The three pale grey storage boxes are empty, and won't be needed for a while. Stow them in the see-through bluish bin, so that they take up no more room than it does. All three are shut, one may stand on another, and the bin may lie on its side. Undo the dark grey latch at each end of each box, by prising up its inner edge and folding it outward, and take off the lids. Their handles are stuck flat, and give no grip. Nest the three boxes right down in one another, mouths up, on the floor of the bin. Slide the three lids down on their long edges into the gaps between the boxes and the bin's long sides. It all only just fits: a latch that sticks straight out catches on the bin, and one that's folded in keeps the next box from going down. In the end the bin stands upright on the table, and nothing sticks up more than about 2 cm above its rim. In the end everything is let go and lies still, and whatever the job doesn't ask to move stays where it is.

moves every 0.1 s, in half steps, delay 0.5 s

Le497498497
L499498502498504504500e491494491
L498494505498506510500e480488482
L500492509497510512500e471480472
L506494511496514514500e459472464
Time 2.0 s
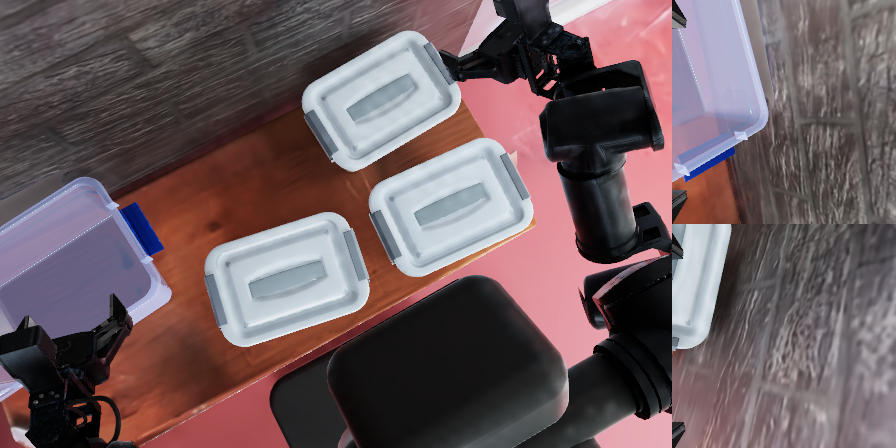C580 R544723363443558559571498570107e597719263 L409720262477555580596503526107e467716162

L506492516497518516500e451464458
L514492517497520516500e443454456
L521490521497522516500e434444457
L530492525498524514500e428436461
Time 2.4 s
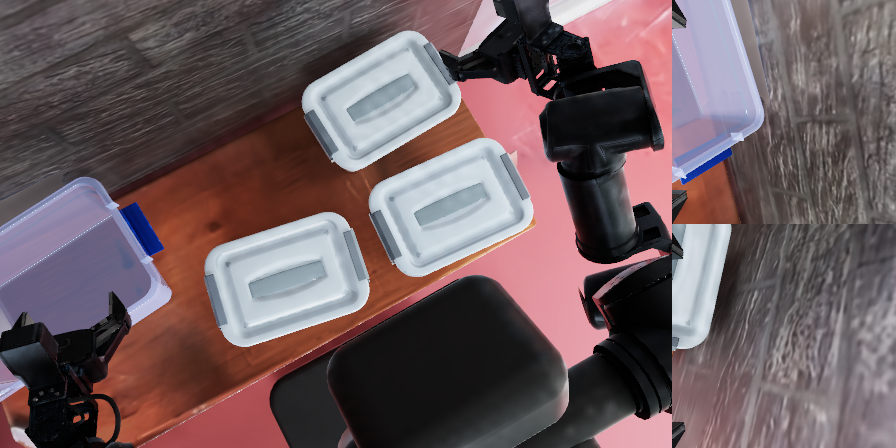C580 R544723363443558559571498570107e597719263 L409719263477554581597507523107e464714160

L539494526500524511500e424426465
L550496525499524508500e418416474
L557498524498524504500e414408485
L564502524496522498500e413404498
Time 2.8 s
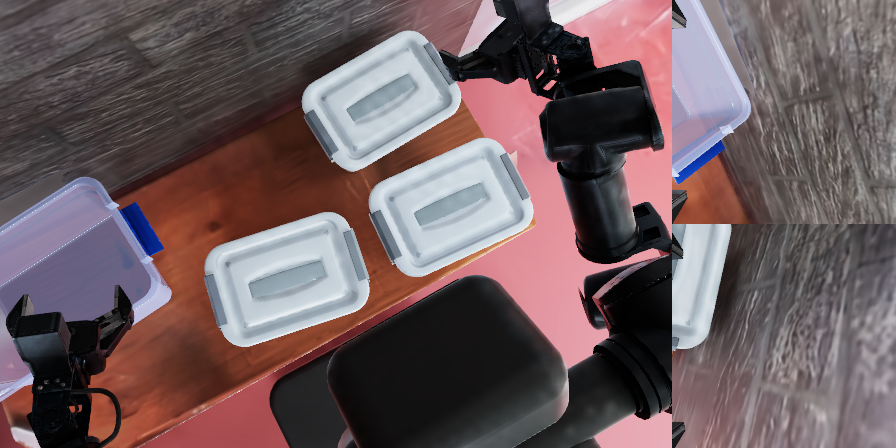C580 R544723363443558559571498570107e597719263 L411715268481552584598518510107e454706153

L565508521496518494500e415400514
L568510520496516489500e417396528
L568520515491510485500e420398545
L564526514488504483500e425402563
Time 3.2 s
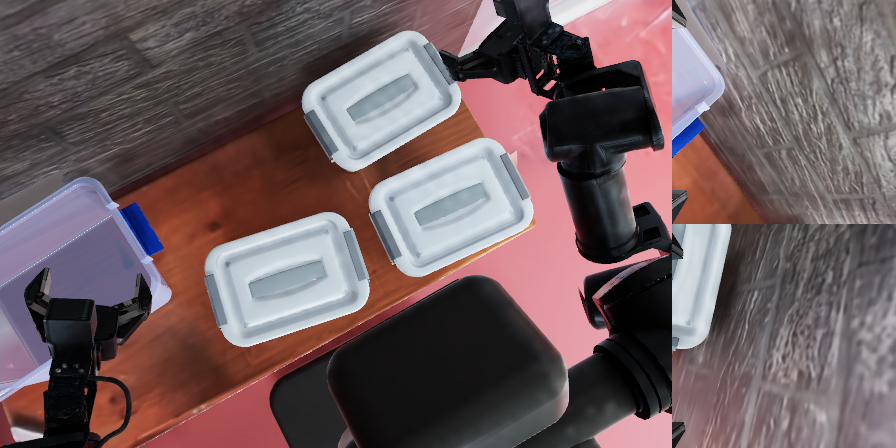C580 R544723363443558559571498570107e597719263 L420712274492549587597525494107e438691147

L561532510484500482500e434408578
L555540510480496480500e443414591
L548548506477490483500e451424603
L543558502474486486500e462438612
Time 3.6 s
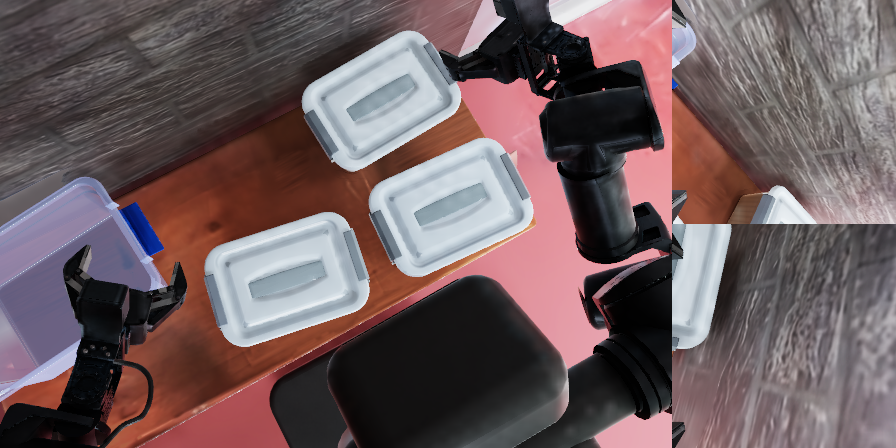C580 R544723363443558559571498570107e597719263 L434712279505550587597519483107e421671150

L535564496472482489500e473448617
L530568492470480493500e485460620
L525576483467478496500e494472620
L522576477467478500500e503484618
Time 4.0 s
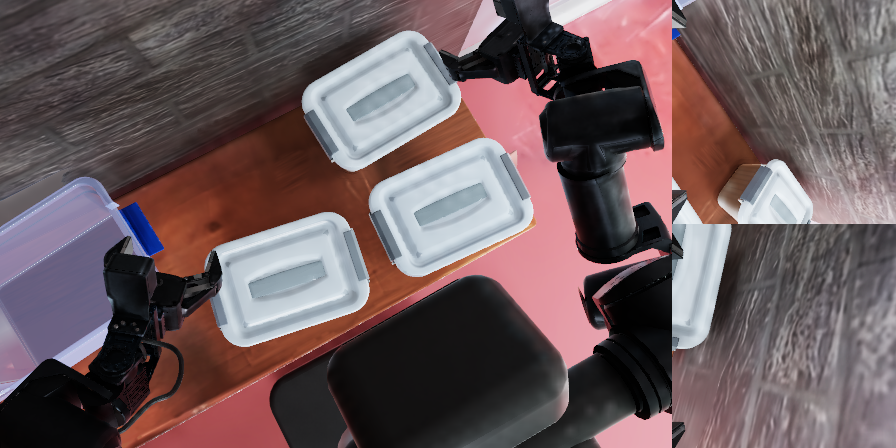C580 R544723363443558559571498570107e597719263 L445717283510557581599503486107e408653167

L520574472467480505500e512492613
L518570466468482507500e518500605
L512562464471482511500e522506596
L510554463475484513500e525510584
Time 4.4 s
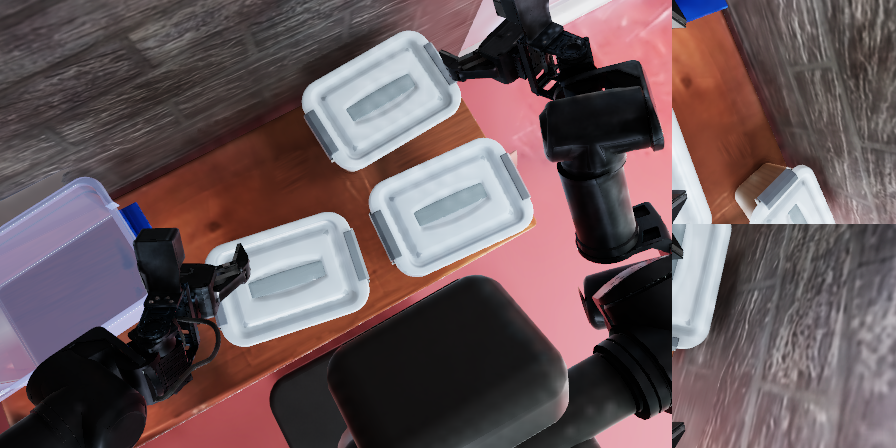C580 R544723363443558559571498570107e597719263 L452729282503572569600494502107e403643190

L509548465477488512500e526512573
L507540466480490511500e525512560
L506530472485490509500e521512547
L505520478489494506500e516510533
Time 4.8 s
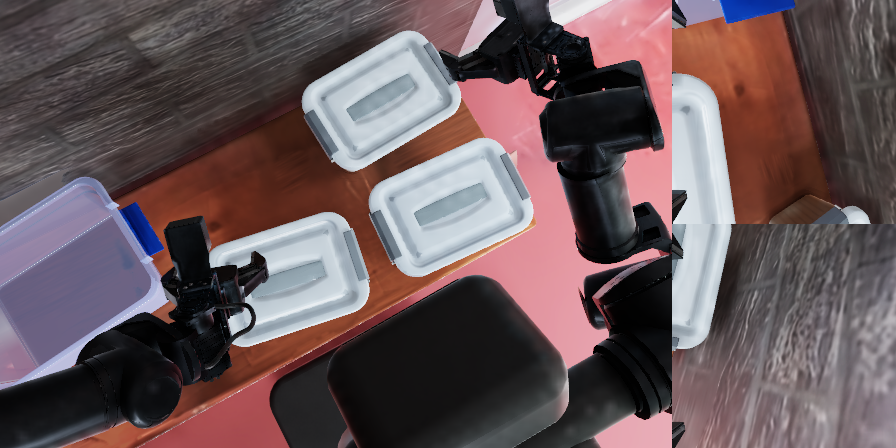C580 R544723363443558559571498570107e597719263 L454743277490586551598500520107e405641212

L502512486494498504500e509506519
L500506496e505504509
L499504497
hold
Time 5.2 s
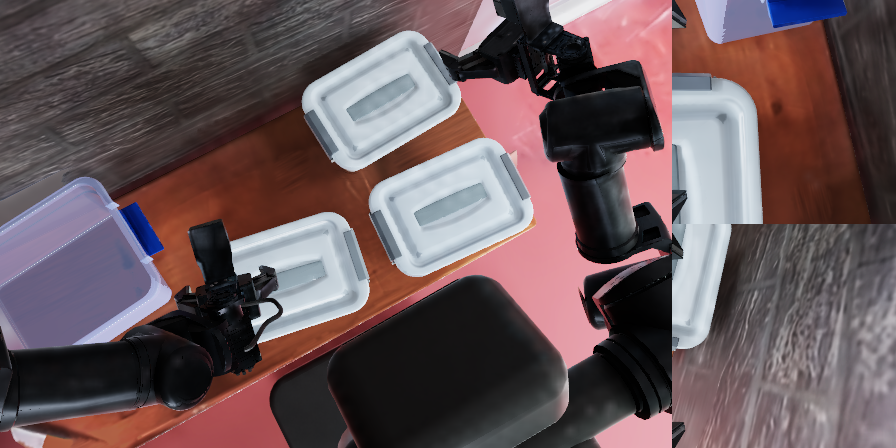C580 R544723363443558559571498570107e597719263 L455751271479591537595511528107e410642225

hold
hold
L500502500497500501460
L500500500497500501460
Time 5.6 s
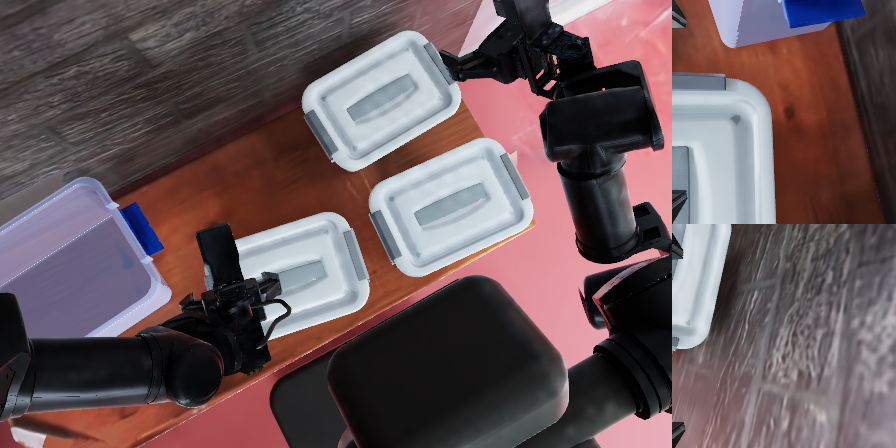C580 R544723363443558559571498570107e597719263 L456754268475591532594515530107e412643230

L502498501500500500460
L500500500500500500460
L500500500500500500460
L500500500500500500470
L501500498500500500486
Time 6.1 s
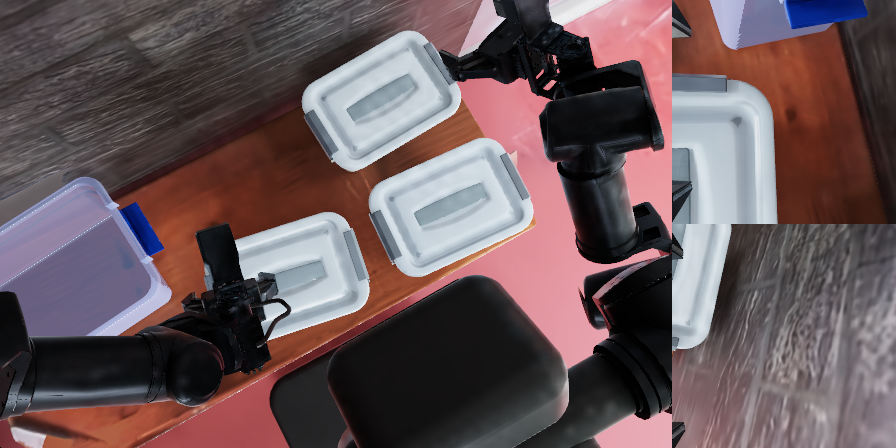C580 R544723363443558559571498570107e597719263 L455754268475592531594515530089e412643230

hold
hold
hold
hold
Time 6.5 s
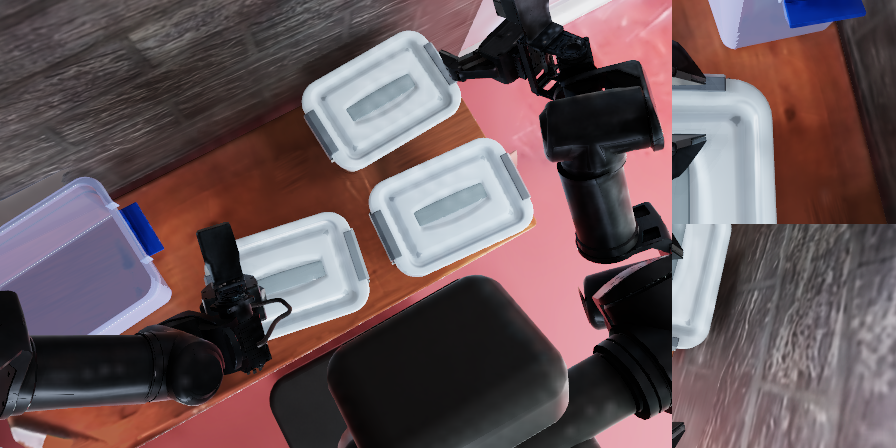C580 R544723363443558559571498570107e597719263 L455754268475592531594516530034e412643230

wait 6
L502504496
L505508494500498500500
L507510490
L505512494
L503512497
L500512500
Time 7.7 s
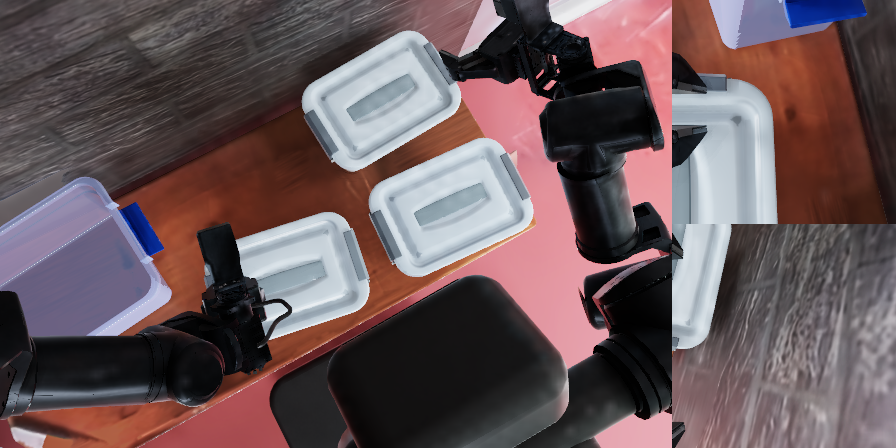C580 R544723363443558559571498570107e597719263 L456754268475592531594515530025e412644230

L499510502
L499510502
L499508502
L499508502
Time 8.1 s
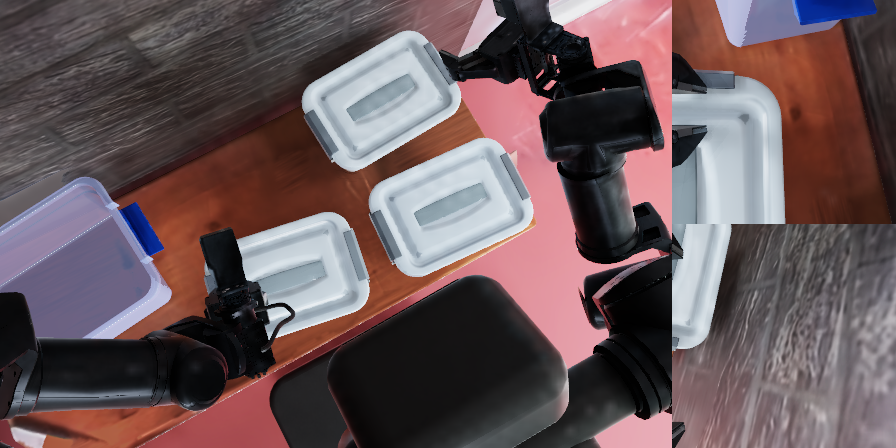C580 R544723363443558559571498570107e597719263 L456756266475592531594515531025e412645230

L499508502
L499508502
L499508502
L499508502
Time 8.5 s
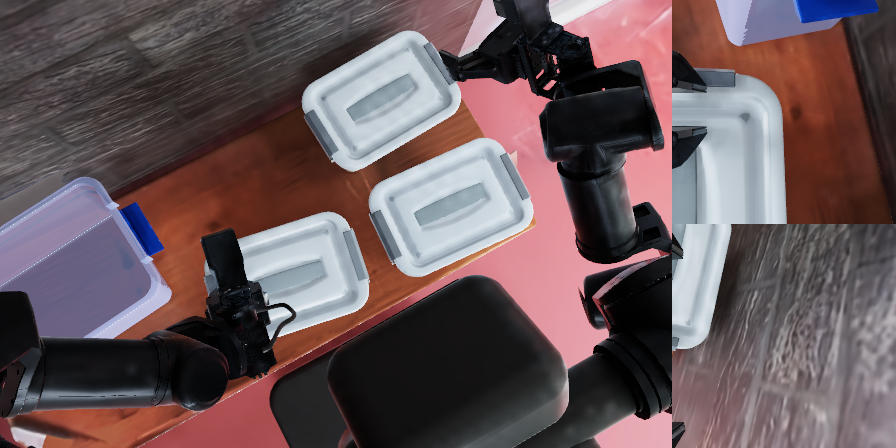C580 R544723363443558559571498570107e597719263 L457756266474591531594516531027e412646231

L499508502
L499508502
L499508502
L498508499
L498508499
L500508500
L498508499498500499529
L496508498498500499529
L493506497497500501520
L500500500500500500506
L500500500
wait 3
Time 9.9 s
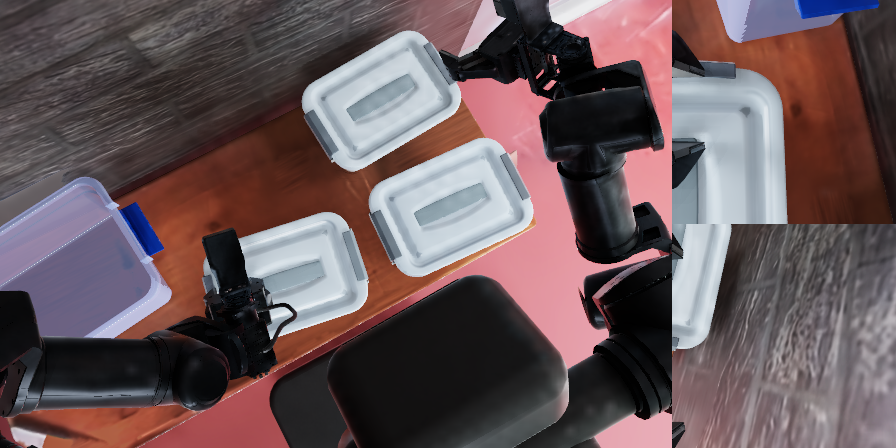C580 R544723363443558559571498570107e597719263 L457757266475592531594515531052e412646231

hold
L495482502497500501468
L492462503497500501468
L495468511502500501478
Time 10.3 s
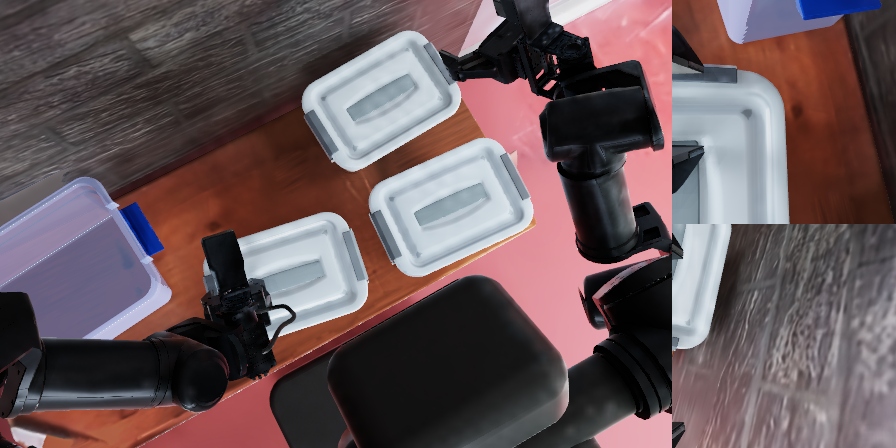C580 R544723363443558559571498570107e597719263 L457757266475592532594515531056e412646231

L499486508502500501494
L499496502
L499496502
hold
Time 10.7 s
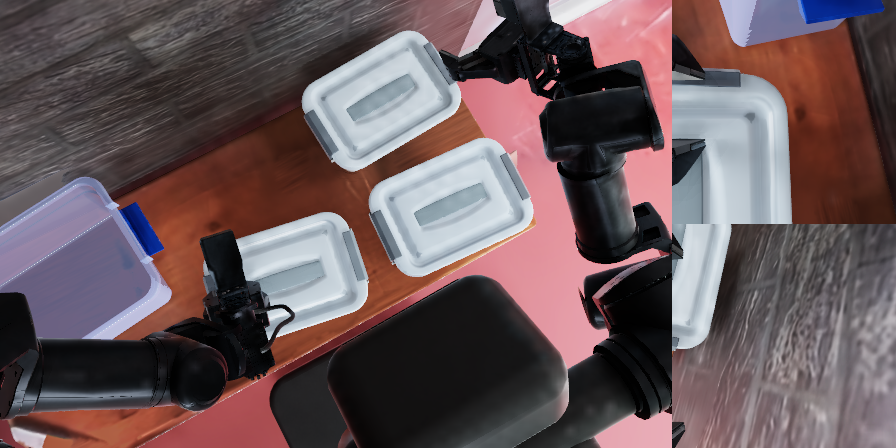C580 R544723363443558559571498570107e597719263 L456755265475592530594516531038e412645230

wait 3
L502506501
L502514501
L502516501
L500510500
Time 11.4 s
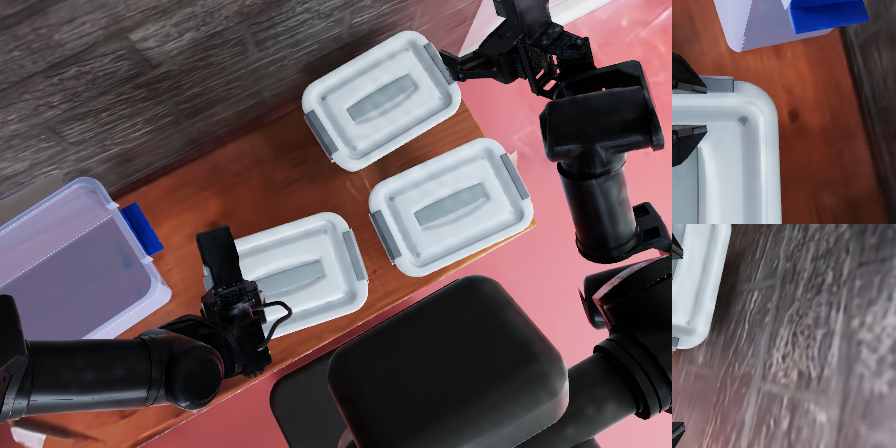C580 R544723363443558559571498570107e597719263 L456752266475592530594516531025e412642229

L502510501
L500512500
L500514500
L500514500
L501510498
L501506498
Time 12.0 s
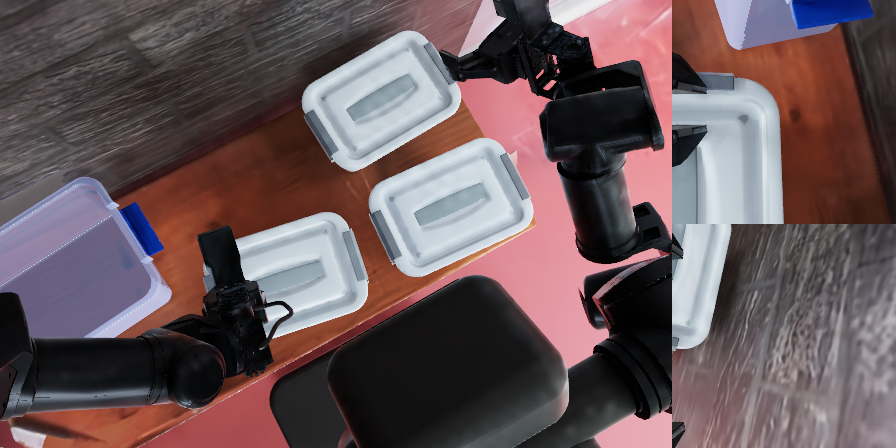C580 R544723363443558559571498570107e597719263 L456754266475592530594516531025e412644230

hold
hold
L498504499502500501532
L498504499502500501532
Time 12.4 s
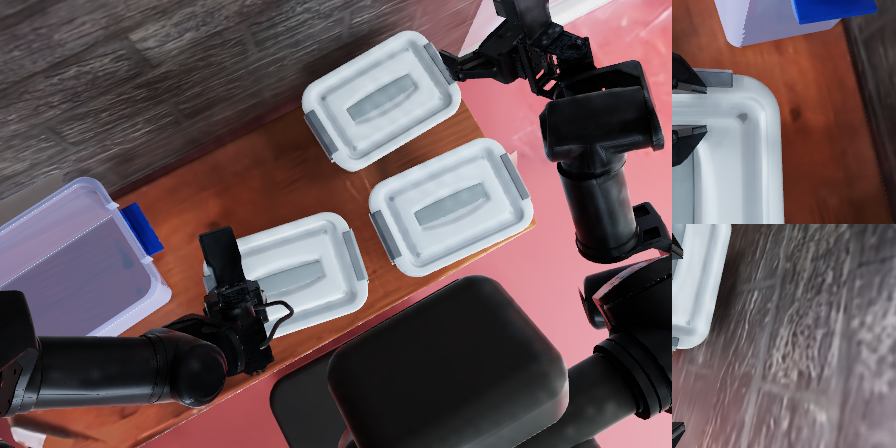C580 R544723363443558559571498570107e597719263 L456756267475592530594516531025e412645231

L497502497500500500521
L496500498500500500506
L489488500503500488500
L485474500508500477500
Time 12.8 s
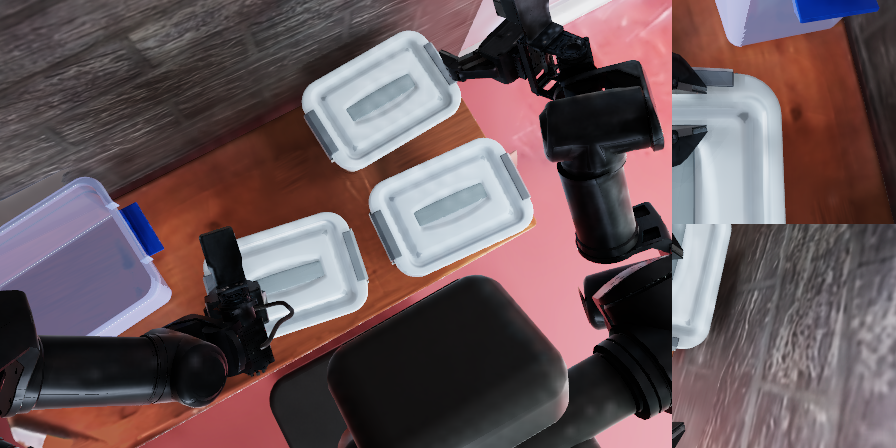C580 R544723363443558559571498570107e597719263 L456756267475592531594515531029e412646231

L482478501506498487500
L490490502
hold
hold
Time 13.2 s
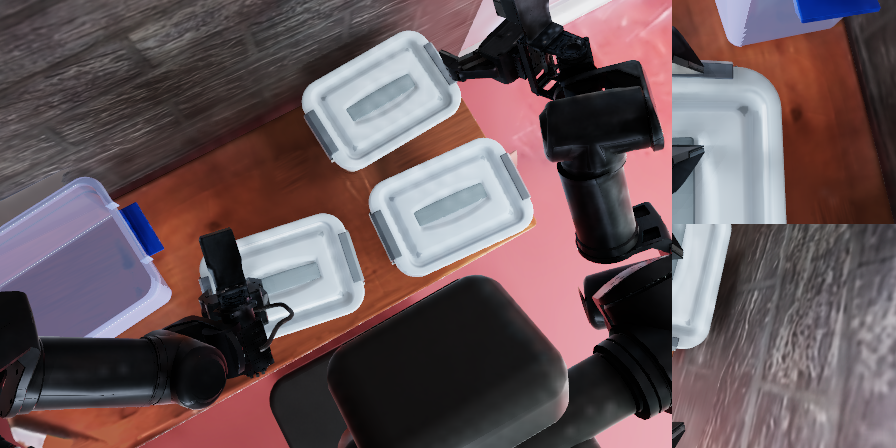C580 R544723363443558559571498570107e597719263 L456757266477592531594513530056e412646230

hold
L505490498498500510468
L507484494495500522468
L513490500496502514478
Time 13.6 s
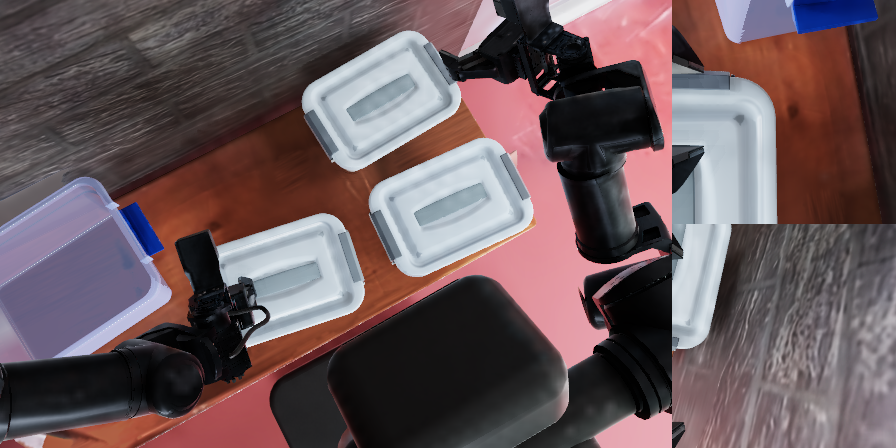C580 R544723363443558559571498570107e597719263 L454754266484593534595506531056e409642223

L511498500497502501494
hold
hold
hold
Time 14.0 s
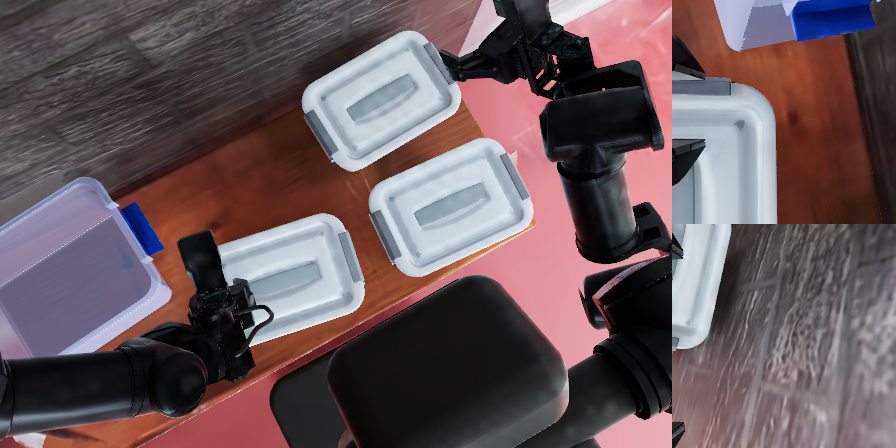C580 R544723363443558559571498570107e597719263 L453753266477592532594512532038e409641224

hold
L499508502
L499514502
L501518498
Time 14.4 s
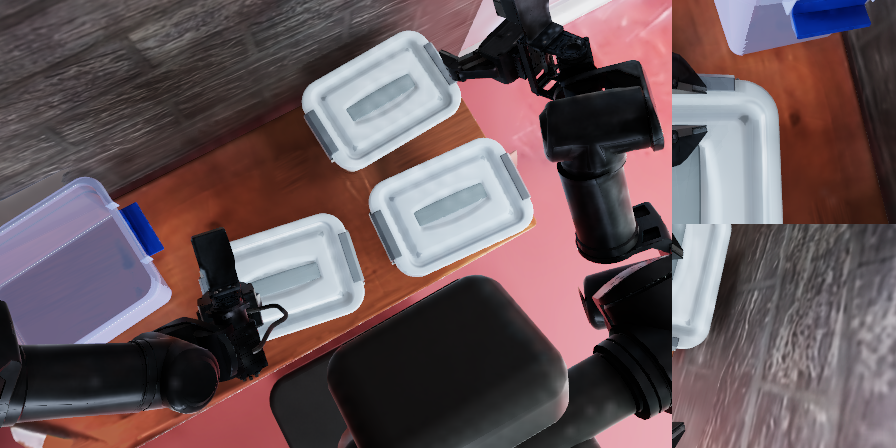C580 R544723363443558559571498570107e597719263 L455752265475592530594515531025e411642228

L502512496
L502510496
L501512498
L501514498
L501514498
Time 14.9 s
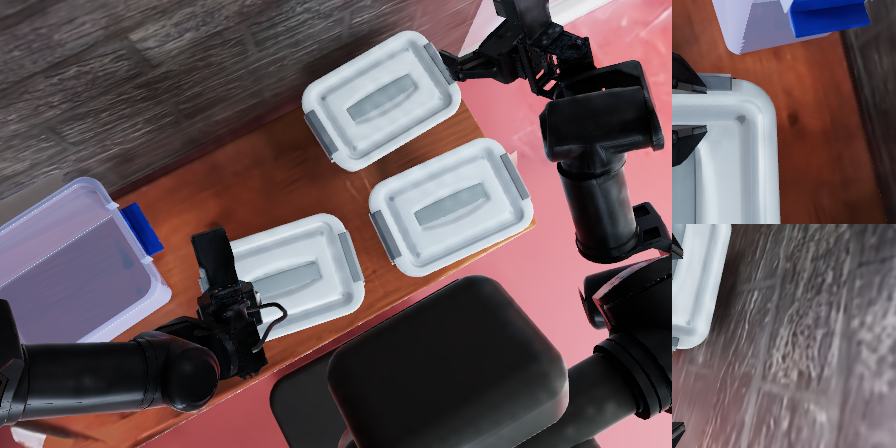C580 R544723363443558559571498570107e597719263 L454753266475592531594515531025e411642228

L501512498
L502508496
L502504496
L500504496
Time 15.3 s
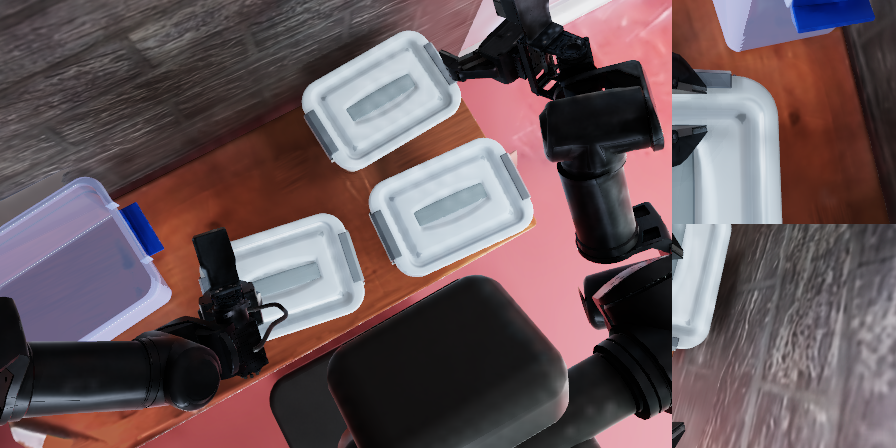C580 R544723363443558559571498570107e597719263 L454755266475592531594515531025e411644229

L500504496
L500504496
L500504496
L500502496
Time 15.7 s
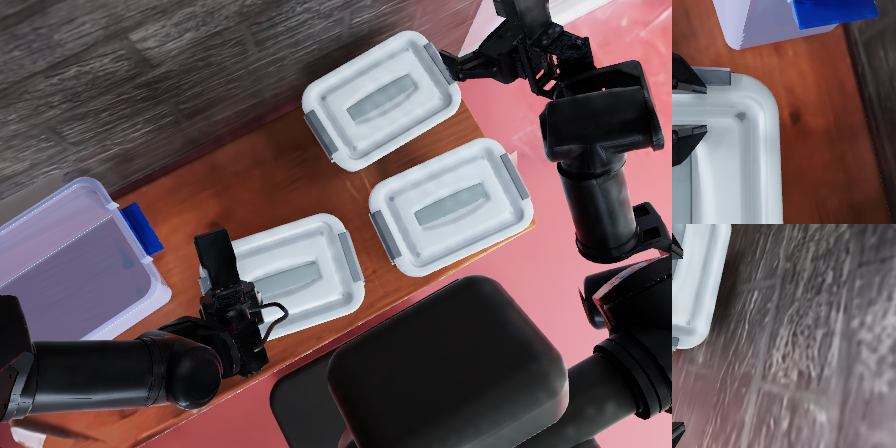C580 R544723363443558559571498570107e597719263 L454757266475592531594515531024e412645230

L500502496
L500504496
L500504496
L500502496
L500502496
L500502496
L499504497500500500532
L497504497500500500532
L498504495500500500522
L498502495500500500507
L493488497502500490500
L486474496505500478500
L484476501506498487500
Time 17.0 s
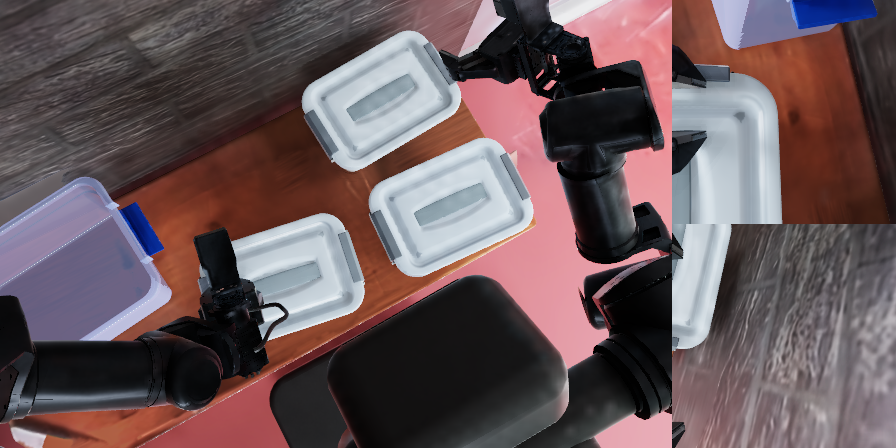C580 R544723363443558559571498570107e597719263 L454757267475591532594515531041e411645229

L489488504
L501496503
L500496504
L500496504
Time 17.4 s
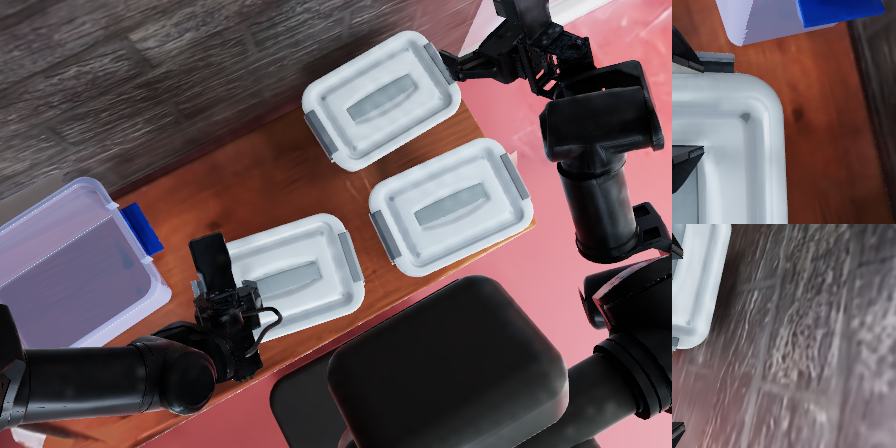C580 R544723363443558559571498570107e597719263 L454757265479592532595512530056e411645227

L500496504
hold
hold
hold
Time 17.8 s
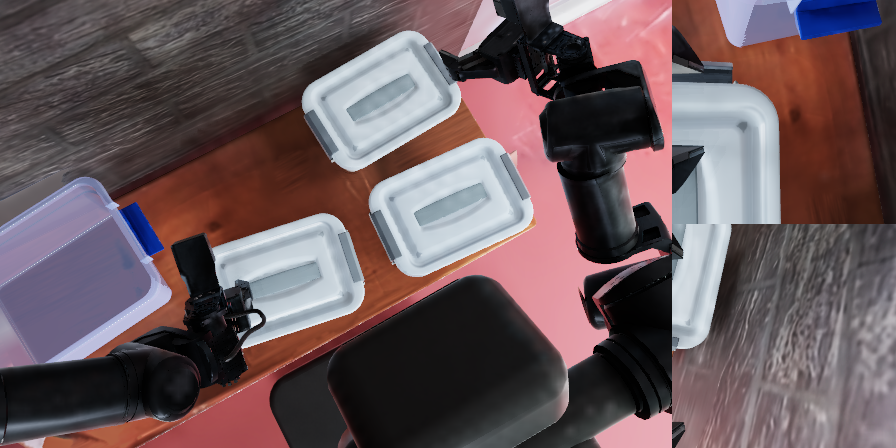C580 R544723363443558559571498570107e597719263 L452754265483593534595506531056e408641221

hold
L527494508502500496468
L556488517502500495468
L569488518501500492478
L571496517502502490494
L573502518502502490500
L578504518500502489500
L552504511501502494500
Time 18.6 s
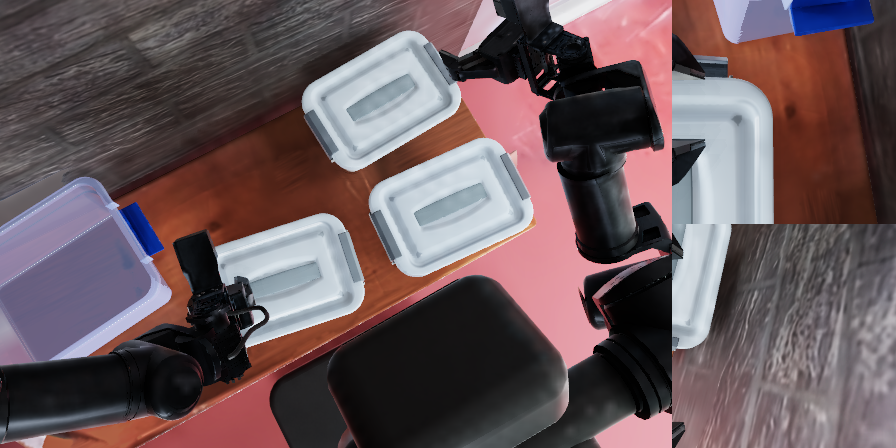C580 R544723363443558559571498570107e597719263 L455753267484592535595504532038e409642223

L549504513501500494500
L561504517501500492500
L571502519502502490500
L550504512501500494500
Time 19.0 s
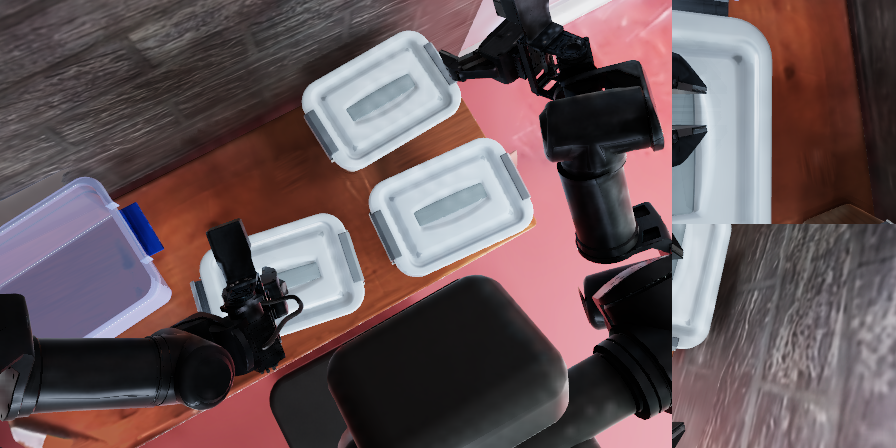C580 R544723363443558559571498570107e597719263 L467751271489592537595499532025e412646230

L542504510501500494500
L540504509
L537504510502500496500
L532504508502500496500
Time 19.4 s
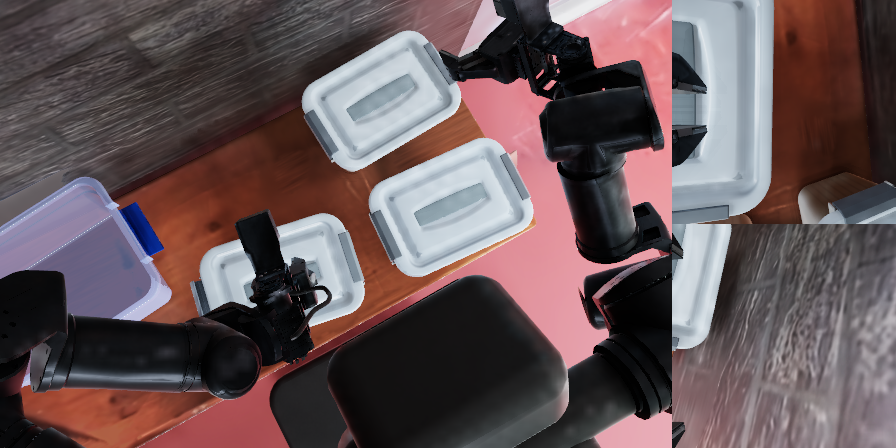C580 R544723363443558559571498570107e597719263 L481751275495592538595493531025e416651237

L524504504
L518502504499500497500
L516502503
L514504502501500498500
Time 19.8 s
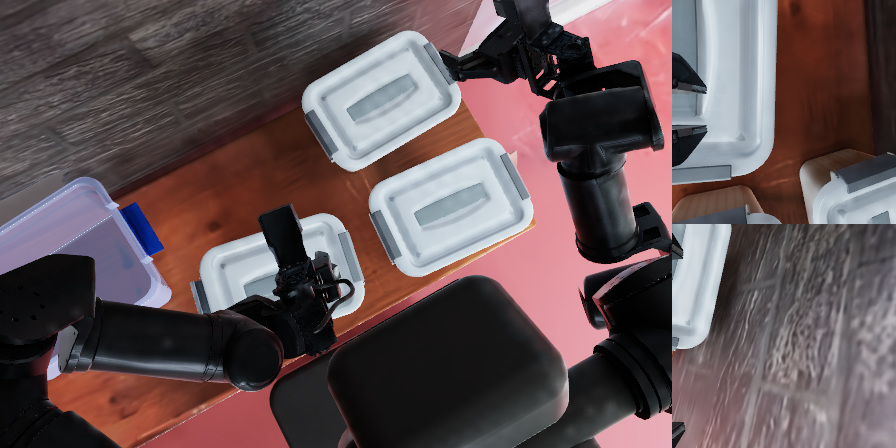C580 R544723363443558559571498570107e597719263 L489752278498592539594489531025e420655242

L514504502
L512504503501500498500
L512502503
L508502501
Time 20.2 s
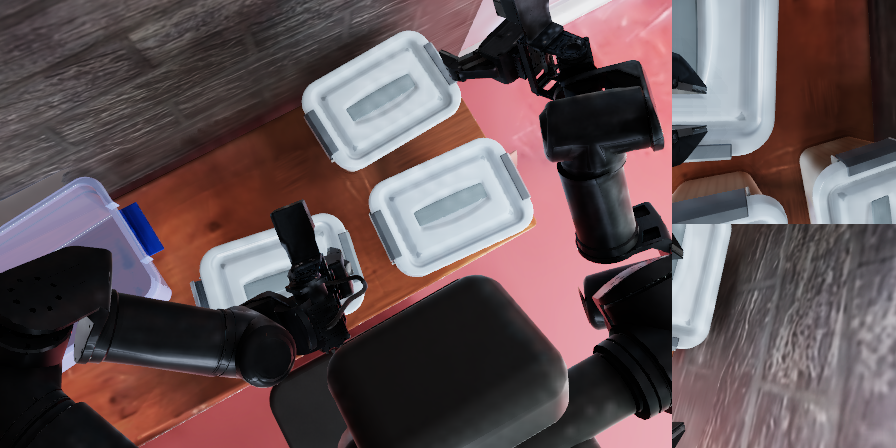C580 R544723363443558559571498570107e597719263 L493752279500592540594487531025e423657244

L506502501
hold
hold
hold
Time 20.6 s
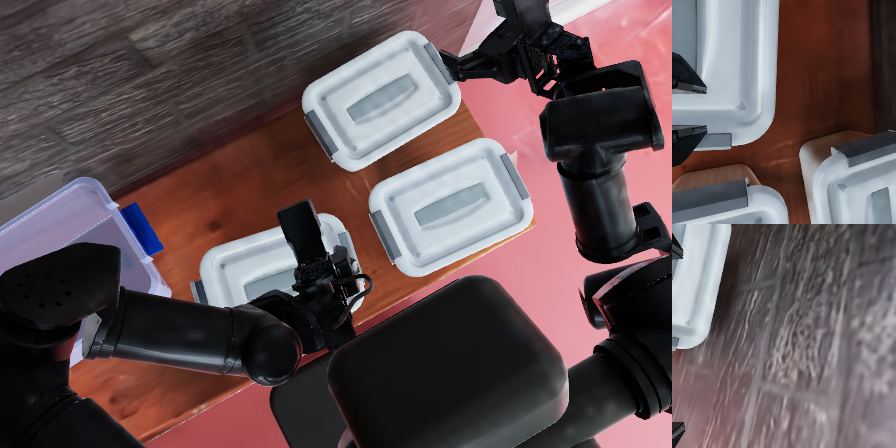C580 R544723363443558559571498570107e597719263 L496752280500592540594486531025e424658245

hold
hold
hold
hold
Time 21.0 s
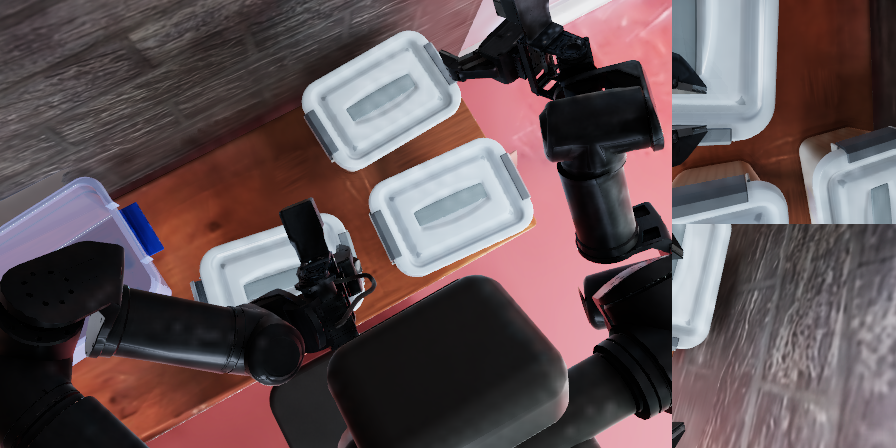C580 R544723363443558559571498570107e597719263 L496752280501591540594485531025e424659246

L500510500
L500516500
L499518497
L499512497
L499510497
L501512498
L499514497
L499514497
L499512497498502499500
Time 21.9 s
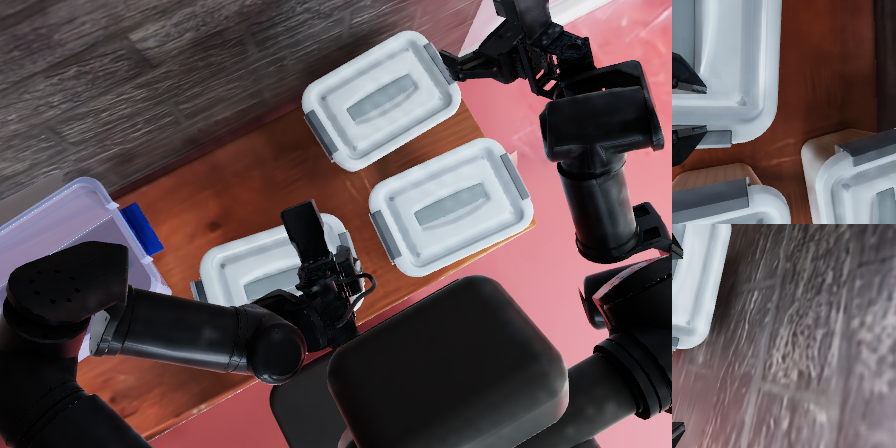C580 R544723363443558559571498570107e597719263 L497754280501592540594485531025e425661246

L499508497
L497508497e494508493
L495508496e496510494
L497508497
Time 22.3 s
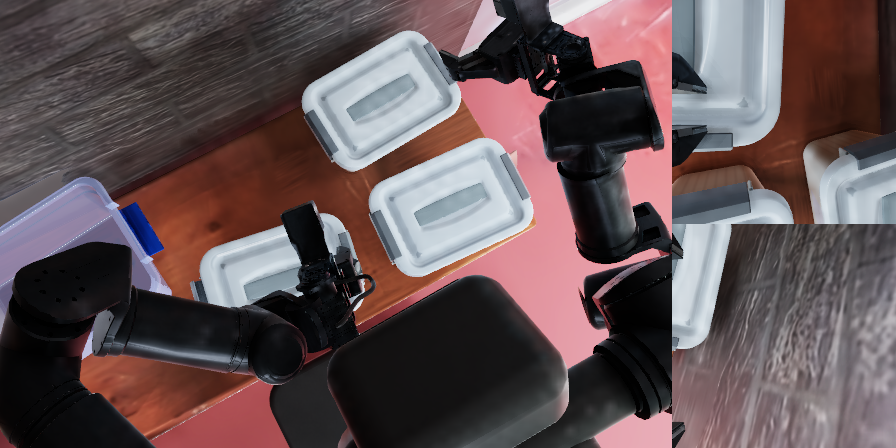C580 R544723363443558559571498570107e597719263 L497756280501591540594485531025e426662246

L498508495
L498508495
L496508494
L496508494
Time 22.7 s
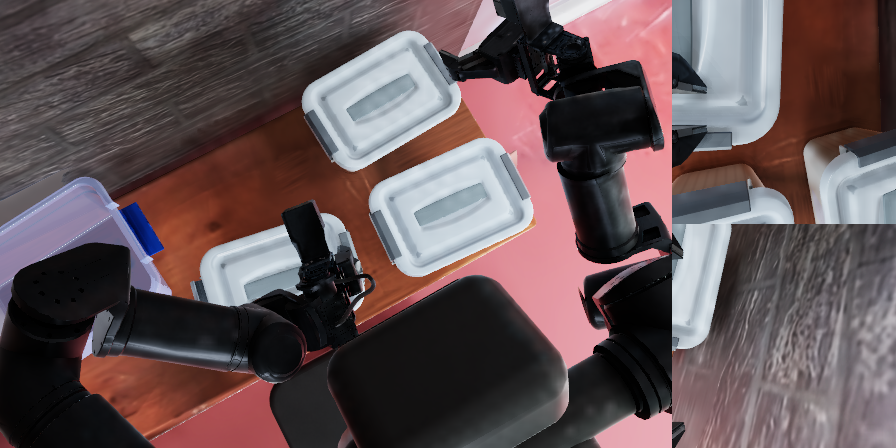C580 R544723363443558559571498570107e597719263 L497757280502591540594485530025e425662246

L498508495
L498508495
L496508494
L495508496
L496508494
L498508495497500501531
L498508495497500501531
L498508495497500501522
L498506495499500502507
L504492500495500511500
L512478503492500523500
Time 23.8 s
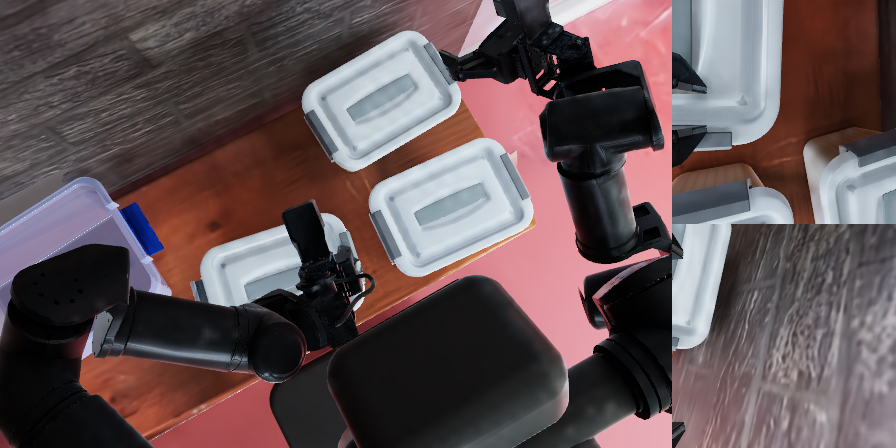C580 R544723363443558559571498570107e597719263 L497757280502591540594485531025e425663245

L515478511498502514500
L509490509e504502502
L497498503e493506492
hold
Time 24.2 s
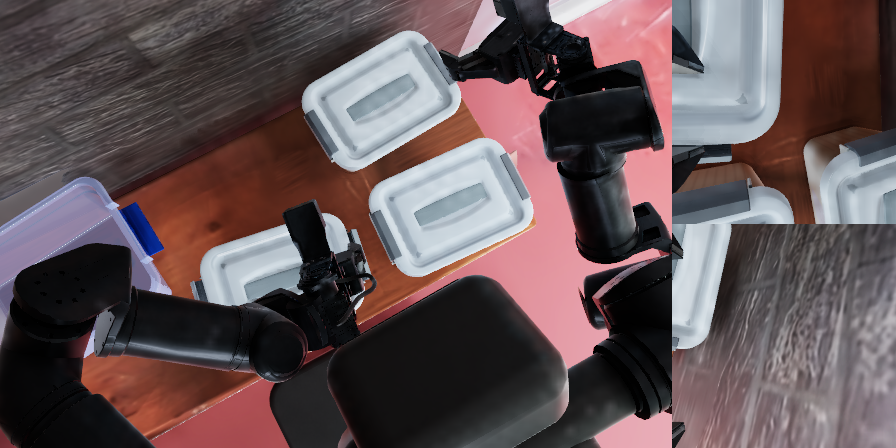C580 R544723363443558559571498570107e597719263 L497757280500592539594487531056e426663246

hold
hold
hold
L489492491500514500474
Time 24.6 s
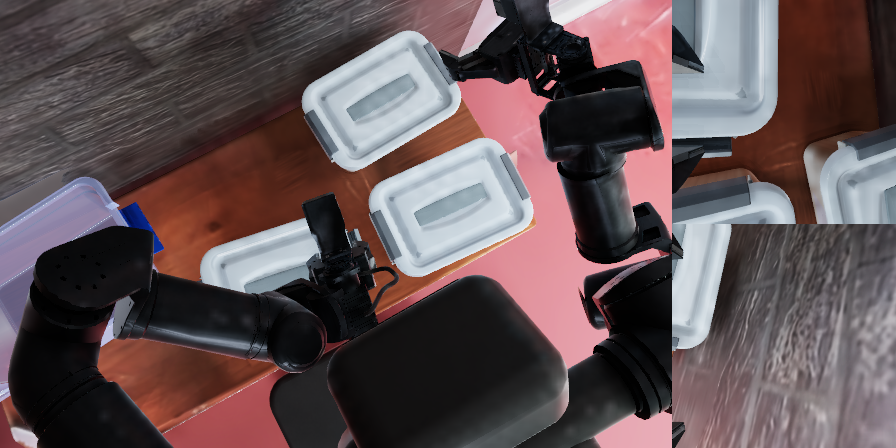C580 R544723363443558559571498570107e597719263 L499754281492592537595496531056e430662250

L480482480503528499474
L475484478504534502483
L479492477504536502495
L481496478504538502500
L481498478504538502500
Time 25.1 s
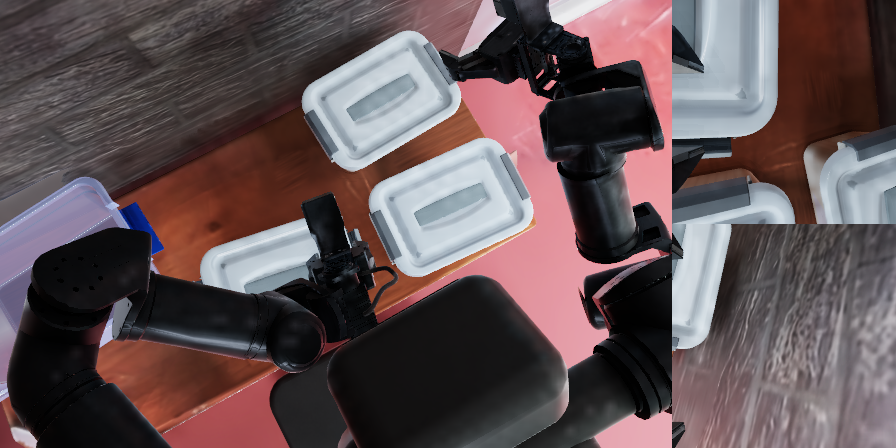C580 R544723363443558559571498570107e597719263 L499754281492593537595495531056e430662250

L481498478504538502500
L482498476503538503500
L482498476503538503500
L483498479504538502500
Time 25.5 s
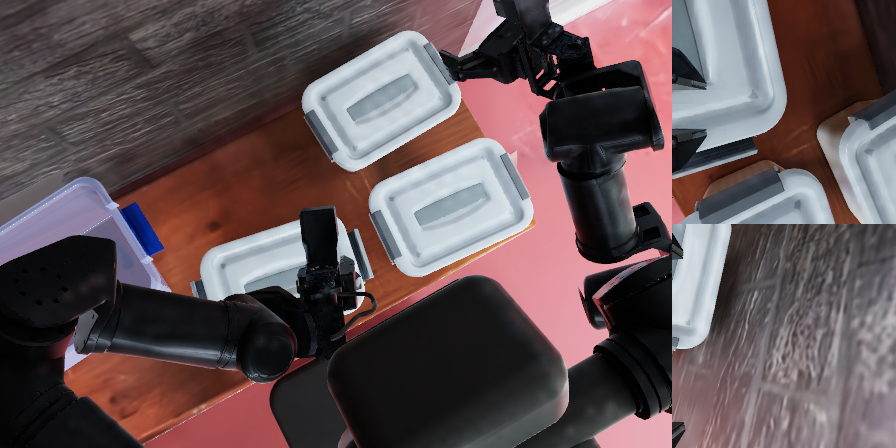C580 R544723363443558559571498570107e597719263 L496752276504592540600494504031e424653246

L481498478504536502500
L482498476504536502500
L482498476502538501500
L482498476502538501500
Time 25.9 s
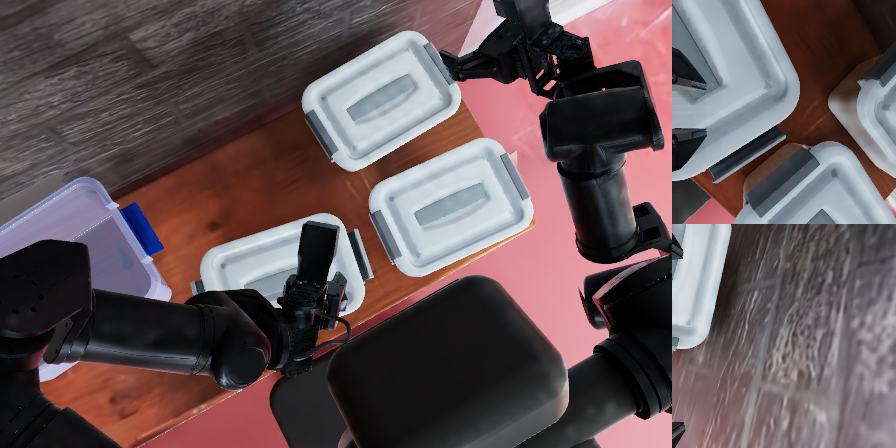C580 R544723363443558559571498570107e597719263 L494752271515591539597494475030e421645243

L480498480504538502500
L481498478504538502500
L481498478504536502500
L484498477504536502500
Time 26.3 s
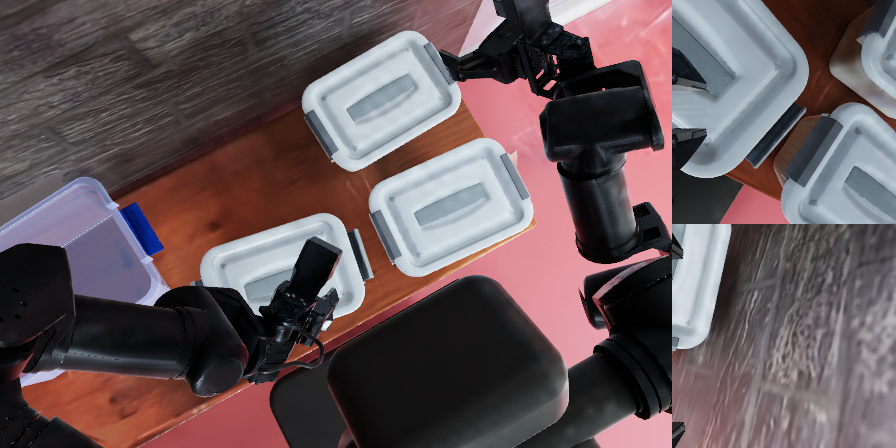C580 R544723363443558559571498570107e597719263 L492752266527590535585495448030e421638241

L488500488503520503500
L489500491501518503500
L491500485502526501500
L486500487504524502500e497492492
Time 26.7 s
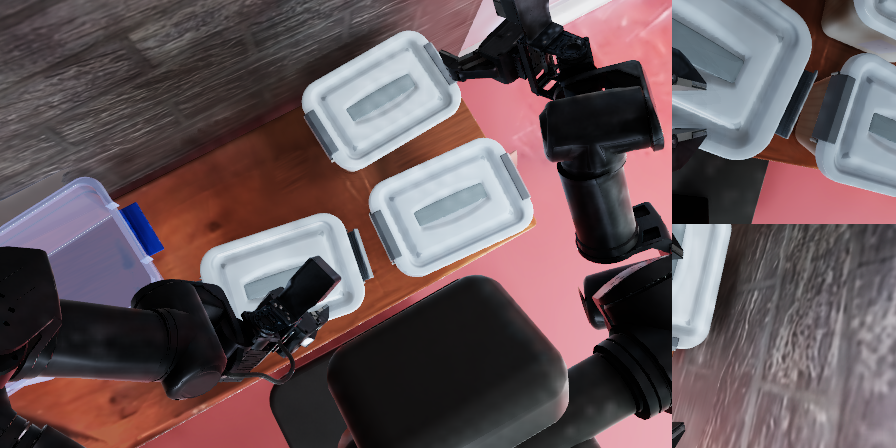C580 R544723363443558559571498570107e597719263 L489751261536589528567496426030e420632240

L490500493501512503500e496496494
L494500495500508500500
L497498492503514499500
L493500492502516501500
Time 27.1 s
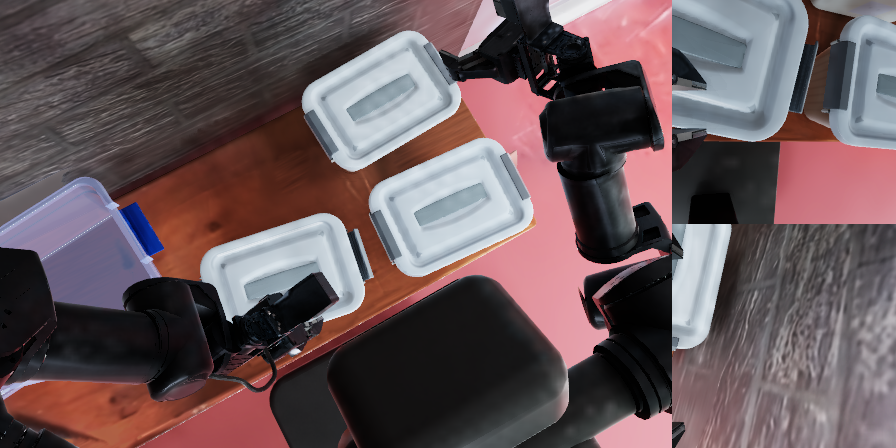C580 R544723363443558559571498570107e597719263 L488751258540588523554497416030e421629239

L493500492502516501500
L494498495502514501500
L495498496500506500500
hold
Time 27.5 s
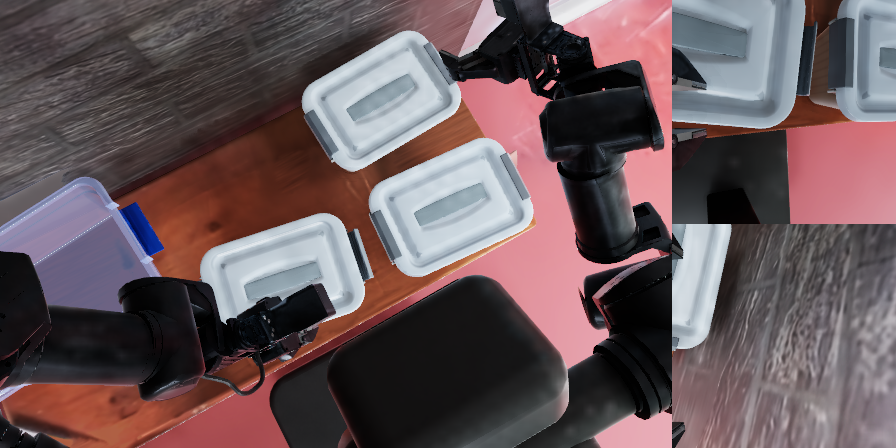C580 R544723363443558559571498570107e597719263 L486751255543588518541499409030e420628238

hold
hold
hold
L499510502
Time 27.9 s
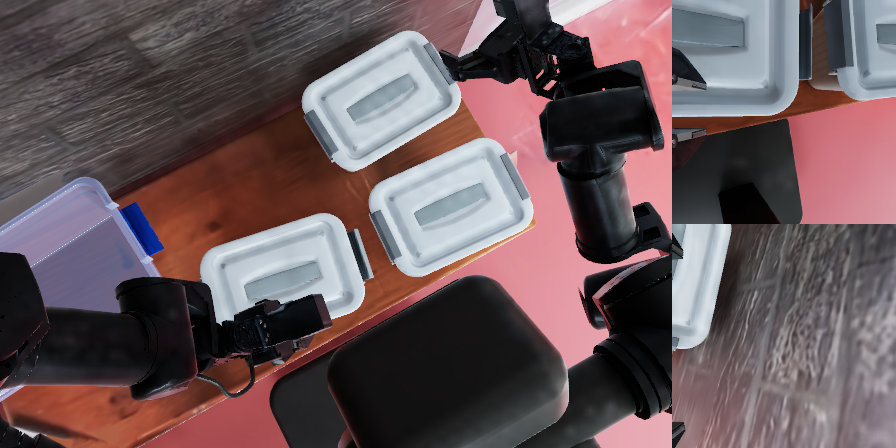C580 R544723363443558559571498570107e597719263 L485751254545588515532500405030e421627238

L499518502
L501520498
L503516499
L503514499
L504514500
L504512500
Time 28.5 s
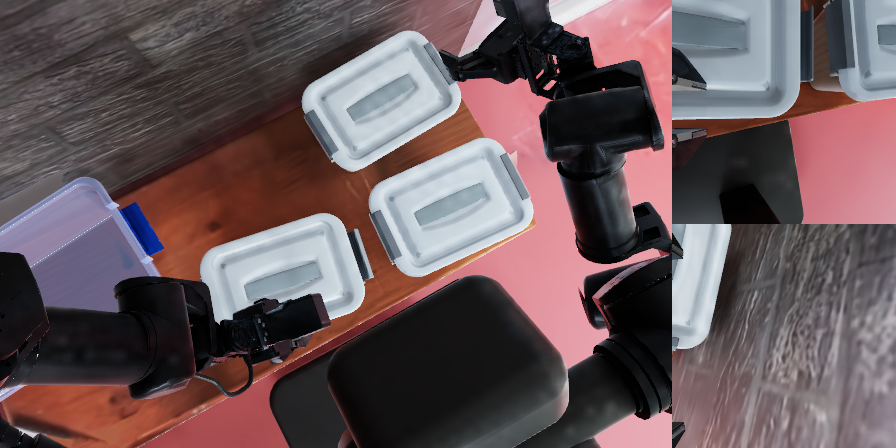C580 R544723363443558559571498570107e597719263 L485752254545588515531500405030e421627238

L504512500
L503508499
L503504499
hold
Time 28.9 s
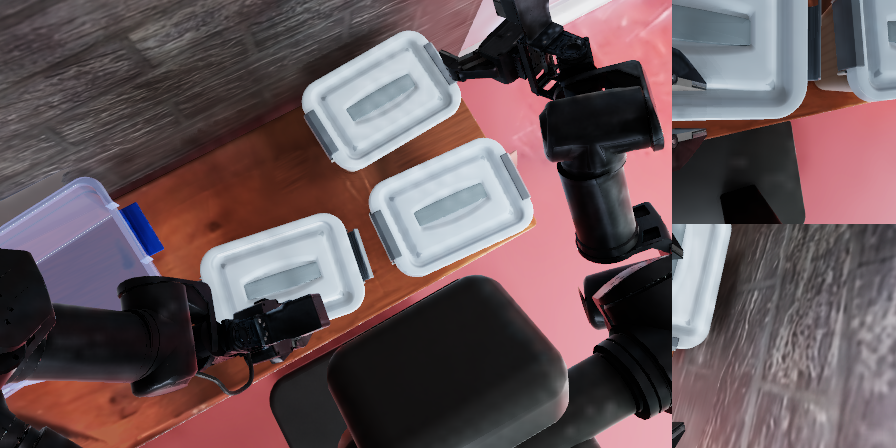C580 R544723363443558559571498570107e597719263 L485755254544588515532500405030e421630239

hold
hold
hold
hold
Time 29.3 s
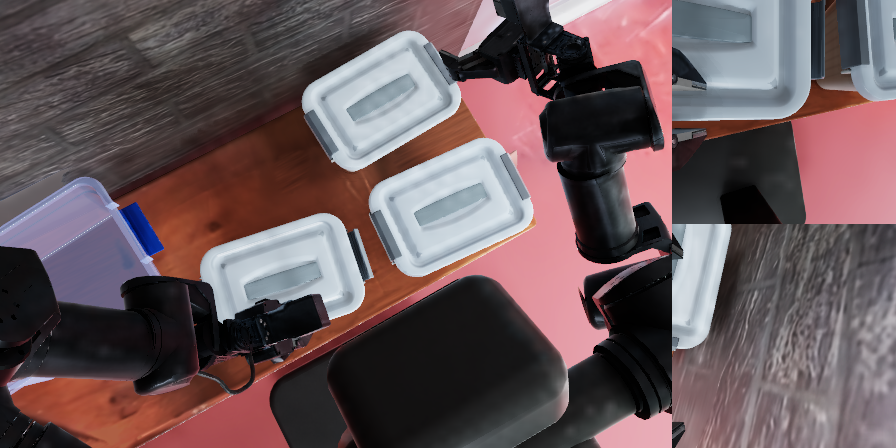C580 R544723363443558559571498570107e597719263 L485757254544588515531500405030e421632240

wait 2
R500500500500500500460 L502500501500500500470
R500500500500500500460 L502500501500500500470
R500500500500500500460 L499500497499500502482
R500500500500500500460 L499500497499500502491
R500500500500500500460 L499500497500500500491
R500500500500500500471 L498500499500500500491
R500500500500500500487
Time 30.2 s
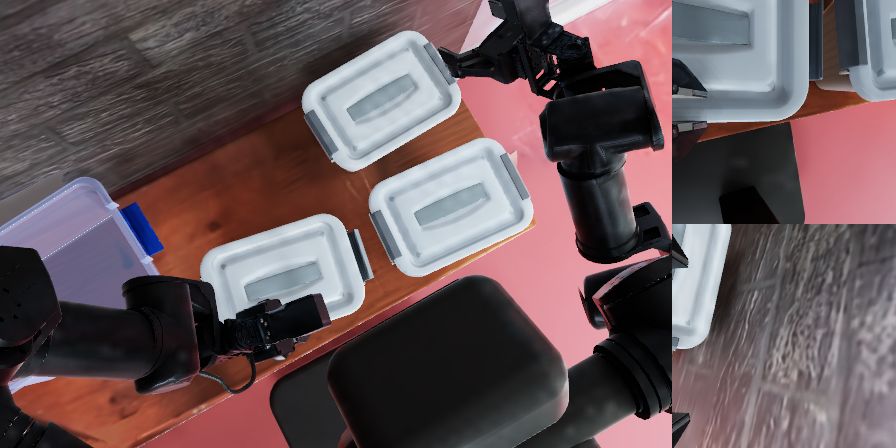C580 R544723363443558559571498570089e597719263 L485757254545588515531500405014e421633240

hold
hold
hold
hold
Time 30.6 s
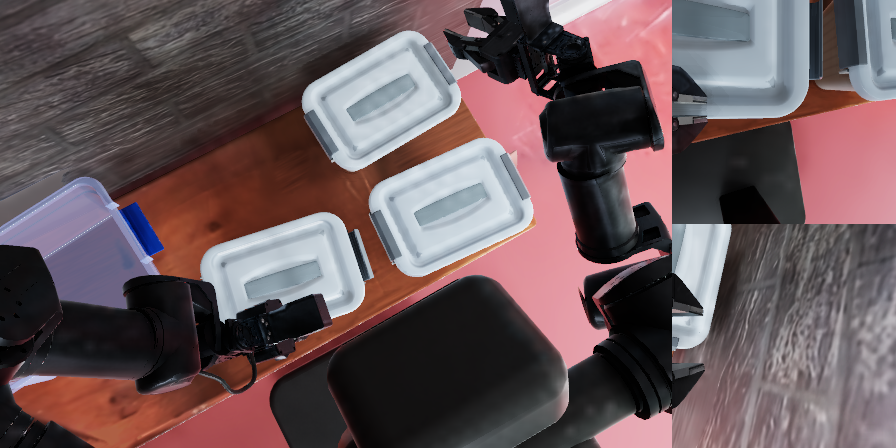C580 R544723363443558559571498570032e597719263 L485757254545588515531500405010e421632241

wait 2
L500492500
L500482500
L501464503
L503452503
L485466480507500510491
L468486455510498518491
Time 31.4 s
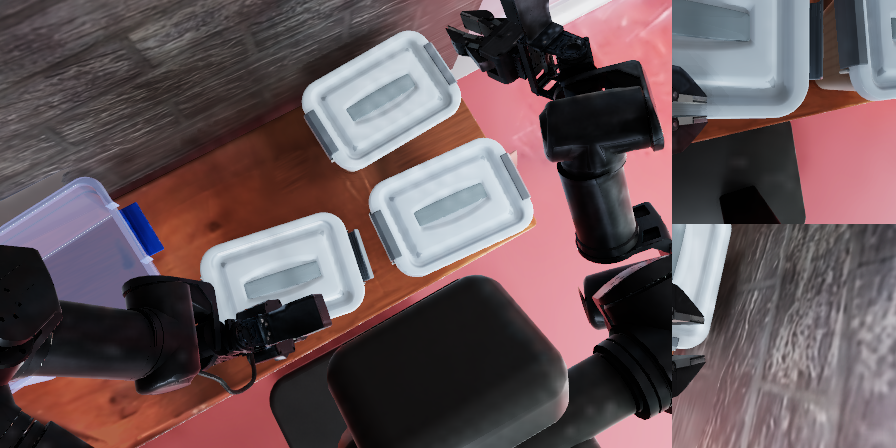C580 R544723363443558559571498570025e597719263 L485757254545588515531500405010e421632240

L465494438509498519491
L464496440508500517491
L461496441507500514491
L458496443505498513491
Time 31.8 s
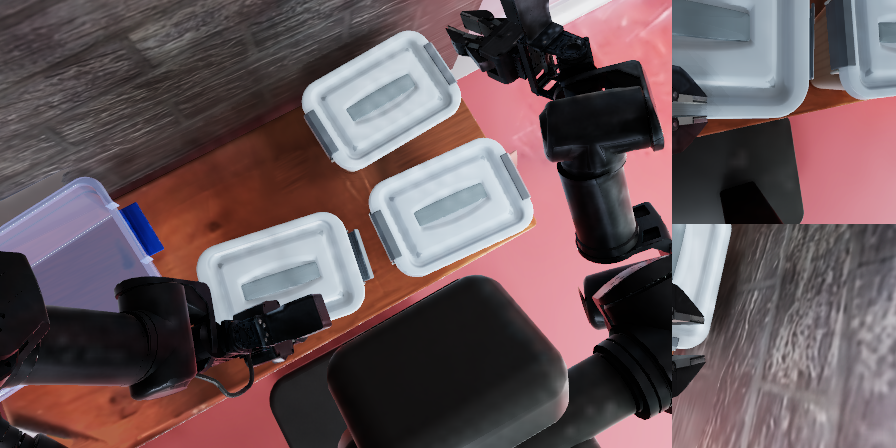C580 R544723363443558559571498570025e597719263 L485751253544588514532499405010e421627238

Re512496503 L455496444506498511491
Re512496503 L452496447507496510491
R506500501 L450498446504496511491e494492484
L449498448503496508491e499490488
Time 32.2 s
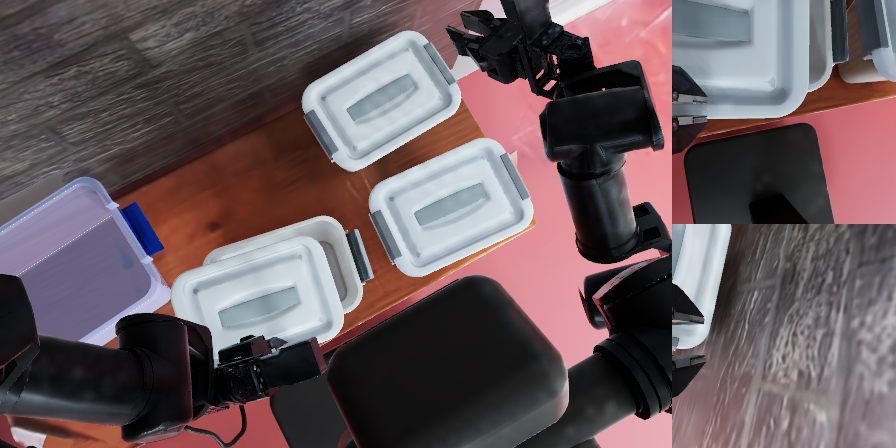C580 R544723363443558559571498570025e597719263 L476749242531593522532512406010e420623234

L449496448504496506491
L444496448504494506491
L446498449503494503491
L442500454501494503491
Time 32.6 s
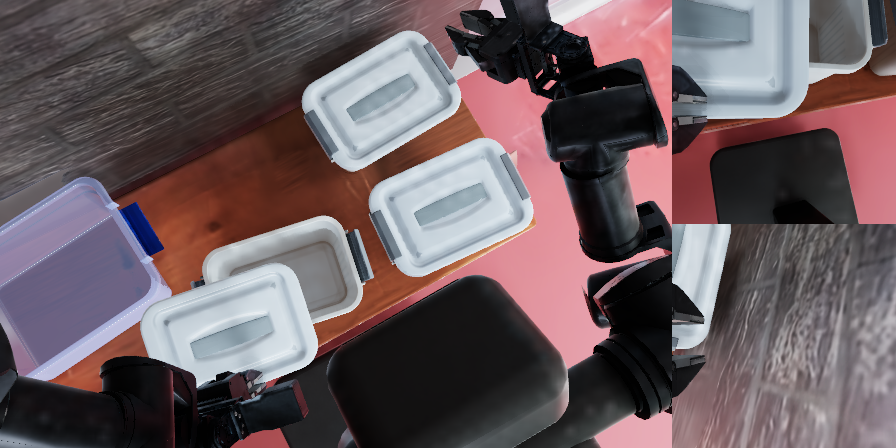C580 R544723363443558559571498570025e598718264 L467749231522594527532519407010e417621229

L439500455501492503491e497496488
L438508458502492501491e492504488
L436518458499494497491
L437520460500492496491
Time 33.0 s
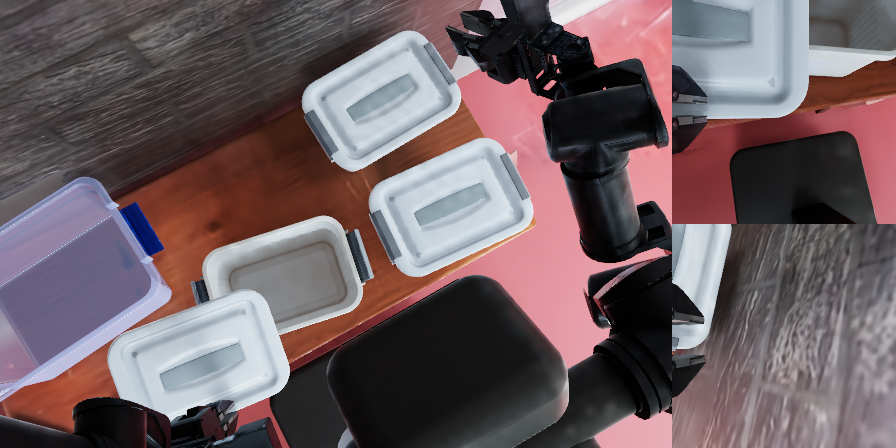C580 R544723363443558559571498570025e598718264 L456748220518594530533523408010e416619225

L442534469499490493491
Re512496503 L449548477497490488491
Re512496503 L453552483497490488491
L469558501496490485491
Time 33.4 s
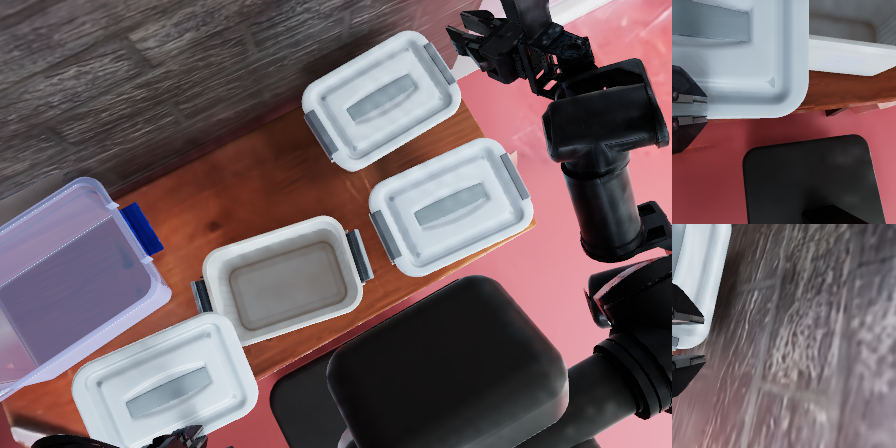C580 R544723363443558559571498570025e598718264 L445749211517593532537524410010e414619221

L487566518495490482491
L497568527497490483491
L497566527497492483491
L497560525497494483491e491566491
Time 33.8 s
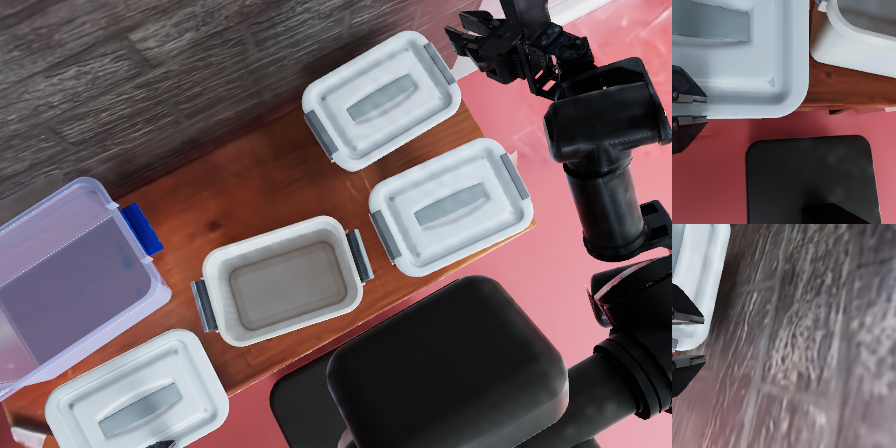C580 R543723363443558559571499570025e599718264 L434757205521593531545519413010e409626214

L498552523497496488491e495558498
L501542516498498490491
L502528514499498493491
L500524509
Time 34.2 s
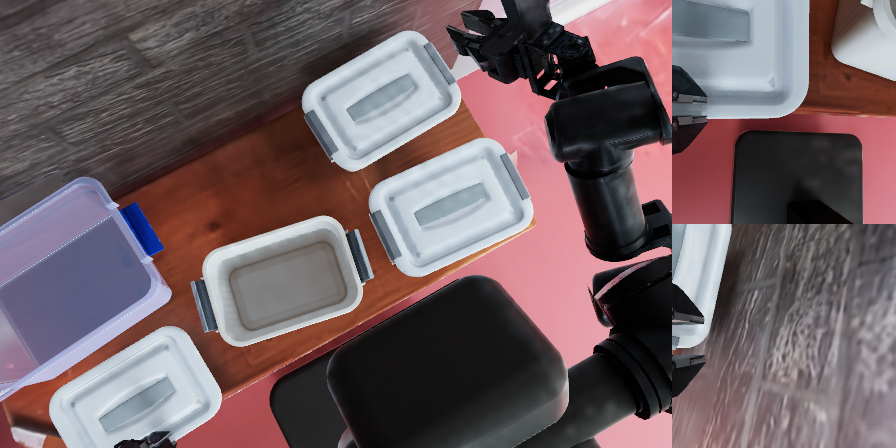C580 R544723363443558559571498570025e600718264 L431769208530591528553509416010e405637207

L503520508
L503518503502500496491
L502516505
L502514505
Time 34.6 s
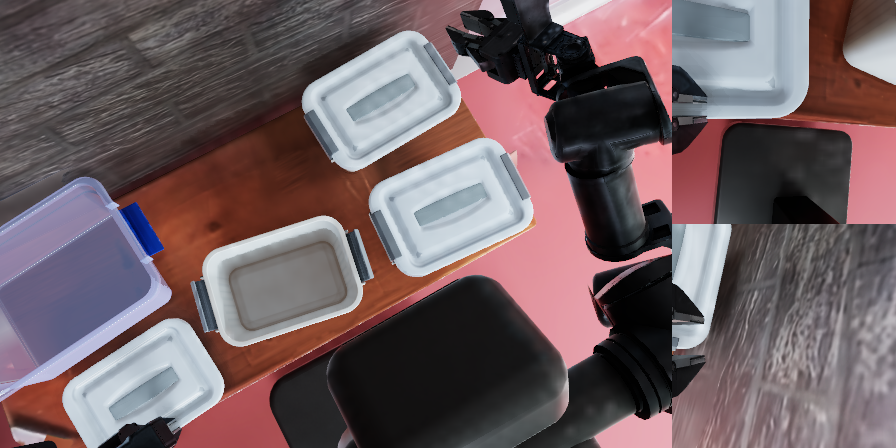C580 R544723363443558559571498570025e600718264 L430779211536589527556502417010e403647205

Re512496503 L504512506
Re512496503 L503512503
L503512503
L502508505
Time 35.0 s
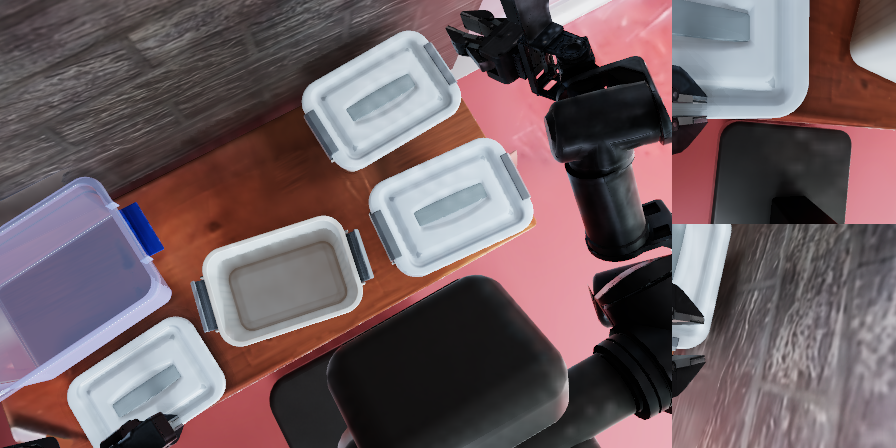C580 R544723363443558559571498570025e600718264 L430783212538589526557501418010e403651205

L502504505
L502500505
L500500504
L500500504
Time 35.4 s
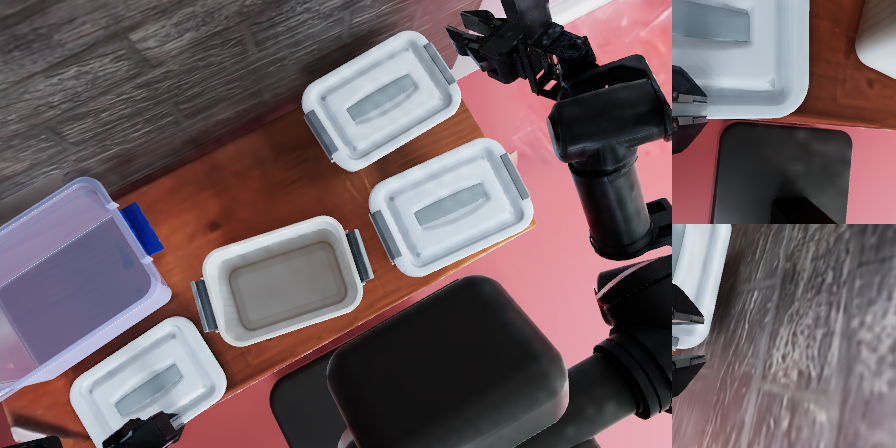C580 R544723363444558559571498570025e601717264 L430786212538589527557501418010e403654204

L502500505
L503500503
hold
hold
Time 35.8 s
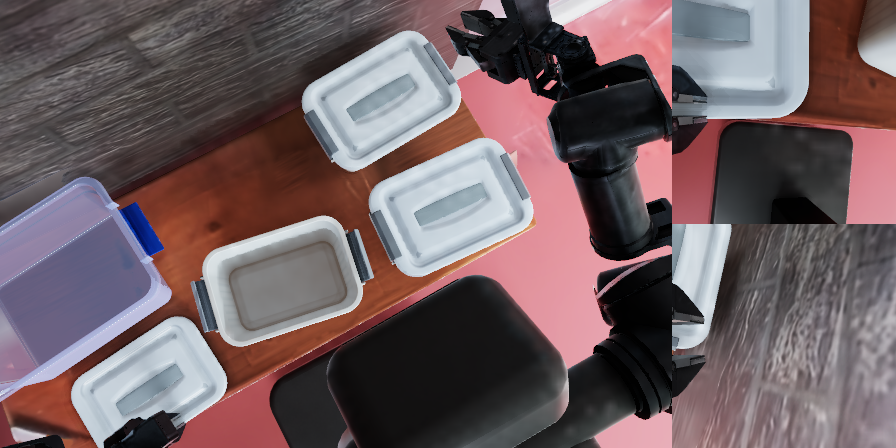C580 R544723363443558559571498570025e601717264 L430786212538589527556500417010e404655204

hold
hold
R502502501e502500501
R508504501499500497500e511496500
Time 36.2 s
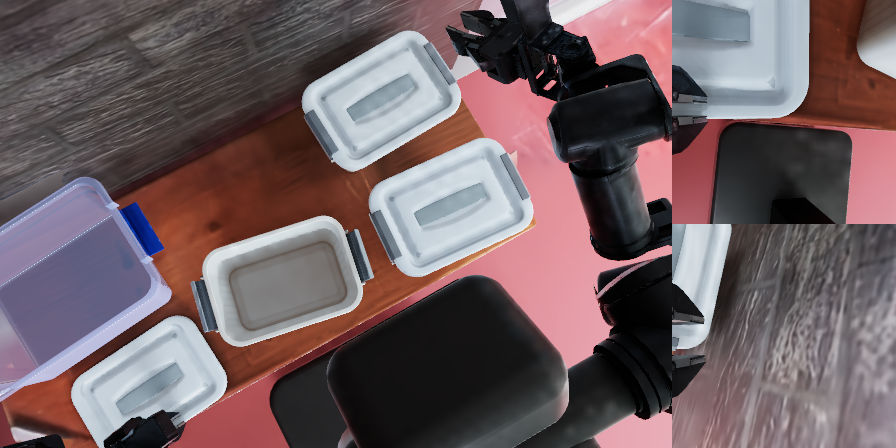C580 R544723363443558559571498570025e601717264 L430786212538588527557501418010e404655204

R521510503499498493500e523490504
R533516504499498488500e536486503
R542520504500498487500e547480504
R550522505499498484500e557472504
R561524506498496481500e565464507
R569520507497496479500e570456510
R575518508497496477500e573446513
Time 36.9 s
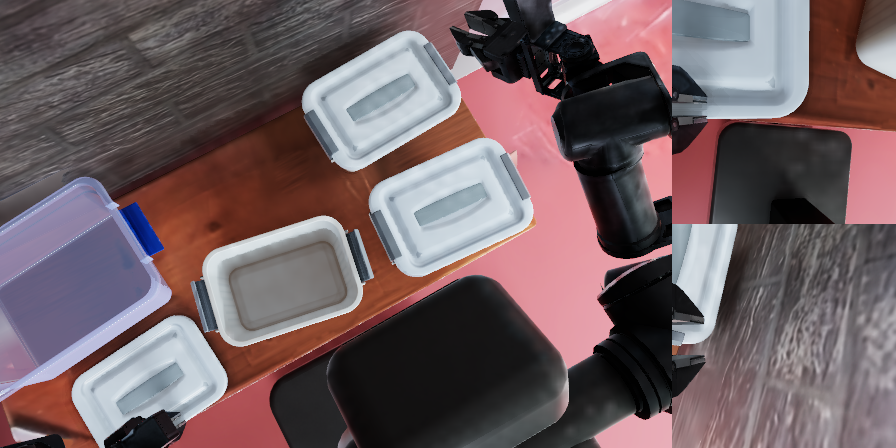C580 R546724363445560558570497571025e605716265 L430786212538588527557501418010e404655204

R577512509498494475500e576436517
R579508510497494472500e574424521
R576500512497492472500e571414528
R570492514497490472500e564404533
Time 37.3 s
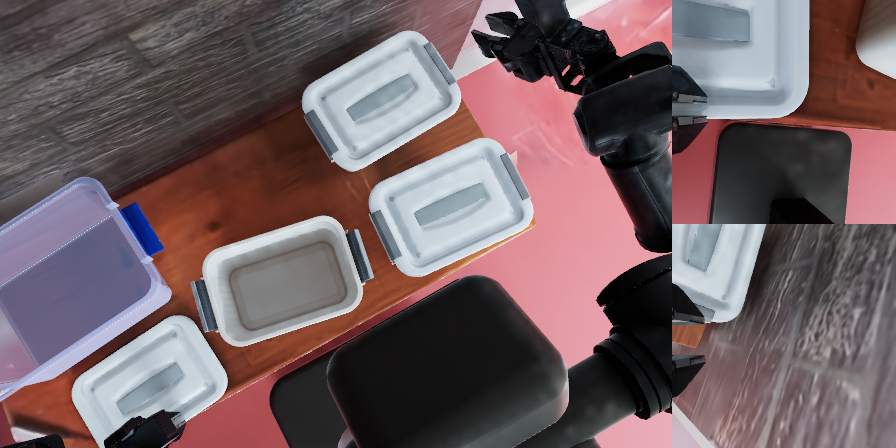C580 R556728364450566556568490573025e616709266 L430786212538588527557501418010e404655204

R565486516495490472500e555396538
R553480518495490472500e544388544
R539472520498488471500e530384549
R524468520497486472500e516380556
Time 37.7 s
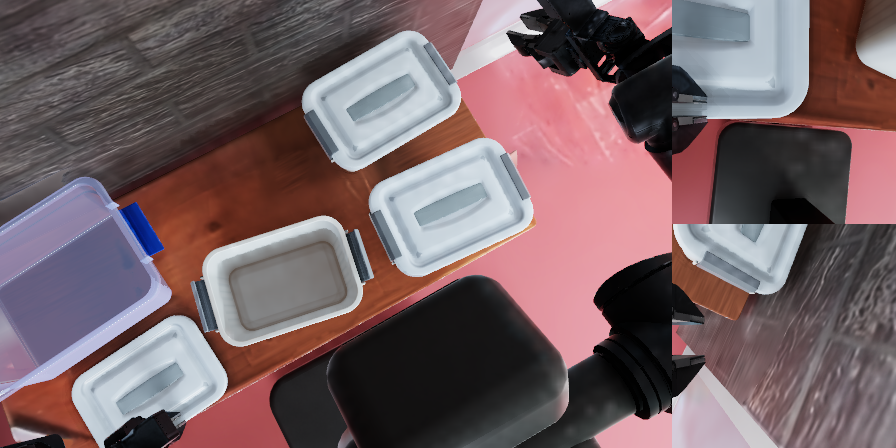C580 R570730366459575552562480576025e630696270 L430786212538588527557501418010e404655204

R506468520496484474500e499380561
R488470521496482474500e481380566
R466472517496480476500e463386571
R445478510495480478500e445394572
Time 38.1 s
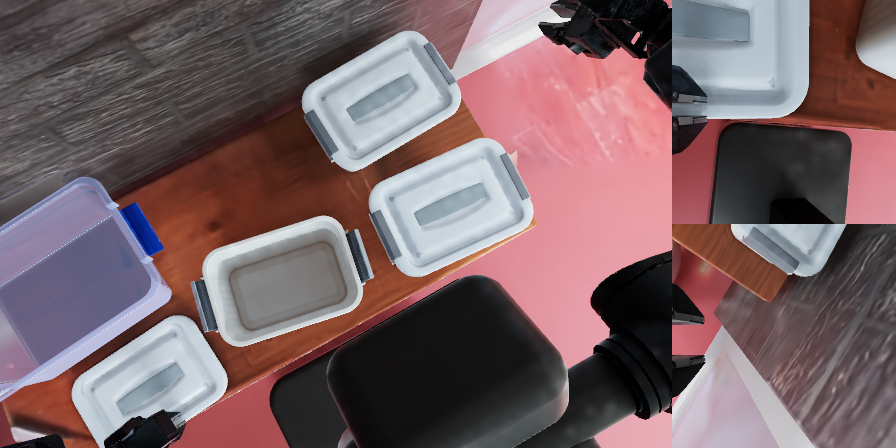C580 R581726368470583547551472581025e640675278 L430786212538588527557501418010e404655204

R424488503492478479500e427402574
R409494496493476481500e412412572
R393506484491476485500e399428568
R382518470489476486500e387442565
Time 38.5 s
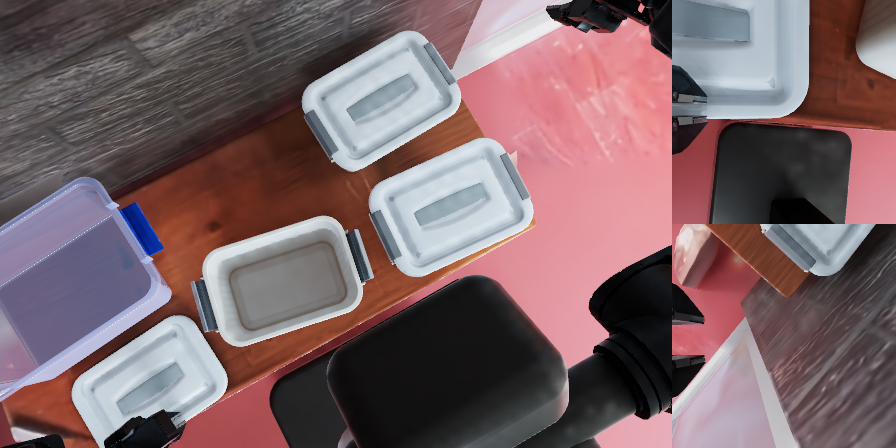C580 R580720372479588542537467587025e639651290 L430786212538588527557501418010e404655204

R370528458488476488500e376456560
R364538441487476490500e371470551
R363548425486476492500e368484543
R365554410485476493500e369498533
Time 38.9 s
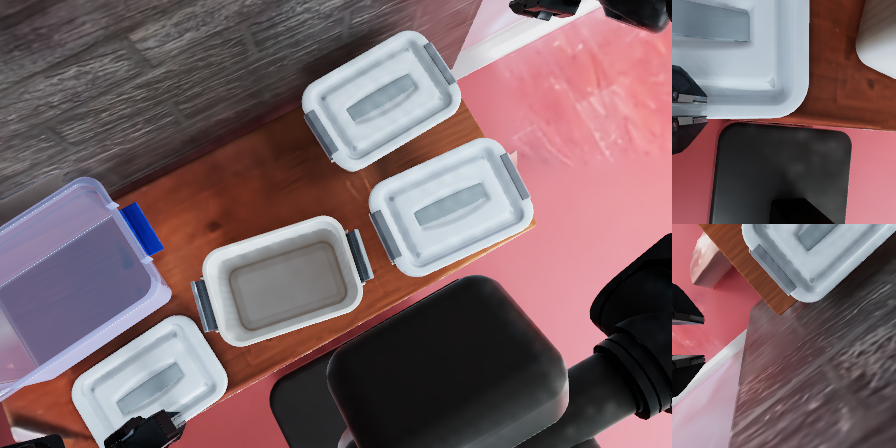C580 R563717371484593534519469593025e624633305 L430786212538588527557501418010e404655204

R369558397484478493500e368508524
R378560383483480494500e373516515
R384560373482480496500e379522504
R398558368481480498500e387528497
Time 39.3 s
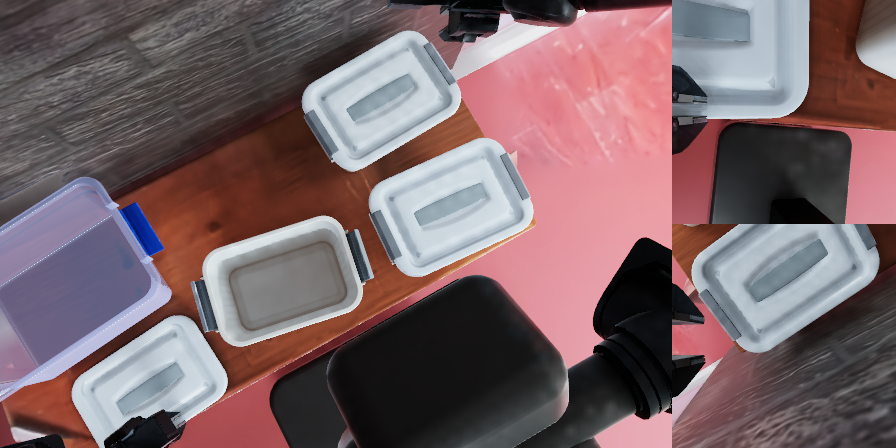C580 R540721363486596525504476597025e604624315 L430786212538588527557501418010e404655204

R407554366481482498500e395532490
R422550368482486496500e404534485
R431544372484488497500e414534481
R443536380485488500500e426530479
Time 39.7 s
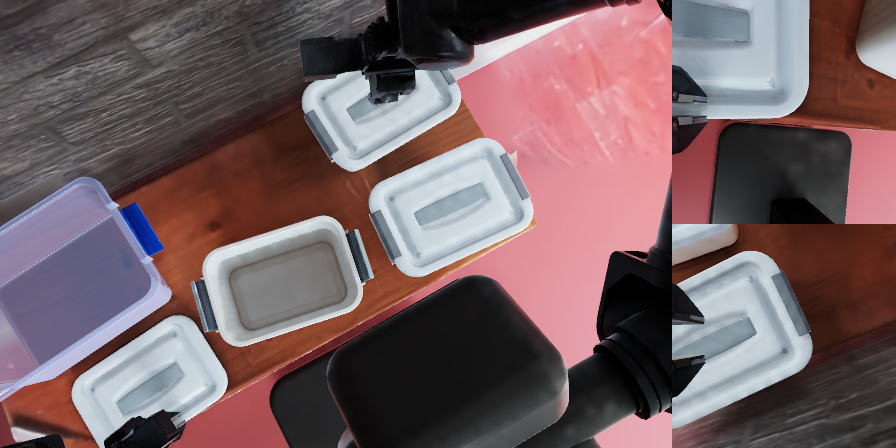C580 R511734339488599510487489599025e575625320 L430786212538588527557501418010e404655204

R455530392485490500500e439526479
R465524407487492499500e449524481
R472518426492494499500e459520484
R481512445494496499500e471514487
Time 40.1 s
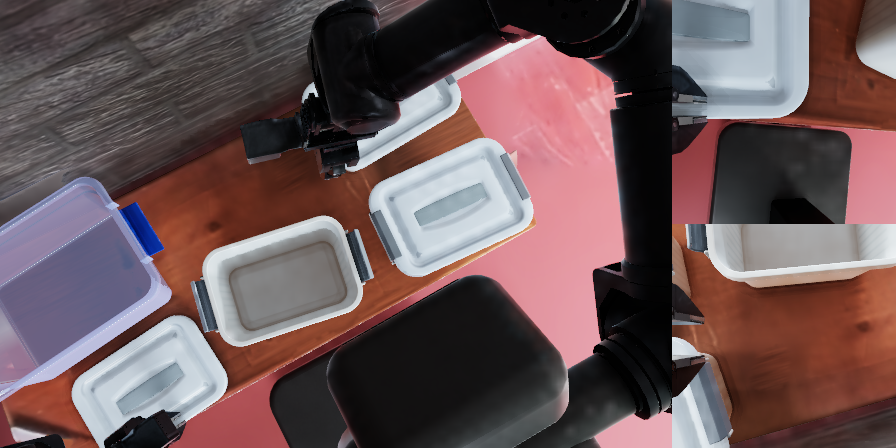C580 R495743316489599497477501597025e556630318 L430786212538588527557501418010e404655204

R488506468e485508493
R493502490e495504498
hold
hold
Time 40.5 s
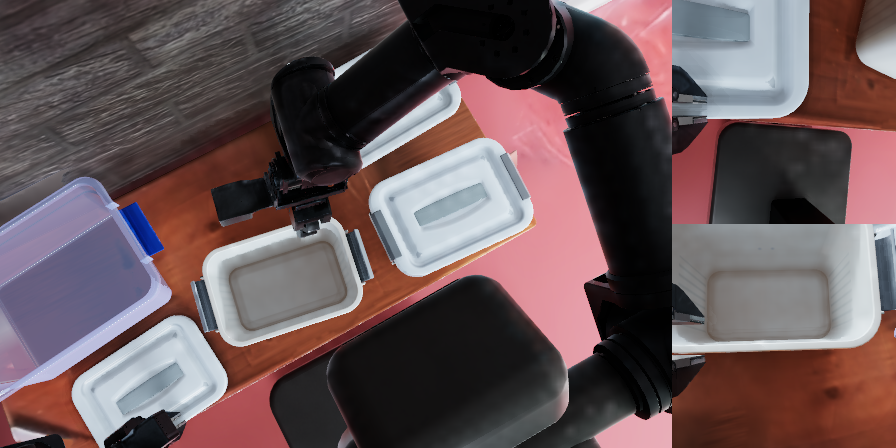C580 R485749291491598485470512595025e543636314 L430786212538588527557501418010e404655204

hold
hold
hold
hold
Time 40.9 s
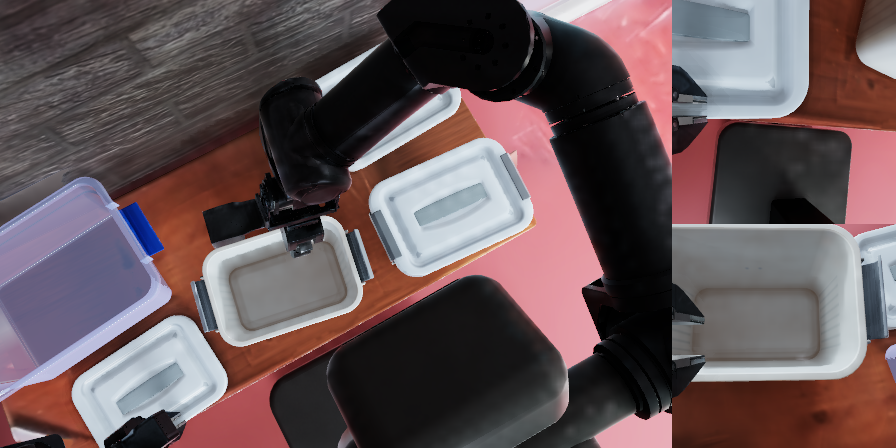C580 R483750285491598483469514594025e539638312 L430786212538588527557501418010e404655204

hold
R475510511500500500506 L500482500498498499521
R448518523498500499506 L498466499498498499521
R449520525 L497466501500500500517
R466538513e492572499 L484456515502496505505
R476554496 L475444526501492507500
R481564483 L468440532502492510500
R490538489 L468440532502492510500
R498514486 L466440531500490509500
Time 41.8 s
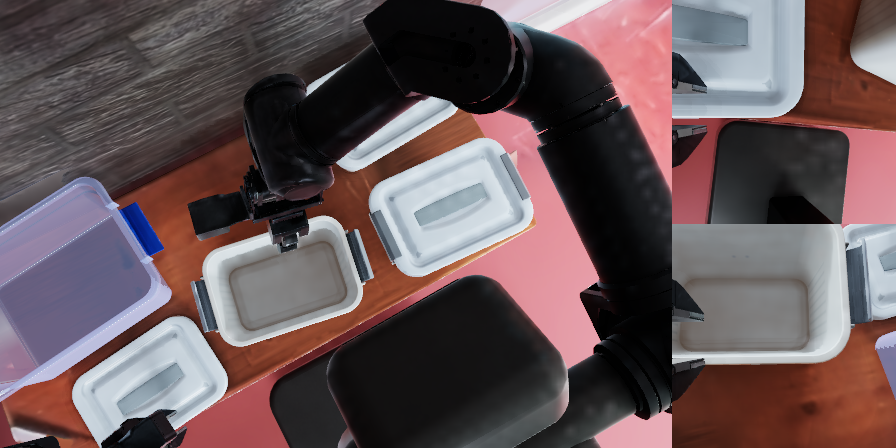C580 R476752289491598482469514594030e536641311 L430783212538588527557500418027e403651205

Re510522502 L466440531500492509500
Re512524503 L468440532500494511500
R499502497 L469440534500492511500
L469442534500494511500
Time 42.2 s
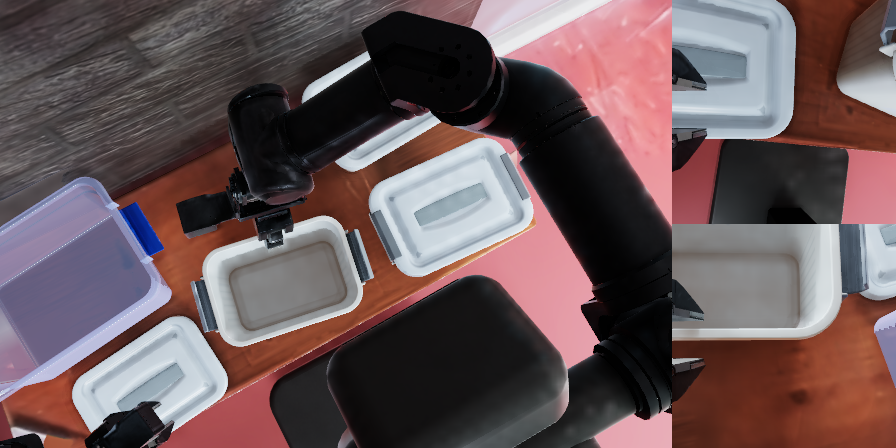C580 R471761290492598483469513594030e535655310 L426772217533590530561504421030e404640207

L467444533498496510500
Re510520502 L466444537496496509500
Re511524500 L466446537496498509500
R499500493 L466452542494502508500
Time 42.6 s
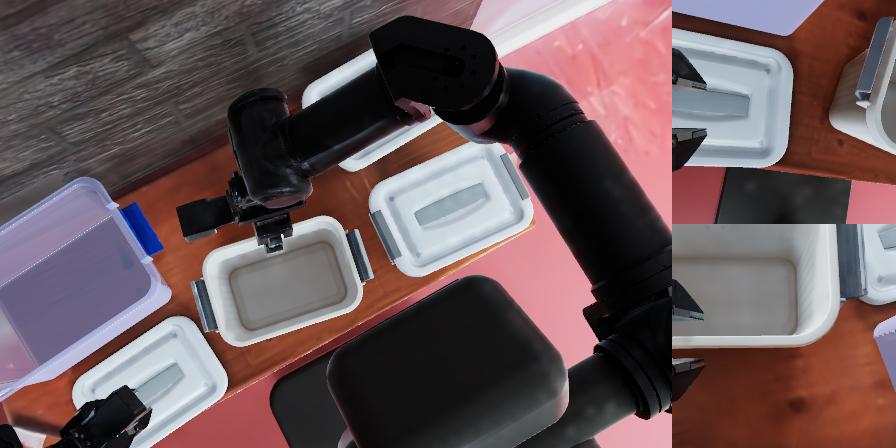C580 R471762289491598482469515594030e536660310 L419761223525592531566508425030e407627211

L465460543490504508500
L467466544491506509500e536470541
L474474532495506506500
Re509522500 L480488524494508504500
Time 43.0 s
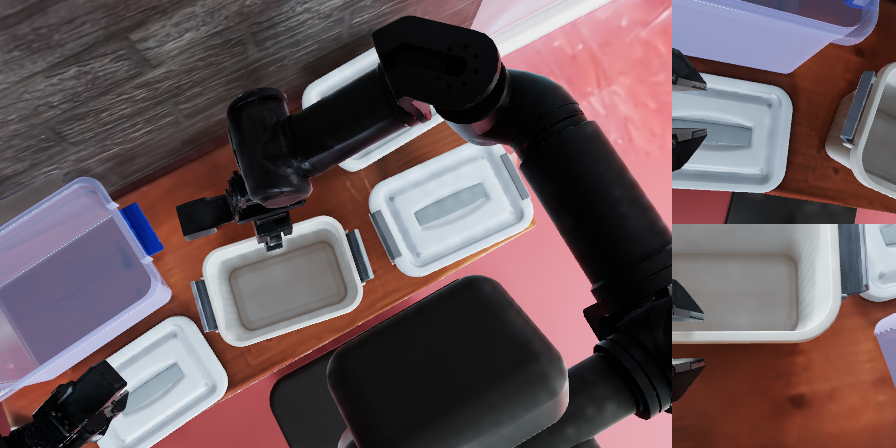C580 R471762289491598483469514594030e536661310 L413750230518594530568510427030e413616216

Re511522500 L482496525492508503500
R501502494 L484500526492508503500
L487500518494506504500
L487500514494504504500
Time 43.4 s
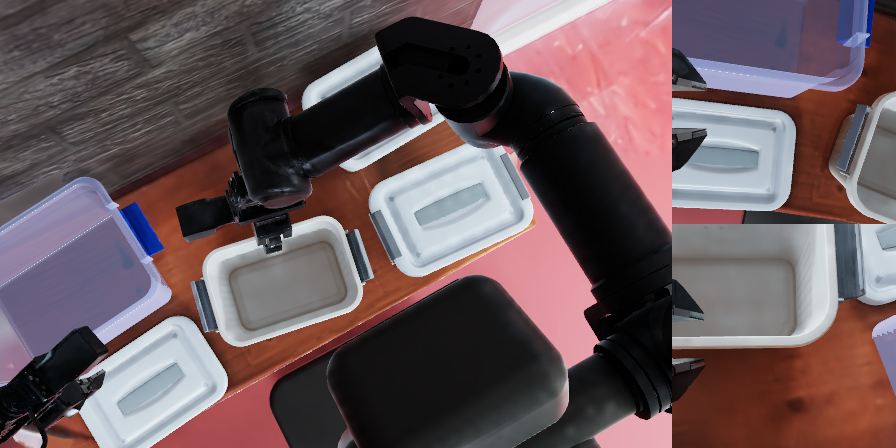C580 R471762289491598482469515594030e537662310 L407742238514596524565509425030e420609222

L491500511495504502500
L491500509e497500497
Re507518499 L492500507497504501500e496500494
Re507520499 L493500510497504501500
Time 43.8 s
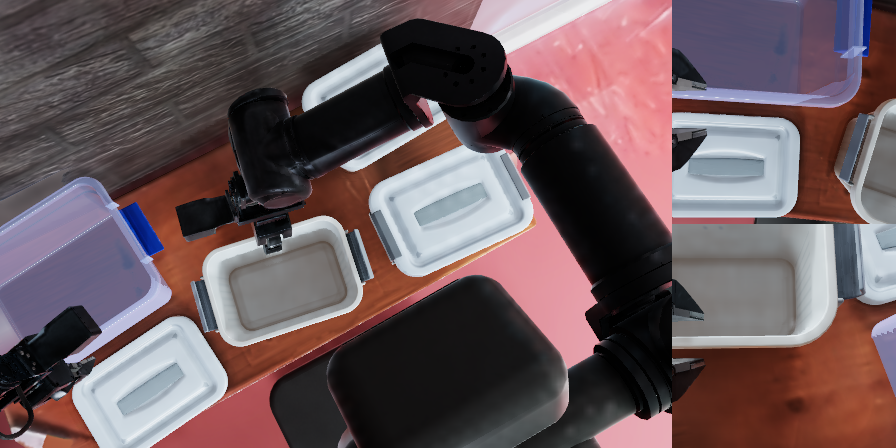C580 R471762289491598482469515594030e538665310 L404741242514597519561506421030e422609226

R499500493 L492498514
L495500506497502501500
hold
hold
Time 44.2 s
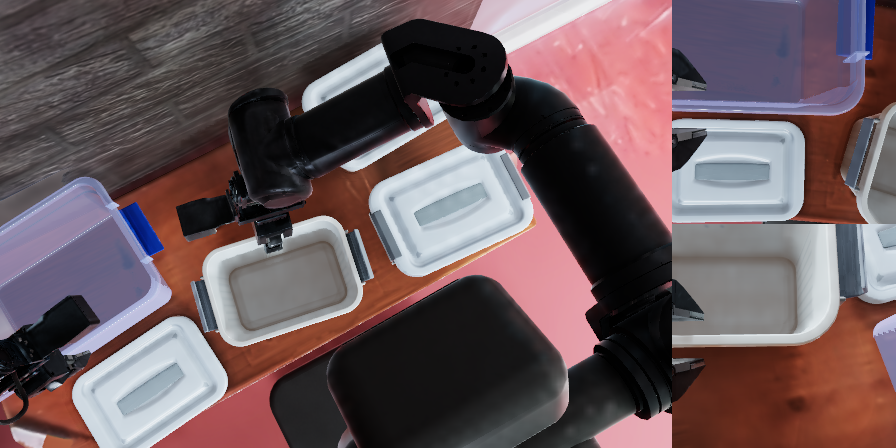C580 R471762290491598483469514594030e538665310 L402741245513598515559504419030e423609228

hold
hold
hold
hold
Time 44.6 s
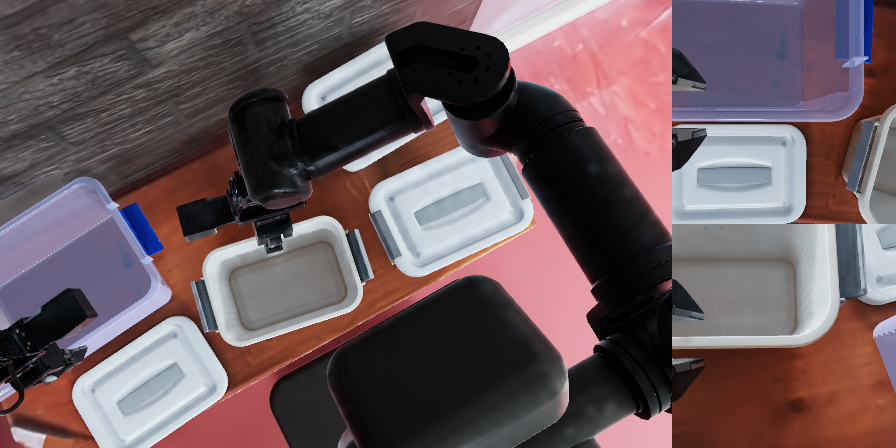C580 R471762289491598482469515594030e539667310 L401741247513598513557504418030e423609228

hold
R500500500500500500470 L500500500500500500520
R500500500500500500470 L500500500500500500520
R500500500500500500482 L500500500500500500513
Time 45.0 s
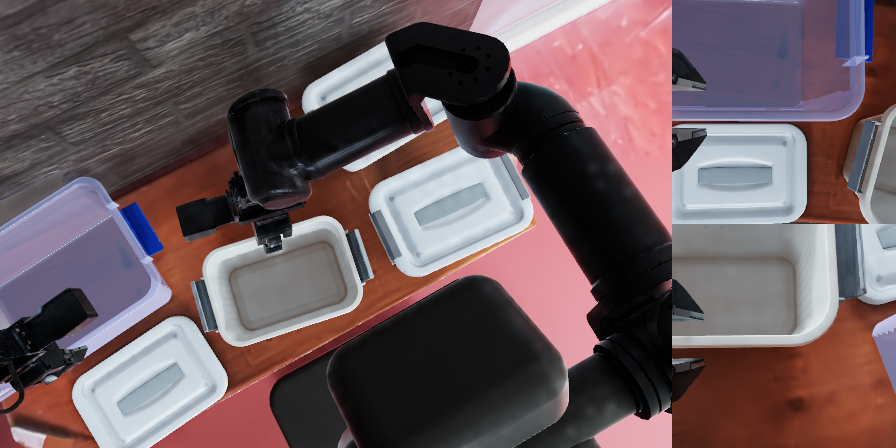C580 R471762289491598482469515594030e539667310 L401741246512598513557504418030e423609228

hold
hold
hold
hold
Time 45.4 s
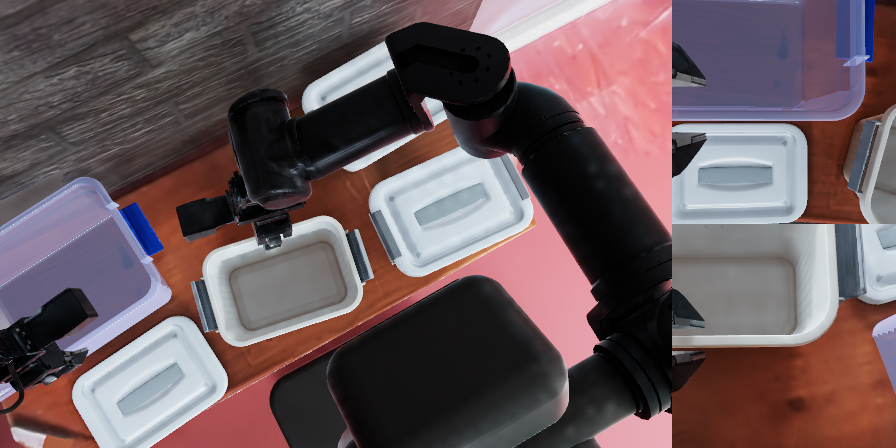C580 R471762289491598482469514594011e539667310 L401741246512598513557504418041e423609228

L497524501
L497550501
R502492501 L499564497
R502484501 L500566496
R497464501 L502540496
R495448502 L503516497
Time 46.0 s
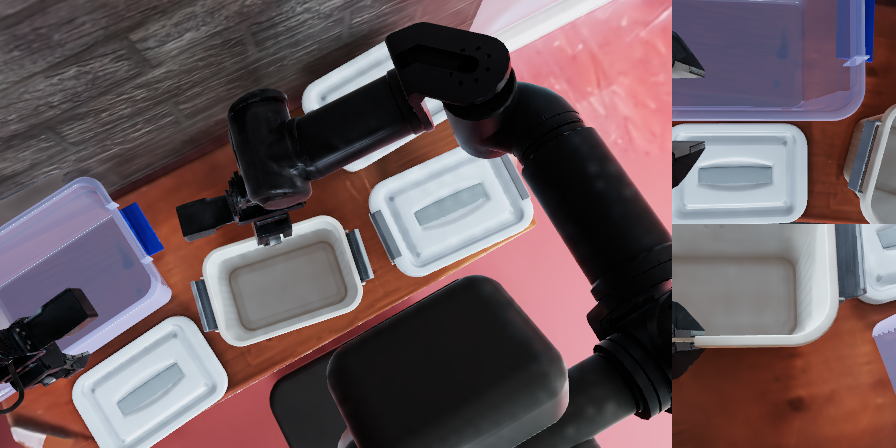C580 R471762289491598482469514594003e539667310 L400742247512598513557504418049e422610228

R500434509498512504498
R510428518496524505498
R511438520497524503498
R514442522495524502498
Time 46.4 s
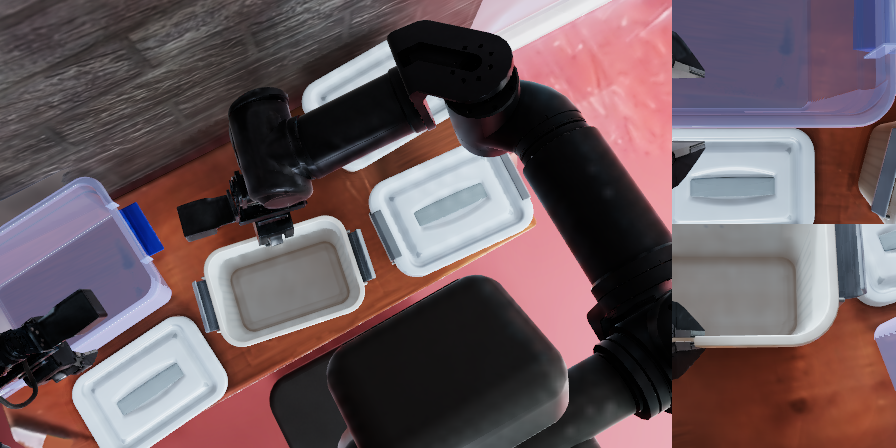C580 R472761289492598482469515594003e540667310 L400753247512598513557504418049e419619231

R521440523494526504498
R520446529497526503498e547458528
R530450531497524503498e551450528
R539452544499524502498
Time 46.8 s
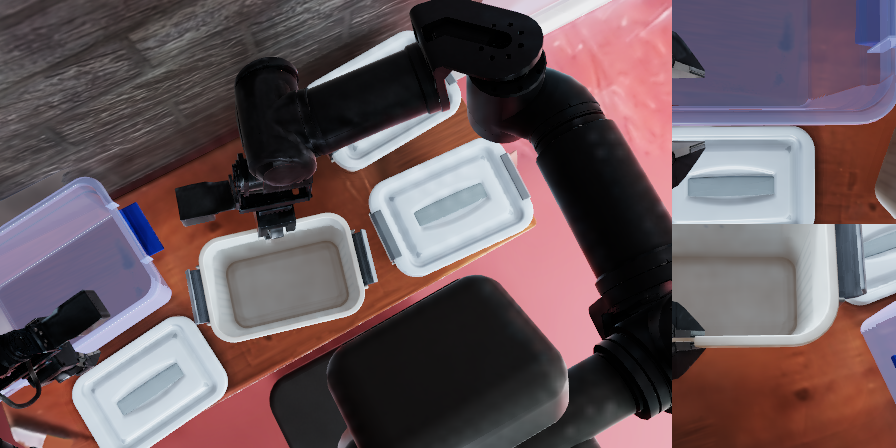C580 R473748290489598481479516596003e544663314 L400754247512598513557503418049e419620231

R547452548497526501498
R546456543497526501498
R549458542497526501498
R547462541496526498498
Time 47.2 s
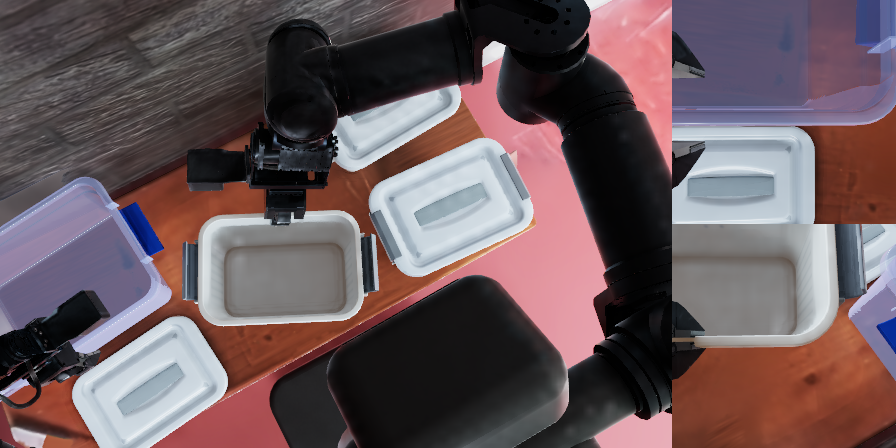C580 R477739292485596478495521598003e552660318 L400754247512598513557503418049e418620231

R552466541496528498498
R555470543498530499498
R552476539498526499498
R553484537498526499498
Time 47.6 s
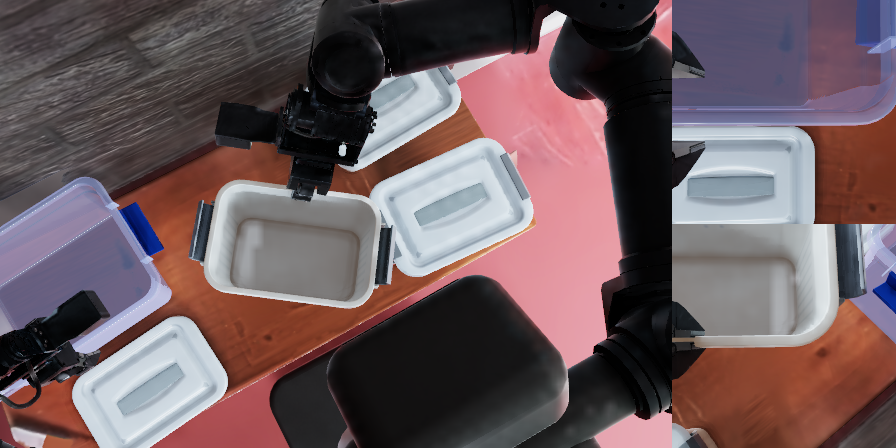C580 R486729300481596479511523597003e565654322 L400754247512598513557504418049e418620231

R558488537498528499498
R557492535499526497498e566482490
R556492532499524497498e563482487
R561492534502526496498
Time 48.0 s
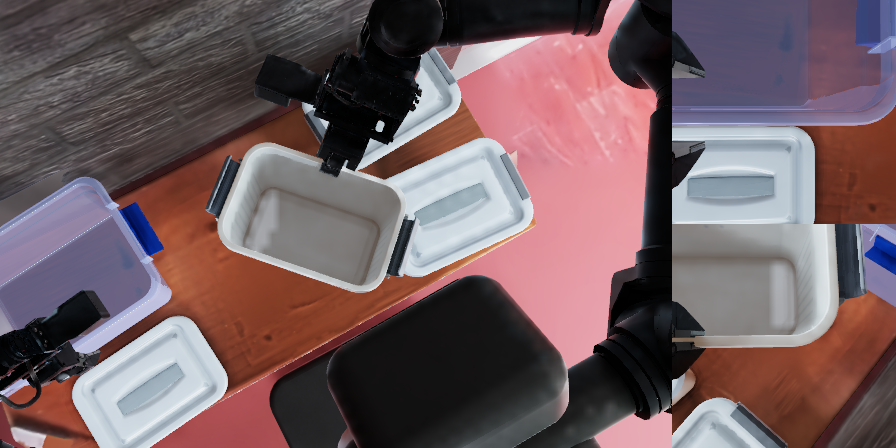C580 R497722308477596481532526591003e581650323 L400754247512598513557504418049e418620231

R562496537502528496498
R562496533499526497498
R565496532502526496498
R566496534502526496498
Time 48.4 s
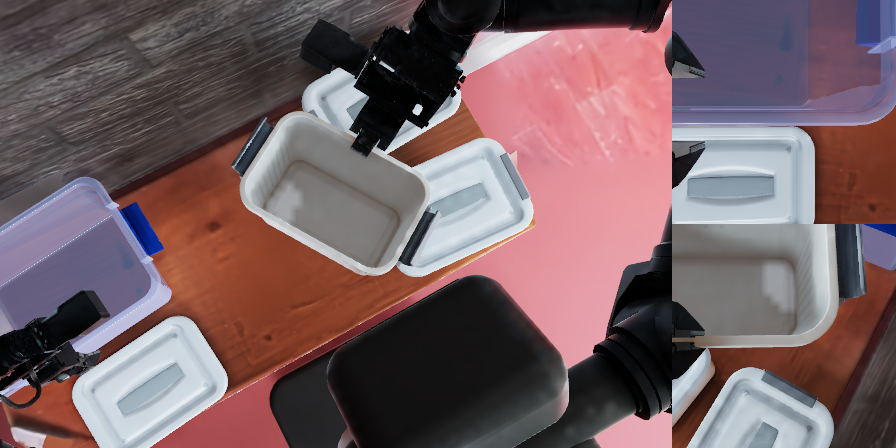C580 R507720314476596484547527584003e593648322 L400754247512598513557504418049e418620231

R540496518501516498498
R540494518503516497498
R546494519503518497498
R551496523503520497498
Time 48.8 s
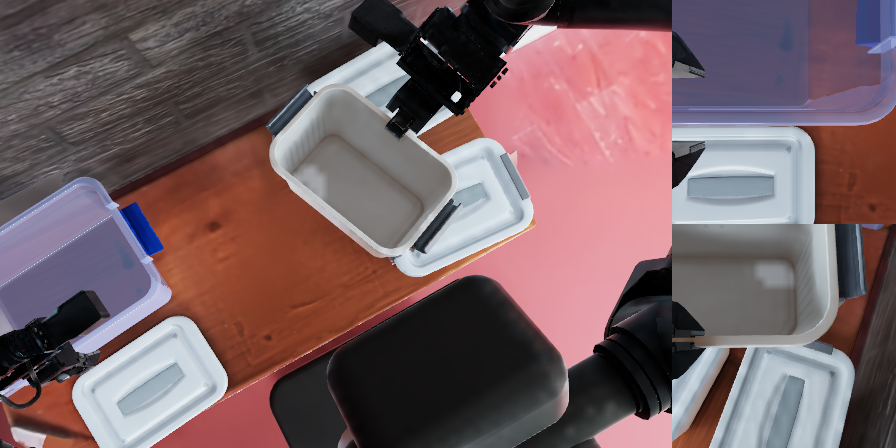C580 R521719322476596489564524573003e607646318 L400754247512598513557504418049e418620231

R541494516503516497498
R524496511503510499498
R518496504503510499498
R521496503503512499498
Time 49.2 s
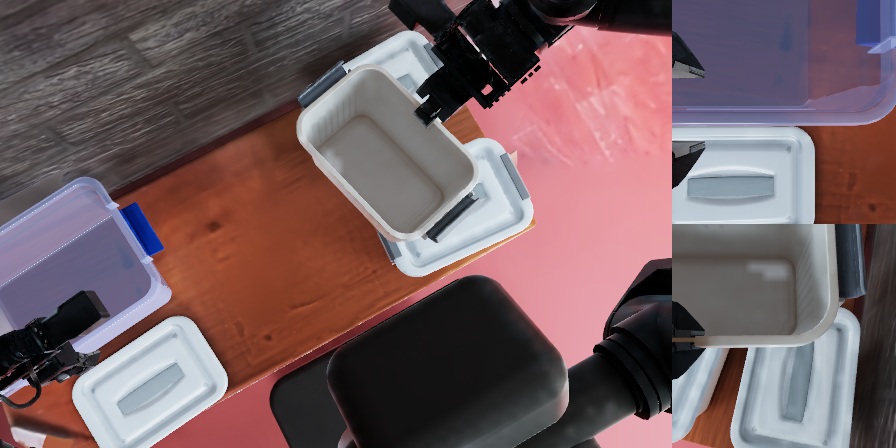C580 R531719326477597494573521565003e616646313 L400754247512598513557504418049e418620231

R522496501503512499498
R517496501503510499498
R511496500501506498498
R510496502501506498498
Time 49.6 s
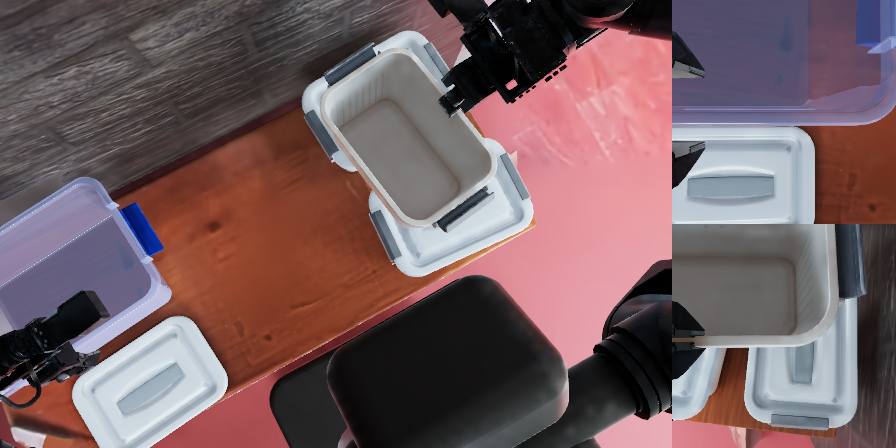C580 R539718329479598499580518557003e622646309 L400754247512598513557504418049e418620231

R510496502503508499498
R513498501503508499498
R511498500502506501498
R504498500
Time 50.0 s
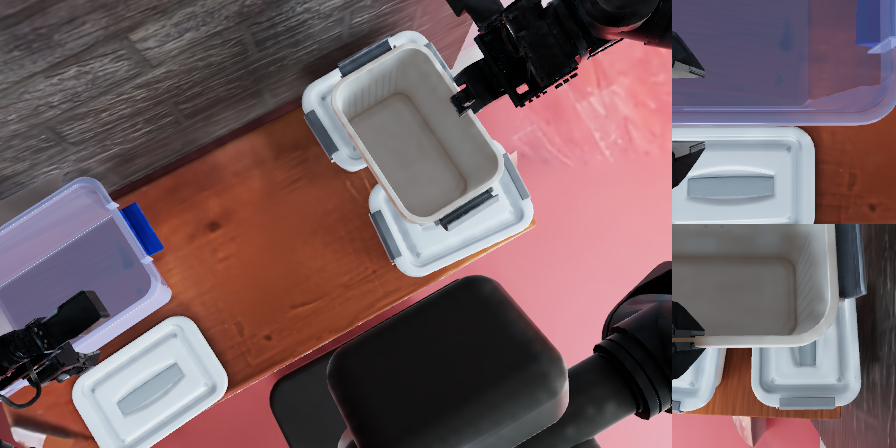C580 R543718330480598502584516552003e626647306 L400754247512598513557504418049e418620231

hold
hold
hold
hold
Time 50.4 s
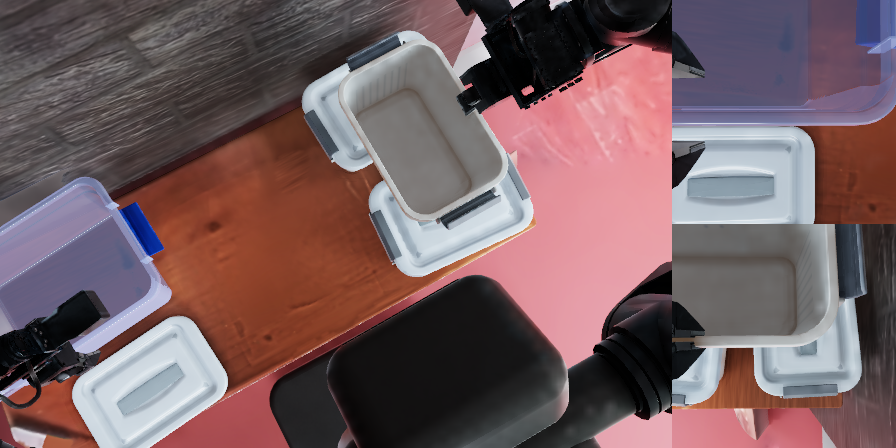C580 R545718330481598505586514548003e628647304 L400754247512598513557504418049e418620231

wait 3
L500500500500500500460
L500500500500500500460
L500500500500500500463
L500500500500500500481
L500500500500500500495
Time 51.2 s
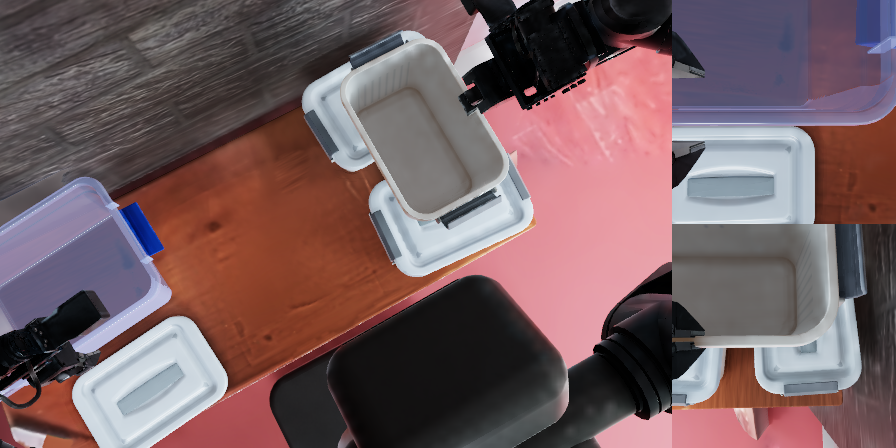C580 R545717330481598505587515547003e629647303 L400754247512598513557504418049e418620231

hold
hold
hold
hold
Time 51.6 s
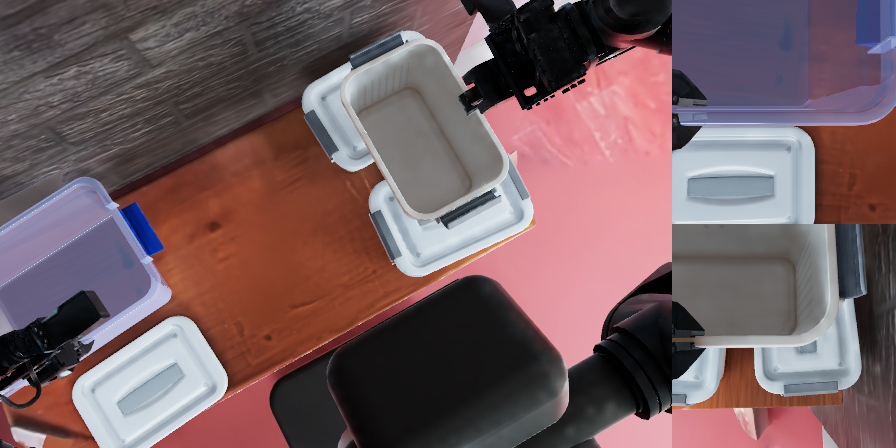C580 R545717330481598505587515547003e629647303 L400754247512598513557504418005e418620231

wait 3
L502476496
L504452495500502500498
L519444493502518501498
L531448494504534502498
L539460491502538501498
L536468492504536502498
L534478498504536502498e513472491
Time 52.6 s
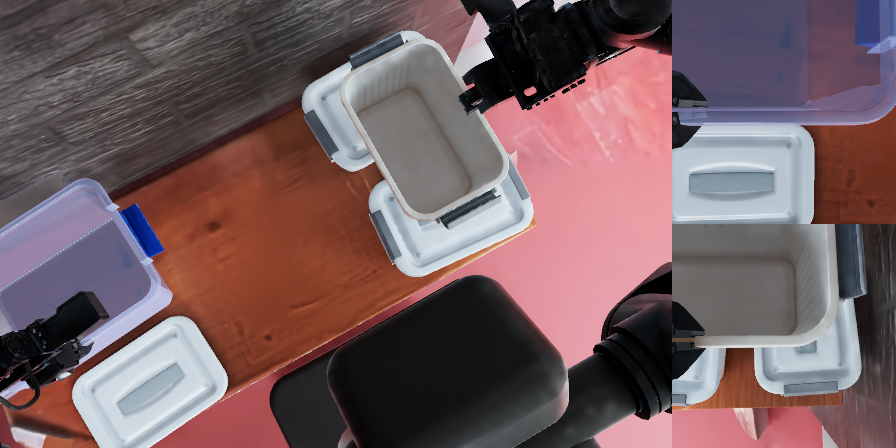C580 R545717330481598505587515547003e629647303 L401752245513598512557502418003e419618230

L535484500502536501498e508478486
L534488511504536500498
L534492513504538500498
L533496515502538501498
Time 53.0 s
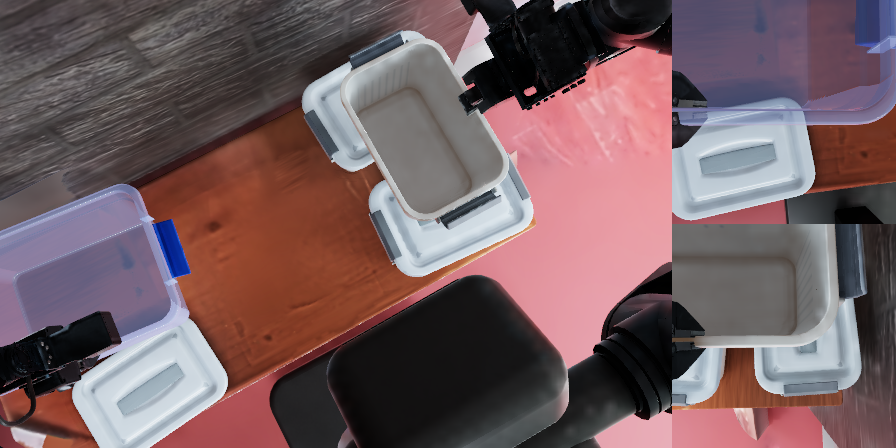C580 R545717330481598505587515547003e629647303 L408743242515598509536502407003e424610230

L534498518502538501498e502492496
L532502521503538499498e496496489
L533502528503536497498
L531504534503538499498
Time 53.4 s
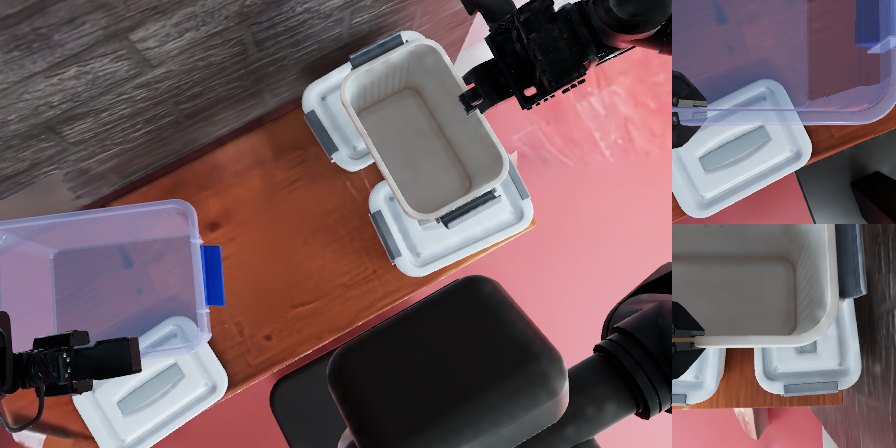C580 R545717330481598505587515547003e629647303 L415741241517598504510503401003e426606230

L531506534502540501498e499506506
L532508536503538499498e493510501
L534510542503536497498
L535512544503538499498
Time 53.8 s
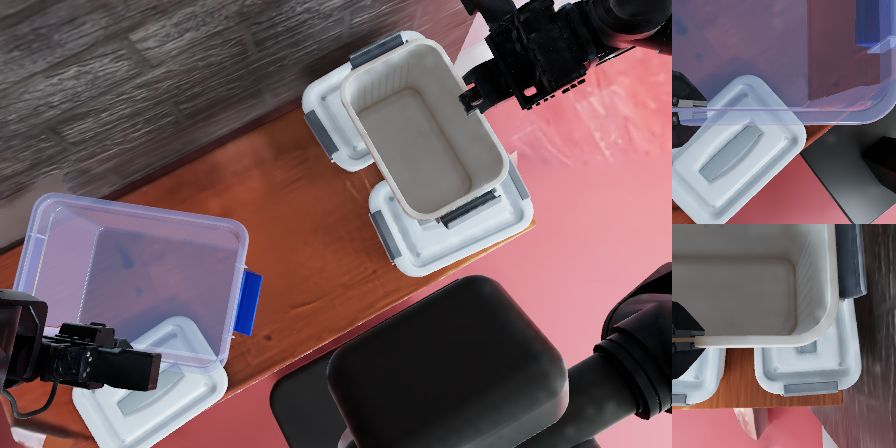C580 R545717330481598505587515547003e629647303 L420741242517598500485502401003e427606230

L534512546501540498498e499520517
L535512549501540498498e491524511
L538512557503536497498
L540512558503538497498
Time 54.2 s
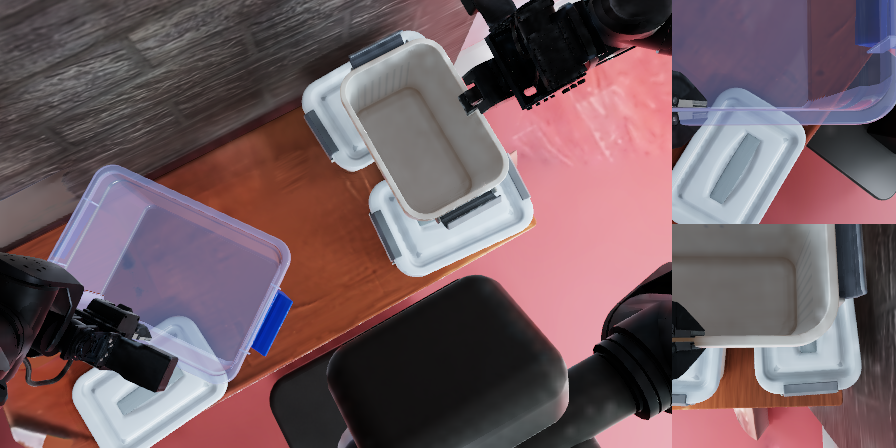C580 R545717330481598505587515547003e629647303 L426743249516598495456502410003e428608233

L535512553501536498498e501530522
L525508536501522498498e486526502
L525510531502516496498
L522512530502516496498
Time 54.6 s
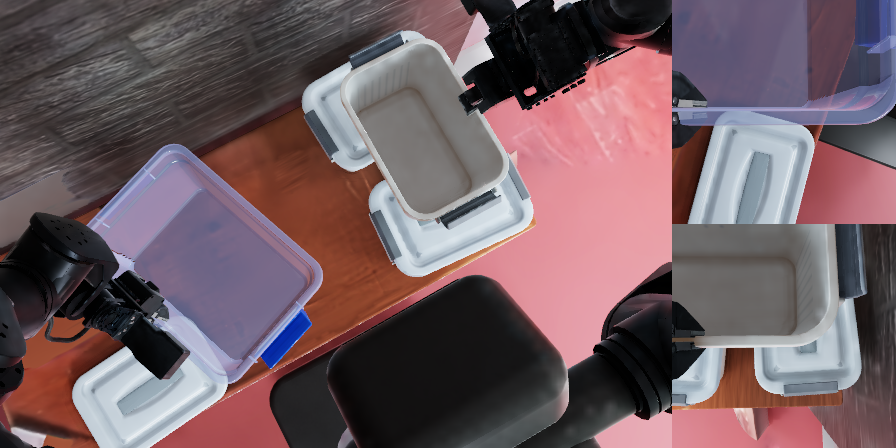C580 R545717330481598505587515547003e629647303 L432746257514598490432502426003e428612237

L520512529501516498498e492526507
L516510523501514498498e483526499
L516506518502508496498
L511508509
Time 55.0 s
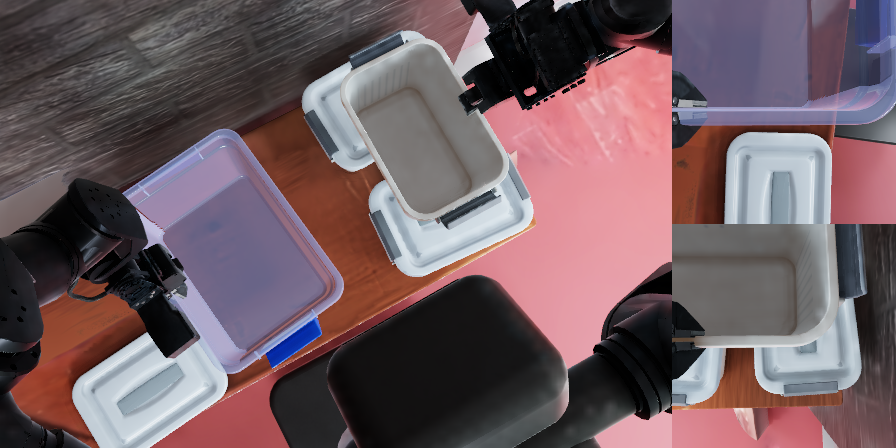C580 R545717330481598505587515547003e629647303 L438748266512598487419502442003e428617241

L505510504
L505512502e483518490
L504510506e481520489
L506510505
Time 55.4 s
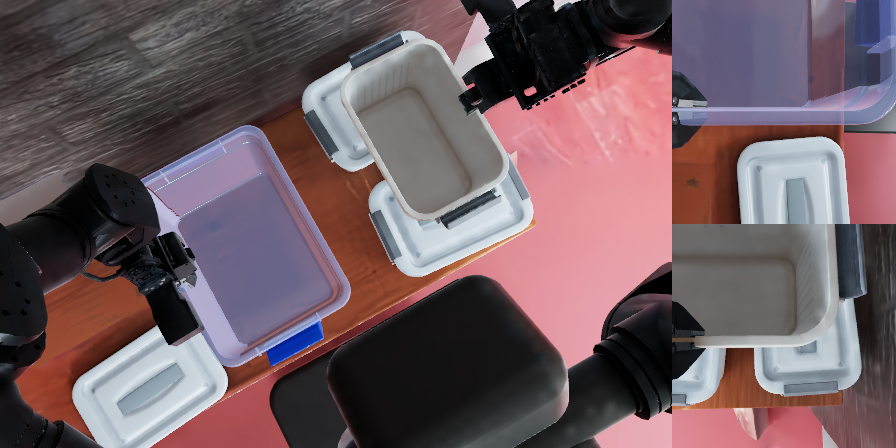C580 R545717330481598505587515547003e629647303 L440750270511598486413503451003e427622243

L505508504
L503506503
L501502503
hold
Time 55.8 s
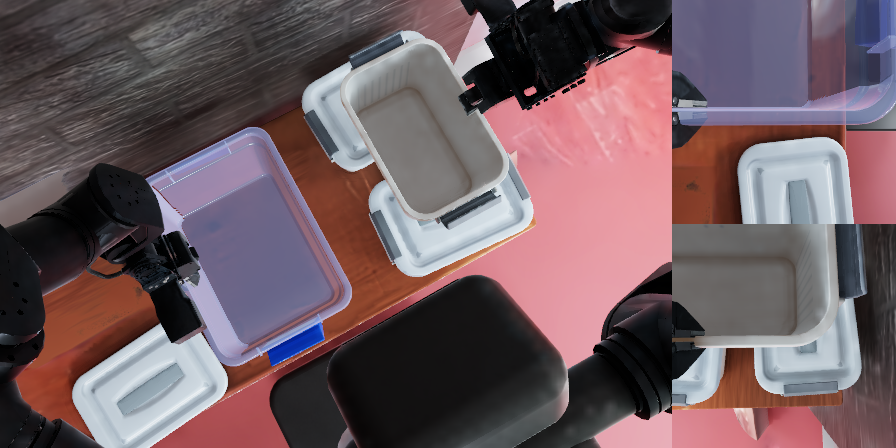C580 R545717330481598505587515547003e629647303 L441752270510598486412502452003e426624243

hold
hold
L502494501500502500514
L504486502500502500514
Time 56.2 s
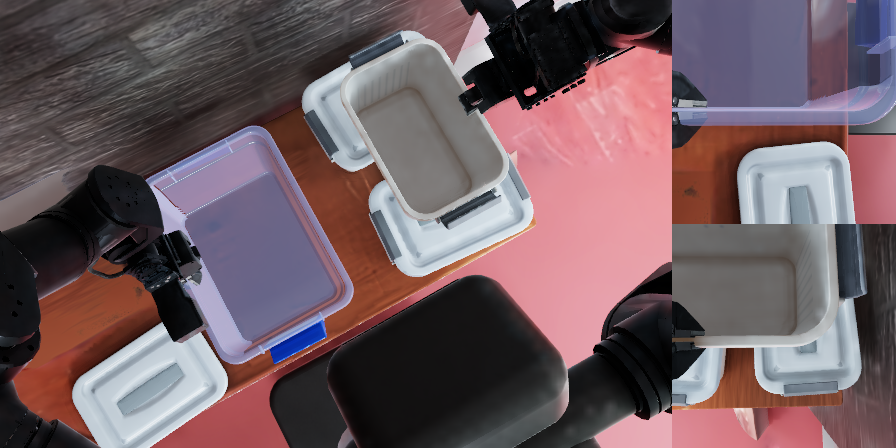C580 R545717330481598505587515547003e629647303 L441754271511598486413503451003e425626242

L504446502500500500511
L504410502
L499432506502484496500
L498472505501468494500
L496494498499464493500
L498494499499464493500
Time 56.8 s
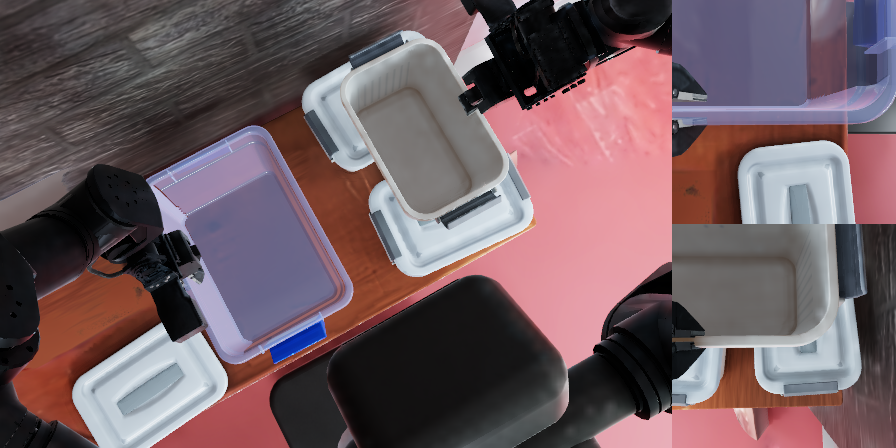C580 R545717330481598505587515547003e629647303 L441751271511598486412503452014e425625242

L496494494496464494500
L496494489496464494500
L494498471499462493500
L489500451499462493500
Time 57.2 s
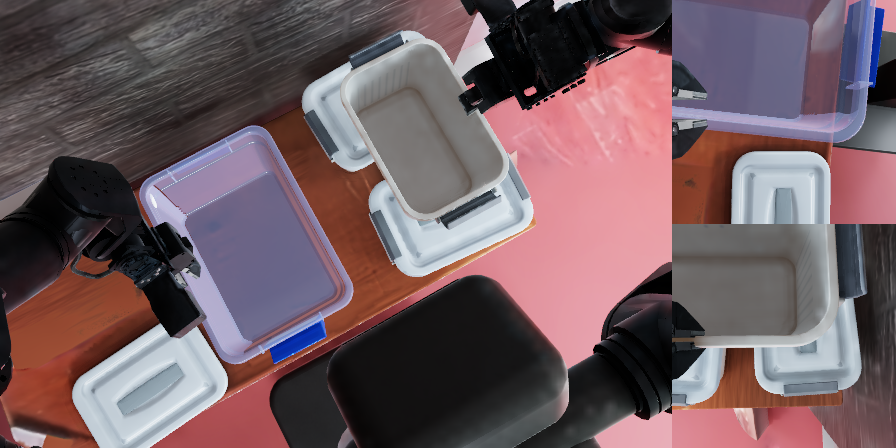C580 R545717330481598505587515547003e629647303 L442741271517598487421506439016e424618236

L489508438497462492500
L489512438497462492500
L489520433497462492500
L489526433497462492500
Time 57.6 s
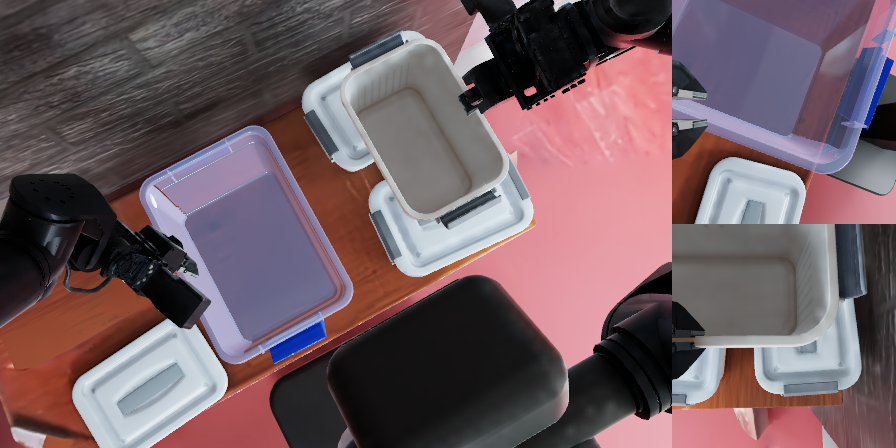C580 R545717330481598505587515547003e629647303 L442741270524597491440508420016e420617231

L493516457498478495500
L493520462498478495500
L490530454499470493500
L494526455498478495500
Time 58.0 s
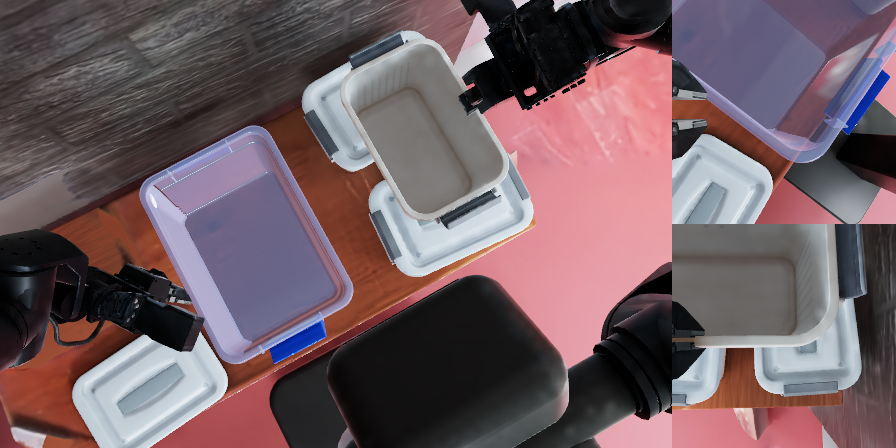C580 R545717330481598505587515547003e629647303 L440742260530595496461509408016e415617222

L496528456498478495500
L493536453499470493500
L495532454496476494500
L494532455495478496500e489522480
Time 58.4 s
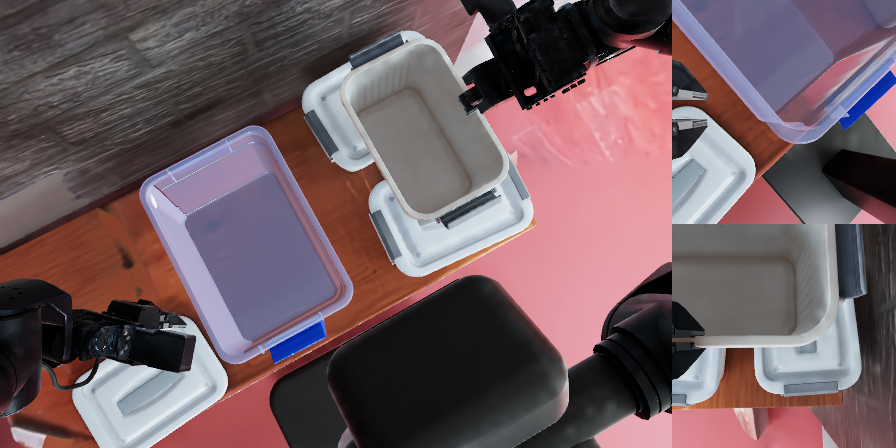C580 R545717330481598505587515547003e629647303 L438747251534594502481509402016e411619214

L490538454498470495500
L491536452498476495500
L492538455498476495500
L490544454498472495500
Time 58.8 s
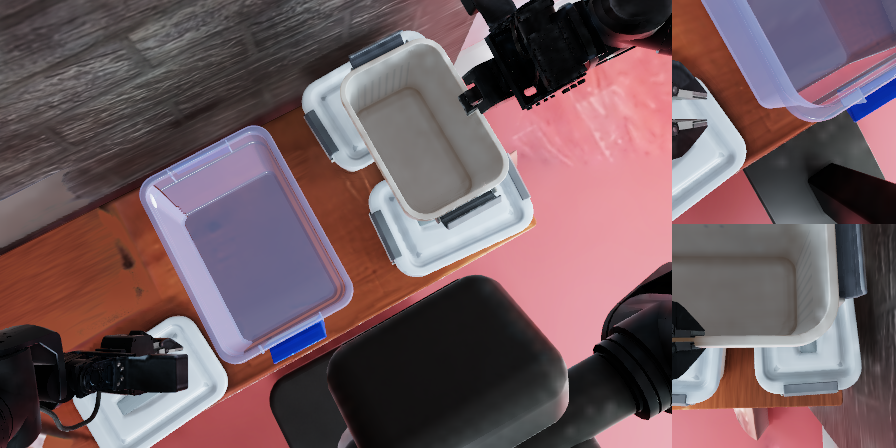C580 R545717330481598505587515547003e629647303 L436754240538592508502508400016e407624206

L495540454496476494500
L494540455496476494500
L493542457498474495500
L494542455498476495500
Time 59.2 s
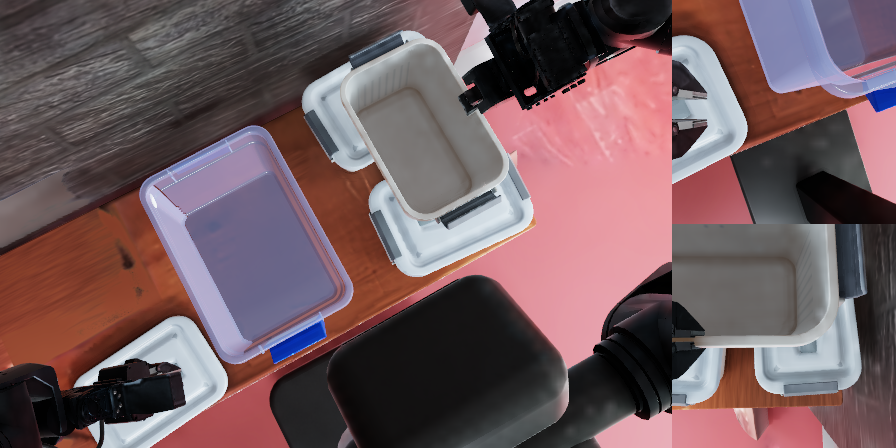C580 R545717330481598505587515547003e629647303 L434760232539591513517506402016e405629201

L496524474499486497500e499524488
L498520481499488497500e499518493
L498520481499488497500
L497522479499488497500
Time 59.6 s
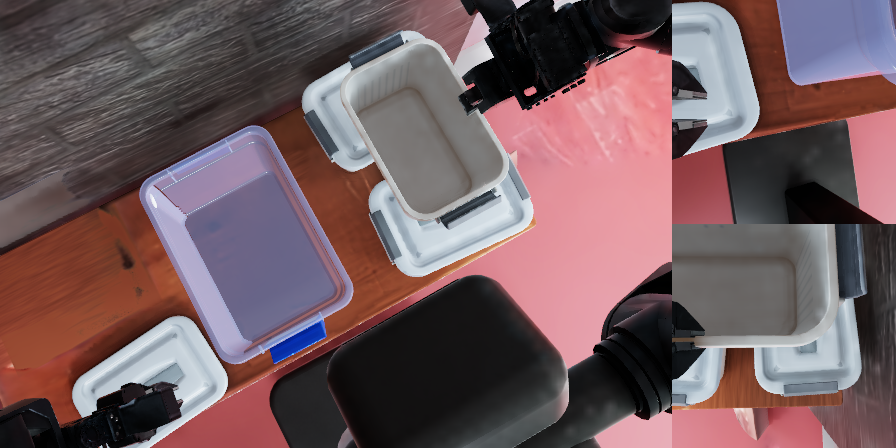C580 R545717330481598505587515547003e629647303 L432769223539590519537504407016e403637194

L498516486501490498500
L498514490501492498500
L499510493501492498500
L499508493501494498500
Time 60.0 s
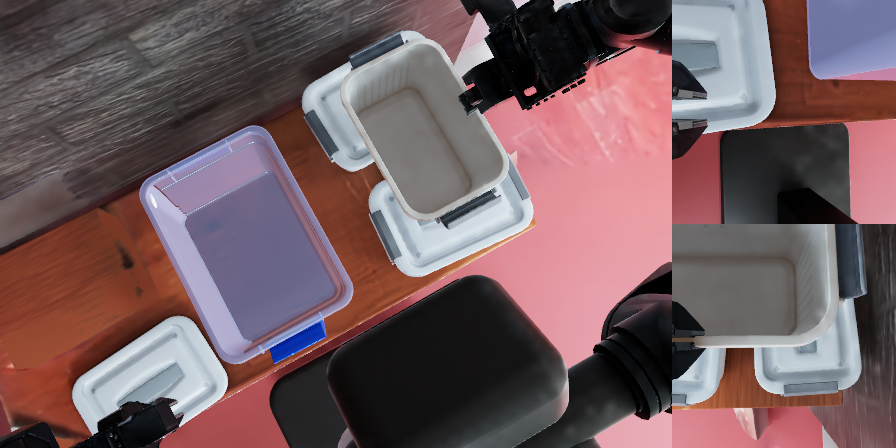C580 R545717330481598505587515547003e629647303 L431775217539589523547502412016e403643189

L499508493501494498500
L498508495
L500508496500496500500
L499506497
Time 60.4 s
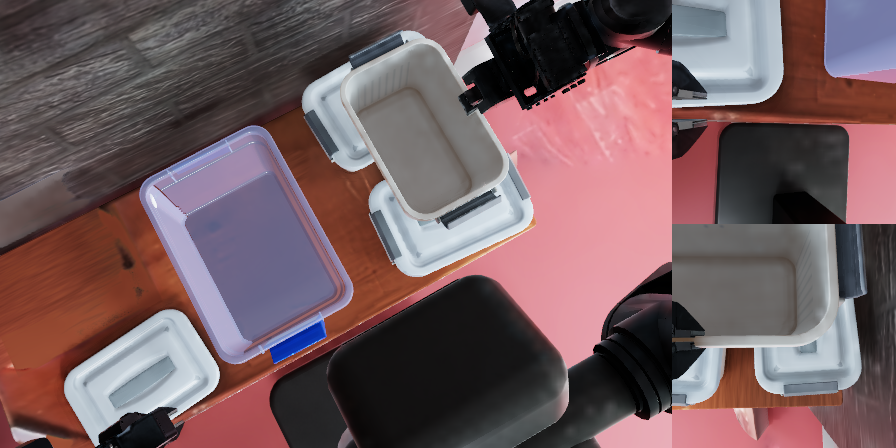C580 R545717330481598505587515547003e629647303 L431778214539589525552501415016e403646185

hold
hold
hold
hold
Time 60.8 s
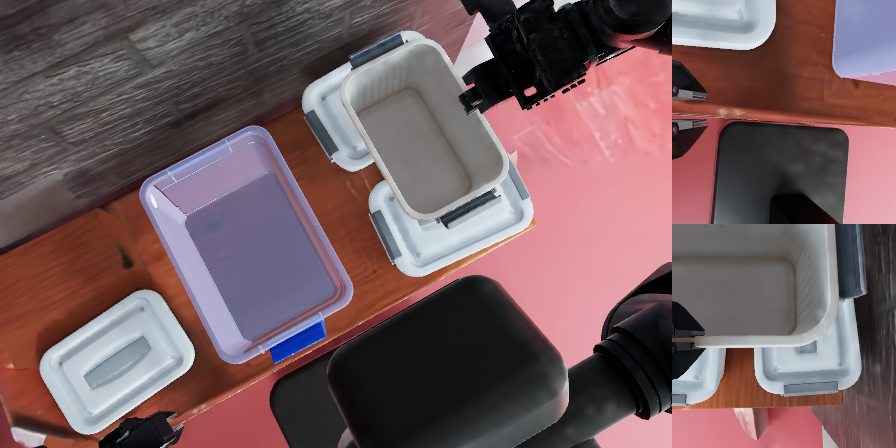C580 R545717330481598505587515547003e629647303 L430780212538589526555501417016e403648183

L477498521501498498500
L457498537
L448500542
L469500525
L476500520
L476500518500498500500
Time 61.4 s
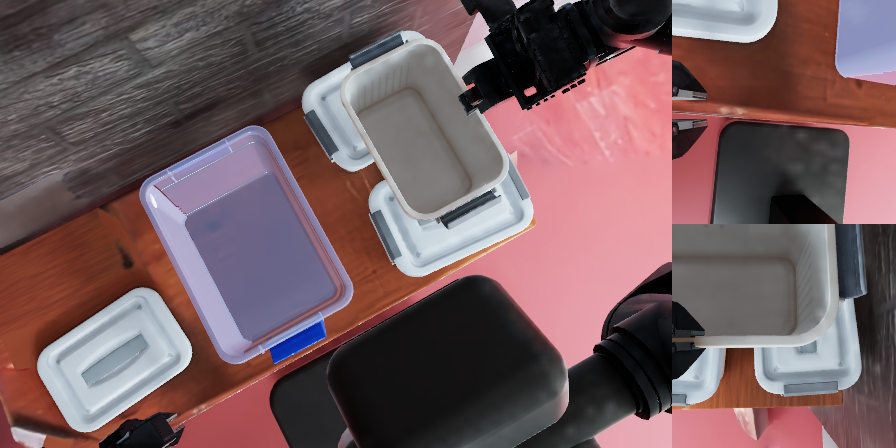C580 R545717330481598505587515547003e629647303 L430781212539588526556500417016e403649183

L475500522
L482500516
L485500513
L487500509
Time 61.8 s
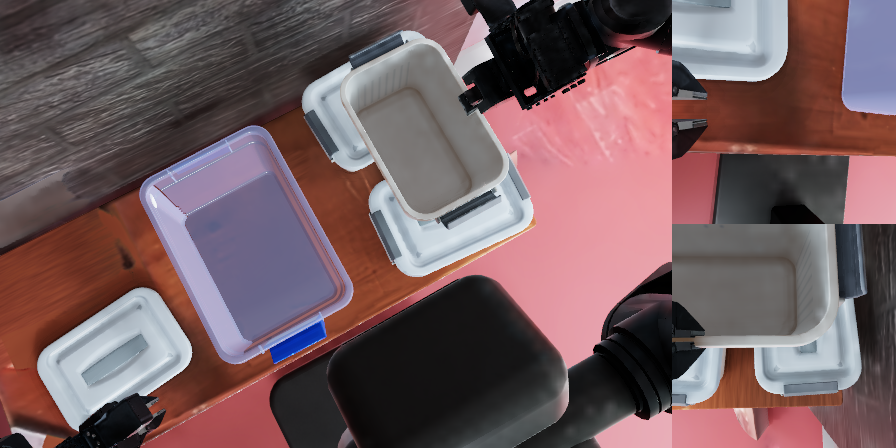C580 R545717330481598505587515547003e629647303 L422781219539588527557500418016e403650184

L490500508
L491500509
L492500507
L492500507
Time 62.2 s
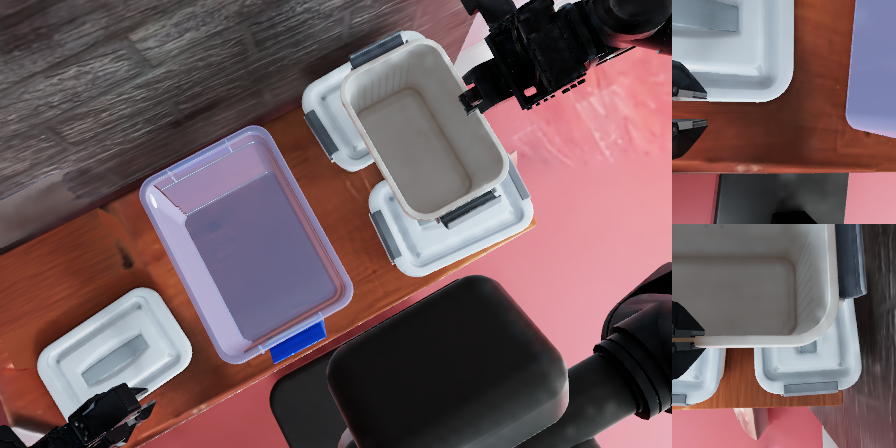C580 R545717330481598505587515547003e629647303 L417780222538588528558501418016e403651186

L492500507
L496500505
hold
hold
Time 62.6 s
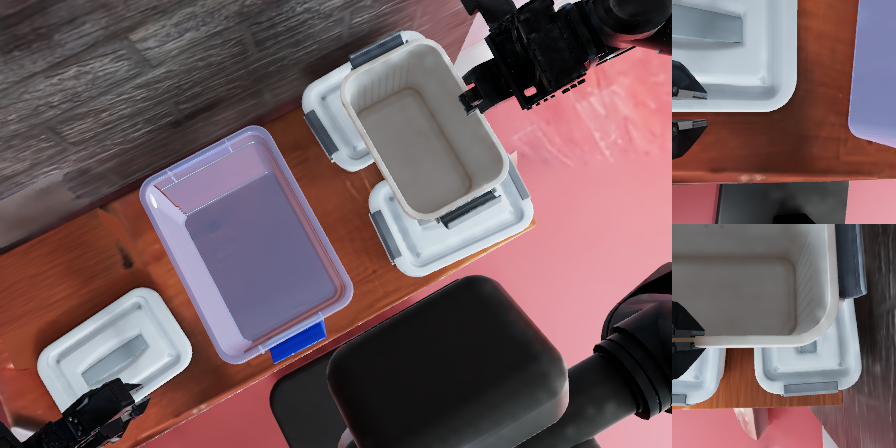C580 R545717330481598505587515547003e629647303 L415781224538588527558501418016e403652187

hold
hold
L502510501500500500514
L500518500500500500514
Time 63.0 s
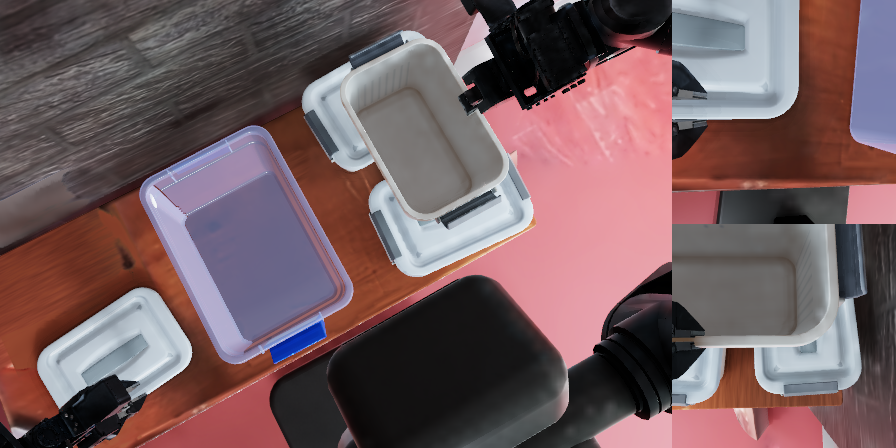C580 R545717330481598505587515547003e629647303 L414781225538588527558501418016e403652187

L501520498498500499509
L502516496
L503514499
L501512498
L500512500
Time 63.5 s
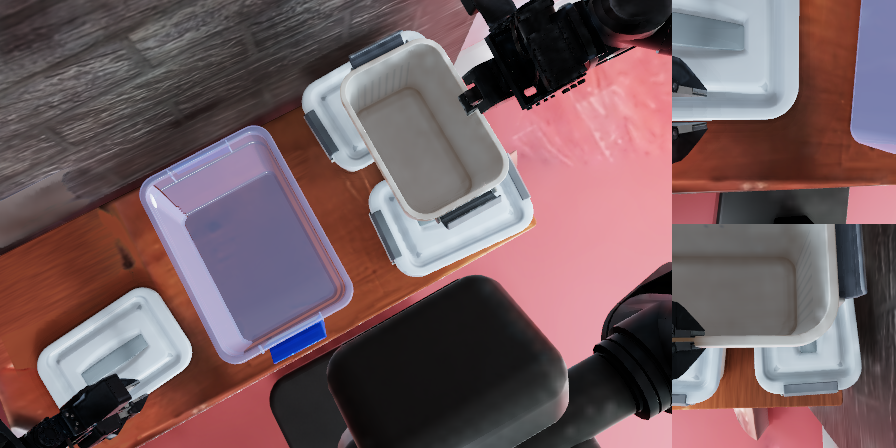C580 R545717330481598505587515547003e629647303 L414782225538588528558501418024e403653188

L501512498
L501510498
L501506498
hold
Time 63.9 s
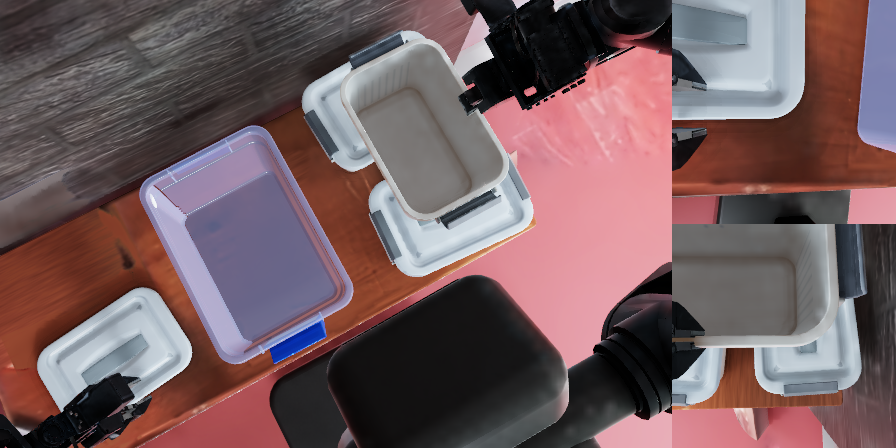C580 R545717330481598505587515547003e629647303 L414785225538588527558500418029e403656190

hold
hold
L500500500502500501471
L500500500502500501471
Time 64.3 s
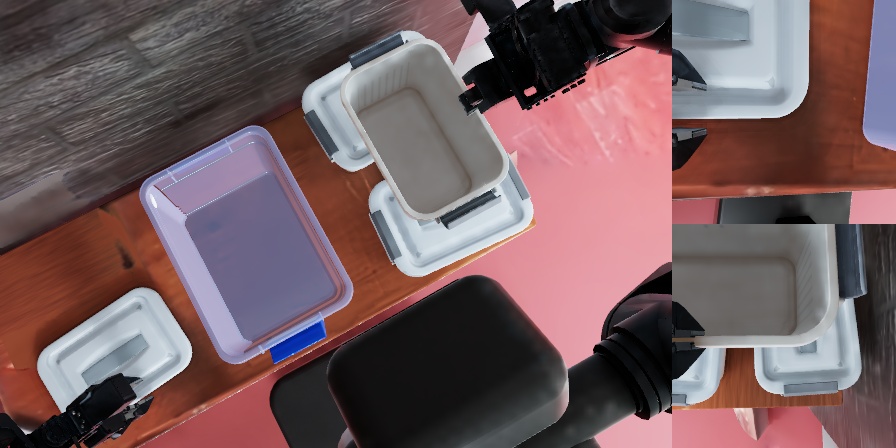C580 R545717330481598505587515547003e629647303 L414787225538588527558500418029e403658191

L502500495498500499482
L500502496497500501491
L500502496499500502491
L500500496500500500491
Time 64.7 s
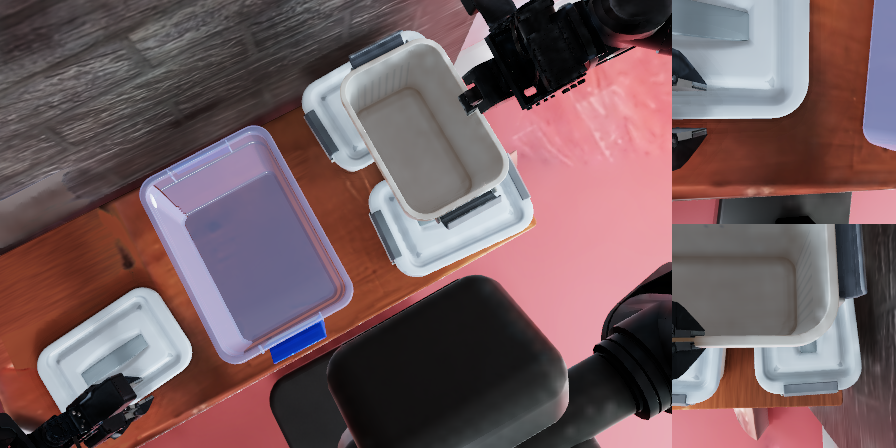C580 R545717330481598505587515547003e629647303 L414787225538588527558500418024e403658191

hold
hold
L499492497
L499482497
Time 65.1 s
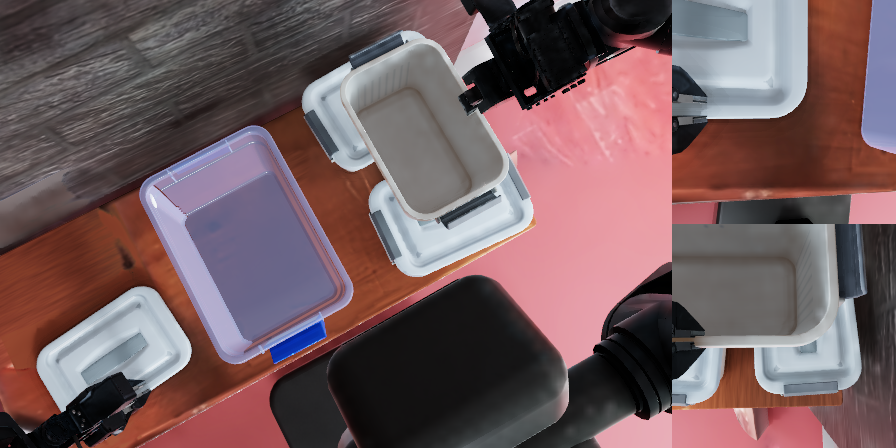C580 R545717330481598505587515547003e629647303 L414787225538588528558501418010e403658191

L498464504
L498450510
L505418527500490487491
L512392541496482474491
L509380552499478473491
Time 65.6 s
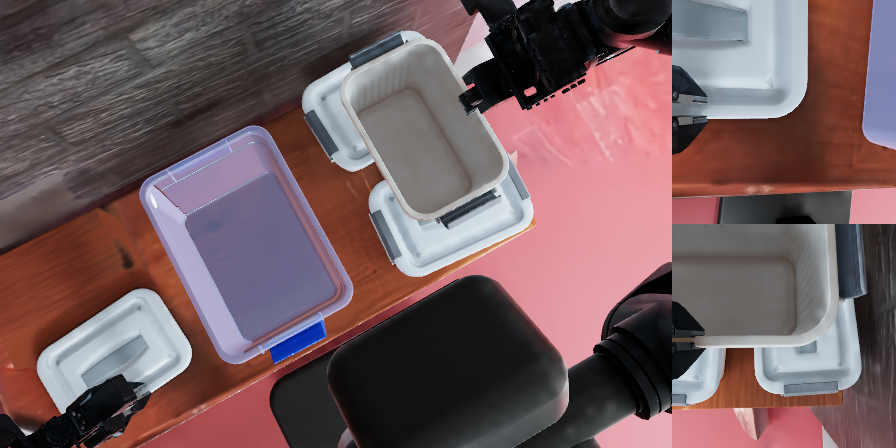C580 R545717330481598505587515547003e629647303 L414786224538588527557500418010e403656190

L510378551500478471491
L510382546498480471491
L511386544495480472491e510422526
L511390543495480472491e514428526
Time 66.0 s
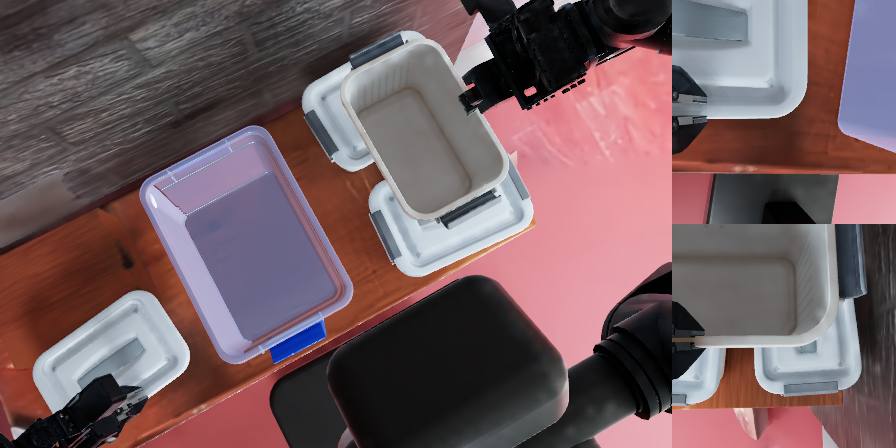C580 R545717330481598505587515547003e629647303 L416774224544586525561492421010e403648185

L513396539495480472491
L516402538495478472491
L516406538494480471491
L515410540494480469491
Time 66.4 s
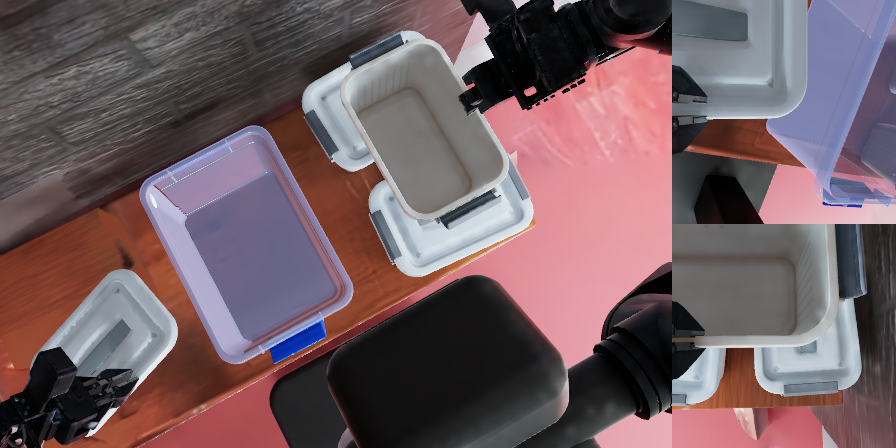C580 R545717330481598505587515547003e629647303 L420751233558575531569474433010e404634183

L515414540496480470491
L518422539496480470491
L517426541495480472491
L517434541494480471491
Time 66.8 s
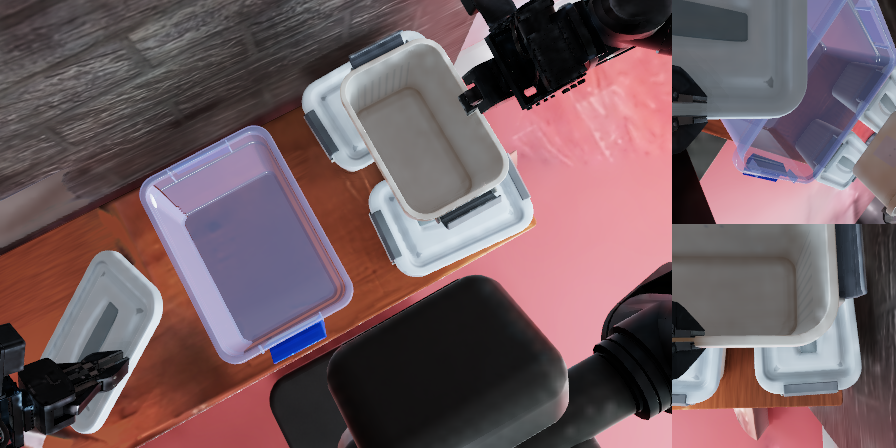C580 R545717330481598505587515547003e629647303 L423730240568563537571454446010e407622187

L517438541496480470491
L518448539496480470491
L518454539494480469491e505490509
L518466539494480469491
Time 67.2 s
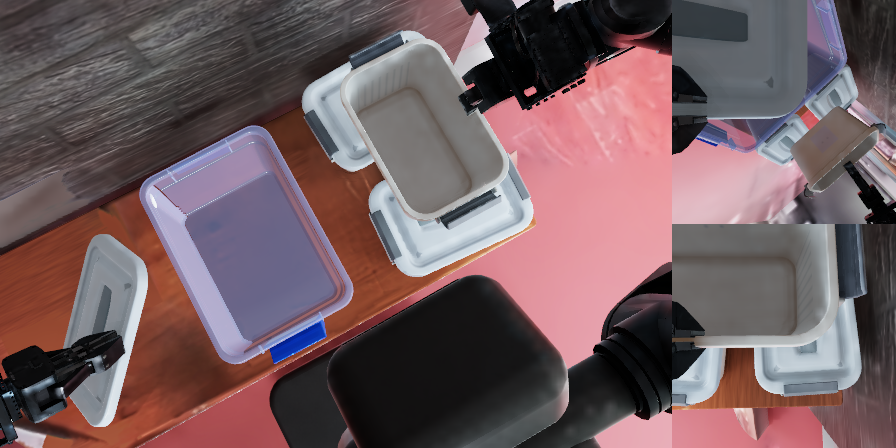C580 R545717330481598505587515547003e629647303 L426716247575549545566438459010e410615187

L518480537494480471491
L521488536494480469491
L520492538494480469491
L518498537494478469491
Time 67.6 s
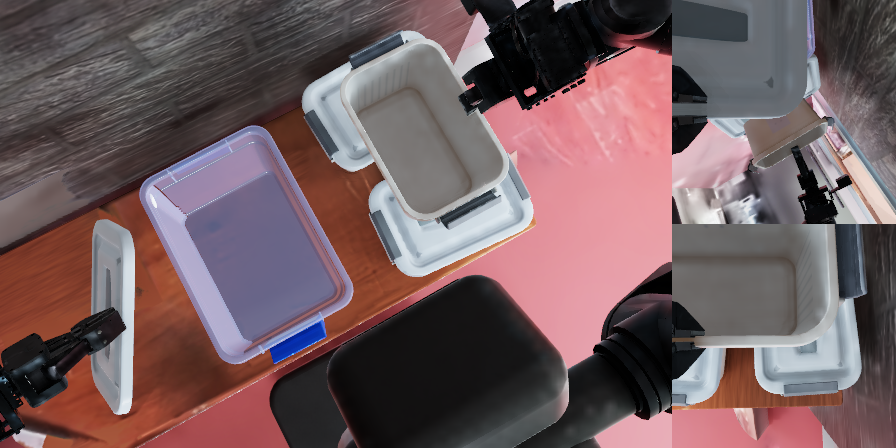C580 R545717330481598505587515547003e629647303 L430703255576532556553420474010e412612187

L518502537495478467491
L518504532494482469491
L516504527496486474491
L513500524498488481491
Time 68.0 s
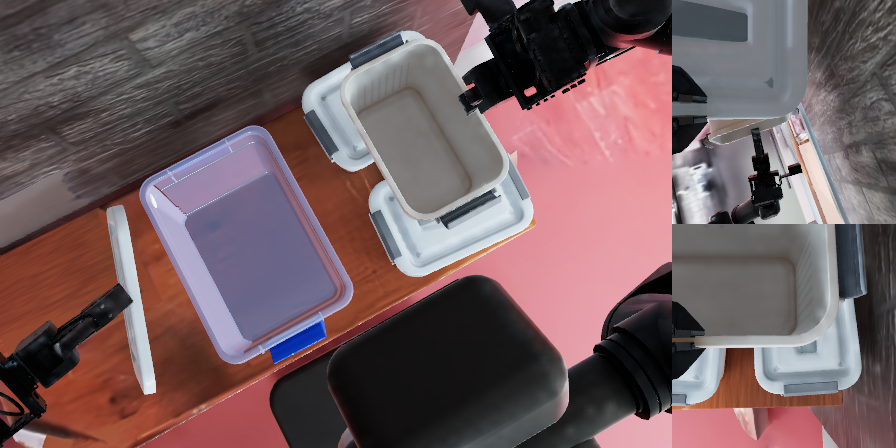C580 R545717330481598505587515547003e629647303 L434699263572519567537408486010e411613189

L509500513499492488491
L508498512498494490491
L505500513498492490491
L507498514500494491491
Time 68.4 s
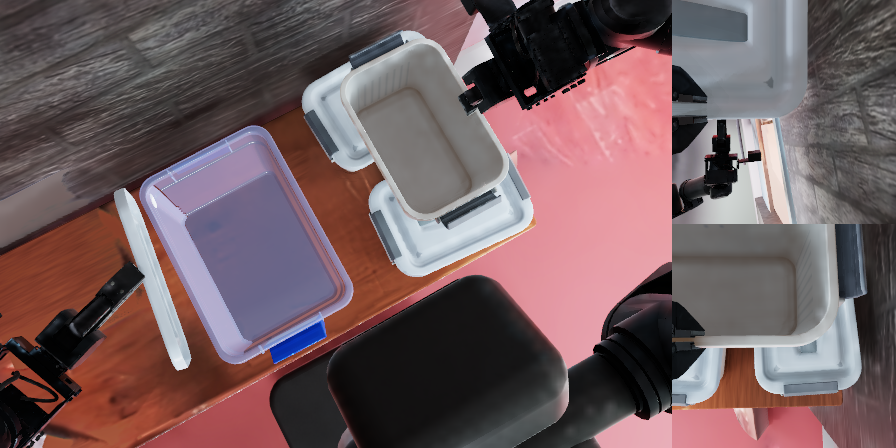C580 R545717330481598505587515547003e629647303 L437700269564507576517402495010e408620188

L505498513500494491491
L505498513499494488491
L506500511499494488491
L504500511501494494491
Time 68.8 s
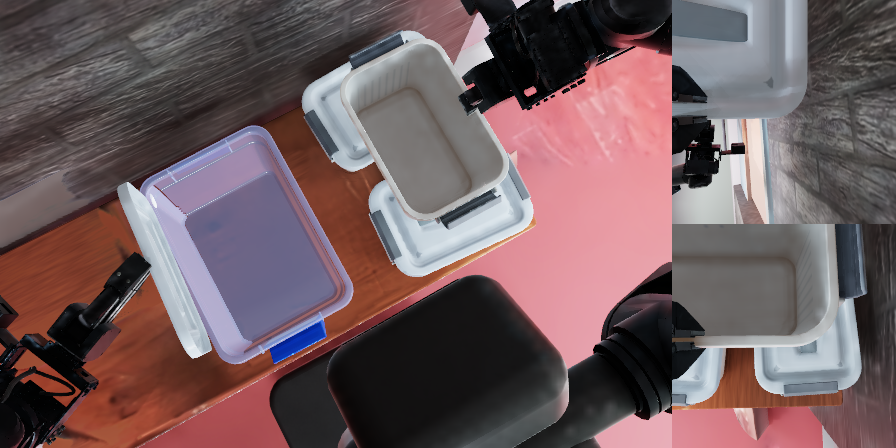C580 R545717330481598505587515547003e629647303 L438700272559503580508400498010e407623188

L502498505
L500496504
L498496504
L498496504
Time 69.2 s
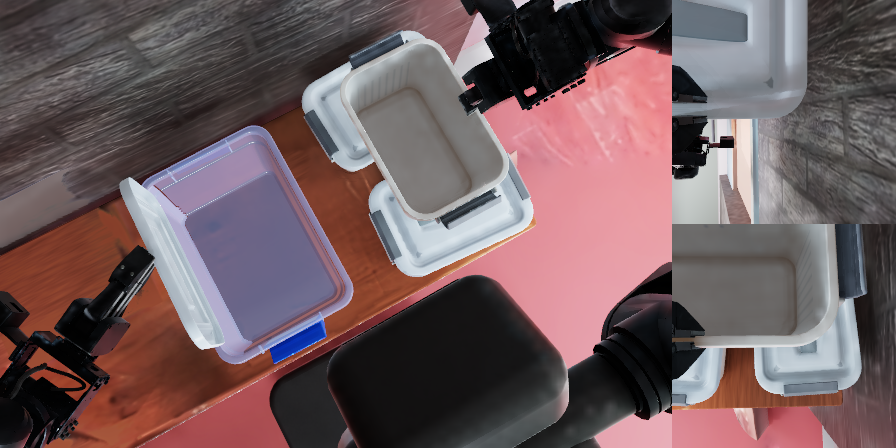C580 R545717330481598505587515547003e629647303 L439700274556500583501400499010e406626188

L498496504
L499496502
hold
hold
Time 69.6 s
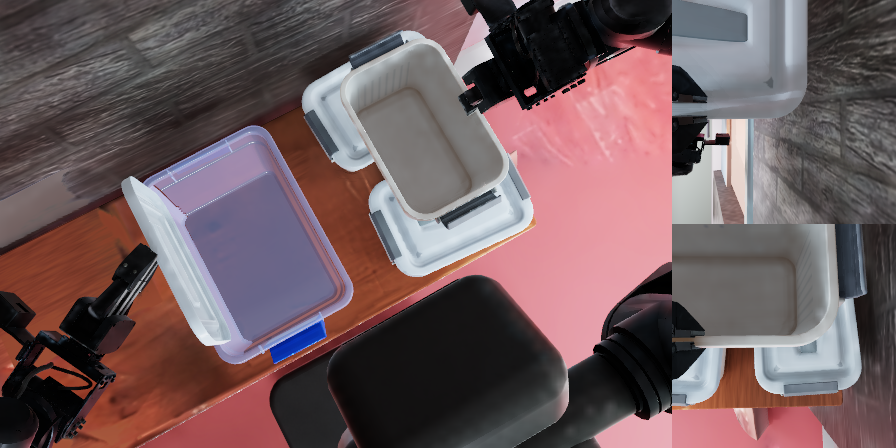C580 R545717330481598505587515547003e629647303 L440701275554499584499400500010e406627188

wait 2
L497530503
L494560504
L494554499
L496554498
L498564499
L500564496
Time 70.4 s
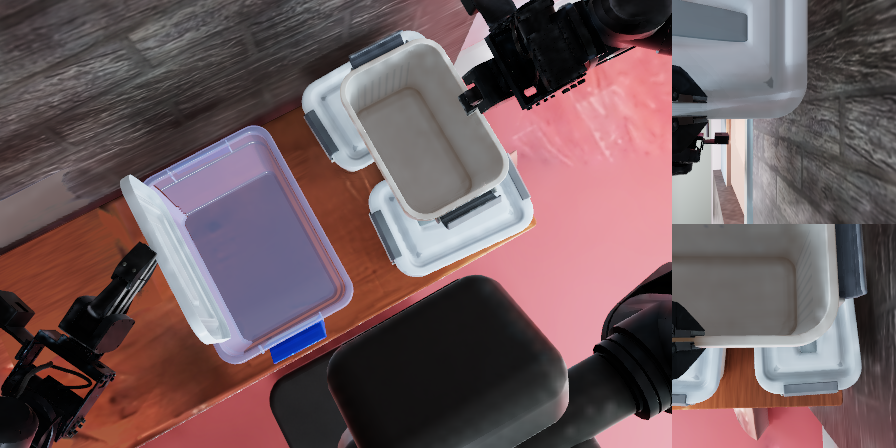C580 R545717330481598505587515547003e629647303 L440701276554498584499400499010e405628188

L502566495
L502572496499502497491
L502564495
L502560495
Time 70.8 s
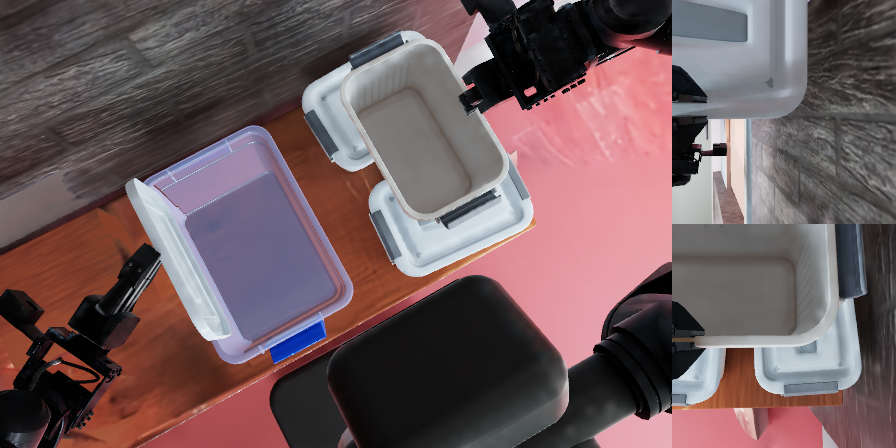C580 R545717330481598505587515547003e629647303 L438711276554498584499400498010e403636191

L501554498
L503550497
L503538497
L503532497
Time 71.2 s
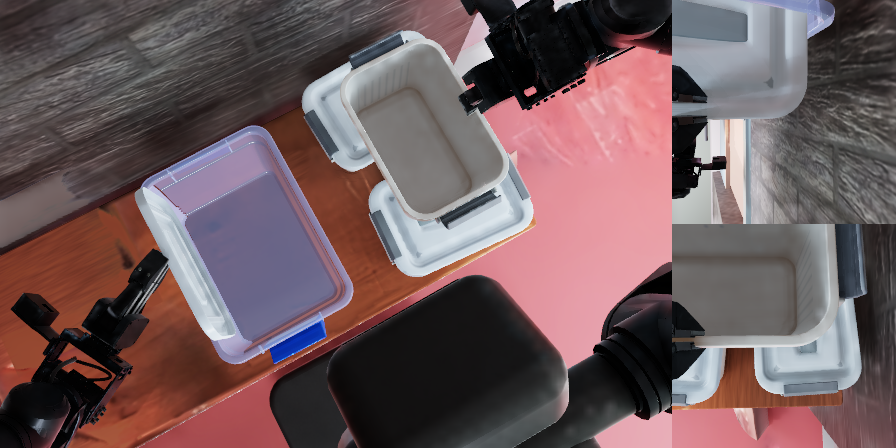C580 R545717330481598505587515547003e629647303 L438724276554497584498400498010e403646198

L503526499
L503522499
L502518501
L502516501
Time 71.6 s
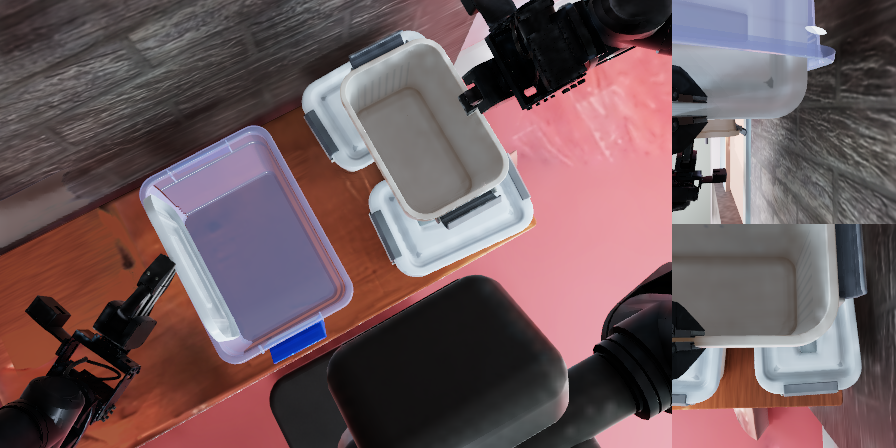C580 R545717330481598505587515547003e629647303 L438733276554498584498400499010e403653204

L503514499e503516499
L503514499e501516498
L501514498
L501510498
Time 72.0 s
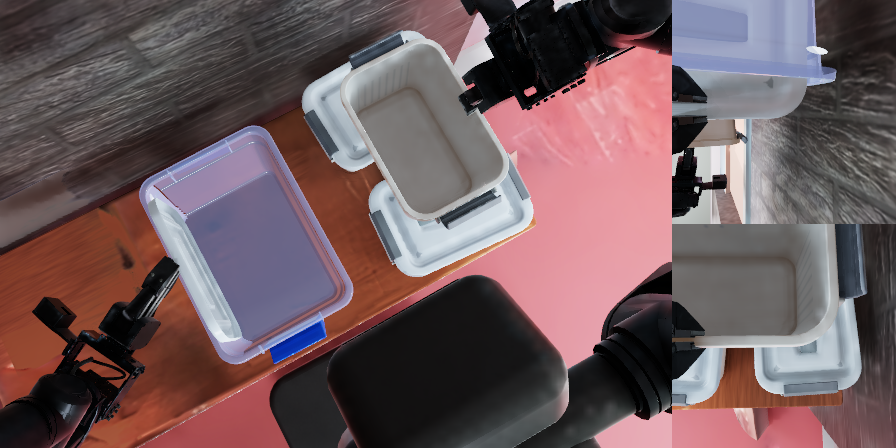C580 R545717330481598505587515547003e629647303 L438738275554498584498400499010e404656206

L500506500
hold
hold
hold
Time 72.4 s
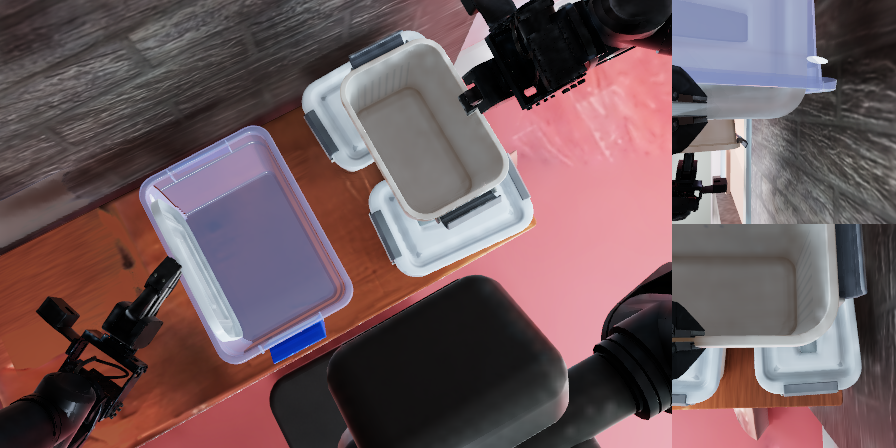C580 R545717330481598505587515547003e629647303 L438740276554498584498400499010e404659207

R475492487
R449484472
R438482463
R437482465
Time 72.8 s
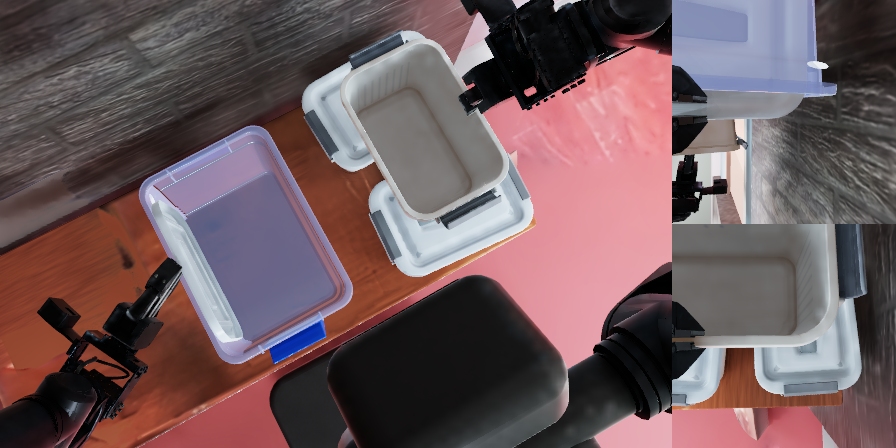C580 R545717330481598505587515547003e629647304 L438741275554498584498400499010e405660207

R434482466
R436482467
R437484465
R435486464
R435486464
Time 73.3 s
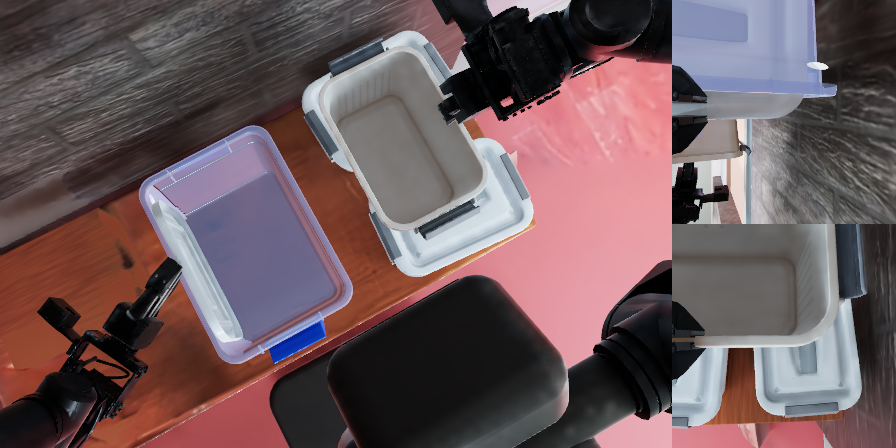C580 R536715325481598505587515546003e624646307 L438741275554498584498400499010e405660207

R435490464
R434492461
R436494462
R436498462
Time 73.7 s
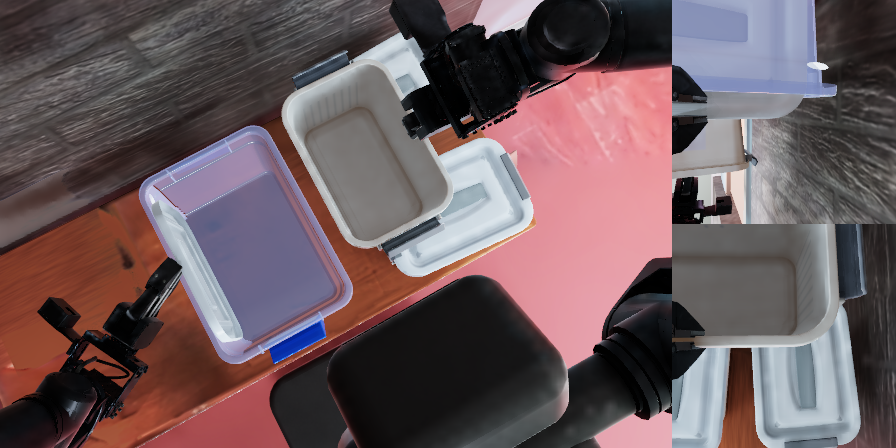C580 R525712320481598505587515546003e617645312 L438741275554498584498400499010e405660207

R436502462
R438502463e429492516
R438504463e426494513
R436506467
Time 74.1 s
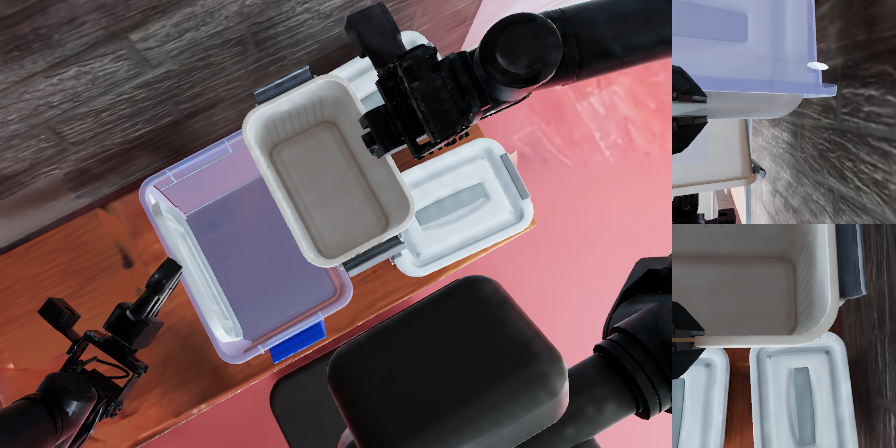C580 R511710312481598506587515546003e604644318 L438741275554498584498400499010e405660207

R441508466
R462506476
R470504480
R470504484
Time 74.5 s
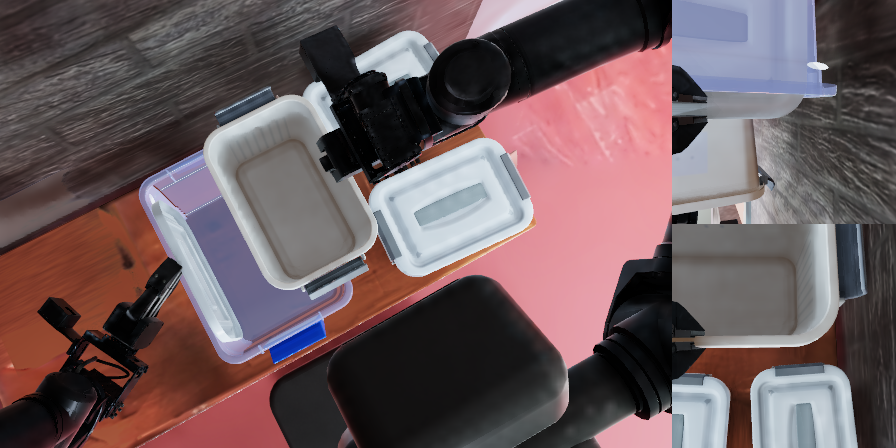C580 R498710305481598505587515547003e591643322 L438741275554498584498400499010e405660207

R469504481
R475504487e474518499
R481502489e478520499
R483504490
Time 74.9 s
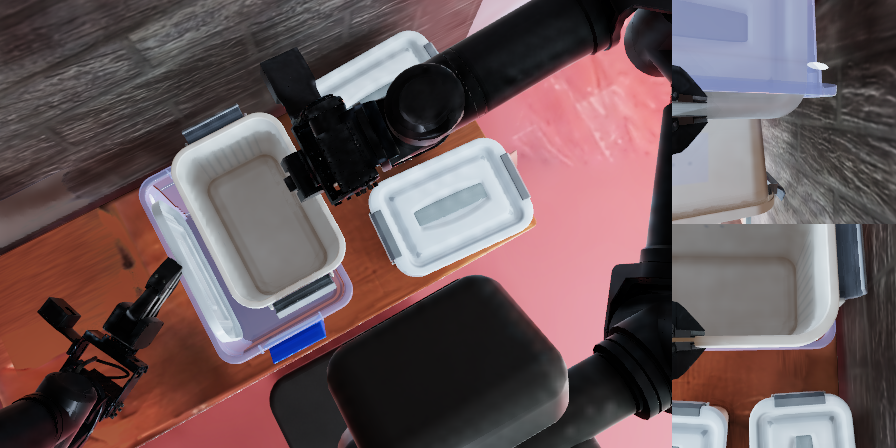C580 R488711300481598505587515547003e579643323 L438741275554498584498400499010e405660207

R484502491
R486500492
R487500494
R487502494
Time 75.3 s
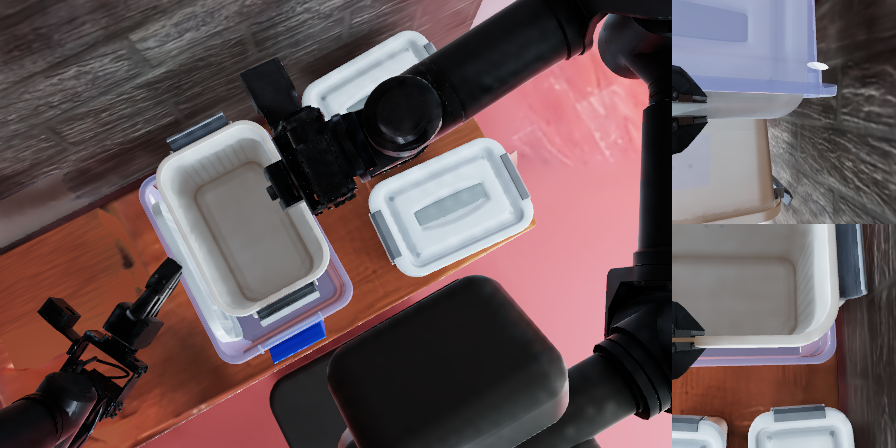C580 R483712297481598505587514547003e574645323 L438741275554498584498400499010e405660207

R489502495
R495500498
hold
hold
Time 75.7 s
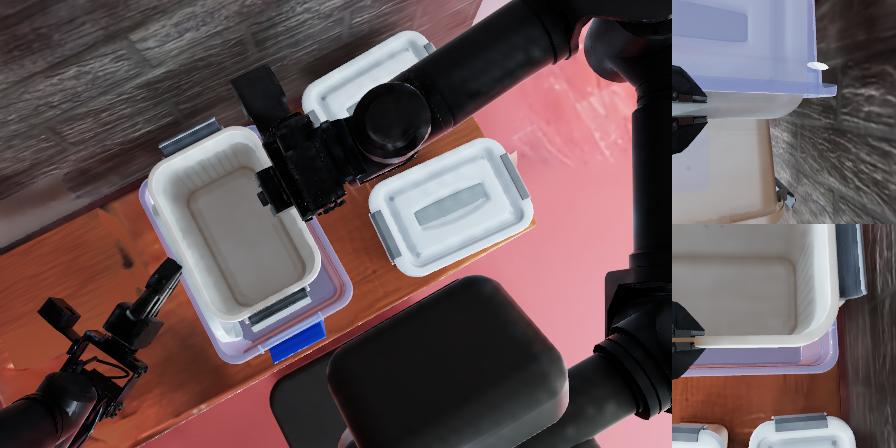C580 R481713295481598505587514547003e571646323 L438741275554498584498400499010e405660207

hold
R497528501
R498560499
R504570495
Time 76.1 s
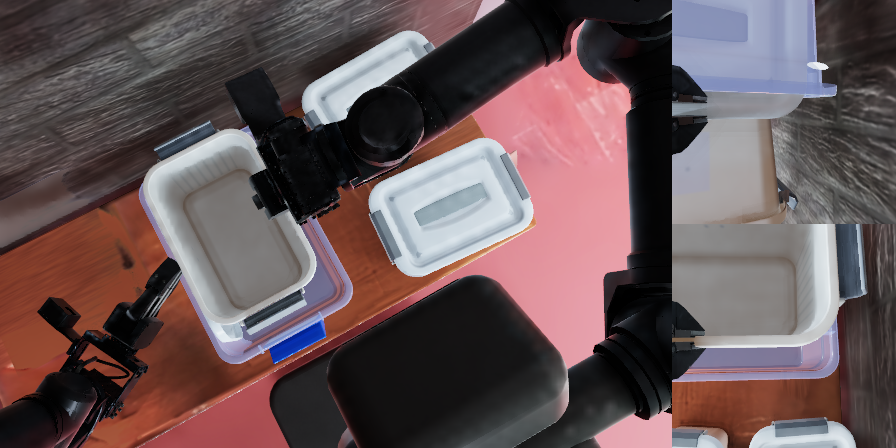C580 R479713295481598505587515547003e569647323 L438741275554498584498400499010e405660207

R505572494
R502574496
R504570495
R504570495499498497498
R502572496
R502566495
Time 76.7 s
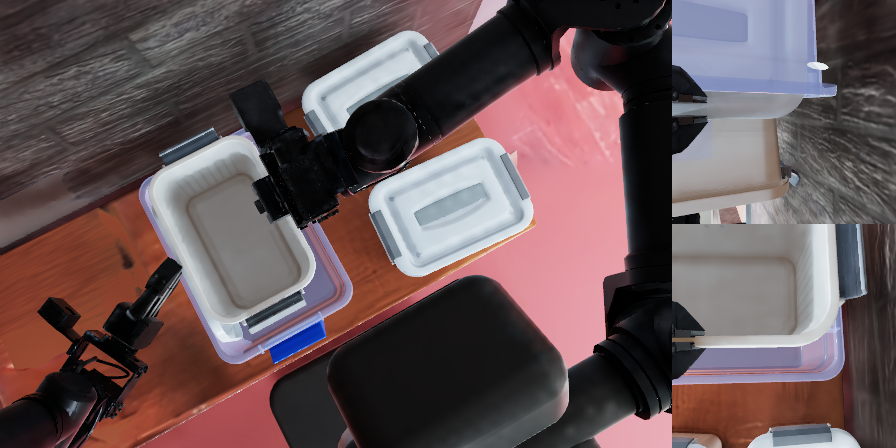C580 R479723295480598506587515547003e568651323 L438741275554498584498400499010e405660207

R497566492
R493566490
R496552489
R499542493
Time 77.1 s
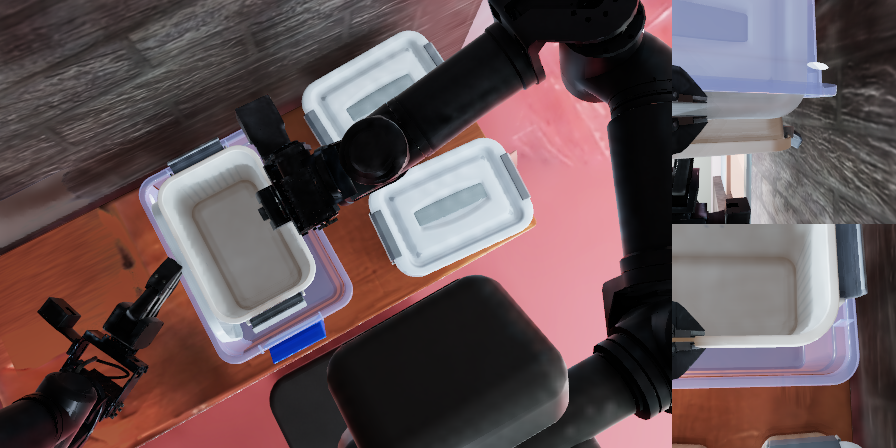C580 R478736295480598506587515548003e566657322 L438741275554498584498400499010e405660207

R497538497
R498536495
R499528493
R500522496
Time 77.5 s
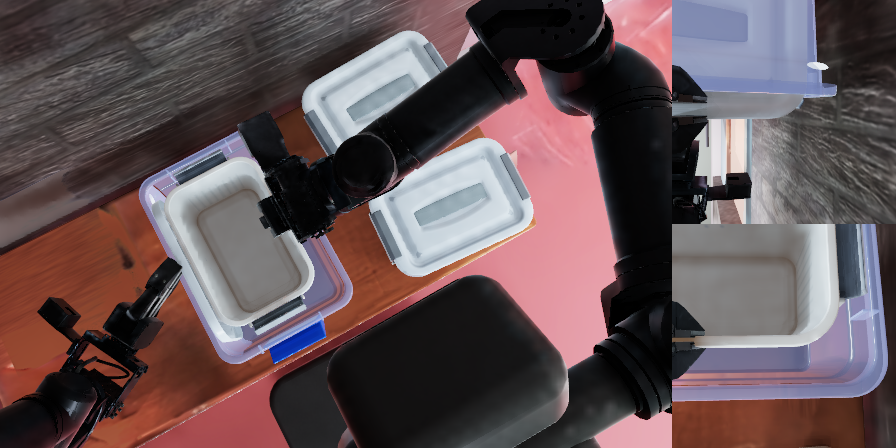C580 R477748294481598505586514548003e563663320 L438741275554498584498400499010e405660207

R501520498
R501518498
R503516497
R503516497
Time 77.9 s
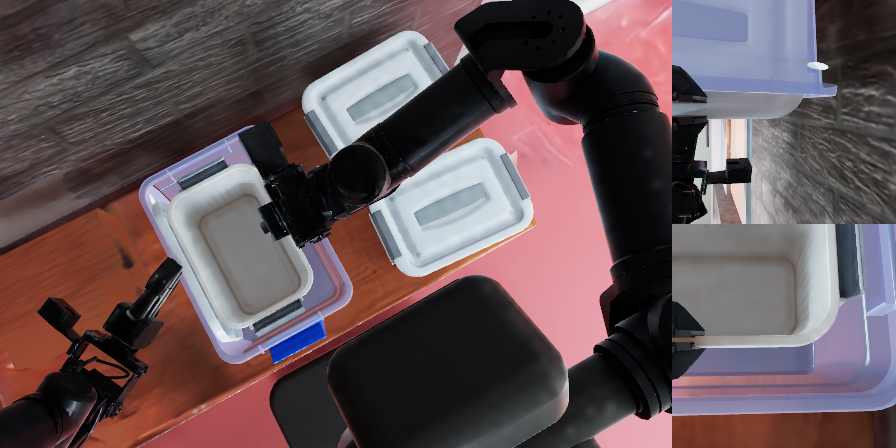C580 R477755294481598505587514548003e561666319 L438741275554498584498400499010e405660207

R501516498
R501514498
R501508498e503514497
R503504499e505512498
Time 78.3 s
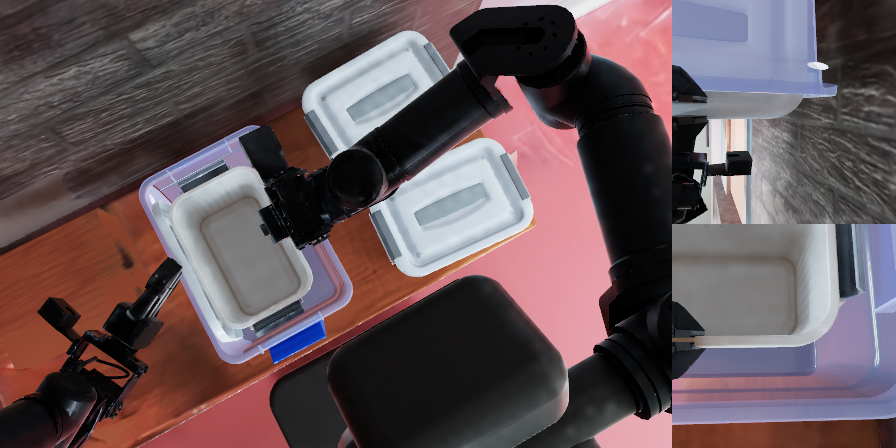C580 R477758294481598505587514548003e560668318 L438741275554498584498400499010e405660207

R503504497
R504504500
R504502500
R503502499
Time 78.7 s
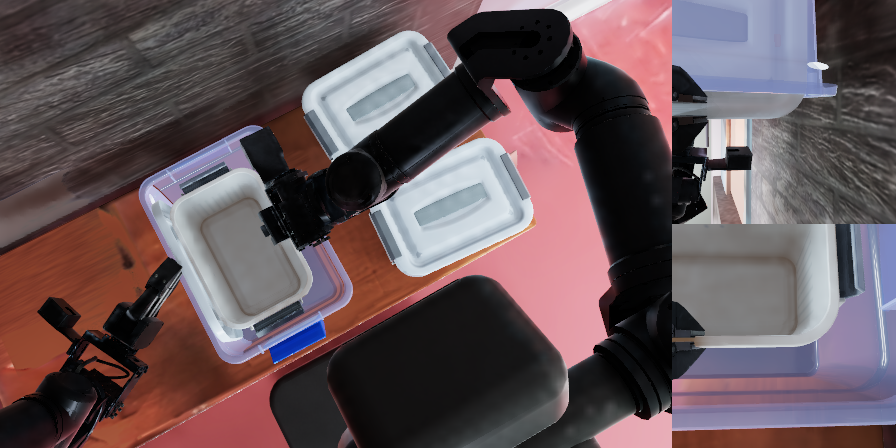C580 R476760294481598505586515548003e560669318 L438741275554498584498400499010e405660207

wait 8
R502494501500500500514 L493498497500500500514
R502486501500500500510 L486496492500500500507
R500456500500500500507 L468492483502500501505
R496430498 L453488477
R488436501 L460490482
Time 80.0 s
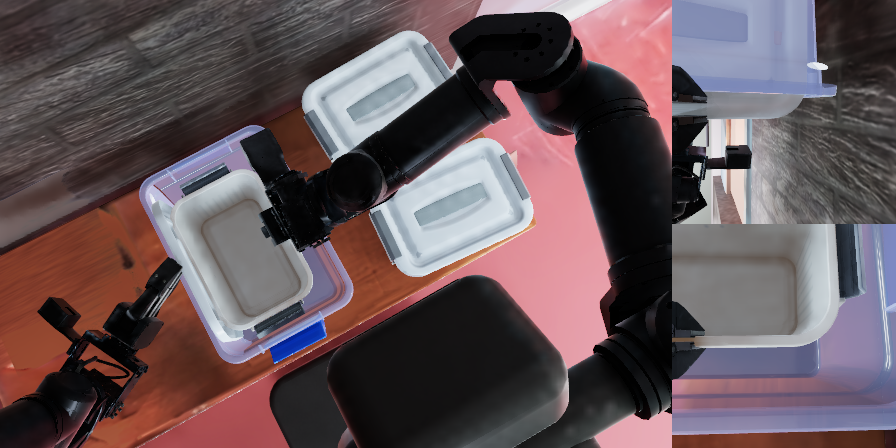C580 R476761293481598505586515548003e560670318 L438741275554498584498400499010e405660207

R490446502 L458482476
R496444500 L451472469
R494436499 L440468464
R493456501 L462478478
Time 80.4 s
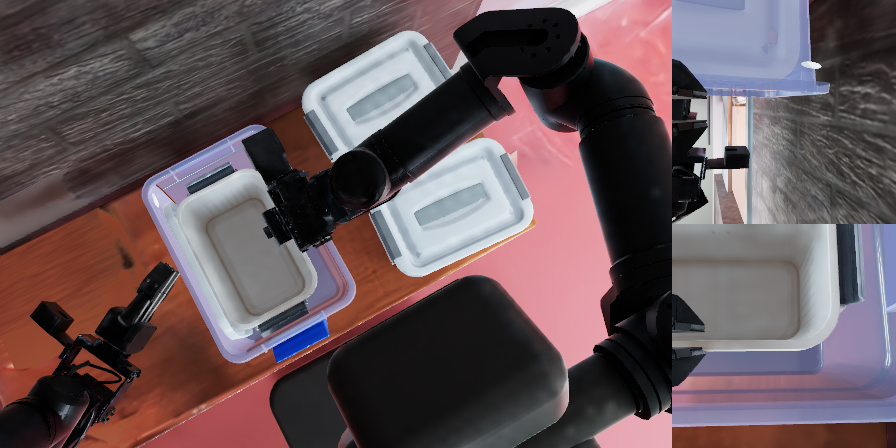C580 R478757293483598505587513548012e561669318 L434740273555497584497400498017e404659206

R518472504504502506500 L462478478
R547480504506504505500 L455470469
R563484502509504504500 L440468464
R538488500505502504500 L462478478
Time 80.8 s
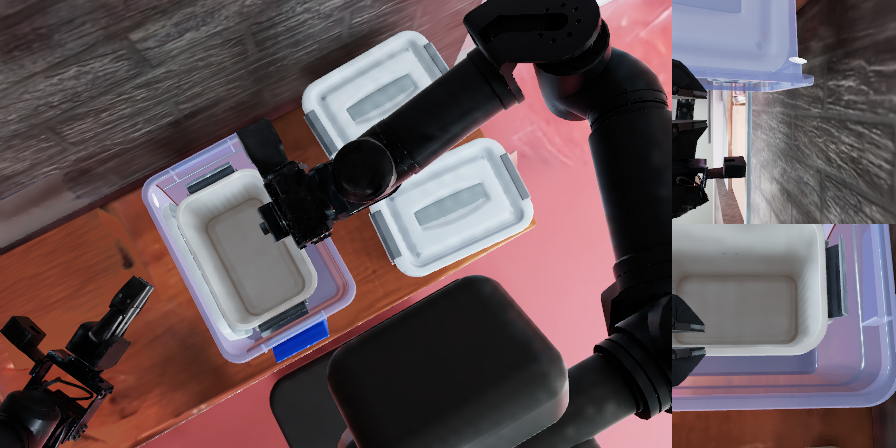C580 R478746292482598505587513548012e564664320 L426736267555497583497400499017e403656201

R542492499505502504500 L485492495e500498480
R557492504508502506500 Le500502485
R565496501507502503500 L497498501
R564504500507504503500
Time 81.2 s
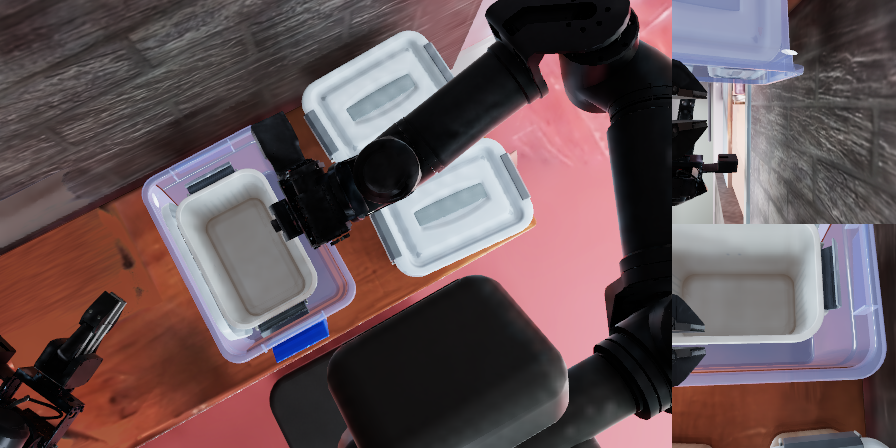C580 R484741293480598509587514547012e570662322 L417731261555497583497400499017e403652196

R565512501508504506500
R564518499507504503500
R565524497505504502500e551500490
R561528497505504504500e550502487
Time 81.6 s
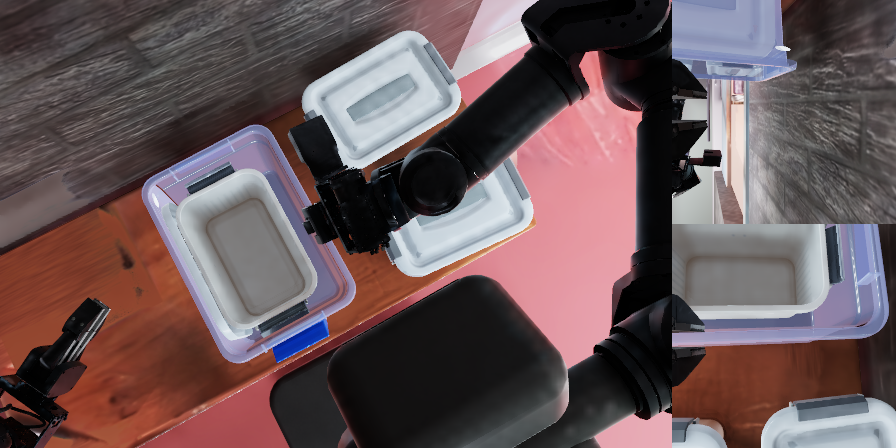C580 R495740293477596514588514546012e581661322 L414729260555497584498400498017e402651193

R557528500505504502500
R534518498
R527516495502502501500
R522512499
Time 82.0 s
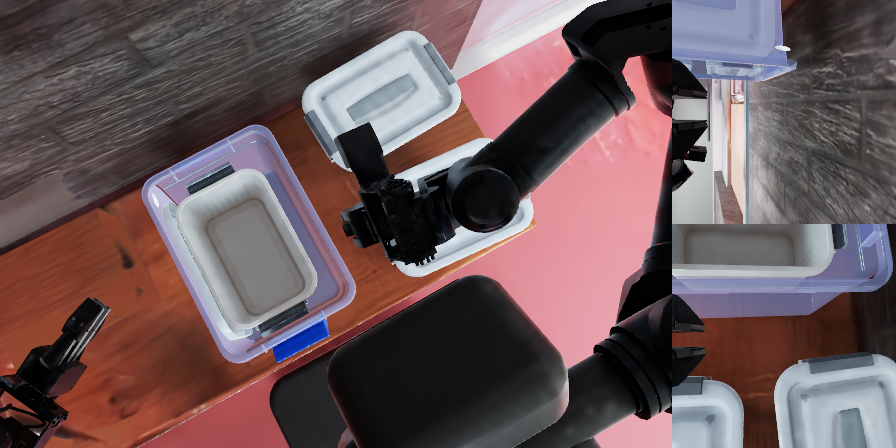C580 R506742294475595520589514544012e592662321 L414729260555497584498400498017e402651193

R528516497501502503500
R520512500
R517512497
R512508499502500501500
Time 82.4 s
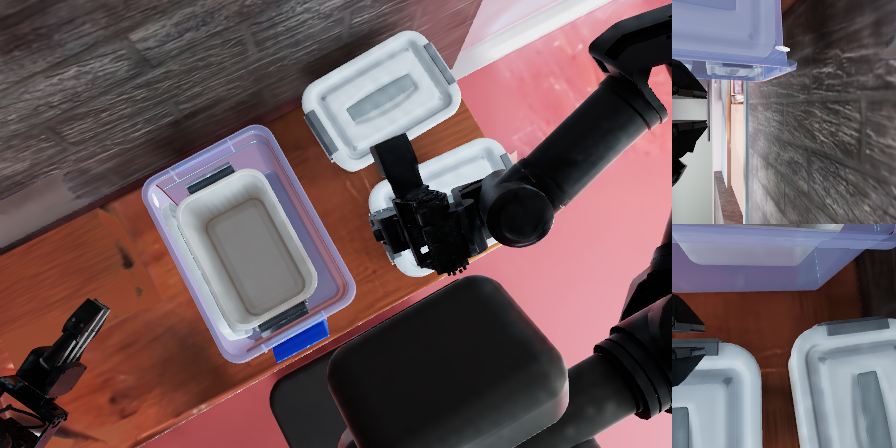C580 R517747294474593525589514542012e601663318 L414730259555497584498400498017e402651193

R509506500 Le500502489
R508504497 Le500502489
R507504499501500503500
R507504499
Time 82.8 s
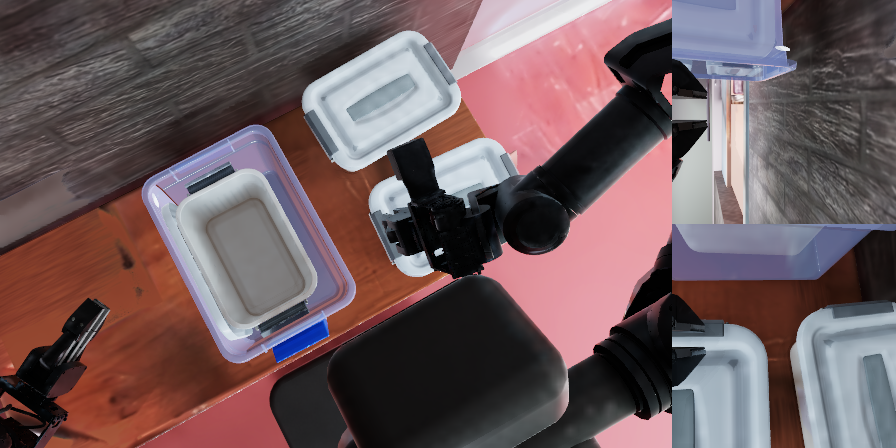C580 R521750294473592527590515542012e605664316 L414729259555497584498400498017e402651193

R507504499
hold
R496498498
R496498498
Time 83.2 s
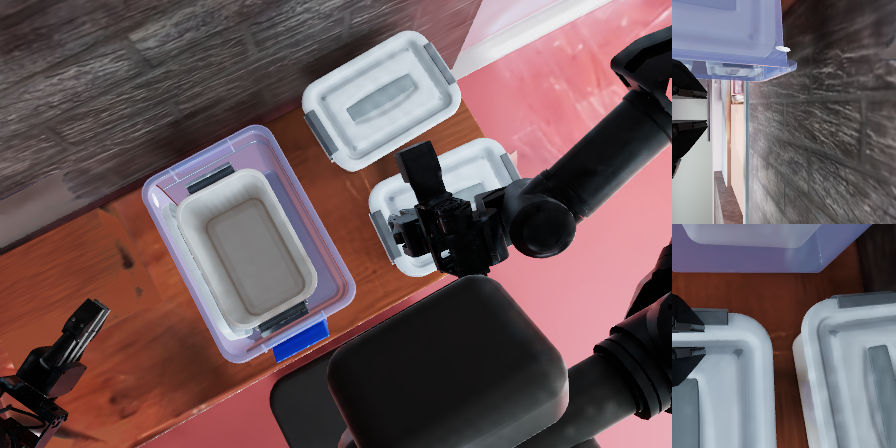C580 R524752294473592528590514541012e607665315 L414730259555497584498400498017e403652192

R496498498
R496498498
hold
hold
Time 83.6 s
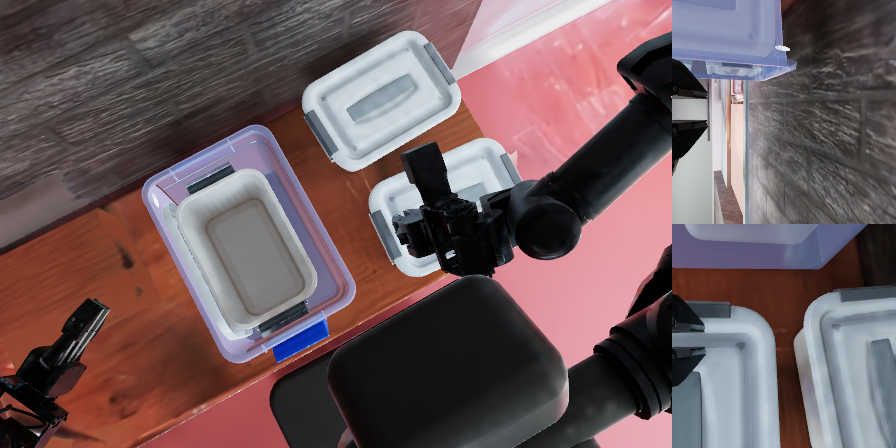C580 R525752294472592528590515541012e608665315 L414729259555497584498400498017e403652192

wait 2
R499506502502500501512
R499512502502500501512
R503518499500502500508
R503512499
R503512499
R502514501
R502516501
R503514499
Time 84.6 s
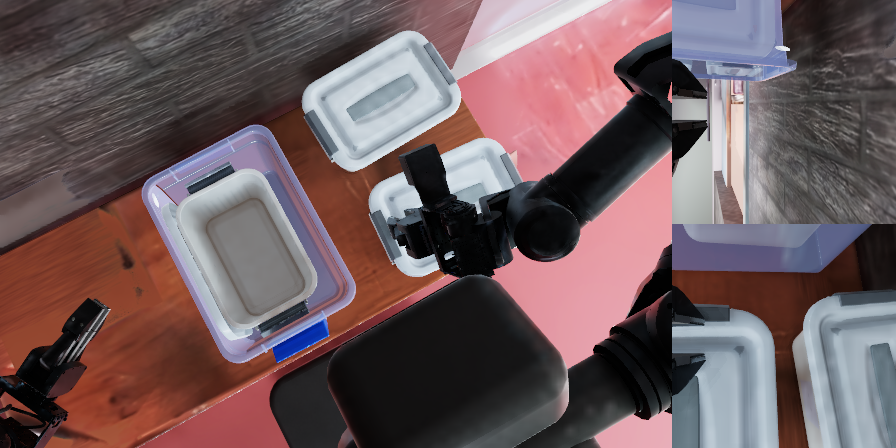C580 R524753294471591529590515542023e608666315 L414729259555497584498400498017e403652191

R503508499
R504506502
R505506502
R505506502
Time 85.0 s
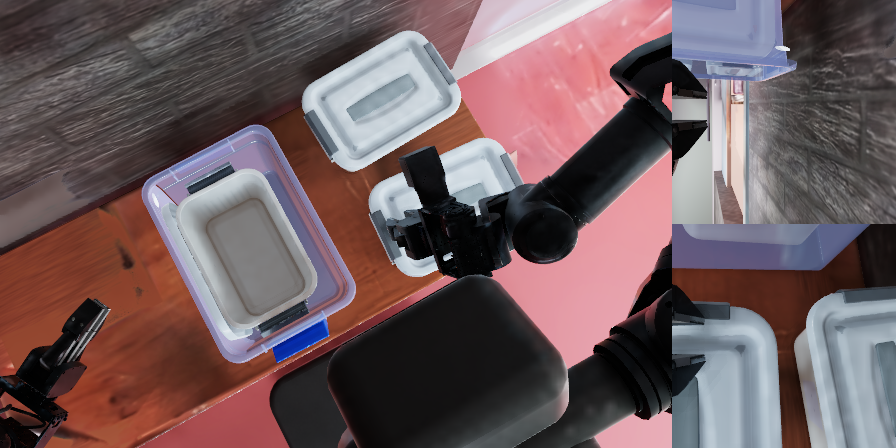C580 R524756294471591529590516541024e607667315 L414729259555497584498400498017e403652191

R505506502
R505506502
R505506502
R505506502
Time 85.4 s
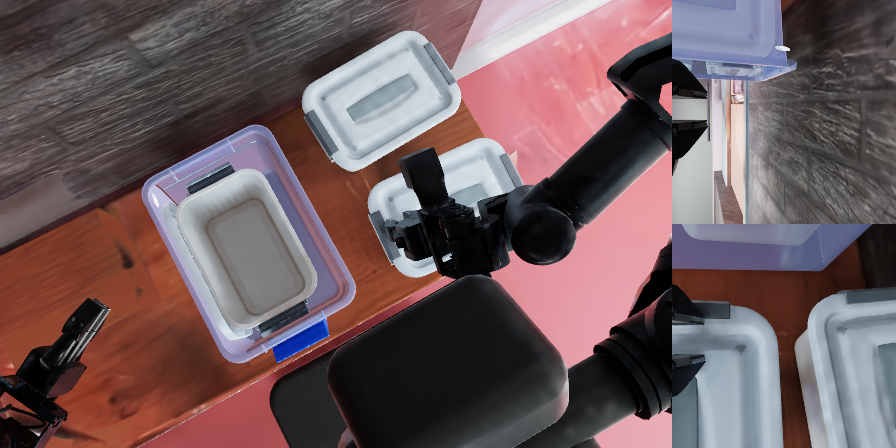C580 R524756294470591529590516541024e607668315 L414729259555497584498400498017e403652191

R505506502
R506506501
R506506501
R505506502
R505506502
R504506500499500497532
R504506500499500497532
R503504499499500497522
R499502497499500497506
R493488497505500489500
R484474497509500480500
R480478495506498487500
R480484500
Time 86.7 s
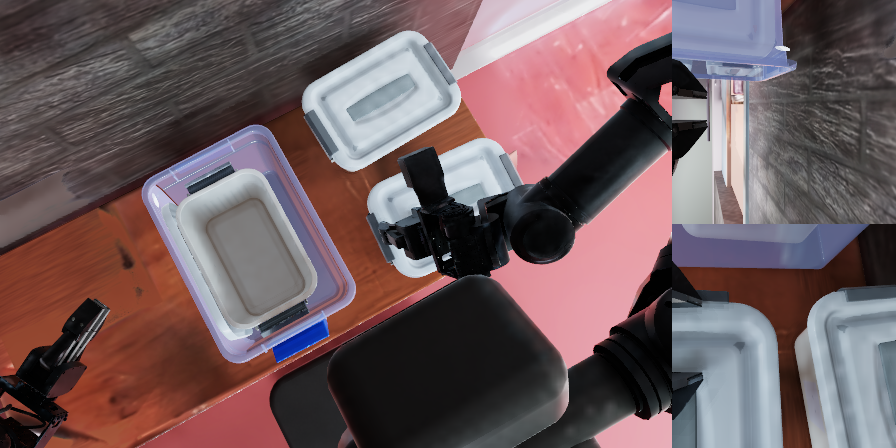C580 R524757294471591529590516541053e606668315 L414729259555497584498400498017e403652191

R496494500
R497494501
R496496500
R495496502
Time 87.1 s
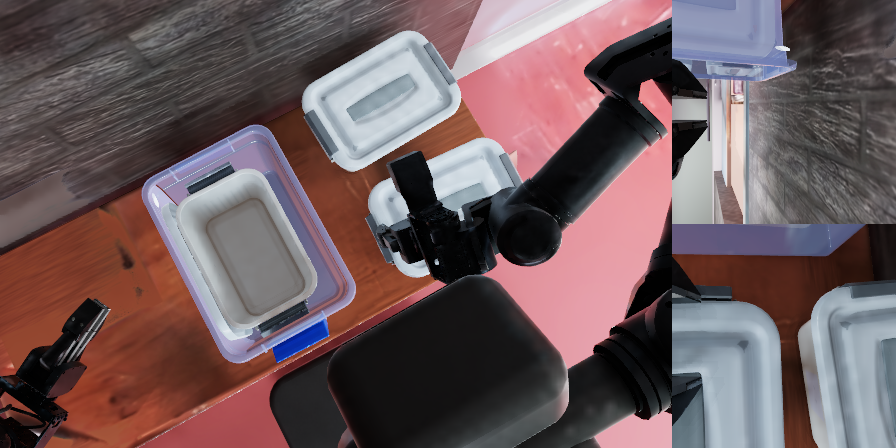C580 R525756294481593531591505541057e601668317 L414729259555497584498400498017e403652191

R497496503
hold
hold
hold
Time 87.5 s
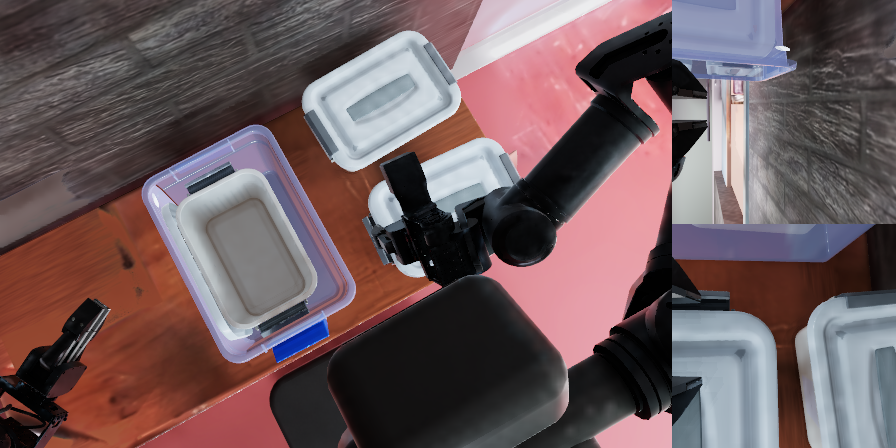C580 R523754293481593532591504542057e599668317 L414729259555497584498400498017e403652191

hold
R527494512501500498468
R555488525502500495468
R564486529505502494478
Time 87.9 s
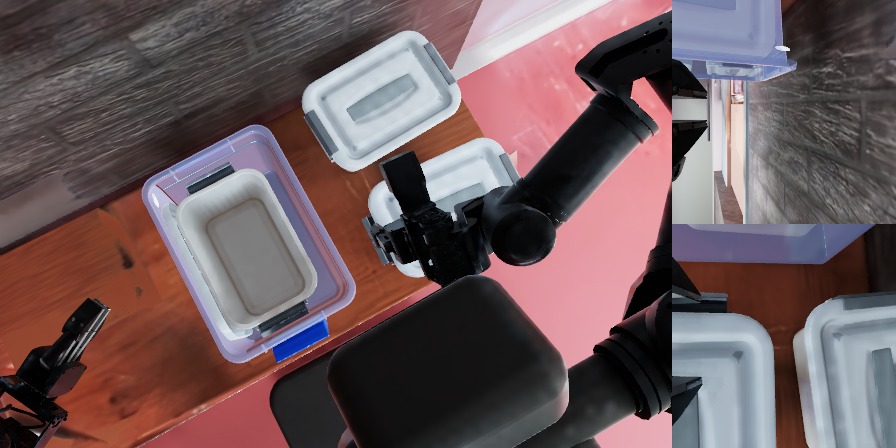C580 R522754294480593532591505542057e599668317 L414729259555497584498400498017e403652191

R563492531505502494494
R567500531503500493500
R570500534504500491500
R547500523503502493500
R545500523504502495500
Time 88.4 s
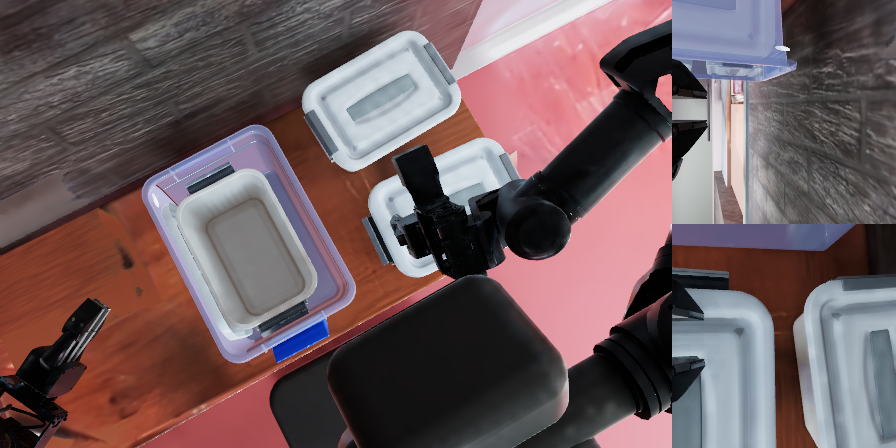C580 R529752296482593533591502542028e606664316 L414729259555497584498400498017e403652191

R558500526503500493500
R567502531504502491500
R546500525504502495500
R539500520502502495500
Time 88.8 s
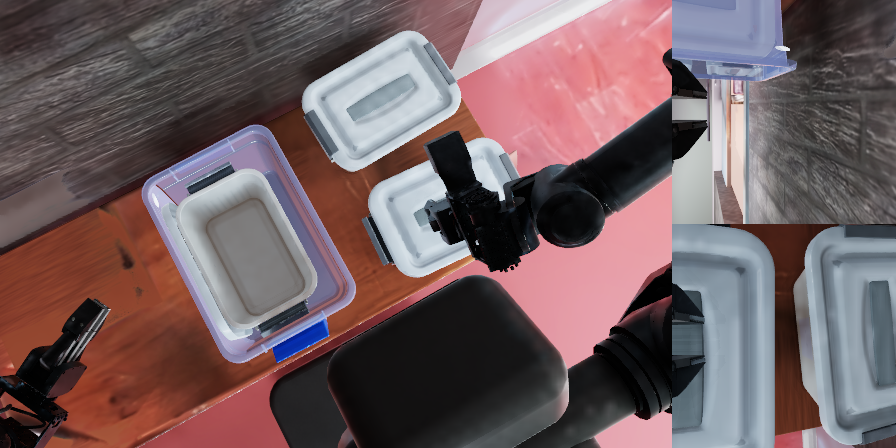C580 R541752302487593535590497543025e617659311 L414729259555497584498400498017e403652191

R537500519
R536502518503500497500
R530502516504500495500
R524502511
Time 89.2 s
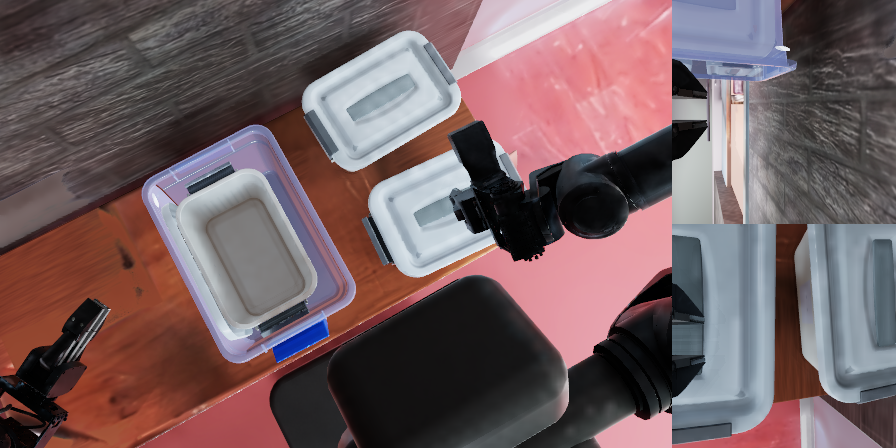C580 R551752306491592537590491543025e627656305 L414729259555497584498400498017e403652191

R520500509
R516502507
R515502507501502498500
R515502507
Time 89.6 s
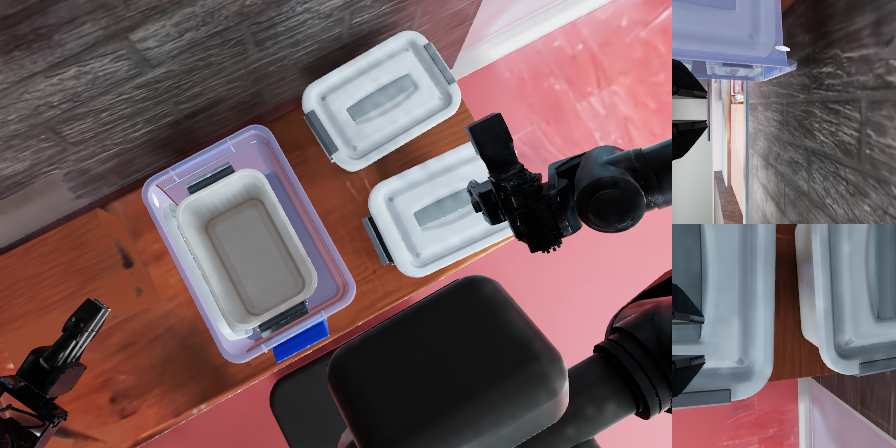C580 R559752310494592539590488542025e633655298 L414729259555497584498400498017e403652191

R515502507502500496500
R512502508
R508502506
R505500504
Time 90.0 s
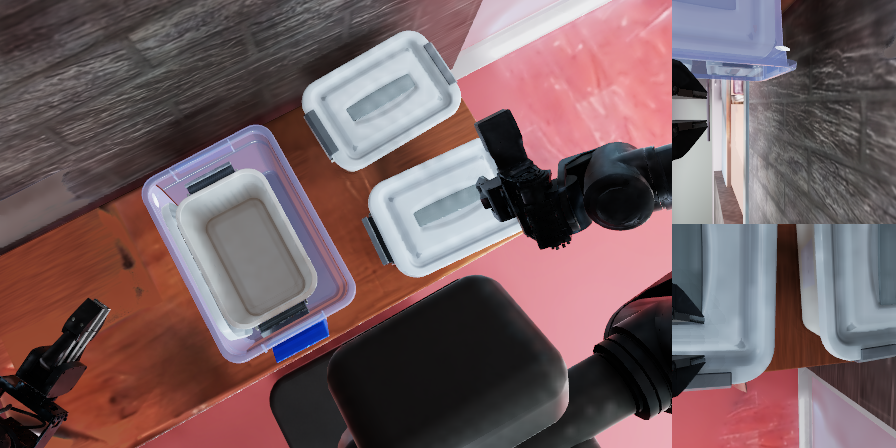C580 R562752311495592540590487542025e636654295 L414729259555497584498400498017e403652191

R502500501
hold
hold
R502510501
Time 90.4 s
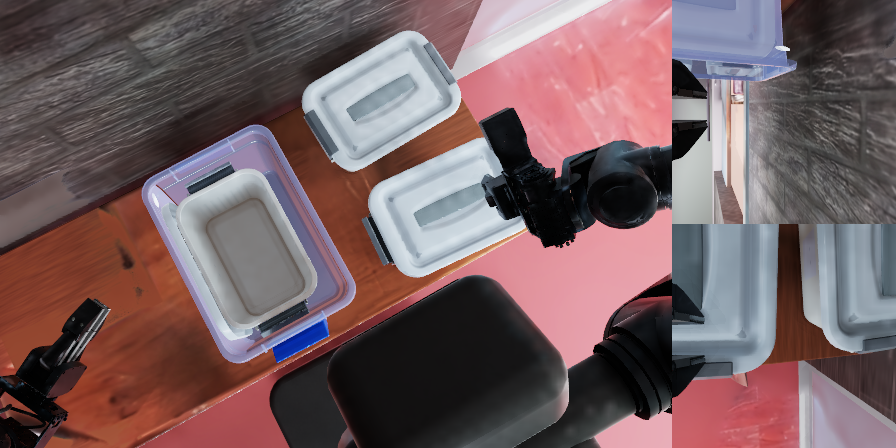C580 R564752312497592540590485542025e637654293 L414729259555497584498400498017e403652191

R502516501
R503520497
R502514496
R502512496
R501514498
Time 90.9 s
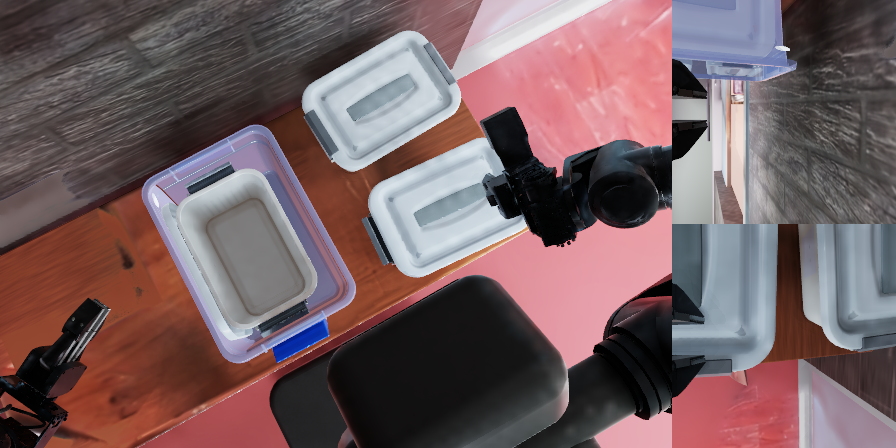C580 R564752313497591540590485542025e638654293 L414729259555497584498400498017e403652191

R502516496
R502516496
R503512497
R503506497
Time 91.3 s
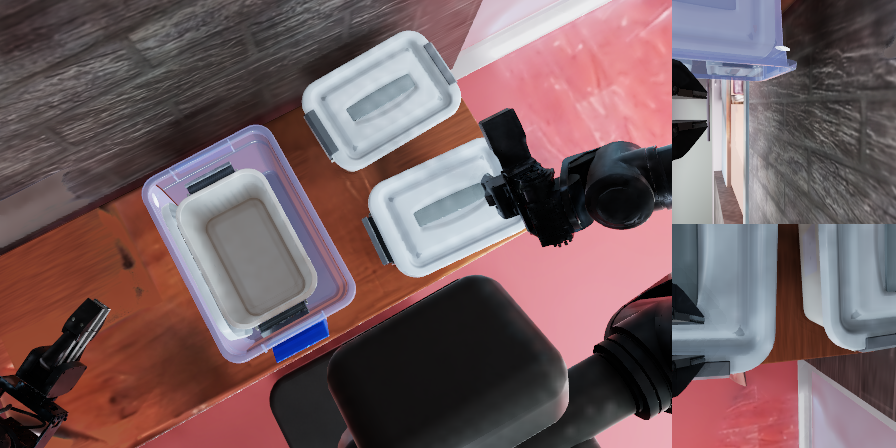C580 R564754313497591541590485542025e636655295 L414729259555497584498400498017e403652191

R503504497
R503504497
R503504497
R503504497
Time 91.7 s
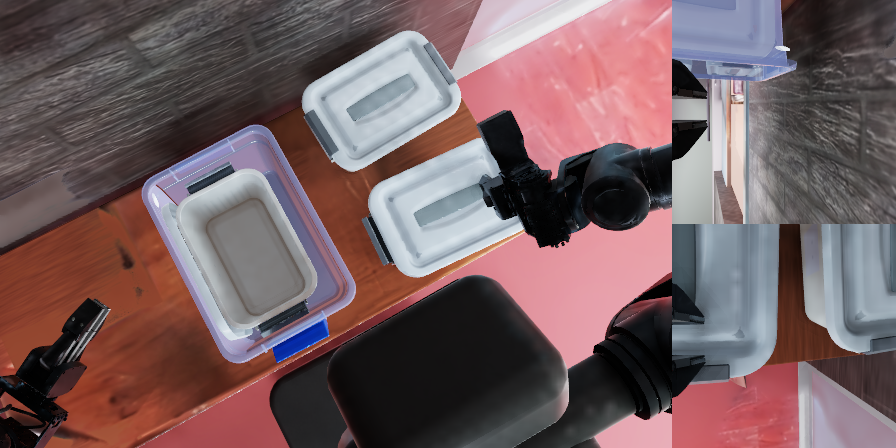C580 R564756313496591541590485542025e635655296 L414729259555497584498400498017e403652191

R503504497
R503504497
R503504497
R503504497
R503504497
R503504497
R503504497
R503504497
R503504497498500499532
R505504498498500499532
R503506497498500499523
R503504497498500499507
R509490500493498510500
R514476504489498519500
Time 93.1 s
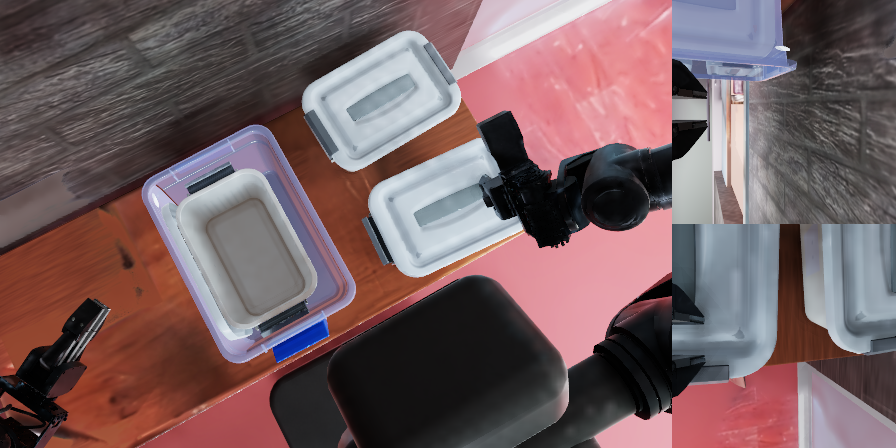C580 R564757313496591541590485542029e635655297 L414729259555497584498400498017e403652191

R510476516496504514500
R499484517502504505500
R495492506
R497494503
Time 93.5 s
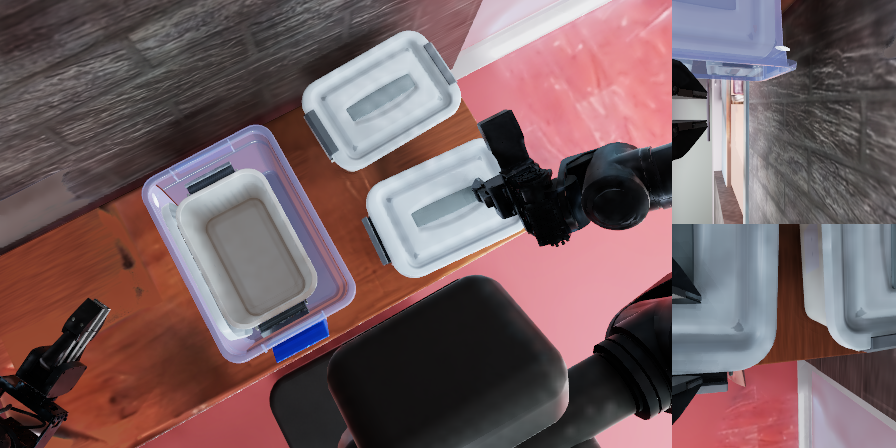C580 R565757313495592539589487543056e636655295 L414729259555497584498400498017e403652191

R497496503
R497496503
R497496503
R498496504
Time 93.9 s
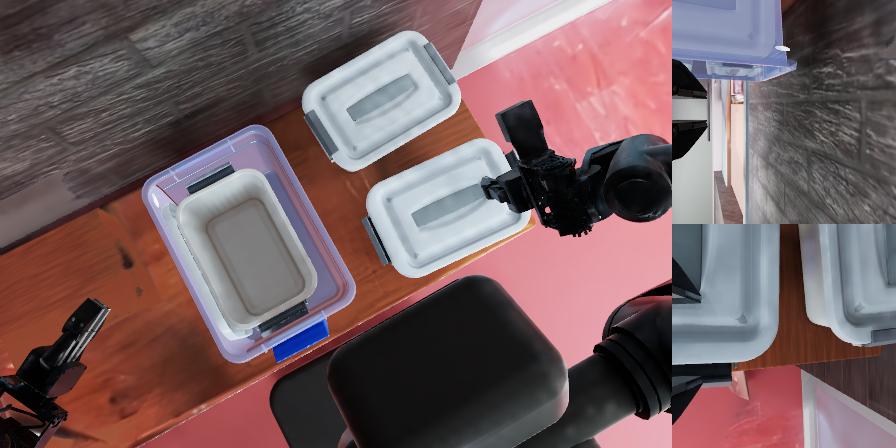C580 R567755314489593536590494543056e642654287 L414729259555497584498400498017e403652191

R499498502
hold
hold
R489492486499488502474
R478482475501474503474
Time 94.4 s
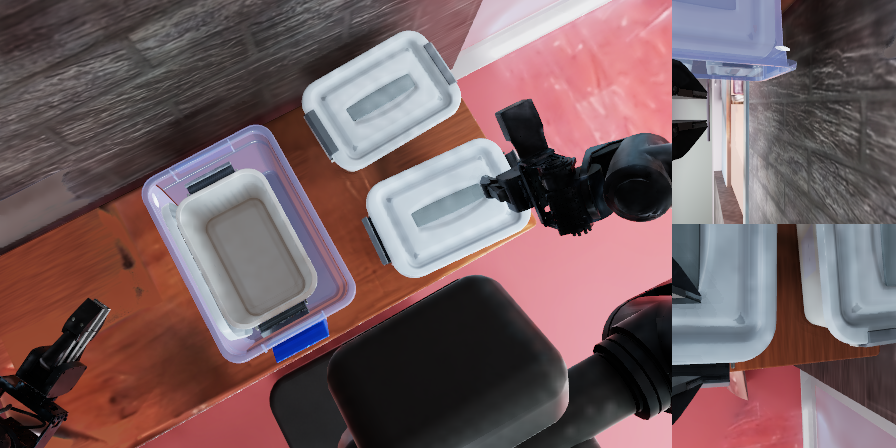C580 R567754314489593536590494543056e642654286 L414729259555497584498400498017e403652191

R478484475500466504483
R482492476500462504500
R488496479501462503500
R487498475501462503500
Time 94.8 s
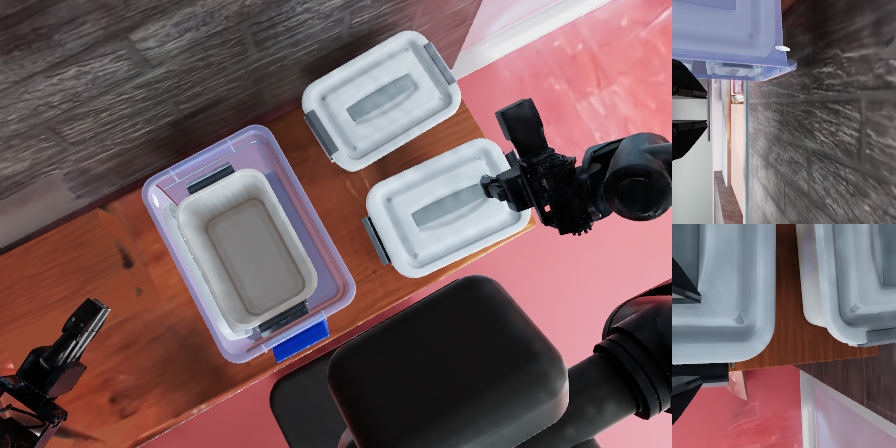C580 R566754314488593536589494544052e642654286 L414729259555497584498400498017e403652191

R487498475501462503500
R488500473498462504500
R488500473498462504500
R490500474499462502500
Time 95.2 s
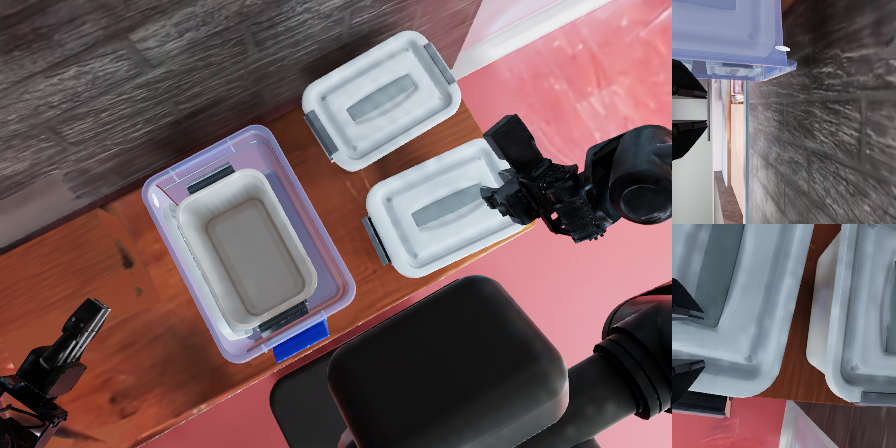C580 R562752308477592531575497566031e644654283 L414729259555497584498400498017e403652191

R489500471499462502500
R488498473499462502500
R489500471499462502500
R489500471501462503500
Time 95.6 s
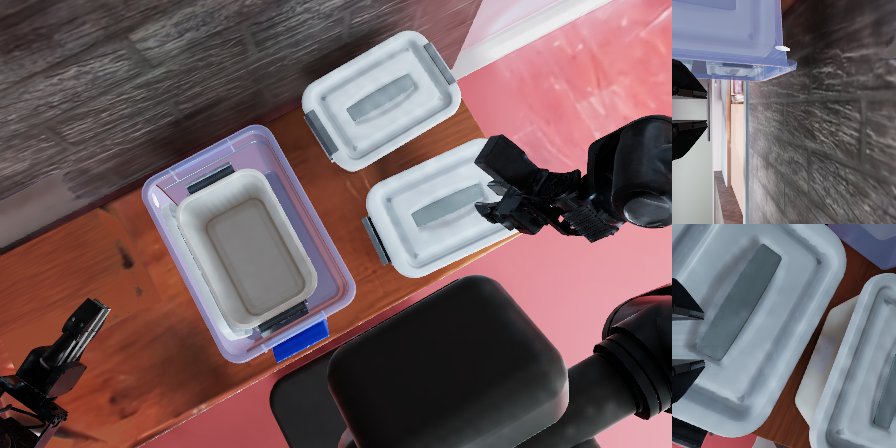C580 R559751303466591523553499585031e645654282 L414729259555497584498400498017e403652191

R490500469499462502500
R488500468497462503500
R489500471498460504500
R490502469499462502500
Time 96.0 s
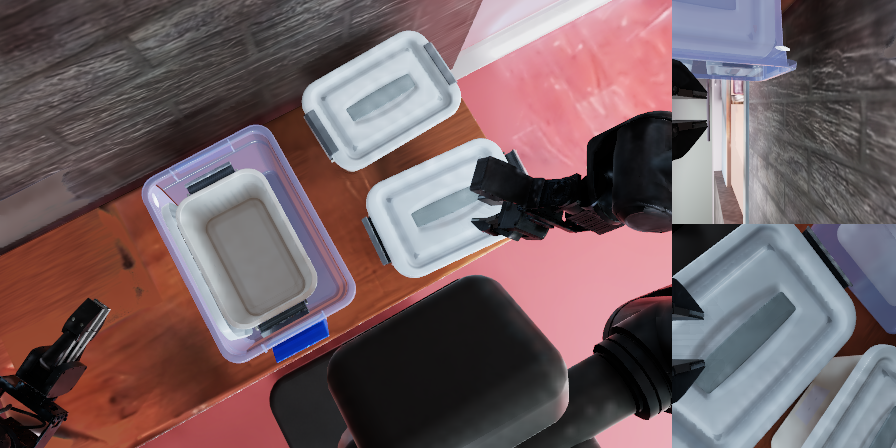C580 R557751298460591513531500595031e645654282 L414729259555497584498400498017e403652191

R490502469499466502500
R490500474499470502500
R495502478499476502500
R497502488499486502500
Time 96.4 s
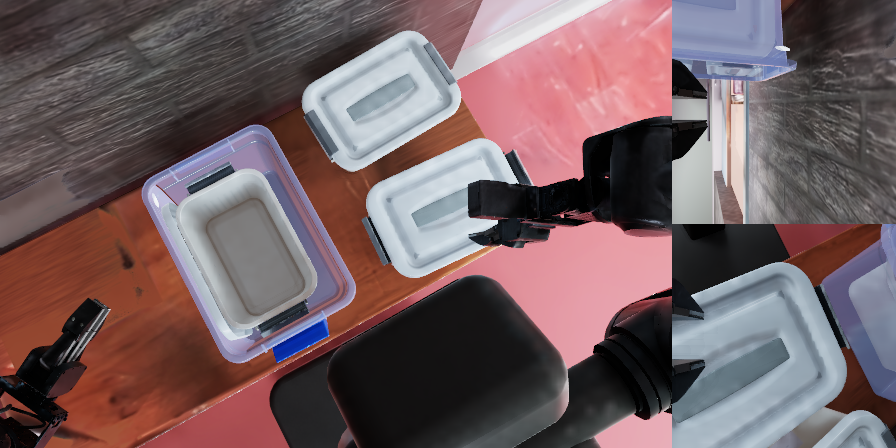C580 R554751293456590501503500600031e645653282 L414729259555497584498400498017e403652191

R499502488498488499500
R498502490500486500500
R494500489499484502500
R498502486498482499500
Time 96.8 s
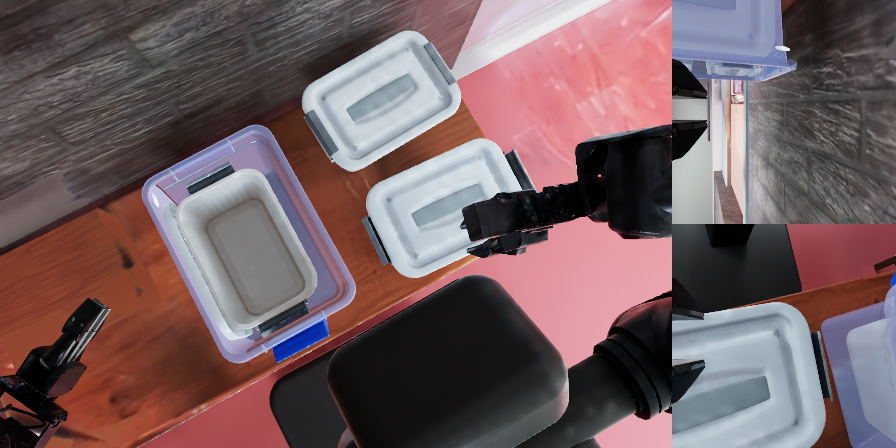C580 R551751287456589489475499597031e643653284 L414730259555497584498400498017e403652191

R498504490500484500500
R498502495500492500500
R503502499
R503502499
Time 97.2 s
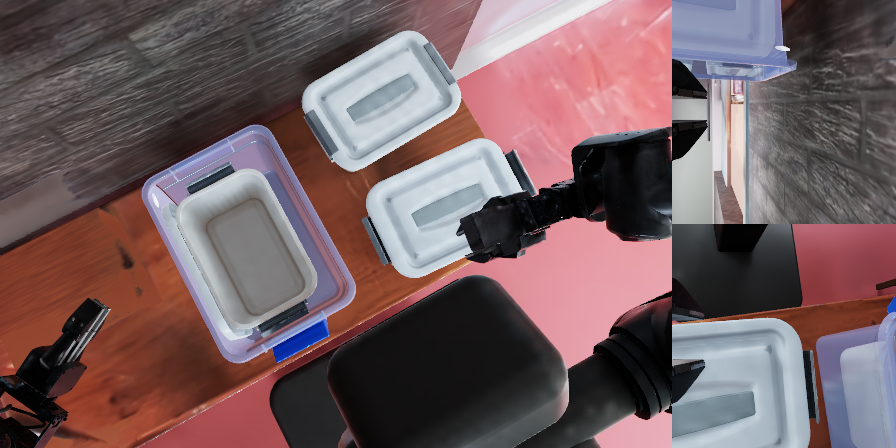C580 R550750284456588484465500594031e643654286 L414730259555497584498400498017e403652191

hold
hold
R503512499
R503520499
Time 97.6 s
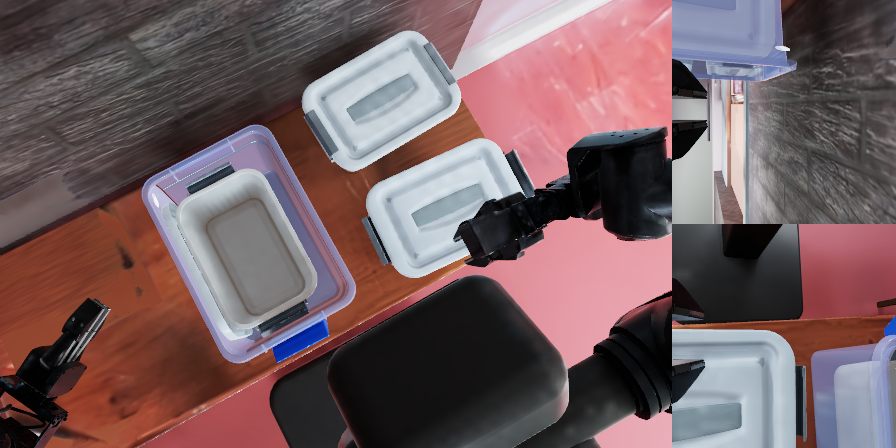C580 R550750283457588480458499591031e642654287 L414730259555497584498400498017e403652191

R503522497
R502518496
R502516496
R502514496
R503514497
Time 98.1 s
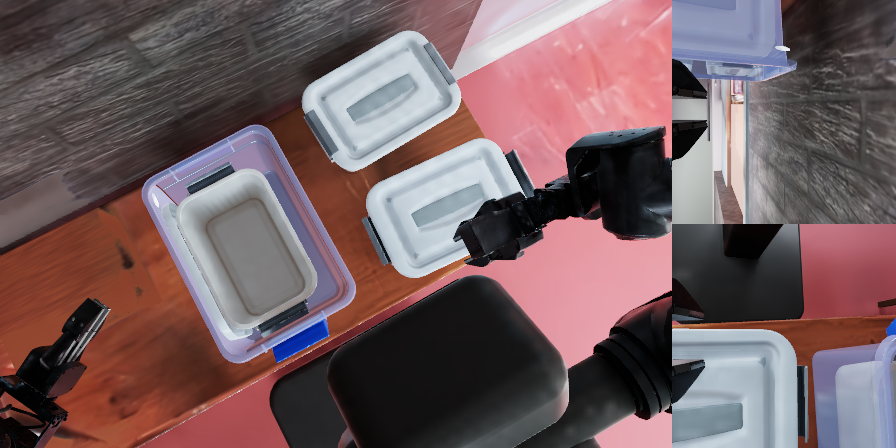C580 R550752283457588480458500591031e642654288 L414730259555497584498400498017e403652191

R503514497
R503510497
R502504496
hold
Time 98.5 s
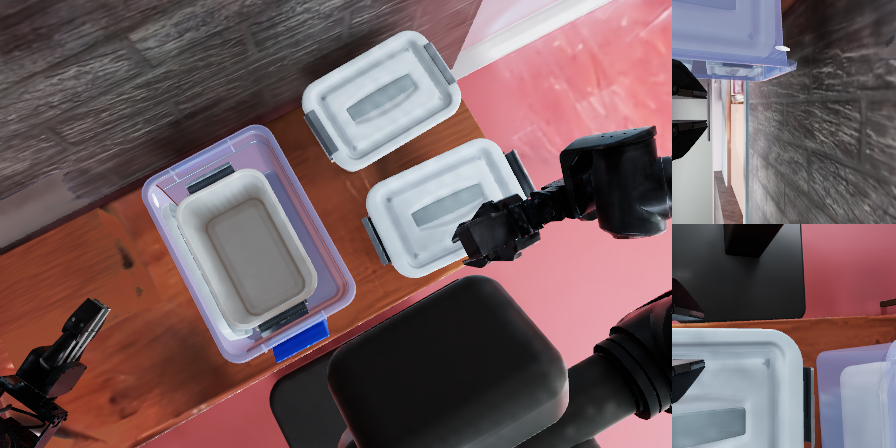C580 R550755283457588481457499590031e640655290 L414730259555497584498400498017e403652191

hold
hold
hold
R501502498500500500469
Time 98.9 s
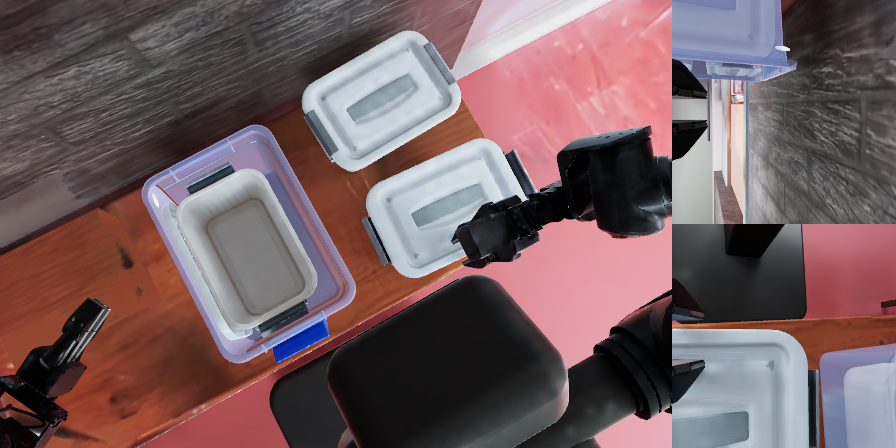C580 R550757283458588480457500590031e639655291 L414730259555497584498400498017e403652191

R501502498500500500469
R501500498500500500482
R502500501500500500491
R500500500500500500491
R500500500500500500491
hold
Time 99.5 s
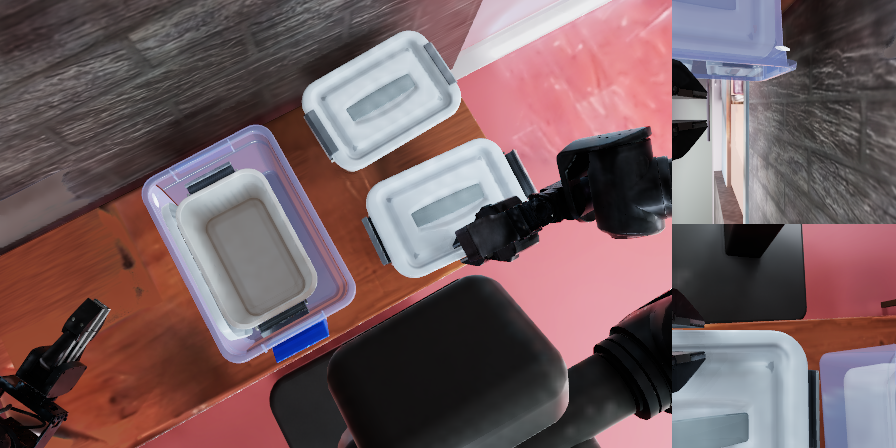C580 R550757283458588480457500591014e639655291 L414730259555497584498400498017e403652191

hold
R500490500
R500480500
R498464504
R495452506
R471436506489510506491
R448426507477520512491
R438422516476522513491
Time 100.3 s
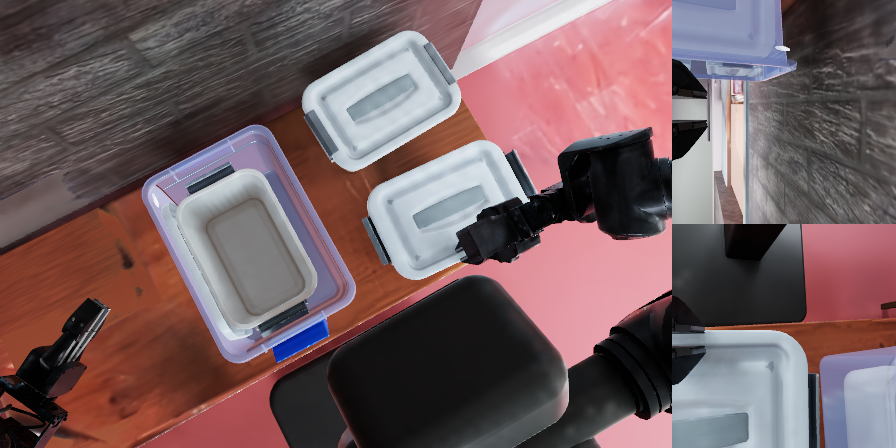C580 R551756282458588479457501590010e640655290 L414730259555497584498400498017e403652191

R440424517475522513491
R440428521475520511491
R440430521475522511491
R443432520475522513491
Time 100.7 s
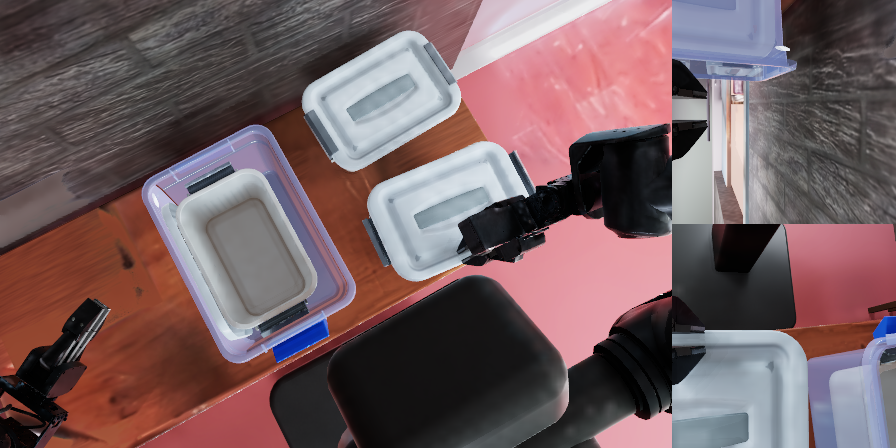C580 R549748280457587476460506592010e642653286 L414730259555497584498400498017e403652191

R443434518475520513491
R445438519475522511491
R445438519475522511491
R449444521473522512491
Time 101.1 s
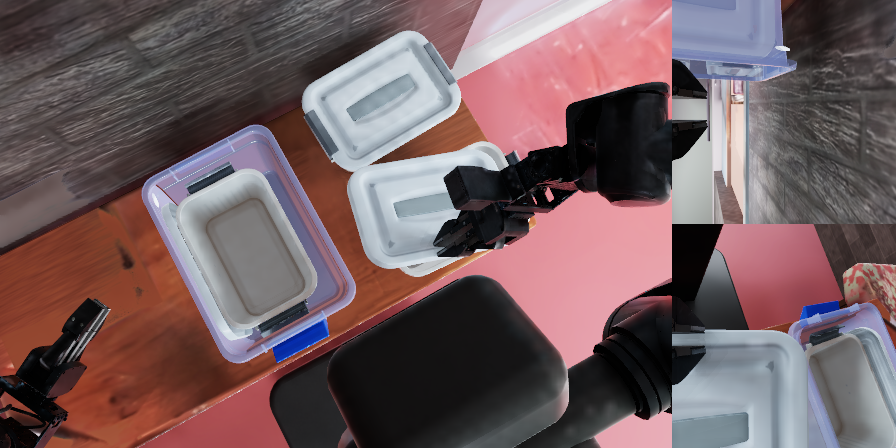C580 R536731281444575464477528593010e640652290 L414730259555497584498400498017e403652191

R449446521473522512491
R452452520471522511491
R452454520471520511491
R453462521472520509491
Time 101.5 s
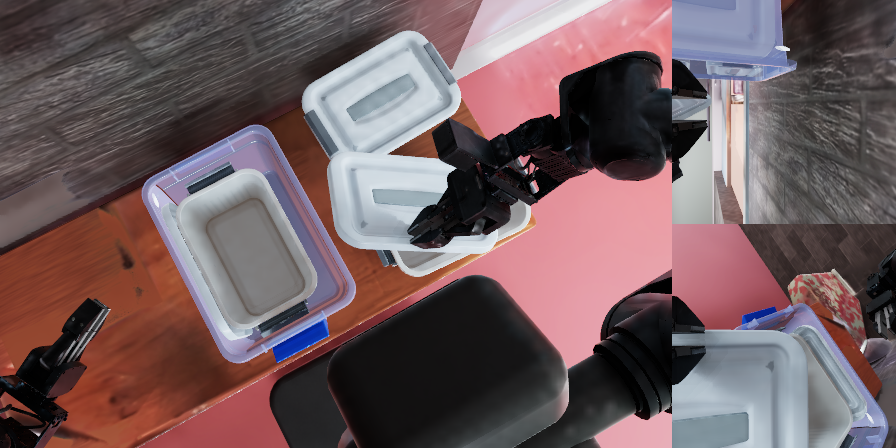C580 R525718282433562459489546588010e637650294 L414730259555497584498400498017e403652191

R454466519472522509491
R457472518471522511491
R458478516469522510491
R460486515469520510491
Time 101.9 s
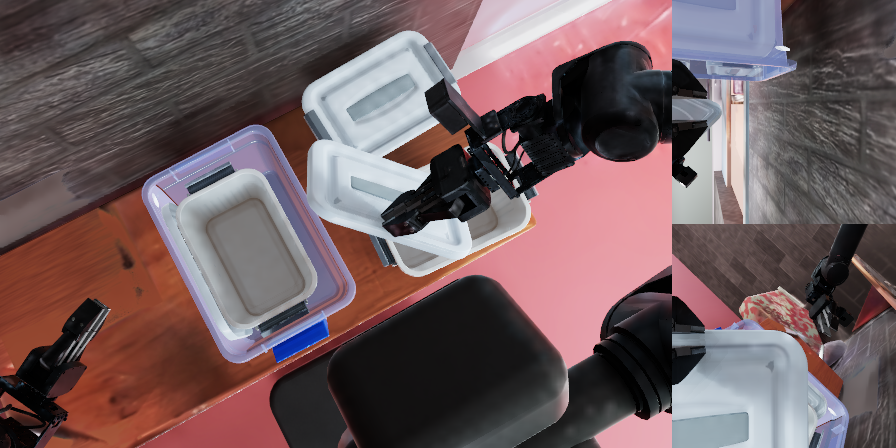C580 R515708286421546459499565576010e635650298 L414730259555497584498400498017e403652191

R460492515469520510491
R462498516467522509491
R463500514467522509491
R463504514469520510491
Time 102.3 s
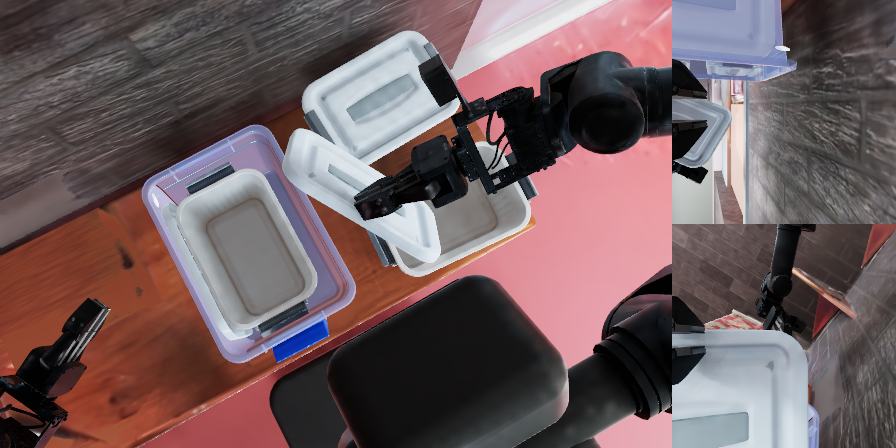C580 R505700290412531464504580560010e631650301 L414730259555497584498400498017e403652191

R464506512469520510491
R480508506480510504491
R484508501483508503491
R477504512481514507491
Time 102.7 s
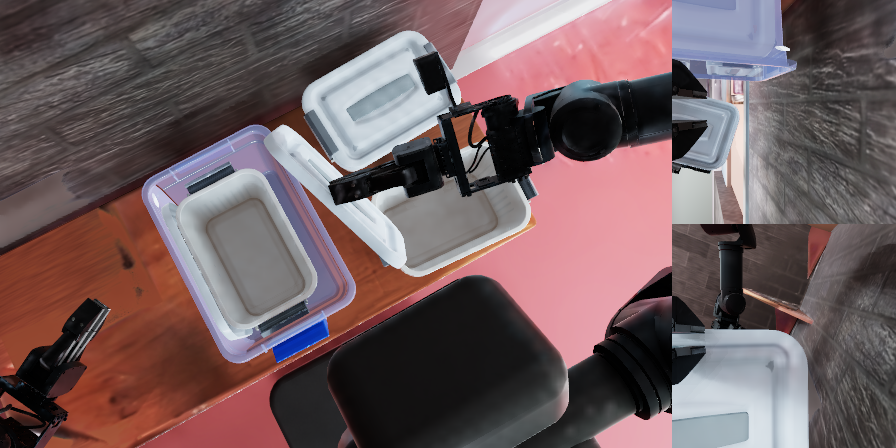C580 R497698294405517474506592539010e627652305 L414730259555497584498400498017e403652191

R477504507481512507491
R487502500489506504491
R488500501492506503491
R487498505489508504491
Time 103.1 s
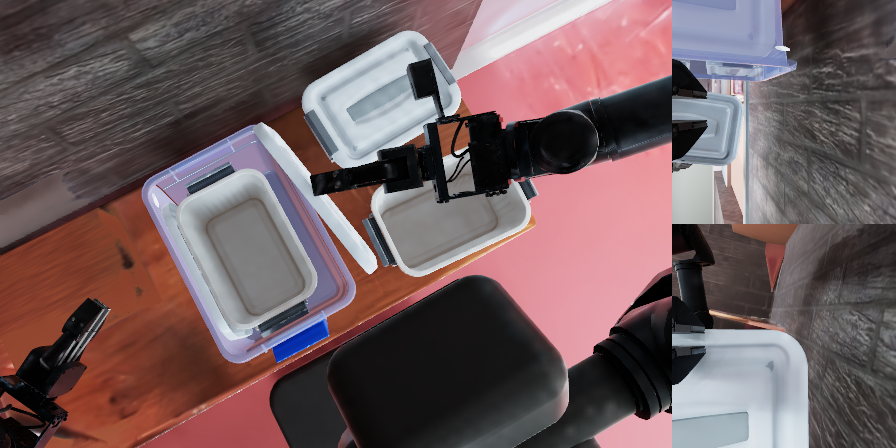C580 R491699297402508483504598521010e622656308 L414730259555497584498400498017e403652191

R486498502489506506491
R488498503489506504491
R487500505491506505491
R487498505491506505491
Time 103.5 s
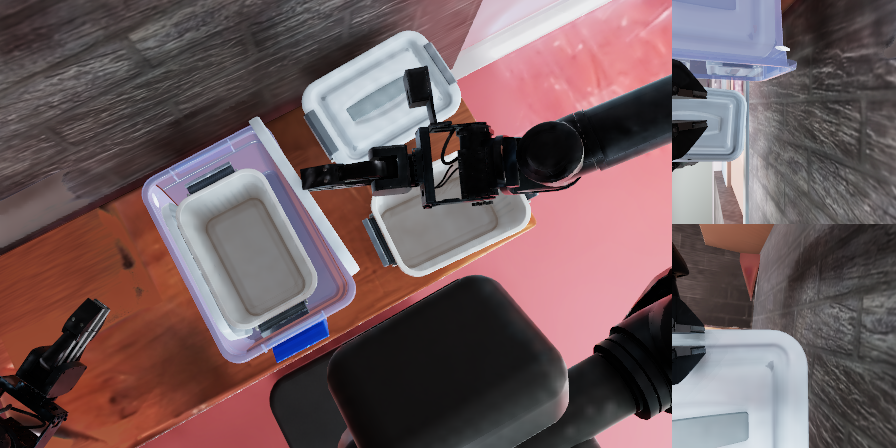C580 R488700298400504491503599510010e619658310 L414730259555497584498400498017e403652191

R490498502495504502491
R496496500
R498494499
R498494499
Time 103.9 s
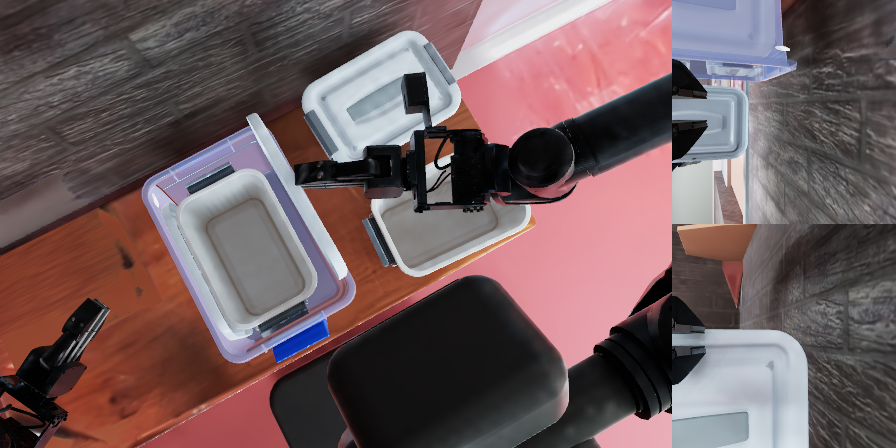C580 R486701299400500496500600502010e617660311 L414730259555497584498400498017e403652191

R498494499
R498494499
R500496500
hold
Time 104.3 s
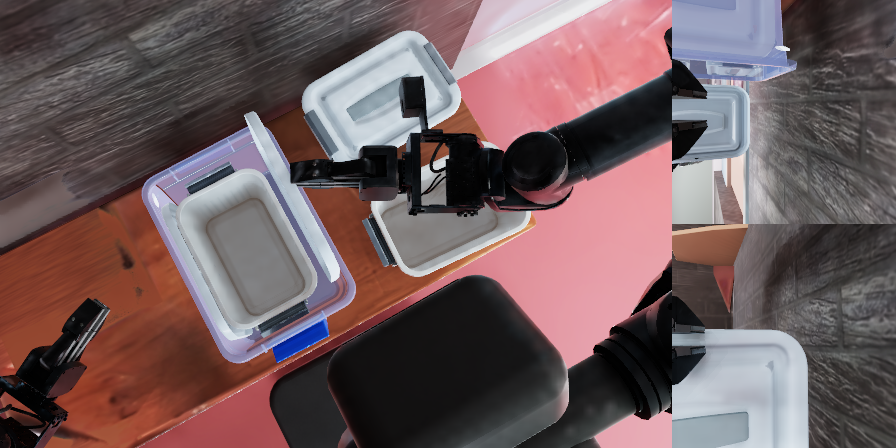C580 R485701300400500498500600499010e615662312 L414730259555497584498400498017e403652191

hold
hold
R499530502
R498560504
R499566502
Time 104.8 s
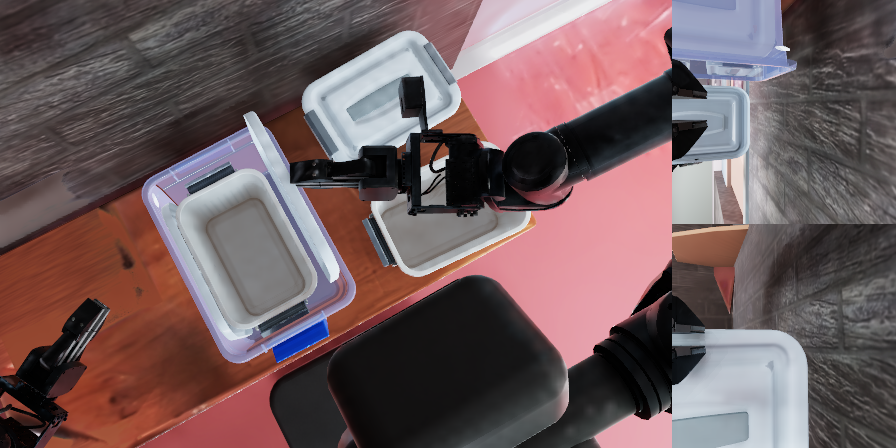C580 R485701300400499498499600499010e615662312 L414730259555497584498400498017e403652191

R503568499
R503572499
R503560499
R502560496
R503570499497500501491
R503564497
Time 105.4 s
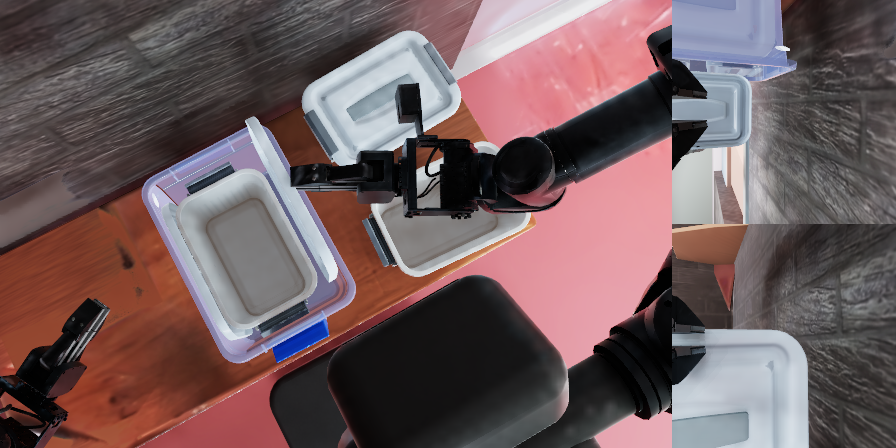C580 R484708300400498498498600500010e612665313 L414730259555497584498400498017e403652191

R503562497
R504556500497498501491
R505554498
R503546497
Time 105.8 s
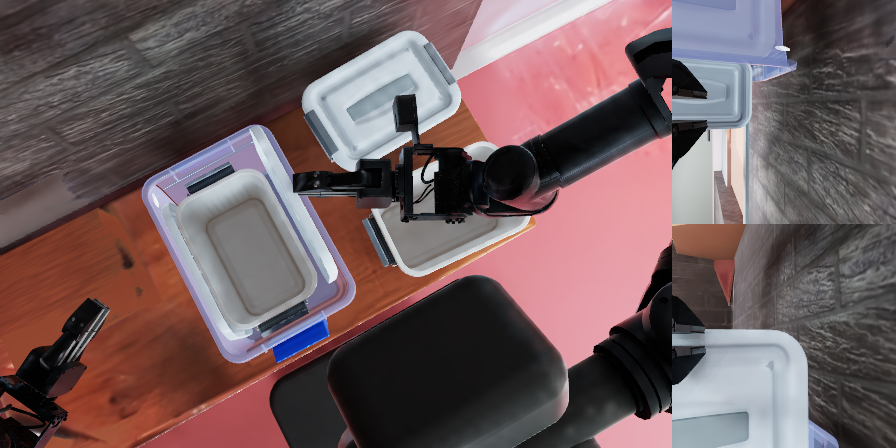C580 R484720301400497498497600500010e607670313 L414730259555497584498400498017e403652191

R503530497
R501526498
R501524498
R501524498
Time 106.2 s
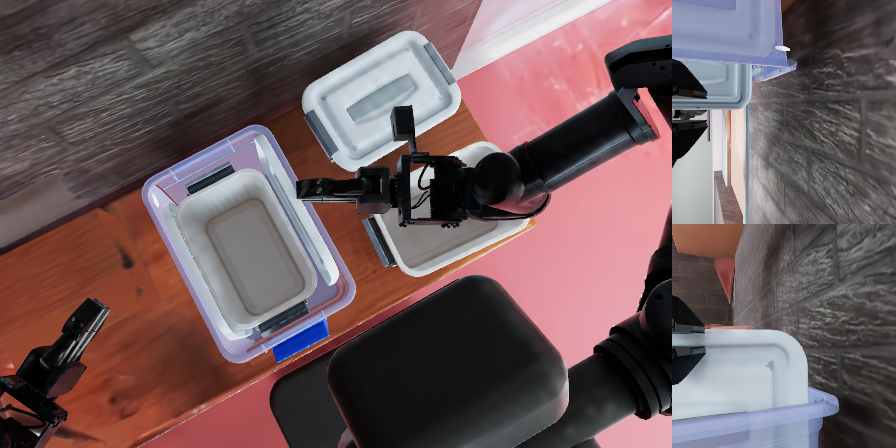C580 R485730301400496498496600498010e603675313 L414730259555497584498400498017e403652191

R501520498498500499491
R501518498
R502518496
R503518499
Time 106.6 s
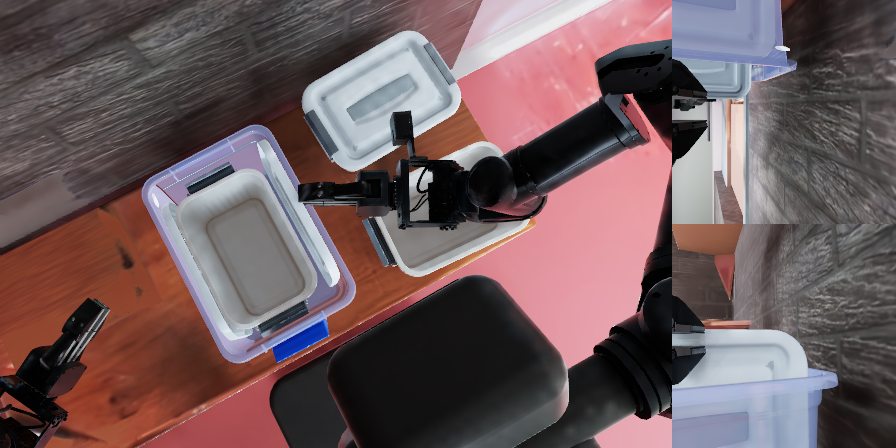C580 R485736301400496498496600498010e601678313 L414730259555497584498400498017e403652191

R501518498
R501512498
R501506498
R502504501
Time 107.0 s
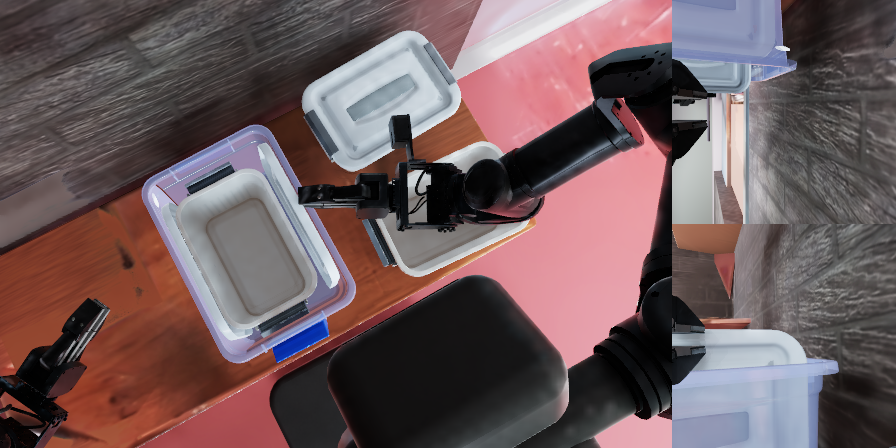C580 R485739301400496498496600498010e599680312 L414730259555497584498400498017e403652191

R502504501
R502504501
hold
hold
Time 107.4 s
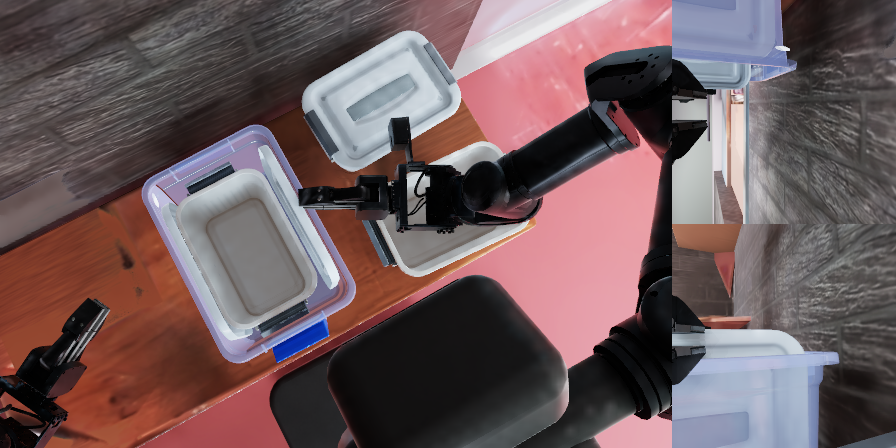C580 R485741301400496498496600498010e598681312 L414730259555497584498400498017e403652191

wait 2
R507498503499500502514
R516494507501500503507
R535490520503502499505
R548486529
R533496535509500484500
R515508535516498470500
R503502537519496467500
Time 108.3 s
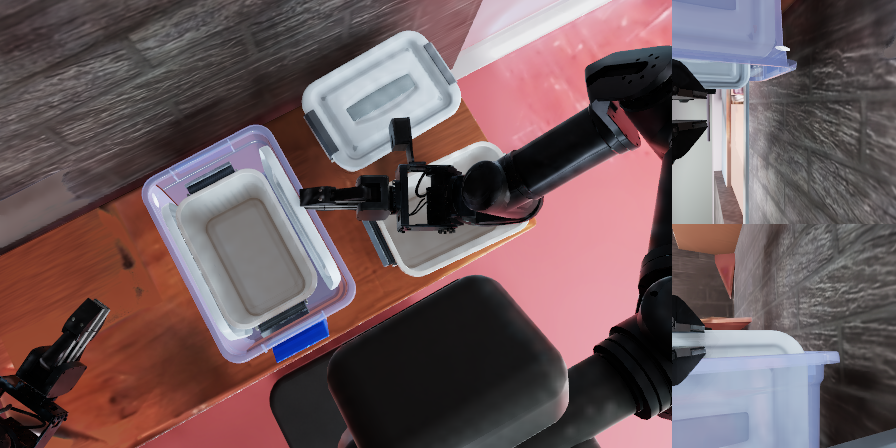C580 R486741301400495498496600497015e599681312 L414730259555497584498400498017e403652191

R502500538519496467500
R503500537519496467500
R503502537521496468500
R503502537521496468500
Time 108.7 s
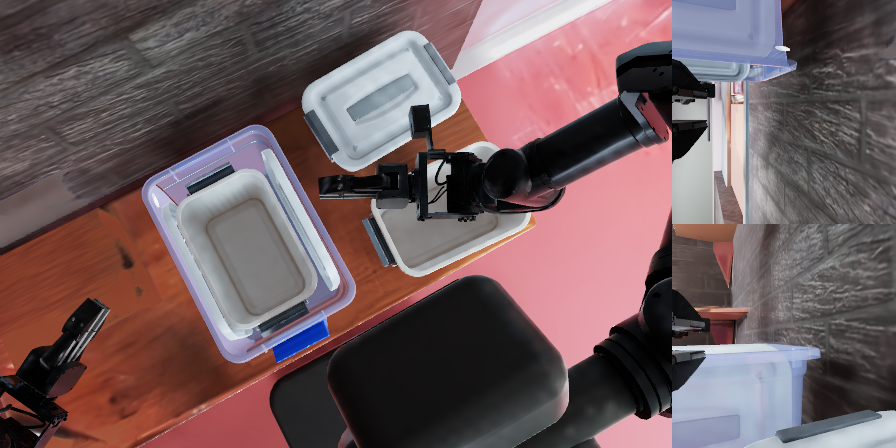C580 R493742306400505497505600501017e605676312 L414730259555497584498400498017e403652191

R501502536519496467500
R501500536519496467500
R501500536521496468500
R500500533521496468500
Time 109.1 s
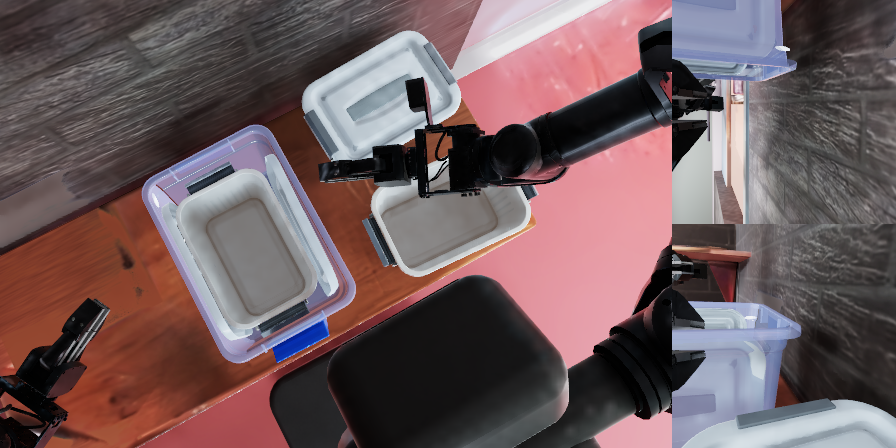C580 R494744312405531497530594514017e607667314 L414730259555497584498400498017e403652191

R499502532519496467500
R499502532519494467500
R500504535519494467500
R500504538519496467500
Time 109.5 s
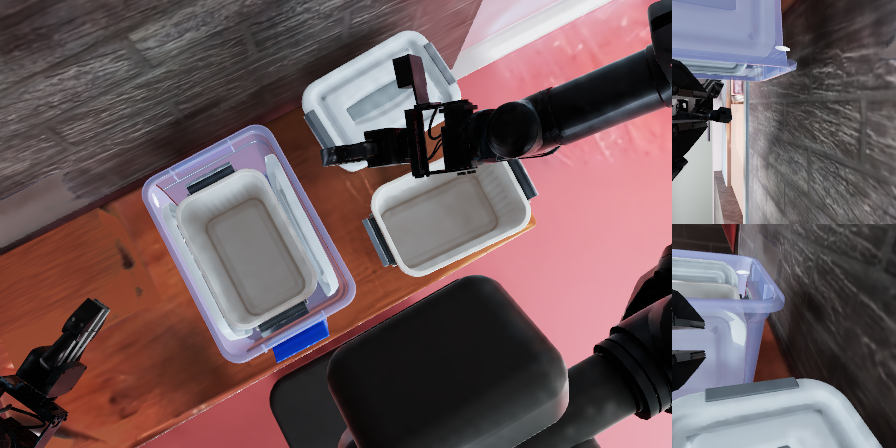C580 R495747320416554501552581527017e606661316 L414730259555497584498400498017e403652191

R500504535519496467500
R497500521513498482500
R498500519512498483500
R505506522513498477500
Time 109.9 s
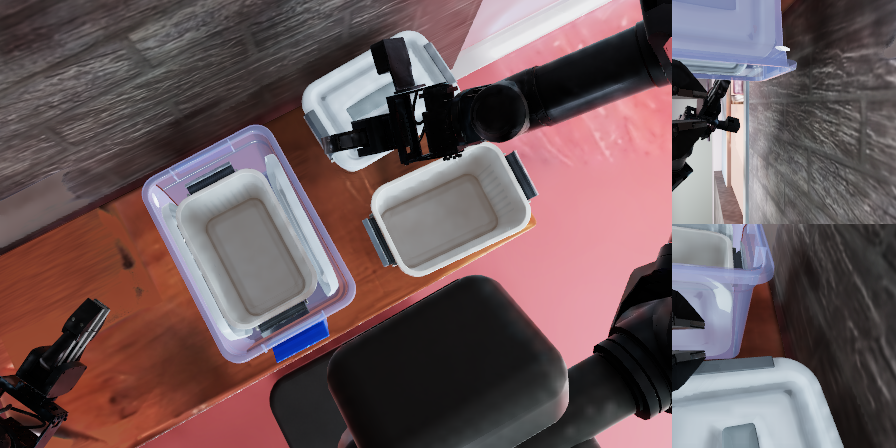C580 R496749326432573507569561539017e601656319 L414730259555497584498400498017e403652191

R497502521511496481500
R498500514507498490500
R501500512507500490500
R503502512508500488500
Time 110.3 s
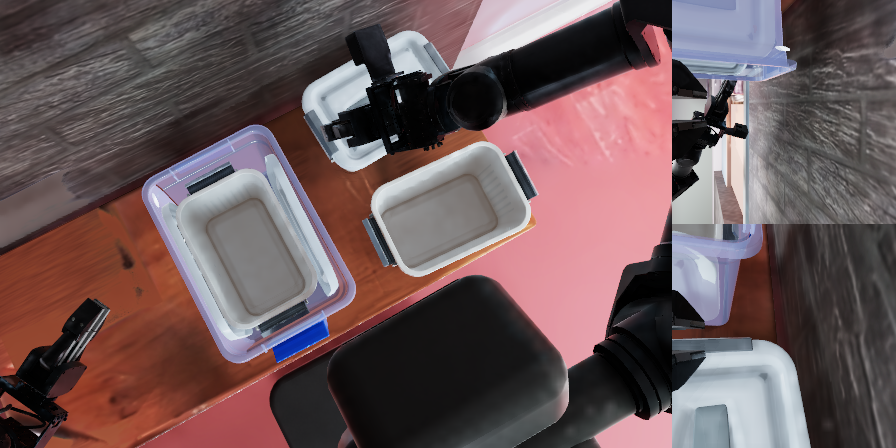C580 R497750331448584514579541546017e594652322 L414730259555497584498400498017e403652191

R500502513508498486500
R502502514508498486500
R500502515508498486500
R500502511504500491500
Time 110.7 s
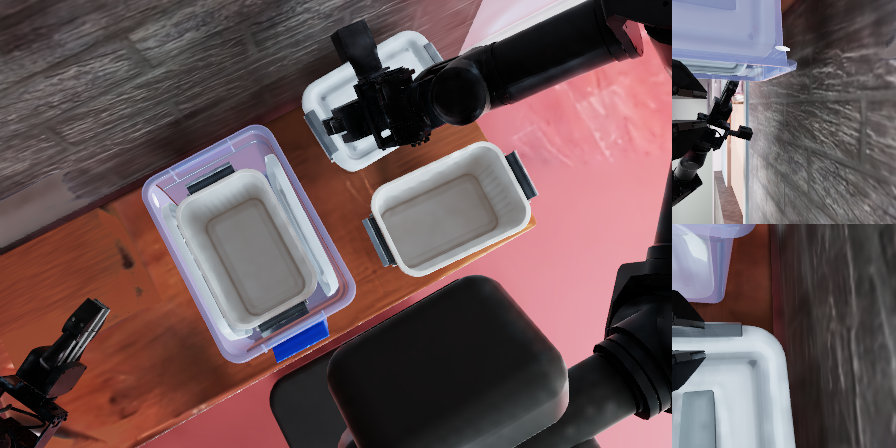C580 R497751334457588519582529549017e588650323 L414730259555497584498400498017e403652191

R498500505
R501498503
hold
hold
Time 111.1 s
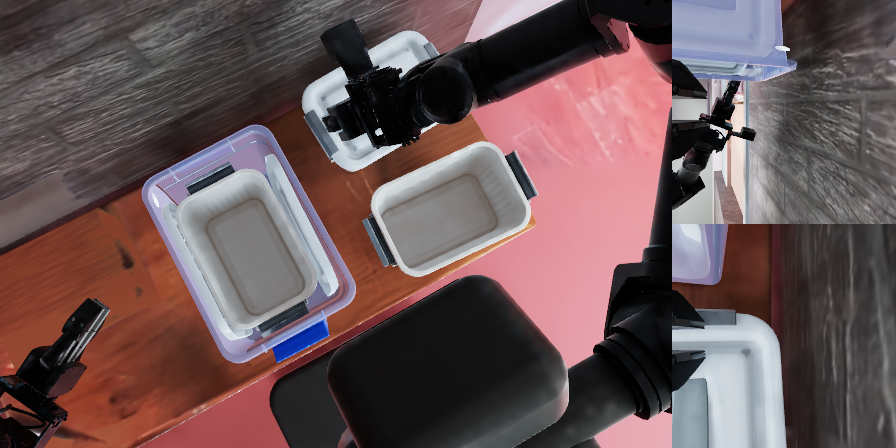C580 R498752337466591523584518551017e584649323 L414730259555497584498400498017e403652191

hold
hold
R501508503500500500507
R501516503500500500507
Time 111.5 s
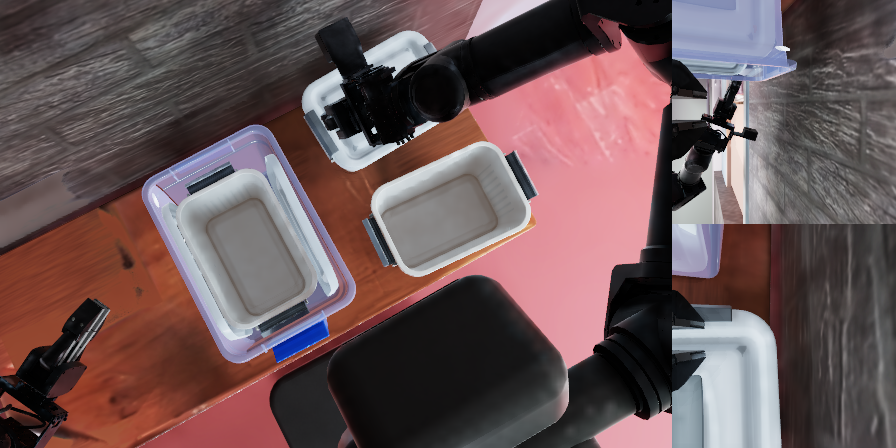C580 R498752338468592524584515551017e582648323 L414730259555497584498400498017e403652191

R502520501500500500505
R501514498
R501512498
R500514500
R500516500
R500516500
R500512500
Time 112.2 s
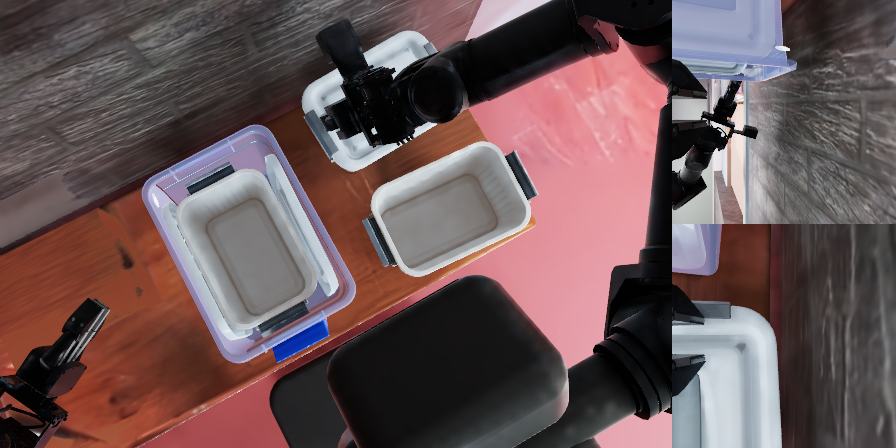C580 R498754338468592524584515551024e582649323 L414730259555497584498400498017e403652191

R501508498
R503508499
R503508499
R503508499
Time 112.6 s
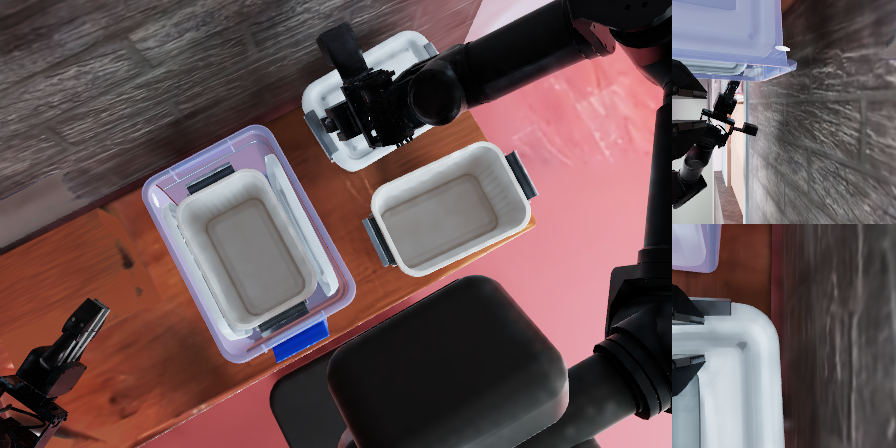C580 R498756338468592524584515551024e581650323 L414730259555497584498400498017e403652191

R503508497
R503508497
R503508497
R503506497
R503506497
R503508497
R503508497
R503506497
R503506497
R502508496501500498532
R502508496501500498532
R502508495499500497523
R502506496500500500506
R494490495505500489500
R488476492512500479500
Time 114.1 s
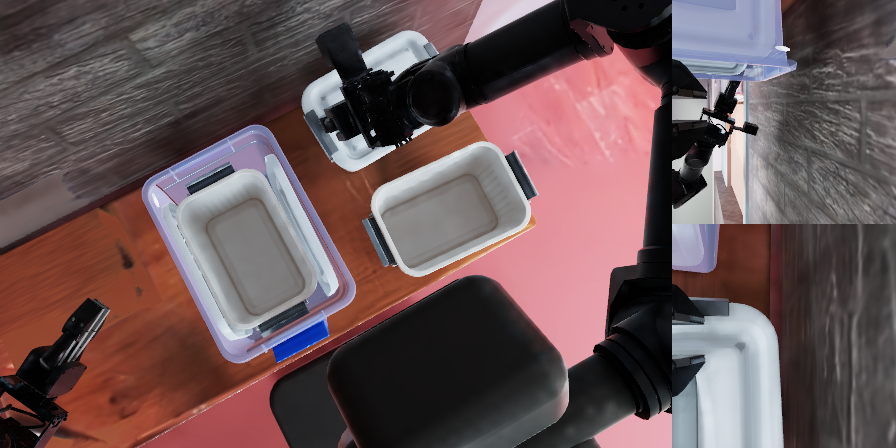C580 R497756338468591525584516551029e581651323 L414730259555497584498400498017e403652191

R478476495509496489500
R481486498
R496496500
R497496501
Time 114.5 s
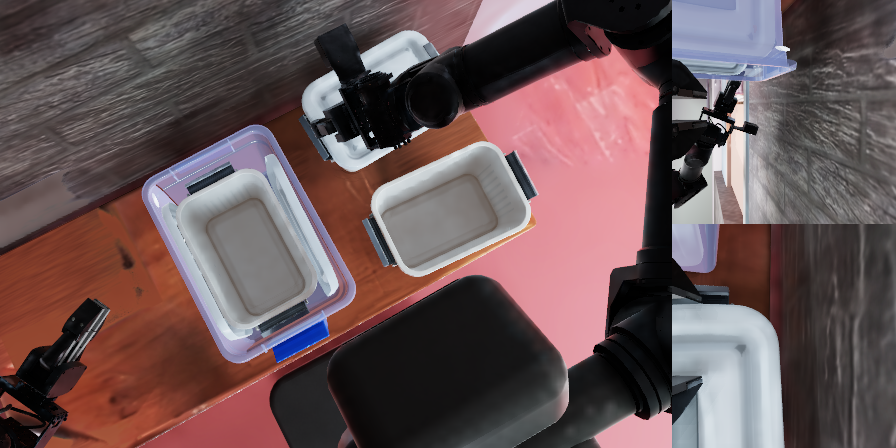C580 R498757338470592526585513551056e580651323 L414730259555497584498400498017e403652191

R497496501
hold
hold
hold
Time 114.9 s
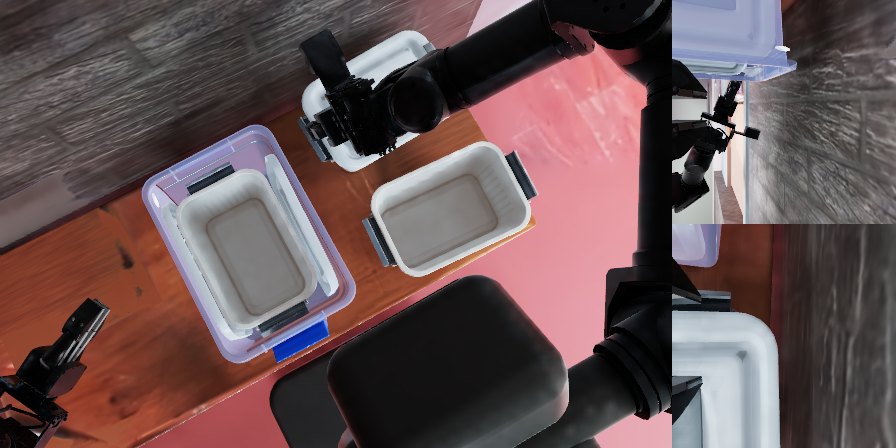C580 R496754337477593530585505552056e575649323 L414730259555497584498400498017e403652191

R524494515501500498469
R549488531502502495469
R561486539503502493479
R561492539505500494495
R563498540505502494500
R570502540504502491500
R546500525502500495500
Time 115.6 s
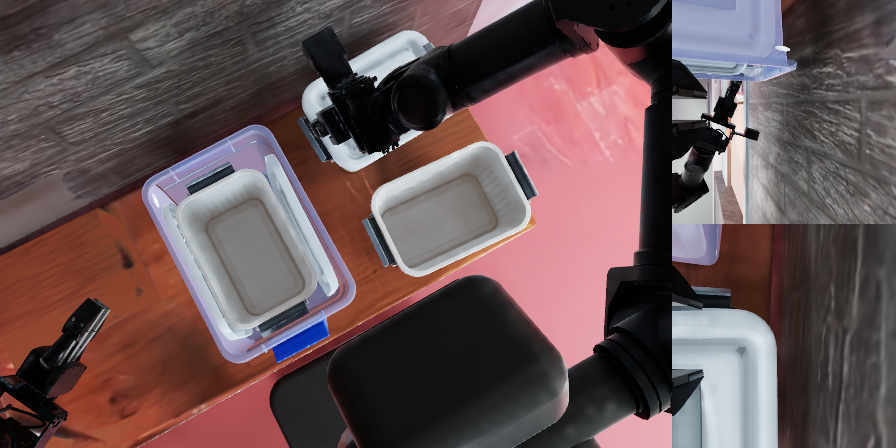C580 R498753339477593530585504553038e577648323 L414730259555497584498400498017e403652191

R546500530504502495500
R557502535505500494500
R567502537504502491500
R547500528503502493500
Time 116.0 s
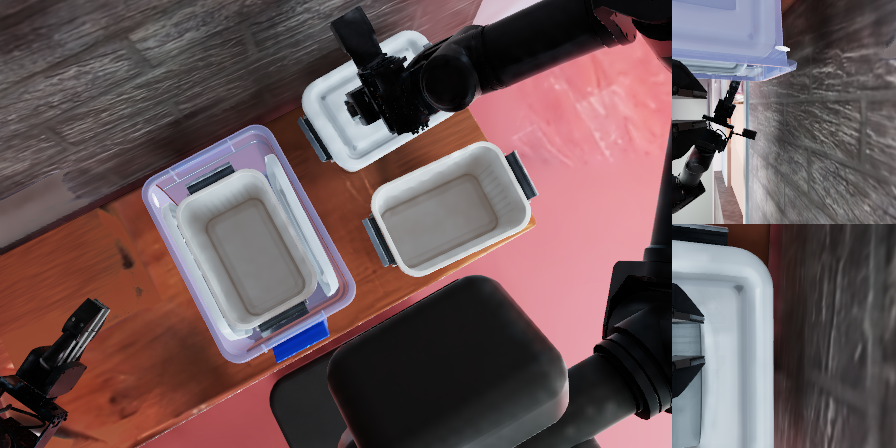C580 R511752346482593533585498552025e585645323 L414730259555497584498400498017e403652191

R538500524502502495500
R536502523
R536502523502502496500
R529500518502500495500
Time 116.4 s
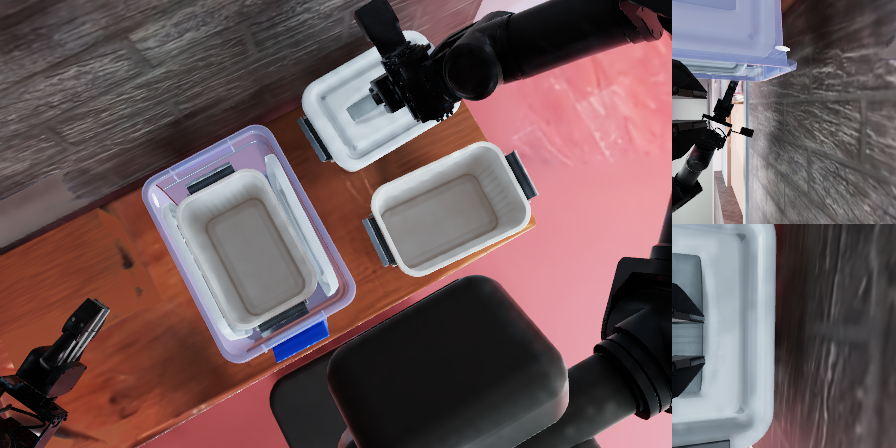C580 R519752351485592536585493553025e590644322 L414730259555497584498400498017e403652191

R525500513
R521500512
R517502510503502499500
R516502509
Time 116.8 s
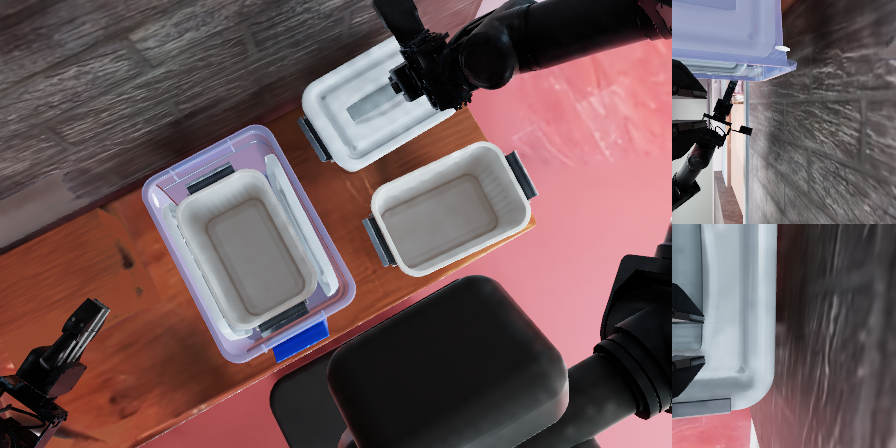C580 R528752357489592537585489552025e594642322 L414730259555497584498400498017e403652191

R515502507
R515502507499500497500
R515502507
R509500504
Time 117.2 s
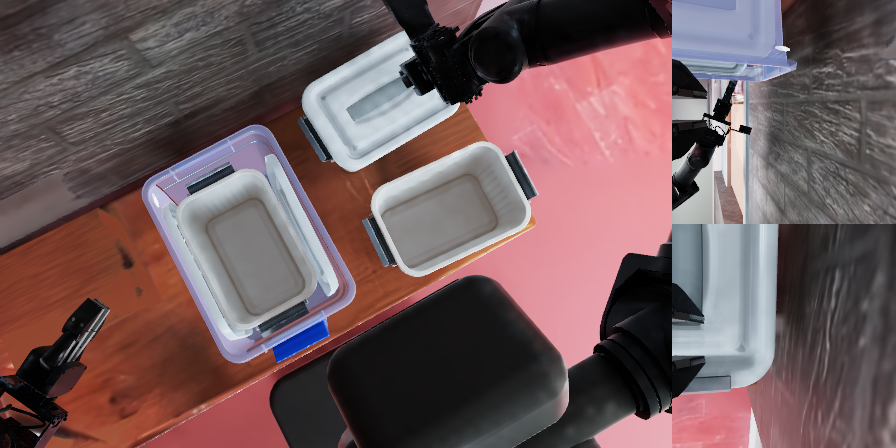C580 R532752359491592538584487552025e595642321 L414730259555497584498400498017e403652191

R505502502
R504502502
R504502500
R504502500
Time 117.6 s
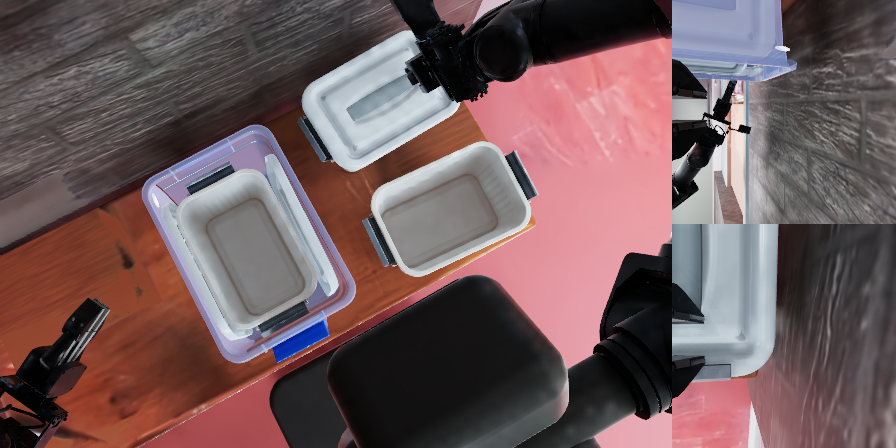C580 R534752361492592539584486552025e597642321 L414730259555497584498400498017e403652191

hold
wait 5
R500508500
R500516500
R499520497
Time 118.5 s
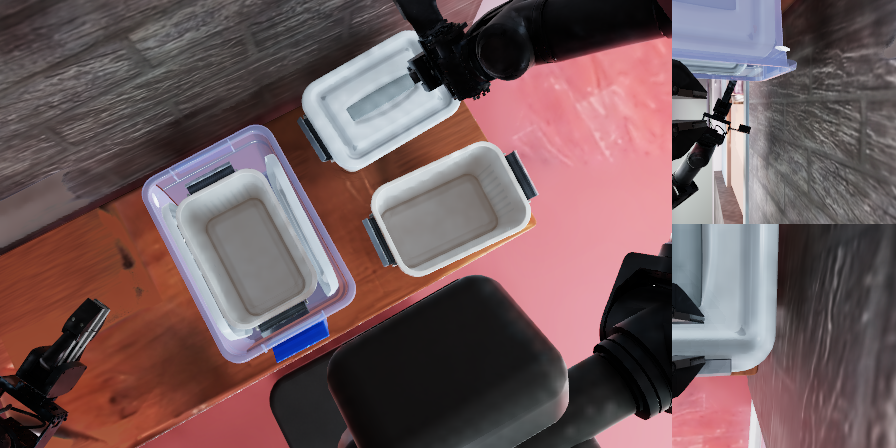C580 R535752361492592539584485552025e597642321 L414730259555497584498400498017e403652191

R500514496
R499512497
R498512499
R499514497
R499516497
R499512497
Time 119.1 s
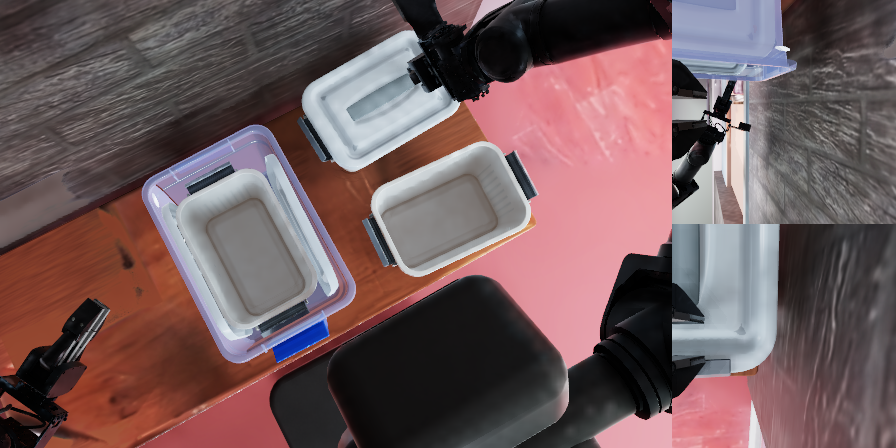C580 R536754361492592539584485552025e596643321 L414730259555497584498400498017e403652191

R501512494
R501508494
R501508494
R501508494
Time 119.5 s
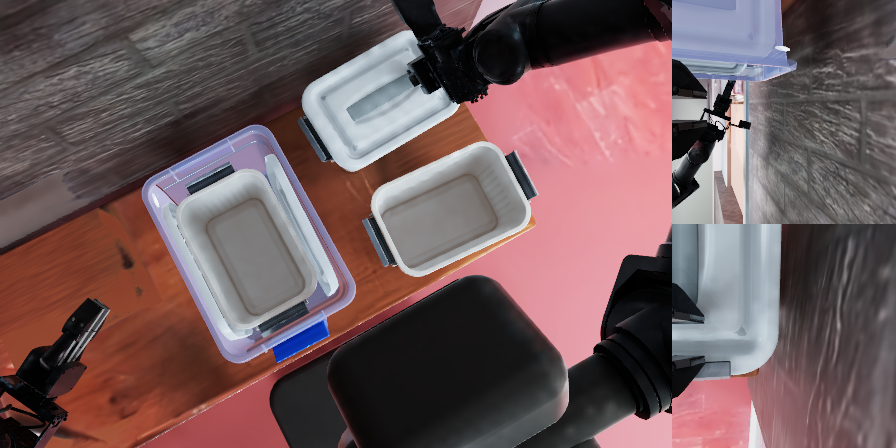C580 R535756362492592539584485551026e595644321 L414730259555497584498400498017e403652191

R501508494
R501508492
R501508492
R501508494
R501508494
R501508492
R501508492
R501508494
R501508494
R503508493499500497531
R502508495499500497531
R503508493498500499522
R503508493498500499506
R509492500493500510500
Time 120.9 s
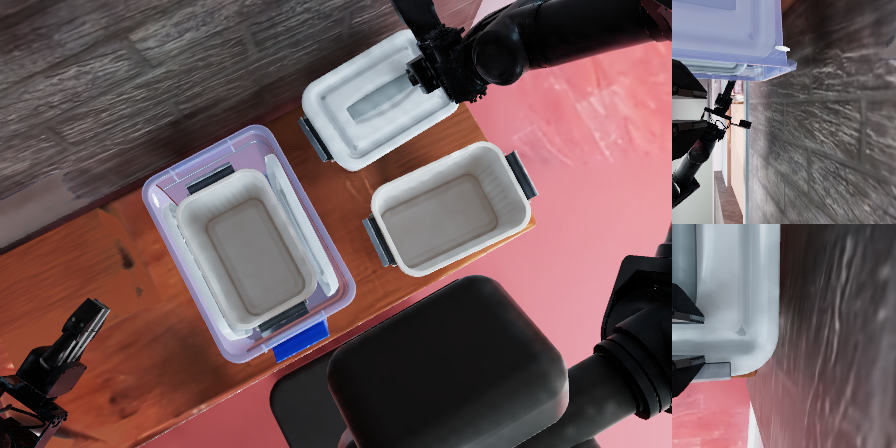C580 R535757362492591540584485551025e595644321 L414730259555497584498400498017e403652191

R514476504487500518500
R514476513494502513500
R503486512
R498496504
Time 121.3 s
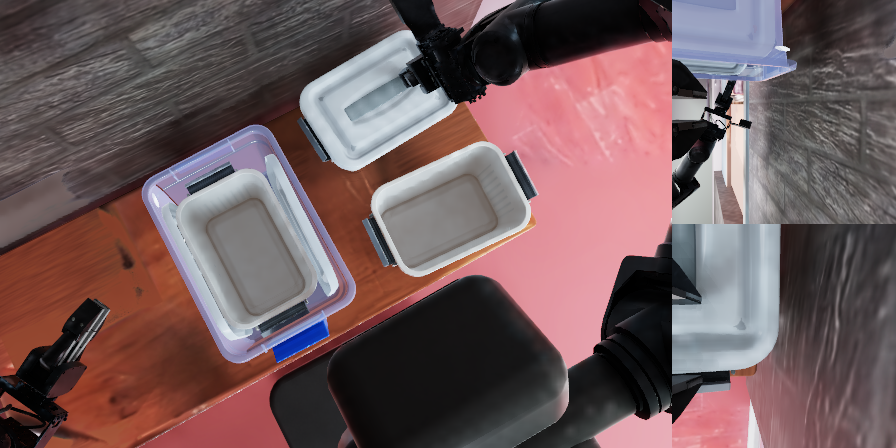C580 R535757362492591540585485551055e595644321 L414730259555497584498400498017e403652191

R499496502
hold
R499498502
hold
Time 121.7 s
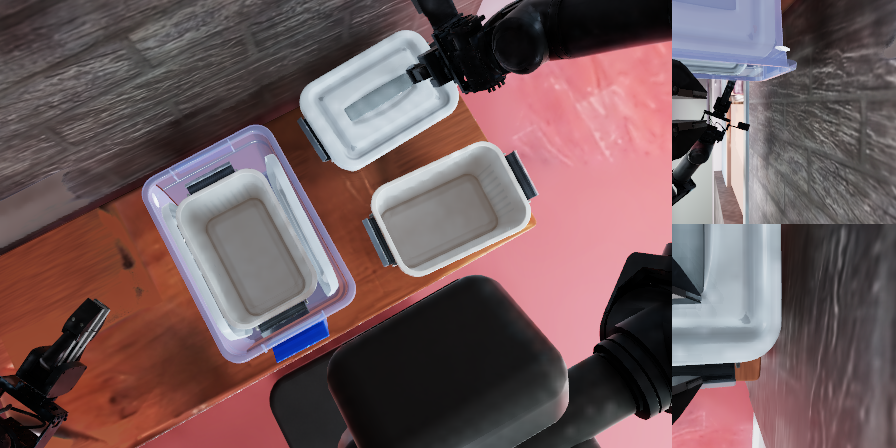C580 R537755362485593534585495552056e600643320 L414730259555497584498400498017e403652191

hold
R490490489500486500474
R478480475499472502474
R480482471498466504483
R488492473498464504500
R493498473499462502500
R492498474499462502500
R490498474499462502500
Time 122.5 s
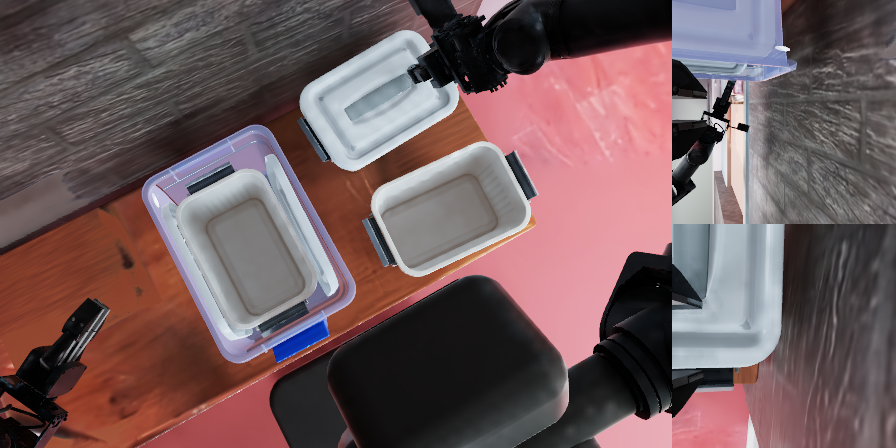C580 R536753361482592534581495558041e601642320 L414730259555497584498400498017e403652191

R493498473498462504500
R491498472498462504500
R492498474499462502500
R491498472499462502500
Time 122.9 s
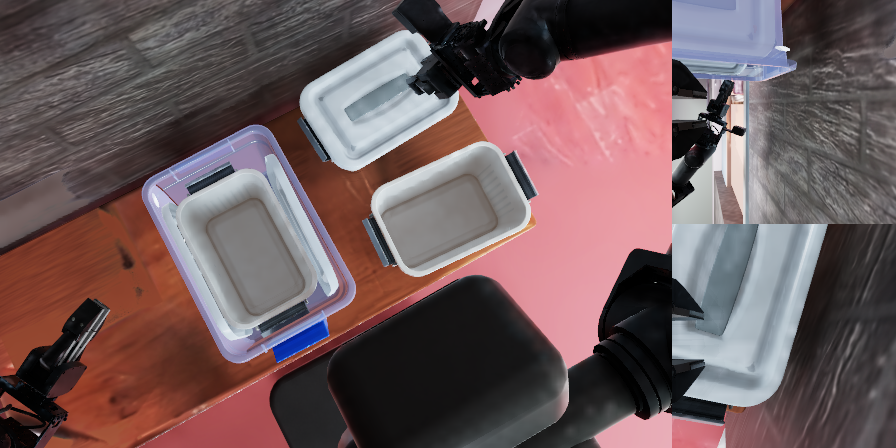C580 R533752355471592526562497578031e602640319 L414730259555497584498400498017e403652191

R490498474500462504500
R491498472500462504500
R491498472499462502500
R491498472499462502500
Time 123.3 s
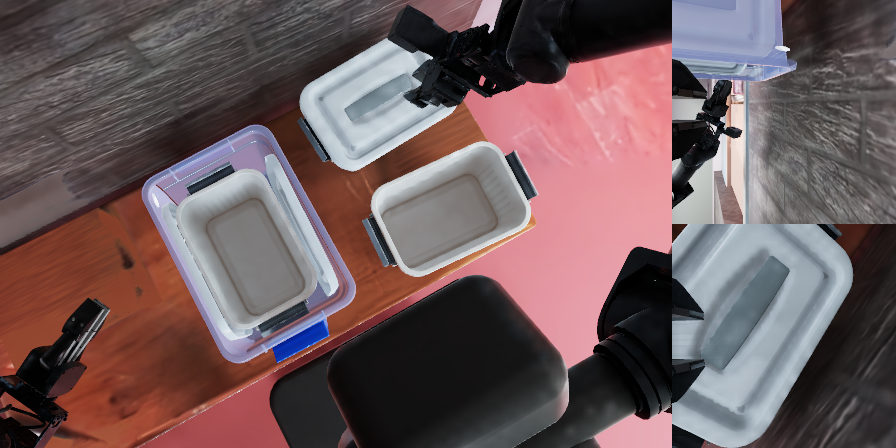C580 R531751349463592516537499593031e603638319 L414730259555497584498400498017e403652191

R490498474499462502500
R491500472499462502500
R490500474500460504500
R492500479498464504500
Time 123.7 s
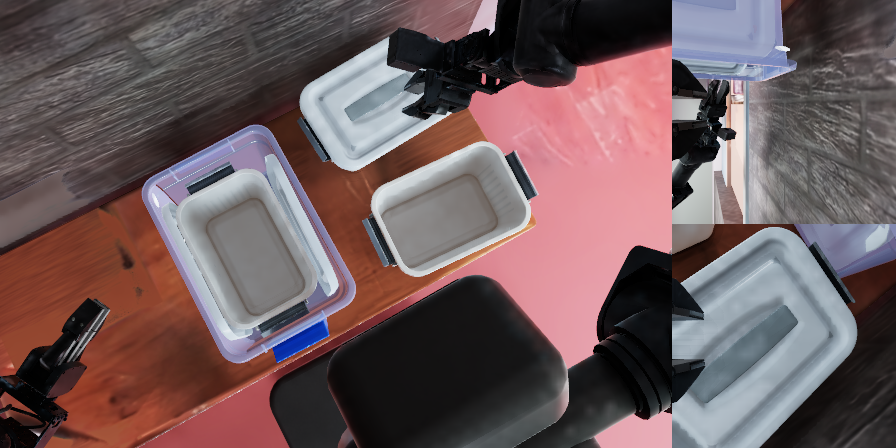C580 R529751343458591504509500600031e603637318 L414730259555497584498400498017e403652191

R495502482499472502500
R496502485500478500500
R500504489500488500500
R499504493500490500500
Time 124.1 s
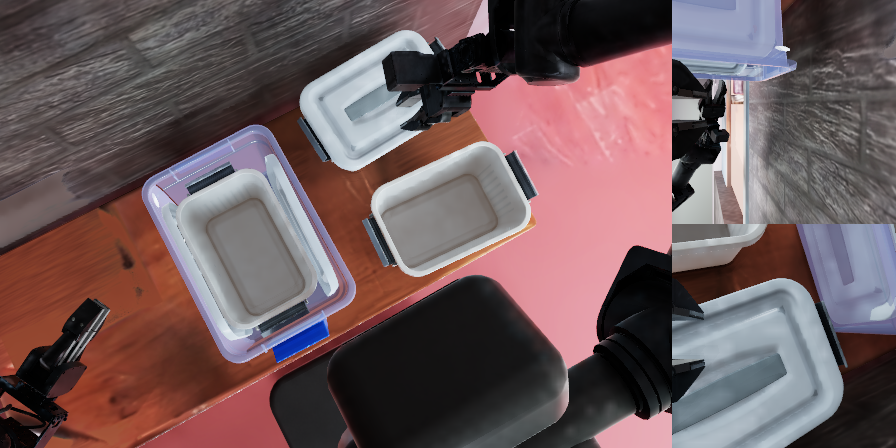C580 R526751337456589491479500598031e601636319 L414730259555497584498400498017e403652191

R498502490500486500500
R497502488500482500500
R497502488500482500500
R498504490498486499500
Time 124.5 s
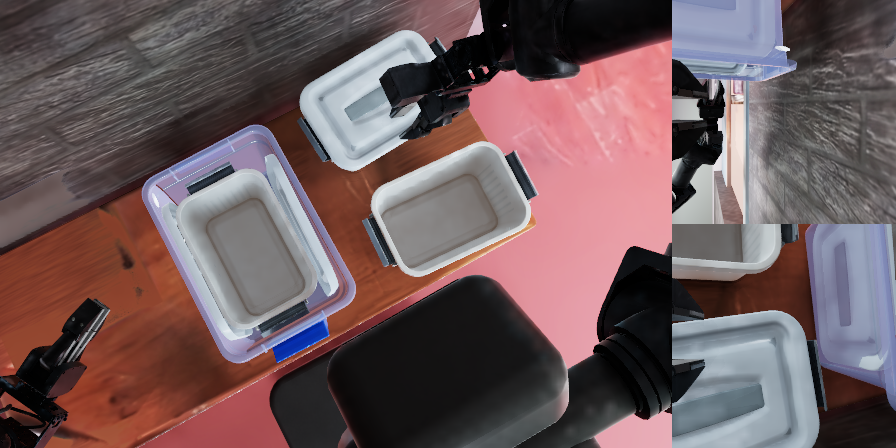C580 R525750333457589482461500592031e599636319 L414730259555497584498400498017e403652191

R500502496498494499500
hold
hold
hold
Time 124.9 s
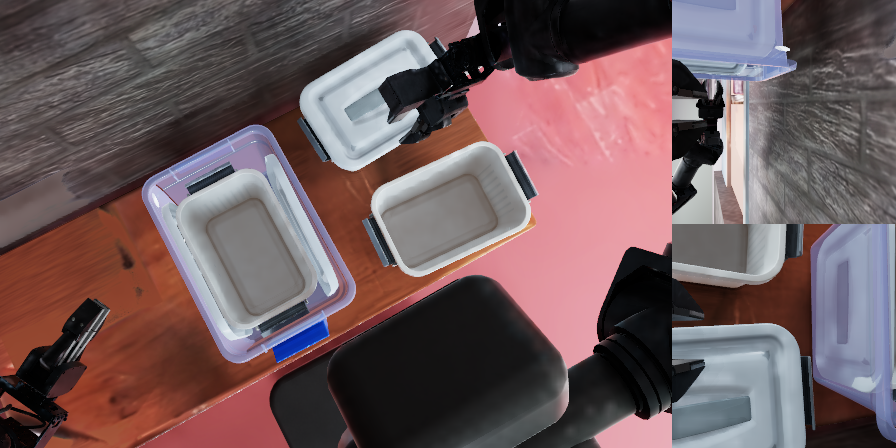C580 R524750331459588478451499587031e598636320 L414730259555497584498400498017e403652191

R502512501
R502520501
R501522498
R498516499
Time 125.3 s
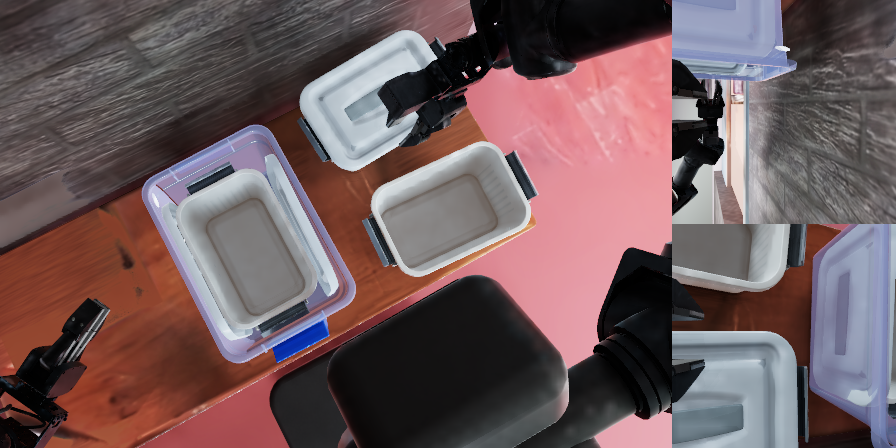C580 R524750330460588475447500585031e597637320 L414730259555497584498400498017e403652191

R497514501
R497512501
R498514499
R498512499
R498508499
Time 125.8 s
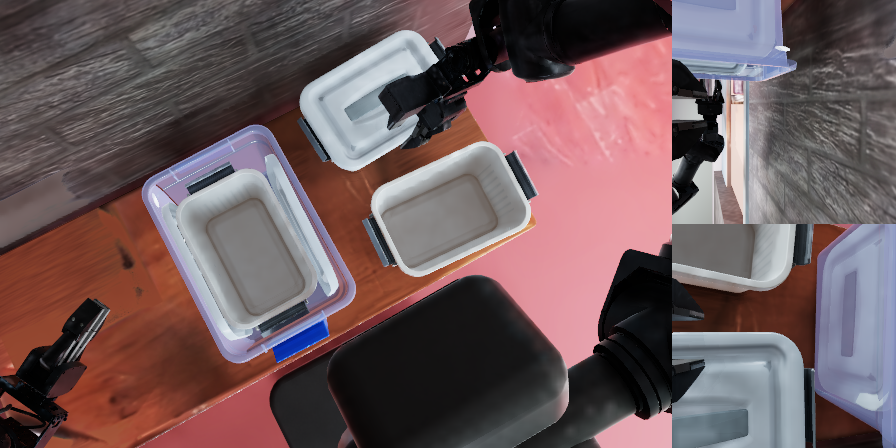C580 R525754330461588475447500585031e596638321 L414730259555497584498400498017e403652191

hold
R497500503
hold
hold
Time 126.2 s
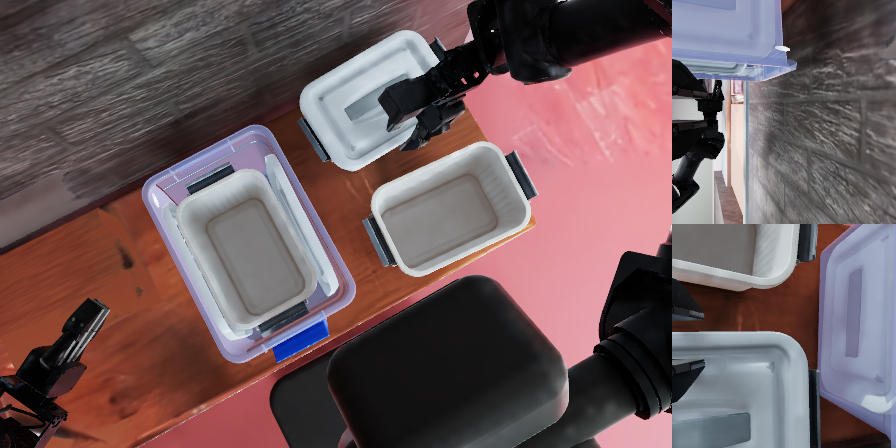C580 R525756330461588475447500585031e595640321 L414730259555497584498400498017e403652191

hold
hold
hold
R500500500500500500470
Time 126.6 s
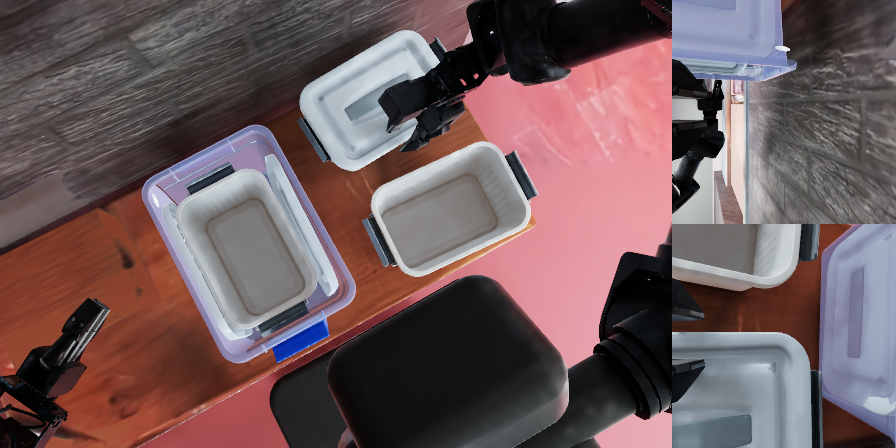C580 R525757330461588475447500585031e594640321 L414730259555497584498400498017e403652191

R500500500500500500470
R501500498500500500482
R501500498500500500491
R501500498500500500491
R501500498500500500491
hold
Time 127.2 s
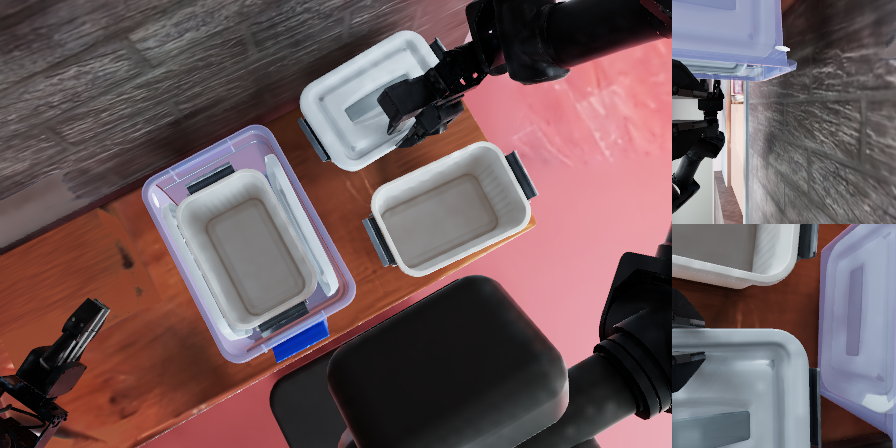C580 R524757330460588475447500585019e594641321 L414730259555497584498400498017e403652191

hold
R503492499
R502482501
R498462504
R496450505
R480428491489510506491
R464410477476520509491
R456402476474522510491
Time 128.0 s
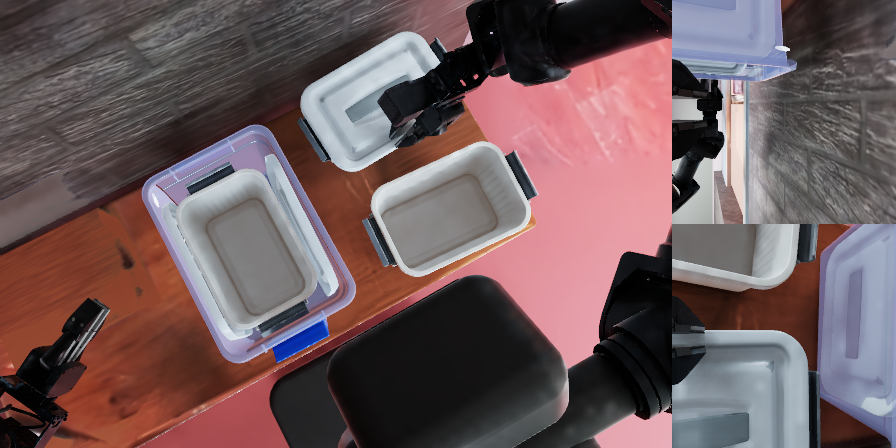C580 R525756330461588475447500585010e595640321 L414730259555497584498400498017e403652191

R454402475474522510491
R456406476473522512491
R456406476473522512491
R458410476474522510491
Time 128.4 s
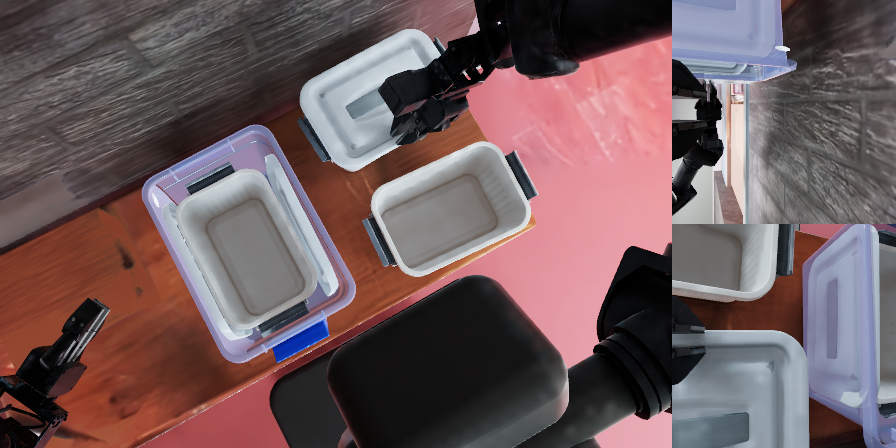C580 R523746327458586471452506587010e599634319 L414730259555497584498400498017e403652191

R458412476474520510491
R459418479474522510491
R461422480474522510491
R463426481474522510491
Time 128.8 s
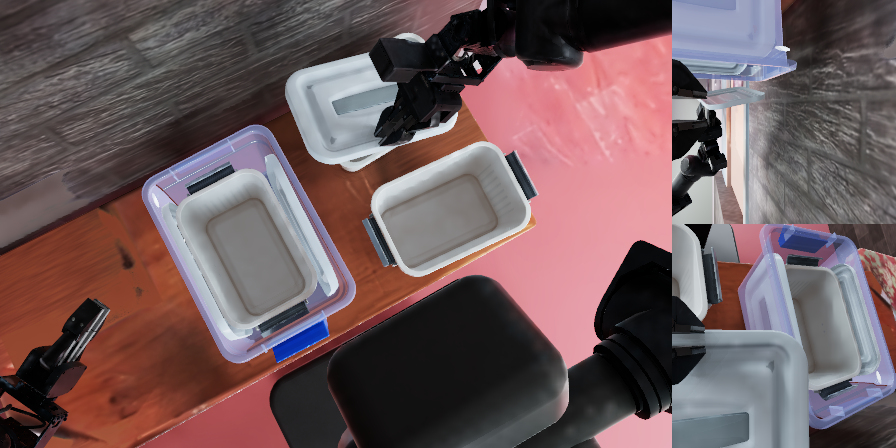C580 R516728320448576461466524591010e603629317 L414730259555497584498400498017e403652191

R464430483473522512491
R466438482473522512491
R466444482472522509491
R468452483472522509491
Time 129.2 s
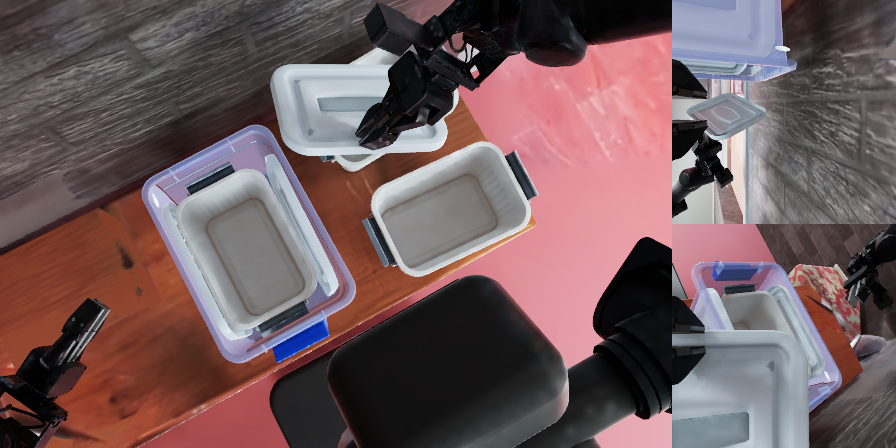C580 R508712315437564455480542589010e607626314 L414730259555497584498400498017e403652191

R467458485472522509491
R470472484472522509491
R470480484472522509491
R473490483470522508491
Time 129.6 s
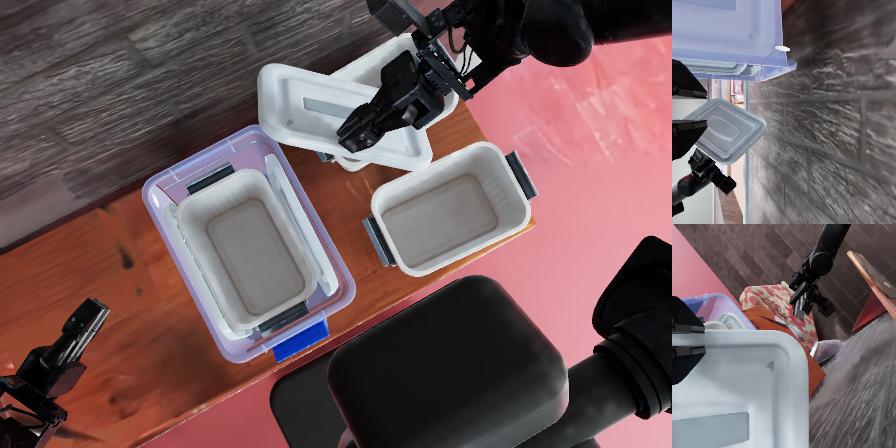C580 R501699310426549455491559580010e610626313 L414730259555497584498400498017e403652191

R474496484470522508491
R477504483470522508491
R477508483469522510491
R477512483467522509491
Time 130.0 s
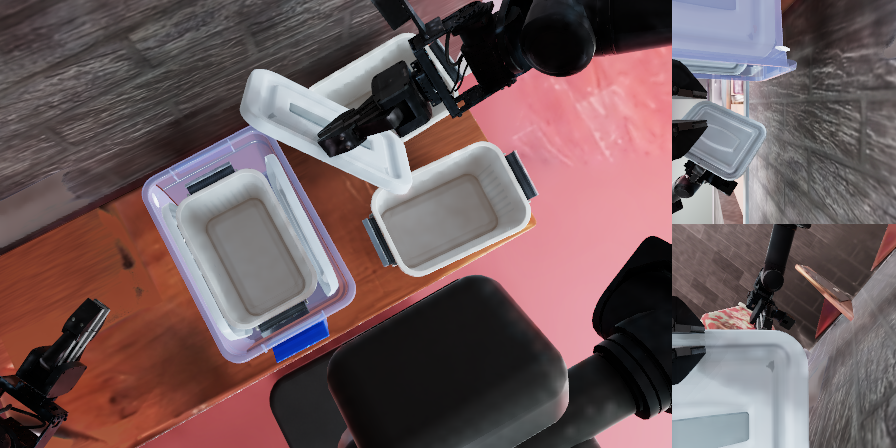C580 R495692307417537458498572569010e611628313 L414730259555497584498400498017e403652191

R479516484468522507491
R480520482468522507491
R480522480468520507491
R482522481471518506491
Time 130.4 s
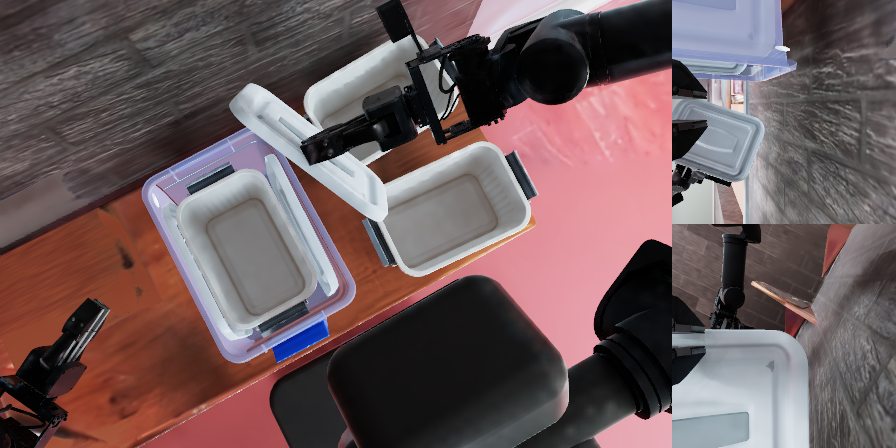C580 R489691304408522468503587549010e612634314 L414730259555497584498400498017e403652191

R486520483475516506491
R488516483480512504491
R492510490488506501491
R492504494492506503491
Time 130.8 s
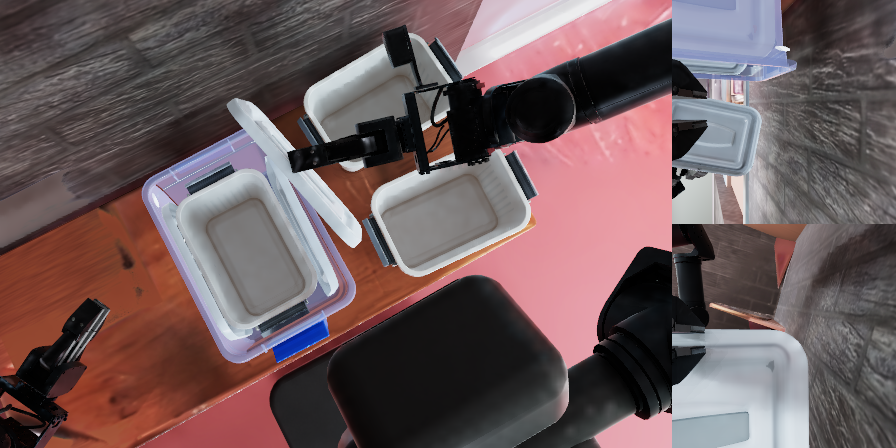C580 R485694302402510480504596528010e611641316 L414730259555497584498400498017e403652191

R493504497489508504491
R493508492488508503491
R492508494489508504491
R493508492489508504491
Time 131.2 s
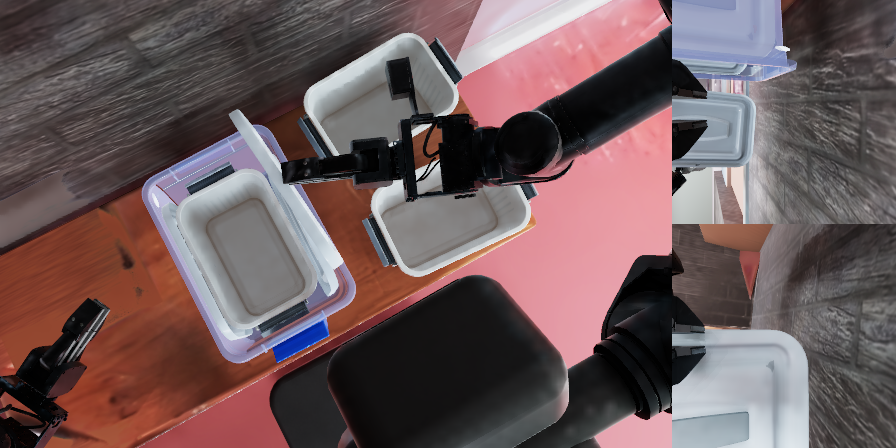C580 R482698299401505489503599512010e607648317 L414730259555497584498400498017e403652191

R494506493490506502491
R495502496
R496496500
R497496503
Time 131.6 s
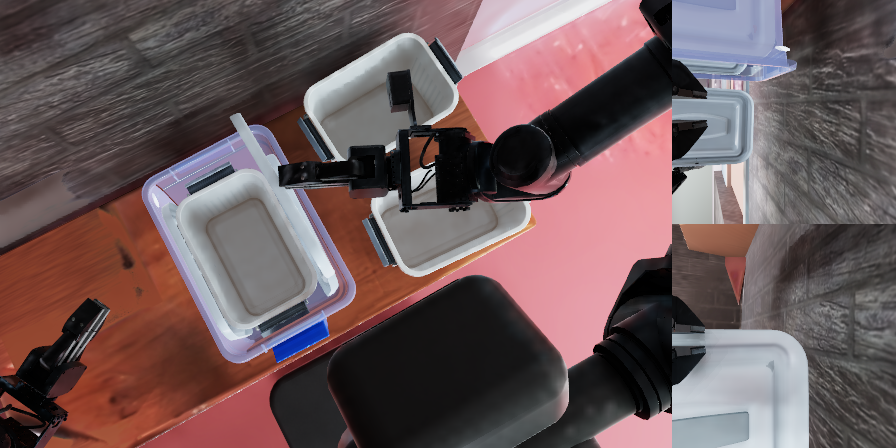C580 R481699298400502495502600505010e606651318 L414730259555497584498400498017e403652191

R498496504
R499498502
hold
hold
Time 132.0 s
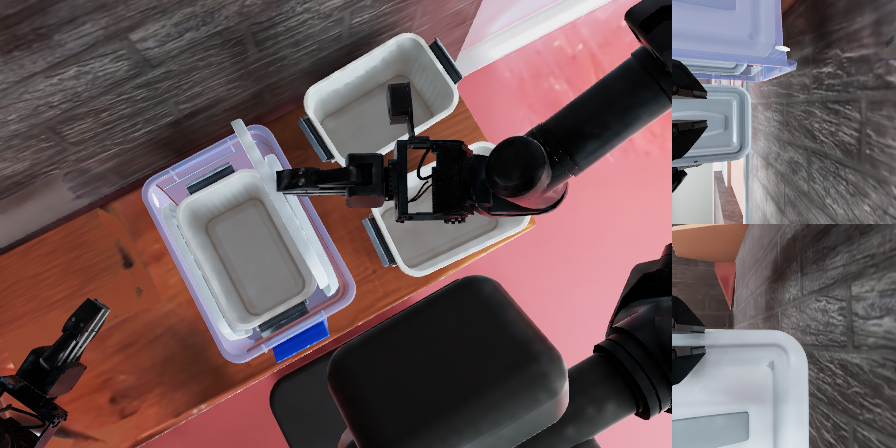C580 R480701297400501498501600500010e604654318 L414730259555497584498400498017e403652191

R499520502
R500542504
R503556503
R504556500
R503536497
R509530500
R514530504
R515534505
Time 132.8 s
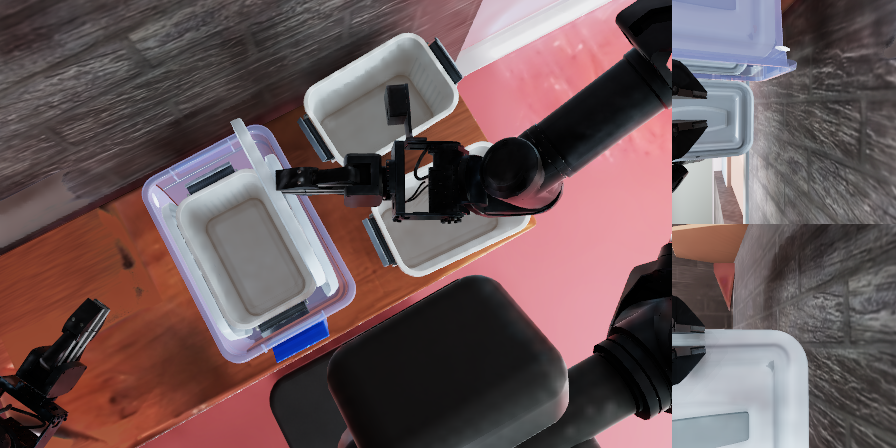C580 R480705298400499499499600500010e602656319 L414730259555497584498400498017e403652191

R508528501
R503522499
R502520496
R501518498
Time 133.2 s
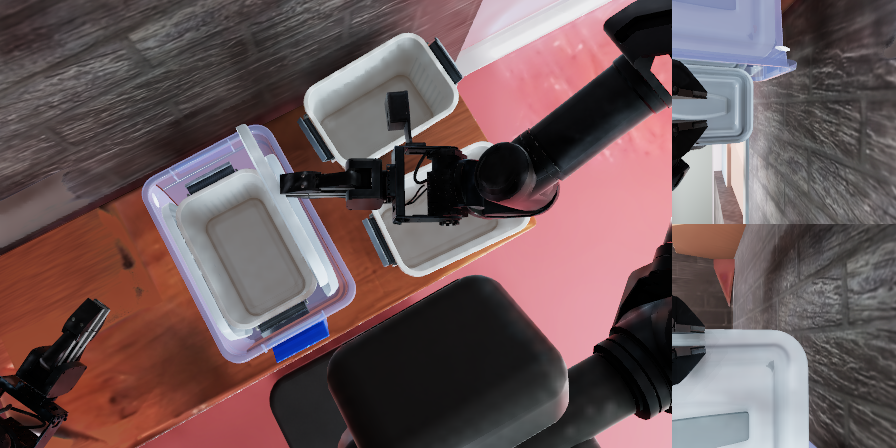C580 R481710299400499498499600500010e601659319 L414730259555497584498400498017e403652191

R501516498
R501516498
R501514498
R502510496
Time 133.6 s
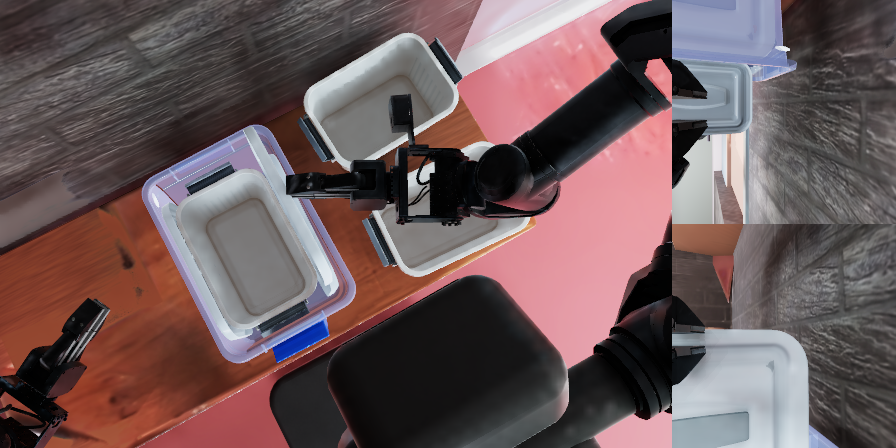C580 R482716299400500499500600500010e600661319 L414730259555497584498400498017e403652191

R502504496
hold
hold
hold
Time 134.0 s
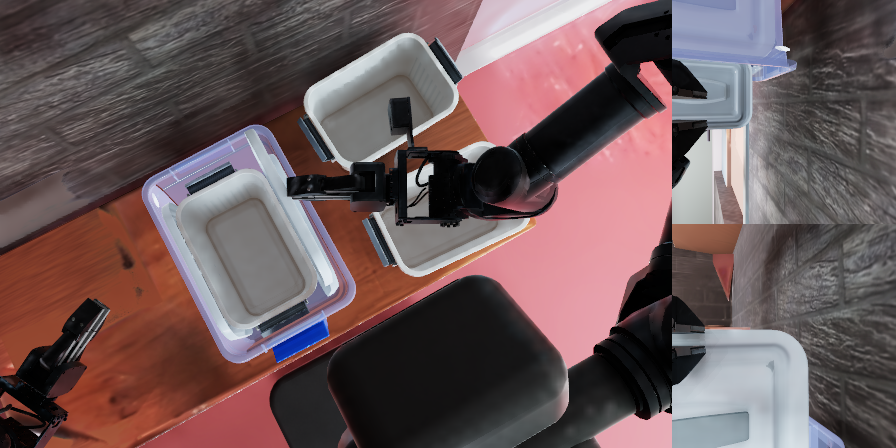C580 R482718299400500499500600500010e599662319 L414730259555497584498400498017e403652191

R500514500499500502491
R499524502498500505491
R498532499496500505491
R496532498496500505491
R497544497496500505491
R499552497
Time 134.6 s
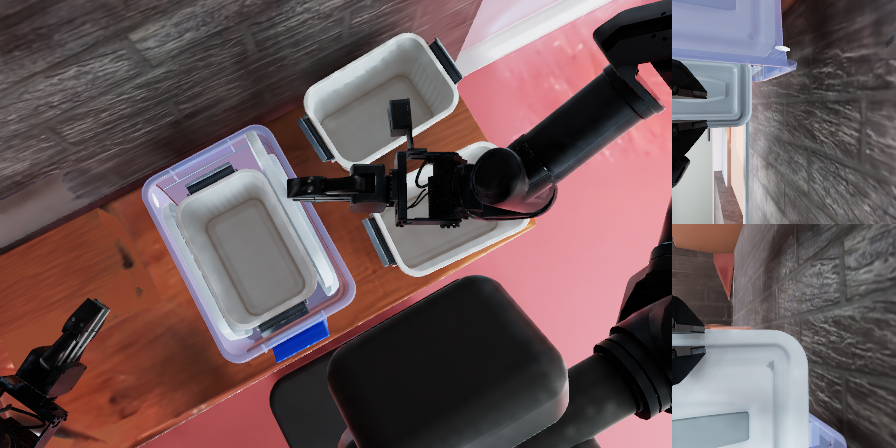C580 R482720299400500498500600500010e598663319 L414730259555497584498400498017e403652191

R499552497
R498530499
R498522499497500501491
R498522499
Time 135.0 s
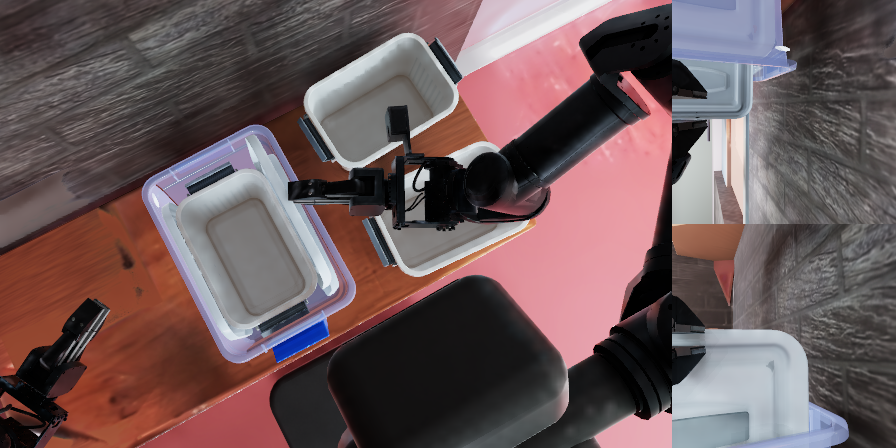C580 R482726299400495498495600498010e596668318 L414730259555497584498400498017e403652191

R500526500
R500520500
R499514502
R497512501
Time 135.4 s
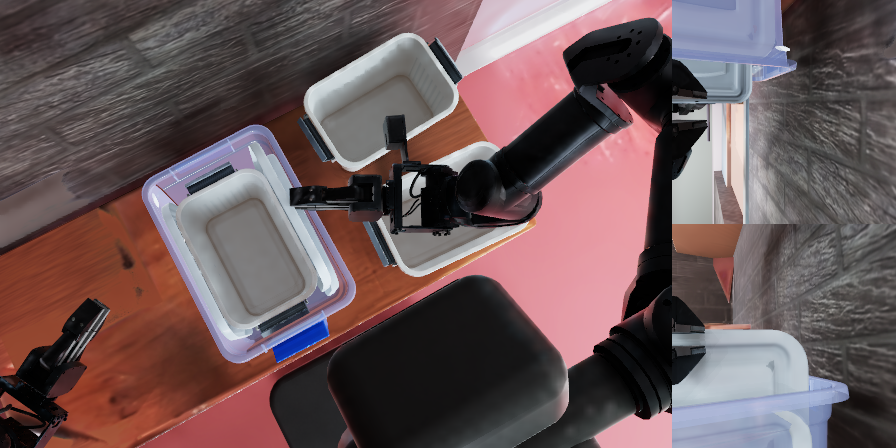C580 R482734299400495498495600497010e592673317 L414730259555497584498400498017e403652191

R497512501499500502491
R498514499
R500514500
R500506500
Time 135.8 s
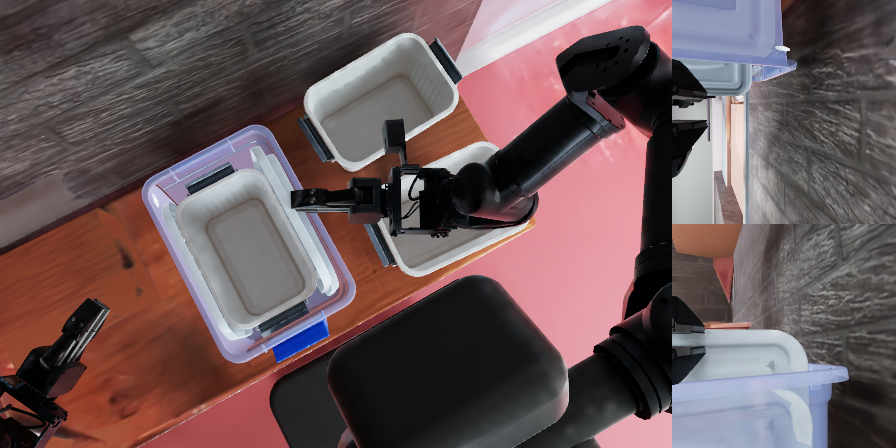C580 R482738299400494498495600496010e591676317 L414730259555497584498400498017e403652191

hold
hold
hold
R505498504499500502514
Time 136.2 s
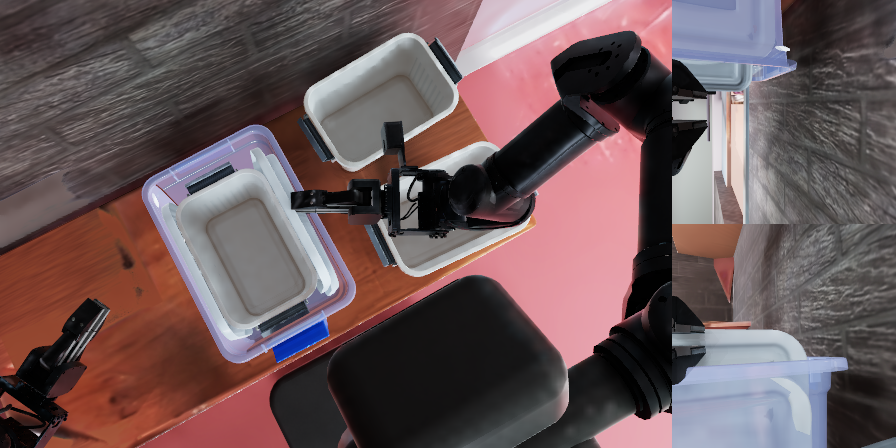C580 R482740299400494498494600496010e589678316 L414730259555497584498400498017e403652191

R514496508500500500507
R534492522500502500505
R550486529
R550496516514492493500
R542506499526484486500
R538506493529480485500
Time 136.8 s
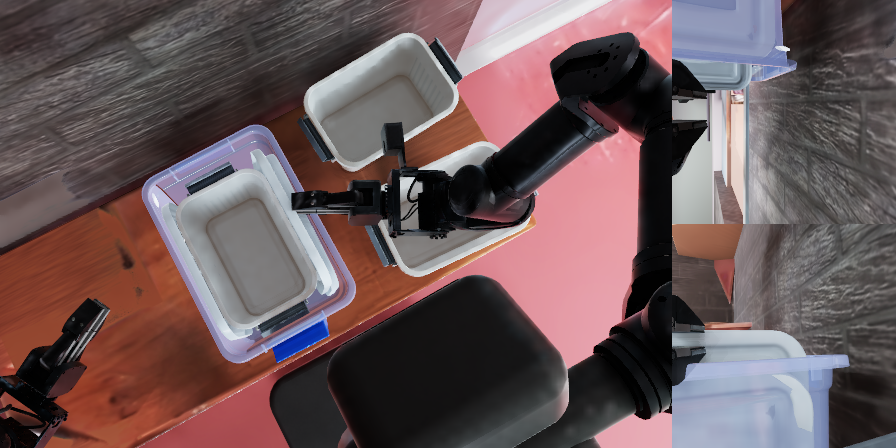C580 R483741299400493498493600496014e590678316 L414730259555497584498400498017e403652191

R539506496529480485500
R539506496529480485500
R540506494528480486500
R538506493528482486500
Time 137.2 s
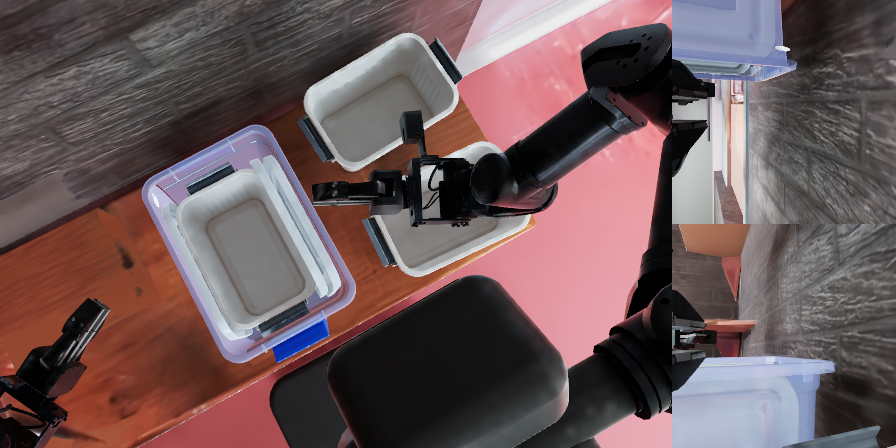C580 R491740301400496493496600502017e596673316 L414730259555497584498400498017e403652191

R538506493529482485500
R537504495529480485500
R539504496529480485500
R537504495529480485500
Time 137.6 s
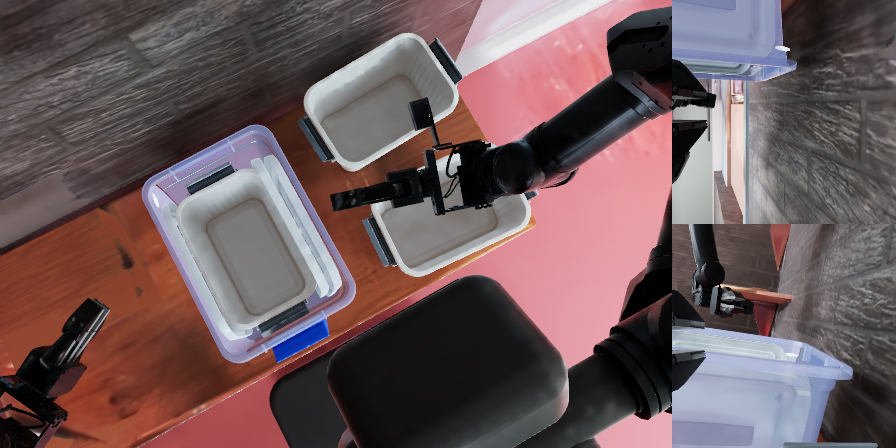C580 R499741299403510479505597523017e600665318 L414730259555497584498400498017e403652191

R537504495528482486500
R537504495528482486500
R538506493528480486500
R537504495528480486500
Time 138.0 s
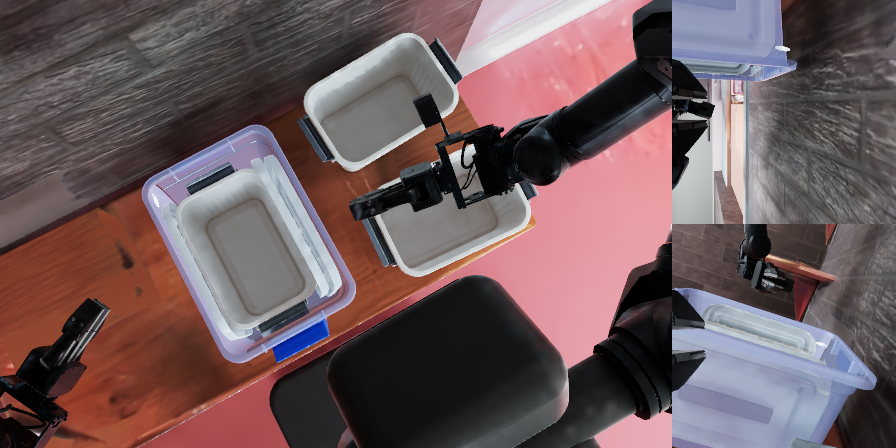C580 R507743296409526468510589544017e604657318 L414730259555497584498400498017e403652191

R537504495529480485500
R536504492529480485500
R536502494528480486500
R536504492528480486500
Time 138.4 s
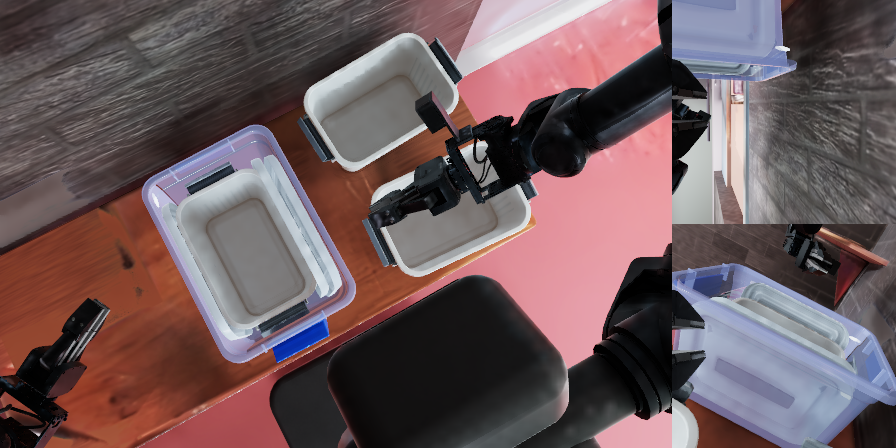C580 R514745294418542462511577563017e606650318 L414730259555497584498400498017e403652191

R536504492528480486500
R537504491528480486500
R537504491529480485500
R537504491529478485500
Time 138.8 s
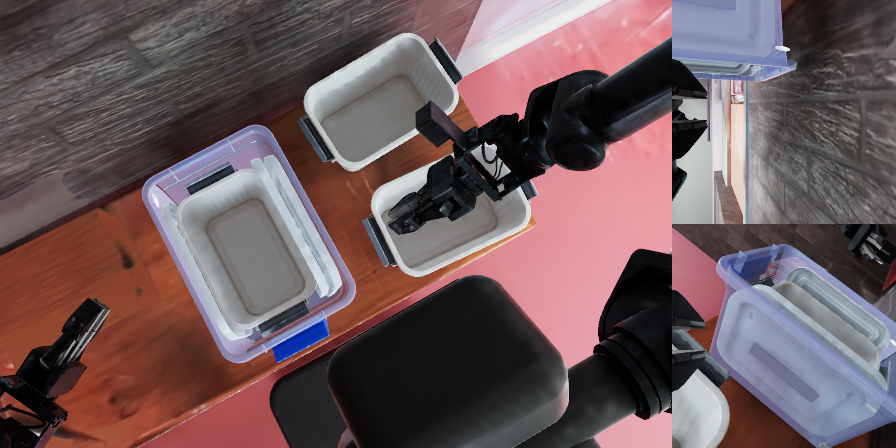C580 R522747292429559461508561579017e608642317 L414730259555497584498400498017e403652191

R535504490528478486500
R537506491528480486500
R538506489529480485500
R539504487529478485500
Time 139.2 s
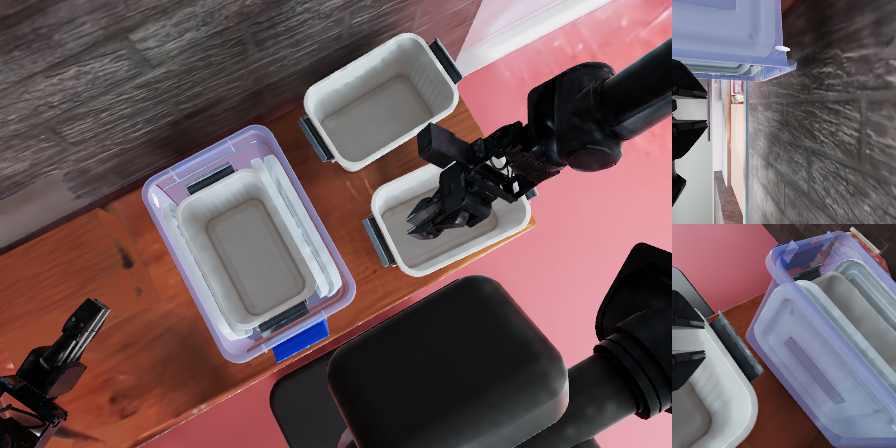C580 R530749290442574465501543590017e607636316 L414730259555497584498400498017e403652191

R539504487526478486500
R539506487526478486500
R539506487527478484500
R535506485524480485500
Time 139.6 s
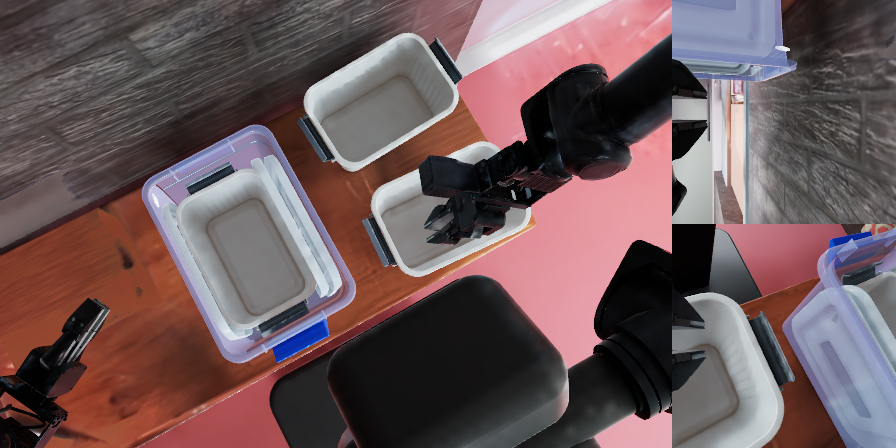C580 R538751289455586475490523597017e603629317 L414730259555497584498400498017e403652191

R529504485520482489500
R524504487515486491500
R513502491507492494500
R510502492506494496500
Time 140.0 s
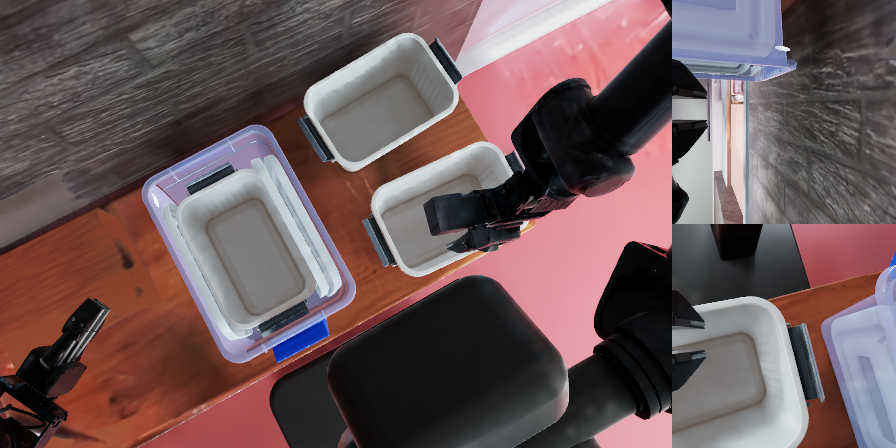C580 R546752287468594488477504597017e596625318 L414730259555497584498400498017e403652191

R511502494509494495500
R513502491507492494500
R512502492509492495500
R514502493509492495500
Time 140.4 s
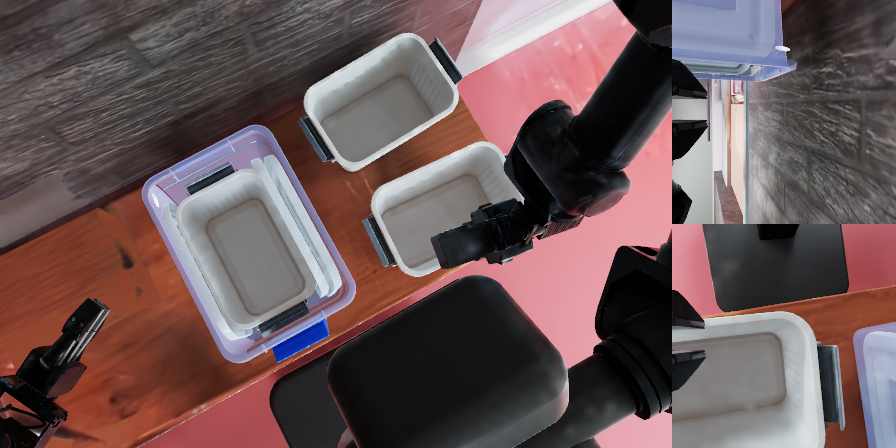C580 R551753285476597498467493594017e589624319 L414730259555497584498400498017e403652191

R513504491507492494500
R507502494504496495500
R502500495
hold
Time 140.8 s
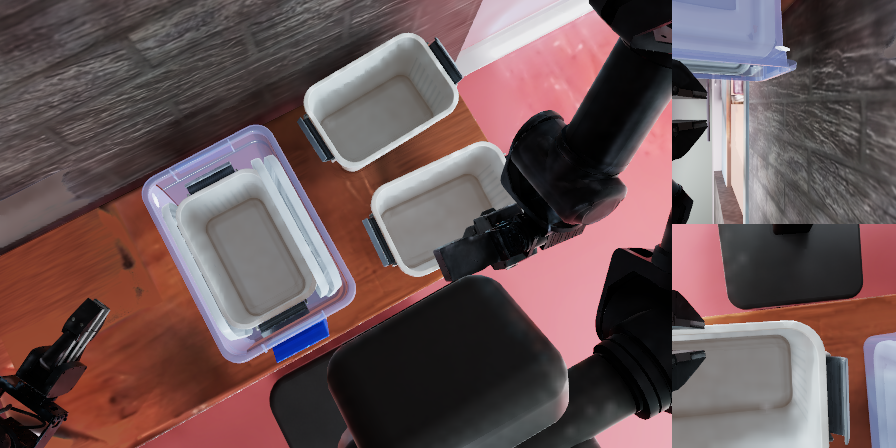C580 R553753285478598502463489592017e585625320 L414730259555497584498400498017e403652191

hold
hold
R498514499500500500513
R497524501500500500513
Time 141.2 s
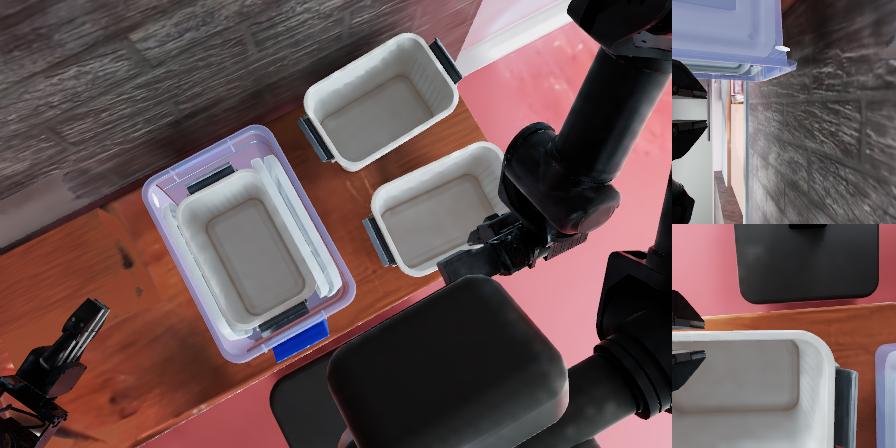C580 R555754284482598507458486590017e581627321 L414730259555497584498400498017e403652191

R497528501500500500509
R496522500
R496518498
R496514500
R497514503
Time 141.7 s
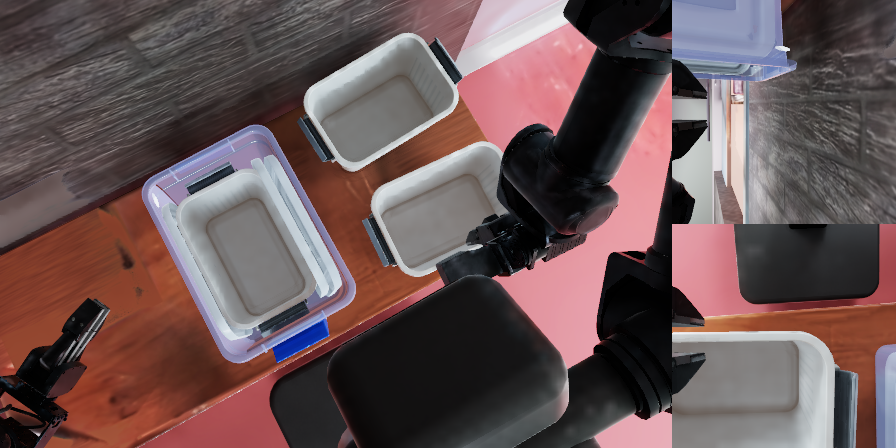C580 R555755284482598507458486590024e580628321 L414730259555497584498400498017e403652191

R497514503
R497514501
R496510500
R497504501
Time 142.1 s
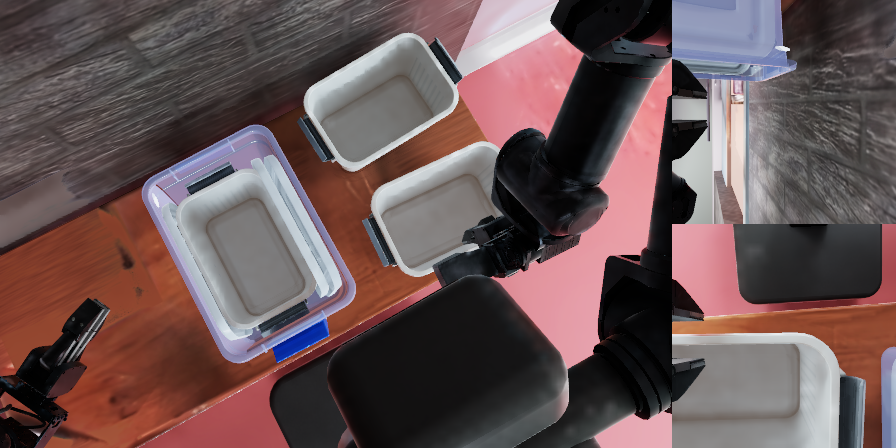C580 R555759284482598507458486590030e579633322 L414730259555497584498400498017e403652191

hold
hold
hold
hold
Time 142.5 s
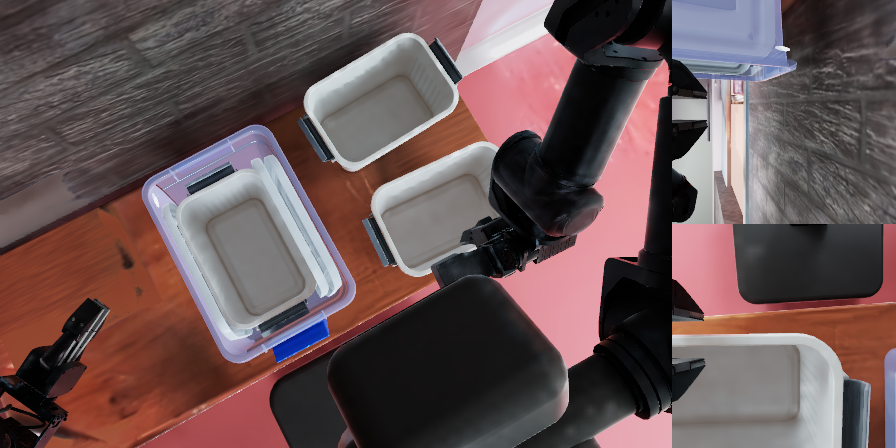C580 R555762284482598507458486590030e578635323 L414730259555497584498400498017e403652191

hold
hold
R499500502500500500471
R499500502500500500471
R499500502500500500482
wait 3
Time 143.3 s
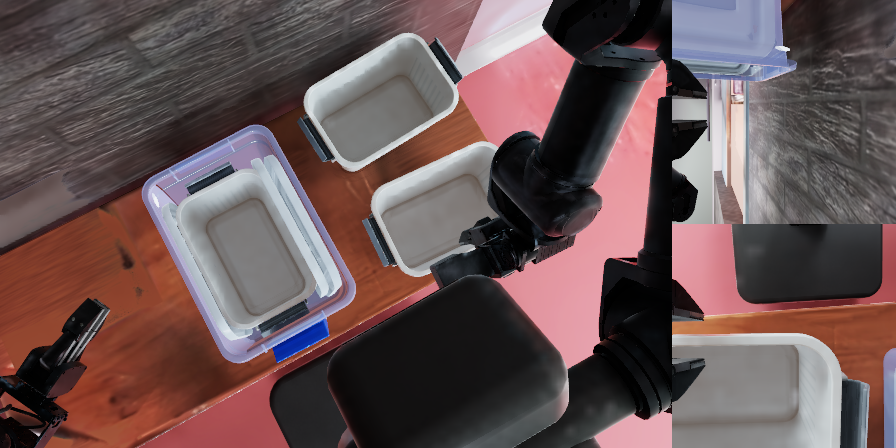C580 R554762284482598507458486590024e577636323 L414730259555497584498400498017e403652191

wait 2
R501492498
R501484498
R500466500
R499452502
R500418509498486495498
R501392516497470488498
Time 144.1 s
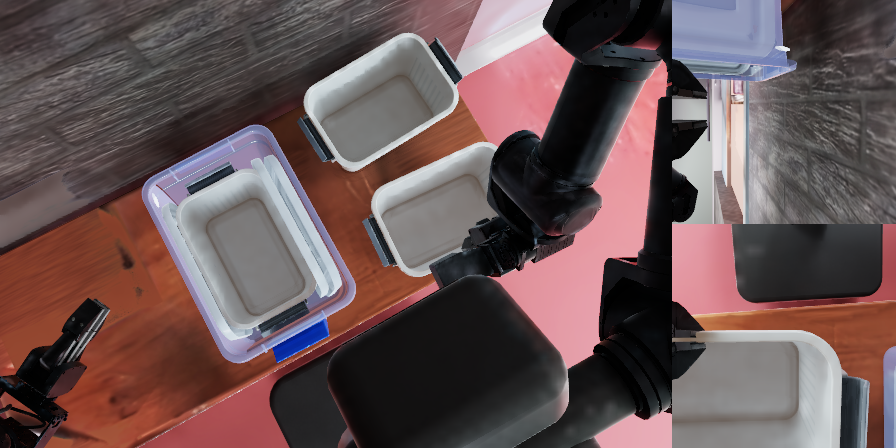C580 R554762284482598507458486590003e578635322 L414730259555497584498400498017e403652191

R489380530500464489498
R481380531500462489498
R465382528500462489498
R448386527500464491498
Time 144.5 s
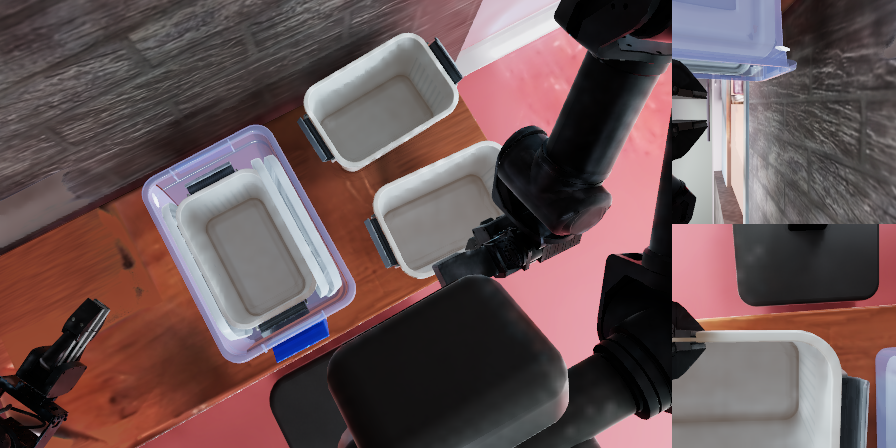C580 R555756283482598506458487590003e579630321 L414730259555497584498400498017e403652191

R432392524498462495498
R423398524499462497498
R416410521498462499498
R412418519496462500498
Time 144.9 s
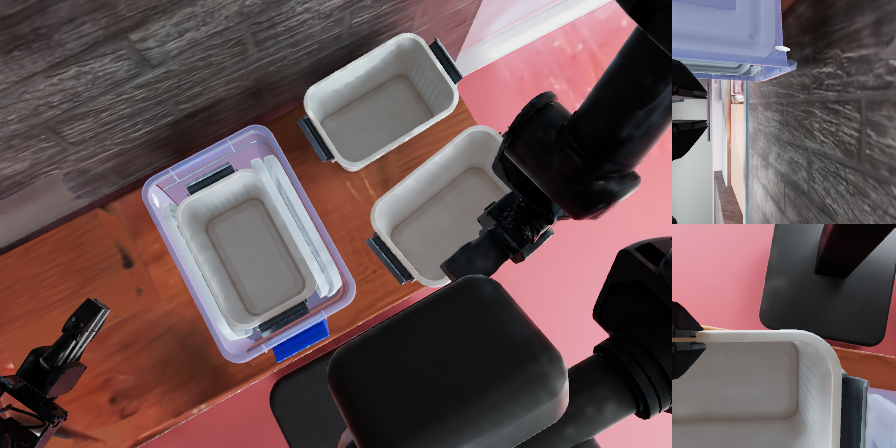C580 R555732284495600494435502576003e581599305 L414730259555497584498400498017e403652191

R411434517493462501498
R411446517494462504498
R417470513491464505498
R421488510493466506498e467532549
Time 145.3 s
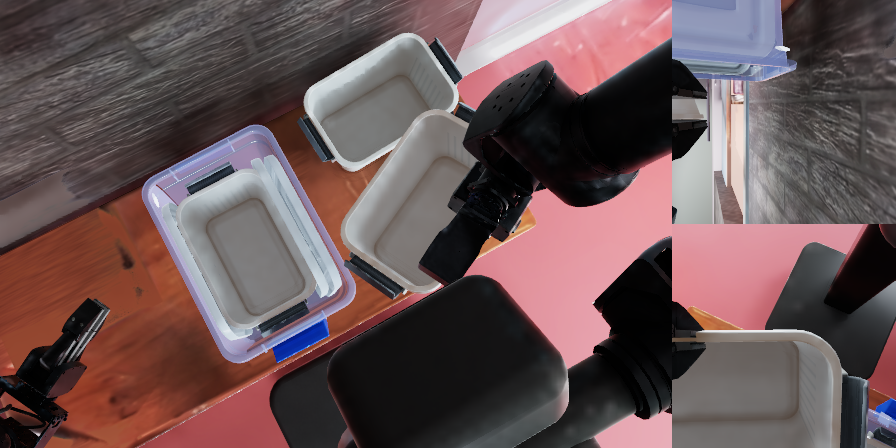C580 R545714285504599488419510558003e584584289 L414730259555497584498400498017e403652191

R447500505494478504498e477528540
R445508499492478507498
R436512506494470508498
R450512504495478506498
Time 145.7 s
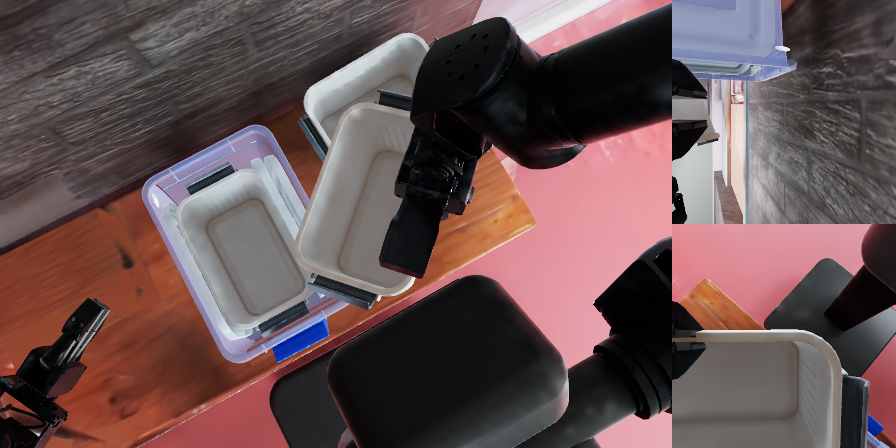C580 R527699288509598484405513530003e581583287 L414730259555497584498400498017e403652191

R449518501496478509498e473538540
R437522504497470512498e468550547
R447518500494478508498
R449522501496480509498
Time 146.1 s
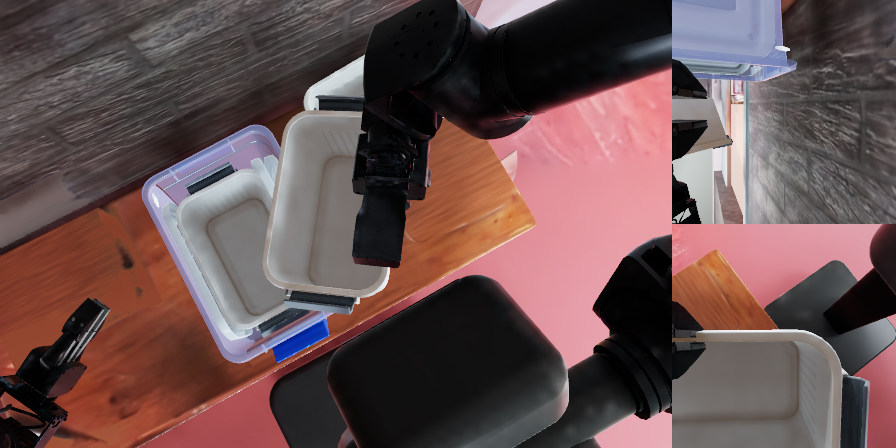C580 R514698290509598482401510510003e575588295 L414730259555497584498400498017e403652191

R437526504498472514498
R449522501497478512498e475546530
R454522499498480510498e480548530
R450522499497478512498
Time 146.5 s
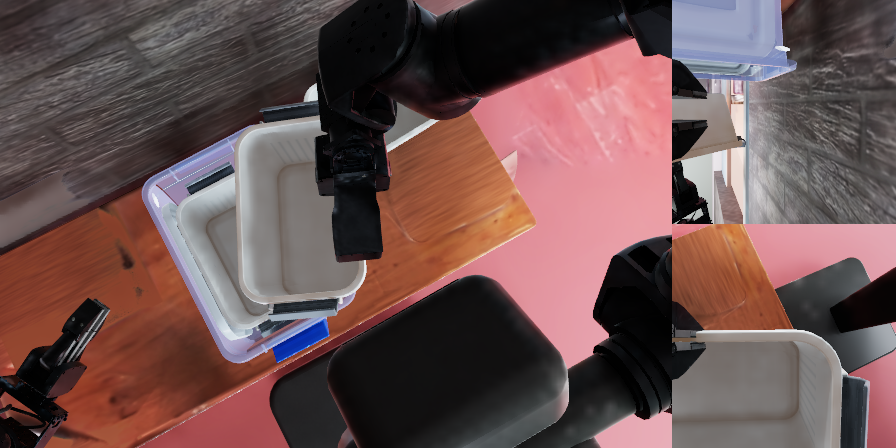C580 R504702292506598481400505491003e568595302 L414730259555497584498400498017e403652191

R452522500497480512498
R470514499499488506498
R477510498499492506498
R474510499501488507498e498536519
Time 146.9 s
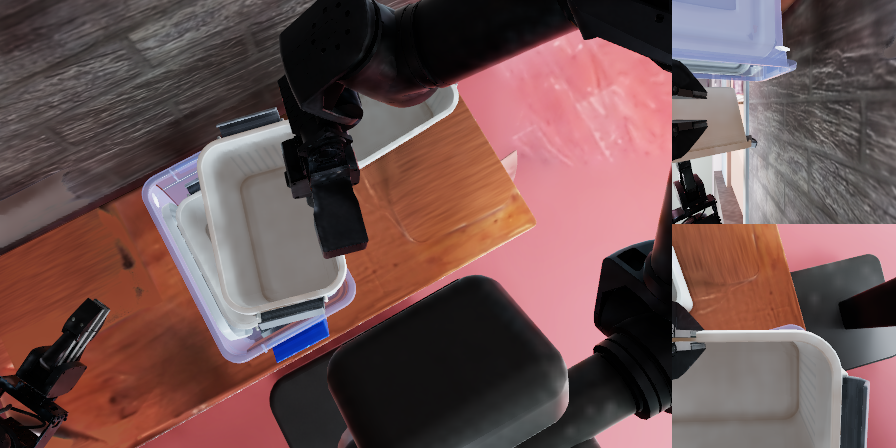C580 R494706293502598481403498474003e562603307 L414730259555497584498400498017e403652191

R474510499499490506498e499542522
R476508496497494507498
R483506499498494505498
R483504499500494504498
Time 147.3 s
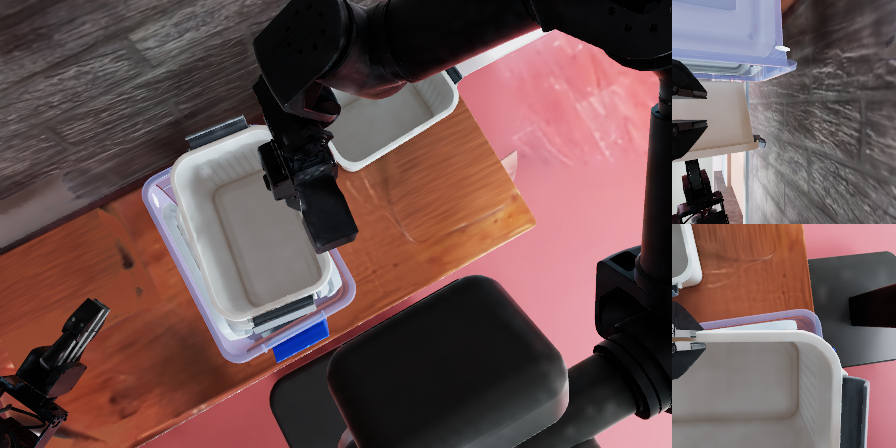C580 R487709294499598481407492463003e558610311 L414730259555497584498400498017e403652191

R484504497500494504498
R484504497500494504498e500528513
R485504500498494504498e504534515
R489502495496498505498
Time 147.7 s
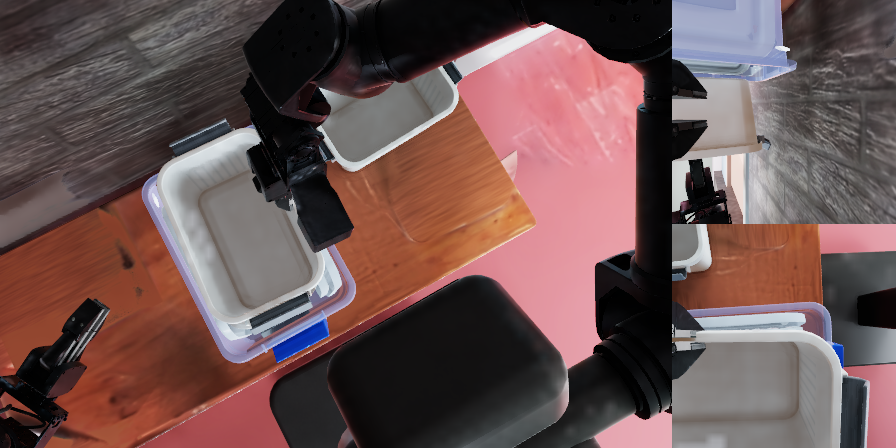C580 R483711294497598481410489457003e557615313 L414730259555497584498400498017e403652191

R493500497
R495498498
R495498498
R495498498
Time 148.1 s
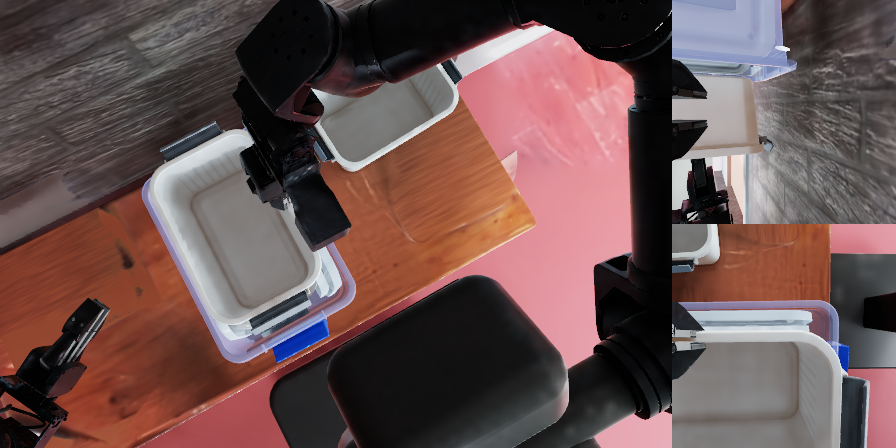C580 R481713295496598482413488452003e556618314 L414730259555497584498400498017e403652191

R496498498
hold
hold
hold
hold
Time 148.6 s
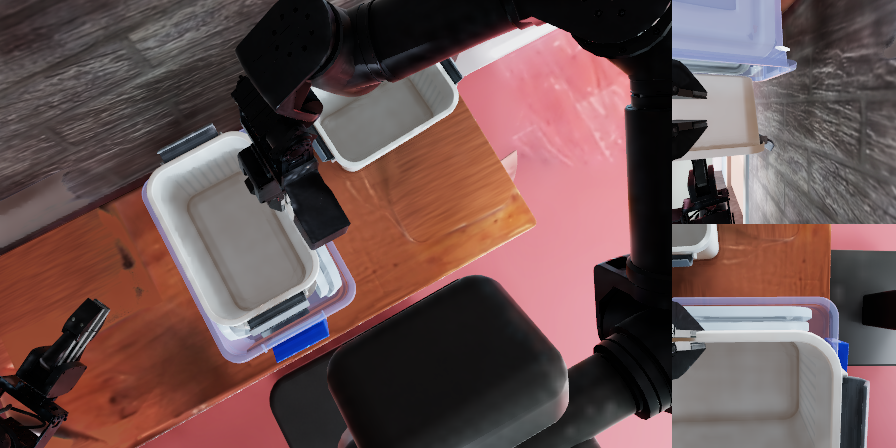C580 R480713294495598481413487452003e556620315 L414730259555497584498400498017e403652191

hold
R496528498501500503498
R494558499500500504498
R502578496
R503580497
R503556497e495548511
R503554497e499552513
R499556497
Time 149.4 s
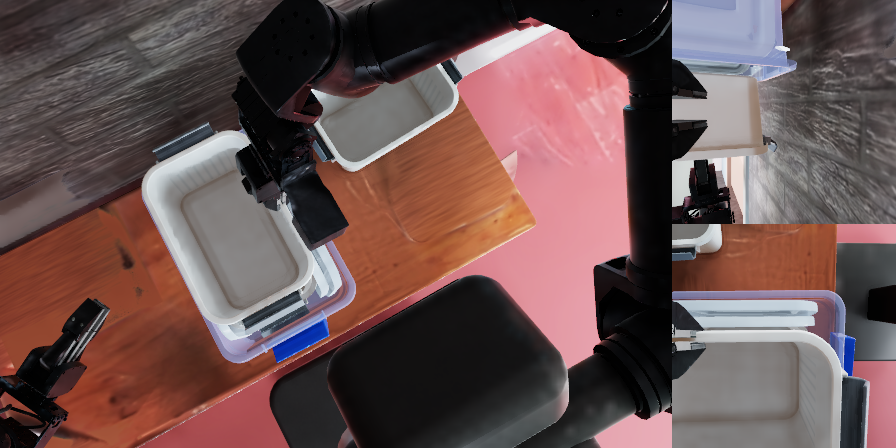C580 R478714295492598482414484452003e556621315 L414730259555497584498400498017e403652191

R502548496
R502542496
R501538498
R503536499e504540506
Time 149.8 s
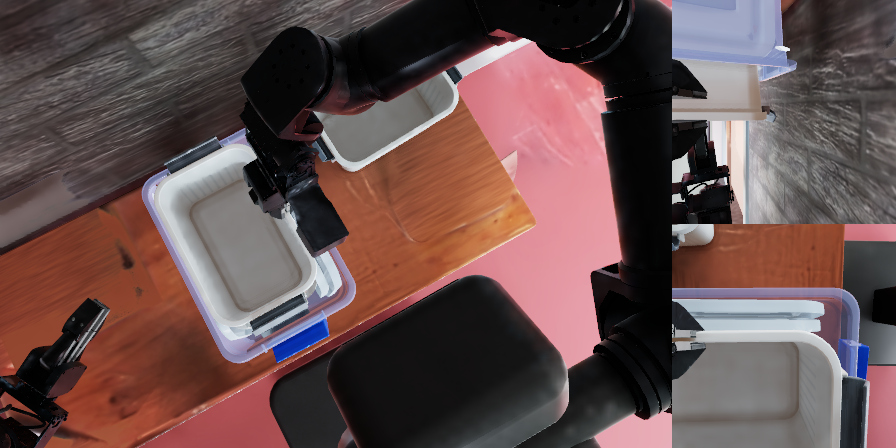C580 R479729294493598482414484452003e553630317 L414730259555497584498400498017e403652191

R504530500e508540506
R502524496
R501512498
R498508499
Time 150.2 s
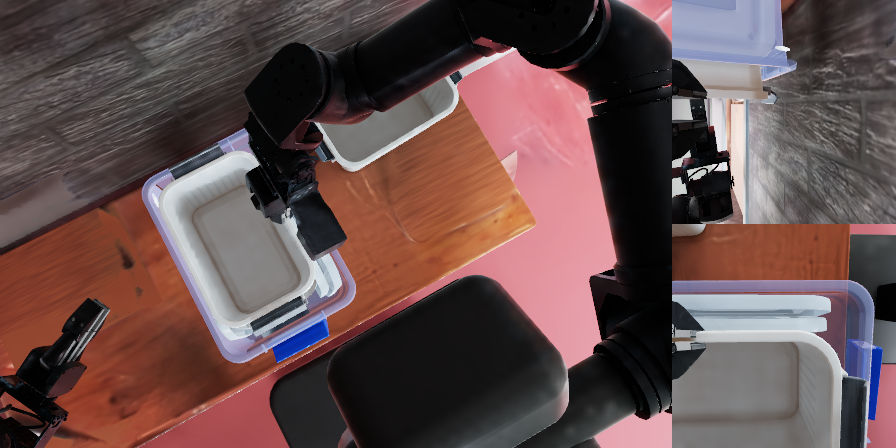C580 R478738294492598481414484452003e552637318 L414730259555497584498400498017e403652191

R498512499e507522503
R500514500e507528503
R501514498
R500514500
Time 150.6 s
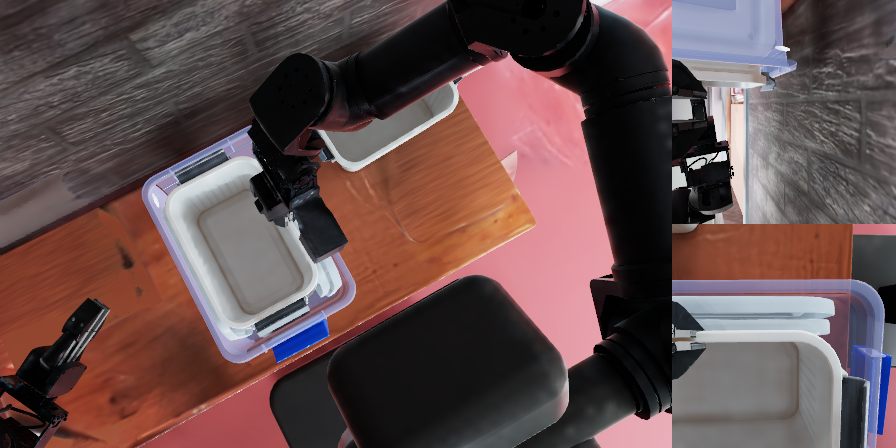C580 R479743294493598481414484452003e552643319 L414730259555497584498400498017e403652191

R500510500
R500506500
Re505510502
Re505510502
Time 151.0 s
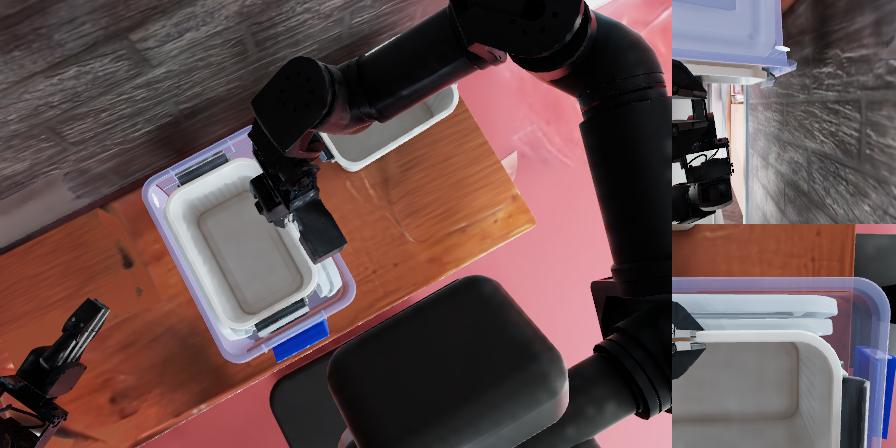C580 R478745294492598481414484452003e553646319 L414730259555497584498400498017e403652191

hold
hold
hold
R503498499500500500514
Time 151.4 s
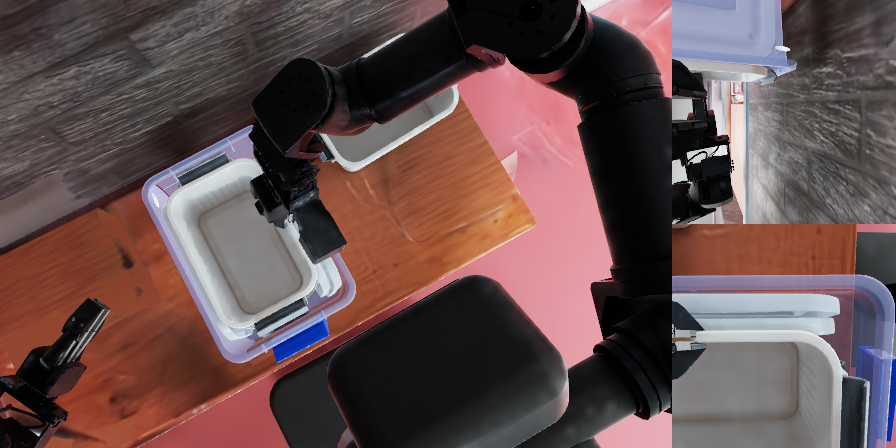C580 R478746294492598481414484452003e553648319 L414730259555497584498400498017e403652191

R502496501500500500510
R502470501500500500507
R499442502
R512458517502516501500
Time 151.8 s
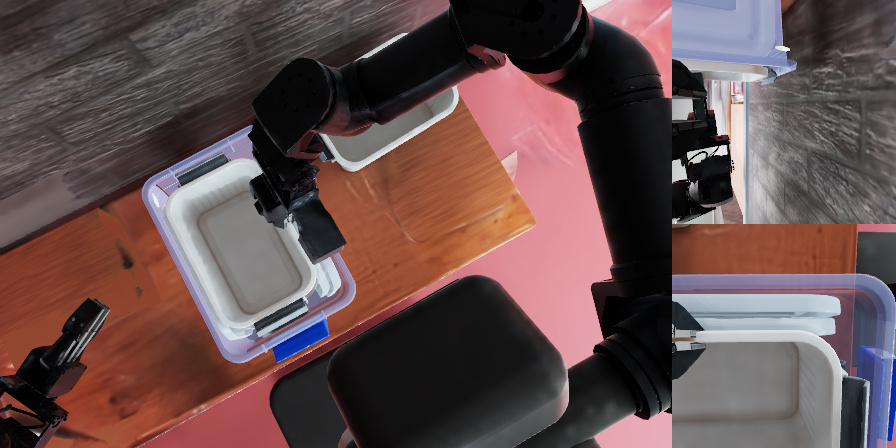C580 R478746294492598481414484452003e553649319 L414730259555497584498400498017e403652191

R532492530502532501500e559498516
R549512533498536499500e568508515
R550514529498536499500
R548512530498538499500
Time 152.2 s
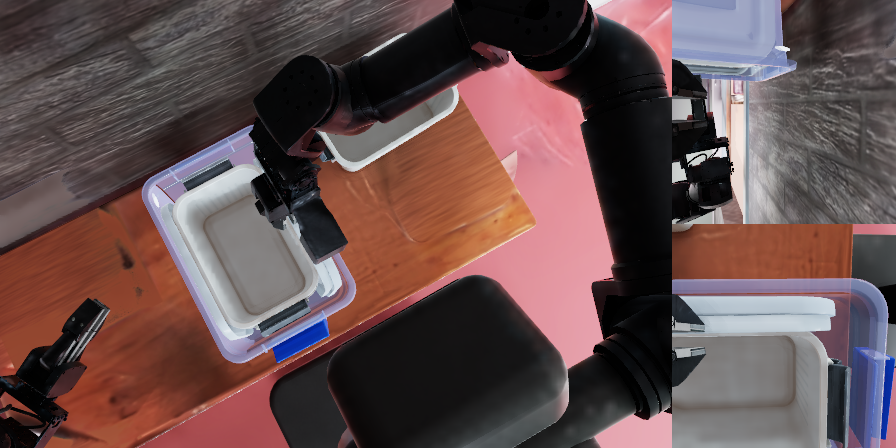C580 R479743294493598481413484452012e555647320 L414730259555497584498400498017e403652191

R548512529498538499500
R548512530500538500500
R548514529498536499500
R548514529498536499500
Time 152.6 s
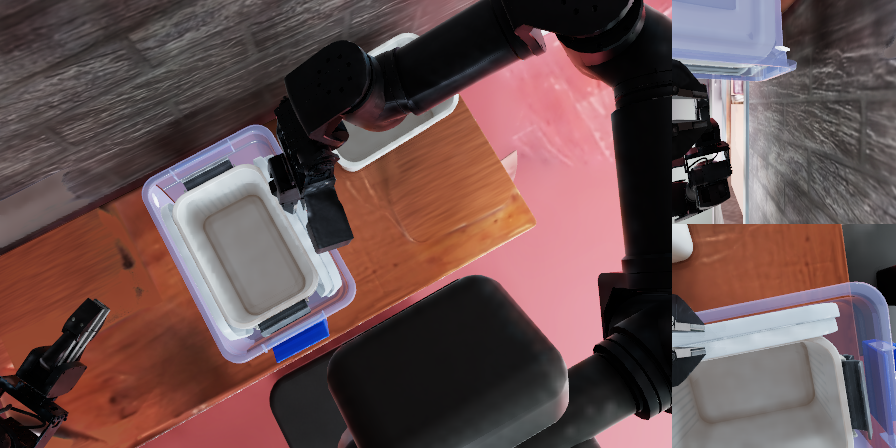C580 R485741300489598483405484472012e565645322 L414730259555497584498400498017e403652191

R548514530498538499500
R549514527498536499500
R548514529498536499500
R547514528498538499500
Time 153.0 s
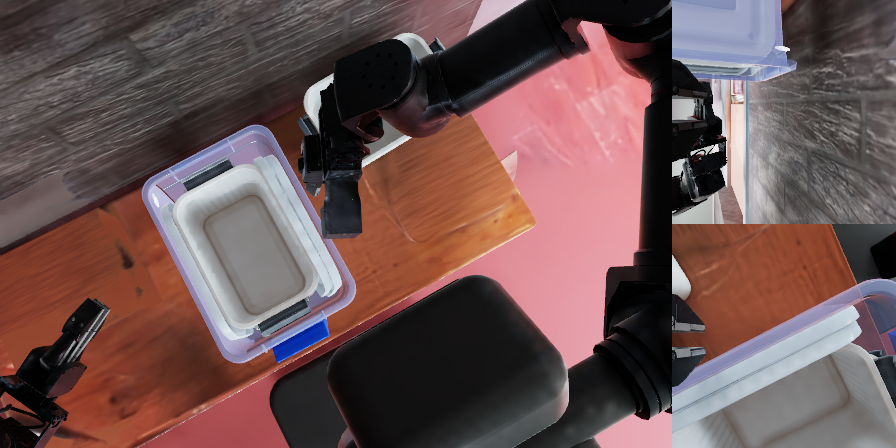C580 R494744307484598487401484499012e576646323 L414730259555497584498400498017e403652191

R547514528498538499500e538502493
R545512527498536499500e536502492
R547510532500536500500
R547512532500538500500
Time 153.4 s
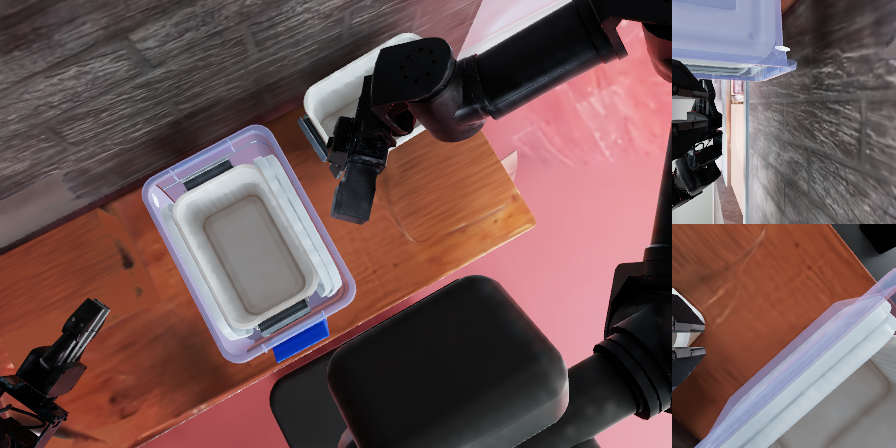C580 R503746314482598491405484526012e586648323 L414730259555497584498400498017e403652191

R546512530498538499500
R524506515500520500500
R520504514499518502500
R523506517499522502500
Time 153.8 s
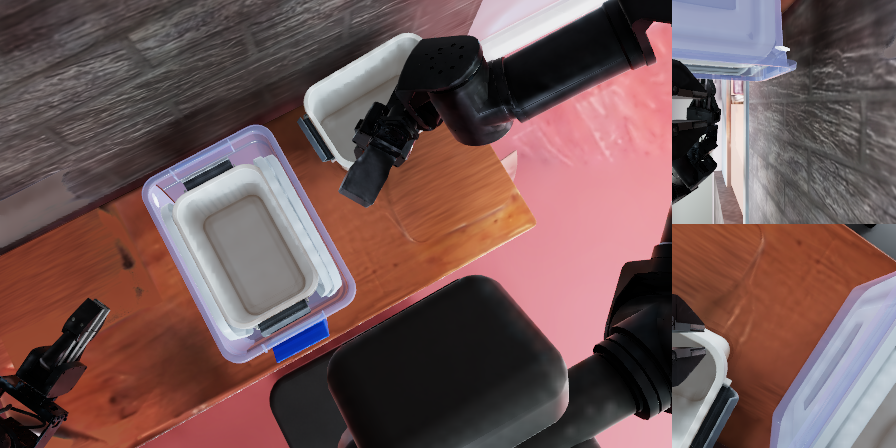C580 R513749320480598496415485551012e594649322 L414730259555497584498400498017e403652191

R528508520500524500500
R516504509500512500500
R512502508498510499500
R513502510500512500500
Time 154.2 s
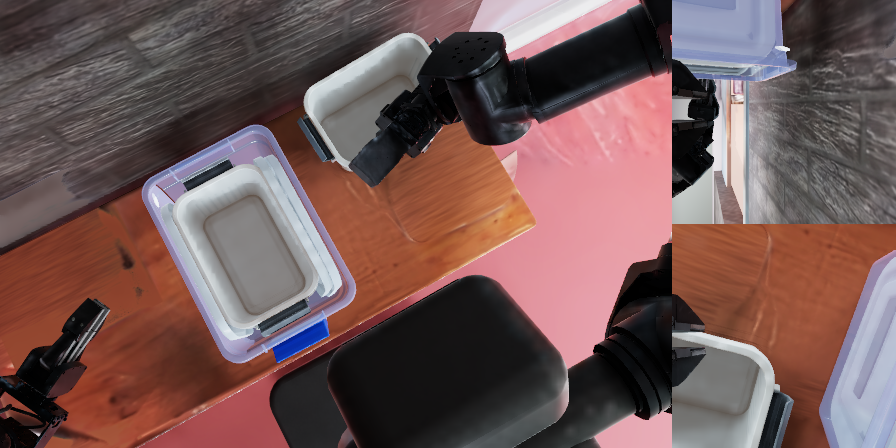C580 R520751325480598500428485568012e600651320 L414730259555497584498400498017e403652191

R514502513500512500500
R512502508499510502500
R509502509500510500500
R510502507500510500500
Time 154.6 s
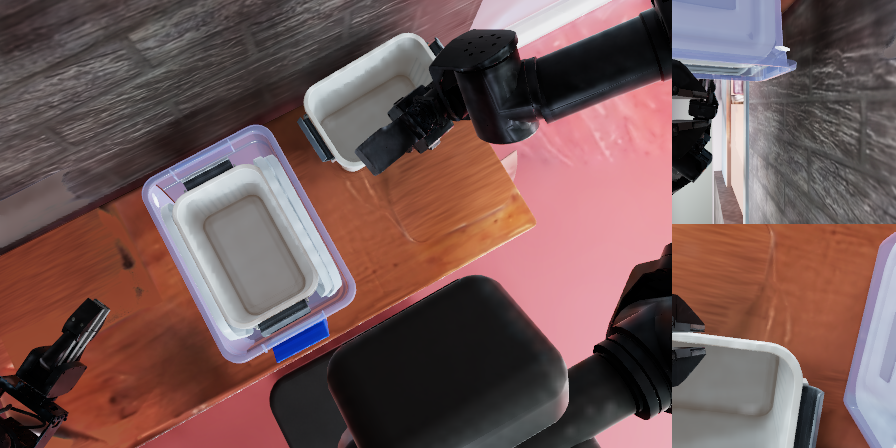C580 R524753328480598502437486576012e603652319 L414730259555497584498400498017e403652191

R507502508500508500500
R508502506500506500500
R504500506
hold
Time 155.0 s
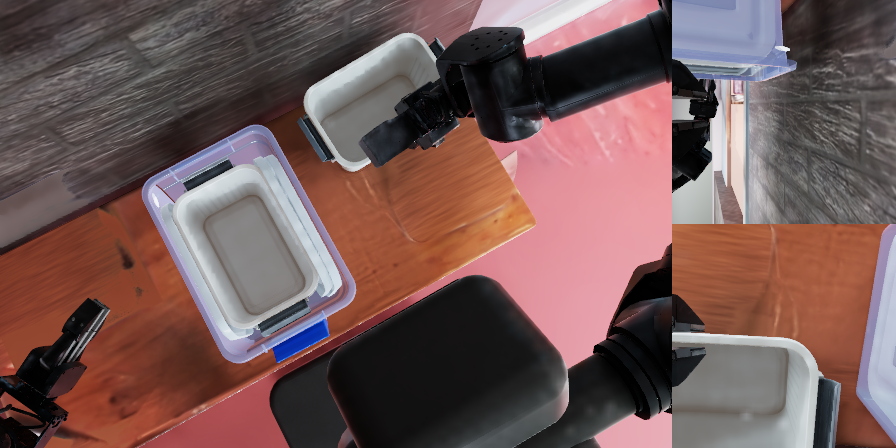C580 R527753330481598504443486581012e605653318 L414730259555497584498400498017e403652191

hold
hold
hold
hold
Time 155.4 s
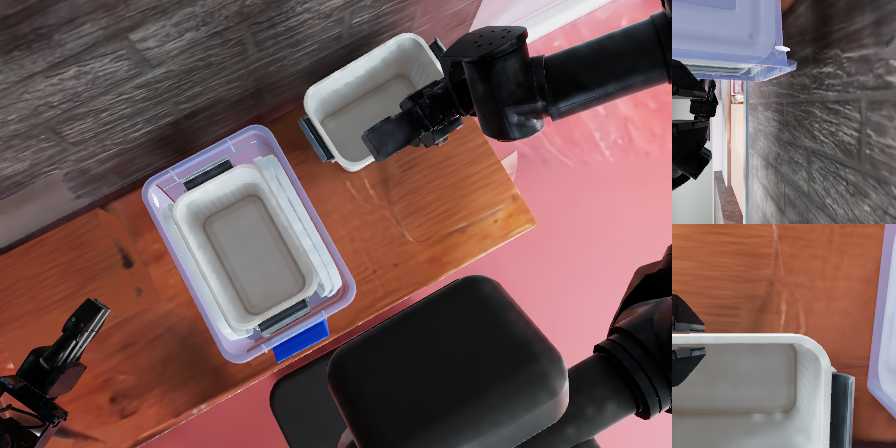C580 R529754331481598505447486583012e606653318 L414730259555497584498400498017e403652191

hold
R498512499500500500518
R497524501500500500518
R496526500498500499512
R496522498
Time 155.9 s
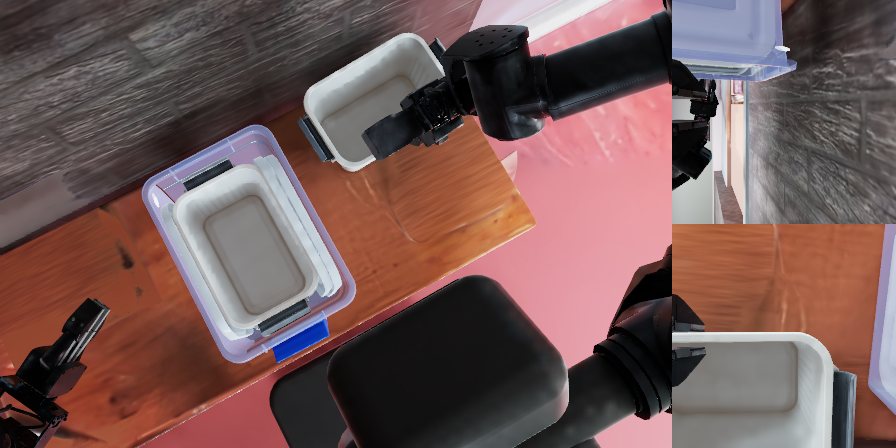C580 R529754332481598505447485584012e606654318 L414730259555497584498400498017e403652191

R496518498
R496514498
R496514498
R496514498
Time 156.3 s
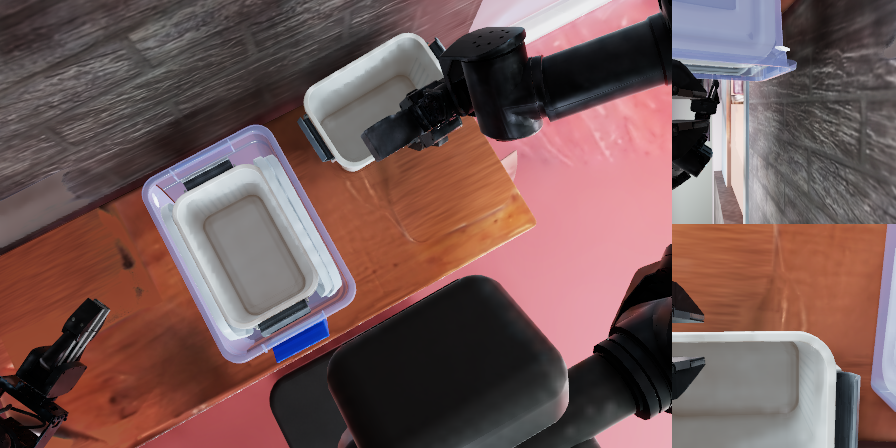C580 R529757332481598505448486584028e605655318 L414730259555497584498400498017e403652191

R496514498
R498508499
R498504499
hold
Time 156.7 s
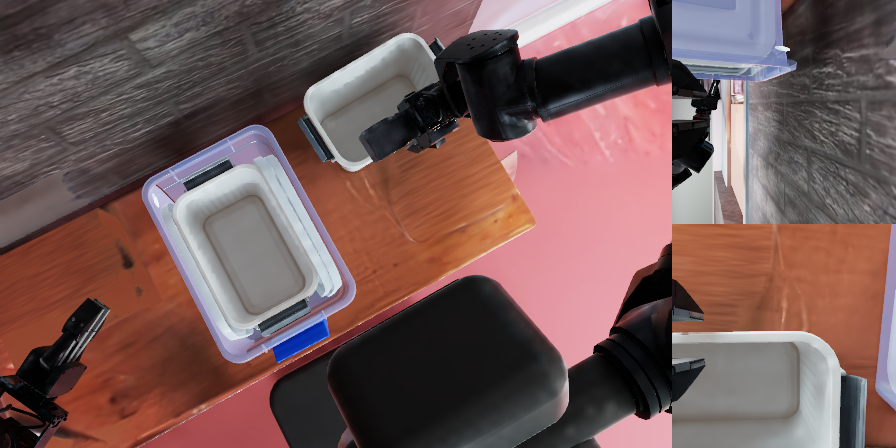C580 R528760332481598504448486584030e603656318 L414730259555497584498400498017e403652191

hold
hold
R498500499502500501471
R500500500502500501471
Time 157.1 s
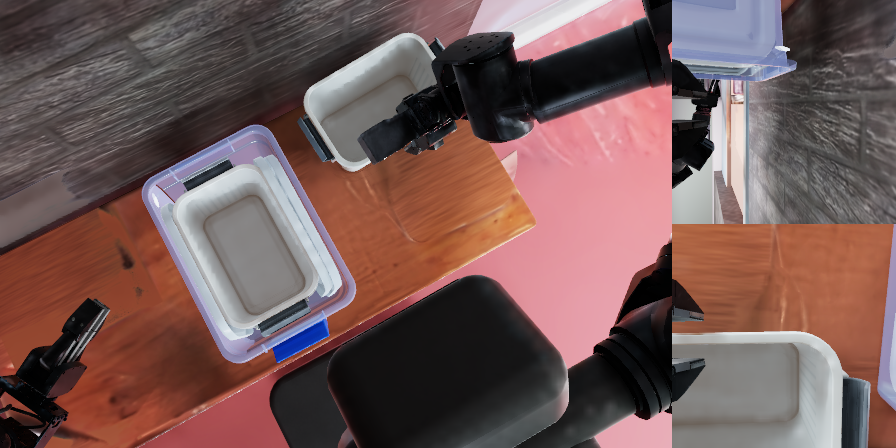C580 R528762332481598504448486584030e602657319 L414730259555497584498400498017e403652191

R501500498500500500482
hold
hold
hold
hold
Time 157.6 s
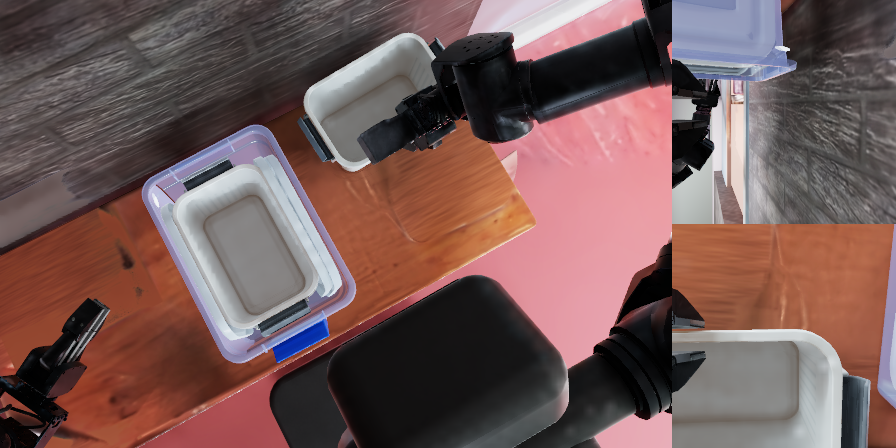C580 R528762332481598505448486584011e602657319 L414730259555497584498400498017e403652191

hold
R500492500
R500484500
R499464502
R496448505
R504416506501490503498
R514390502501482503498
R522378505505480504498
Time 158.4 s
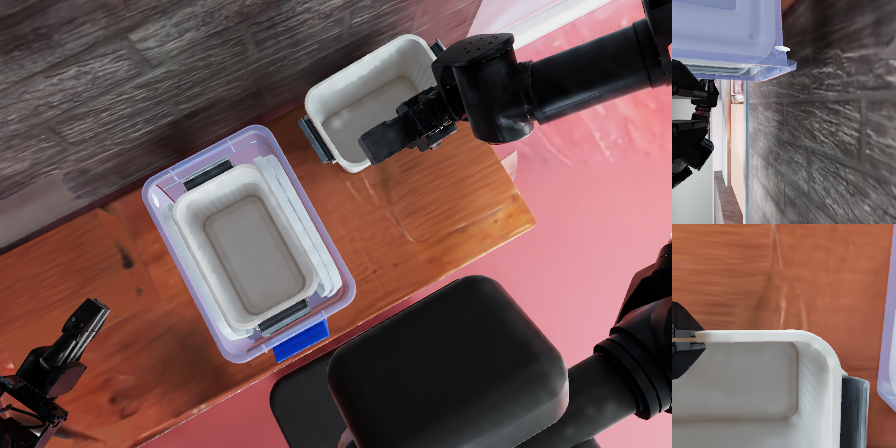C580 R528761332481598504448486584003e603657318 L414730259555497584498400498017e403652191

R522378505505480504498
R524378504505476502498
R524380504505474502498
R518394495505470504498
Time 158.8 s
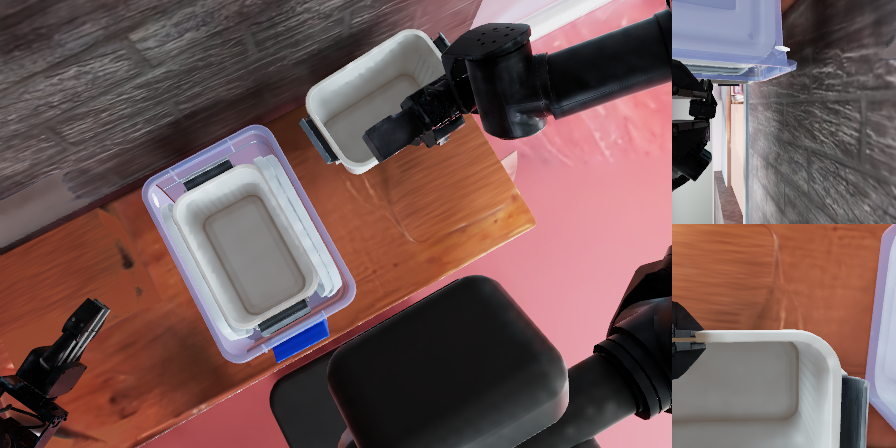C580 R529753330482598502445488583003e606653318 L414730259555497584498400498017e403652191

R511410490505466504498
R486444472503462503498
R464470459503462503498
R452486450502462501498
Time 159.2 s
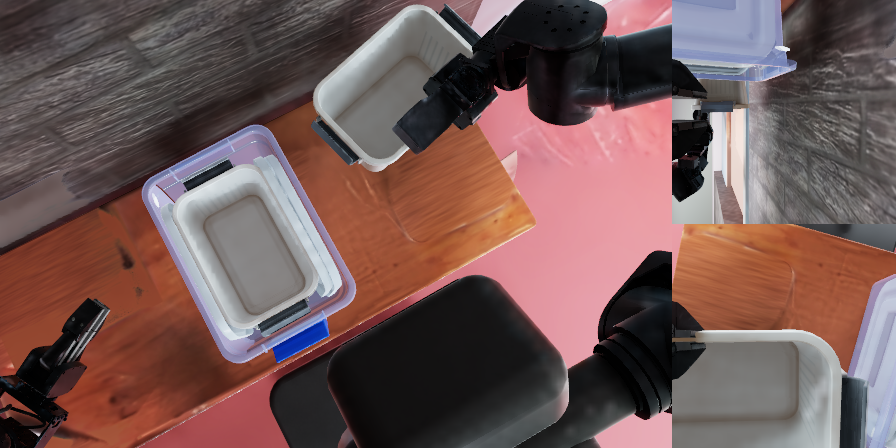C580 R536727328482598498430488570003e620643310 L414730259555497584498400498017e403652191

R448492450502464501498
R461496465502476501498e462472525
R459500464502476501498e455472526
R449498462503470499498
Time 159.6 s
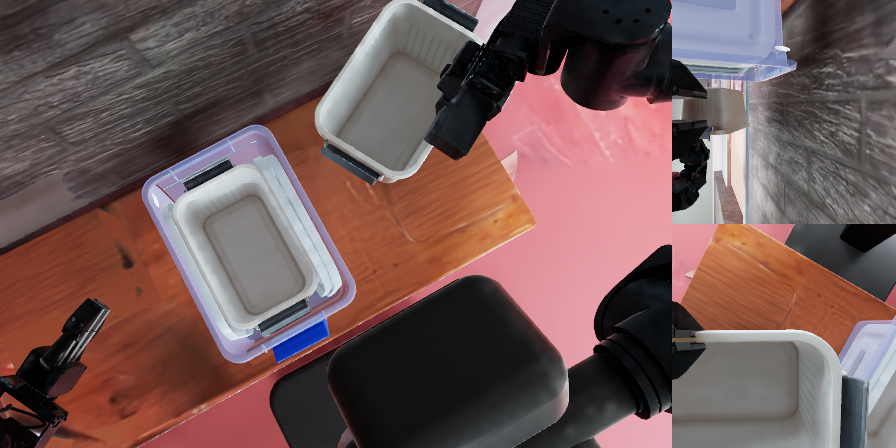C580 R536713323481598494415486550003e627641305 L414730259555497584498400498017e403652191

R456498467500474500498
R454498470500474500498
R445498466502472501498
R449498468502474501498
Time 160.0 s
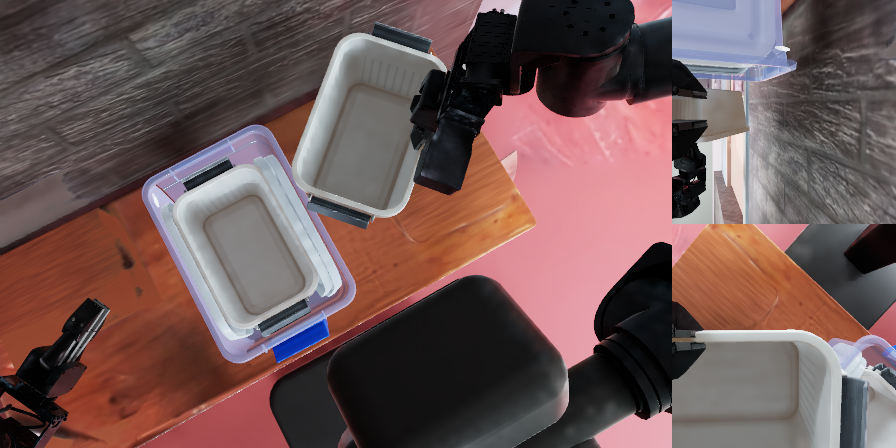C580 R527712314482598491406486531003e619636310 L414730259555497584498400498017e403652191

R449500468500474500498
R441500466500472500498
R445500471500474500498
R443500472499474502498
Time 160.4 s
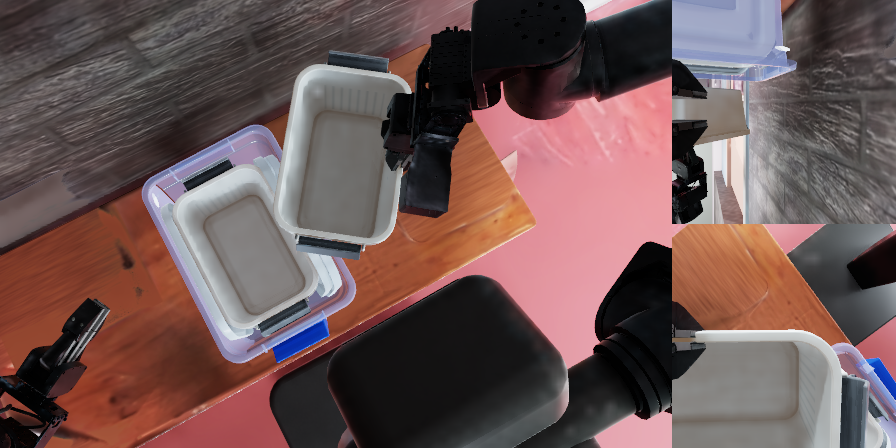C580 R518711307485598488402486512003e609632315 L414730259555497584498400498017e403652191

R437500469501472503498
R443500472502476501498
R439500479500472500498
R439500485500468500498
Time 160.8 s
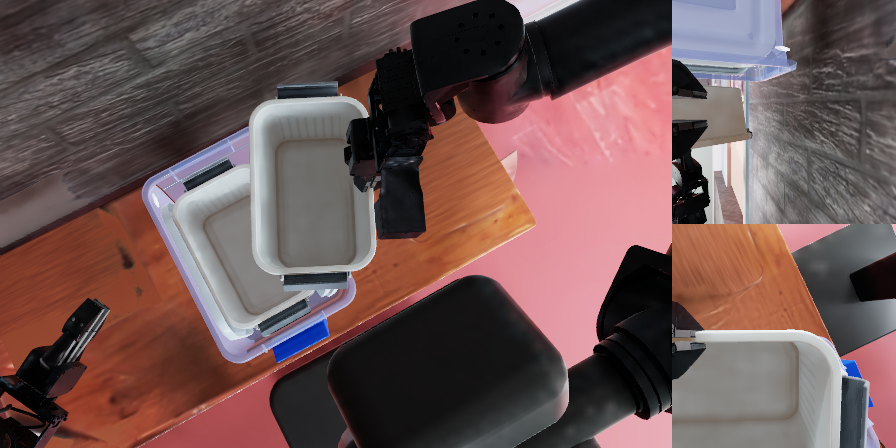C580 R508712300488598485401486493003e595630319 L414730259555497584498400498017e403652191

R452500489501478503498e440496497
R460502497501486503498e453496496
R464502508502488501498
R467502509500490500498
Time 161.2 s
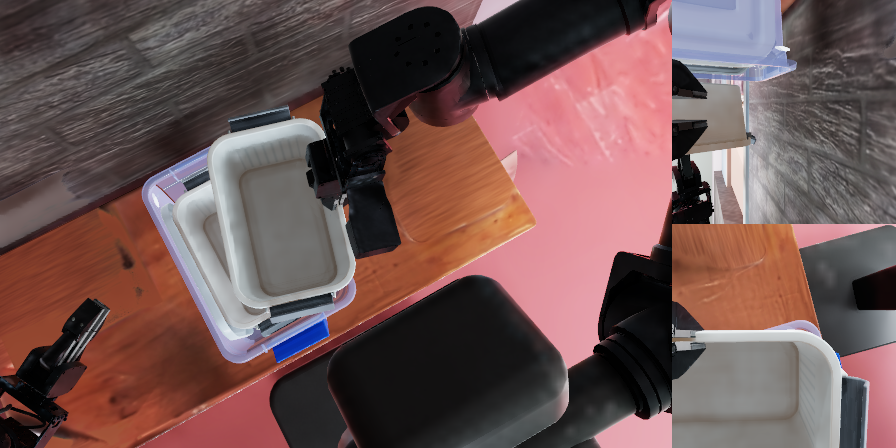C580 R497712294491598483404486474003e582629321 L414730259555497584498400498017e403652191

R472500505500492500498
R476500504
R479498503502496501498
R483498503502494501498
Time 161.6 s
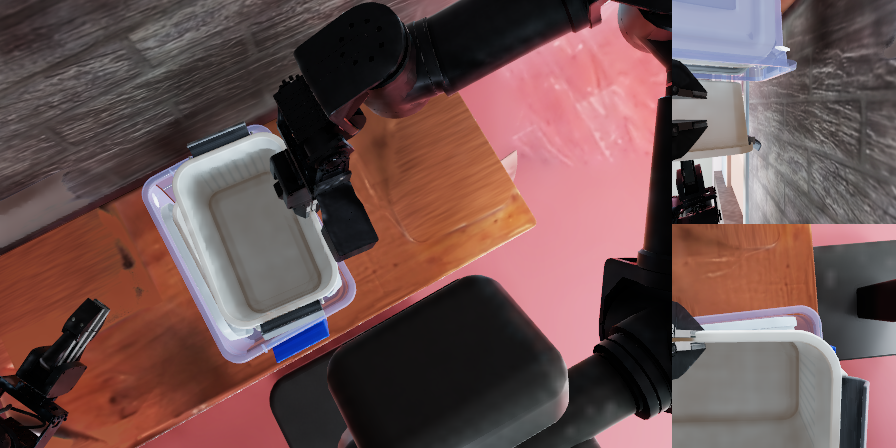C580 R488712292493598481409486460003e570630321 L414730259555497584498400498017e403652191

R483498503
R483500503499496502498
R483500503
R488498501500498500498
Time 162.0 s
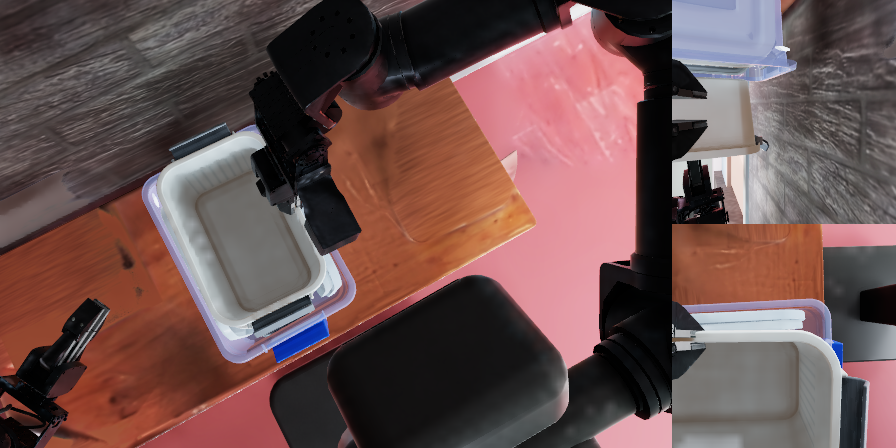C580 R483713293494598481411486456003e565631321 L414730259555497584498400498017e403652191

R494498499
R496498500
R496498500
R496496500
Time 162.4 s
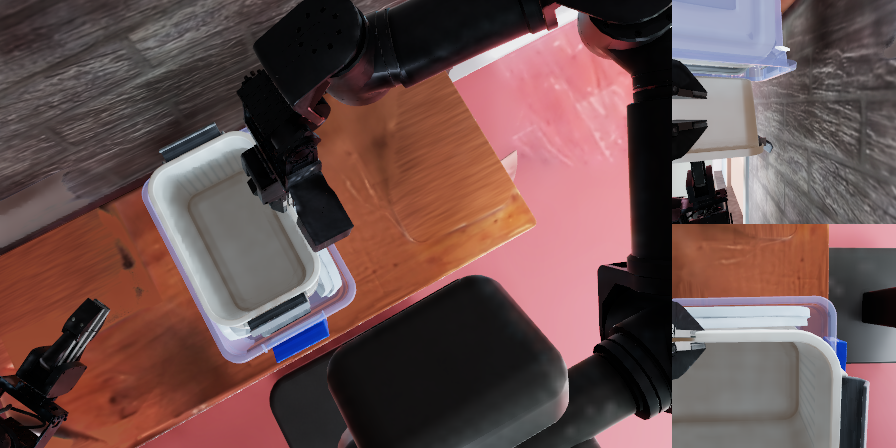C580 R480713294494598481413486453003e562631320 L414730259555497584498400498017e403652191

R496496498
hold
hold
hold
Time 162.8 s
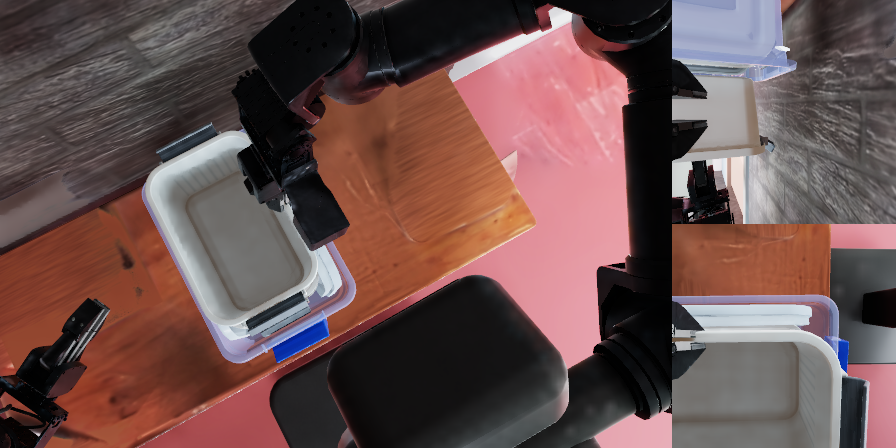C580 R480713294495598481413486452003e561632320 L414730259555497584498400498017e403652191

R498530499
R496560498
R503556497500500500498
R503556497
R501566498
R503558497
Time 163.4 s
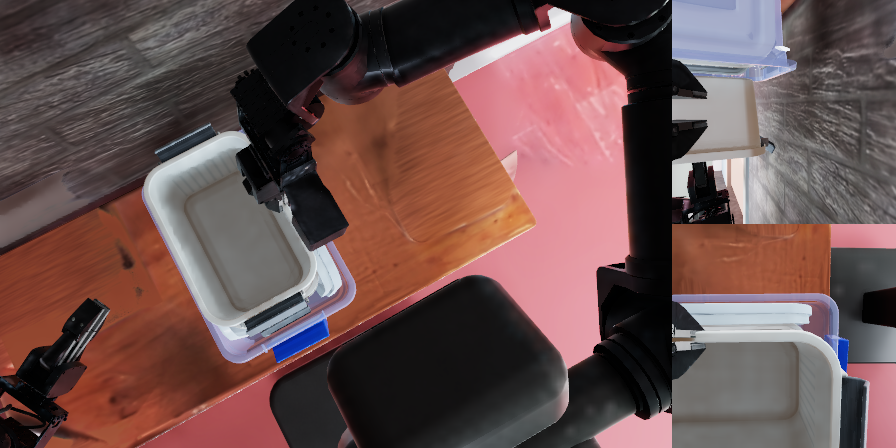C580 R479713294494598481413486452003e560632320 L414730259555497584498400498017e403652191

R503556497
R500558500
R505552498
R503542497
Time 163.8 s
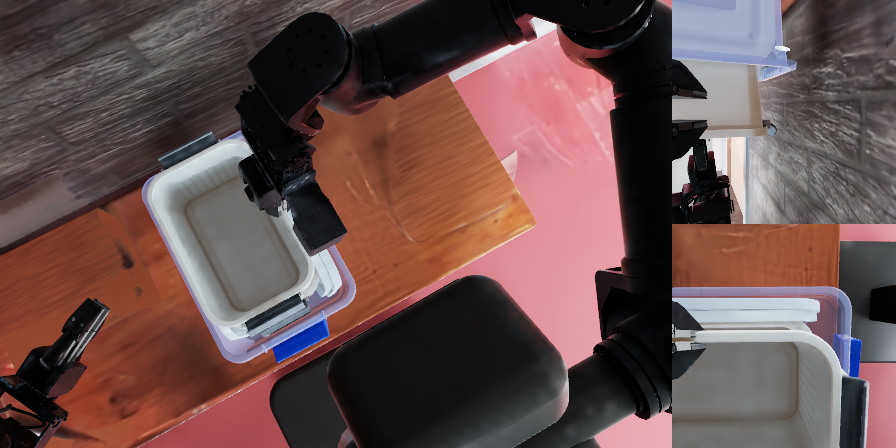C580 R478722294493598482414485452003e559636320 L414730259555497584498400498017e403652191

R503538499
R504536500
R504530500e502528501
R503524499e504526502
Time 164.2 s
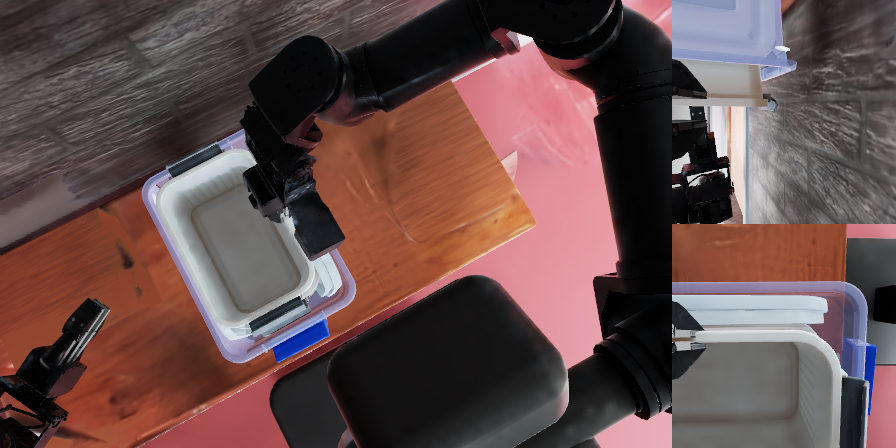C580 R478733294493598482414485452003e556642320 L414730259555497584498400498017e403652191

R501518498
R500514500
R500514500
R501516498
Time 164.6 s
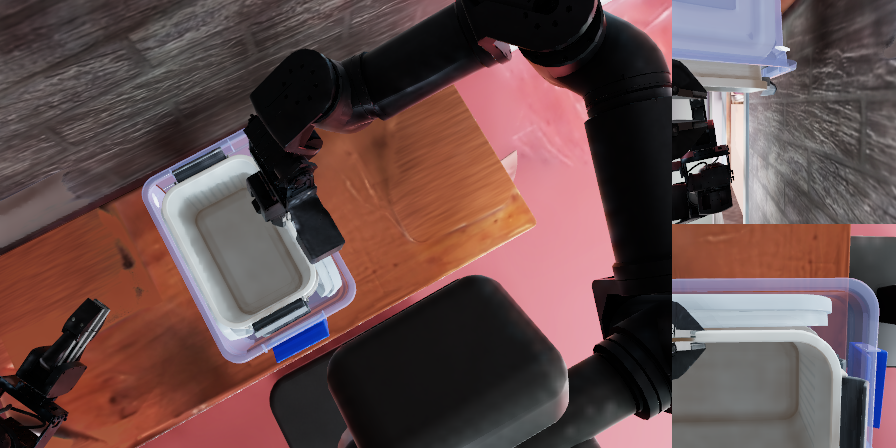C580 R478741294493598482414485452003e555647320 L414730259555497584498400498017e403652191

R502518501
R503512499e506520501
R503506499e508516501
R501504498
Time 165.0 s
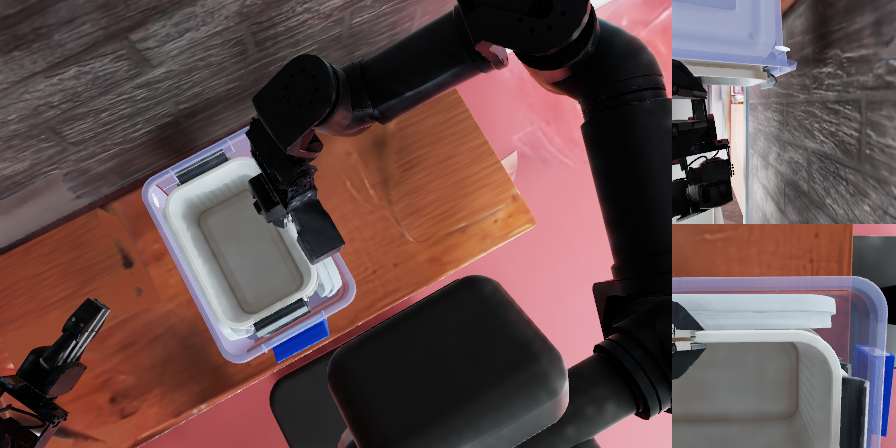C580 R478744294494598481413485452003e555650320 L414730259555497584498400498017e403652191

R502504501
R502504501
hold
hold
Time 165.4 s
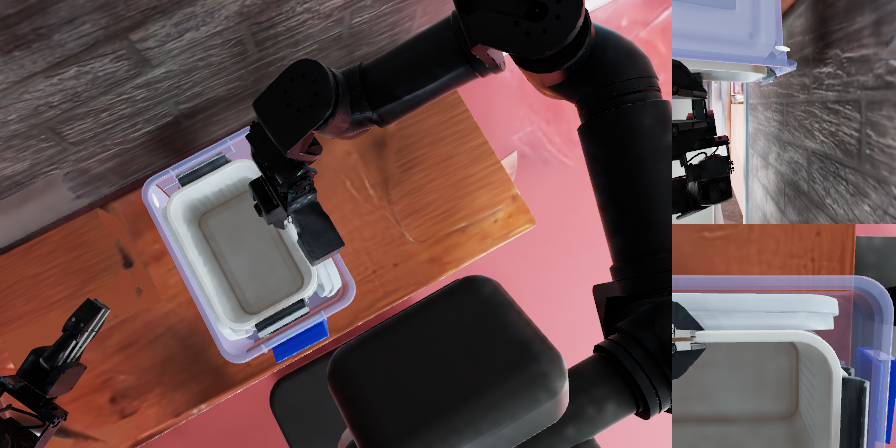C580 R478746294494598482414485452003e554652320 L414730259555497584498400498017e403652191

hold
R503500499499500502514
R502498501499500502510
R502470501500500500507
R501444503
R520448518
R547468532
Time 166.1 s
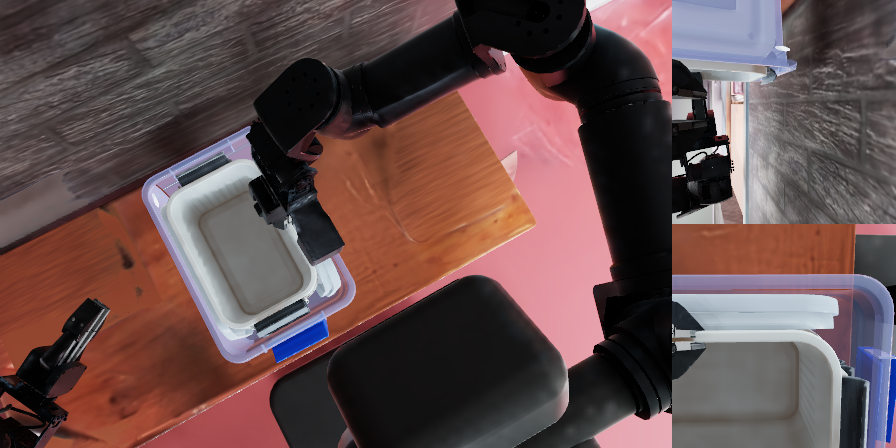C580 R478746293493598481414485452004e555653320 L414730259555497584498400498017e403652191

R559484535
R560484536
R563484535
R557484535
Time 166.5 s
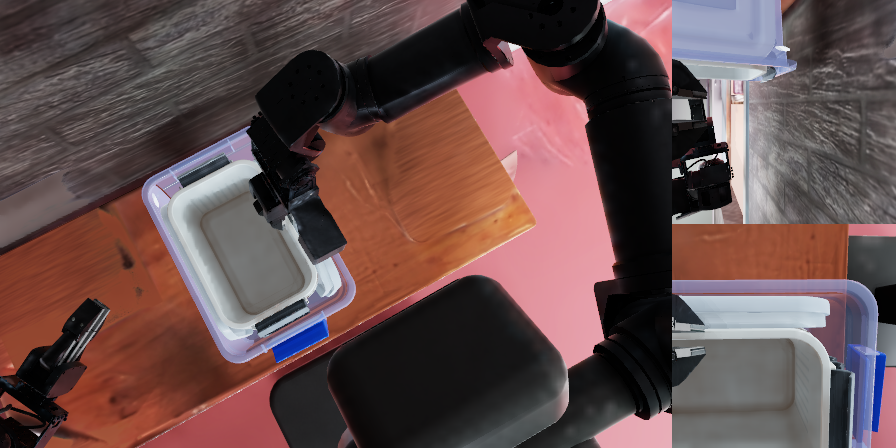C580 R479741293493598480414484452012e558650321 L414730259555497584498400498017e403652191

R558484533
R559484534
R556486532
R534490522
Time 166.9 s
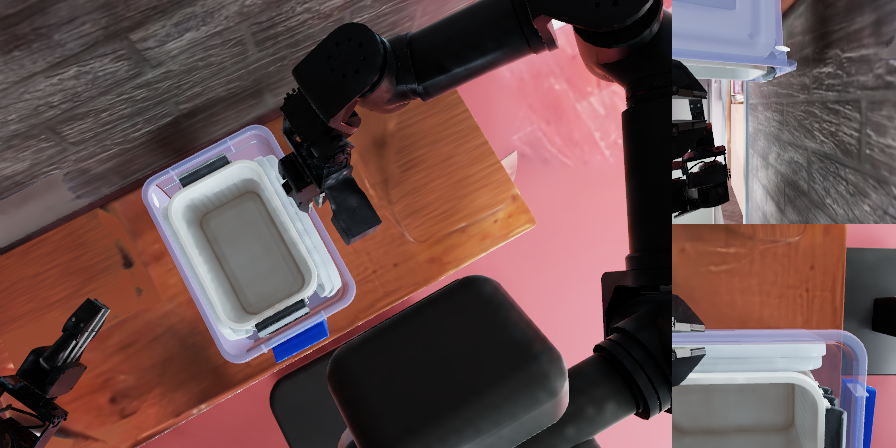C580 R491737300493598481414484452012e569646323 L414730259555497584498400498017e403652191

R526490516
R528490515
R527492517
R522492514
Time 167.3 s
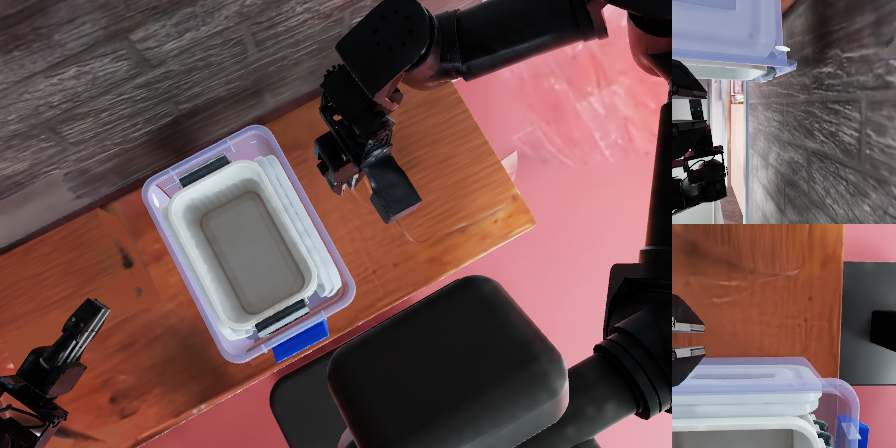C580 R502735306493598481414484452012e580644323 L414730259555497584498400498017e403652191

R519494511
R516494509
R512494508e505486498
R512494508e505486498
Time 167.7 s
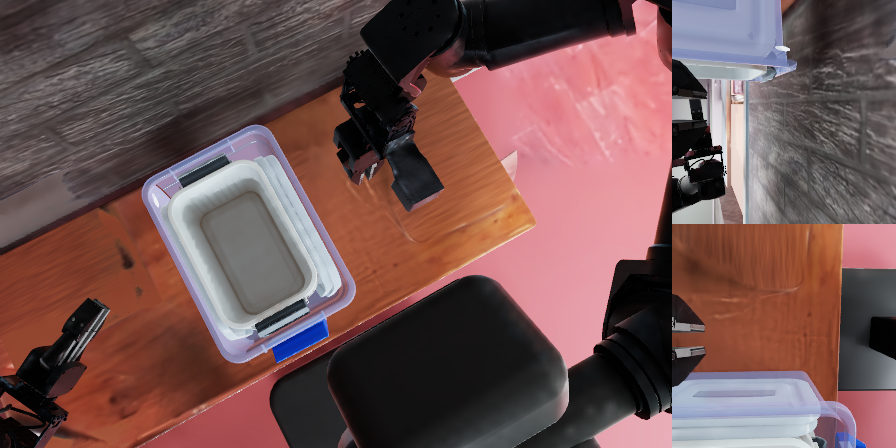C580 R508733309493598481414484452012e586643323 L414730259555497584498400498017e403652191

R512494508
R513494506
R509496504
R503496503
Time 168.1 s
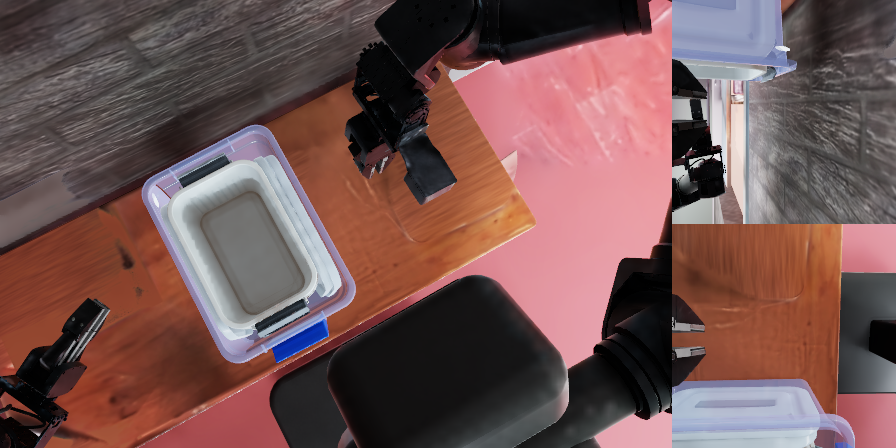C580 R512733311493598481413484453012e590642322 L414730259555497584498400498017e403652191

hold
hold
hold
hold
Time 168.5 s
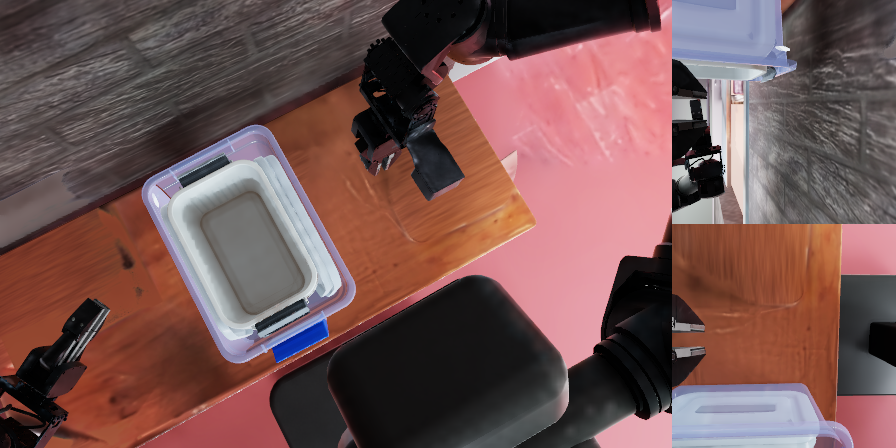C580 R514732312493598481413484452012e591641322 L414730259555497584498400498017e403652191

hold
hold
hold
hold
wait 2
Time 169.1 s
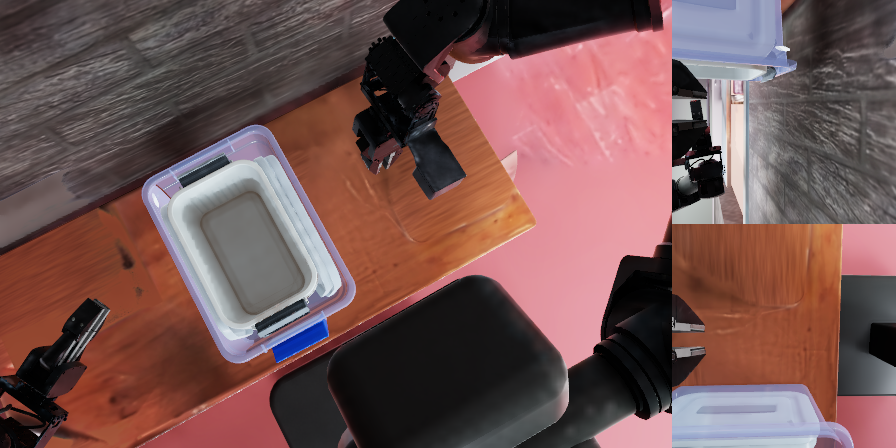C580 R514732312493598481414484452012e591641322 L414730259555497584498400498017e403652191

hold
hold
hold
hold
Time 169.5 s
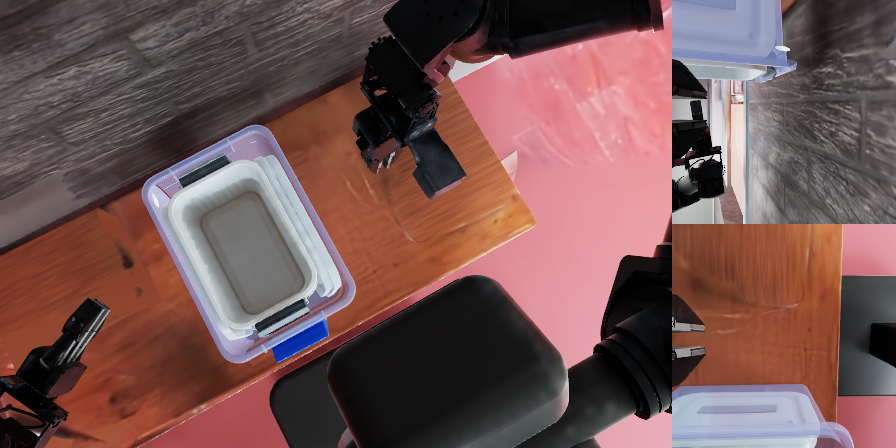C580 R514732313493598481414484452012e591641322 L414730259555497584498400498017e403652191

hold
hold
hold
hold
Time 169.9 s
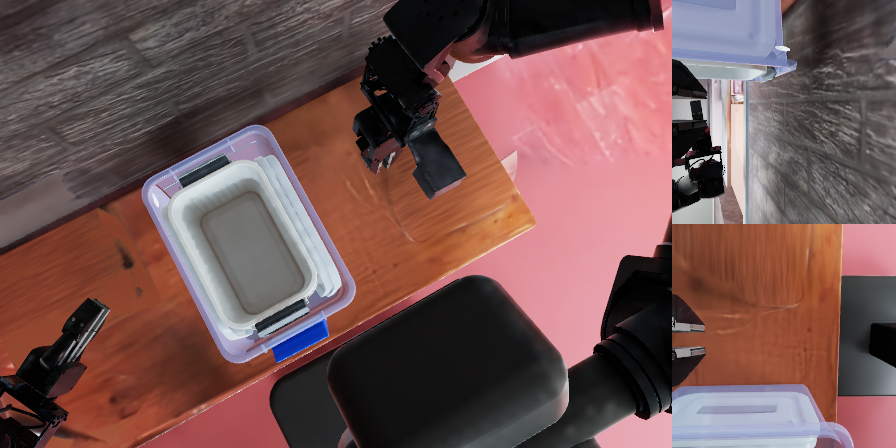C580 R514732313493598481414484452012e591641322 L414730259555497584498400498017e403652191

done
